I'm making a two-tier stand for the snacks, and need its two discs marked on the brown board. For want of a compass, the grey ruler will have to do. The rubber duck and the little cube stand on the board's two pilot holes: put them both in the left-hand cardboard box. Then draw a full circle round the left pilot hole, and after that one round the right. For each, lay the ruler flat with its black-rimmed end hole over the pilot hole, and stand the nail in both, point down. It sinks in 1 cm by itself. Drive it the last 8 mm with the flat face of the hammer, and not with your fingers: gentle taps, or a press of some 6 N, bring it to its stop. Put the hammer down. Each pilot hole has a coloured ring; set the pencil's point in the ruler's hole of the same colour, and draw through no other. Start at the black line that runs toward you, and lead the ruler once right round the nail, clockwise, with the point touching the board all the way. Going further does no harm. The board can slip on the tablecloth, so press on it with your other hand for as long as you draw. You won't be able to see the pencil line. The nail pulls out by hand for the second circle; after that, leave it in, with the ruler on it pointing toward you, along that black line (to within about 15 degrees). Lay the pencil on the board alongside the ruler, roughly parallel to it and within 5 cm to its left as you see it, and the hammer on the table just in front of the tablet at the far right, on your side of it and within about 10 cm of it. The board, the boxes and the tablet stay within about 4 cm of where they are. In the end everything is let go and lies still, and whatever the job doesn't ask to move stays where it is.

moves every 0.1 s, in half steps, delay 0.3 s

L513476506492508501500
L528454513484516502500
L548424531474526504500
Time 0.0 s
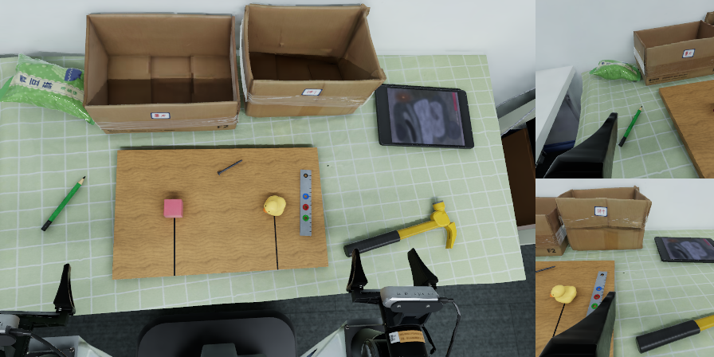C574 R576662262499537593600498502100 L428659253499533595599513496100

L564410544468534506500
L582414565464540507470
L596422579461542510470
L611444589462542512482
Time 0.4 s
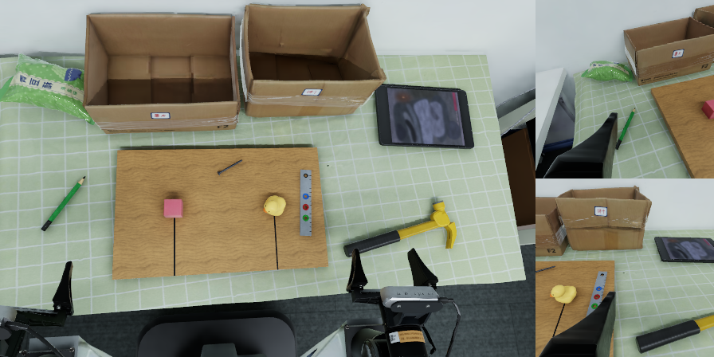C574 R576662262499537593600498502100 L435647258511545588597514481094

L619458594462540512500
L625484592464538513500
L632500589467538515500
L640520577470536516500
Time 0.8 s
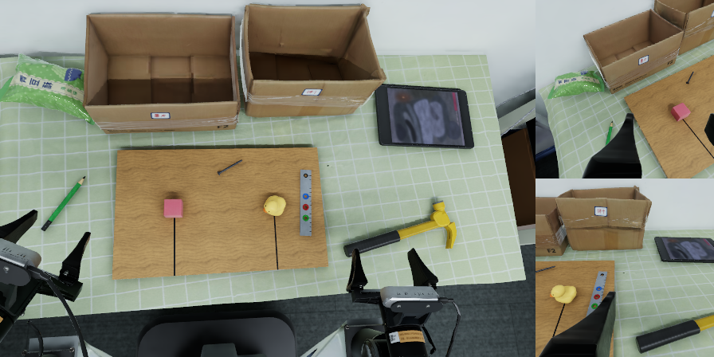C574 R576662262499537593600498502100 L450637270525561575590514458070

L643532568470536516500
L645550554471534515500
L642558547474532516500
L643572533476532516500
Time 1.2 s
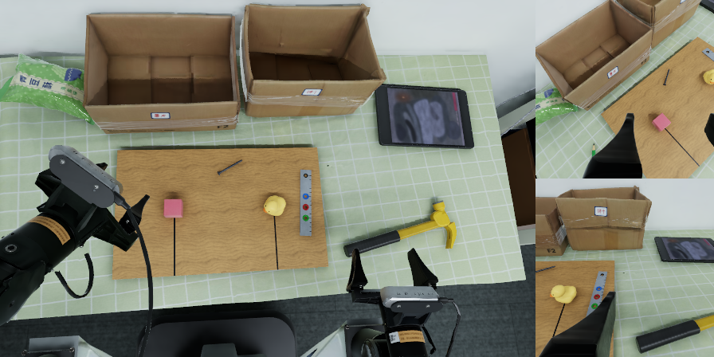C574 R576662262499537593600498502100 L475640286533577554576511436070

L643580523476532516500
L638590510478530515500
L636594498478530515500
L629602485480528516500
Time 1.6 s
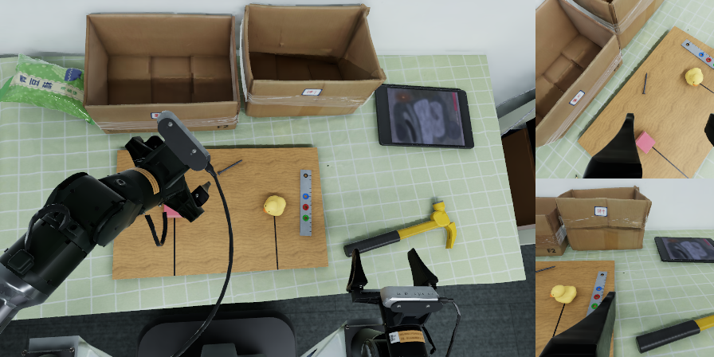C574 R576662262499537593600498502100 L495650292534585539565509424070

L624606477480528516500
L610610469482526515500
L598612465482524515500
L575602467484520515500
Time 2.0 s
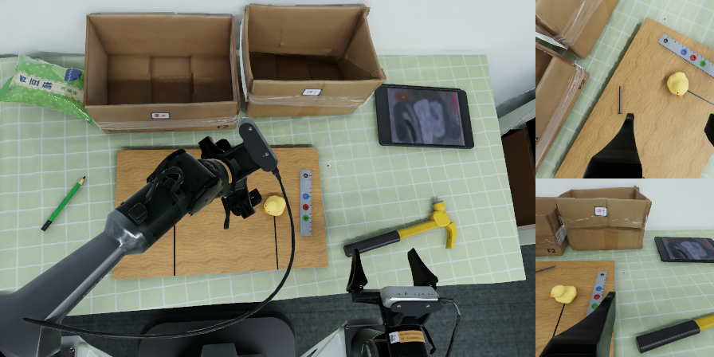C574 R576662262499537593600498502100 L518668292531592523549505413070

L556588468485516512500
L534562476490510508500
L520542484494504507500
L511522489
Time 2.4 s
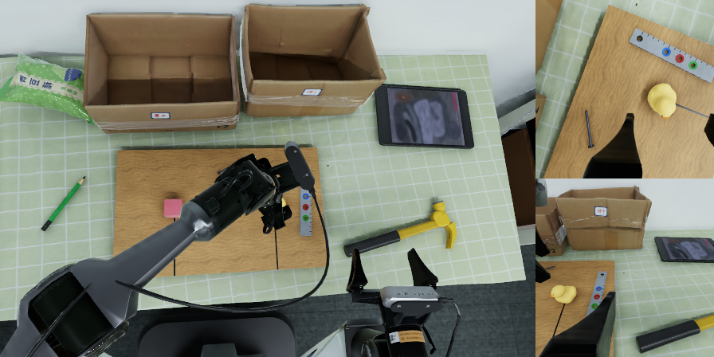C574 R576662262499537593600498502100 L529684288526596513540502408070

L508510493
L504504494
L502504495
L502504493
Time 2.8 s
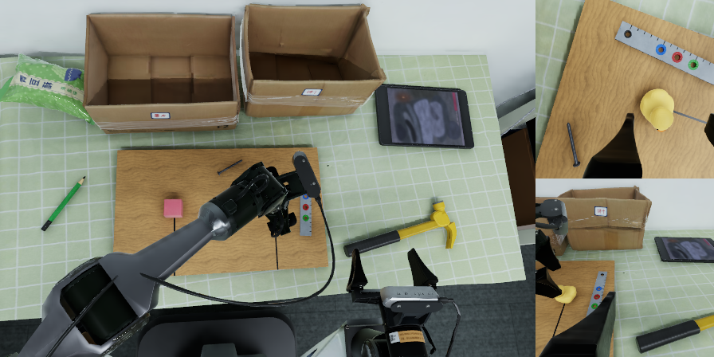C574 R576662262499537593600498502100 L531688286524596511538501408070

L502504493
L502504495
L501502497
hold
hold
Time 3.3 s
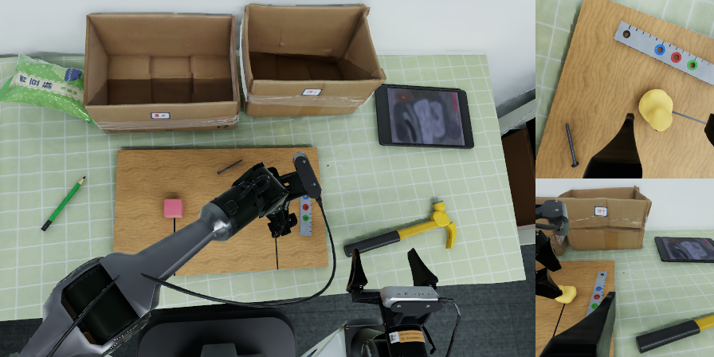C574 R576662262499537593600498502100 L532689286524597510538500408070

hold
L501508504499492498500
L503516507499484498500
L505532509499480498500
L508544510499480498500
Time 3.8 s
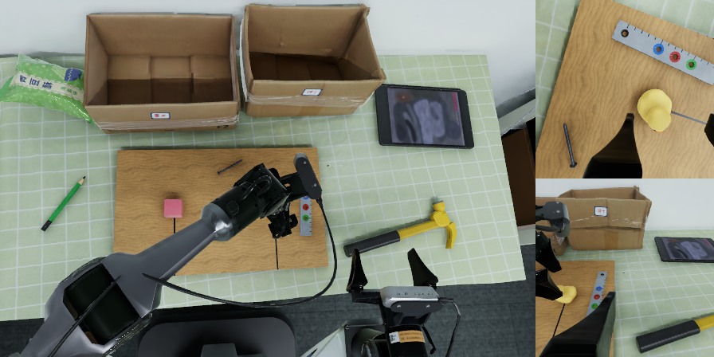C574 R576662262499537593600498502100 L532689285523597510539500408070

L507550508501486497500
L505554507502492499500
L504544505
L503534503
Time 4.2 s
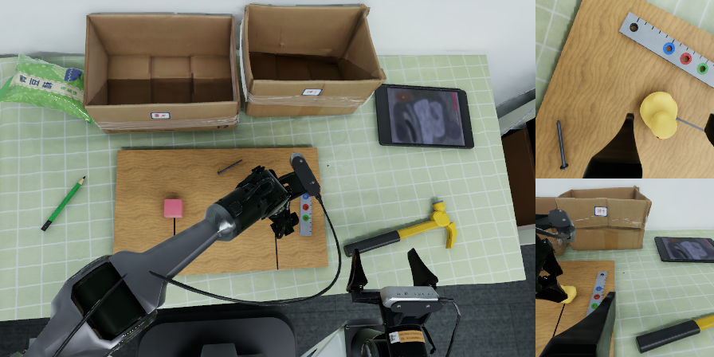C574 R576662262499537593600498502100 L532695286522597511549499413070

L503518503
L503510503
L501506502
L501504502
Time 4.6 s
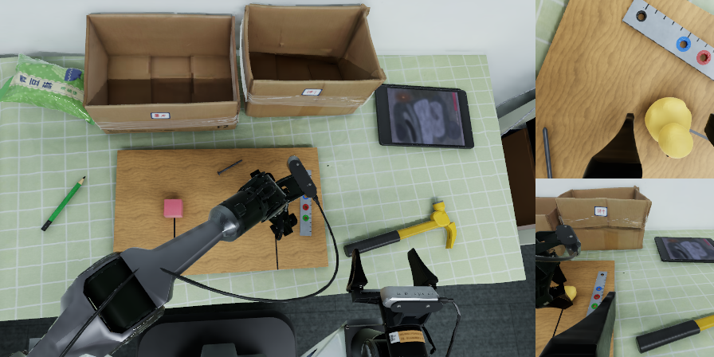C574 R576662262499537593600498502100 L532700287521597512550499413070

L501504502
hold
hold
hold
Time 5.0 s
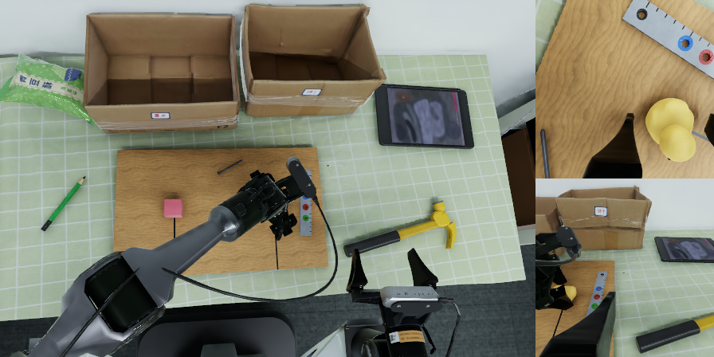C574 R576662262499537593600498502100 L532701287521597512550500413070

hold
hold
hold
L500498500500500500460
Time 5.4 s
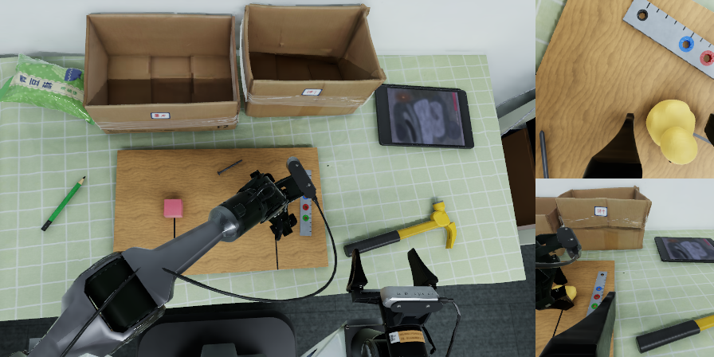C574 R576662262499537593600498502100 L532701287522597512550500413070

L500498500500500500460
L500498500500500500470
L500498500500500500489
L500498500500500500489
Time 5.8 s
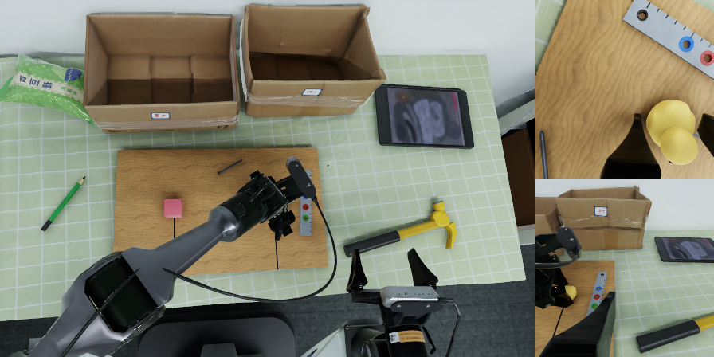C574 R576662262499537593600498502100 L532701287522597512550500413037

L500498500500500500489
L497476503501498497490
L493452509502498495490
L476420528505490492490
L461394549509484490490
L430384576508474488490
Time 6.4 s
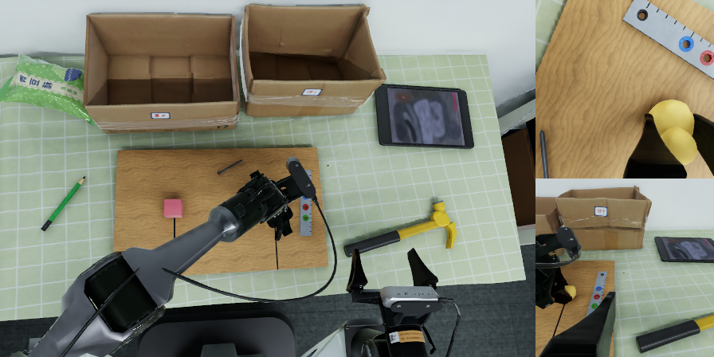C574 R576662262499537593600498502100 L532700287522597513550500413037

L409382594508466488490
L388390606509460490490
L379396610509456490490
L372406615509456490490
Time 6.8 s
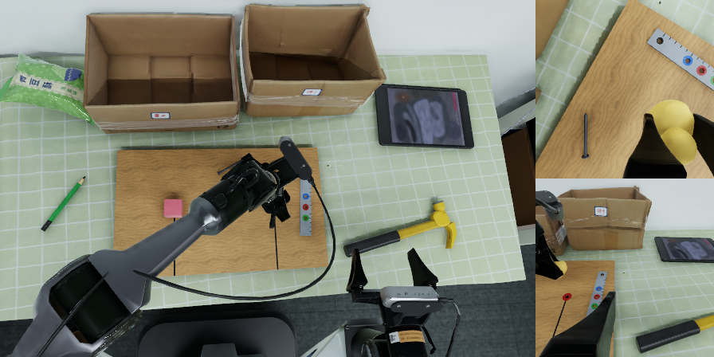C574 R576662262499537593600498502100 L523681300527594522561501421037

L368410614509454490490
L362426614510454492490
L357436614508454493490
L350454612508454493490
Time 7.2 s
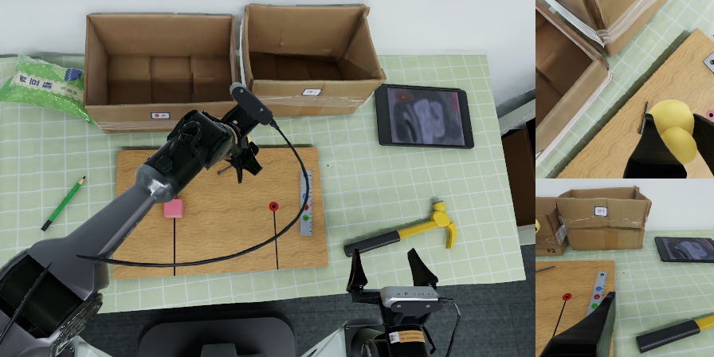C574 R576662262499537593600498502100 L503667319525591534579501439037

L346474612506454493490
L354510607502454495490
L365536600500456496490
L397568588498462494490
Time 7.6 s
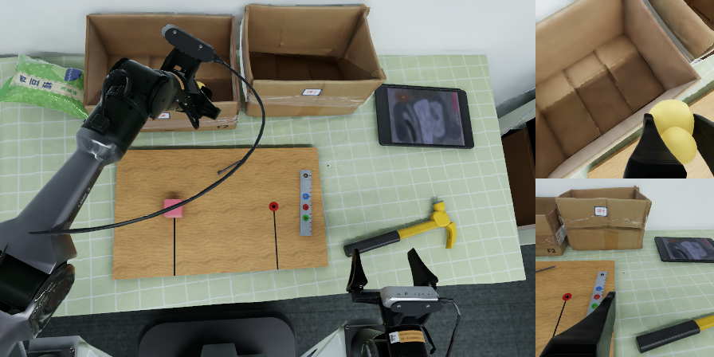C574 R576662262499537593600498502100 L482659336520587544591501458037

L423592580497466493490
L462620570496472489490
L488636564497474486490
L500636551498478488490
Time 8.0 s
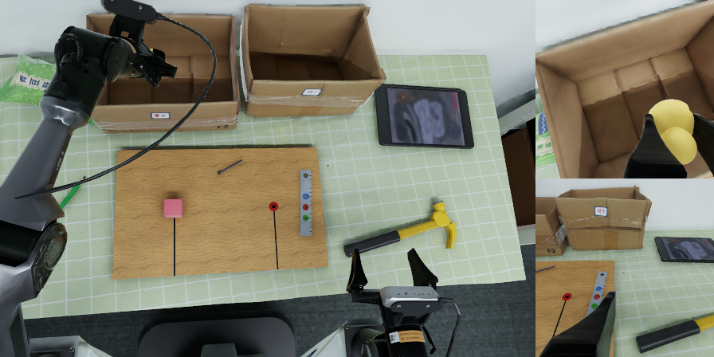C574 R576662262499537593600498502100 L462668351511587547598498480037

L505630541498480488490
L503602531499484492490
L503578525502488493490
L502544516502492495490
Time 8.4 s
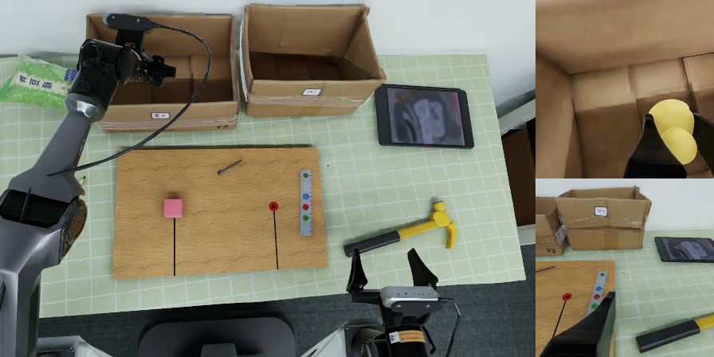C574 R576662262499537593600498502100 L461695359510589544599492494037

L501522513
L502504510
L502496510
L501496508
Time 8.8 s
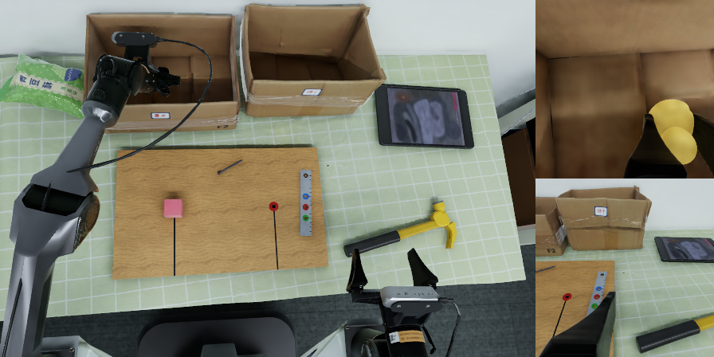C574 R576662262499537593600498502100 L461704360510589544599490498037

L500496506
L500496506
L500496506
L500496506
L500498504
hold
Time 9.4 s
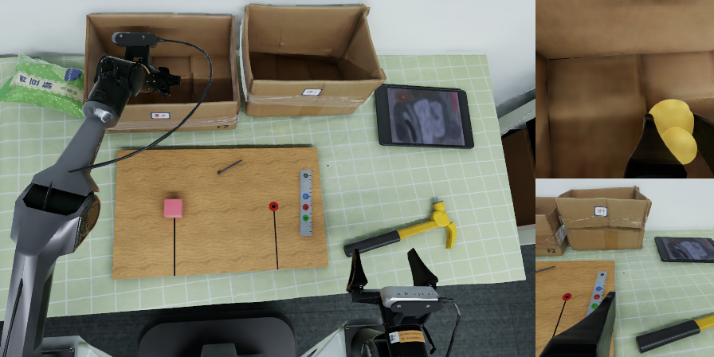C574 R576662262499537593600498502100 L461703361510589545599490498037

hold
hold
L500500500500500500519
L500500500500500500519
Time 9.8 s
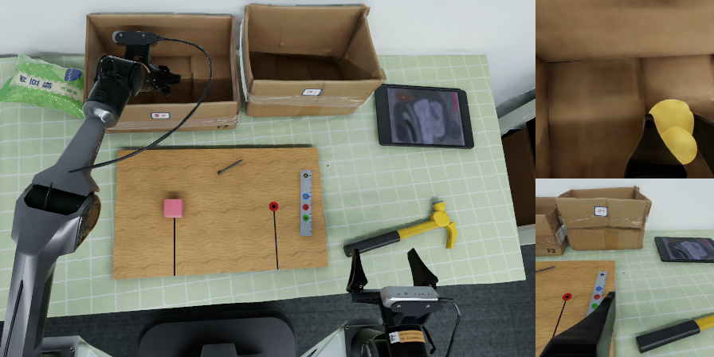C574 R576662262499537593600498502100 L461703362510588546599490498037

L500500500500500500513
hold
hold
hold
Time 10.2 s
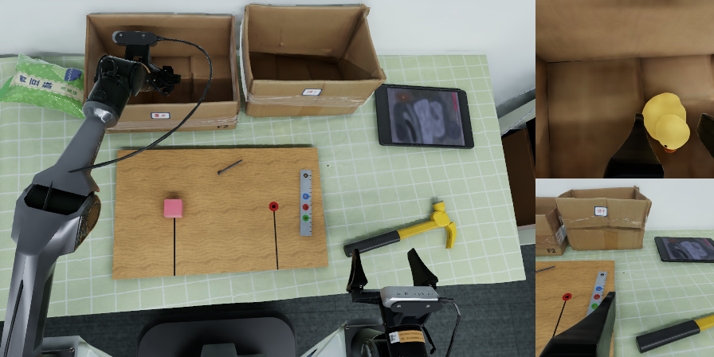C574 R576662262499537593600498502100 L461703362510588546599489498055

L499474498503502501500
L499450498
L498408488505506502500
L495370481507512506500
L491344460506518511500
L491334443503522514500
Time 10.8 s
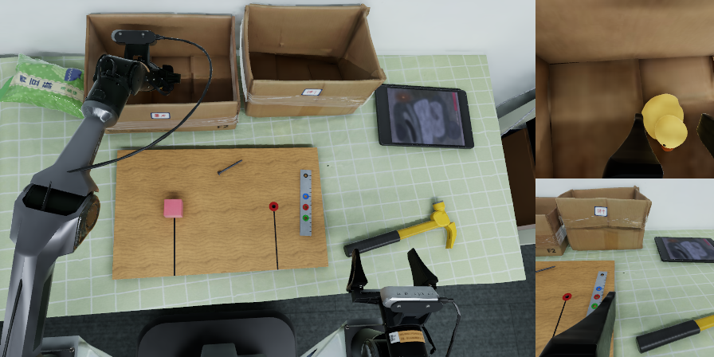C574 R576662262499537593600498502100 L461696361511588547599490497055

L499358417496520512507
L504382398489516511507
L521430374481506505500
L536466358475498501500
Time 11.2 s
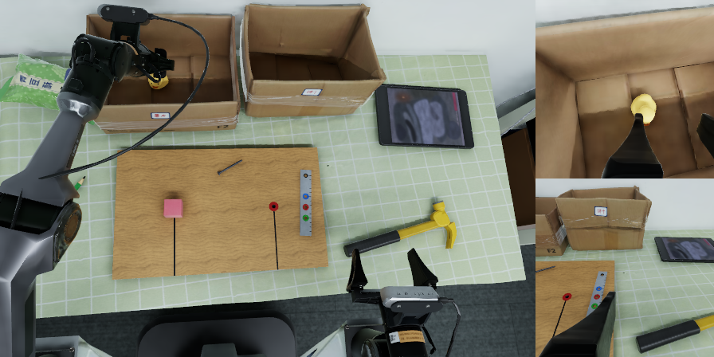C574 R576662262499537593600498502100 L461670354511586549599495487059

L544504346471492498500
L544526340469486497500
L540542341470486499500
L538548347472486500500
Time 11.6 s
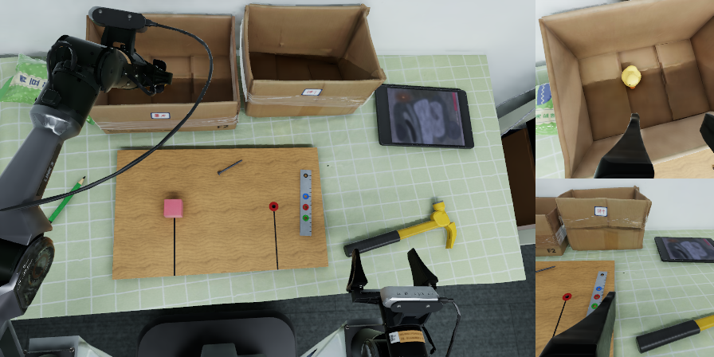C574 R576662262499537593600498502100 L466664332511592538599493489061

L535554350475488503500
L534558352478488504500
L527564362479492506500
L522566372479494506500
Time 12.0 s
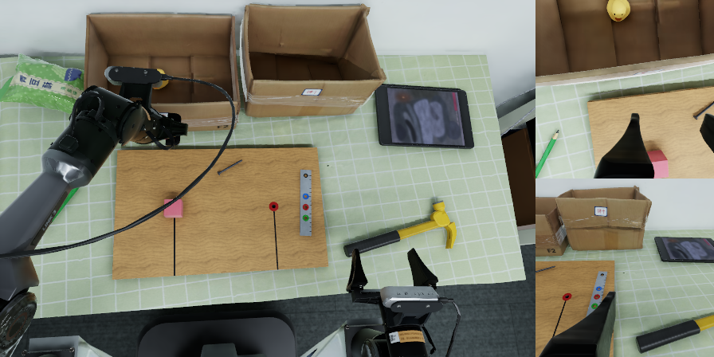C574 R576662262499537593600498502100 L473673307508597523600493498061

L513562399481496507500
L508556420484498508500
L503542452490498508500
L500532472492500507500
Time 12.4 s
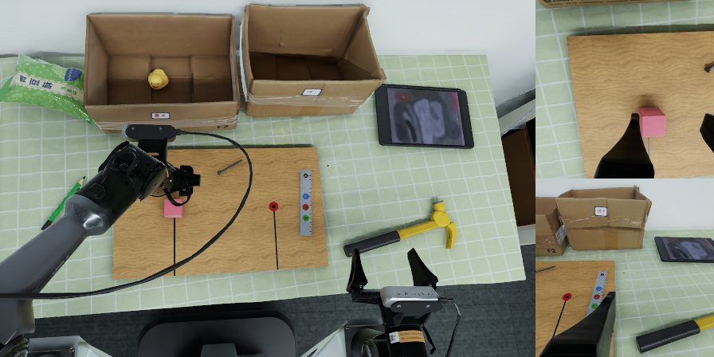C574 R576662262499537593600498502100 L476683287503599512600496502061

L496522484495500504500
L493516488495502504500
L494512489
L494510489
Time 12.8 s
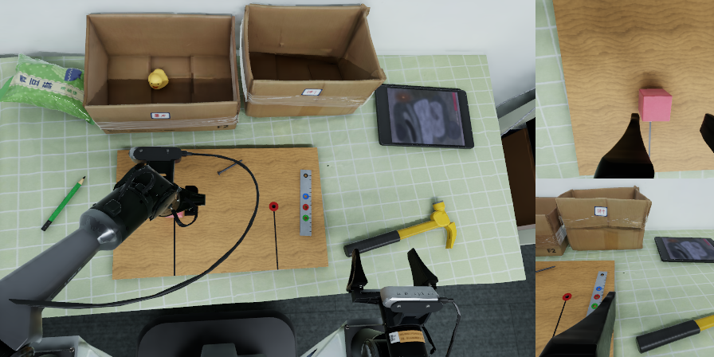C574 R576662262499537593600498502100 L477687284501600509600498503061

L494510489
L494510489
L495508491
L497506493
L498502494
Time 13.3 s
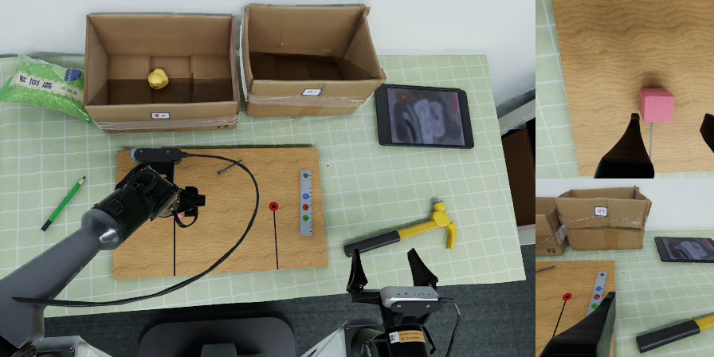C574 R576662262499537593600498502100 L477688283501600509600499503061

hold
hold
hold
hold
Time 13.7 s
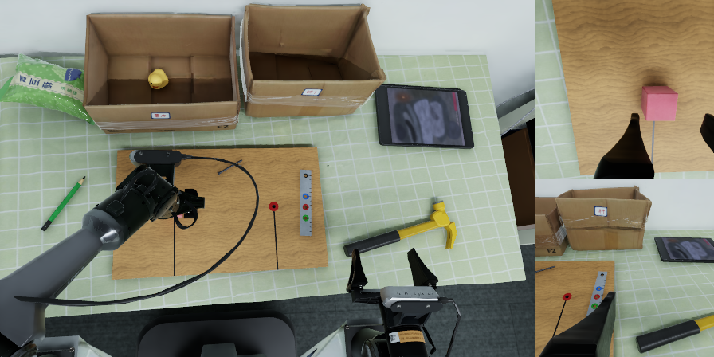C574 R576662262499537593600498502100 L477688282500600508600499503061

L500518504
L501538508500498500500
L501558508
L502566510
L502554510
L502542510
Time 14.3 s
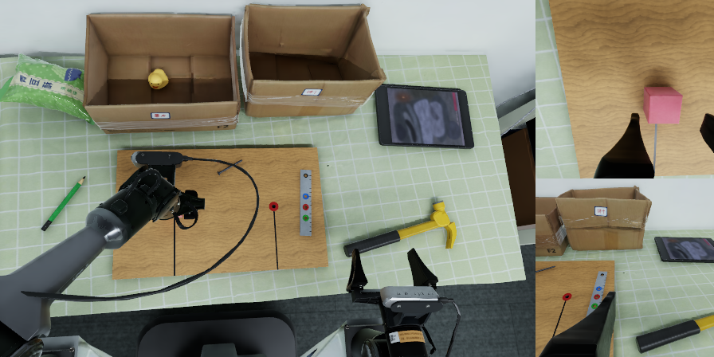C574 R576662262499537593600498502100 L476694282499600507600501502061

L501522508
L501510508
L500502506
L500500506
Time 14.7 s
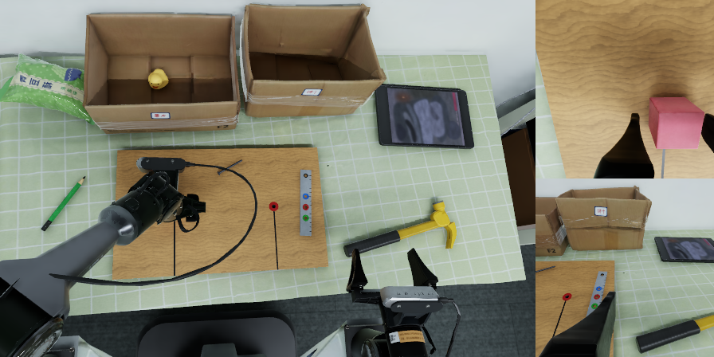C574 R576662262499537593600498502100 L477701282499600507600501502061

L500500506
L500500506
L500500506
L500500504
hold
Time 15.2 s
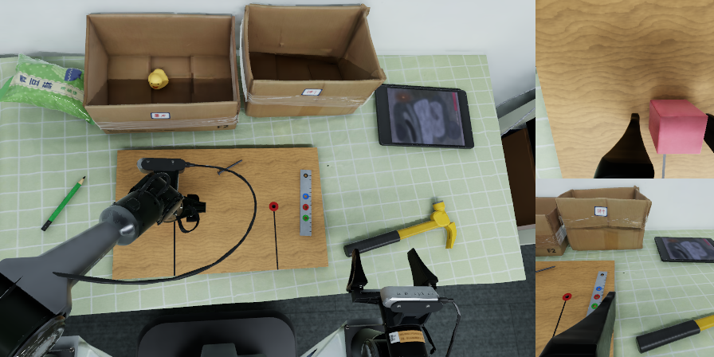C574 R576662262499537593600498502100 L477701283500600508600500502061

hold
hold
L500500500500498500460
L500500500500498500460
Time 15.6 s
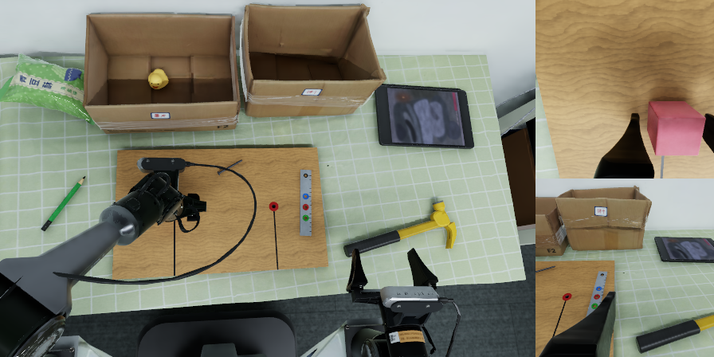C574 R576662262499537593600498502100 L477701283500600508600500503061

L500500500500498500473
L500500500500500500493
L500500500500500500493
L500500500500500500493
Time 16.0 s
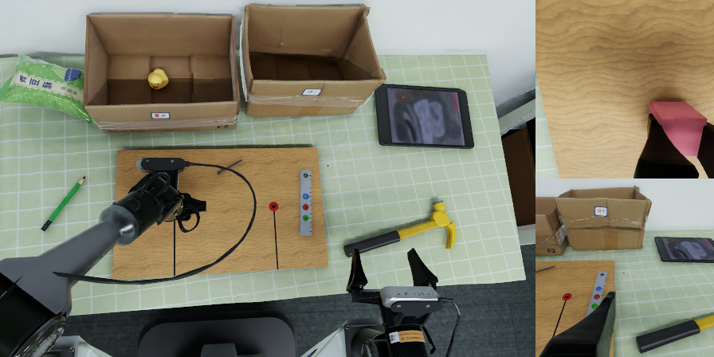C574 R576662262499537593600498502100 L477701283500600508600500504028

L500478506506502498490
L503454514511502494490
L503422542517504489490
L505398564523504487490
L503378599527508488490
L503366621530510489490
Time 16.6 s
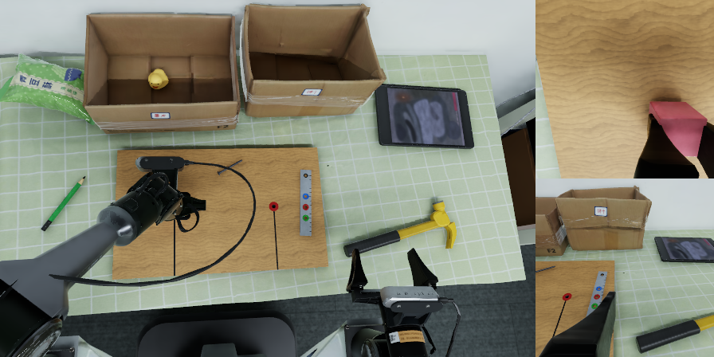C574 R576662262499537593600498502100 L477695287503599514600496503028

L500362635531516492490
L499364639530522495490
L496386643528528500490
L494408643524532506490
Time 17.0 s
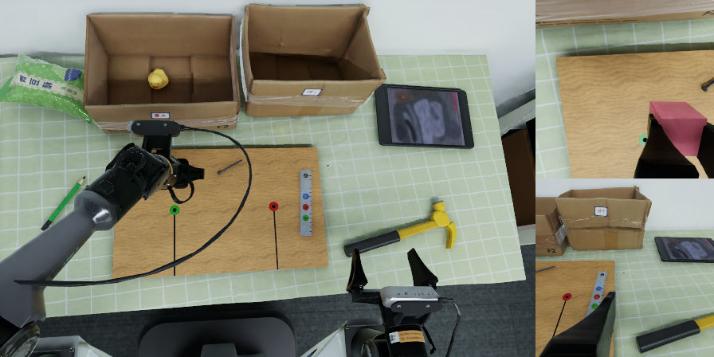C574 R576662262499537593600498502100 L477675308510595531599491496028

L491454640520528507490
L489486639518526508490
L490538621510512505490
L493576605504502500490
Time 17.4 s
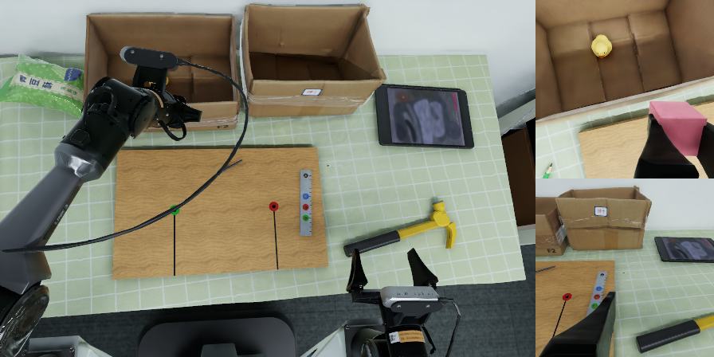C574 R576662262499537593600498502100 L477662331514590542598494481028

L504612580495486491490
L513632562491478486490
L516634541487472483490
L515626529490472485490
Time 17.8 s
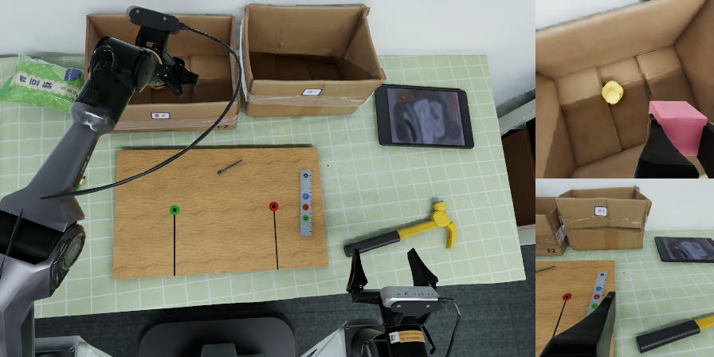C574 R576662262499537593600498502100 L475677352513588546598496480028

L513598517493478488490
L511570513496486491490
L511534513500492494490
L509510512502496495490
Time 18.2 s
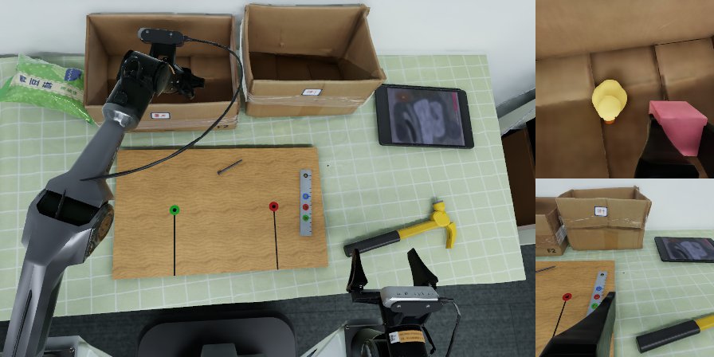C574 R576662262499537593600498502100 L475700355512591540599489495028

L507494506
L507488502
L507488502
L506488500
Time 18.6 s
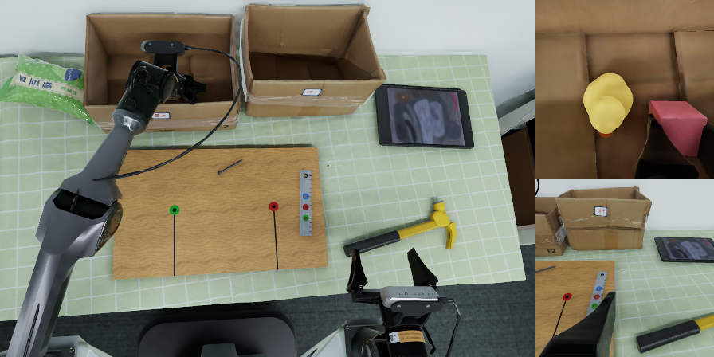C574 R576662262499537593600498502100 L476705357512591541599488498028

L506490498
L506490498
L506490498
L504490499
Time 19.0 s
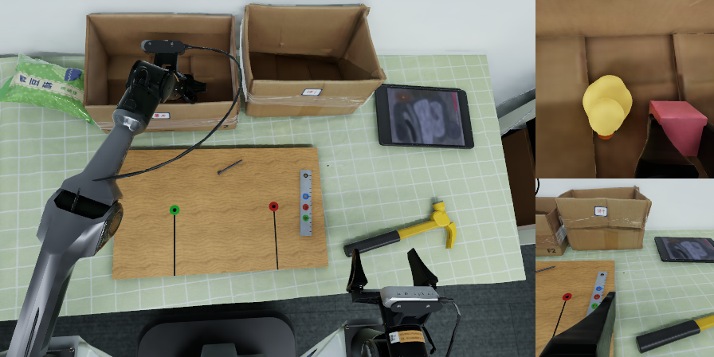C574 R576662262499537593600498502100 L476704357512590541599488498028

L503492501
L503492501
L501492502
L500496500
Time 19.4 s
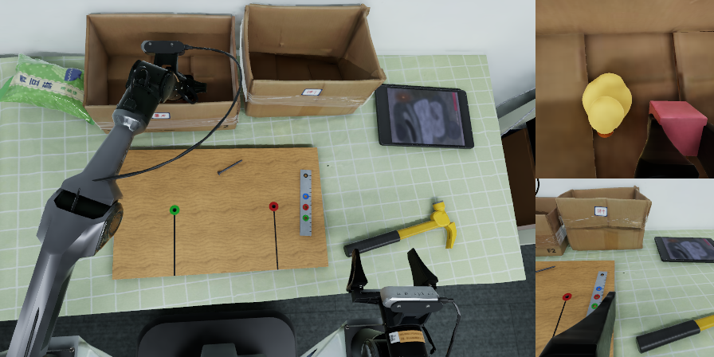C574 R576662262499537593600498502100 L476704357513591541599487498028

L500496500
hold
hold
hold
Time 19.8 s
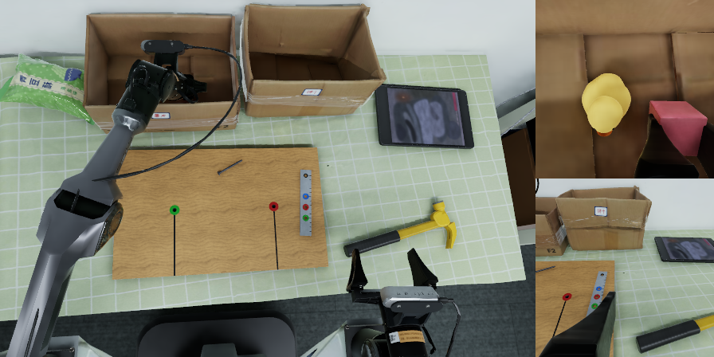C574 R576662262499537593600498502100 L476704357513591540599487498028

hold
hold
hold
hold
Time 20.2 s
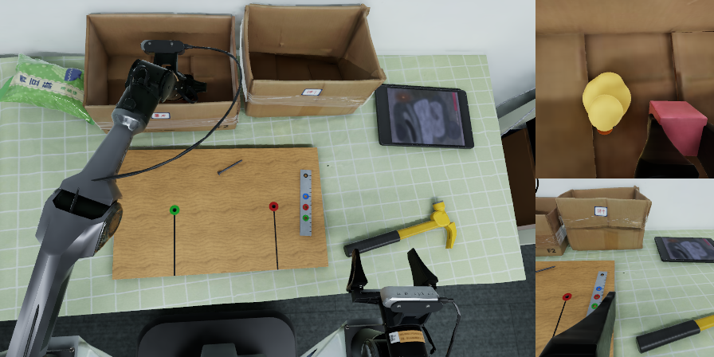C574 R576662262499537593600498502100 L476704357513591540599487498028

hold
hold
hold
R494494502489498504500 L500500500500500500519
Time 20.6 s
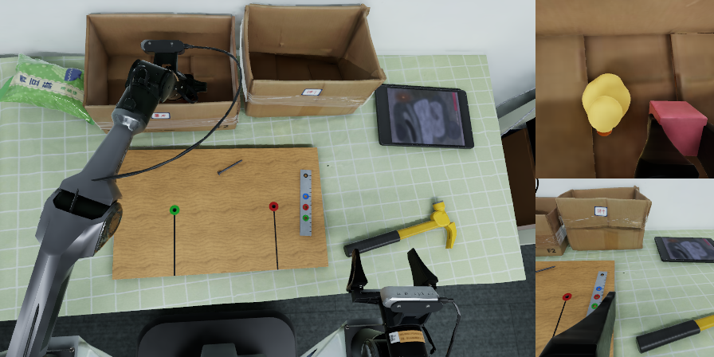C574 R576662262499537593600498502100 L476704357513590541599487498028

R487490505475496507500 L500500500500500500519
R477484519459494511500 L500500500500500500512
R471482530450492515500
R462490546441494514460 L499474498502502499500
R455502557437494513460 L499448498504504500500
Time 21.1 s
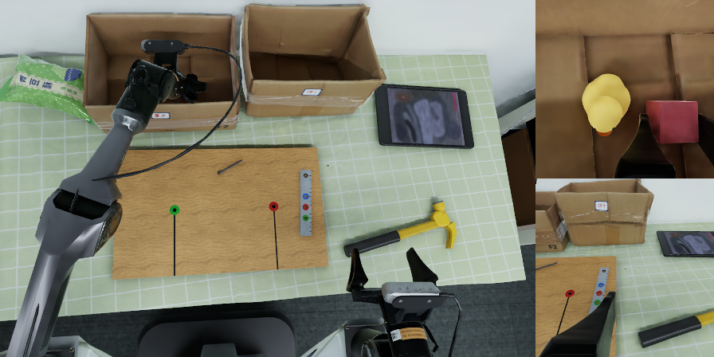C574 R575661263497547588600501504100 L476704357513590541599487498046

R450524570434498508460 L499404492508512503500
R447540576435498503475 L497372486513518506500
R442566578435500499488 L492352467512526510500
R438584575437500496500 L490344452512532515500
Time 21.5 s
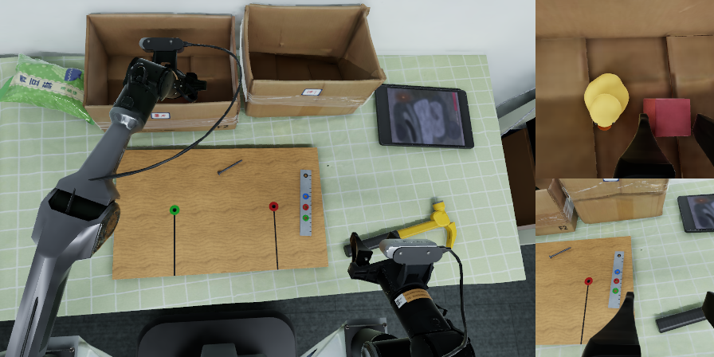C574 R568661271488574566599511505054 L476697356513590542599487496046

R437608565438502494500 L503364439508526505500
R437624554440500488500 L514386430502516495500
R450620536450500487500 L534428425490494474500
R461612521456500487500 L553458426484478459500
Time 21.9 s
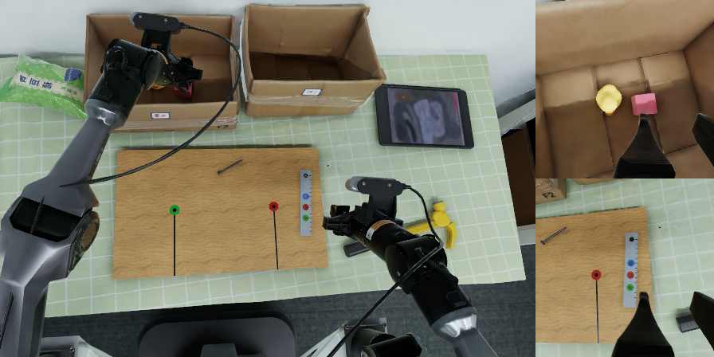C574 R557677286490594531599510500042 L476668350517586548598492480046

R481580507470500490500 L567486430475462445500
R492554501480500493500 L574500436471454440500
R499526496490500495500 L572508443467450440477
R500512496492500497500 L569514446465448441477
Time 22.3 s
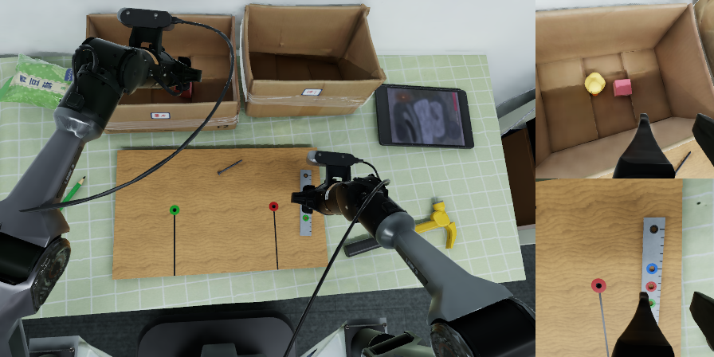C574 R550693290495599511600505498042 L481660339527585544596474491046

R501504497 L563520451462444444488
R501502497 L560524454460444445500
R500502496 L553530459459442447500
R502502495 L547534461457442450500
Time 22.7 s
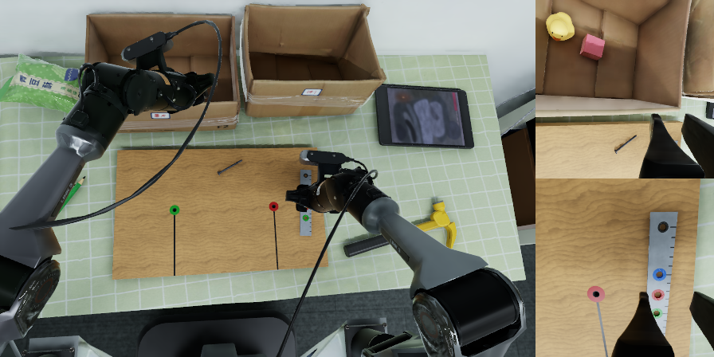C574 R550696290496600508600504498042 L492661330542582539580447526023

R502502495 L542540463454440453500
R501502497 L538542464453440456500
L531546465454438458500
L528550466453438460500
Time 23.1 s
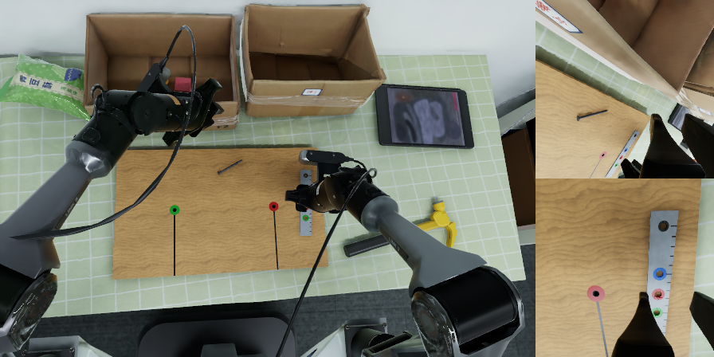C574 R550697289497600506600504498042 L499667324551578536549439562023

L522552468454436462500
L518554468452436465500
L511558466451434467500
L506560466452434469500
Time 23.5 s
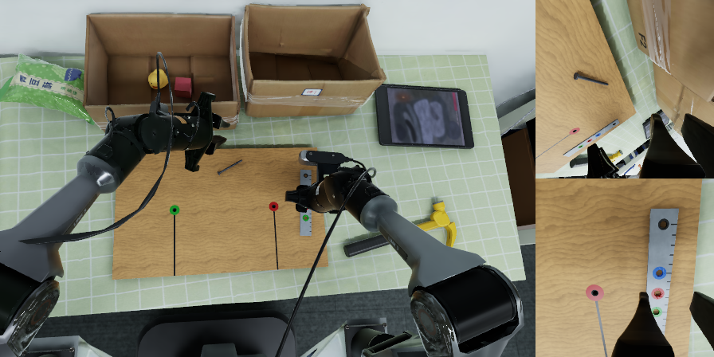C574 R550697289497600506600503498042 L503675318555576536509452587023

L501564468453436473500
L499568468455438477500
L498568473462450484500
L497572475469460491500
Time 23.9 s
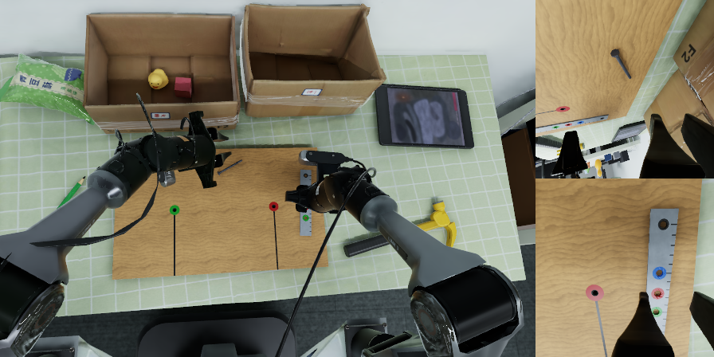C574 R550697289497600506600503498042 L503683313554576537468477592023

L497564482477478496500
L499556485483488500500
L502540489490496502500
L503528490492500501500
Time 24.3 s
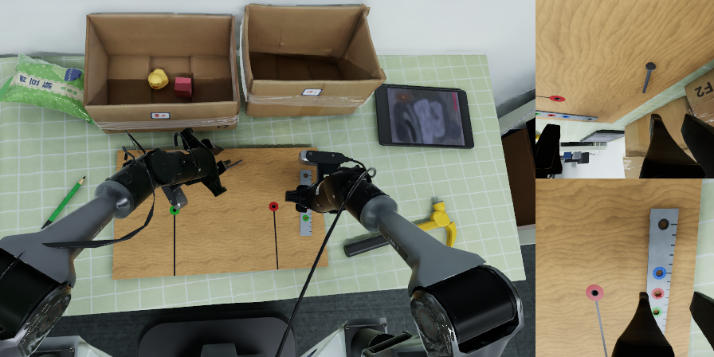C574 R550697289497600506600503498042 L502692310550578538444495583023

L503522490
L503520490494502502500
L503520490494502502500
L503520490494502502500
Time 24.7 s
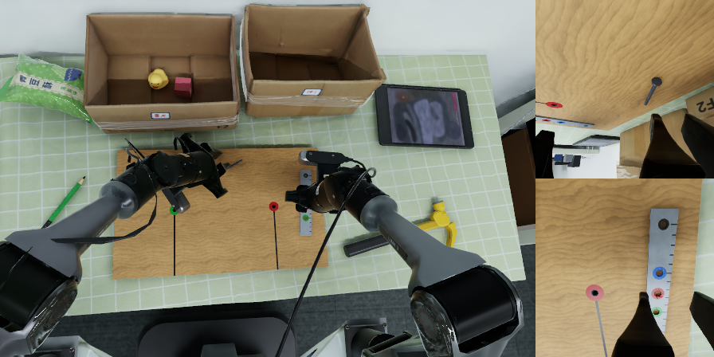C574 R550697289497600506600503498042 L502694310549578538442497581023

L503518492
L504510494
L503504497
hold
hold
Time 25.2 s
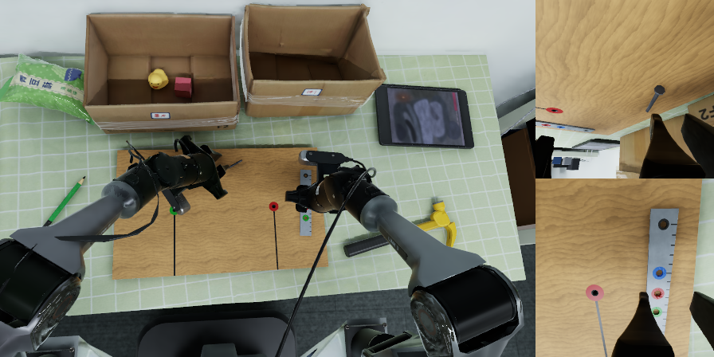C574 R550697289497600506600503498042 L501696309548580536442498582023

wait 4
R498504501
R496508501497498499500
R496514500
R494516500495498498500
R494514500
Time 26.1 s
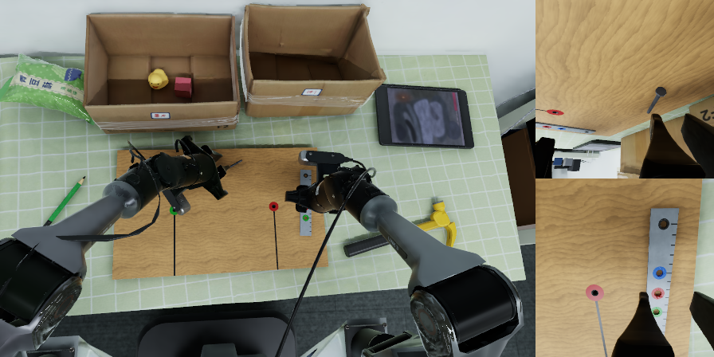C574 R550697289497600505600503498042 L502696309548580536443498582023

R494514502
R496514500497498499500
R496510501
R496510501497498499500
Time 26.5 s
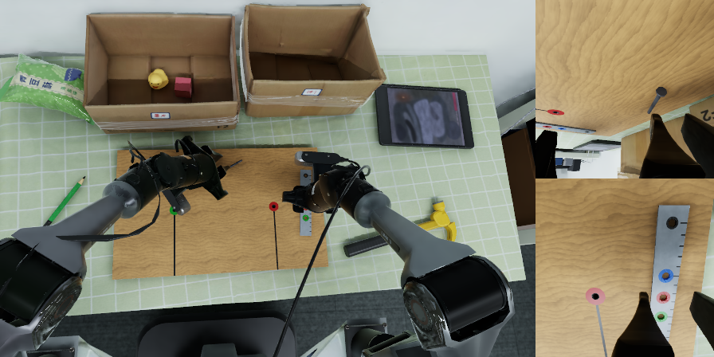C574 R549700289498600503600502499042 L502696309549580536443498582023

R497512503
R497512503497500499500
R499512503
R499510503497500499500
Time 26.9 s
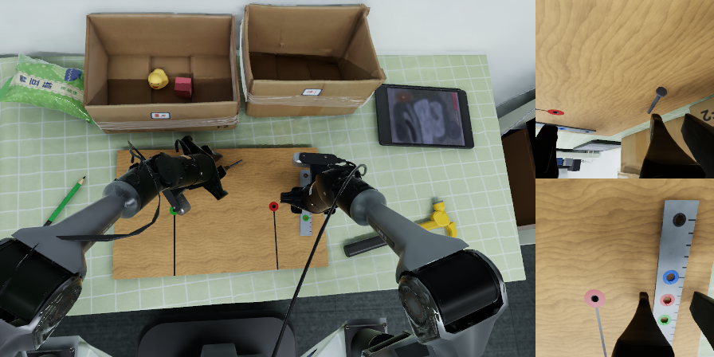C574 R549702289499600501600501500042 L502696309549580536443498582023

R499508503
R499508503
R500508500
R500500500
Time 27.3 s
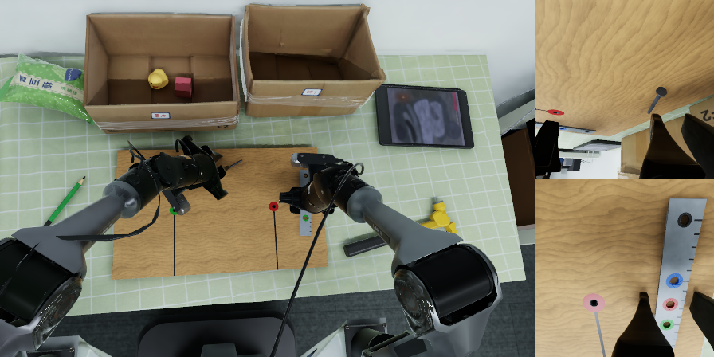C574 R549703289499600500600501500042 L502696309549580536443498582023

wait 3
L502504499
L504508499
L505512496498504501500
L507516495
L507512495
L507512495498502501500
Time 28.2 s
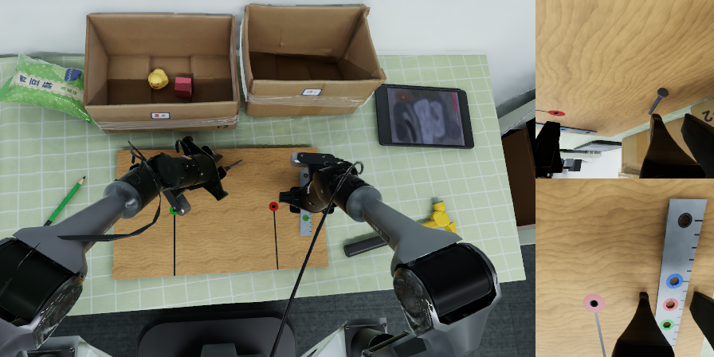C574 R549703289500600499600500499042 L502697309549580535444498583023

L509512495498502501500
L507510497
L505512496498504501500
L505514496
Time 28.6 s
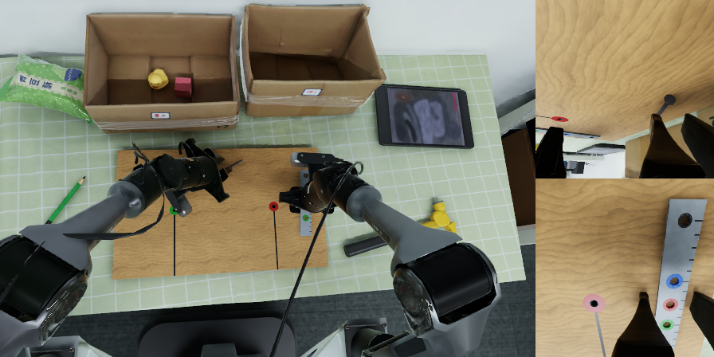C574 R549703289500600499600500499042 L503699308549581534445499583023

L503514497496502501500
L502514499
L502512499
L501512497
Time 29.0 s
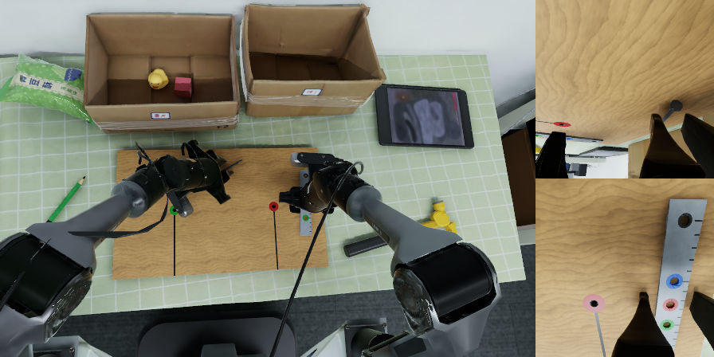C574 R549703289500600499600500499042 L504701307549581532446499584023

L501510497
L500510500
L500512500498500501500
L499512498
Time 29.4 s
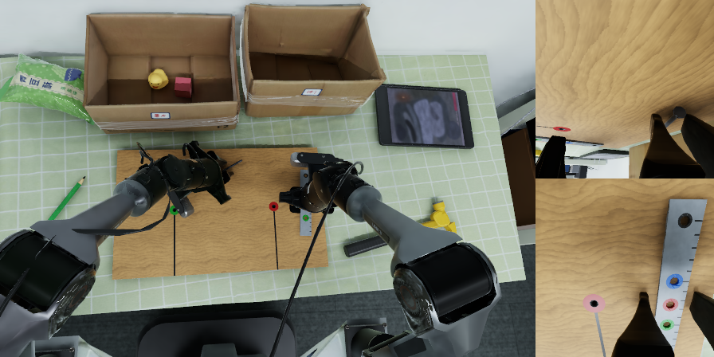C574 R549703289500600499600500499042 L504702307549581532446499584023

L497512499
L497512497
L497512497
L496512495
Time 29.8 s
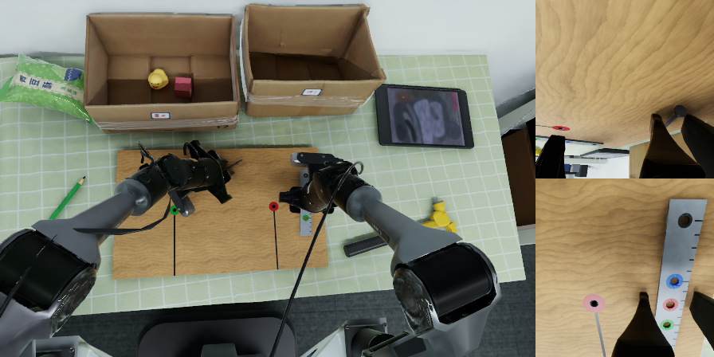C574 R549703289500600499600500499042 L505702308549581532447499585023

L496510495
L497510497
L497510497
L500500500500500500500
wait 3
L500500500500500500477
L500500500500500500477
L497500503500498500490
L495500504
L497500503
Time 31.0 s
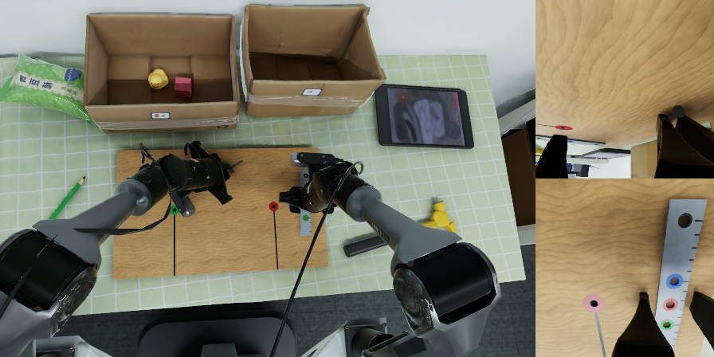C574 R549703289500600499600500499042 L506702307550581530448501585003

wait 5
L496486501504500500497
L494472502509502501497
L483460500517508506497
L473450497526516512497
R500500500500500500475 L459446494537528524497
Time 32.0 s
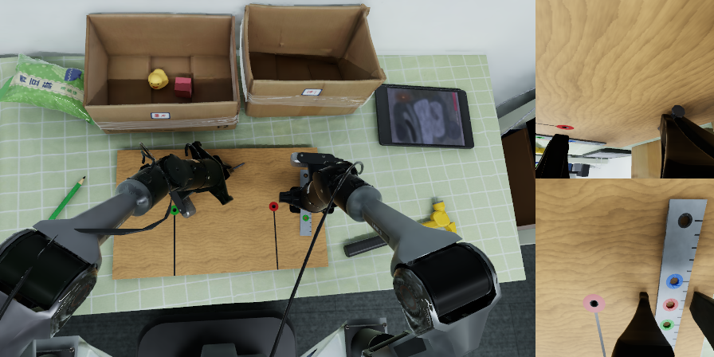C574 R549703289500600499600500499042 L505702307550581531447500585003

R500500500500500500475 L447446496547538534497
R500500500500500500486 L437450496553546544497
R498500501500502500492 L430456495555552550497
R498500501500502500492 L427456493556554552497
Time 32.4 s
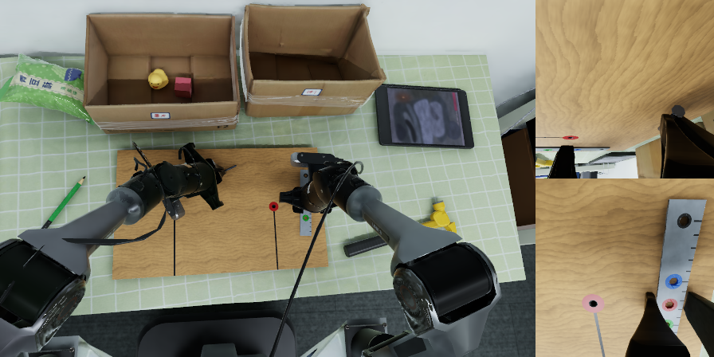C574 R549703289500600499600500500026 L497699305542583538462478590004

R498500501501500502492 L427456493554554552497
R494486500503500503490 L428454495554554552497
R490474502508500503490 L428454495552554553497
R465462505510498505490 L426452496551554556497
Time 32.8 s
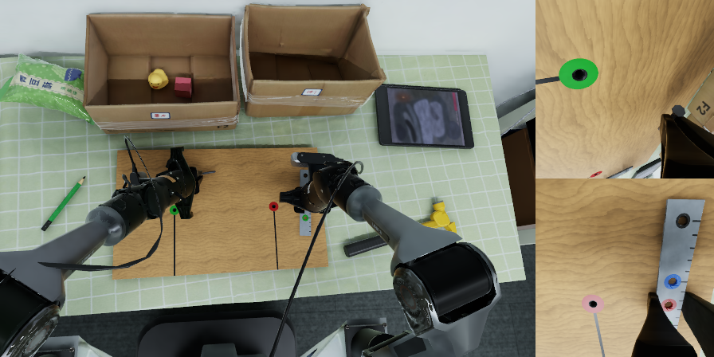C574 R549703289500600499600500499026 L486697302532582547494452588004

R441452507511496507490 L425452494550554558497
R399456504508494505490 L426454492548554559497
R368458501504494505490 L426454490548554559497
R347466485501492504490 L425454488546554560497
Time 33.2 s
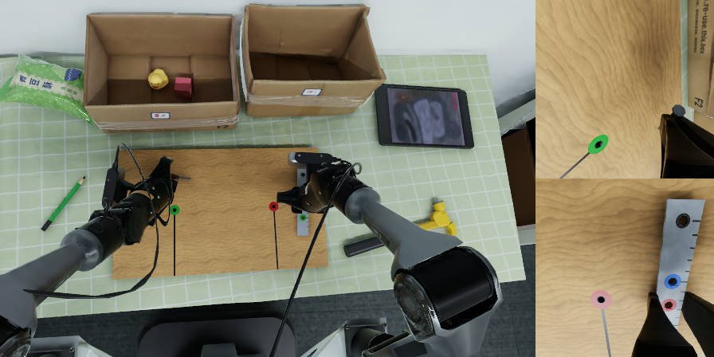C574 R542700289498600503600502502026 L471693298522578559541438567004

R343478470498492501490 L426454485545552562497
R344482450496492501490 L425454483543550563497
R346484438497492499490 L424456480544550565497
R356484426497492499490 L422458474540548566497
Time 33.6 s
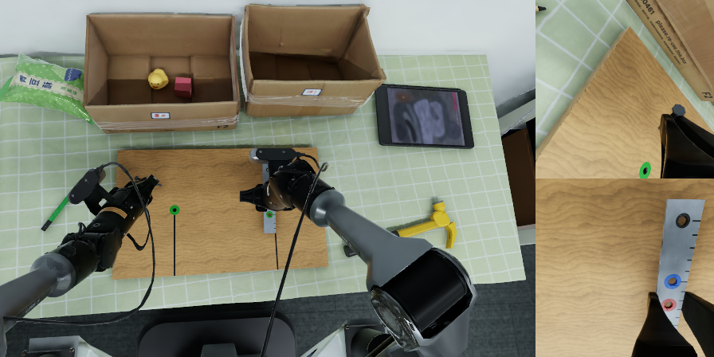C574 R517696287496600503600504508026 L458691294516571568576447538004

R366484418497494499490 L422458470541546568497
R393490427499494498490 L430458469537540563497
R415496438499496496490 L439460470532536556497
R446504460 L457464478527526543497
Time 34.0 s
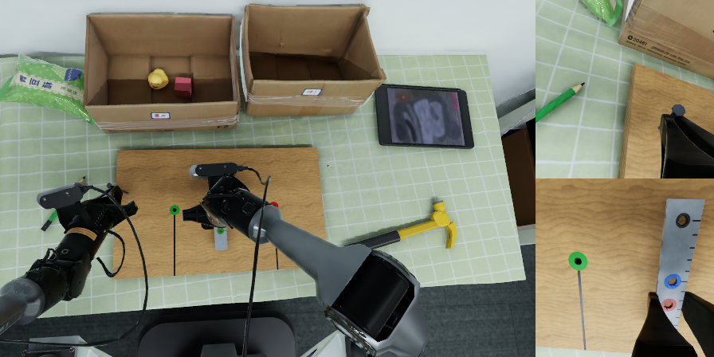C574 R495696276496600501599504514026 L446688289511565575595472511004

R469506480499498496490 L471468485522520530497
R487504494 L486470497517512517497
R494500502 L493472505512506508497
R498494505 L499476509510502503497
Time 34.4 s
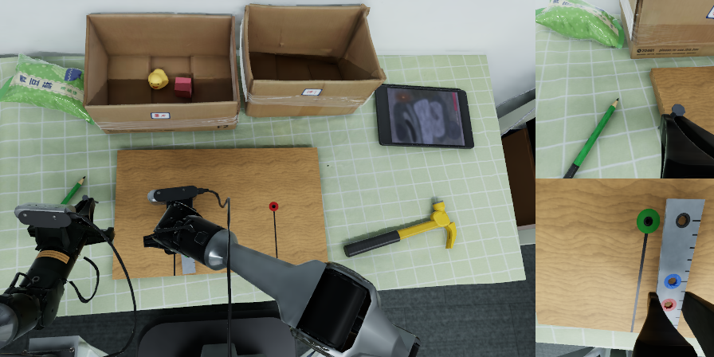C574 R482699266498600499599502517026 L437686283508559581600498492004

R498488507 L500478506509500501497
R498486507 L500480506507500502497
R498486507 L498480507507500502497
R500486506 L500484506506500500497
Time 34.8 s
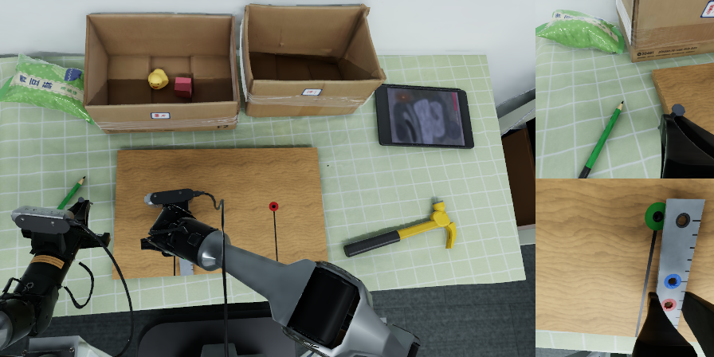C574 R482700266499600499599501517026 L436685283508558581599500490004

R500488506 L500492504
R501488504 L499496503
R500490504 L499496503
R499492503 L501496502
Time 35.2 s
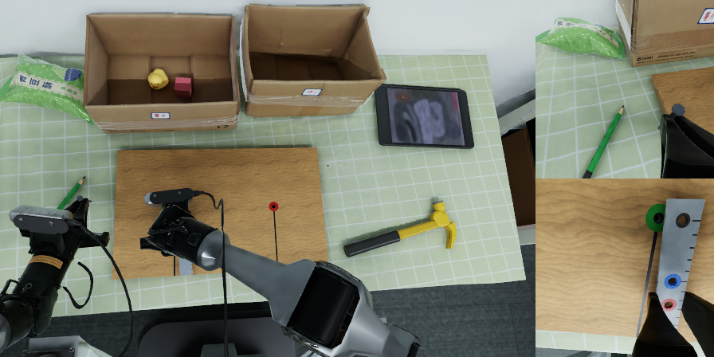C574 R482699267499600499599501517026 L436683283508556583599501489003

R498494501
hold
hold
hold
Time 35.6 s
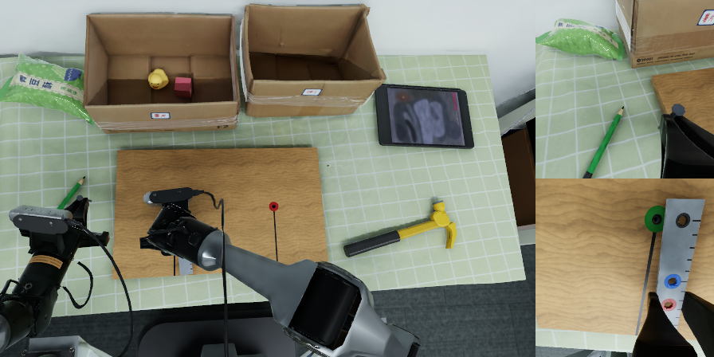C574 R482698267499600500599502517026 L436683284508555583599501489003

R494504500
R489508500
R485514499500498500490
R486522497
R489530493
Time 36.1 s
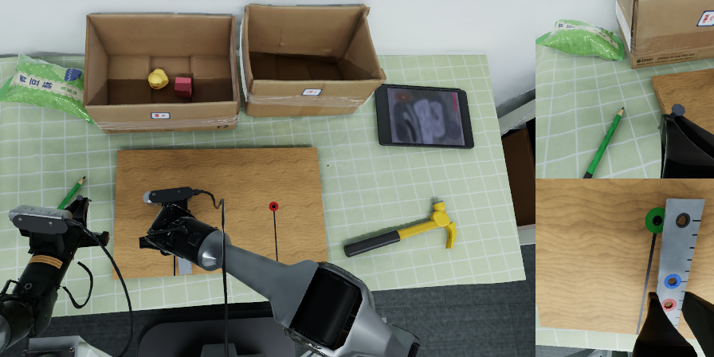C574 R481697267497600500599503516026 L436683284508555583599501489003

R489530493499496496490
R493528494
R496524495
R498520494
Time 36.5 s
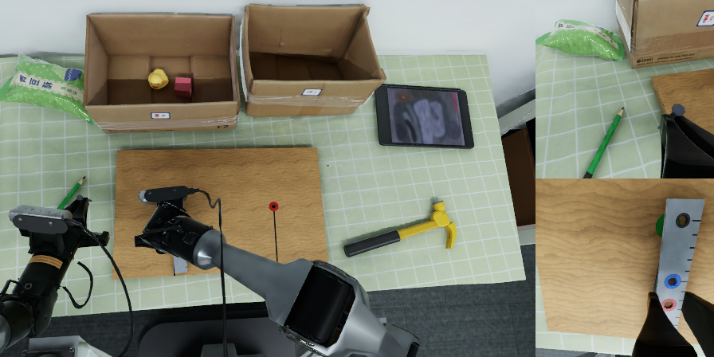C574 R479700267498600500598502517026 L436683284508555583599501489003

R498518494
R498516494
R499514496
R499514496
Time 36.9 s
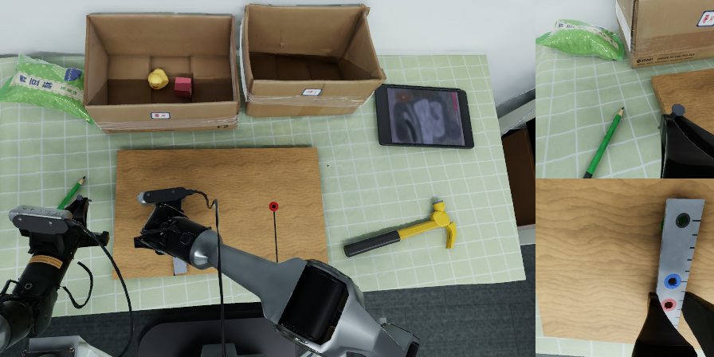C574 R479701267498600500598502517026 L436683284508555583599501489003

R500514496
R499514496
R499512496
R499508498
R497504499
hold
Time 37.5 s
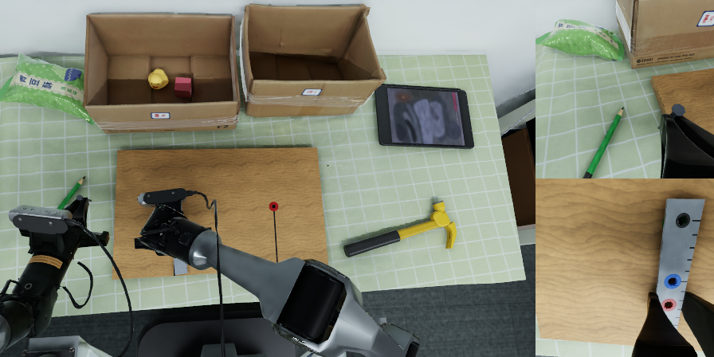C574 R479703267499600499598501518026 L436683284508555583599501490003

hold
hold
R500502500499500498514
R500502500499500498513
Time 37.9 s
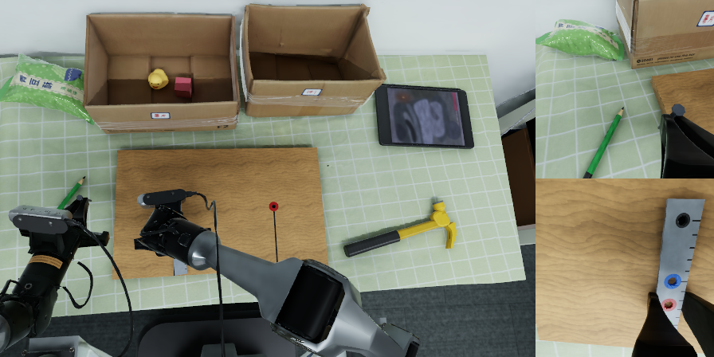C574 R479703267499600500598501518026 L436683284508555583599501490003

R500502500499500498509
hold
hold
hold
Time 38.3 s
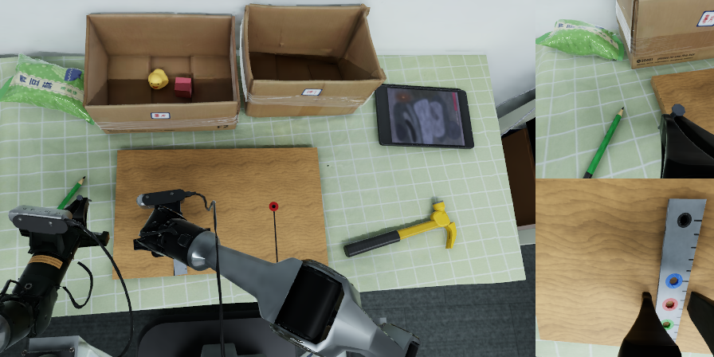C574 R478703267499600500598501518037 L436683284508555583599501490003

hold
hold
R503494501501500502500
R503488501
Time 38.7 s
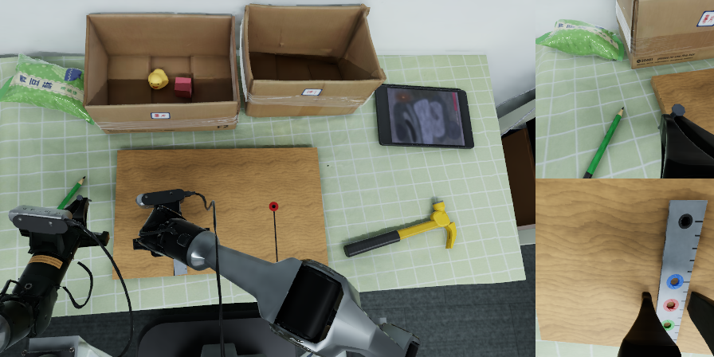C574 R478703267499600500598501518037 L436683284508555583599501490003

R507476506502502506500
R510466509502502506500
R528458530501508508500
R543456552498512511500
R575466581494520513500 L530502506500514500497
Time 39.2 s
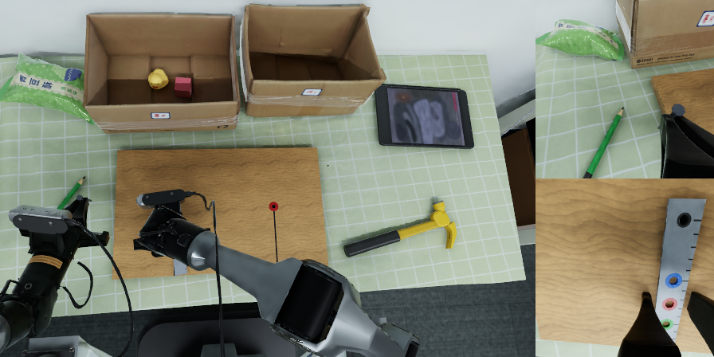C574 R479702266499600500598501518037 L436683284508555583599501490003

R594474597491526516500 L561504509500526500497
R614482602491530516500 L604506510500544500497
R624486603492532518500 L631512508499556503497
R633486593494532519500 L640518498497560503497
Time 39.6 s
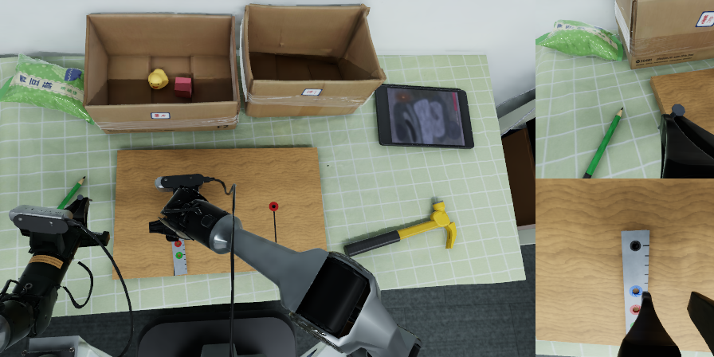C574 R490698277495600497599505509037 L439682284512554583599501485003

R637486585494534519500 L641524487493560505497
R642484575499536520500 L616532478491550504497
R646484569501536521500 L591538474489540506497
R652484556505538519500 L555538475489524506497
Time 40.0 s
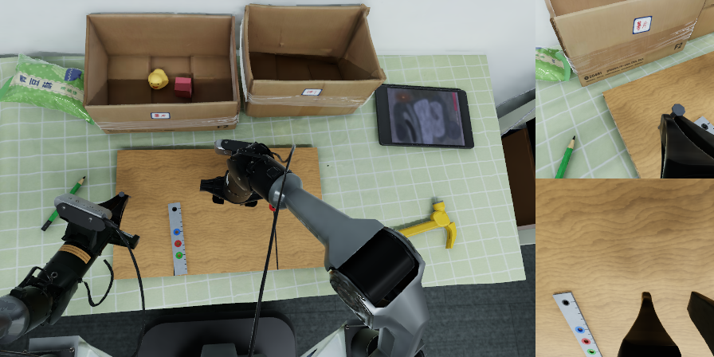C574 R512697293487599493599512489037 L461683286537553576589502455003

R655484548507540519500 L530534482489514506497
R658482534509542518500 L512526487491506505497
R662482526513542517500 L505522492493504505497
R663482513516542515500 L502518493493502503497
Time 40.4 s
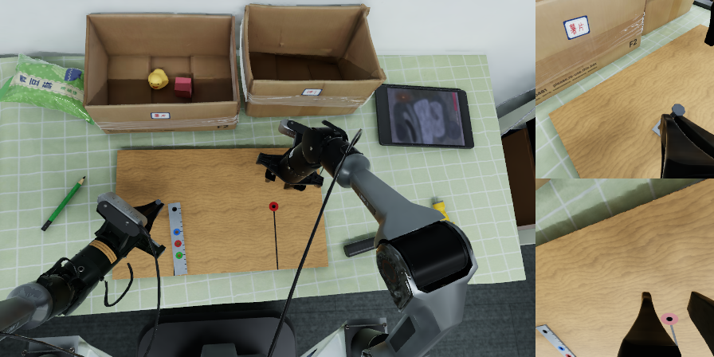C574 R541697303476597497591522465037 L473686283549556567580501440003

R663482502518544513500 L500516494493502503497
R662482488519546510500 L500516496495502504497
R662484477520548507500 L499516496495500504497
R660484461520550503500 L497512497
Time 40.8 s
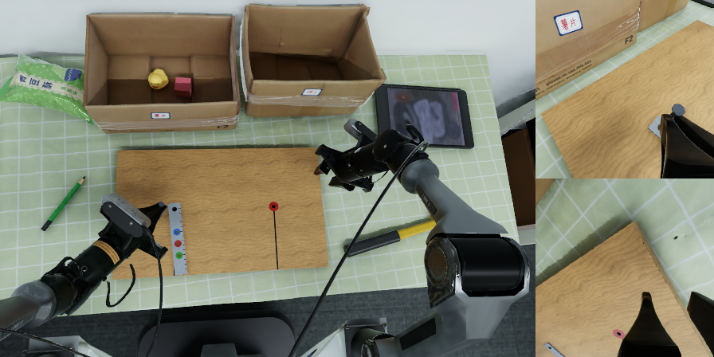C574 R569696305469595509578531445037 L474687282550557566579501439003

R659484451522550500500 L499508498
R653484436520550497500
R647484425521552494500
R633492416517552494500
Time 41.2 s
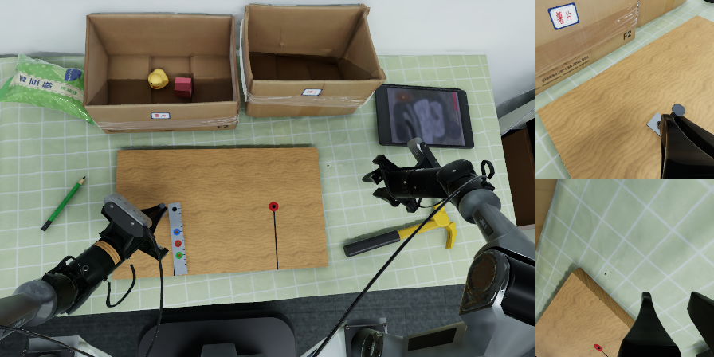C574 R596694297471592525559538429037 L473689281549559564579500439003

R620498412514550492500
R592508422509540495500
R570514435505532496500
R541516461502520499500
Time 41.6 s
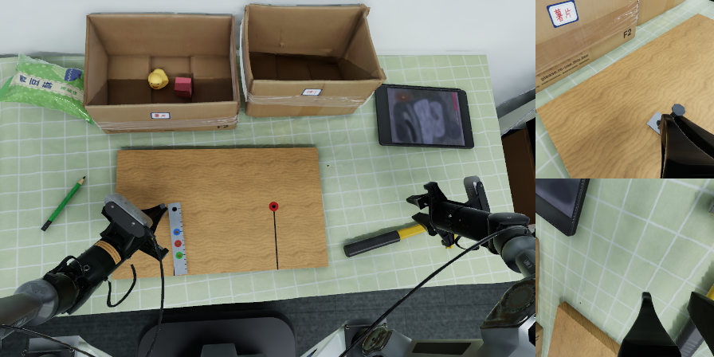C574 R617695283482591538538543418037 L473689281549559564579501439003

R521520477499512503500
R507514489499506503500
R502506495
R504500499
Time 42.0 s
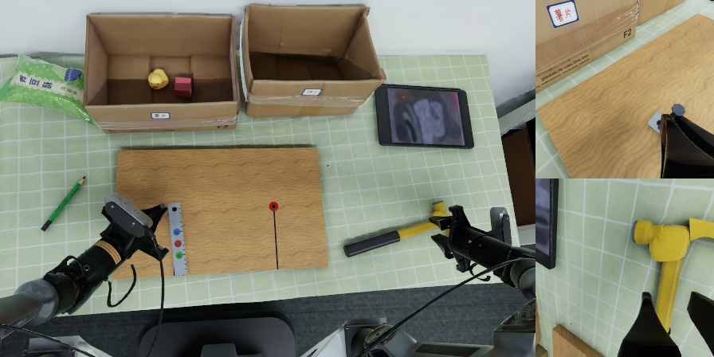C574 R624697277486590540529543414037 L473689281549559564579501439003

R504498499
R504498499
R504498499
hold
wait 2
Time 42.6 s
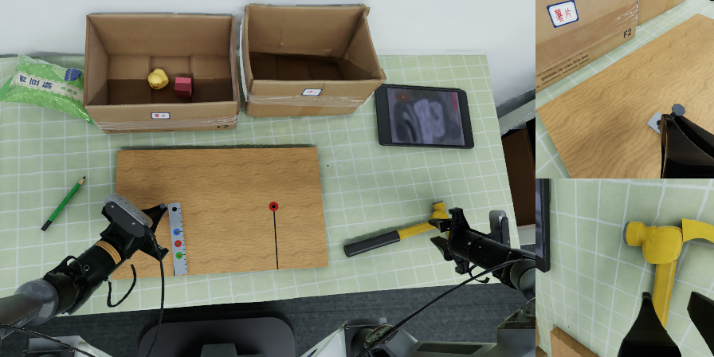C574 R624698277486590540528543414037 L473689281549559564579501439003

hold
hold
hold
L502502499
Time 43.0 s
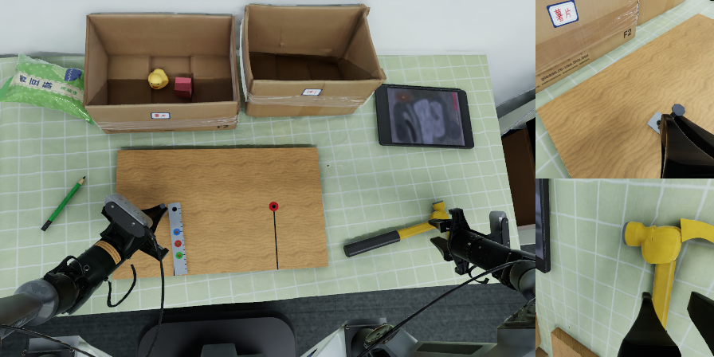C574 R624698276486590541527543414037 L473689281549559564579501439003

L503506501
L507508502498502501497
L510508505
L510506505
L510510503498504501497
L508508503
L510508503
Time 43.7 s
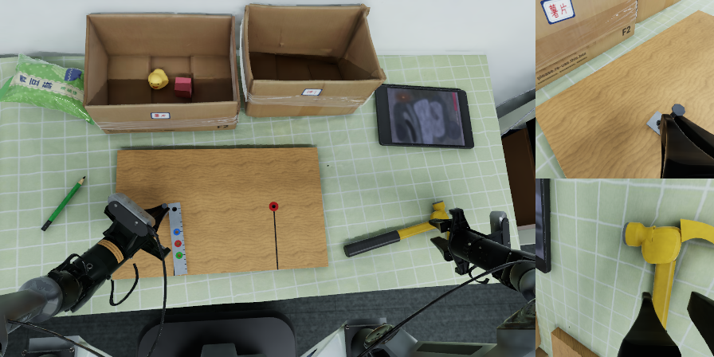C574 R624698277486590541527543414037 L475691282549560563579500439003

L507510502498502501497
L508508499
L506508500498502501497
L504512499
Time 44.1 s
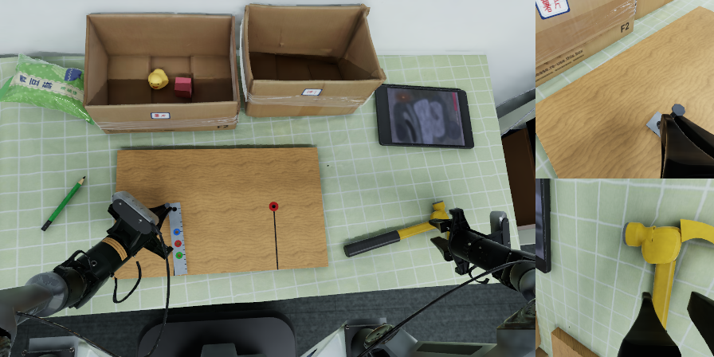C574 R624698277486590541527543414037 L476692282549561562578500438003

L502512499496502501497
L502512499
L499512498
L499512498496500501497
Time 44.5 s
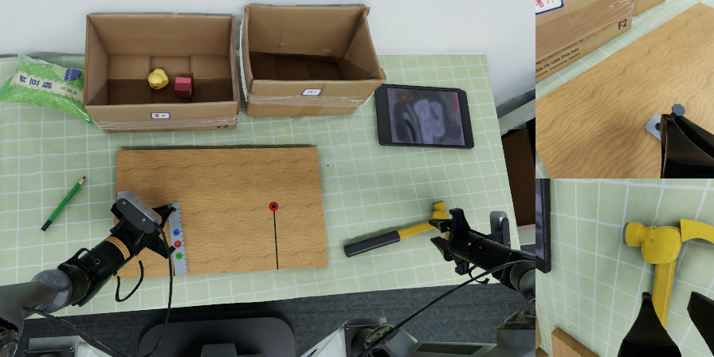C574 R624698277486590541527543414037 L476694283549562561578500437003

L497510499
L499506498
L497504497
L497504497
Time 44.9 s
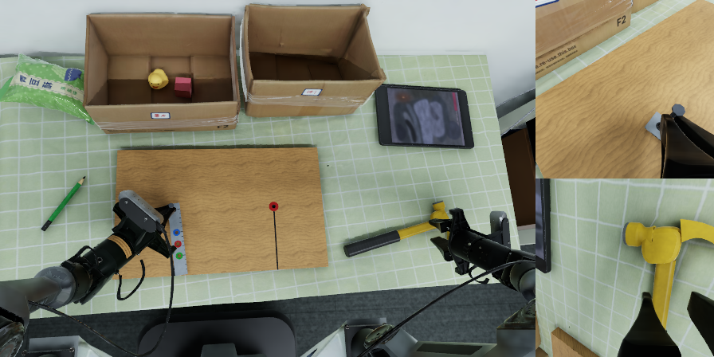C574 R624698277486590541527543414037 L477695283549563561578500437003

L497504499
L497504497
L497504497
L499502498
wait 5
R496514506 L499502498498500501521
R492528514500498500500 L499502498498500501521
R489540517 L499500498500500500515
R486548518
R489540515 L499492498
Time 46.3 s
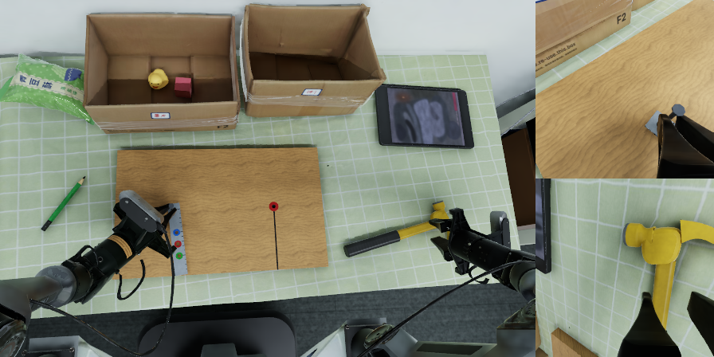C574 R624699277487590541527543414037 L476696282549564560578500437023

R489532511 L497488497
R491520505 L486482490504498499500
R493514503 L475472486506496498500
R494510500 L446474493506492498500
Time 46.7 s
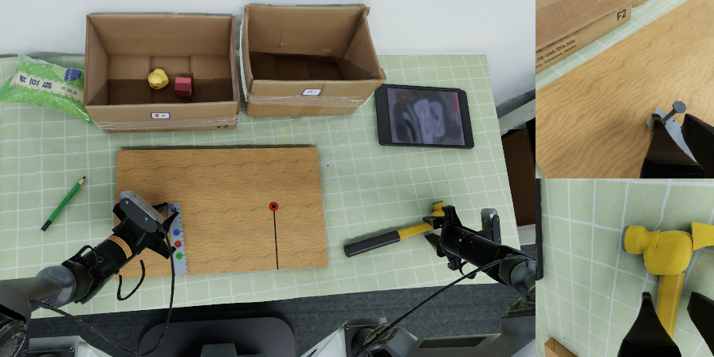C574 R624704279488590541528543414037 L476697282548564559578499437023

R492508501 L423478501504490500500
R494508500 L391490518505486502500
R494508500 L372496529505484502500
R494506500 L356500537507484502500
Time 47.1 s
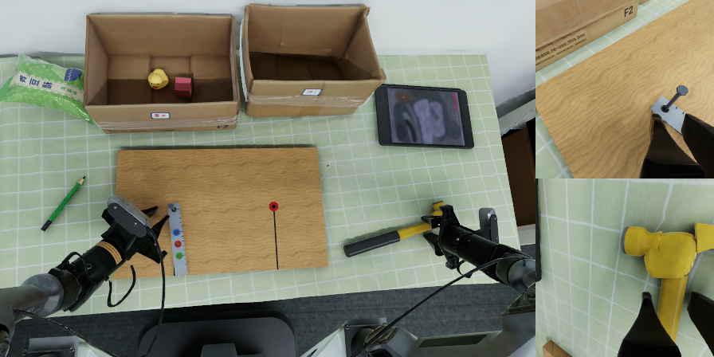C574 R624705280488590541528543414037 L468695280545565561581500441023

R496504501 L350504540508484503500
L353510536508488503500
L359510534510490503500
L385516524506496500500
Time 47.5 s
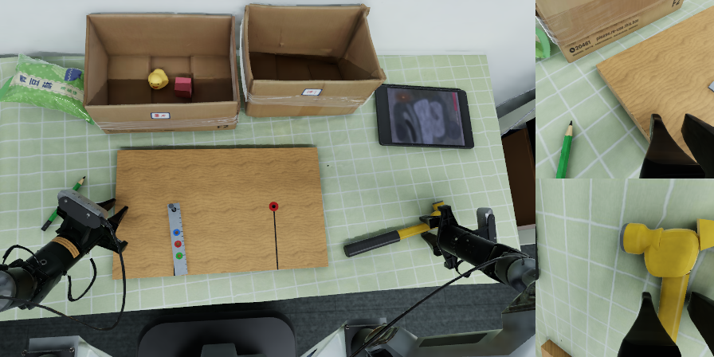C574 R623706280487590541528543414037 L441696285535565567588503452023

L409520515506498498500
L448522509503500497500
L477520507500502496500
L492508507
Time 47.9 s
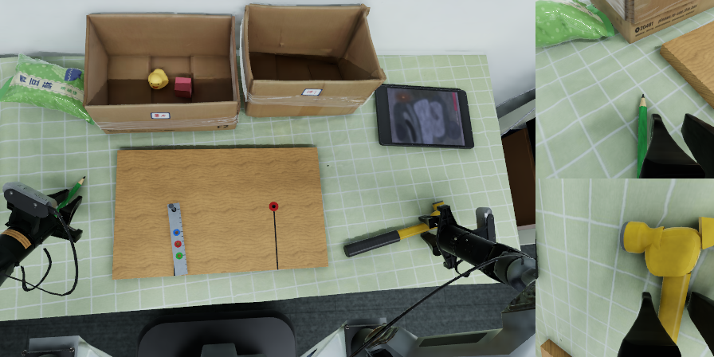C574 R623706280487590541528543414037 L421700289531565570590503457023

L498498507
L500494506
L500494506
L498494507
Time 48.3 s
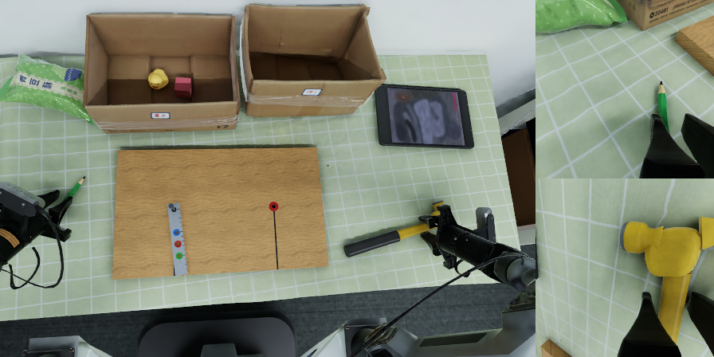C574 R623706280487590541528543414037 L420703289532565569590502456023

L498494507
L500494506
L501496504
hold
hold
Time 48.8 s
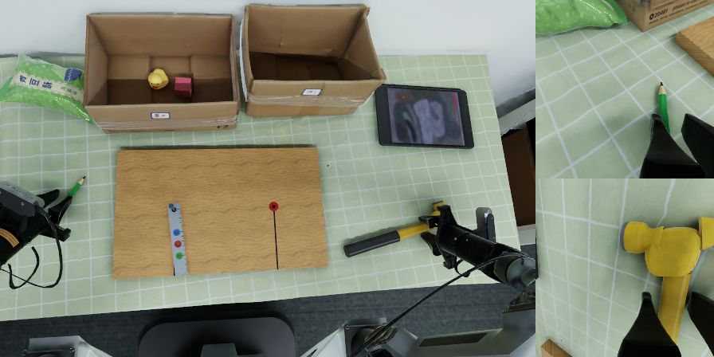C574 R623706280487590541528543414037 L419702289533564569590502456023

hold
hold
R502502499500500500462 L505508507500502500500
R501504497500500500462 L509514512500506500500
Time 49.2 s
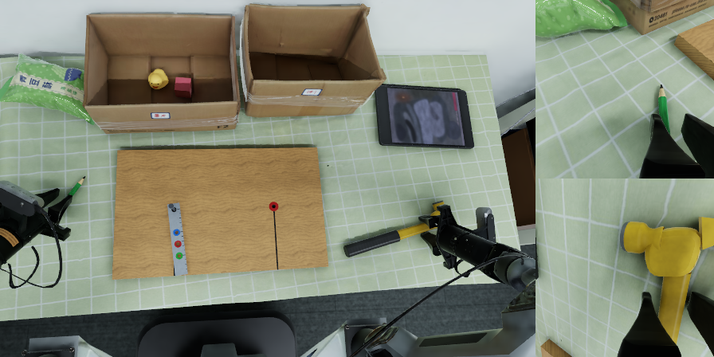C574 R623706280487590541528543414037 L420702289533564570590502456023

R501504497500500500476 L510524515498508501500
R501504497502500499479 L513528517497508499500
R499504498500500500479 L512528510497508499500
R499504498500500500479 L509526507497506499500
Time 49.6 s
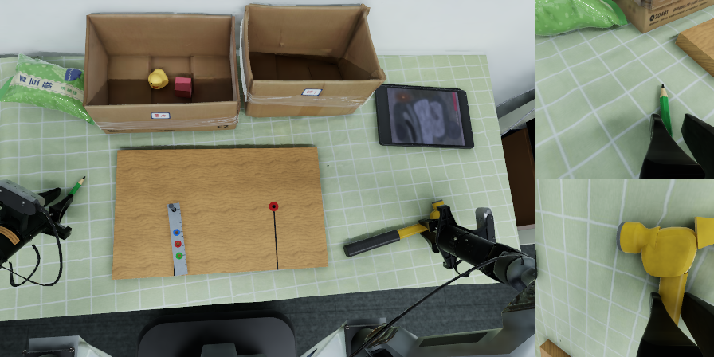C574 R623706280487590541528543414022 L420705291535564568589501454023

R499496498501500497490 L508518503
R501488497 L505512502
R496466506507496491490 L506510498
R492444512511490485490 L504510494
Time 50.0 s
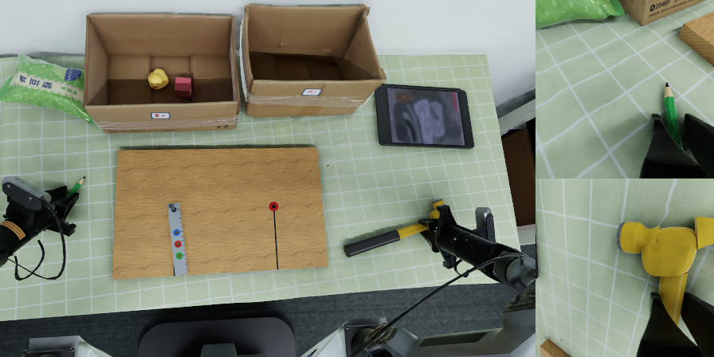C574 R623706280487590541528543414022 L421708293537564568588499452023

R478412532520476473490 L502510495
R464388552527466469490 L502510495
R437376566531450463490 L502510495
R420372571532442460490 L502510495
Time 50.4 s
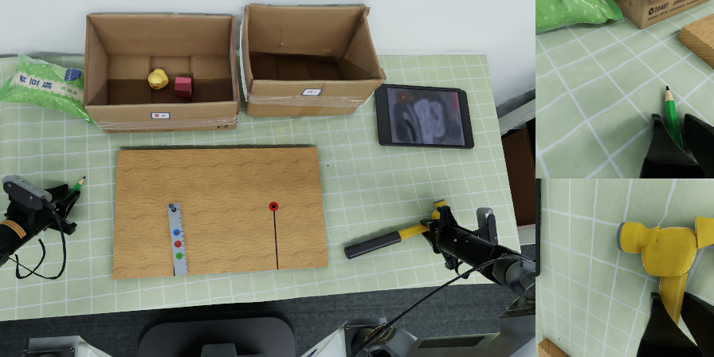C574 R622699281493589544539543419022 L421708293538563568588500452023

R401378567531434458490 L502508495
R392384560531432456490 L502508495
R387396551530430454490 L500508494
R386404543529430453490 L500508494
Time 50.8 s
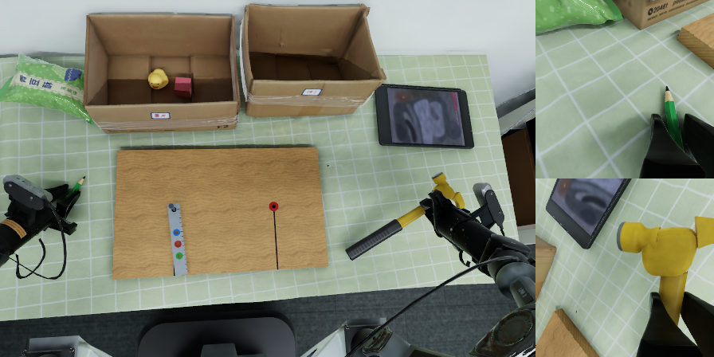C574 R608682292495583556572542444022 L421708293538563568587500451023

R385416535531432452490 L500508494
R388424532531434452490 L500508494
R388434527533434451490 L500506496
R388438525533434451490 L500506494
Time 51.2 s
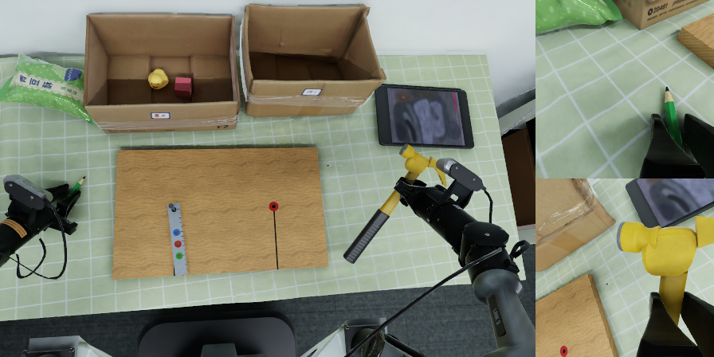C574 R588670299489577563595526485022 L422708293537563568587500451023

R388446521534434449490 L500508494
R390450520536436448490 L500508494
R391456518538438447490 L500506494
R392458520541438446490 L500506494
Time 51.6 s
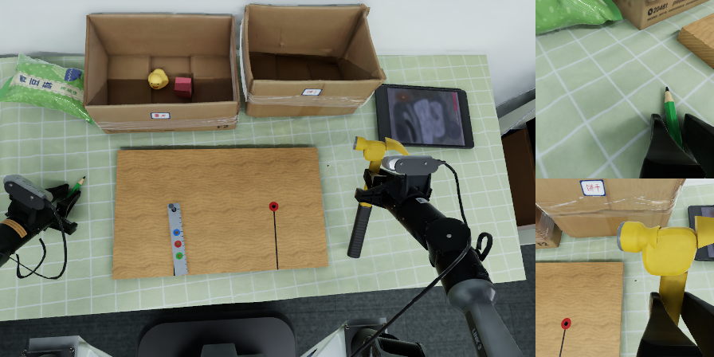C574 R570666301482573566598504521022 L422708293537563568587500451023

R389464518544440447490 L500508494
R387470519546440446490 L500506496
R383474514549442447490 L500506496
R381474513553442448490 L500508494
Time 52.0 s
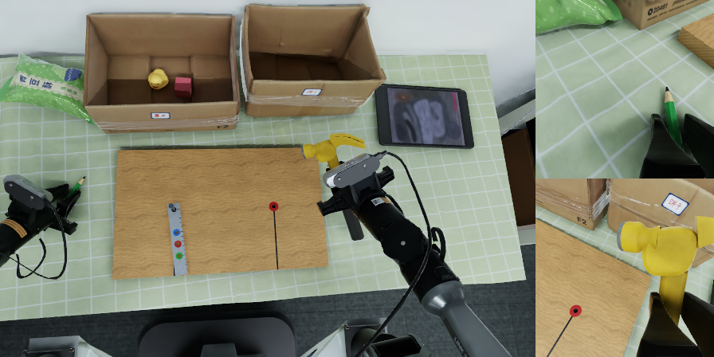C574 R547665301475568569576470557022 L422708293537563568587500451023

R378472510556444449490 L500508494
R374470507559446452490 L500506494
R370466502566446454490 L500506494
R365460500570446459490 L500508496
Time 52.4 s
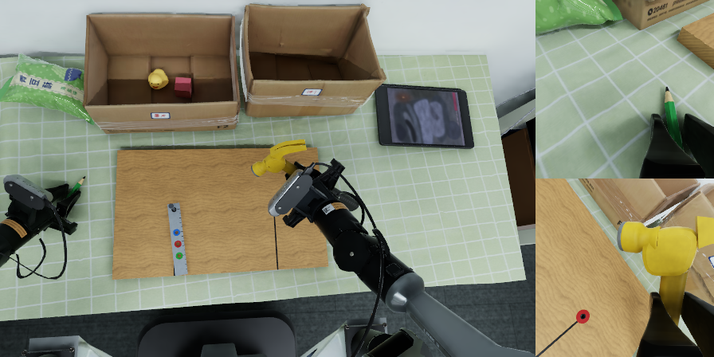C574 R527669298469563571539441570022 L422708293537563568587500451023

R366458495572450464490 L500508494
R366454491570452469490 L500506494
R380456494561462479490 L500506494
R394458497553470486490 L500508494
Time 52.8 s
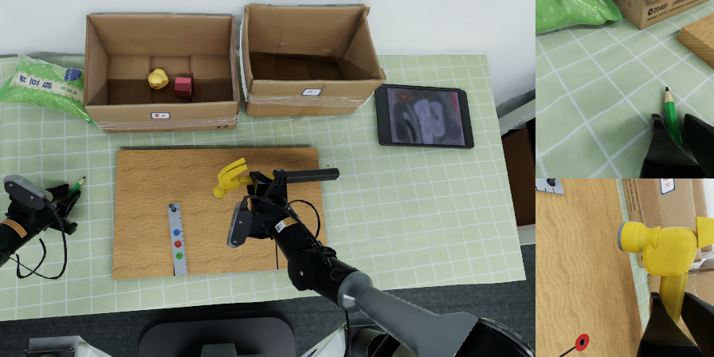C574 R507674293461554574499419559022 L422708293537563568587500451023

R417460508540480498490 L500508494
R435462514529488504490 L500506496
R451456518524492508490 L500506496
R461450521521496509490 L500506496
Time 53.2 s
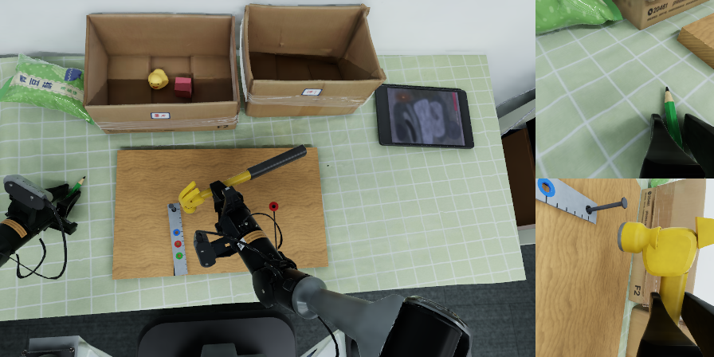C574 R494678290455548575480412544022 L422708293537563568587500451023

R469442520521496511490 L500506496
R474436521521498511490 L500506496
R477436519519498512490 L500506496
R479436519519498512490 L500506496
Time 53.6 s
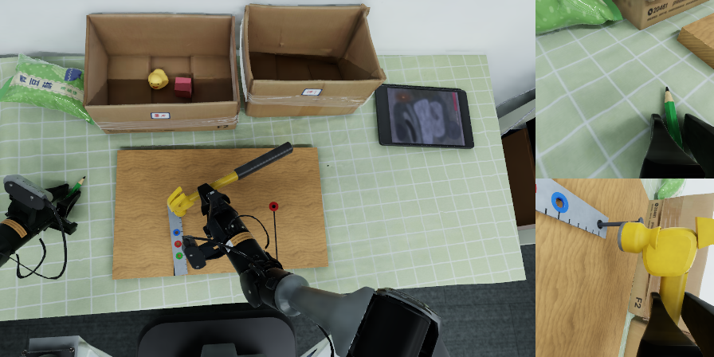C574 R491681290454548574477412542022 L422708293537563568587500451023

R482436520519498512490 L500506496
R481438518519498512490 L500506496
R483442517517500511490 L500506496
R487450516515500511490 L500506496
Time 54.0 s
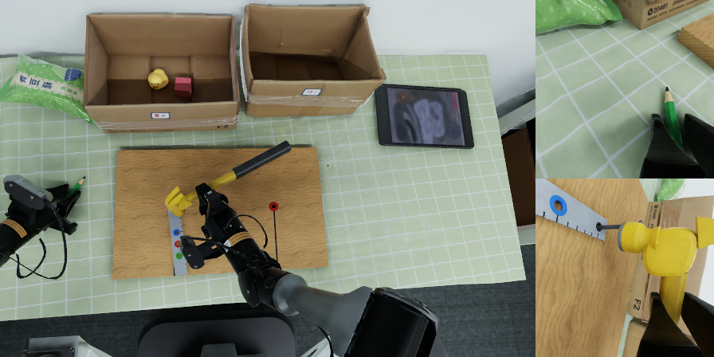C574 R490680290453547575477412541022 L422708293537563568587500451023

R488456513511502511490 L500506496
R491466510508502510490 L500506496
R500494500 L500506496
R506520493496498495490 L500506496
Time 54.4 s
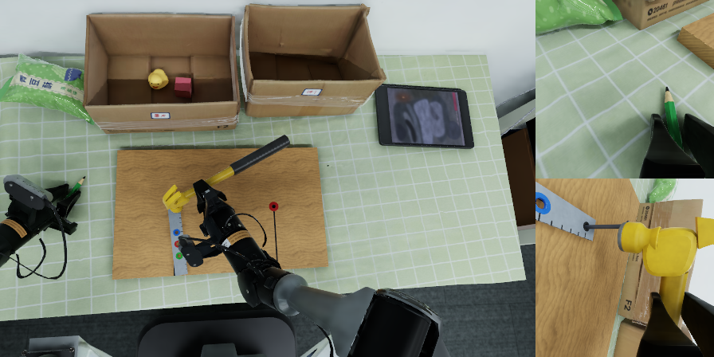C574 R488672293451538578482408533022 L422708293537563568587500451023

R505524492493498494490 L500506496
R505524492493498494490 L500506496
R506522493493500494490 L500506496
R504518494496500495490 L500506496
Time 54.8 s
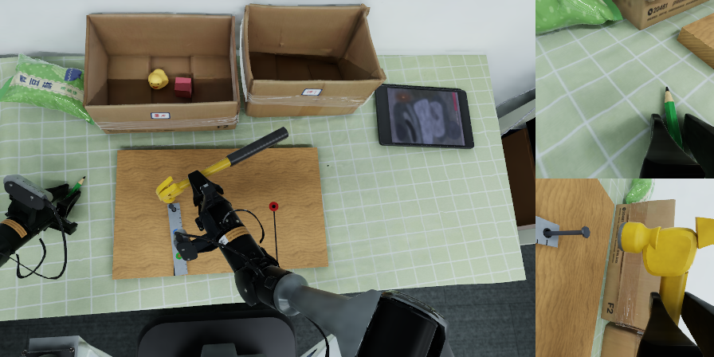C574 R487670293450536579483407532022 L422708293537563568587500451023

R503512497 L500506496
R502506499 L500506496
L500506496
L500506496
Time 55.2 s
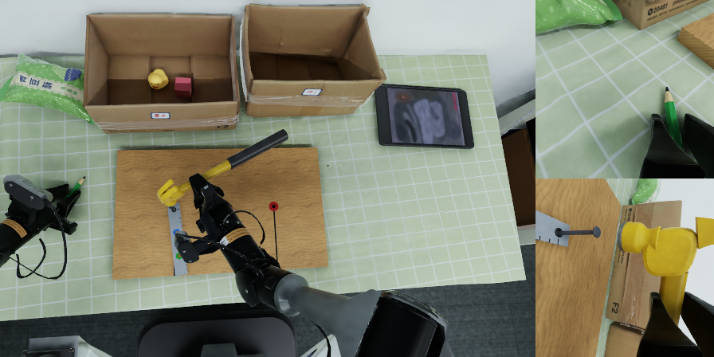C574 R488672292450538578481408534022 L422708293537563568587500451023

L500506496
L500506496
L500506496
R496494501503500501490 L500506496
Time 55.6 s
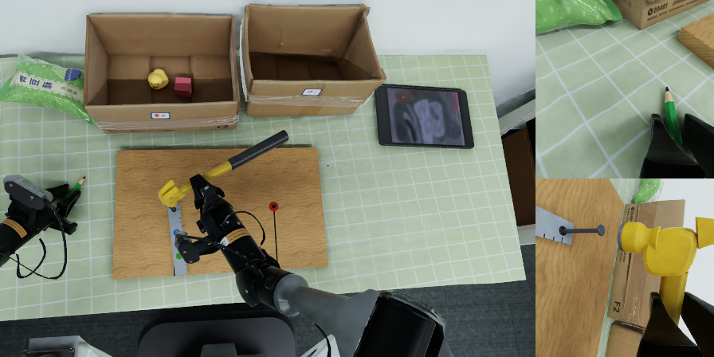C574 R488673293451539578481408534022 L422708293537563568587500451023

R493490505504500505490 L500506496
R491486505506500504490 L500506496
R491492505 L500506496
R491494504505500502490 L500506496
R491494504 L500506496
R491496504503500503490 L500506496
R493498503503500501490 L500506496
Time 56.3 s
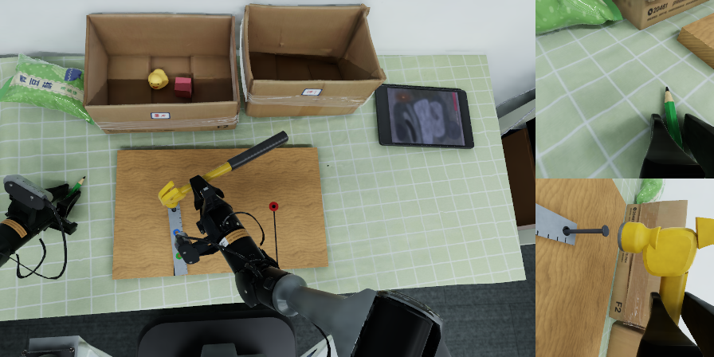C574 R488674292451540578480408534022 L422708293537563568587500451023

R493498503 L500506496
R493500503503500501490 L500506496
R493502503 L500506496
R493498503503500501490 L500506496
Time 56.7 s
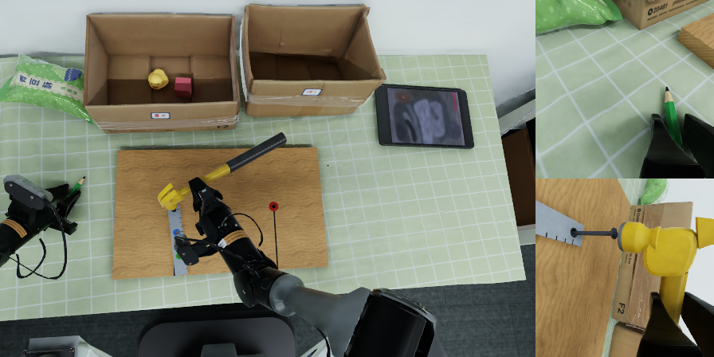C574 R487676291451541577478409534022 L422708293537563568587500451023

R494500502 L500506496
R495500504501500502490 L500506496
R495498504 L500506496
R497504503500500500490 L500506496
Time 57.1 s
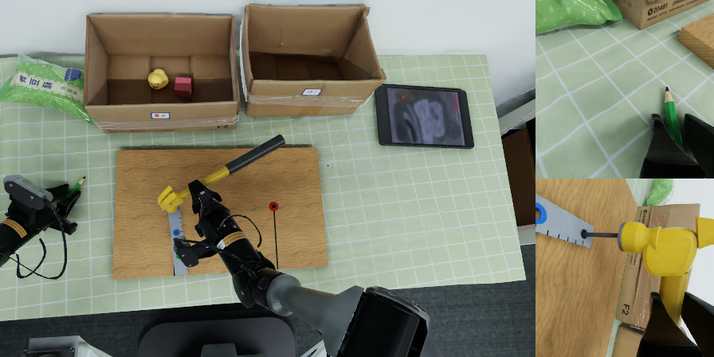C574 R487678291451542577477409535022 L422708293537563568587500451023

R498510501499500498490 L500506496
R500514500497500497490 L500506496
R501520497496498495490 L500506496
R503526497495498493490 L500506496
R505530496493498494490 L500506496
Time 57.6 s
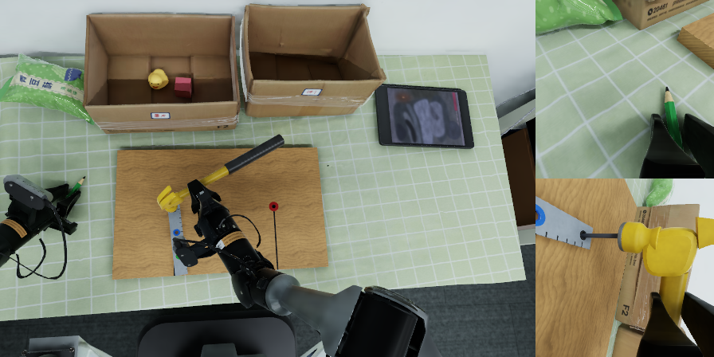C574 R487678291451541577477409535022 L422708293537563568587500451023

R504536494493498492490 L500506496
R505540492492498490490 L500506496
R507542491491498488490 L500506496
R509546490491498486490 L500506496
R509548490491498486490 L500506496
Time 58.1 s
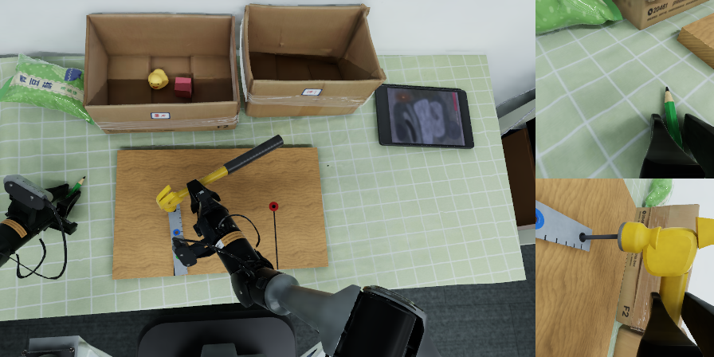C574 R486678291451541577478409535022 L422708293537563568587500451023

R511548489491496486490 L500506496
R511546489491496486490 L500506496
R511546489491496486490 L500506496
R510546488491496486490 L500506496
R510546488491496486490 L500506496
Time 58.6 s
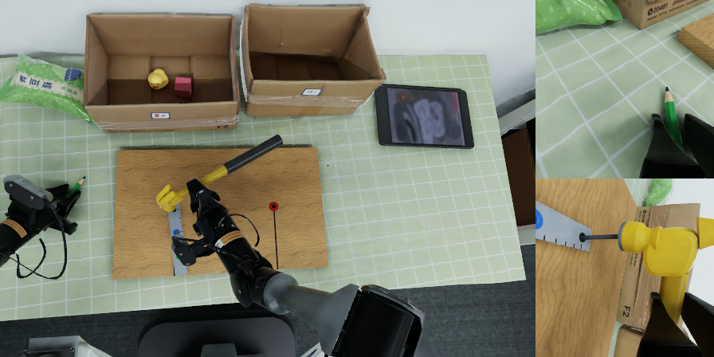C574 R486679292452542577478409535022 L422708293537563568587500451023

R508540486491496488490 L500506496
R508534488492496490490 L500506496
R507528489494496489490 L500506496
R507526489495498491490 L500506496
R507524491495498491490 L500506496
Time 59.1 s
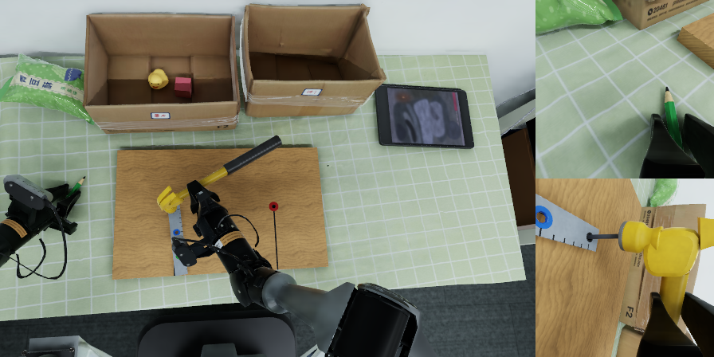C574 R486681291452543576477410536022 L422708293537563568587500451023

R508522493495498491490 L500506496
R506496498498500501490 L500506496496500500476
R501468502503500507490 L500506496496500500476
R514450514494504513490 L502506493496500500489
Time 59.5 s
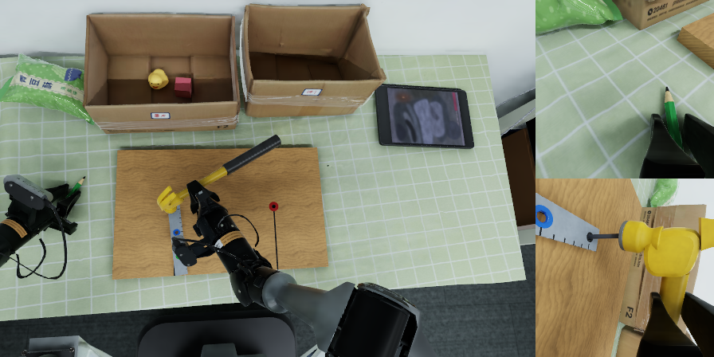C574 R486681291452543576477410536022 L422708293537563568587500451023

R528434528490510519490 L502504493496500500491
R547424551478518527490 L502504493496500500491
R559410570473526536490 L502504495496500500491
R567400581469534542490 L503486497499498503491
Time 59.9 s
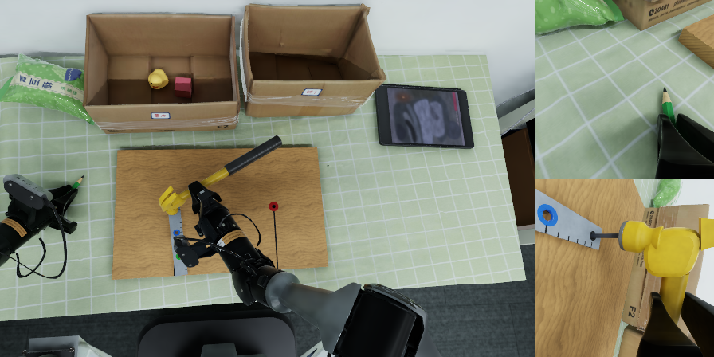C574 R490681291453551572476414544022 L421708294537563568588500452010

R566388589470538546490 L506468500503496507491
R560386586472540545490 L519456504498486511491
R560386584472540545490 L529444504493476511491
R563394575471540541490 L541436506487458505491
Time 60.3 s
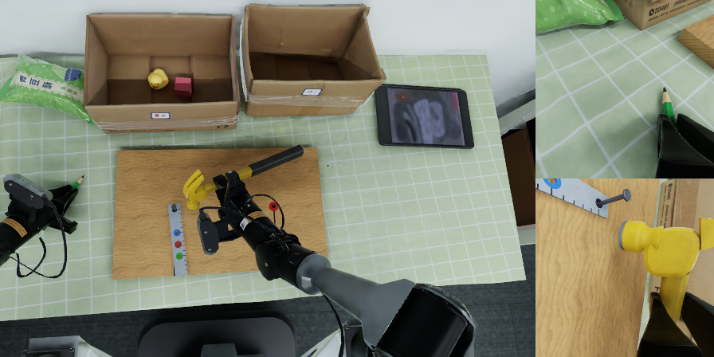C574 R503681297458568561489430571022 L422708293535566566588501452010

R567400571468542540490 L546436502482442498491
R573406562467544536490 L548440492479428484491
R580412558467544532490 L547442482479422474491
R590418551464548529490 L550446475479422461491
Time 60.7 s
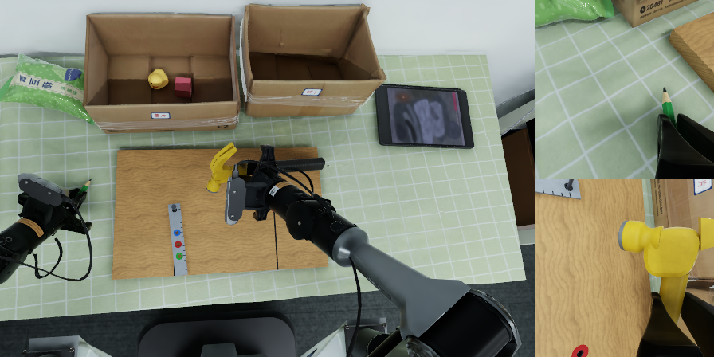C574 R514678302459577549507450586022 L429703291522575563594501466010

R599426546463550527490 L556450472480424454491
R613438538459554522490 L563454470478426448491
R625454532456556519490 L568456472479430444491
R637476523452560514490 L577458471475432441491
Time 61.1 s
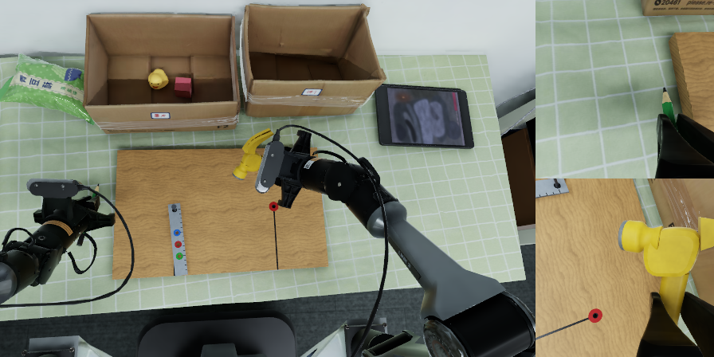C574 R532675305461587529530483594022 L439698283508585552598483512010

R645490516450562510490 L580460468475436439491
R647508509453562505490 L583460466470438439491
R647520500453562501490 L587462465468440437491
R642536496458560497490 L588460467466442438490
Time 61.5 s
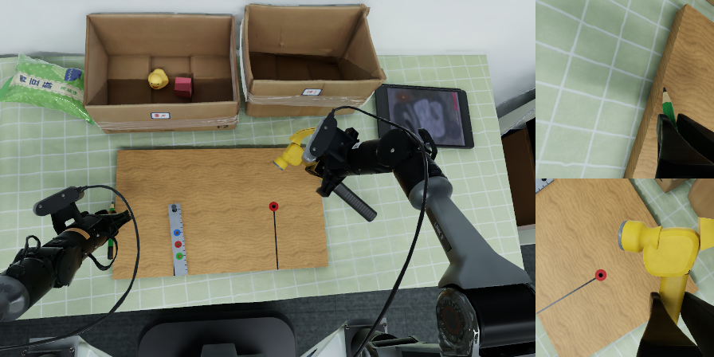C574 R555678304463592508554515583022 L451695275517591538578464551010

R638548491461558493490 L588460467464442439490
R620550489469550491490 L587458469460444440490
R605548488475544490490 L583456471458446441490
R576530497486536490490 L578456475457446443490
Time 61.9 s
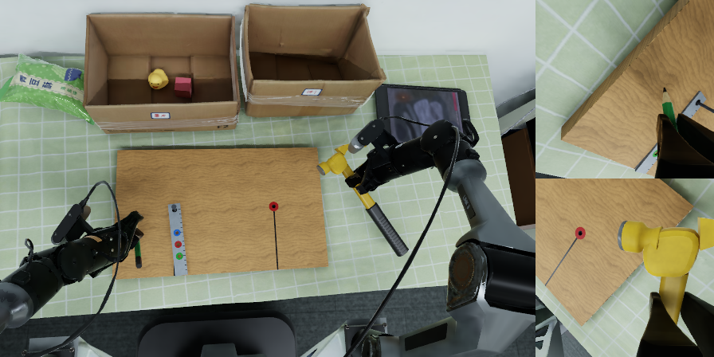C574 R575688299464593491570533563022 L464694266533591525549461578010

R555514505493530492490 L572460481456448446490
R532494518502524493490 L556472490460454457490
R519482527506520493490 L543488494464460467490
R512476532508518493490 L523504504471472481490
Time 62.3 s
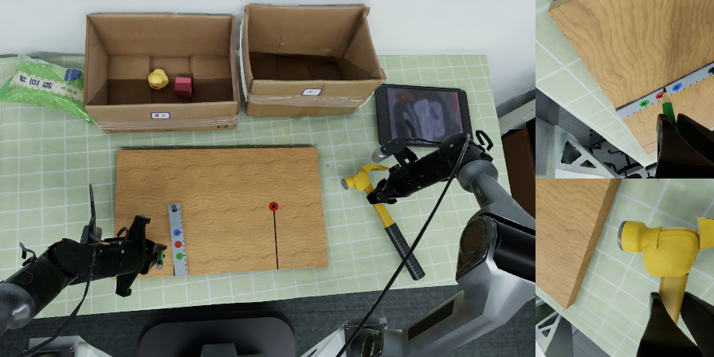C574 R589700292465592480579540547022 L478689259556582513510478597010

R510474533510518492490 L511516507479480491490
R510474533510518492490 L502516510489488498490
R510474533510518492490 L499508515496492500490
R509476529509514495490 L499500520500494500490
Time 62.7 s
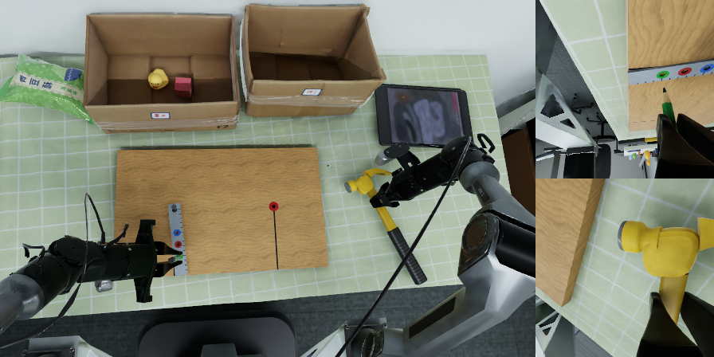C574 R590700292465591480579540545022 L483691256563578506496495600010

R507480523507510495490 L499494520504494499490
R503488514504506499490 L497490520506494500490
R500494504 L496490519506496500490
L496490519506496500490
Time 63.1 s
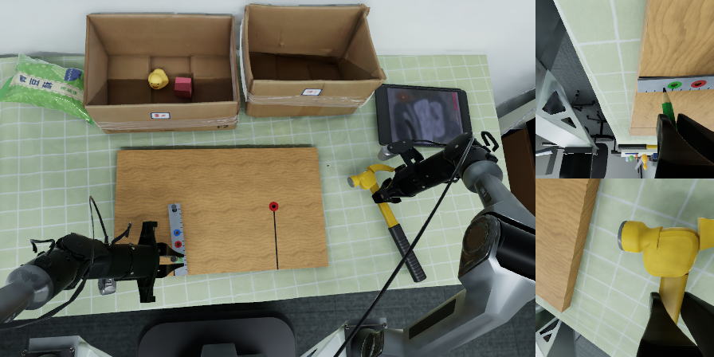C574 R591698295467593485583536542022 L483693256562578504494500600010

L496490519506496500490
L497490516506496500490
L497492514
L497492510
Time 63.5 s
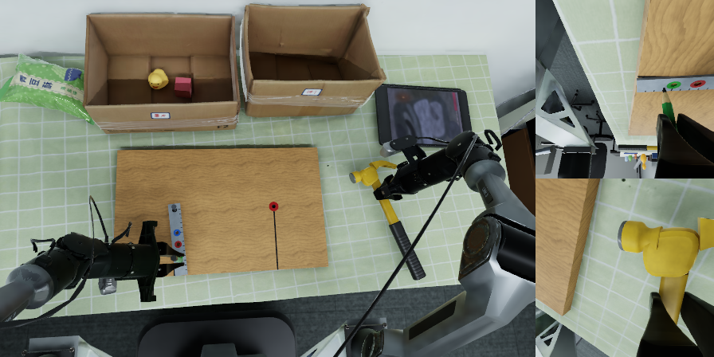C574 R591697296467593486584536541022 L483693257563578504493500600010

L498496507
L498498505
hold
hold
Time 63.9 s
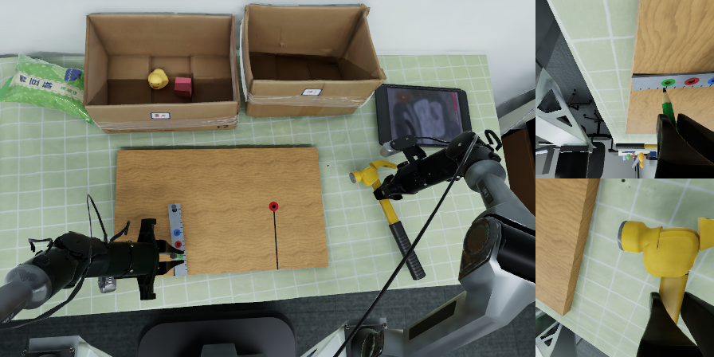C574 R591697296467593486584536541022 L483692258563578507492498600010

hold
R499514498497500503490
R499526498493502505490
R499538498489504506490
R499546498488504507490
R499542498489502506490
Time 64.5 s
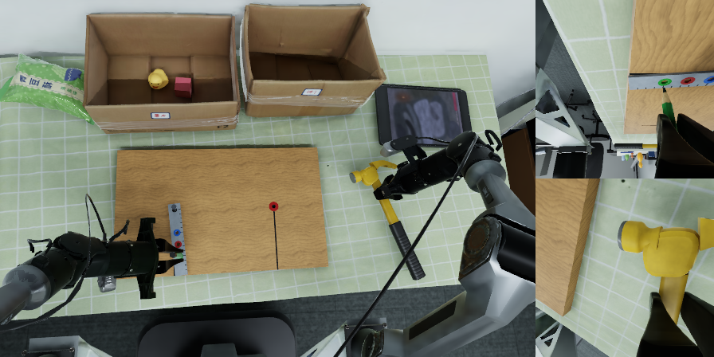C574 R591699296466593485584538539022 L482692258563578507492498600010

R499536498491502505490
R499526498495500504490
R497520499
R498514501
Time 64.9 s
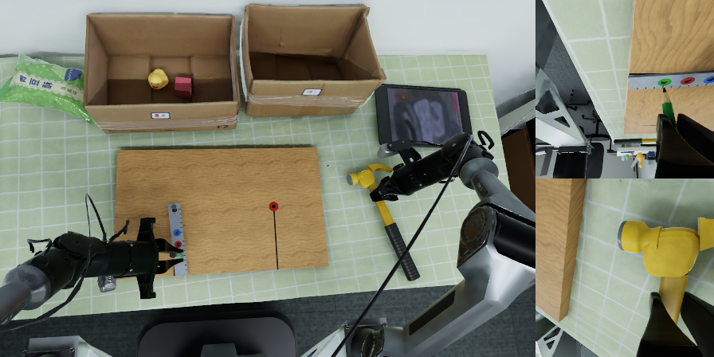C574 R591704296463591481583542536022 L482692258563578507492498600010

R500510500
R500508500
R500508500
R500508500
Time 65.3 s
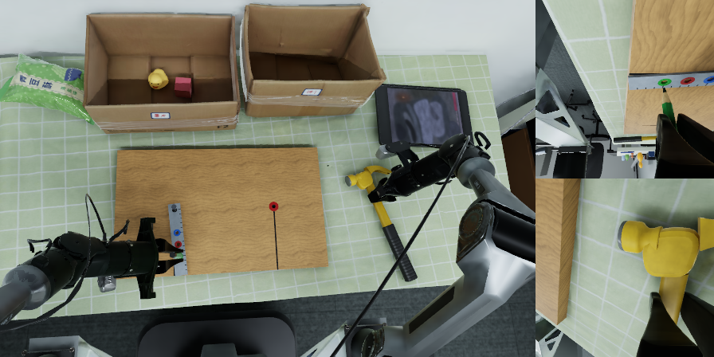C574 R591706296462590480583543536022 L482692258563578507492498600010

R500506500
R500504500
R500504500
R498500501500500500518 L498502501
R497496499500500500518 L496502501498498501490
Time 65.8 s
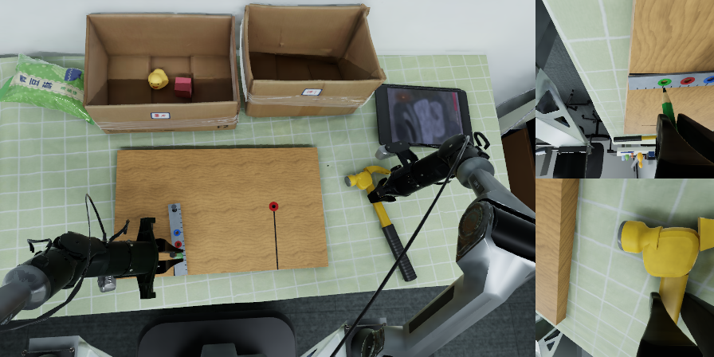C574 R591706296462590480583543536022 L482692258563578507492498600010

R497496499500500500515 L496504501
R497494497 L496504500
R500486500504500499500 L497504499
R505478502507502495500 L497504499
R497464508512498493500 L499504496
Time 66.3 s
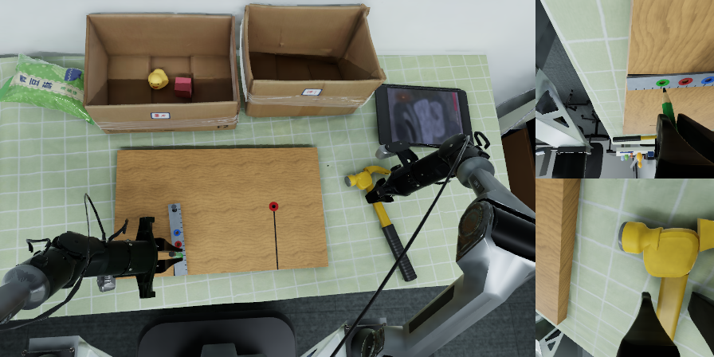C574 R591705296462590480583543536038 L482692259562578508491497600010

R488458509516494492500 L499504496
R453458511523482487500 L500504496
R422462515529470485500 L499504496
R381476509532454484461 L499504496
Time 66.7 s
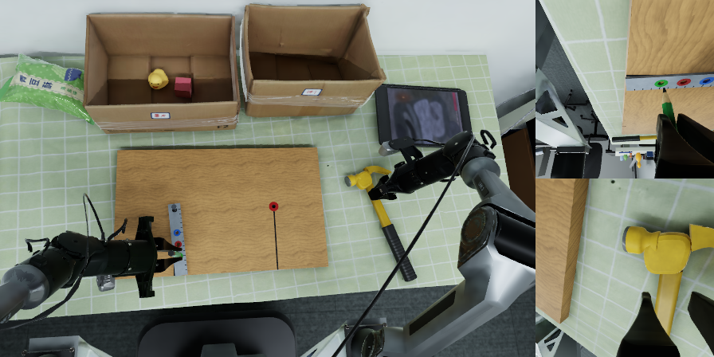C574 R591700297464592485584539538038 L482692259562578508491497600010

R357488501532446484461 L499502496
R345500486535442485476 L499502498
R344504478536440487500
R349508467539438490500
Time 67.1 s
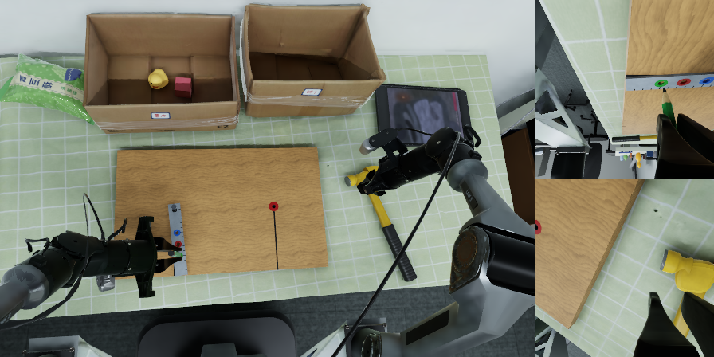C574 R574694299472596493576526559004 L482692259562578508491497600010

R352508464541440491500
R371512463536446495500
R388516465531454497500
R424524475520466497500
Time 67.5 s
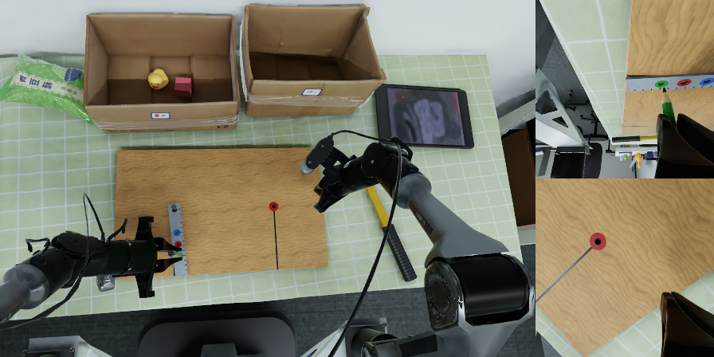C574 R544694292478597504549508587000 L482692259562578508491498600010

R451532484511478496500
R477538491504486494500
R495544493497492493500
R504540494495494493500
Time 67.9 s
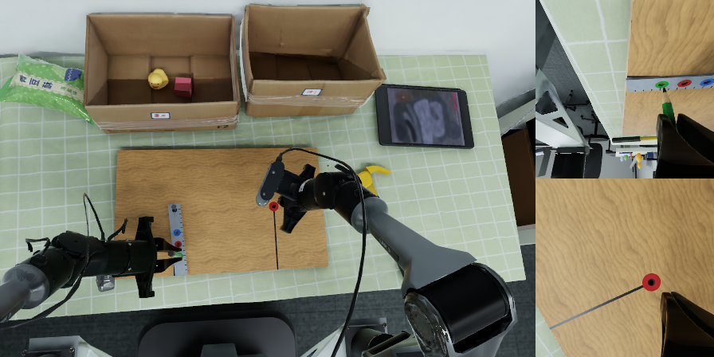C574 R531696288477597509534500594000 L482692259562578508491498600010

R506536493498496494500
R508530493498494494500
R509528490498494494500
R510526488497494493500
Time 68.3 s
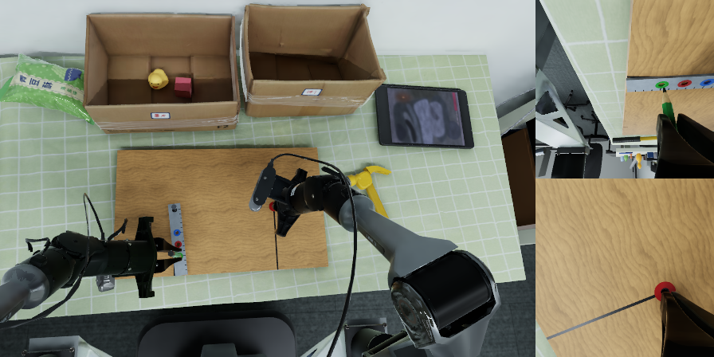C574 R531702286480598504532503595000 L482692259562578508491498600010

R511528485495494493500
R511528483495496493500
R513530482495496493500
R513530482493496494500
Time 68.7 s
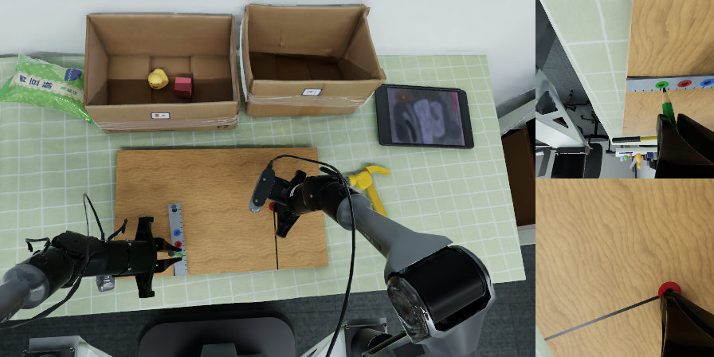C574 R532703286480598504531503595000 L482692259562578508491498600010

R513530482495496493500
R513530482495496493500
R512530481493496494500
R513530482495496493500
R513530482495496493500
R512530481495496493500
R513530482493496494500
R513530482495496493500 L502502499
R513530482495496493500
R510530481493496494500 L502504499
R513530482495496493500 L502504499498500501490
R513530482495496493500 L502504499
R513530482493496494500 L501506502
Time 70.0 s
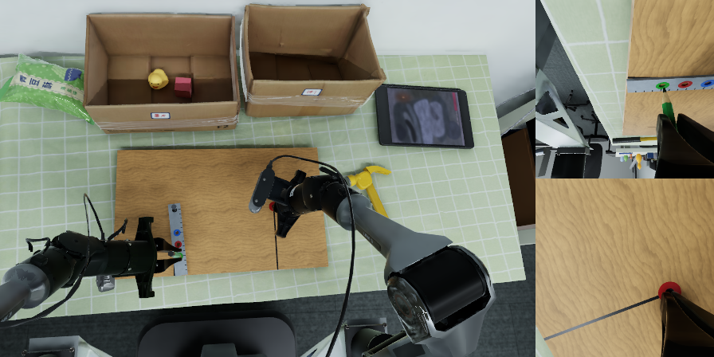C574 R532703286480598504531503595000 L481693259562578507491498600010

R513530482493496494500 L501506502498500501490
R513530482495496493500 L501508504
R510530481495496493500 L502506506498500501490
R510530481495496493500 L502506506
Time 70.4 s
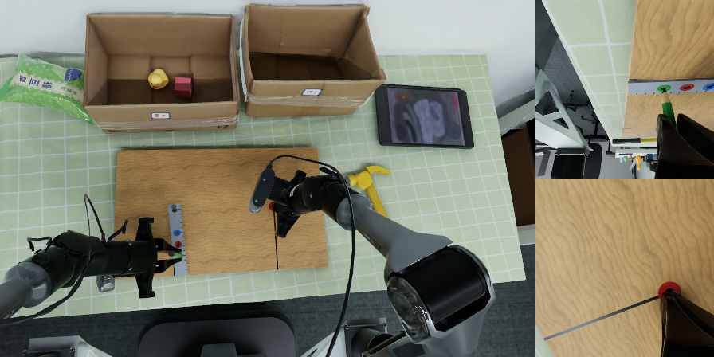C574 R532703286480598504531503595000 L481694258562578506491500600010

R513530482495496493500 L501506504
R513530482495496493500 L500506504
R513530482495496493500 L500506504
R513530482495496493500 L500506504
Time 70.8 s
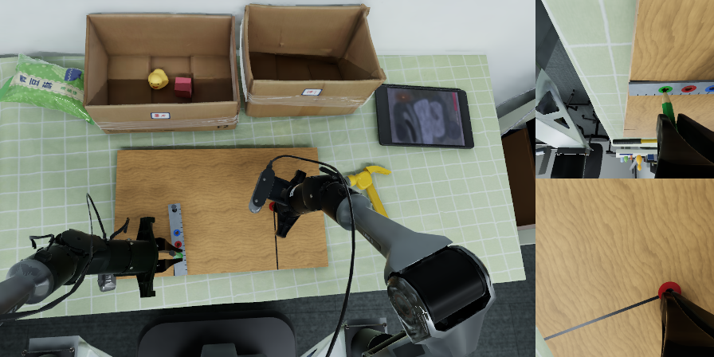C574 R532703286480598504531503595000 L482694259562578505491501600010

R513530482495496493500 L499506503
R513530482495496493500 L499506503
R513530482495496493500 L497506503
R513530482495496493500 L497506503
R513530482495496493500 L497506503
R513530482495496493500 L497506503
R513530482495496493500 L471508492501498502490
R513530482495496493500 L446508482500496500490
R513530482495496493500 L427510483498488501490
R513530482495496493500 L421508489501482502490
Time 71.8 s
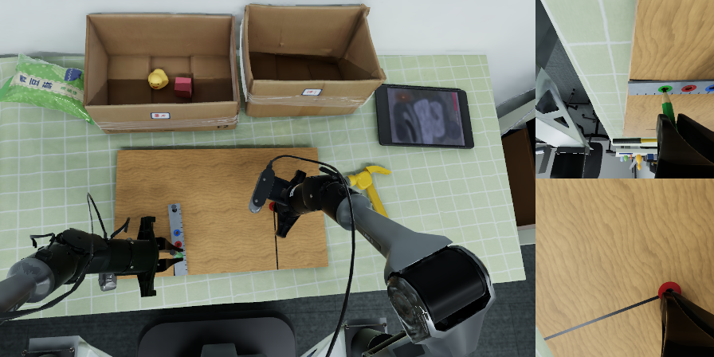C574 R532703286480598504531503595000 L482694259563578505491501600010

R513530482495496493500 L415506507502476506490
R513530482495494493500 L409510519500472506490
R513530482495494493500 L429510516500478506490
R513530482495496493500 L433512527501480508490
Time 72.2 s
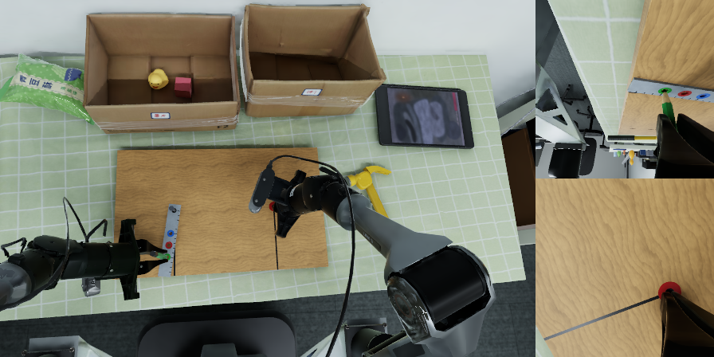C574 R532703286480598504531503595000 L470694259564576511480503598010

R513530482493496494500 L432510541501478508490
R513530482493496494500 L436510541501480508490
R513530482495496493500 L437510554501478508490
R510530481495496493500 L434512563501476508490
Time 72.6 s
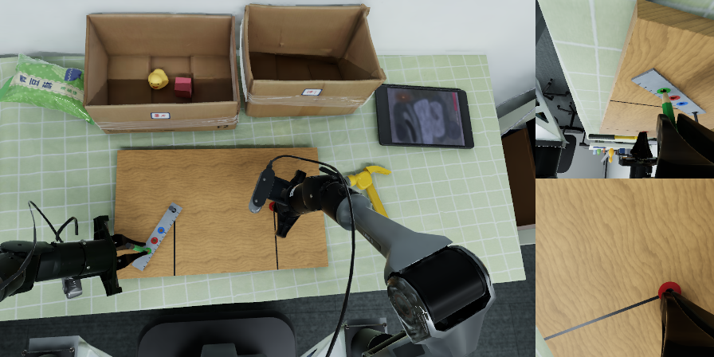C574 R532703286480598504531503595000 L462694263563575518469503595010

R510530481495496493500 L443512554501478508490
R513530482495496493500 L449512564502478510490
R513530482495496493500 L455512573500476511490
R513530482495496493500 L461510560500480511490
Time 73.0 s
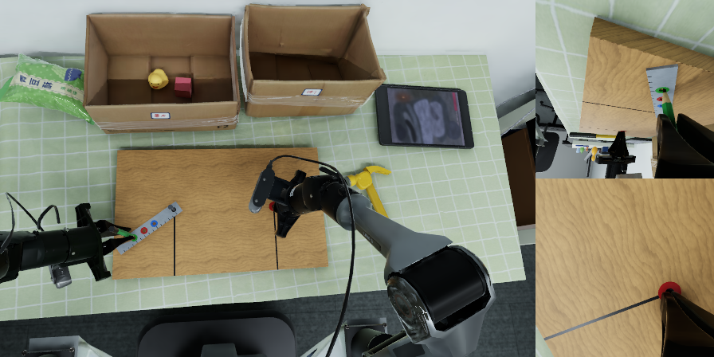C574 R532703286480598504531503595000 L454694272561575525458503591010

R513530482495496493500 L470512567500480511490
R513530482495496493500 L480512576499480509490
R513530482495496493500 L494512590499480509490
R513530482495496493500 L508512593502480510490
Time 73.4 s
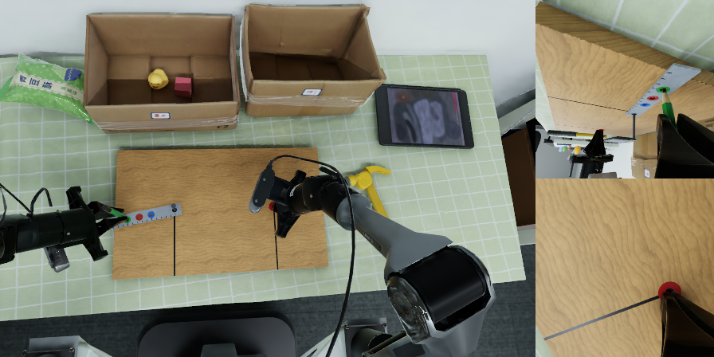C574 R532703286480598504531503595000 L452694281559575530451504587010

R513530482495496493500 L505514564501484508490
R513530482495496493500 L517514556499488509490
R513530482495496493500 L529512555498490507490
R513530482495496493500 L526512546498492507490
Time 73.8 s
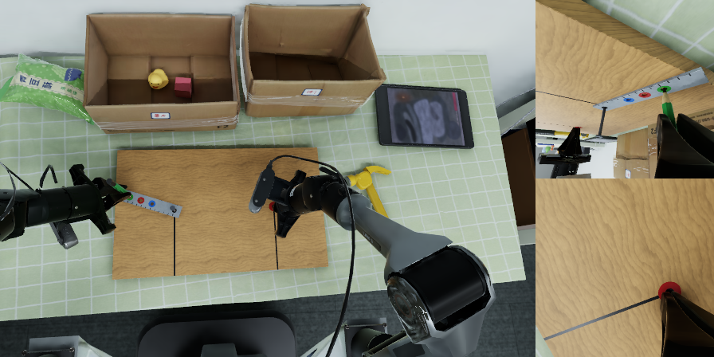C574 R532703286480598504531503595000 L454694294556575535445502583010

R513530482495496493500 L538514539498494507490
R513530482495496493500 L552514536498496505490
R513530482495496493500 L545514528498498505490
R513530482495496493500 L556516517497502503490
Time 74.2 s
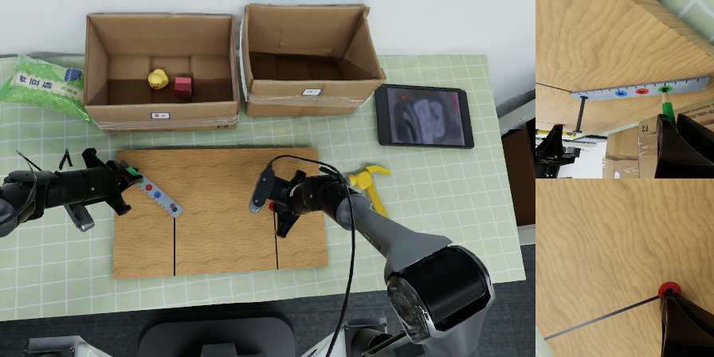C574 R532703286480598504531503595000 L459694301554576537442502582010

R513530482495496493500 L566518511496504506490
R513530482495496493500 L558516506496504506490
R513530482495496493500 L566514494495508504490
R513530482495496493500 L573514485497512503490
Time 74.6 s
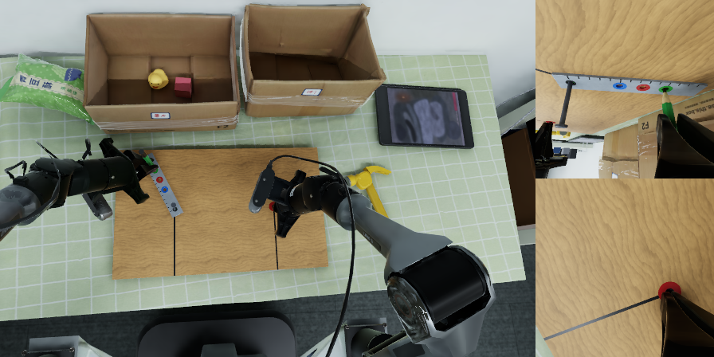C574 R532703286480598504531503595000 L469694307553576537442500581010

R513530482495496493500 L564514482497512503490
R513530482495496493500 L570512471497514503490
R513530482495496493500 L574512459494516502490
R513530482495496493500 L564514461494516502490
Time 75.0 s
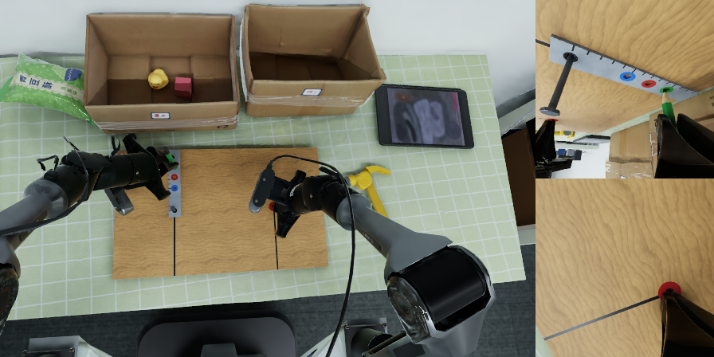C574 R532703286480598504531503595000 L478694308554576536445499584010

R513530482495496493500 L562518444494520502490
R513530482495496493500 L559524431494524502490
R513530482495496493500 L550524434494520502490
R513530482495496493500 L547522420493524503490
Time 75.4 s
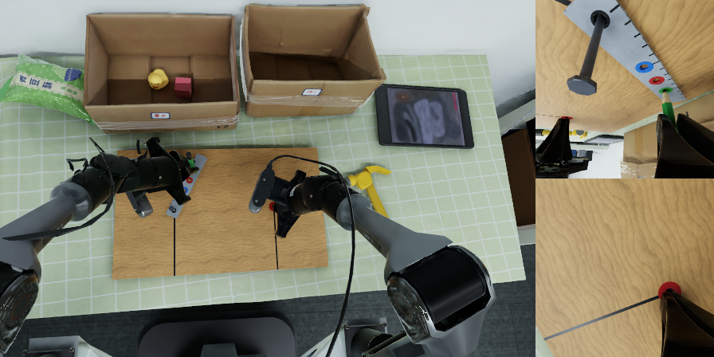C574 R532703286480598504531503595000 L489694304556576532452499588010

R513530482495496493500 L547520405493528503490
R513530482495496493500 L535518418493524503490
R513530482495496493500 L529518408493526503490
R513530482495496493500 L525518396492530501490
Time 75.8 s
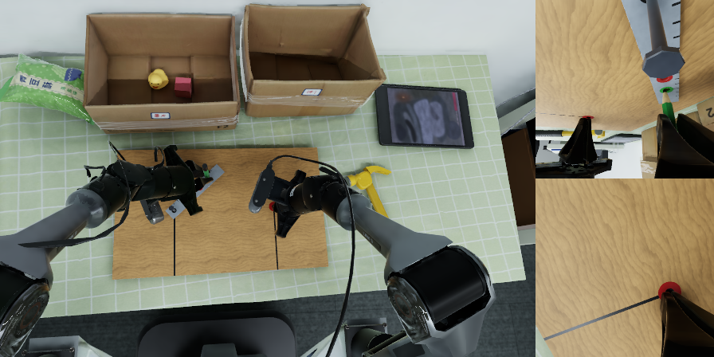C574 R532703286480598504531503595000 L497694297559576527462497592010

R513530482495496493500 L517518380490534502490
R513530482495496493500 L506518374491536504490
R513530482495496493500 L486514377491534504491
R513530482495496493500 L471514383493530503491
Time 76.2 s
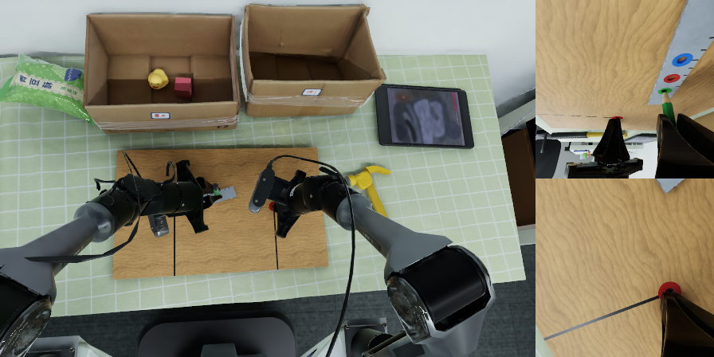C574 R532703286480598504531503595000 L501694285562576518475497597010

R513530482495496493500 L454514389493526503491
R513530482495496493500 L443514400495522504491
R513530482495496493500 L429514414495514504491
R513530482495496493500 L418516424497510503491
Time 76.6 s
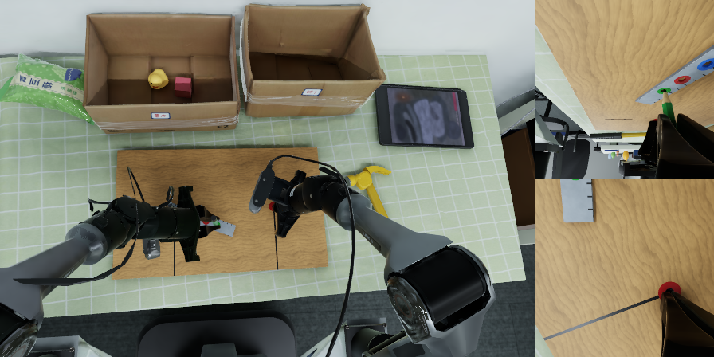C574 R532703286480598504531503595000 L498694270564576508490499599010

R513530482495496493500 L437514447498504505491
R513530482495496493500 L433514459498498505491
R513530482495496493500 L425514466498494507491
R513530482495496493500 L429514471498494507491
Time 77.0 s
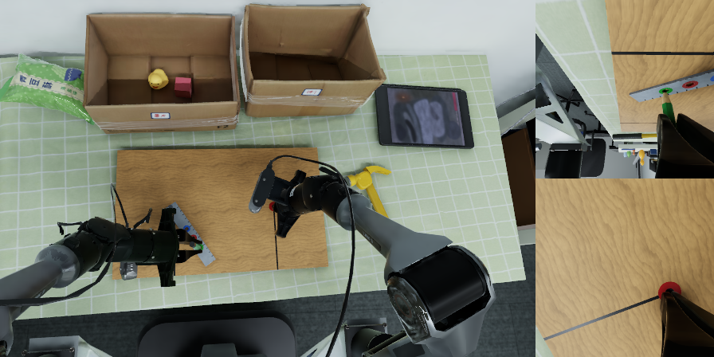C574 R532703286480598504531503595000 L489694261565576504494500600010

R513530482495496493500 L435514480499492509491
R513530482495496493500 L441512486499490509491
R513530482495496493500 L444512487499490509491
R513530482495496493500 L451510489501494508491
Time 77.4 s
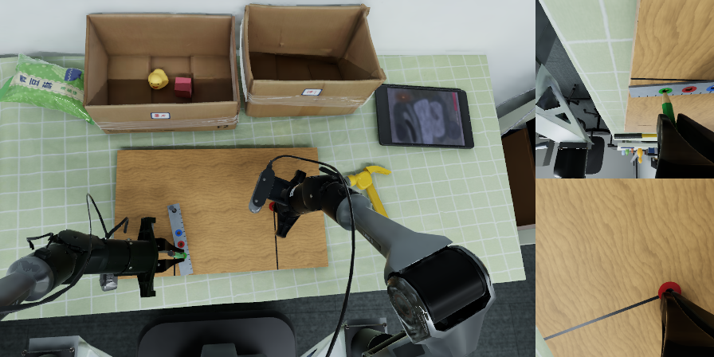C574 R532703286480598504531503595000 L480694258566575506489502599010

R513530482495496493500 L458512490501496508491
R513530482495496493500 L461512493501496508491
R513530482495496493500 L464512495501494508491
R513530482495496493500 L468512495501496508491
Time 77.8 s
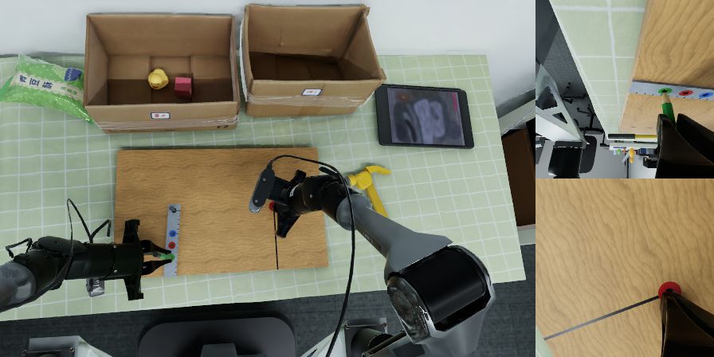C574 R532703286480598504531503595000 L475694258566575508485502599010

R513530482495496493500 L480510497502498510491
R513530482495496493500 L489508500502500510491
R513530482495496493500 L493508498502500510491
R513530482493496494500 L491510499502500510491
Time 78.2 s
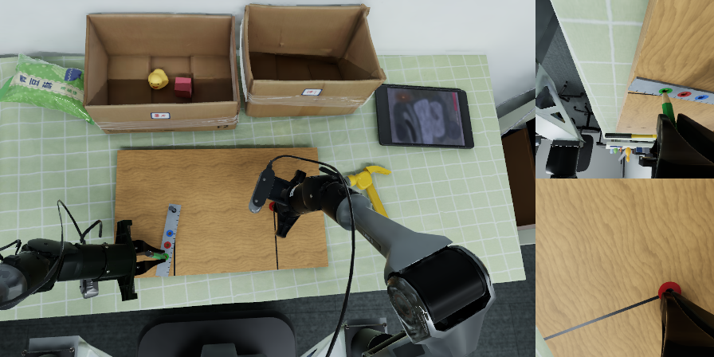C574 R532703286480598504531503595000 L473694258566575509483503598010

R513530482495496493500 L490510497502500510491
R513530482495496493500 L489508498503500507491
R510530481493496494500 L489506498503500507491
R513530482495496493500 L500500500500500500491
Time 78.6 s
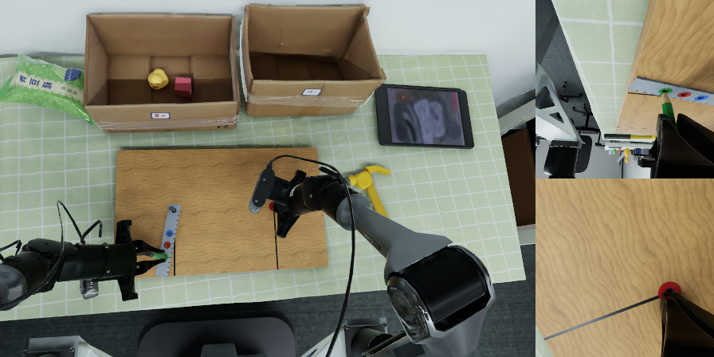C574 R532703286480598504531503595000 L473694258565575510482503598010

R513530482495496493500
R513530482493496494500
R513530482495496493500
R513530482495496493500
R510530481493496494500
R513530482493496494500
R513530482495496493500
R511530483495496493500
R510530481495496493500
R513530482493496494500
R513530482495496493500
R513530482495496493500 L501500502
R512530481493496494500 L503500503503502501491
R513530482493496494500 L508498503
R513530482495496493500 L510494505504504500491
R510530481495496493500 L510488505506504500491
R510530481495496493500 L510482503508504499491
R513530482493496494500 L507474502512504498491
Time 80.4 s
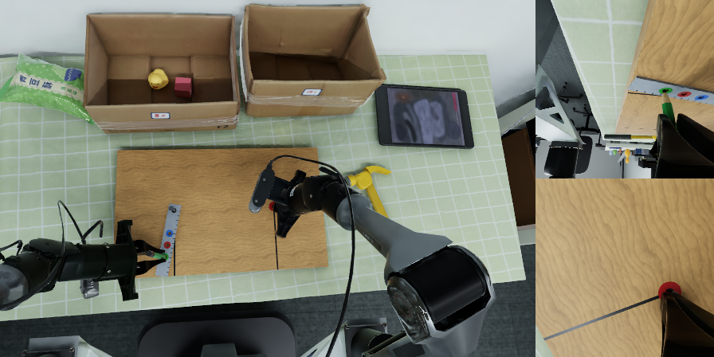C574 R532703286480598504531503595000 L474694258565576509483502599010

R513530482495496493500 L507466502513502495491
R513530482495496493500 L507464497512502493491
R512530481493496494500 L509468495511502494491
R513530482493496494500 L509476495506502493491
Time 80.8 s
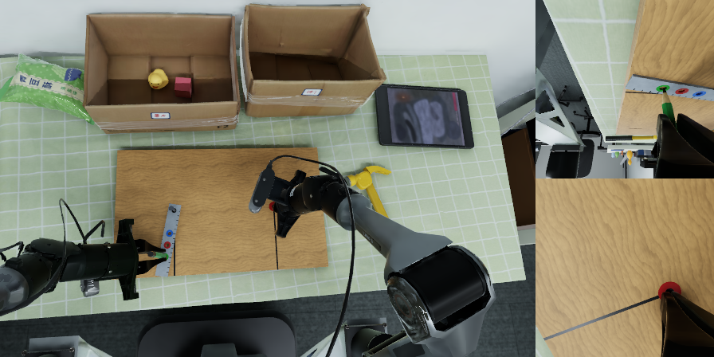C574 R532703286480598504531503595000 L474692259564576512484498599010

R513530482495496493500 L507482497504502494491
R510530481495496493500 L507486497
R510530481493496494500 L507486497
R513530482493496494500 L507486497
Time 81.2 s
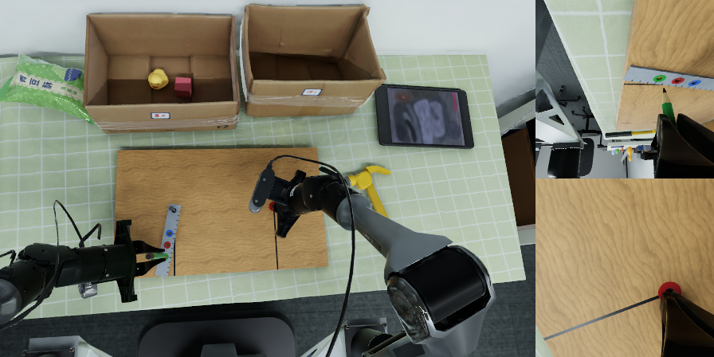C574 R532703286480598504531503595000 L474690258564575514484495599010

R513530482495496493500 L507486497
R511530483495496493500 L507488497
R511530483495496493500 L507490497
R513530482495496493500 L506494498
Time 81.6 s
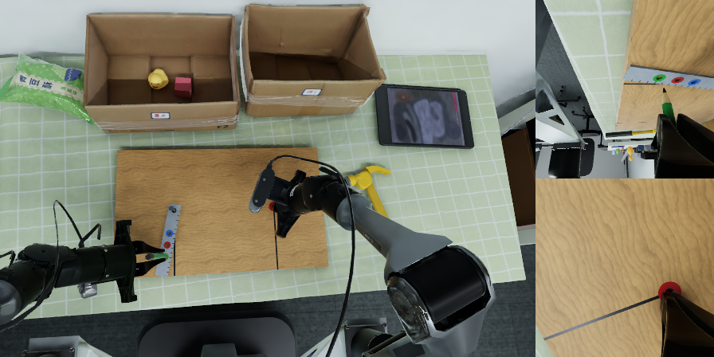C574 R532703286480598504531503595000 L474690258565575515485494599010

R513530482495496493500 L504496499
R513530482495496493500
R513530482495496493500
R513530482495496493500
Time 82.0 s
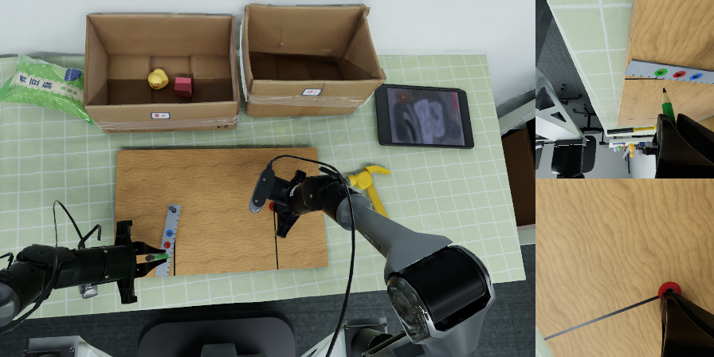C574 R532703286480598504531503595000 L475688258566574514486494599010

R513530482495496493500
R513530482495496493500 L493504509511506511491
R513530482495496493500 L485506516524516523491
R513530482493496494500 L473512531540526538491
R513530482495496493500 L465514548553532550491
R513530482495496493500 L457512561559536559491
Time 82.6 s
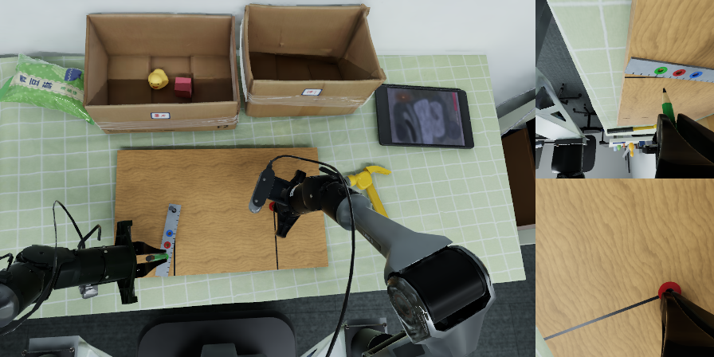C574 R532703286480598504531503595000 L474689258563576516490488599010

R510530481493496494500 L452510570563538564490
R513530482493496494500 L447506574562538568490
R513530482495496493500 L445504576563540570490
R511530483495496493500 L447498580561540571490
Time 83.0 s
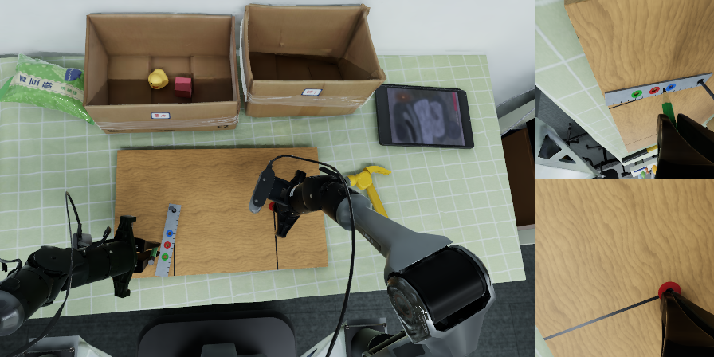C574 R532703286480598504531503595000 L469691264546585526513464593010

R511530483495496493500 L450496583561540571490
R513530482493496494500 L455496579557540572491
R513530482495496493500 L459496578554542574490
R513530482495496493500 L464496575552544575491
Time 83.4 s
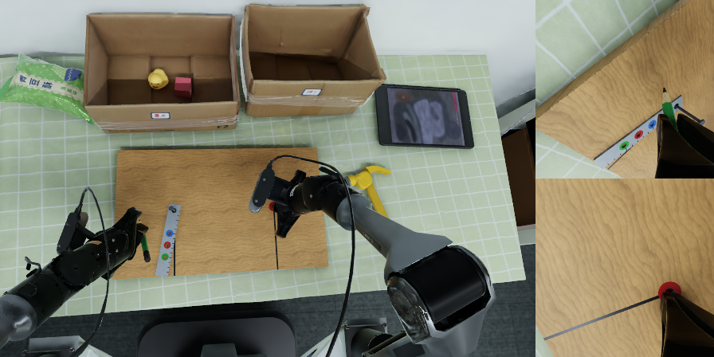C574 R532703286480598504531503595000 L460692275520585548552449569010

R512530481493496494500 L470496573550544575491
R513530482495496493500 L478496571547546574490
R513530482495496493500 L483498568545548573491
R512530481493496494500 L493508560537544565490
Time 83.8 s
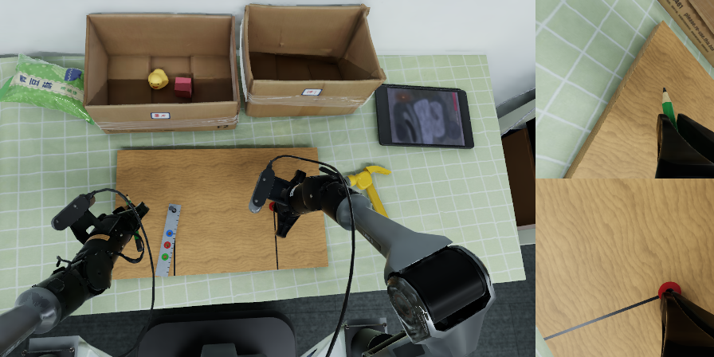C574 R532703286480598504531503595000 L455692284504577563580459545010

R513530482493496494500 L501516553530540557490
R513530482495496493500 L504526539519530544491
R510530481495496493500 L508530533512522532491
R510530481495496493500 L509526524507514519490
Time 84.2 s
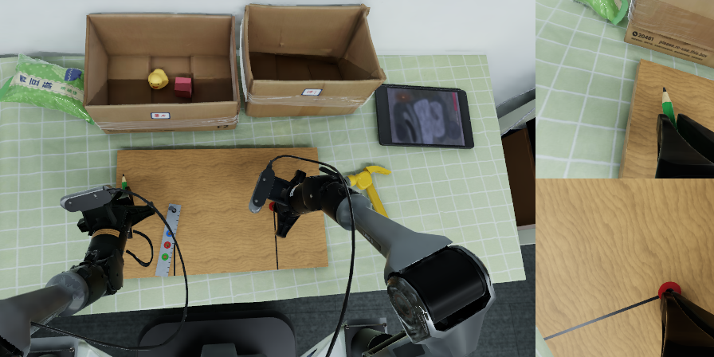C574 R532703286480598504531503595000 L452696292495565576597486519010

R513530482493496494500 L508522521504508511490
R513530482493496494500 L506512517505504507490
R513530482495496493500 L506506517506504504491
R510530481495496493500 L506500515507504502491
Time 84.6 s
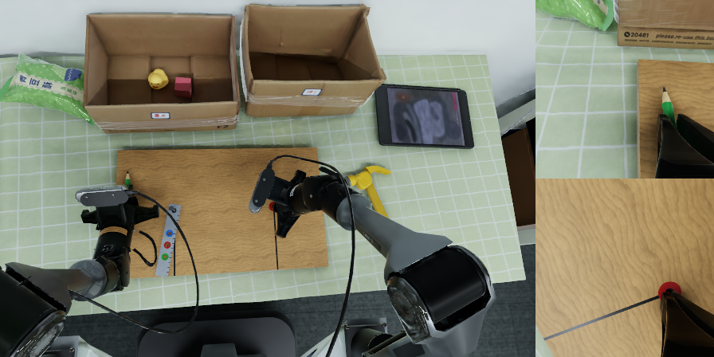C574 R532703286480598504531503595000 L452702295493564576600500510010

R510530481495496493500 L504500511507502502491
R513530482495496493500 L506500511505502502490
R513530482495496493500 L505500509
R513530482495496493500 L505500509
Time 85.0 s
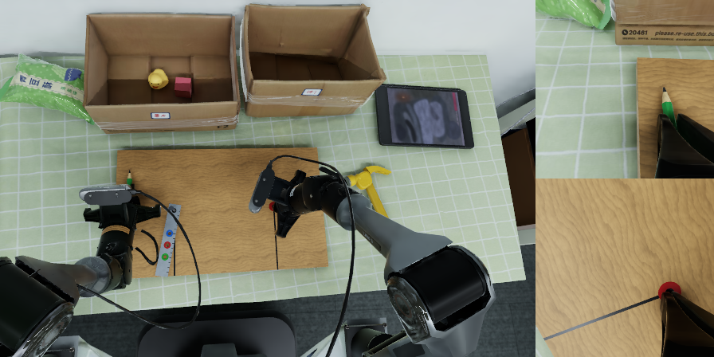C574 R532703286480598504531503595000 L452702295493563577600501509010

R513530482495496493500 L505500509
R513530482495496493500 L505500507
R513530482495496493500 L504500505
R513530482495496493500
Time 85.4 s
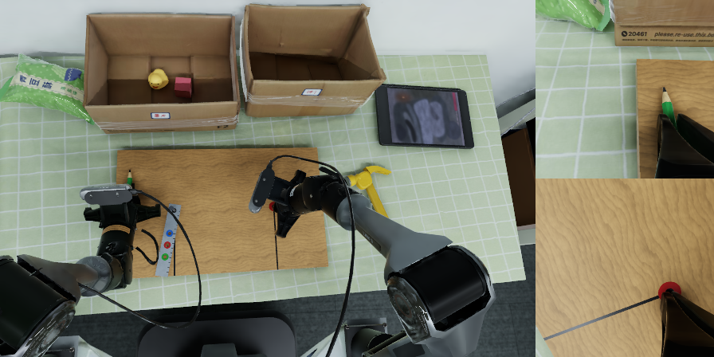C574 R532703286480598504531503595000 L452702296492563578600501509010

R513530482495496493500
R513530482495496493500
R513530482495496493500
R510524486496496495500 L502500499500502500514
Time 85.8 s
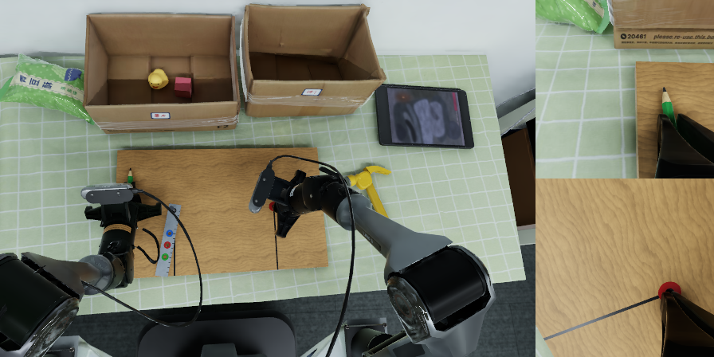C574 R532703286480598504531503595000 L452702297492562578600501509011

R507518491499496496500 L500500500500502500510
R505510496501496497500 L500500500500502500508
R501502502504498499500
R500490504509498501500 L496492500502498499500
R497476508511500502500 L493486498
R491462499512510504540 L499474492503500497500
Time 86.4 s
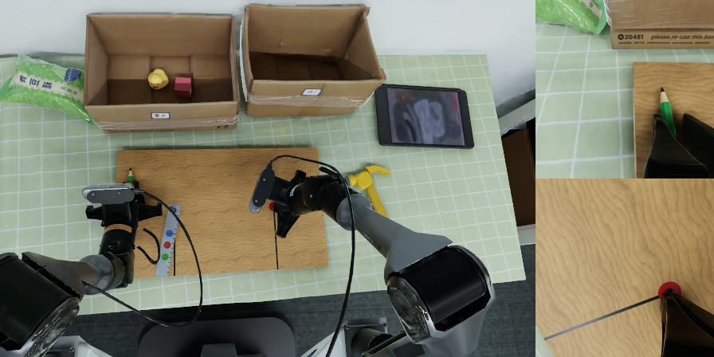C574 R532702286480598504531503595000 L453702297493562578600501508020

R486456486510518503540 L504460488505506496500
R481458462502536499531 L526452462503522497506
R480462448497550497511 L548450439501538497506
R482468434494564496500 L577460415496558500500
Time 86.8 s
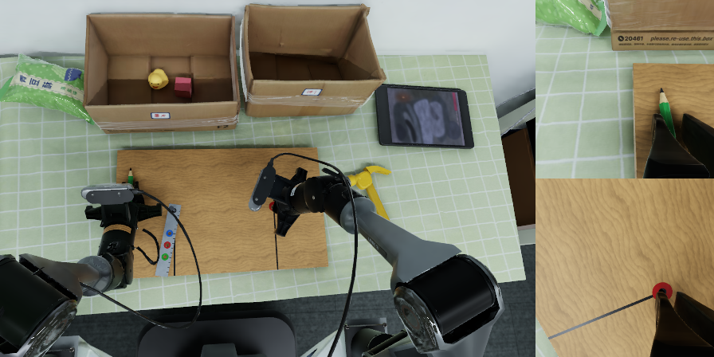C574 R530697287478597509536500593030 L453700296494561579600500507020

R486472430493572494500 L594468403494570502500
R490472433497578497500 L591480418494564502500
R494472440501580497500 L582488439496552501500
R499474451507574502500 L556496472498532501500
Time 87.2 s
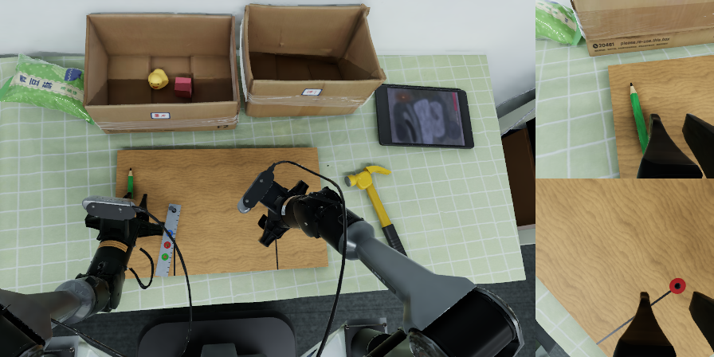C574 R525689277484598514568501573041 L465693283519562576597500476025

R500476461510566503500 L535502491498516501500
R503482473508548505500 L517500500
R504488481508534503500 L510500503
R504498488505516502500
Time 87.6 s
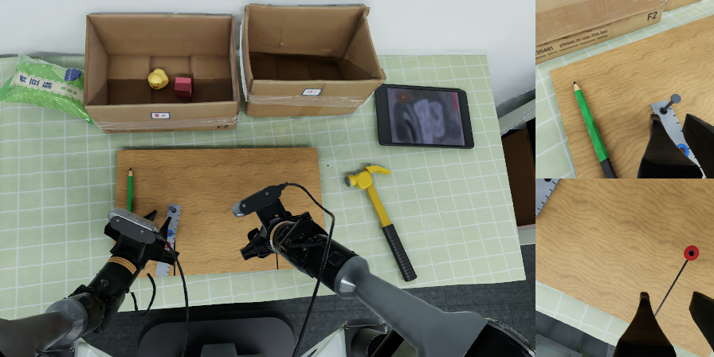C574 R524685270490597520590500543041 L473693278532563571591500459025

R505502492504506499500
R505504496
R505504496
R503504497
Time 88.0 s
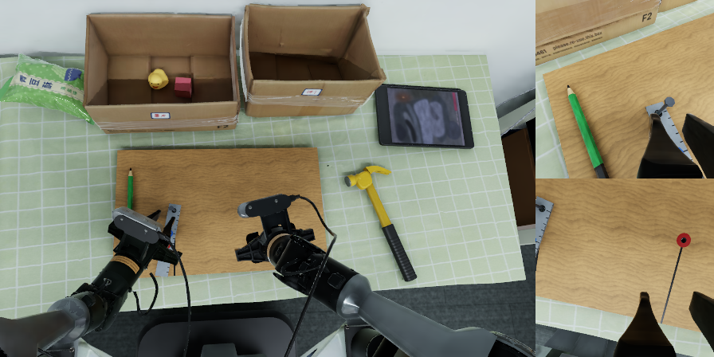C574 R524683269491597524596502528041 L474693278532563570591500458025

R503504497
R503504497
R503502497
R500502500
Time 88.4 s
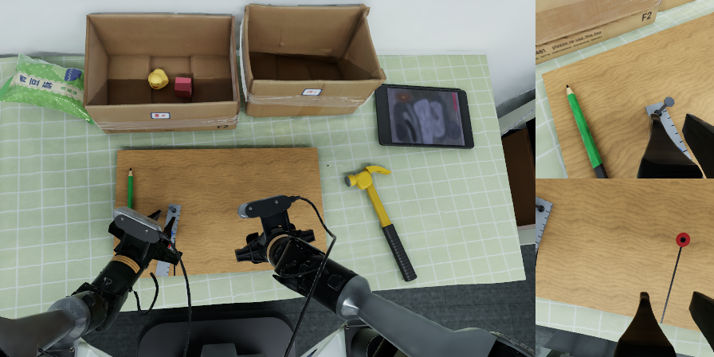C574 R524683268492597525596501529041 L475693278532564570591500458025

hold
hold
hold
L502506506
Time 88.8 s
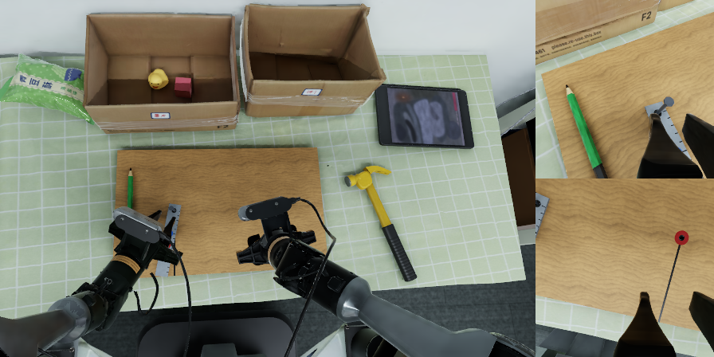C574 R525683268493597525595500530041 L475693278532564570591500458025

L506512511
L508516516499498503500
L510516520
L507512519
L503512514
L499506509
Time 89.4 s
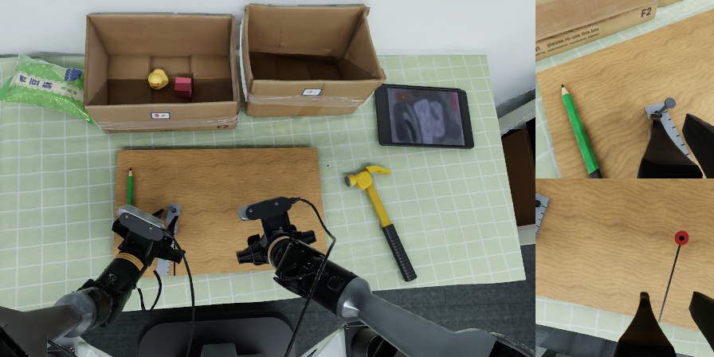C574 R524683268492597525595500530041 L477696280532565569591500458025

L498502507
L496500506
L496498506
L496498506
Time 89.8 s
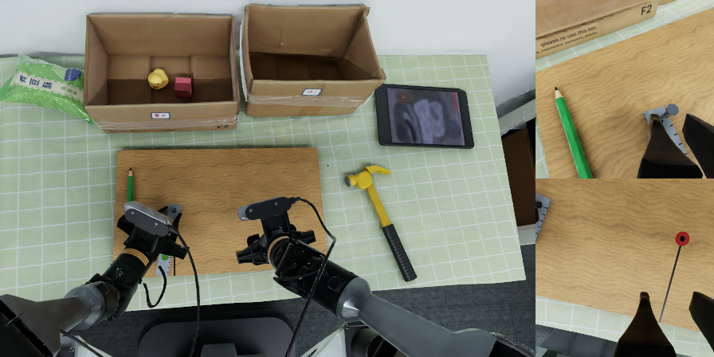C574 R524683268492596525595500530041 L477697281531565569591501458025

L498498505
L498498505
L497498503
hold
hold
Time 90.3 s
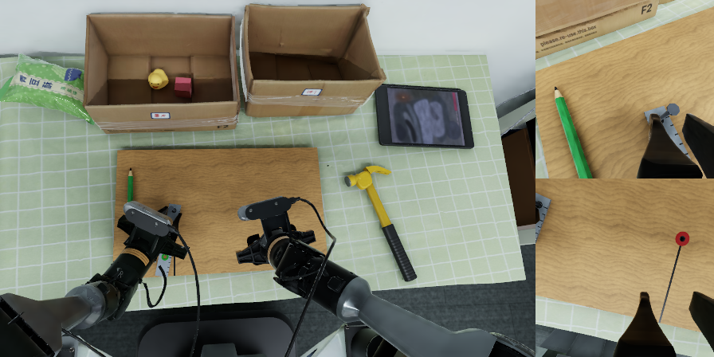C574 R524683268492596525595500530041 L477697281531565569591501458025

hold
hold
L499500498498500501474
L499500498498500501474
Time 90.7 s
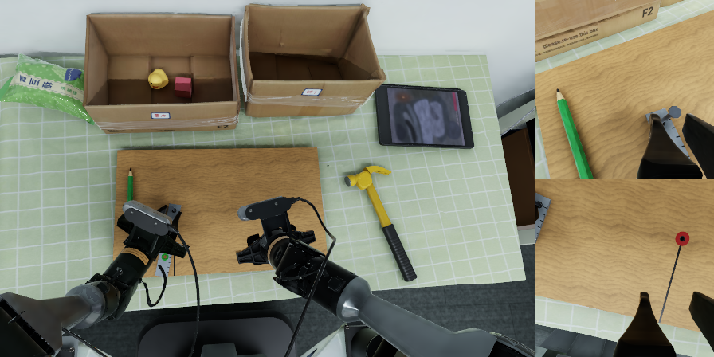C574 R524683268492596525595500530041 L477697282531564570591501458025

L499500498498500501488
hold
hold
hold
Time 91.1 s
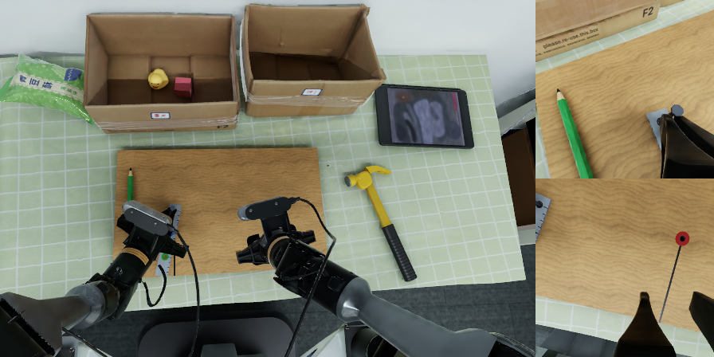C574 R524683268492596525595500530041 L477697282531564570591501458003

hold
hold
hold
hold
L500494500502500499497
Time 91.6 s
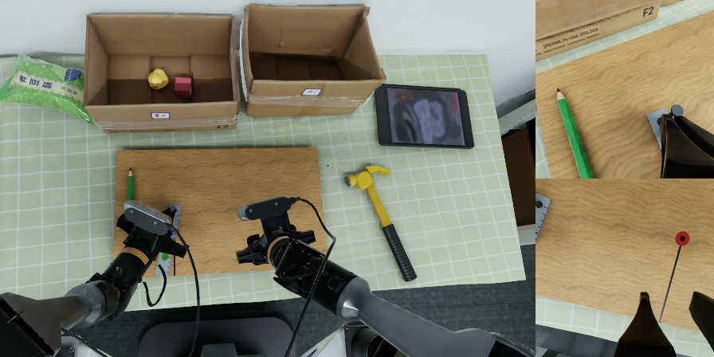C574 R524683268492596525595500530041 L477697282531565570591501459003

L500486500506500498497
L497476499507500495497
L497466499509500495497
L489456500510498492497
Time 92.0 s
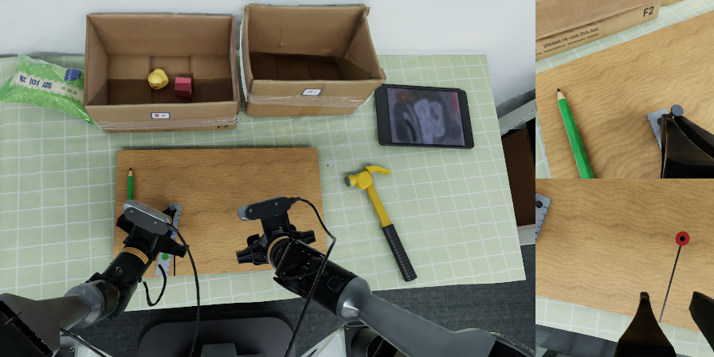C574 R524683268492596525595500530041 L477697282531565570591501459003

L482452503510496492497
L455454511509486495497
L428460519507478497497
R471498507496508501500 L391468524502466499497
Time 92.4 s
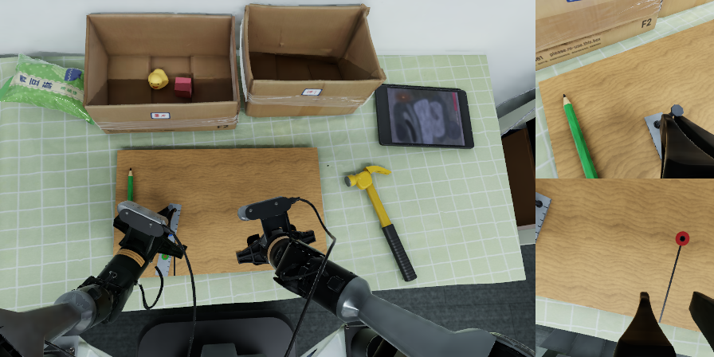C574 R524683268492596525595500530041 L476691281533561572591499459003

R439496514493516503500 L362476526498456501497
R396496518487526505500 L341482515496450501497
R371498515483532506500 L333486505494448502497
R355510501477538507500 L347490492494452502497
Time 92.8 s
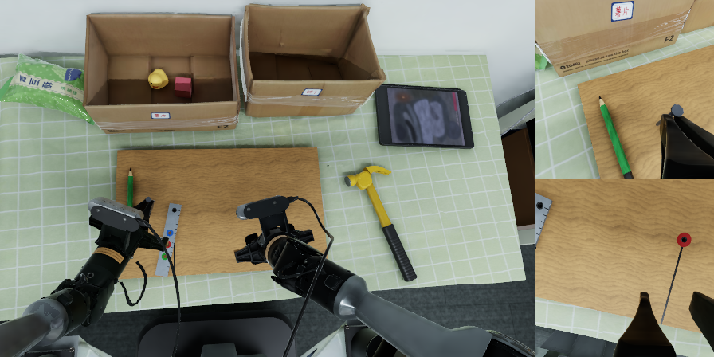C574 R520683270492597525596501528041 L461685285522559578597498474003

R349518491474540505500 L366492485494456502497
R357530477474538504500 L402494484496466501497
R366538467472534500500 L430496484498476501497
R397546464475526497500 L460496491500486500497
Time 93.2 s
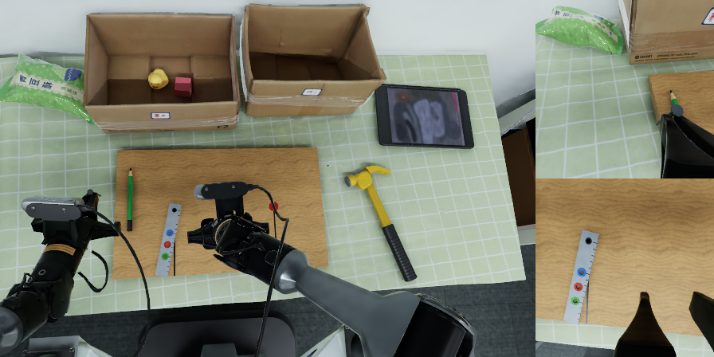C574 R493686273491598516599508507041 L433683285497563578600499505003

R425548464479522495500 L481498494500492500497
R460538473485514493500 L493498498
R482528481489508493500 L496498500
R496510489494504496500 L496496501
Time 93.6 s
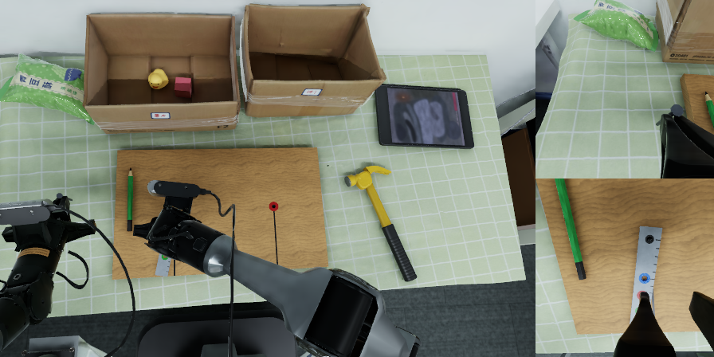C574 R476693269492599506599508493041 L427682283491564577599499513003

R499500492 L499496503
R502494493 L498496501
R500492494
R500494494
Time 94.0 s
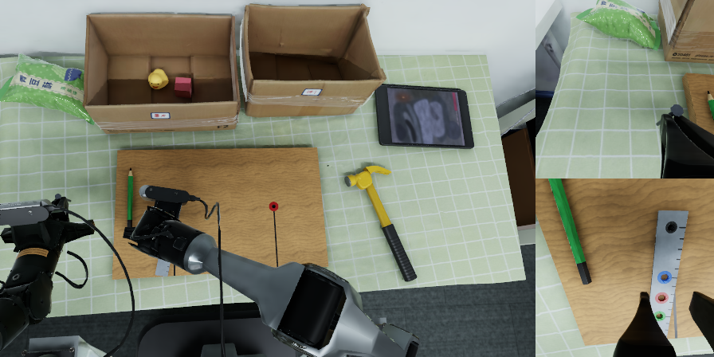C574 R474698267494600503599506490041 L427683283490564576599499513003

R502494493
R502494493
R500496496
R499496498
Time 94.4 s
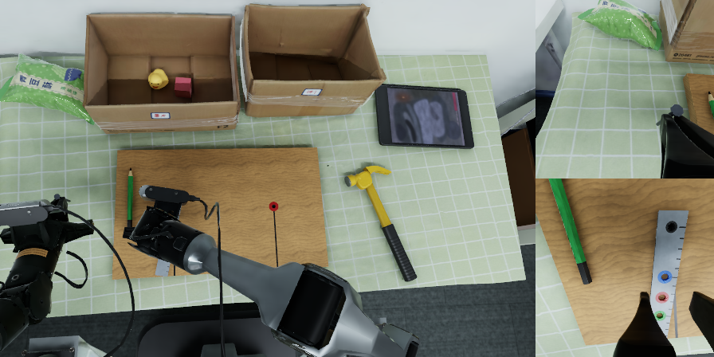C574 R474698267495600503599506490041 L426682283490564576599499514003

hold
hold
hold
R499510498499500498500
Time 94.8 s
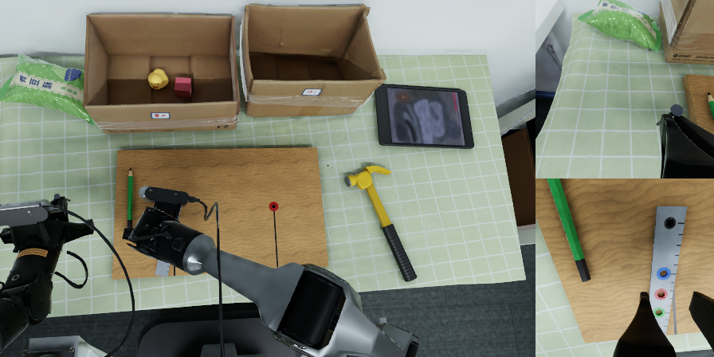C574 R474697267495600502599505489041 L426682283490563577599499514003

R497520499
R497530499498500494500
R499536498497500493500
R501530497498500494500
R502522499
R502512499
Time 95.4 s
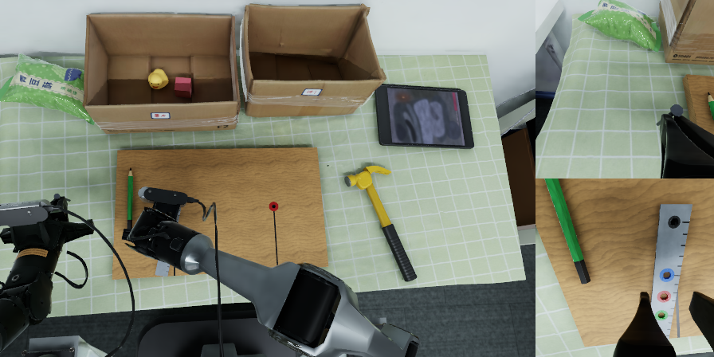C574 R473701266497600501599503489041 L426682283490563577599499514003

R500508500
R500506500
R501506502
R501506502
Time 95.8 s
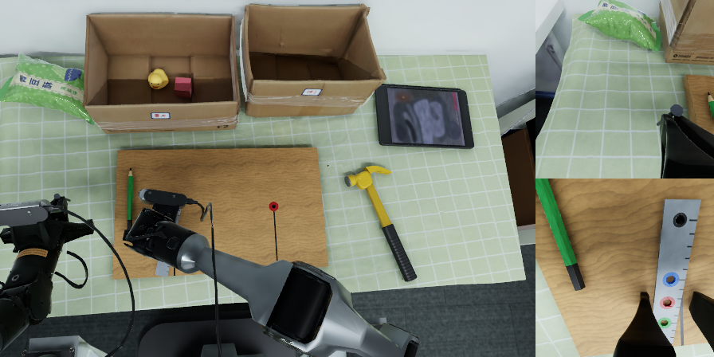C574 R474702266498600501599502489041 L426682283490563577599499514003

R501506502
R501504502
hold
hold
R501502502500500500476
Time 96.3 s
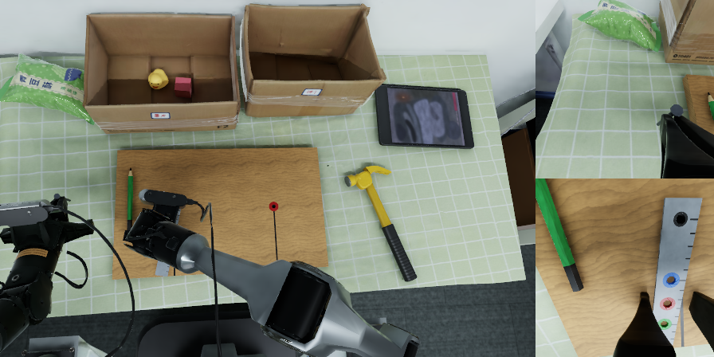C574 R474703266499600500599501489041 L426682283490563577599499514003

R501502502500500500476
R501502502500500500487
R500502500500500500492
R500502500500500500492
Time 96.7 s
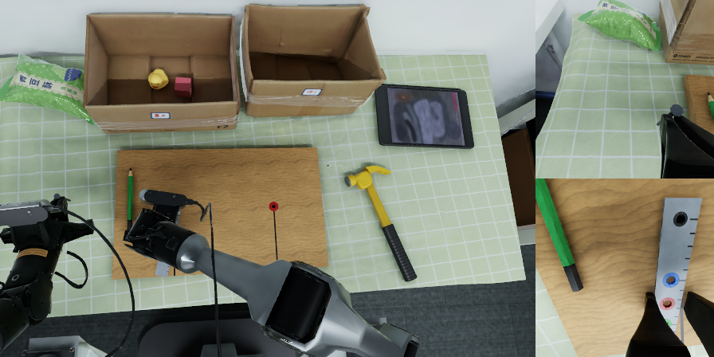C574 R474703266499600500599501489026 L426682283490563577599499514003

R500502500500500500492
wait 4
R503488501
R505474502501500504490
R527462515504496505490
R547450527505494507490
R582450546505490509490 L526500513497510503497
R610458559507488508490 L552500525493518505497
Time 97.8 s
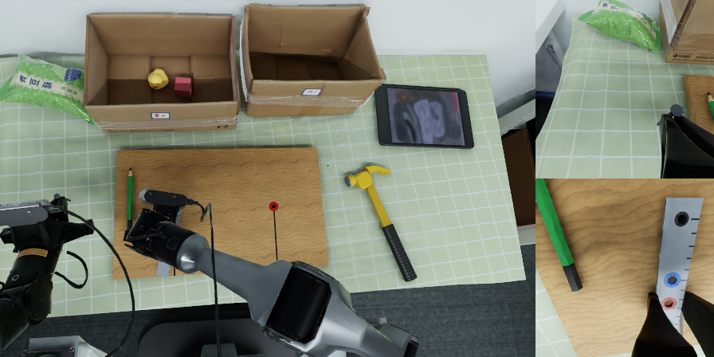C574 R475702266499600500599501489026 L426682283490563577599499514003

R636470555507486506490 L589502537491530505497
R648476547506484504490 L611508539486536508497
R654482529508482503490 L634514531483542506497
R658486517508482503490 L647514521483544506497
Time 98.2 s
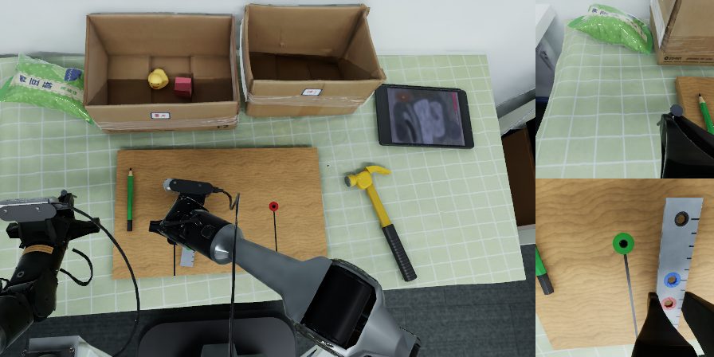C574 R495696274496600502600504496026 L436681288497563577600502503003

R653492498508482503490 L655512508482546505497
R649496486508482503490 L655512497484546502497
R619502476507484502490 L641512487485542501497
R595508475504484500490 L623512481487536501497
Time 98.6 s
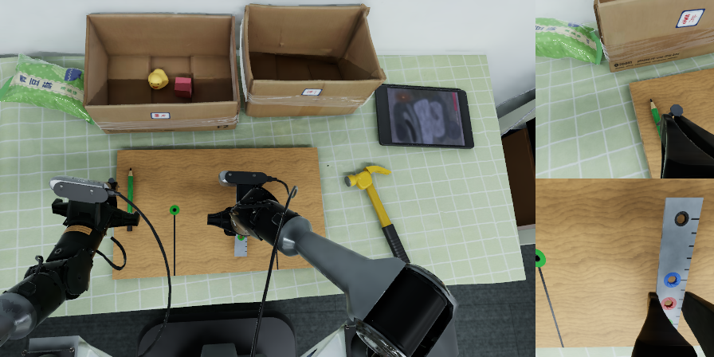C574 R519695276496600504600504503026 L456681292511568573598505481003

R553512482502488499490 L591510481489528500497
R525512488500490500490 L566510483489520500497
R507508495 L537510490492510501497
R499506498 L521510494494506500497
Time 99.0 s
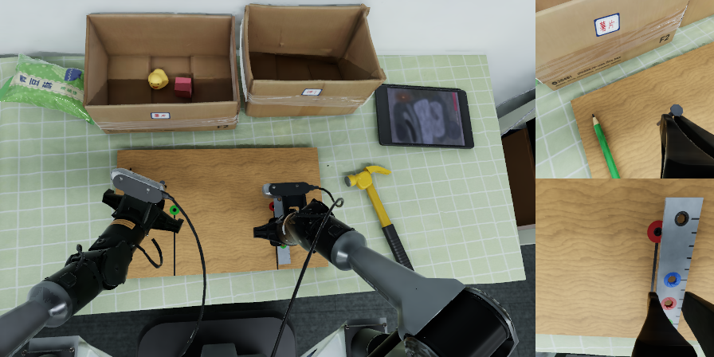C574 R537697271497600504599502512026 L477681290526571565591503460003

R499504498 L511510496494504500497
L507510497
L507510497
L507510497
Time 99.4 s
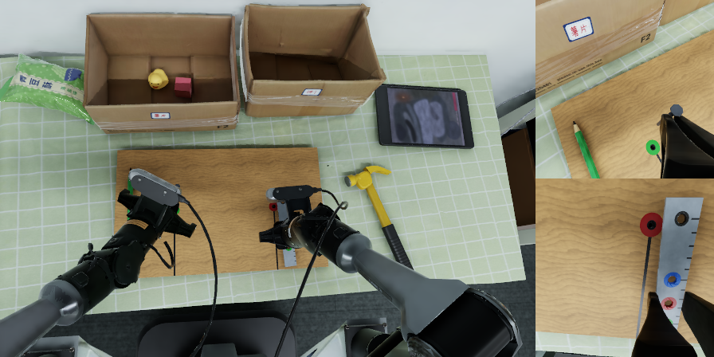C574 R537698272496600505599503514026 L480681289528572564590503457003

L504508499
L502504499
hold
hold
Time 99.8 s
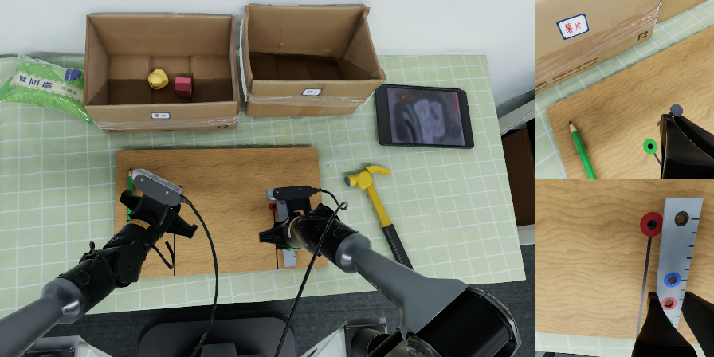C574 R537699271496600504599503514026 L481682288529573562590502456003

hold
hold
R494502500499498498490
R488506496499496498490
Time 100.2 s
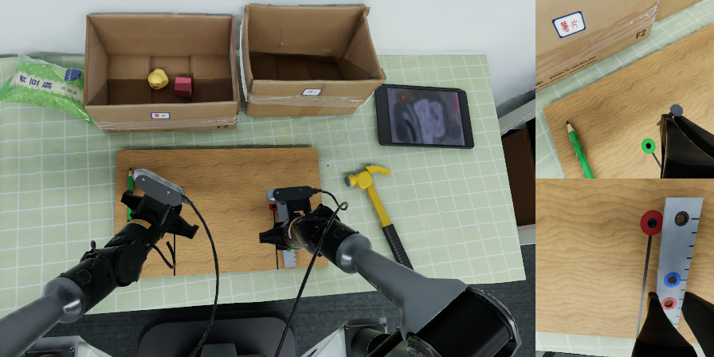C574 R537699271496600504599503514026 L482682288529573561590502456003

R483510496497494499490
R479512495497492499490
R478512500497494499490
R480512503497494499490
R484512504
R489510504497498499490
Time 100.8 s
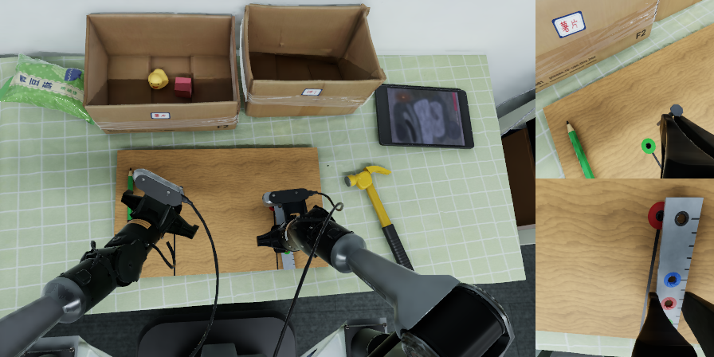C574 R536701269498600502598502517026 L482682288529573561590502456003

R491508505
R491504505
R493502505
R493500505
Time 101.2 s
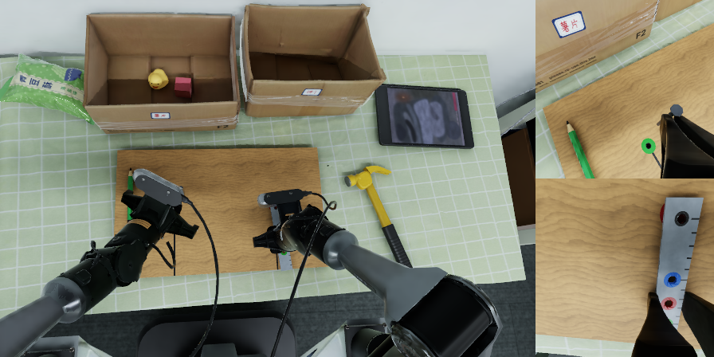C574 R535703269499600500598501518026 L482682288529573561590502456003

R493500505
R493500505
R491500505
R493500505
R497500503
R498500501
hold
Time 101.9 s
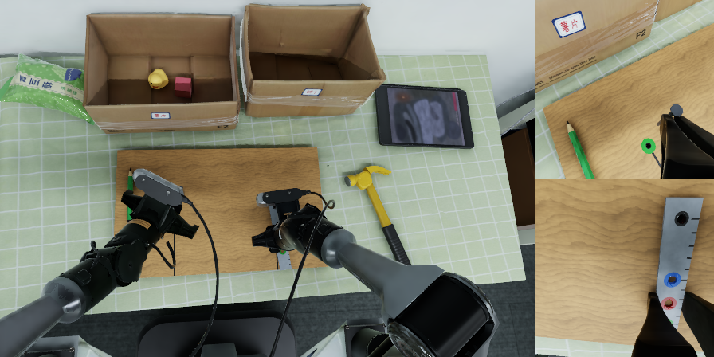C574 R534703270498600501598501519026 L482682288529573561590502456003

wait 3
R502500499499500498514
R502500499499500498513
R502500499499500498509
hold
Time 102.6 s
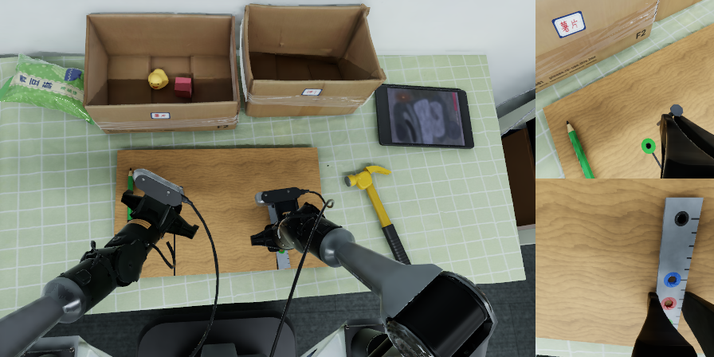C574 R534703270498600501598501519029 L482682288529573561590502456003

hold
hold
hold
hold
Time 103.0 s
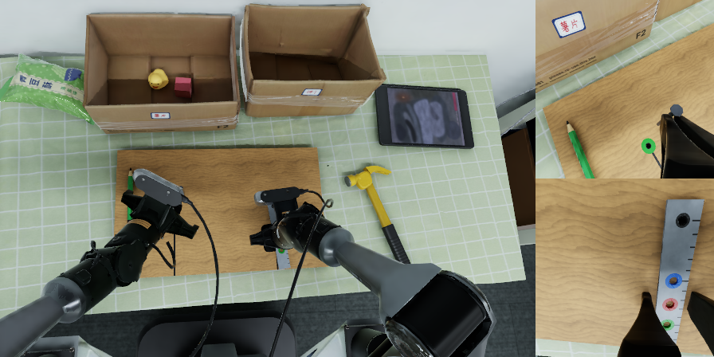C574 R533703270498600501598502519037 L482682288529573561590502456003

R502494499503498501500
R502488499503498503500
R506476504507498506500
R510466509507498508500
R530464527505498507500 L528500506504504499497
R551466545500498504500 L557498510506510498497
R587474565491494505500 L596496515507516495497
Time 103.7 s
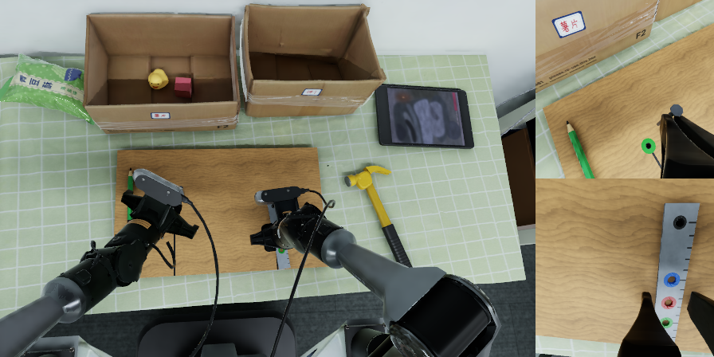C574 R534699272496600504598503520037 L482682288529573561590502455003

R607478584488492507500 L620494517510520492497
R628484584485488512500 L640496509511522489497
R640490577483486517500 L648498502511524489497
R649492561488482524500 L644504490509524490497
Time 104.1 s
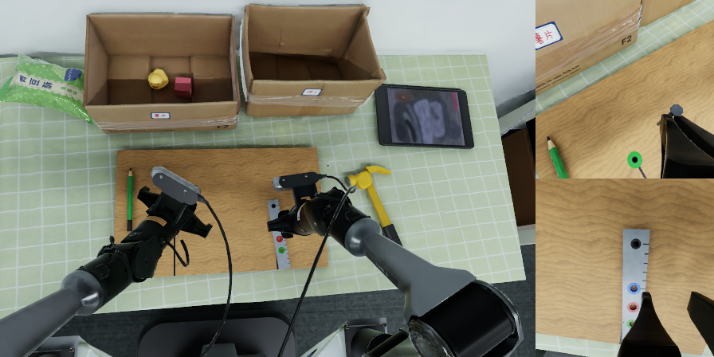C574 R545696281494600501598506521037 L494683290535572560586501449003

R652490551492482531500 L633508484508522493497
R648492536500482534500 L604514480506518493497
R642492525506482534500 L580516480505514496497
R612502513507486529500 L551512487503508497497
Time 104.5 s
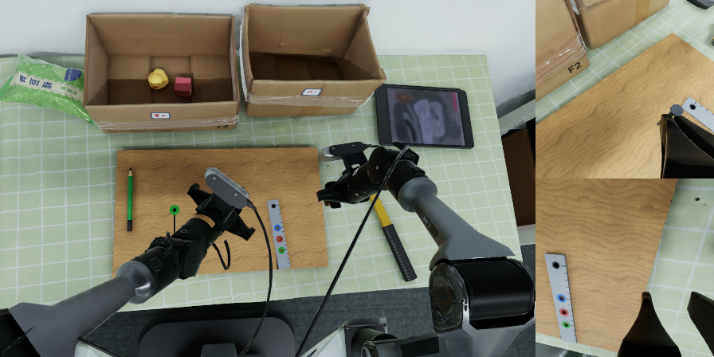C574 R573695294482598493594520527037 L519685288547568556577499436003

R588510507507488525500 L531508492
R550516502503492518500 L516500498
R522518500499494513500 L509494501
R504510500499498509500 L505492502
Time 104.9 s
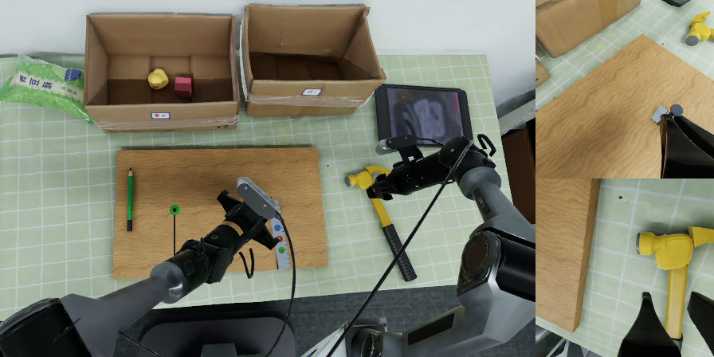C574 R591696297469595493589531533037 L527689286550568554574498433003

R498502501500500506500 L505490502
L505490502
R500496500 L505492502
R500496500 L505492502
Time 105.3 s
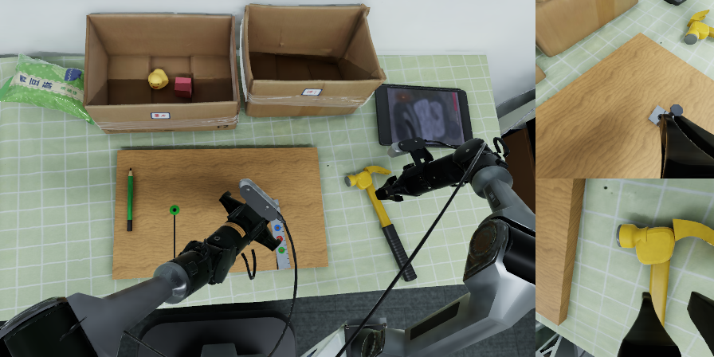C574 R594698297465593492587535535037 L527689286550568554574498433003

R500496500 L504494500
R500496500 L503496501
hold
hold
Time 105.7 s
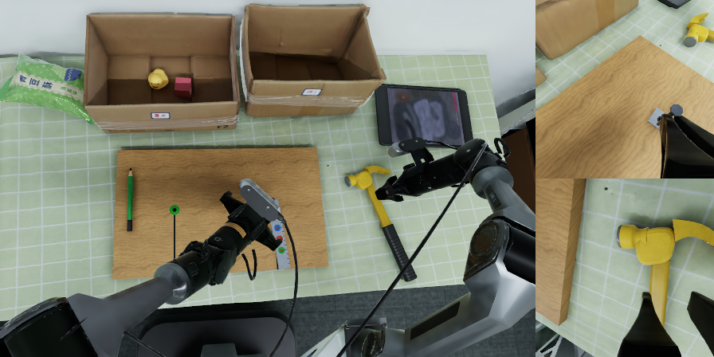C574 R594698297464593492587536534037 L528688286551567555574499433003

hold
hold
L502502499
L504506499
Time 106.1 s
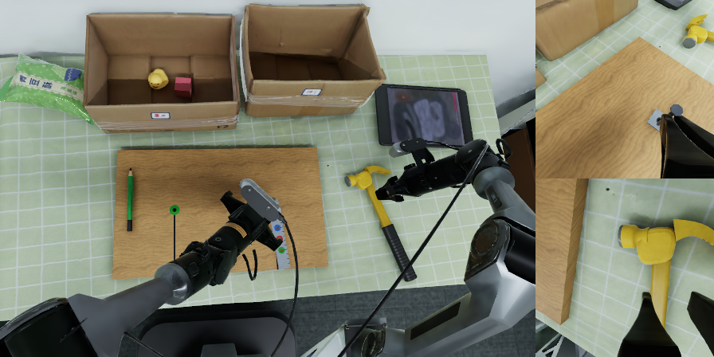C574 R594698297464593492586537534037 L528688286551566555574499433003

L506510500
L508514499499502503497
L510516498
L510516498
L507516497
L505518496
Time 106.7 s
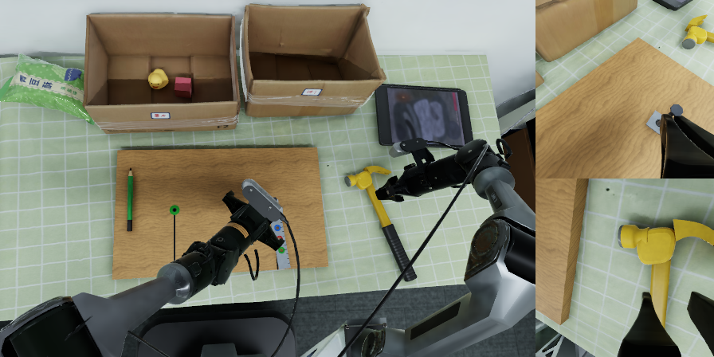C574 R594698297464593492586537534037 L529689286551566555574499432003

L503516497
L503516497497502503497
L502516499
L502516499
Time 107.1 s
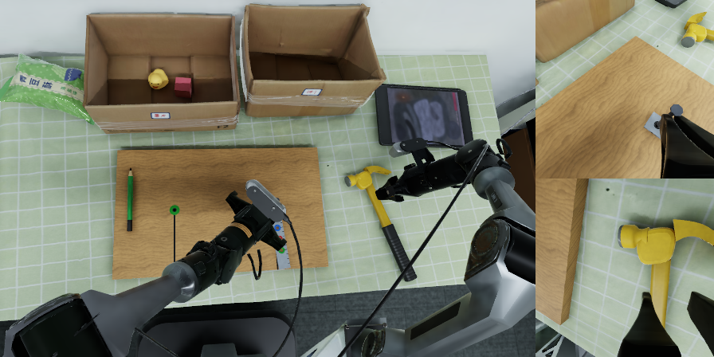C574 R594698297464593492586537534037 L530691286551567554573500432003

L501518497
L501518497
L499516498
L499516498497500503497
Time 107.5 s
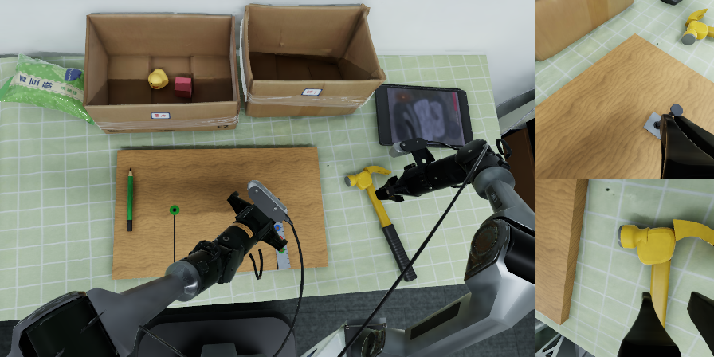C574 R594698297464593492586537534037 L531693286551567554573500431003

L499512498
L499512498
L499512498
L499512498
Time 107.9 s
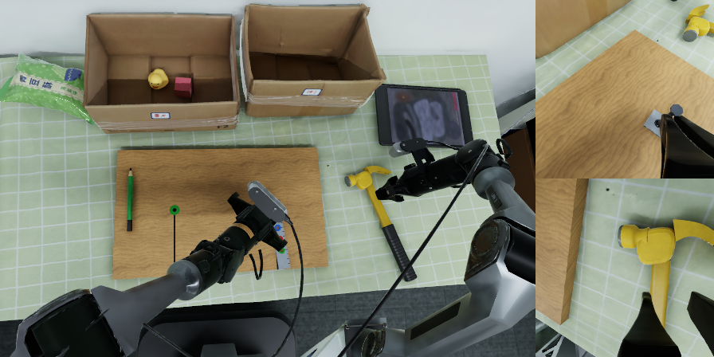C574 R594698297464593492586537534037 L531694286551568554573500431003

L499512498
L500500500500500500497
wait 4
L499498498
hold
hold
L501498497
L501500497
L501504497
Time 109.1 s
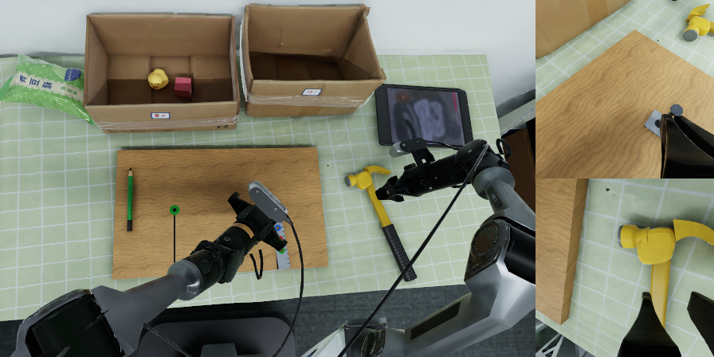C574 R594698297464593492586537534037 L531694286551568554573500431003

L501508497
L501510497
L499512498499500503497
L500500500500500500497
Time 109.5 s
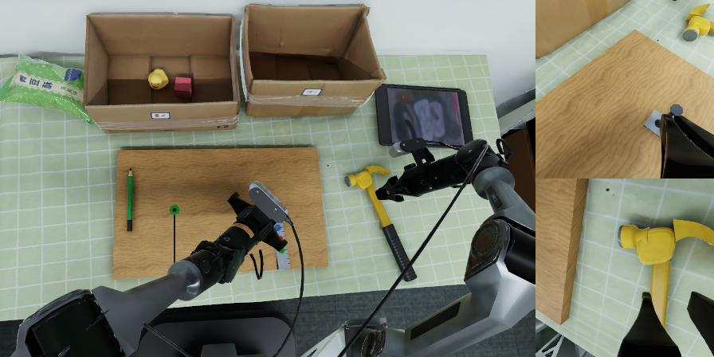C574 R594698297464593492586537534037 L531694286550568554573500432003

hold
hold
hold
hold
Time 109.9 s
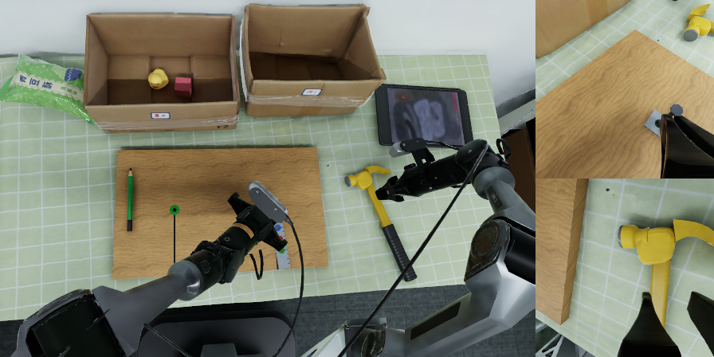C574 R594698297464593492586537534037 L531694286550568554573500432003

L500498500
hold
L501498497
L501500497
L501502497
L501504497
L502508499
L501510497
L500500500
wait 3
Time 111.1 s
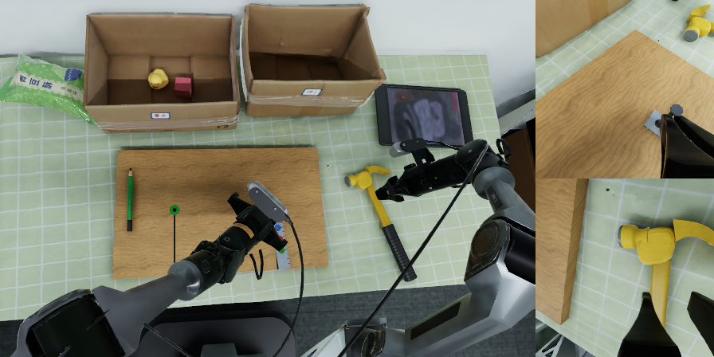C574 R594698297464593492586537534037 L531694286551567554573499432003

hold
L500498500
L501498497
L501496497
L501500497
hold
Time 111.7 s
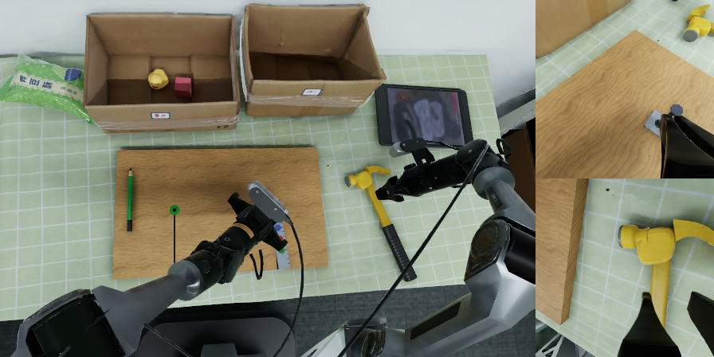C574 R594698297464593492586537534037 L531694286550567554573500432003

L501504497
L501508497
L499510498
L499512498
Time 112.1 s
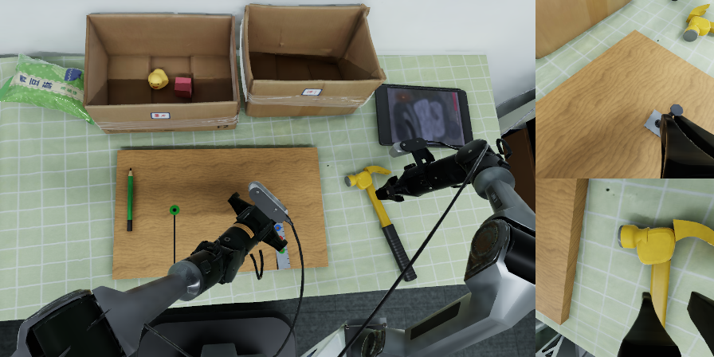C574 R594698297464593492586537534037 L531694286550567554573500432003

L500500500
hold
hold
hold
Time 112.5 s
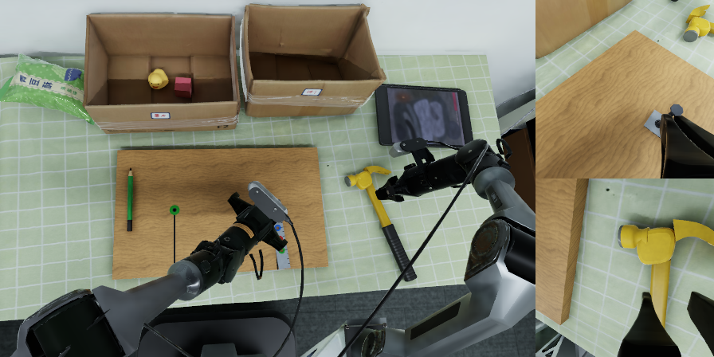C574 R594698297464593492586537534037 L531694286551567554573500432003

hold
L499498498
hold
L501498497
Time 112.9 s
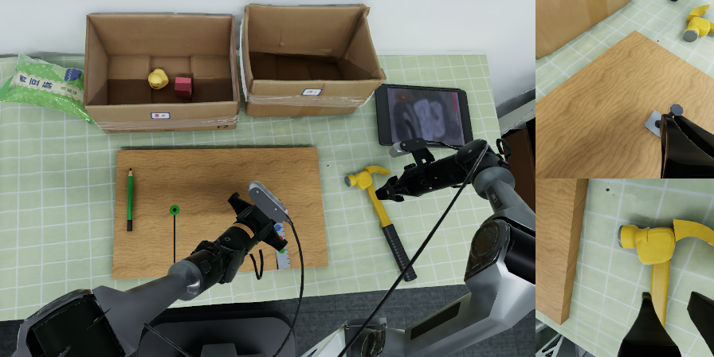C574 R594698297464593492586537534037 L531694286551567554573500432003

L501500497
L500502496
L501506497
L501508497
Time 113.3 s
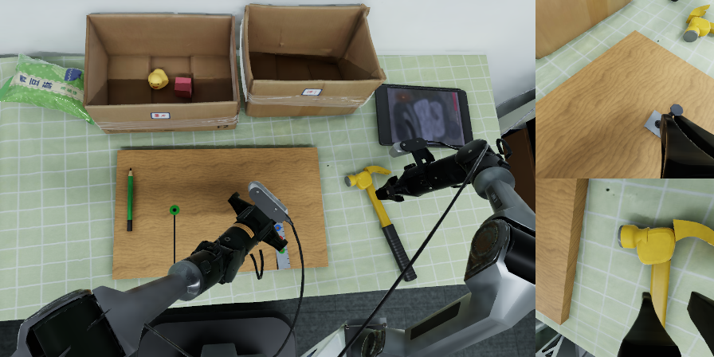C574 R594698297464593492586537534037 L531694286550567554573500432003

L500510496
L500512496
L500500500
hold
hold
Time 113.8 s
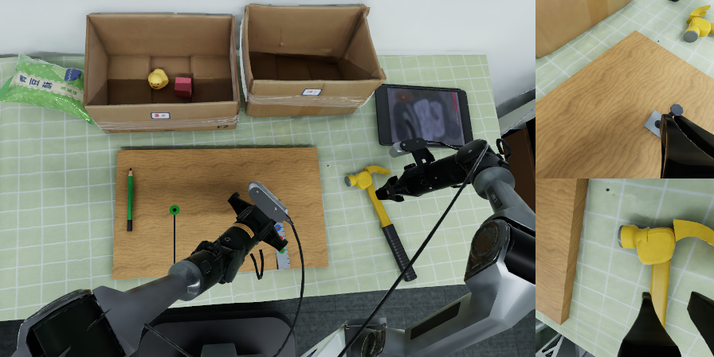C574 R594698297464593492586537534037 L531694286551567554573500432003

hold
R495508498494496502500 L500498500
R490518495489492504500 L500494500499500498497
R486530490485490506500 L500488500
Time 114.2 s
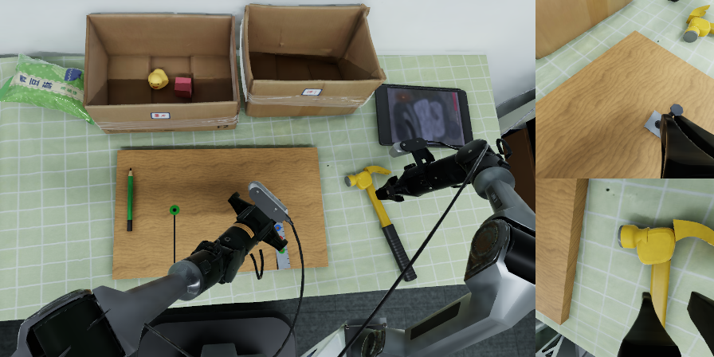C574 R594698297464593493586537534037 L531694286551567554573500432003

R482540486485490506500 L500484500501500497497
R481542484489492504500 L501482502
R482538487493494503500 L501478502502500495497
R486532490494496502500 L501476502
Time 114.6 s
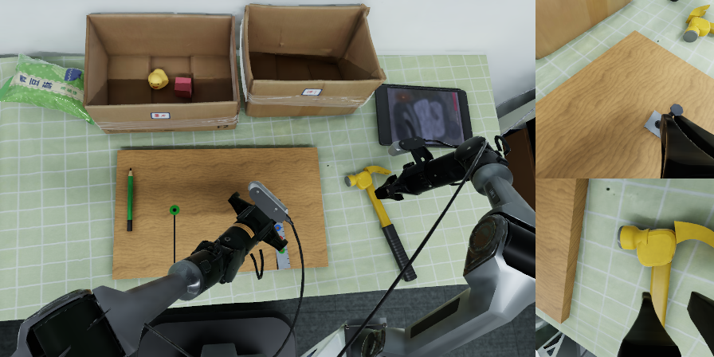C574 R593701296461591487584541535037 L531694286551567554573500432003

R488528492 L499478503
R491522493 L493480503
R493518494 L488482502501498497497
R493516494 L482482503
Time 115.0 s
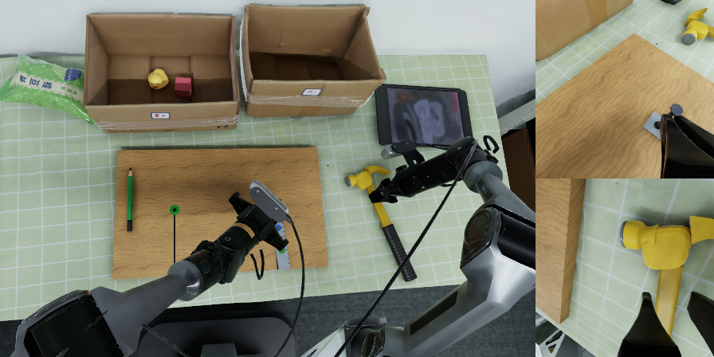C574 R592704296461591484584542535037 L532692286551567554573499432003

R492516495 L474482504502496499497
R493512494 L474484504
R497508497 L474484505502496499497
R497502499 L481486505
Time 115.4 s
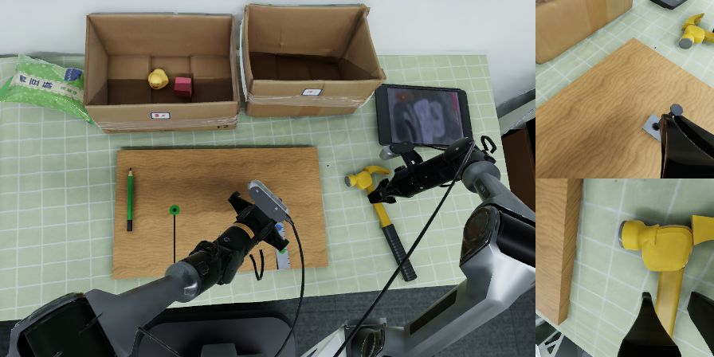C574 R591705295461590484583543535037 L531690286552566554573499432003

L484488504
L491490499
L493494498502500499497
L496494500
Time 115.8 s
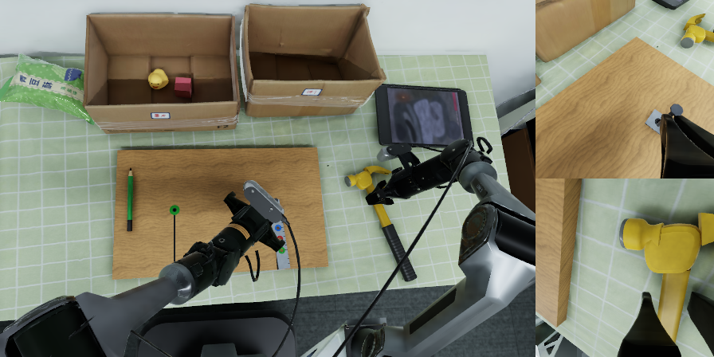C574 R591706295461590483583543535037 L529689286552566555573499432003

L497494497
L496494500
L496494500
L494494500
L494494500
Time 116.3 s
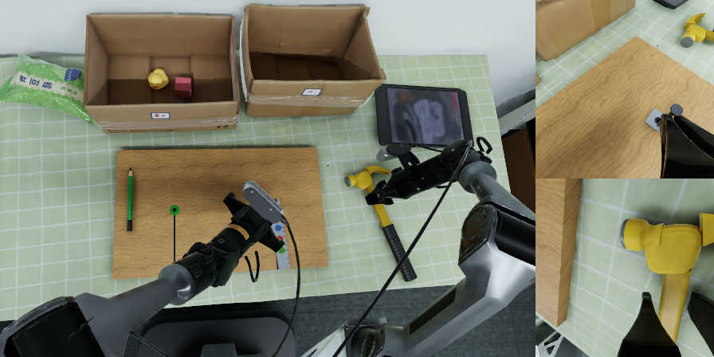C574 R591706295461590483583543535037 L529689285552566554573499432003

L494492502
L494492502
L499492503
L499494503
hold
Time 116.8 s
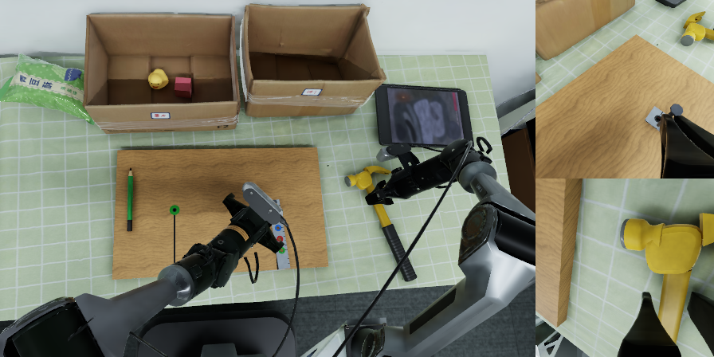C574 R591706295461590483583543535037 L529689285551566555573499432003

hold
hold
hold
hold
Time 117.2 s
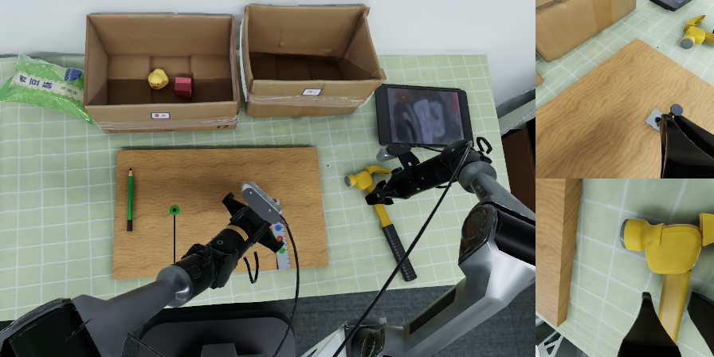C574 R591706295461590483583543535037 L529689285551565555574499432003

L502504499
L504506500
L507510502
L509514501
L511516502
L513520501498502501497
L511520502
L511518502497500503497
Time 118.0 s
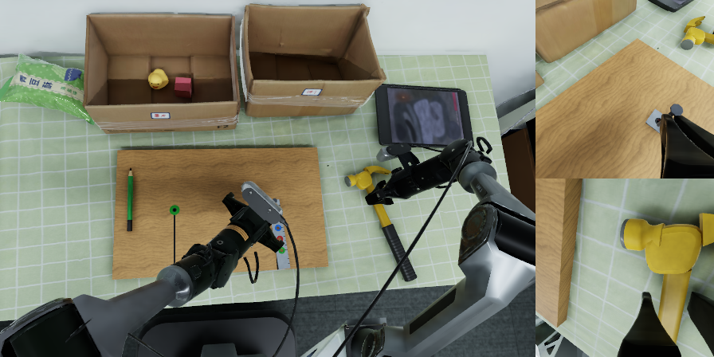C574 R591706295461590483583543535037 L529689285552565556574499433003

L509518501
L509520501
L507524497
L507524497
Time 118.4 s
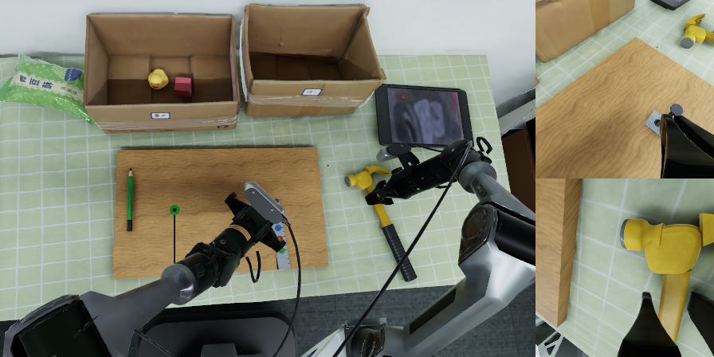C574 R591706295461590483583543535037 L530690286551565556574500432003

L506522498496502501497
L506522498
L505524496497502503497
L502524499
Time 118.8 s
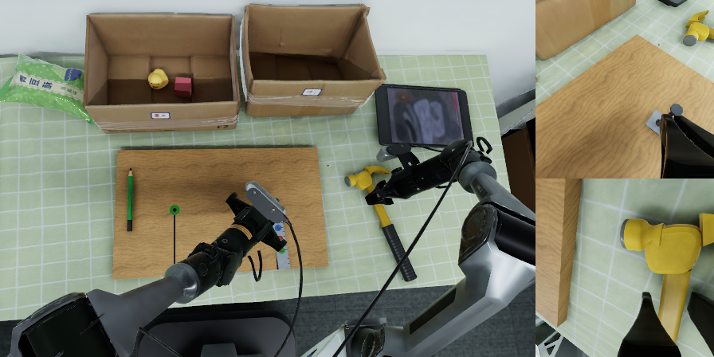C574 R591706295461590483583543535037 L531692286551566555574499433003

L502520499
L502518499
L502518499
L502516499
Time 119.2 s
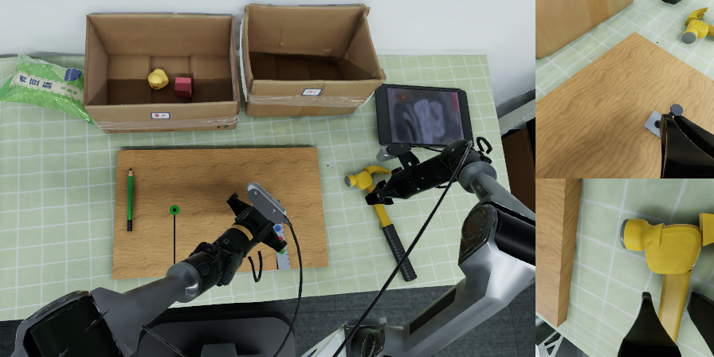C574 R591706295461590483583543535037 L531693286551566555573500432003

L502516499
L502516499
L501514497
L499510498
L499504498
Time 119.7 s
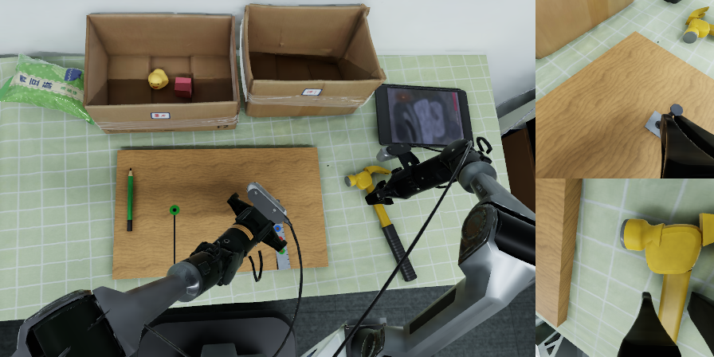C574 R591706295461590483583543535037 L531694286551567555573500432003

hold
hold
R502502499500500500462 L499502498498500501521
R503504501500500500462 L499502498498500501521
R503504501500500500476 L499502498498500501515
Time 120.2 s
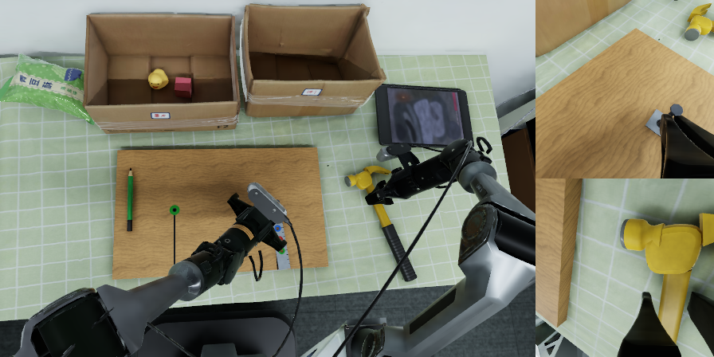C574 R591706295461590483583543535031 L531695286551567555573500432006

R503506501500498500479
R503506501500498500479 L497494499
R503504501500498500479 L495490498
R503496501502498499490 L486482492
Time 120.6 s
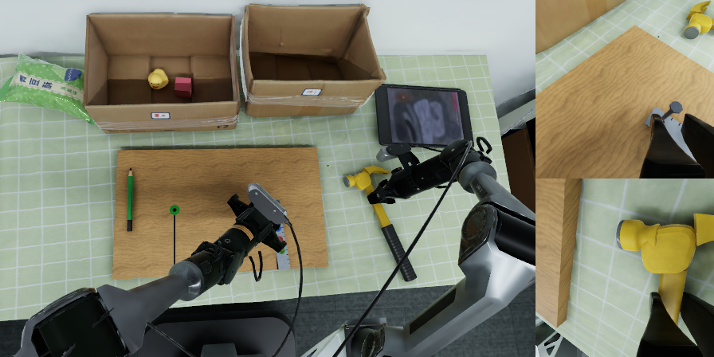C574 R591706295461590483583543535022 L531696285550568554573500432023

R503488503504498499490 L478476487
R501472502510494492490 L455472494501492497500
R497456503518488485490 L435472503503484497500
R493444505527474475490 L402480524502472495500
R489436506534464466490 L377484542504460494500
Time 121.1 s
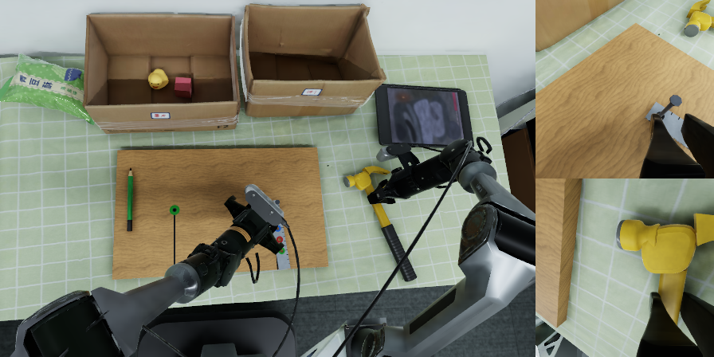C574 R591705295463592485584540537022 L527694283549569553574500432023

R492440512542454458490 L355488553505450492500
R494444517549448454490 L346490552507448491500
R498446529554444452490 L339490544509446490500
R500444539561442451490 L336488536510446492500
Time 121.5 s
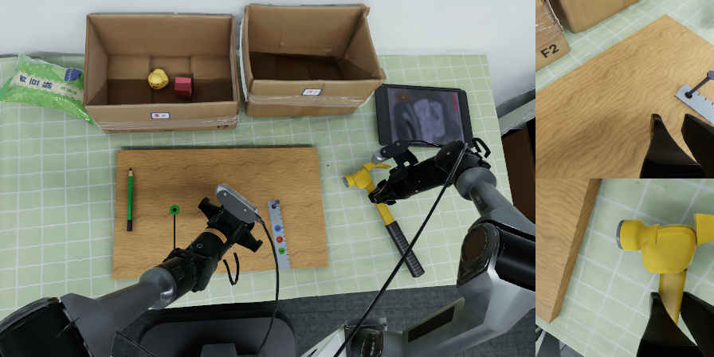C574 R588698295478597494581521555022 L511694287540569560584499445023

R499440549563440453490 L336484524512446491500
R497436559568440455490 L335482516512446493500
R489428566570438459490 L344486506512450493500
R479422570571436462490 L354490498511454496500
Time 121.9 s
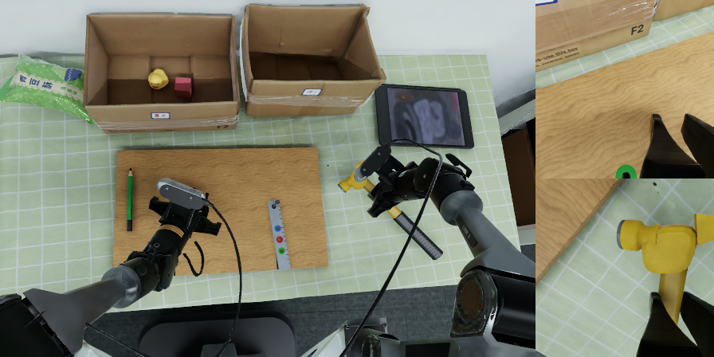C574 R586692296500598517561486578022 L484695292523567571596498471023

R465418567573434466490 L385496495510462498500
R454414565574434470490 L410502494507472502500
R440414555574434474490 L445504497505482502500
R430412548573432479490 L467512498501490502500
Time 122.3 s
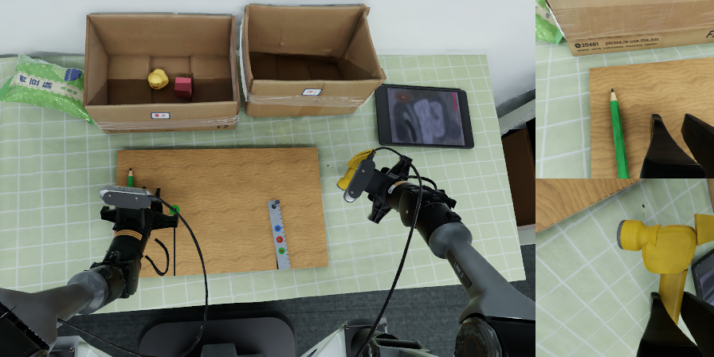C574 R583685302507586551524449582022 L459695292503564577600498498023

R417412536571432484490 L480510499501494502500
R405410525569430489490 L485504499
R394412508567430496490 L489500500
R388414493565430501490 L489498500
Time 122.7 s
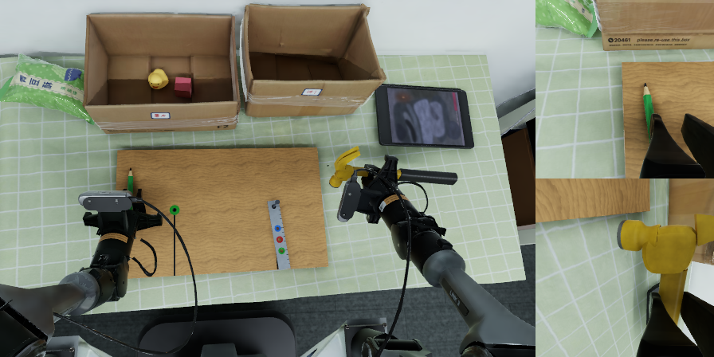C574 R575680304495570571496429570022 L455697291499564577600498503023

R388420480559434508490 L489498500
R392426475553436510490 L491498499
R402442479541446512490 L494498500
R413458486531454514490 L496498500
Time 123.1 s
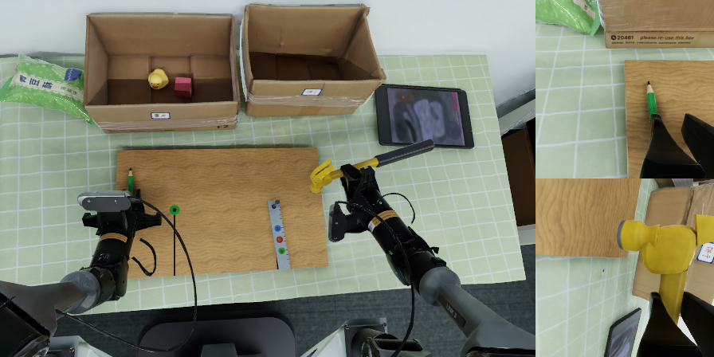C574 R559674300468552579475415546022 L455697291498564577600498504023

R430472501521466511490
R442480511514474510490
R455476517515482507490
R464468524518486508490
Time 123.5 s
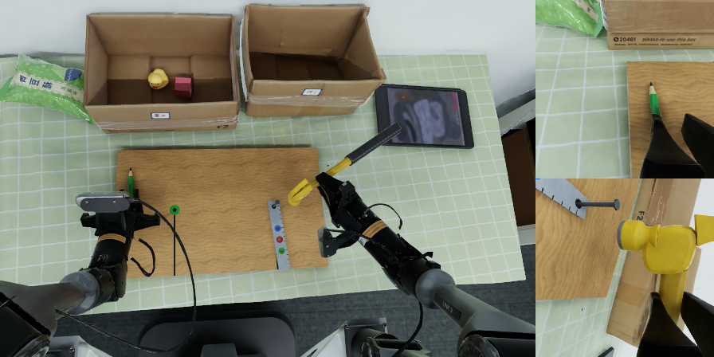C574 R547674295447543573470410532022 L454697291498563578600498504023

R475460524520490507490
R482454526523492509490
R484452525523494509490
R484452525523494509490
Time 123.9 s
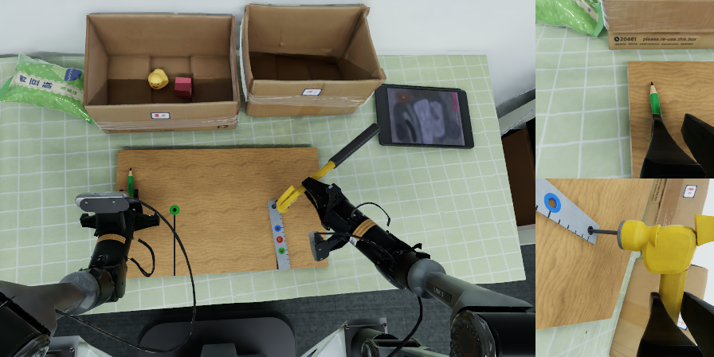C574 R543677294443546568469411534022 L454697291498563578600499504023

R486450525523494509490
R486450525523494509490
R486456520520496507490
R490468512515496505490
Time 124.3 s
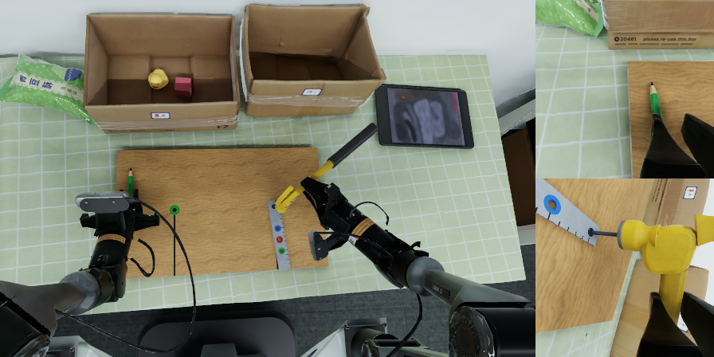C574 R542677295442545568469411533022 L454697291498563578600499504023

R496482506507498502490
R499490503
R500496500
hold
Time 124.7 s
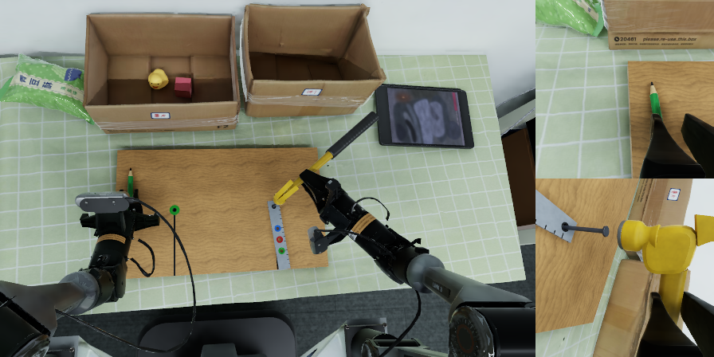C574 R541672297440538570471408525022 L454697291498563578600499504023

hold
hold
hold
hold
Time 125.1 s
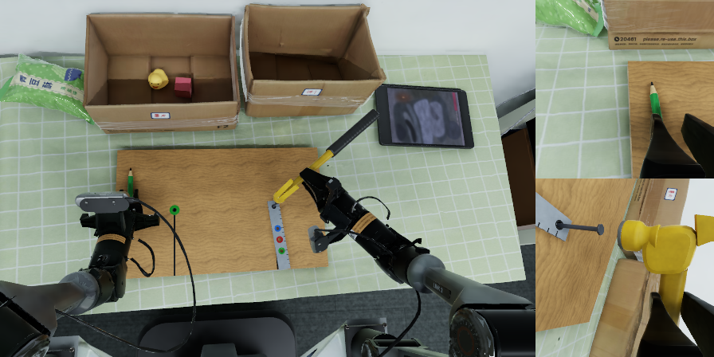C574 R541671298440537571471407524022 L454697291498563578600499504023

hold
R500508500
R498512501497500499490
R498516501496500500490
R500522500493500498490
R501522502493500498490
R501524502493500498490
R501524502493500498490
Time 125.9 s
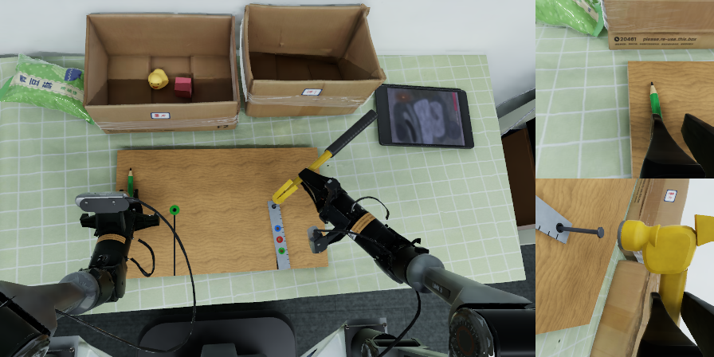C574 R540672297439538570471408525022 L454697291498563578600499504023

R500524500493500498490
R502524499493500498490
R502526499492500497490
R502522499493500498490
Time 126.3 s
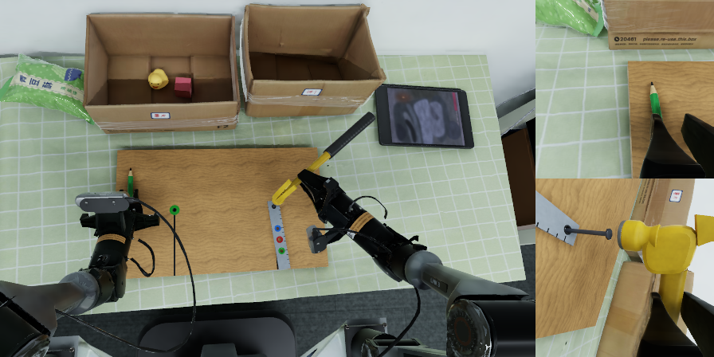C574 R540675297439540569471408527022 L454697291498563578600499504023

R504522499492500497490
R503524497492500497490
R503522497494500496490
R503524497492500497490
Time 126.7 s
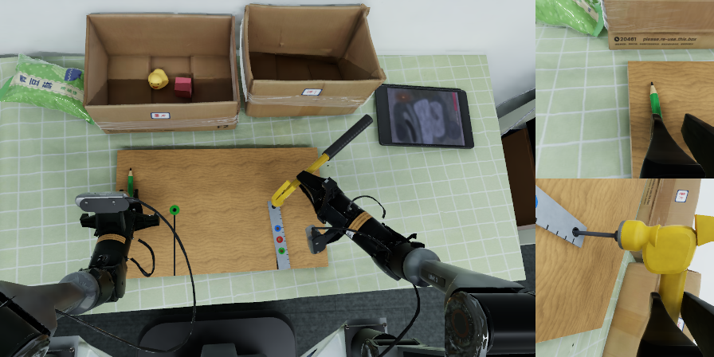C574 R540677297439542568470409529022 L454697291498563578600499504023

R503526497492500497490
R503528497492500497490
R503532492492498495490
R505532490491498493490
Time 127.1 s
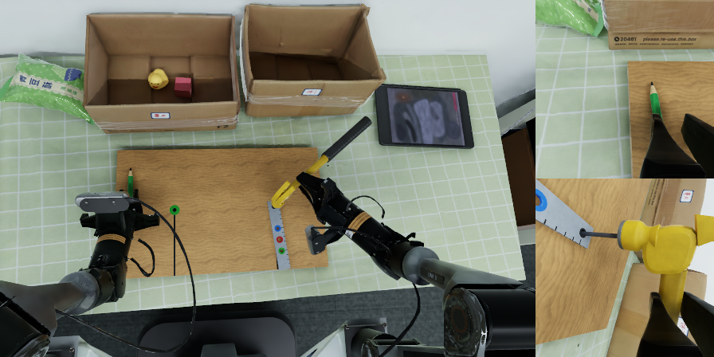C574 R540678297440543567470410531022 L454697291498563578600499504023

R507536489489498493490
R507540489488500492490
R506540487488500492490
R507542485488498490490
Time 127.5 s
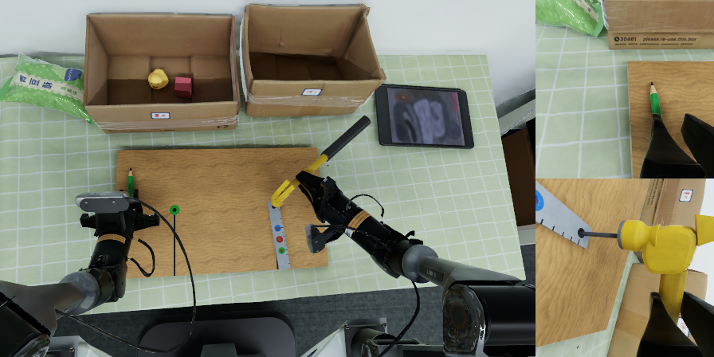C574 R540678298439543567471410531022 L454697291498563578600499504023

R507542485488498490490
R507540485488498490490
R509540484488498490490
R509540484488498490490
R509540484488498490490
R507538485490498491490
R507532485492498490490
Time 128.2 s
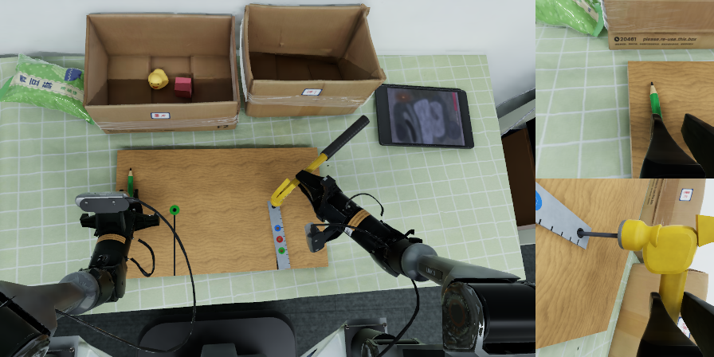C574 R540679298439543566471410532022 L454697291498563578600499504023

R506524487493498492490
R505518490495500493490
R505516490496500495490
R503514490496500495490
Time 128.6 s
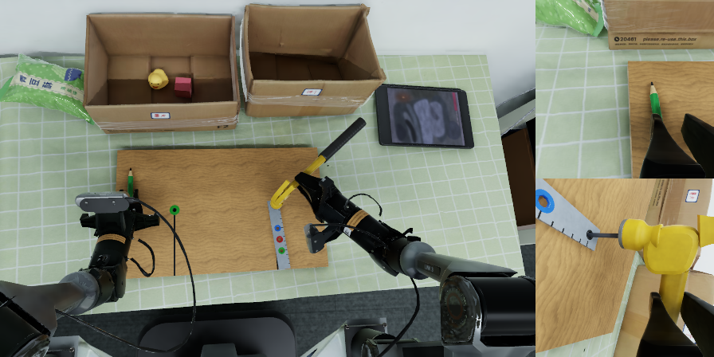C574 R540681297439545565470411533022 L454697291498563578600499504023

R503514492496500495490
R504512494
R504490499502502499490 L497508510498498501500
R501470502509502501490 L496514519498494501500
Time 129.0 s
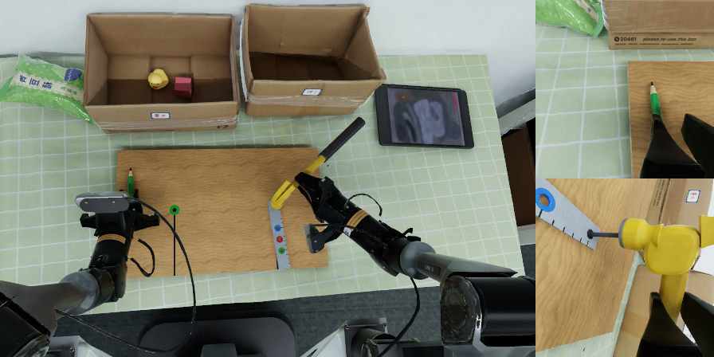C574 R540681298439545565469411533022 L454697291498563578600499504023

R515458511506512500490 L495524526498492501500
R527446522505522502490 L495532526495492504500
R554442541497544510490 L496534519495494504500
R573436556494560517490 L497532514495496504500
R588426567490576530490 L500528506494498502500
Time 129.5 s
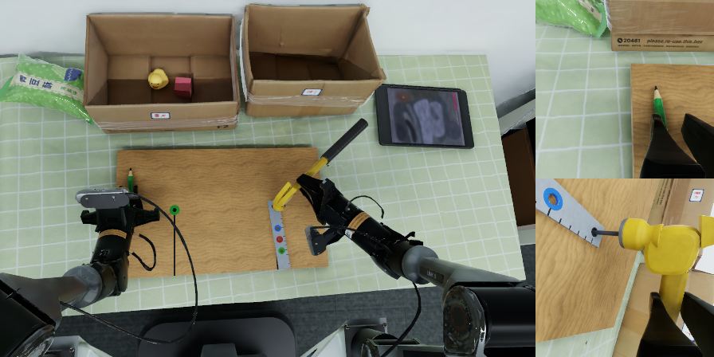C574 R542680296444549566465413535022 L453699294495563577600499508023

R594412578494584541490 L500522504
R594396584501586549490 L501514504
R595390586507588553490 L501510502
R592388579510586556490 L503510501
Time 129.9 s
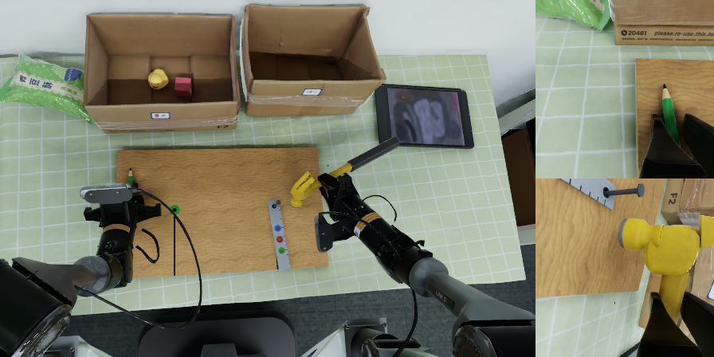C574 R557682299469563571480422560022 L452702296492565576600501509023

R590390573513586557490 L502510499
R587394565516586560490 L502510499
R585396562518584559490 L502510499
R581398557521584561490 L502510499
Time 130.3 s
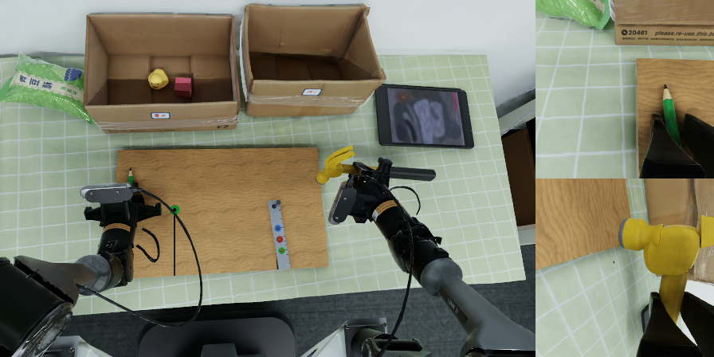C574 R574677305493568573523430567022 L452702296492565576600501510023

R581400555523584560490 L501508497
R576404553527582560490 L500508496
R576410553527582560490 L500510496
R573418551527582560490 L500508496
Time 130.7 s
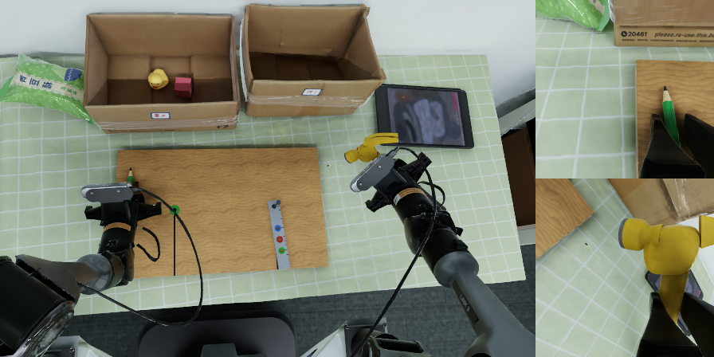C574 R589673308511574566570447548022 L452702296492564576600501510023

R572426550527582560490 L500508496
R572436548527584560490 L500508496
R572442548527584560490 L500508496
R572450548526584558490 L500508496
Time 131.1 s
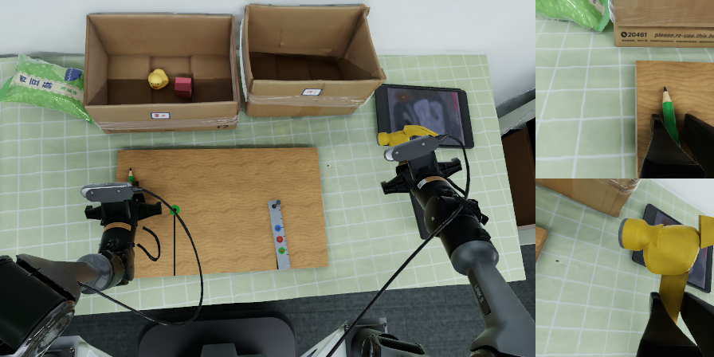C574 R600671309516580558595471514022 L452702297492564577600501510023

R572456548526584558490 L500508496
R573464547526586557490 L500508496
R575472546525588555490 L500508496
R575482546525588555490 L500508496
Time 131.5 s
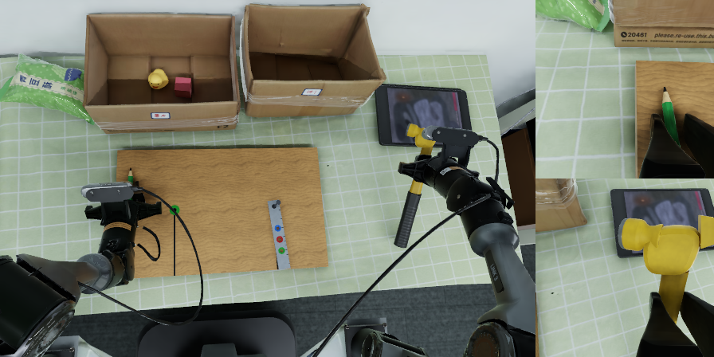C574 R610674310514586549597498475022 L452702297492564577600501510023

R577488546524590553490 L500508494
R578498543522590552490 L500508494
R581506540520592552490 L500508494
R582518535517592551490 L498508494
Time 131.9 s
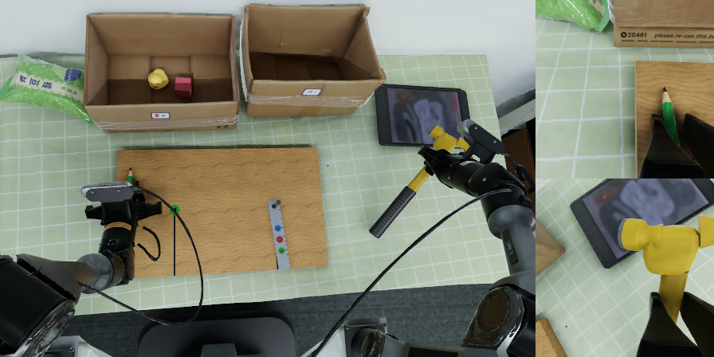C574 R617680311508590542580520443022 L452702297492564577600501510023

R583526533515594550490 L498508494
R575526529514588544490 L500508494
R570522527514582537490 L500508494
R560506529514566527490 L500508494
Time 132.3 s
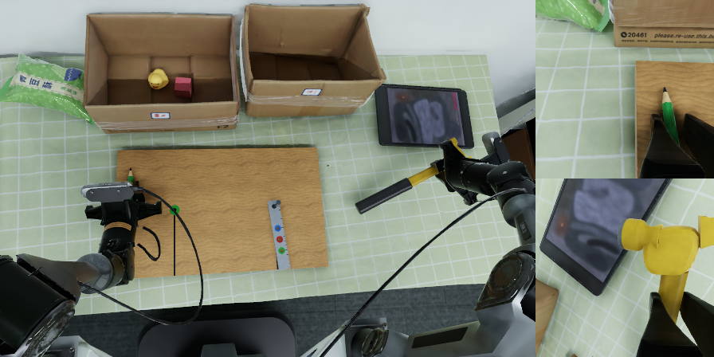C574 R627693310497593537537535414022 L452702297492564577600501510023

R554492531515554518490 L498508494
R544472532515540507490 L498508494
R537460535515532501490 L500508494
R535454536516526496490 L500508494
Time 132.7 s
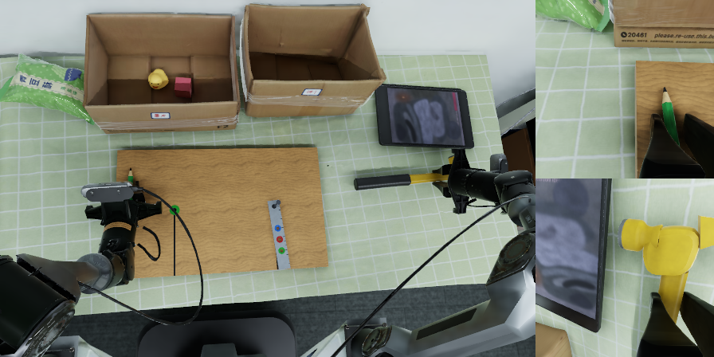C574 R632702308492593536509536407022 L452702297492564577600501510023

R533452537516524496490 L500508494
R532452535516522496490 L498508494
R532452535516524496490 L498508494
R528458530514520497490 L500508494
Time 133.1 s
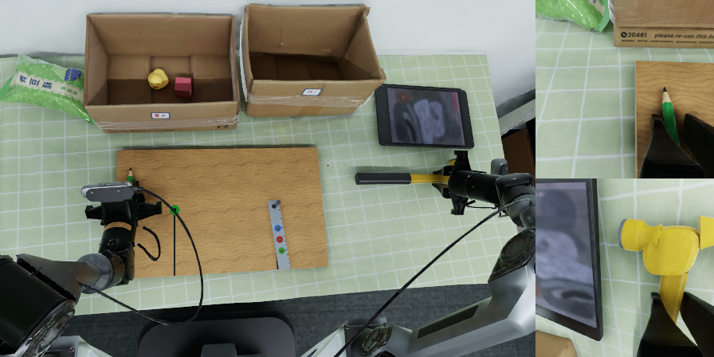C574 R632702309492593536506537407022 L452702297492564577600501510023

R523466521509516496490 L500508494
R518478513507510497490 L500508494
R511490507503506497490 L498508494
R507498502 L498508494
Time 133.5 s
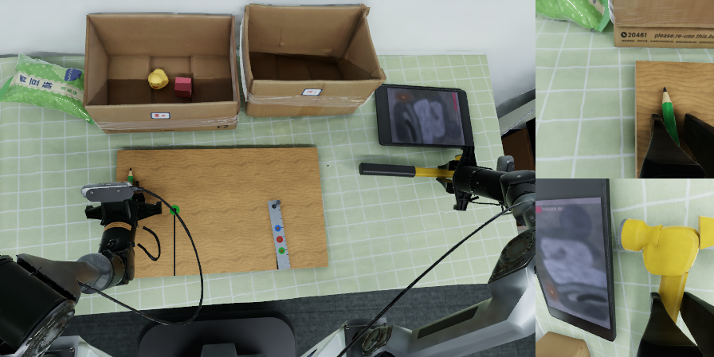C574 R635698312494591541499541409022 L452702297492564577600501510023

L500508494
L500508494
L500508494
L500508494
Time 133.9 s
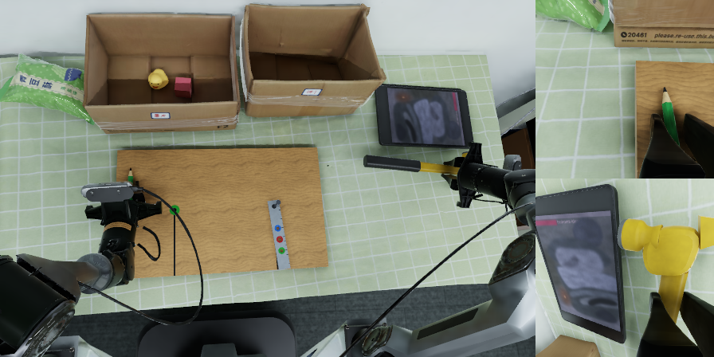C574 R636697313496591542497542409022 L452702297492564577600501510023

R506512504500496500490 L498508494496500501476
R512522508 L498508494496500501476
R519536510501494502490 L502508493496500501489
R519548510501494502490 L502506495496502501490
R513548506 L502508493496502501490
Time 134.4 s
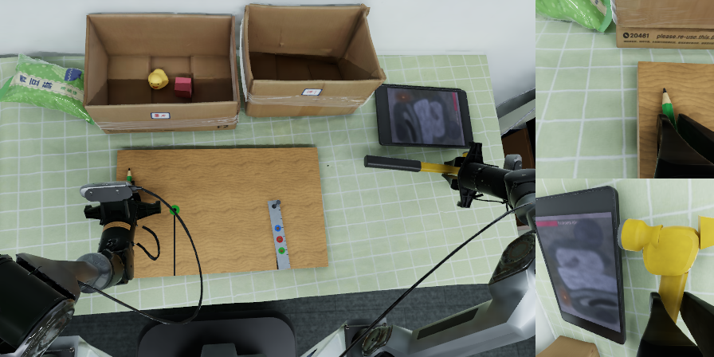C574 R637698314497590543499543410022 L452702297491564577599501511010

R508542503 L502508493
R503532501 L507488495500500496490
R502524499 L510468498505500490490
R500516500 L531456497501496474490
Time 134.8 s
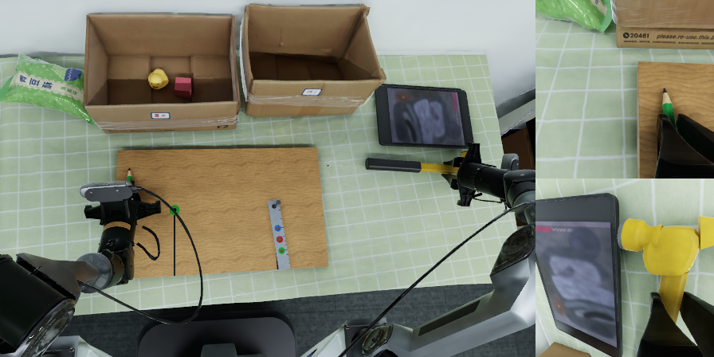C574 R640703315496590543501543410022 L452702297491563577599501511010

R499512498 L552446495500492461490
R499510498 L581446495494486445490
R497510499 L603450495488480430490
R497510497 L615456488477474423490
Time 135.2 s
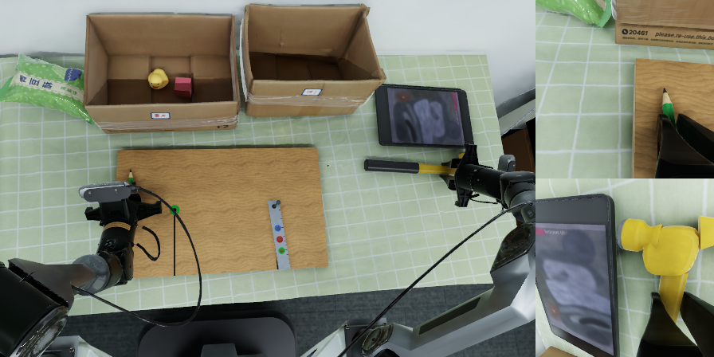C574 R640705315496590543501543410022 L457700295498567574598488514010

R497508497 L621458482470472421490
R497506497 L625460474465472424490
R499504496 L625460470459472426490
R497504499 L625458463454470430490
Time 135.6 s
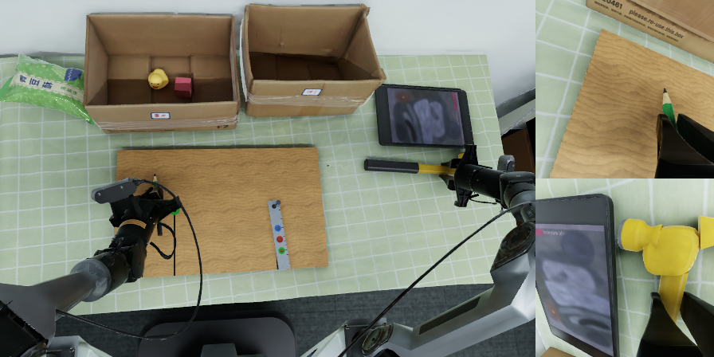C574 R640706315495590543500543410022 L474697292516576563583455532010

R497504499 L626456461449470434490
R499502498 L629454456444470438490
L630452455441470441490
L631456450433470448490
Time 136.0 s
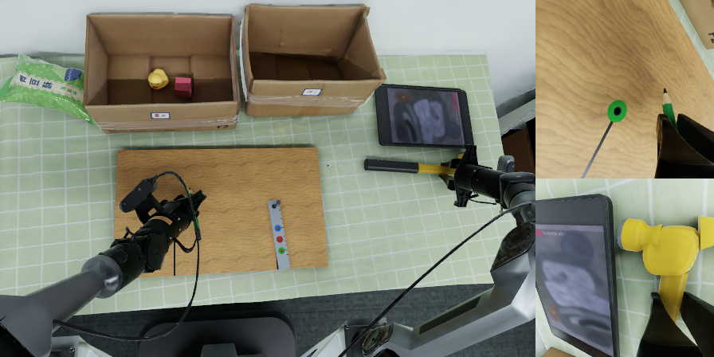C574 R640706315495590543500543410022 L492695286533582547559443557010

L630462449430472456490
L630466447428476463490
L631466444427478466490
L614476450437482475490
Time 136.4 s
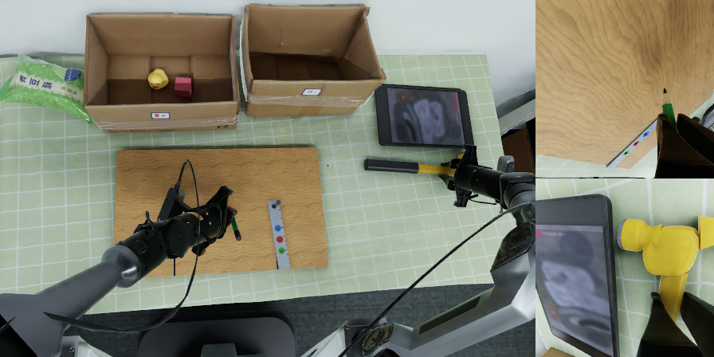C574 R640706315495590543500543410022 L513690279551582524530456585010

L599484456444486481490
L566498471462490489490
L542506482474494495490
L523504493489498498490
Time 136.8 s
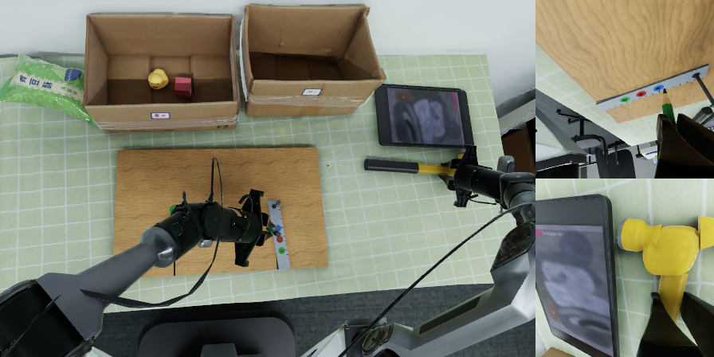C574 R640706315495590543500543410022 L533690270561579498514491599010

L515498499
L511490500
L509484501
L510480503504500494490
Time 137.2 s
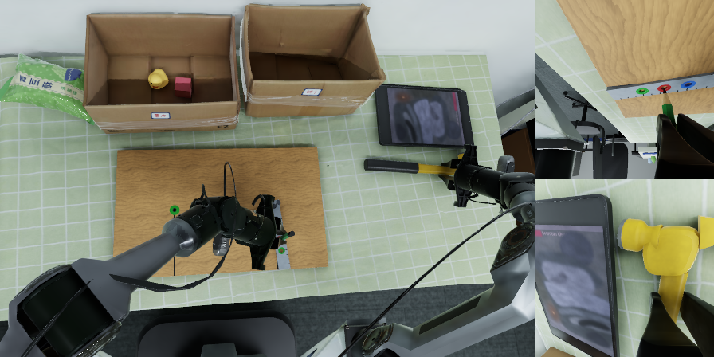C574 R640706315495590543500543410022 L535694268561579492512501599010

L510480503504500494490
L510480503505500496490
L508482503
L506484504
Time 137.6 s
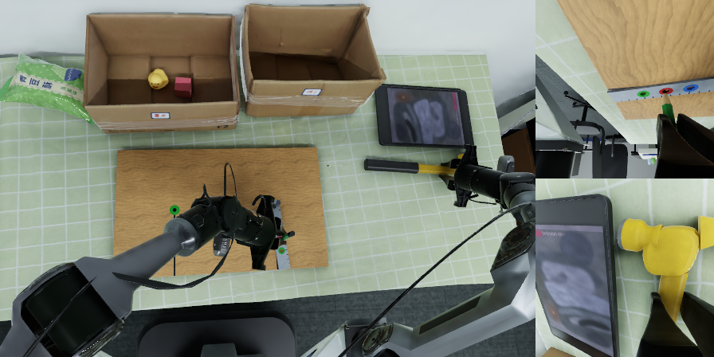C574 R640706315495590543500543410022 L536694268561579492512501599010

L504486505
L504488505
L502492506
L500496504
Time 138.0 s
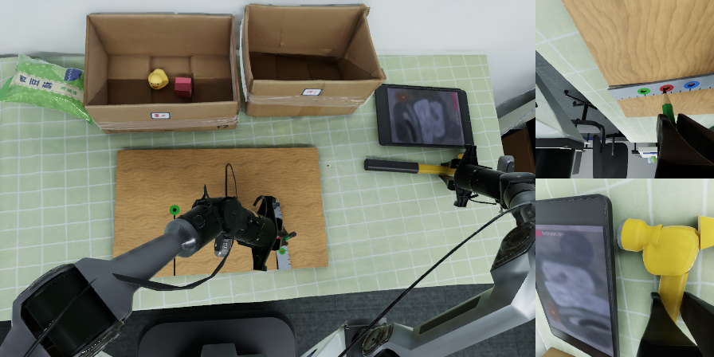C574 R640706315495590543500543410022 L536693268562578492512501599010

hold
hold
hold
hold
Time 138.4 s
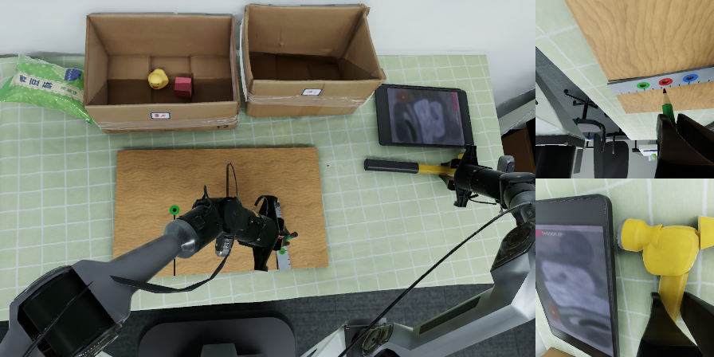C574 R640706315495590543500543410022 L537692268562578492513500599010

R498498501500498500518 L498502501
R499496503500500500518 L496502501
R500494504500500500515 L494504502498498501490
R498496501 L494504500
R495490491 L492504501
R492480486 L492506501
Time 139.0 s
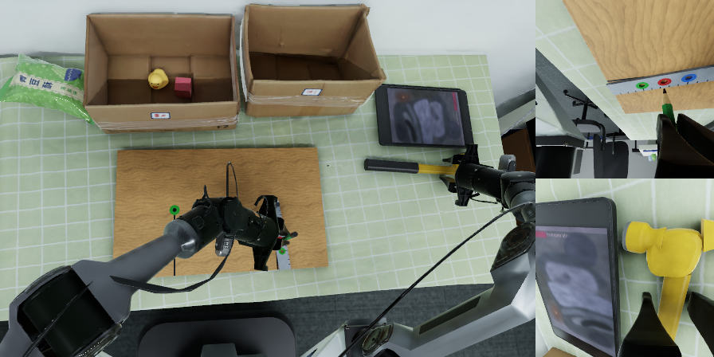C574 R641705316496590544500544410038 L537692268562578493513499599010

R475464484497496503500 L493506498
R455456483498494505500 L493506498
R413460490495486508500 L493506498
R378468499493480511500 L495504498
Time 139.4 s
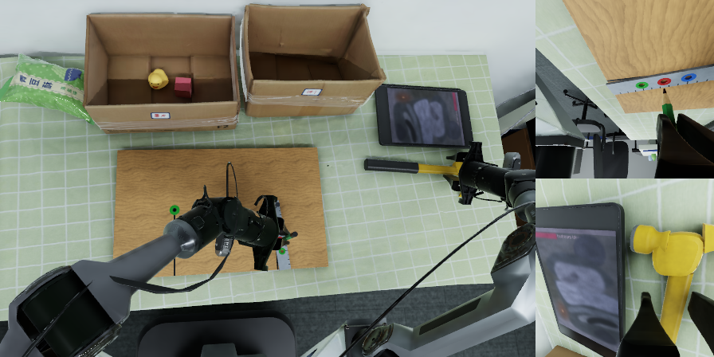C574 R641700316497589545501545411038 L537692268562578493513499599010

R340484512492474512461 L496504500
R320494517492470512461
R313506515492468512475
R314510511489468511495
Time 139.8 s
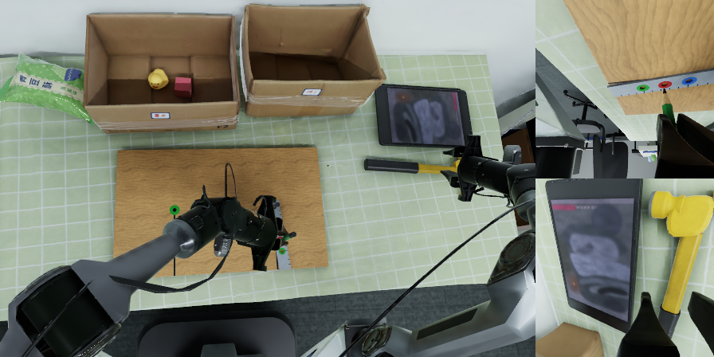C574 R624692318489589544509545411014 L536693268562578492512500599010

R313516504491468510500
R315516502490470508500
R317518497492470507500
R321516497494470507500
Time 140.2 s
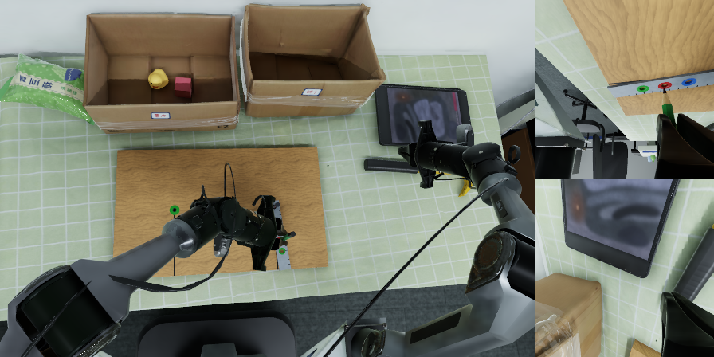C574 R594692323477590538524543413000 L536693268562578492512500599010

R340518494497474503500
R356522493497476503500
R393528495496486501500
R423536495494490502500
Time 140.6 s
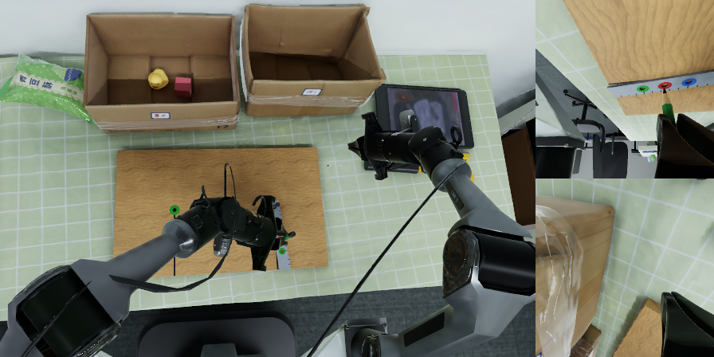C574 R568692323469590532538542418000 L536693268562578492512500599010

R463536497494498500500
R483534496494500500500
R494526496
R497520497
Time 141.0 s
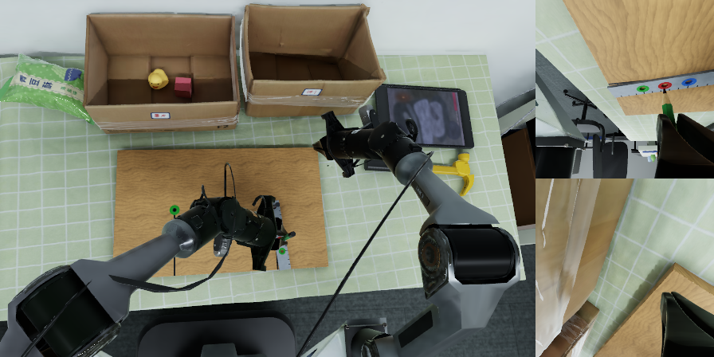C574 R553695323465590527545542421000 L536693268562578492512500599010

R497516497
R497514497
R496514495
R496514495
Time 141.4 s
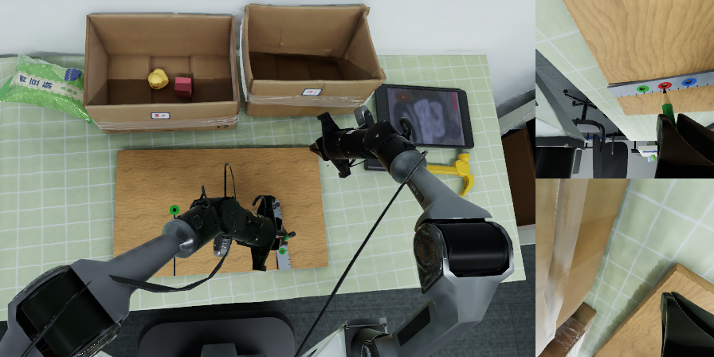C574 R553696323465590527545541420000 L536693268562578492512500599010

R498512494
R498508494
R500506494
R500506494
R500504494
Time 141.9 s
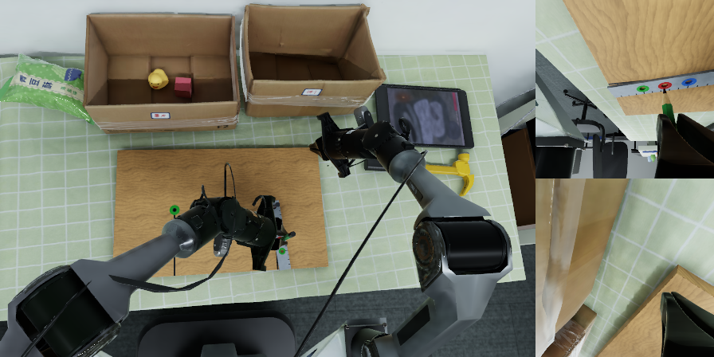C574 R553697323466590527544541420000 L536693268562578492512500599010

R499504496
hold
hold
hold
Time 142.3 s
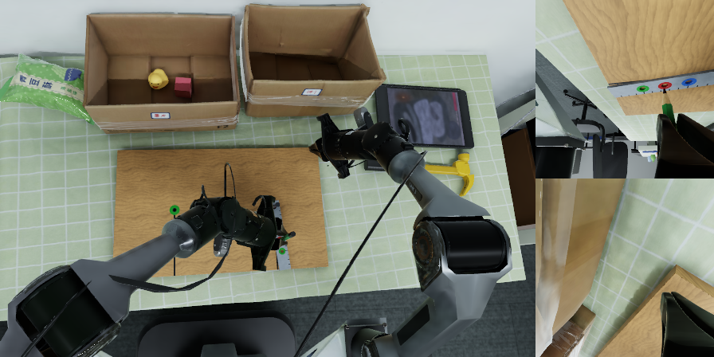C574 R553698323466590526544540419000 L536693268562578492512500599010

hold
R499504498
R499506498
R501510497497500499500
R499512498
R501514497496498500500
R501514497
R501516497497496499500
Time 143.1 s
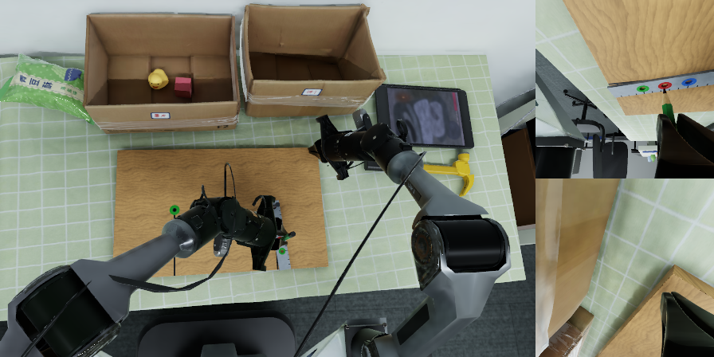C574 R553700322466591525543539419000 L536693268562578492512500599010

R502516495497496497500
R502516493495496498500
R505520490495496498500
R504524488493496498500
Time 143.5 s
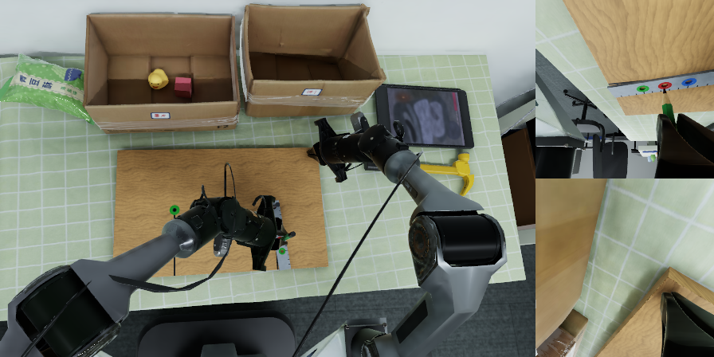C574 R553702321466591523543537418000 L536693268562578492512500599010

R504528483492496497500
R504528483490494497500
R504530481490494497500
R504530481490496497500
R504530481490496497500
R504530483490496497500
R504528483490496497500
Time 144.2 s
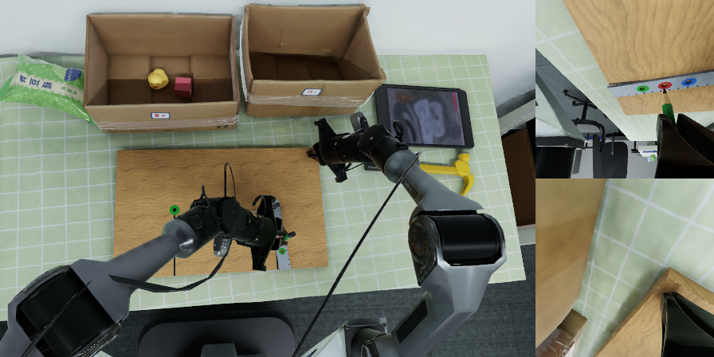C574 R553702321466591523544537418000 L536693268562578492512500599010

R504530483490496497500
R504530483492496497500
R504530483492496497500
R504530483492496497500
R504530483490496497500
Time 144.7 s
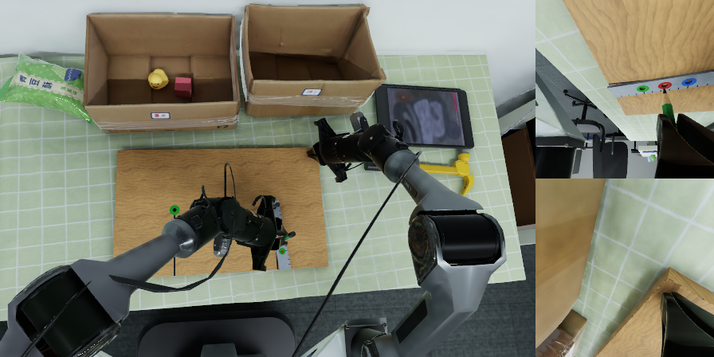C574 R553702321466591523544537418000 L536693268562578492512500599010

R504530483490496497500 L498502501
R504530483492496497500 L497502503
R504530483492496497500 L496504501498500501490
R504530483492496497500 L496504501
R504530483492496497500 L498506501
R504530483492496497500 L500510500
R504530483492496497500 L500512500499500503490
R504530483492496497500 L500514500
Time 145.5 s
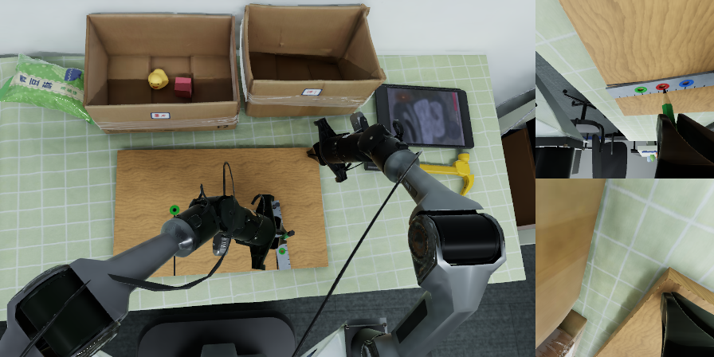C574 R553702321466591523544537418000 L535693269562578493512500599010

R504530483492496497500 L500516500
R504530483492496497500 L500516500
R504530483492496497500 L500514500
R504530483492496497500 L500512500
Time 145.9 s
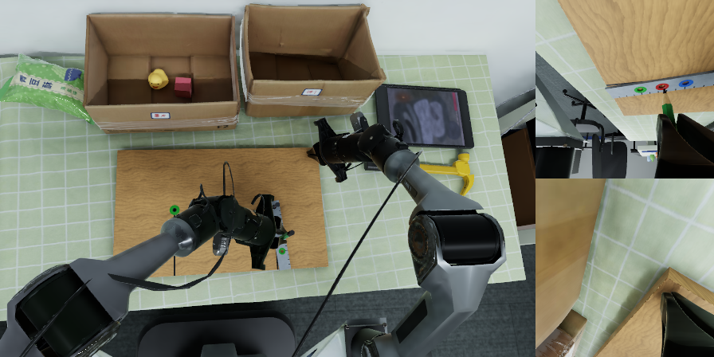C574 R553702321466591523544537418000 L535693269562578492512500599010

R504530483492496497500 L500510500
R504530483492496497500 L500510500
R504530483492496497500 L500510500
R504530483492496497500 L500508500
R504530483492496497500 L501504502
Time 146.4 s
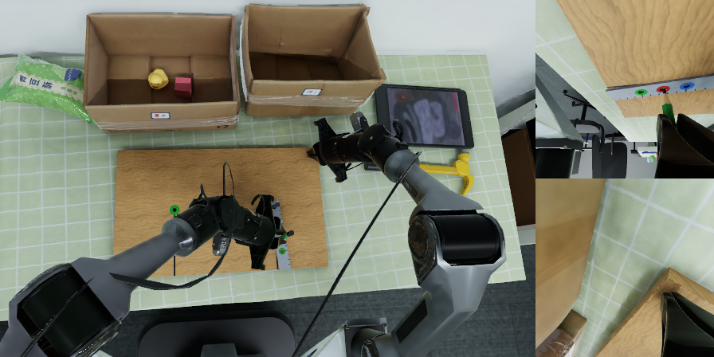C574 R553702321466591523544537418000 L535694268562578492512501599010

R504530483492496497500
R504530483492496497500
R504530483492496497500
R504530481492496497500
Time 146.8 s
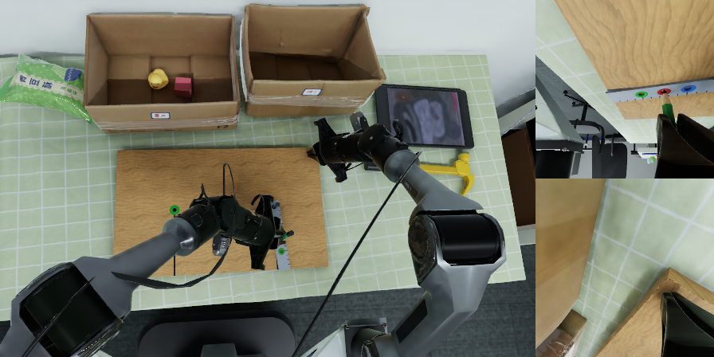C574 R553702321466591523544537418000 L535694268562578492512501599010

R504530483492496497500 L473508495
R504530483492496497500 L444514489498498501490
R504530483492496497500 L430514490
R504530483492496497500 L430516495499496503490
R504530483492496497500 L429514504499492503490
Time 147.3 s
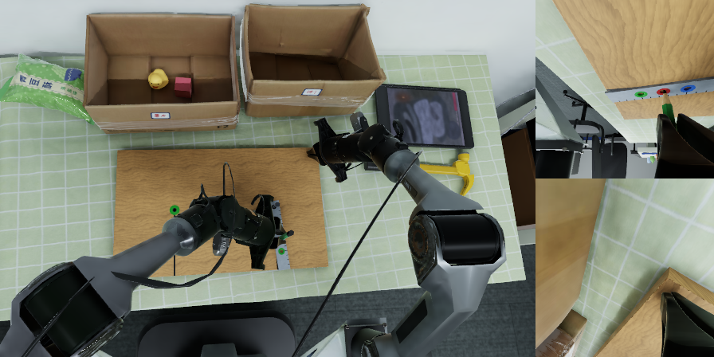C574 R553702321466591523544537418000 L533694268562578492512501599010

R504530483492496497500 L424516509500490504490
R504530483492496497500 L425518522500490504490
R504530483492496497500 L427518532500490504490
R504530481492496497500 L435516544498490505490
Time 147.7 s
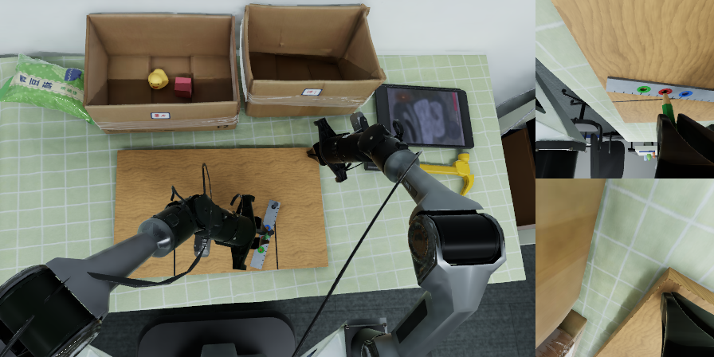C574 R553702321466591523544537418000 L524694269563577494508501600010

R504530483492496497500 L441512554498488505490
R504530483492496497500 L452514561498490505490
R504530483492496497500 L461518562497490503490
R504530483492496497500 L473520559497494503490
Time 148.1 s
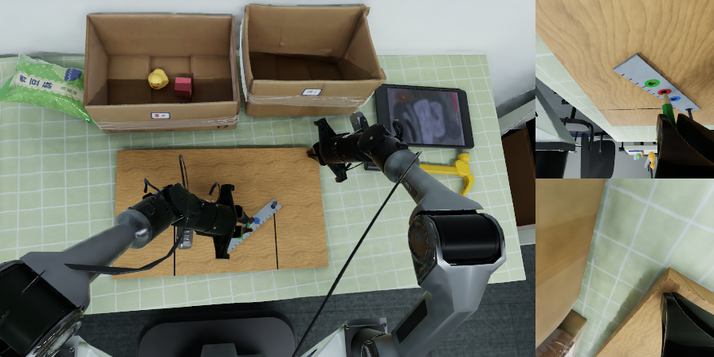C574 R553702321466591523544537418000 L515694277564577499501500600010

R504530483492496497500 L482520560497494503490
R504530483492496497500 L493522560498494505490
R504530483492496497500 L502522561498494505490
R504530483492496497500 L516524554498496505490
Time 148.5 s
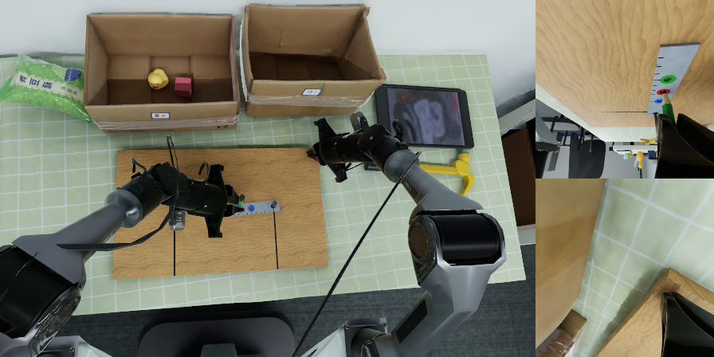C574 R553702321466591523544537418000 L512694287564577501498500600010

R504530483492496497500 L525528548
R504528483492496497500 L536528538498500505490
R504530483492496497500 L546524530498502505490
R504530483492496497500 L555526516496504506490
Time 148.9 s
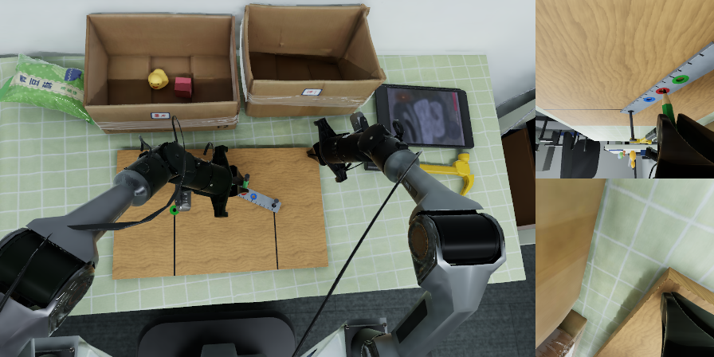C574 R553702321466591523544537418000 L517694299564576504495500600010

R504530483492496497500 L562526504496506506490
R504528483492496497500 L566532488493508505490
R504528483492496497500 L568534476493510505490
R504530483492496497500 L569534461491510505490
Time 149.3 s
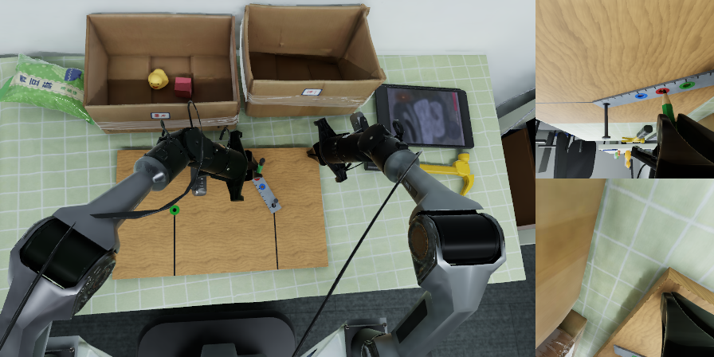C574 R553702321466591523544537418000 L524694305564577505495497600010

R504530483492496497500 L569534450491512505490
R504530483492496497500 L567534438490514508490
R504530483492496497500 L564538433490514508490
R504530483492496497500 L555540419488514509490
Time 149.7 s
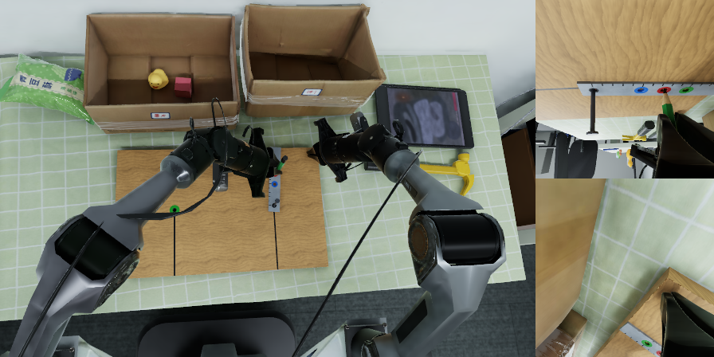C574 R553702321466591523544537418000 L536694306565576505497496600010

R504528483492496497500 L545540410488514507490
R504530481492496497500 L533542402488514507490
R504530483492496497500 L525544396488514509490
R504530483492496497500 L513542388488514509490
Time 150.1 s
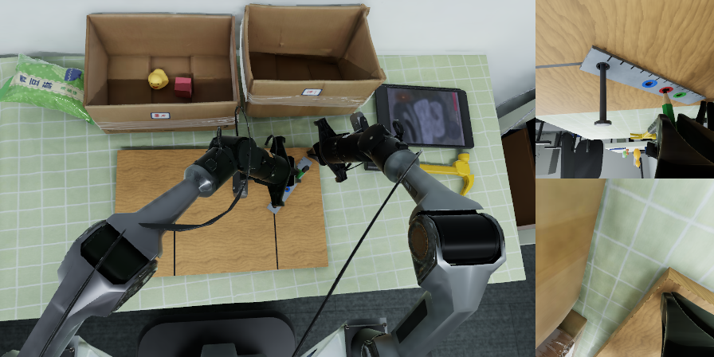C574 R553702321466591523544537418000 L545694300565576503502495600010

R504528483492496497500 L504542381486516509490
R504530483492496497500 L488542378486516509490
R504530483492496497500 L477544383486516509490
R504530483492496497500 L463544390486514509490
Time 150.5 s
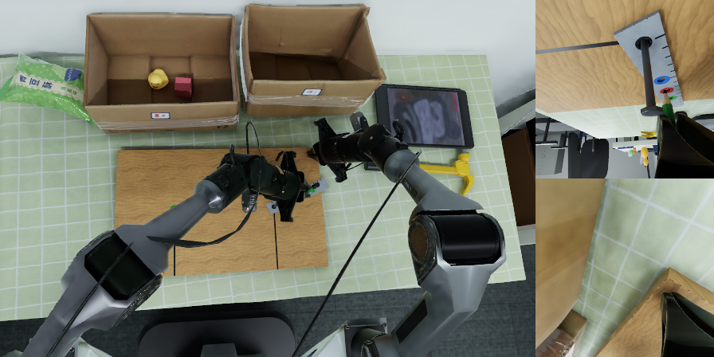C574 R553702321466591523544537418000 L550694289566576502505494600010

R504530483492496497500 L448544402487512511490
R504530483492496497500 L435544413487510511490
R504528483492496497500 L427536425489508511490
R504530483492496497500 L417534439491506510490
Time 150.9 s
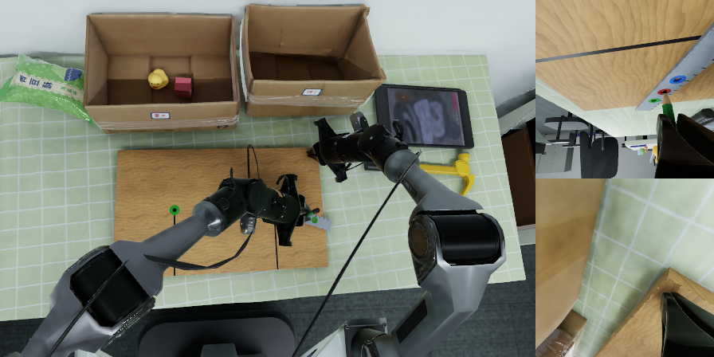C574 R553702321466591523544537418000 L547694277566575498509495599010

R504530483492496497500 L415534451491504510490
R504530483492496497500 L433536463491502510491
R504530483492496497500 L439536474493500509491
R504530483492496497500 L438536478493500509491
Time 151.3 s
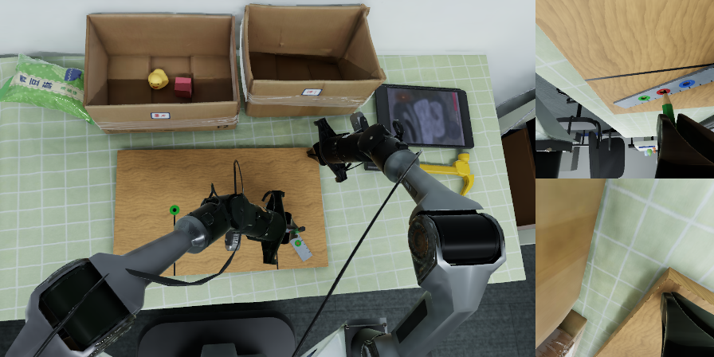C574 R553702321466591523544537418000 L538694270565576495511497599010

R504530483492496497500 L442534481493500509491
R504530483492496497500 L446532486495498508491
R504528483492496497500 L448532488495498508491
R504530483492496497500 L455532489495498508491
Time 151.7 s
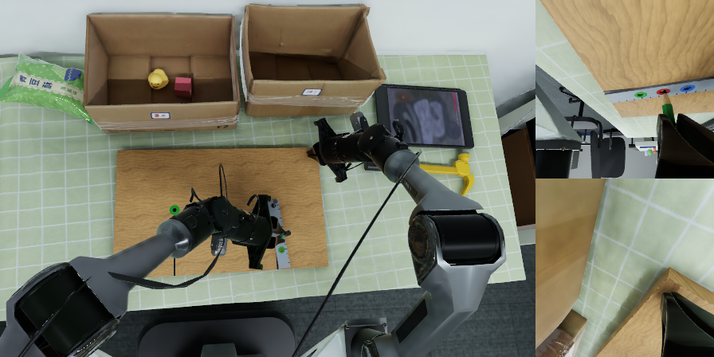C574 R553702321466591523544537418000 L533694269565576495510498599010

R504530483492496497500 L469528486495500508491
R504530483492496497500 L480528482495500510491
R504530483492496497500 L486526480495500510491
R504530483492496497500 L489526476495500510491
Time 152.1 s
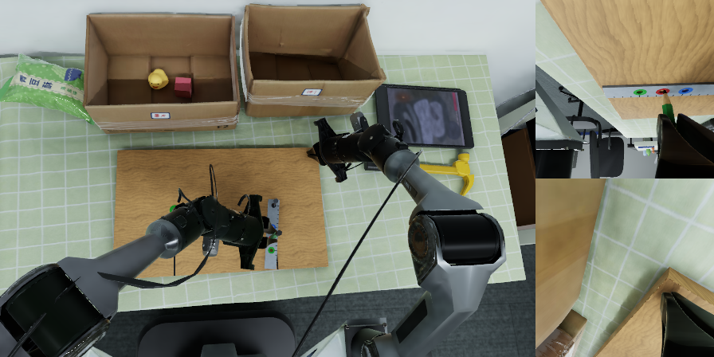C574 R553702321466591523544537418000 L530694269566575495509498600010

R504530483492496497500 L491526476495502508491
R504530483492496497500 L489526476495504508491
R504530483492496497500 L490526478495504508491
R504530483492496497500 L490526478497504508491
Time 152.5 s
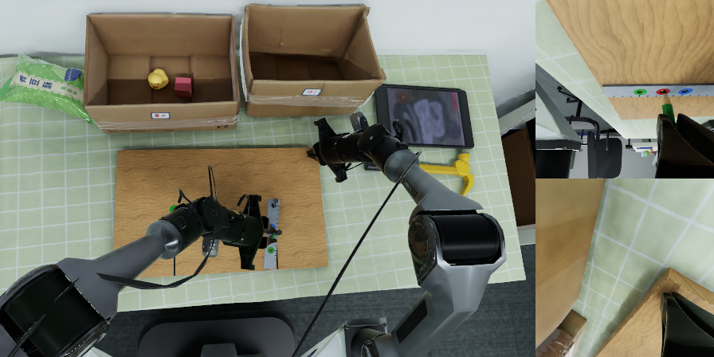C574 R553702321466591523544537418000 L530694269565576496508499600010

R504530483492496497500 L488526479497504508491
R504530483492496497500 L500500500500500500491
R504530483492496497500
R504530483492496497500
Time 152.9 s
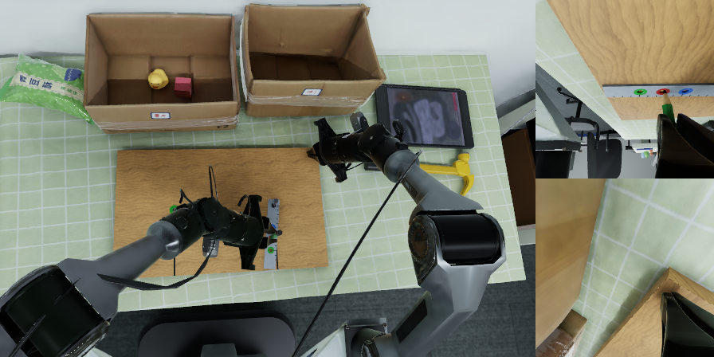C574 R553702321466591523544537418000 L530694269564576496508499600010

R504530483492496497500 L497504499
R504530483492496497500 L497504499
R504528483492496497500
R504528483492496497500 L499504498
R504530483492496497500
R504530483492496497500
R504530483492496497500
R504530483492496497500
R504530483492496497500
R504530483492496497500 L501500497
R504530483492496497500 L503500497
R504530483492496497500 L505496496502502499491
R504530483492496497500 L509494495
R504530483492496497500 L509486495503502497491
R504530483492496497500 L508480493
R504530483492496497500 L506472493504502494491
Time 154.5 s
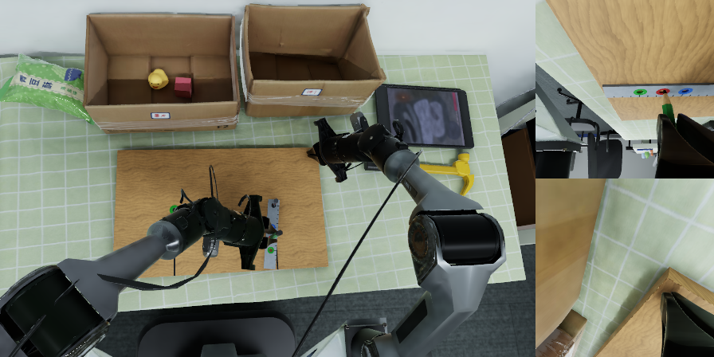C574 R553702321466591523544537418000 L530694269564577496508498600010

R504530483492496497500 L506466493504502494491
R504530483492496497500 L506462493504502494491
R504528483492496497500 L507460495504500494491
R504530483492496497500 L507462497504500494491
R504530483492496497500 L505468496504500494491
R504530483492496497500 L506472498504500494491
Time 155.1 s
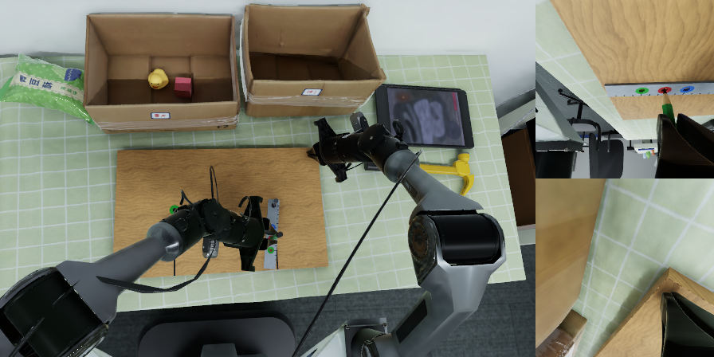C574 R553702321466591523544537418000 L531693268564577496509497600010

R504530483492496497500 L506472498502500495491
R504530483492496497500 L508472499502500495491
R504530483492496497500 L508470499503500492491
R504530483492496497500 L506476500502500495491
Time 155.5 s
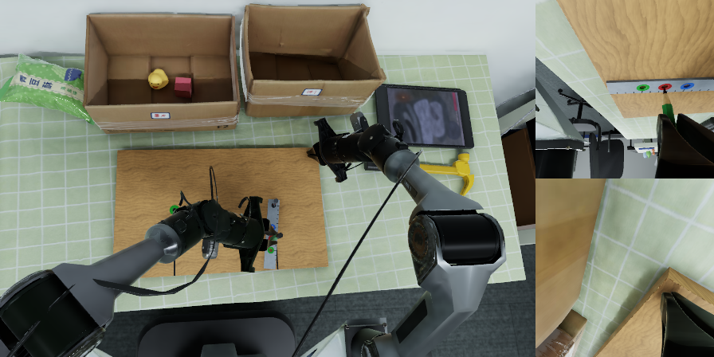C574 R553702321466591523544537418000 L530693268564577497509497600010

R504530483492496497500 L504484499
R504528483492496497500 L502494499
R504530483492496497500
R504530483492496497500
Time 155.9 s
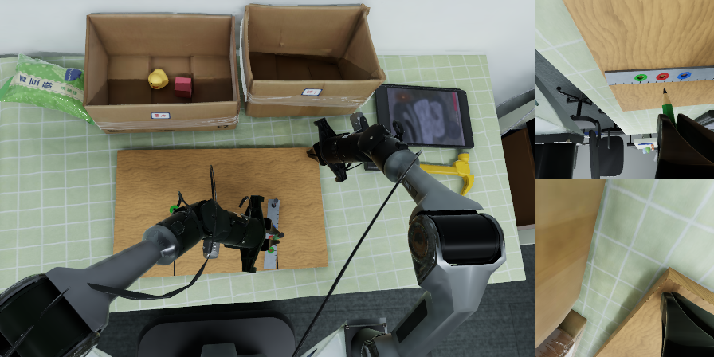C574 R553702321466591523544537418000 L531689268566575498509495599010

R504530483492496497500
R504530483492496497500 L496500506516504503491
R504530483492496497500 L492502512532508505491
R504530483492496497500 L485504523556516511491
R504530483492496497500 L480504533570520516491
R504530483492496497500 L480504538579524522491
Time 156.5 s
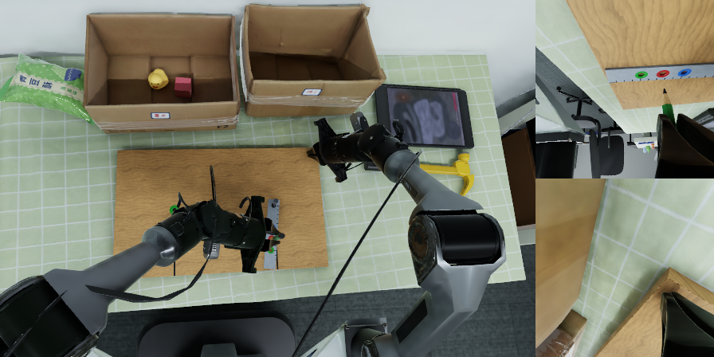C574 R553702321466591523544537418000 L531689268565576500511490599010

R504530483492496497500 L479504540583526526491
R504530483492496497500 L479506540583528533491
R504528483492496497500 L479508540583528537491
R504530483492496497500 L480506538579528540491
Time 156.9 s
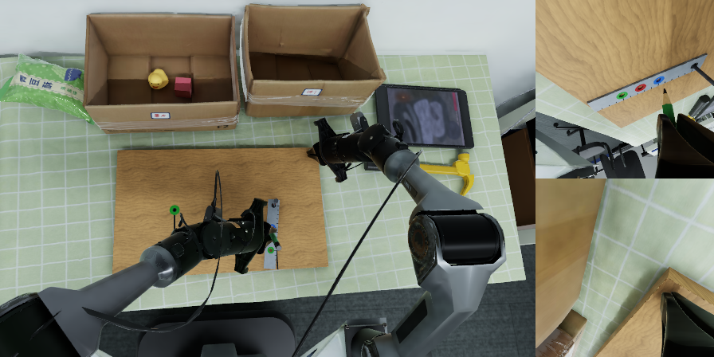C574 R553702321466591523544537418000 L528690273558578525529452582010

R504530483492496497500 L482506537579530545491
R504530483492496497500 L483510534577530550491
R504530483492496497500 L482518530574528553491
R504530483492496497500 L482520526571528559491
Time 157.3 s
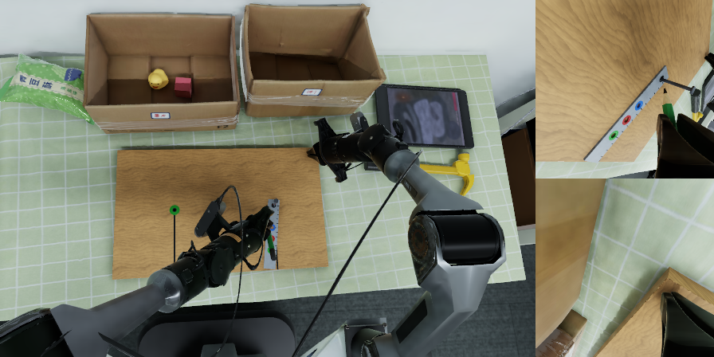C574 R553702321466591523544537418000 L526690278549572548553431549010

R504530483492496497500 L481520524568526560491
R504530483492496497500 L484522519560522556491
R504530483492496497500 L483528517551518551491
R504530483492496497500 L486536514535512540491
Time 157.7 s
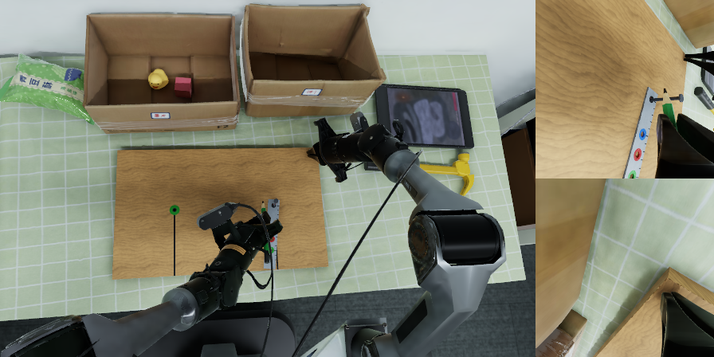C574 R553702321466591523544537418000 L525691280540565565576437516010

R504530483492496497500 L489542511522508530491
R504530483492496497500 L495538508512504521491
R504528483492496497500 L498532507507502512491
R504530483492496497500 L501522508505500509491
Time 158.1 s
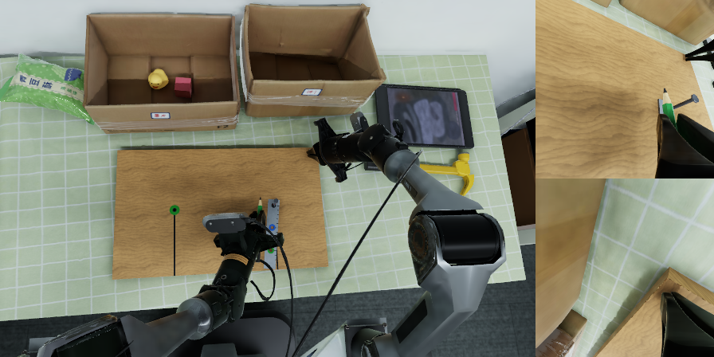C574 R553702321466591523544537418000 L522697282532559574589455498010

R504530483492496497500 L498516507504500505491
R504530483492496497500 L498508507506500504491
R504530483492496497500 L498506507506500504491
R504530483492496497500 L498504507505500502491
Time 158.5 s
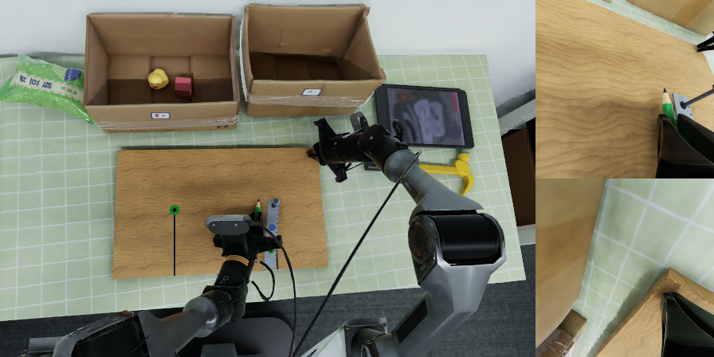C574 R553702321466591523544537418000 L523701282530560574591458497010

R504530483492496497500 L498504507
R504530483492496497500 L498502507
R504530483492496497500 L498504507
R504530483492496497500 L498502507
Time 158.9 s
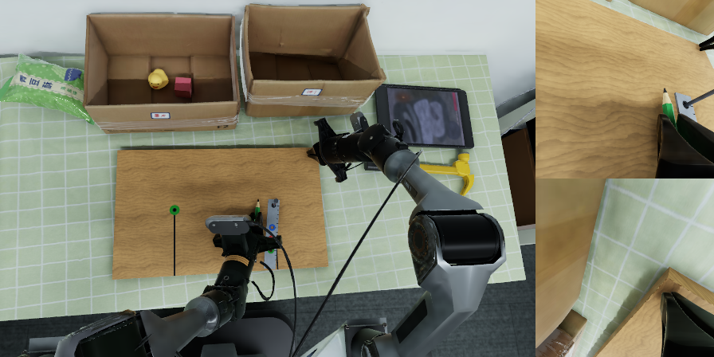C574 R553702321466591523544537418000 L522701282530560574591459496010

R504530483492496497500 L500502504
R504530483492496497500
R504530483492496497500
R503524486493496498500 L501498502500500500514
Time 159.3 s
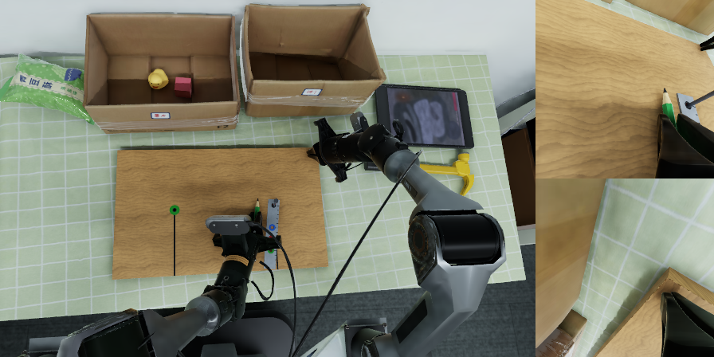C574 R553702321466591523544537418000 L522701282529559575591460496010

R503518490495498498500 L501500502500500500511
R502510495497498499500 L498500501500500500508
R502500499500498500500 L497502499
R501486504504500500500 L497496499
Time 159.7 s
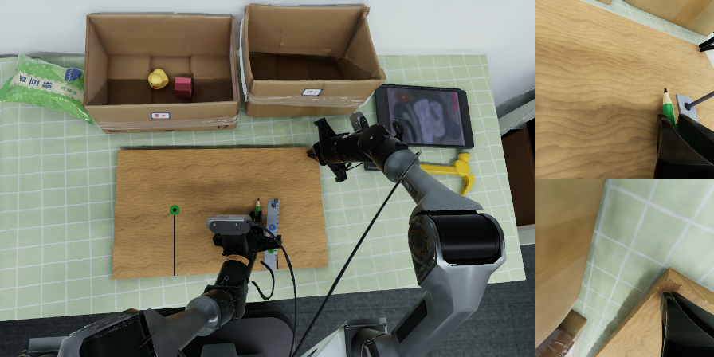C574 R553702321466591523544537418000 L523701283530558576591460495021

R502472506507500502500 L497492497
R516450503511502500540 L494472496500500496500
R527430503515506501540 L491452493502500493500
R552414495517512500529 L477422483503500490519
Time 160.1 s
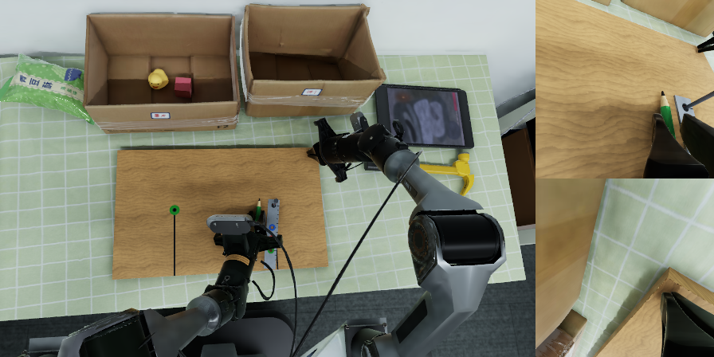C574 R553702321466591523544537418000 L523701283530558576591460495020

R572410488519518499509 L467404474504502488519
R580416478516520498500 L452400463504504488511
R578426475515520499500 L443404455502504489500
R561444479512516498500 L449426462503504490500
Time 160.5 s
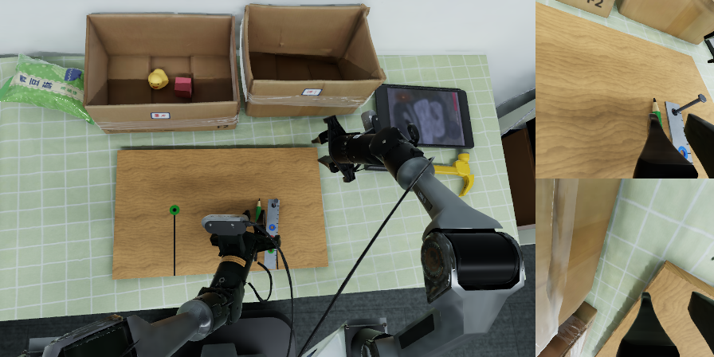C574 R560689319468589533538544418039 L519689280533555577589455494039

R545458483509512496500 L461446470502504493500
R525474493506506498500 L478472481
R516484498 L491486488
R511488500 L499492492
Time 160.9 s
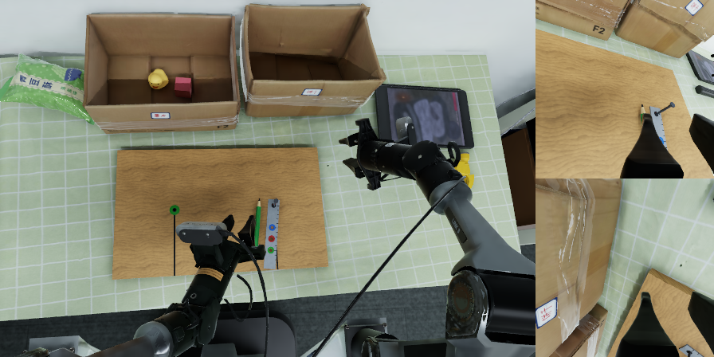C574 R569682316471587540531548418039 L511678276536553577587452492039

R509490501 L500494494
R507490502 L500494494
R507490502 L500494494
R504492500 L500496494
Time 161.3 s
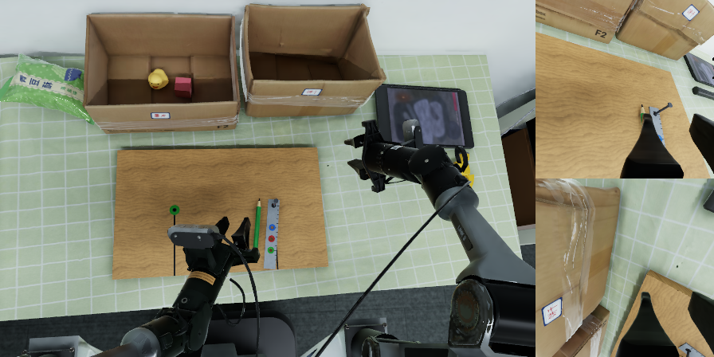C574 R570681316472587541529548417039 L510677275537552577587451492039

R504494500 L500498496
hold
hold
hold
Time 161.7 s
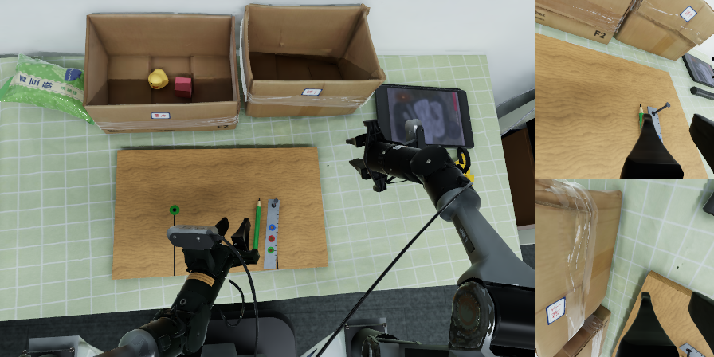C574 R570679316472587542529549418039 L510676275537552577587451491039

hold
hold
hold
hold
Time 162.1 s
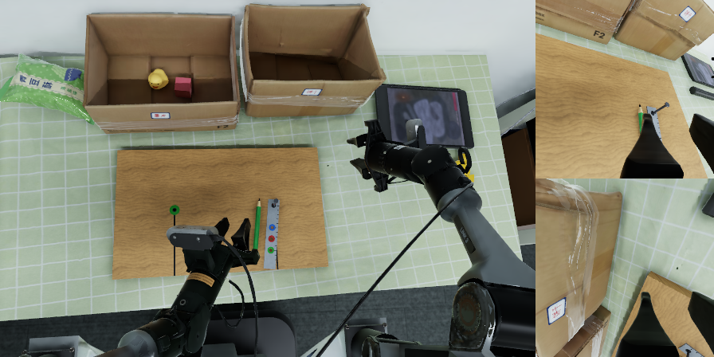C574 R571679316473587542529549418039 L510676275538552577587451491039

hold
hold
hold
hold
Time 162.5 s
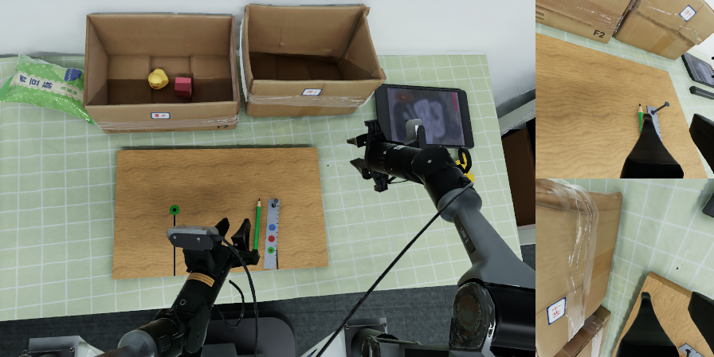C574 R571679316473587542530549418039 L510676274538552577586451491039

hold
hold
hold
hold
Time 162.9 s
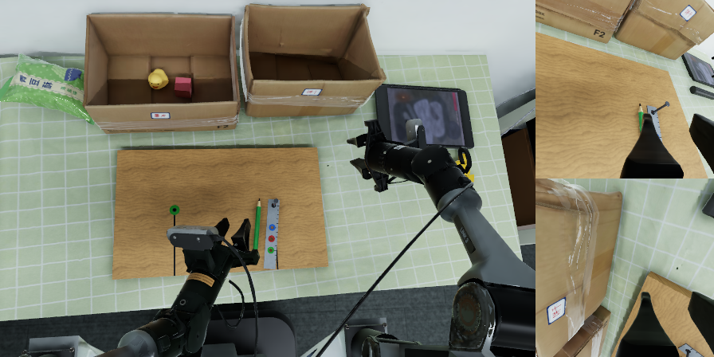C574 R571679316473587542530549418039 L510676274538552577586451491039

done
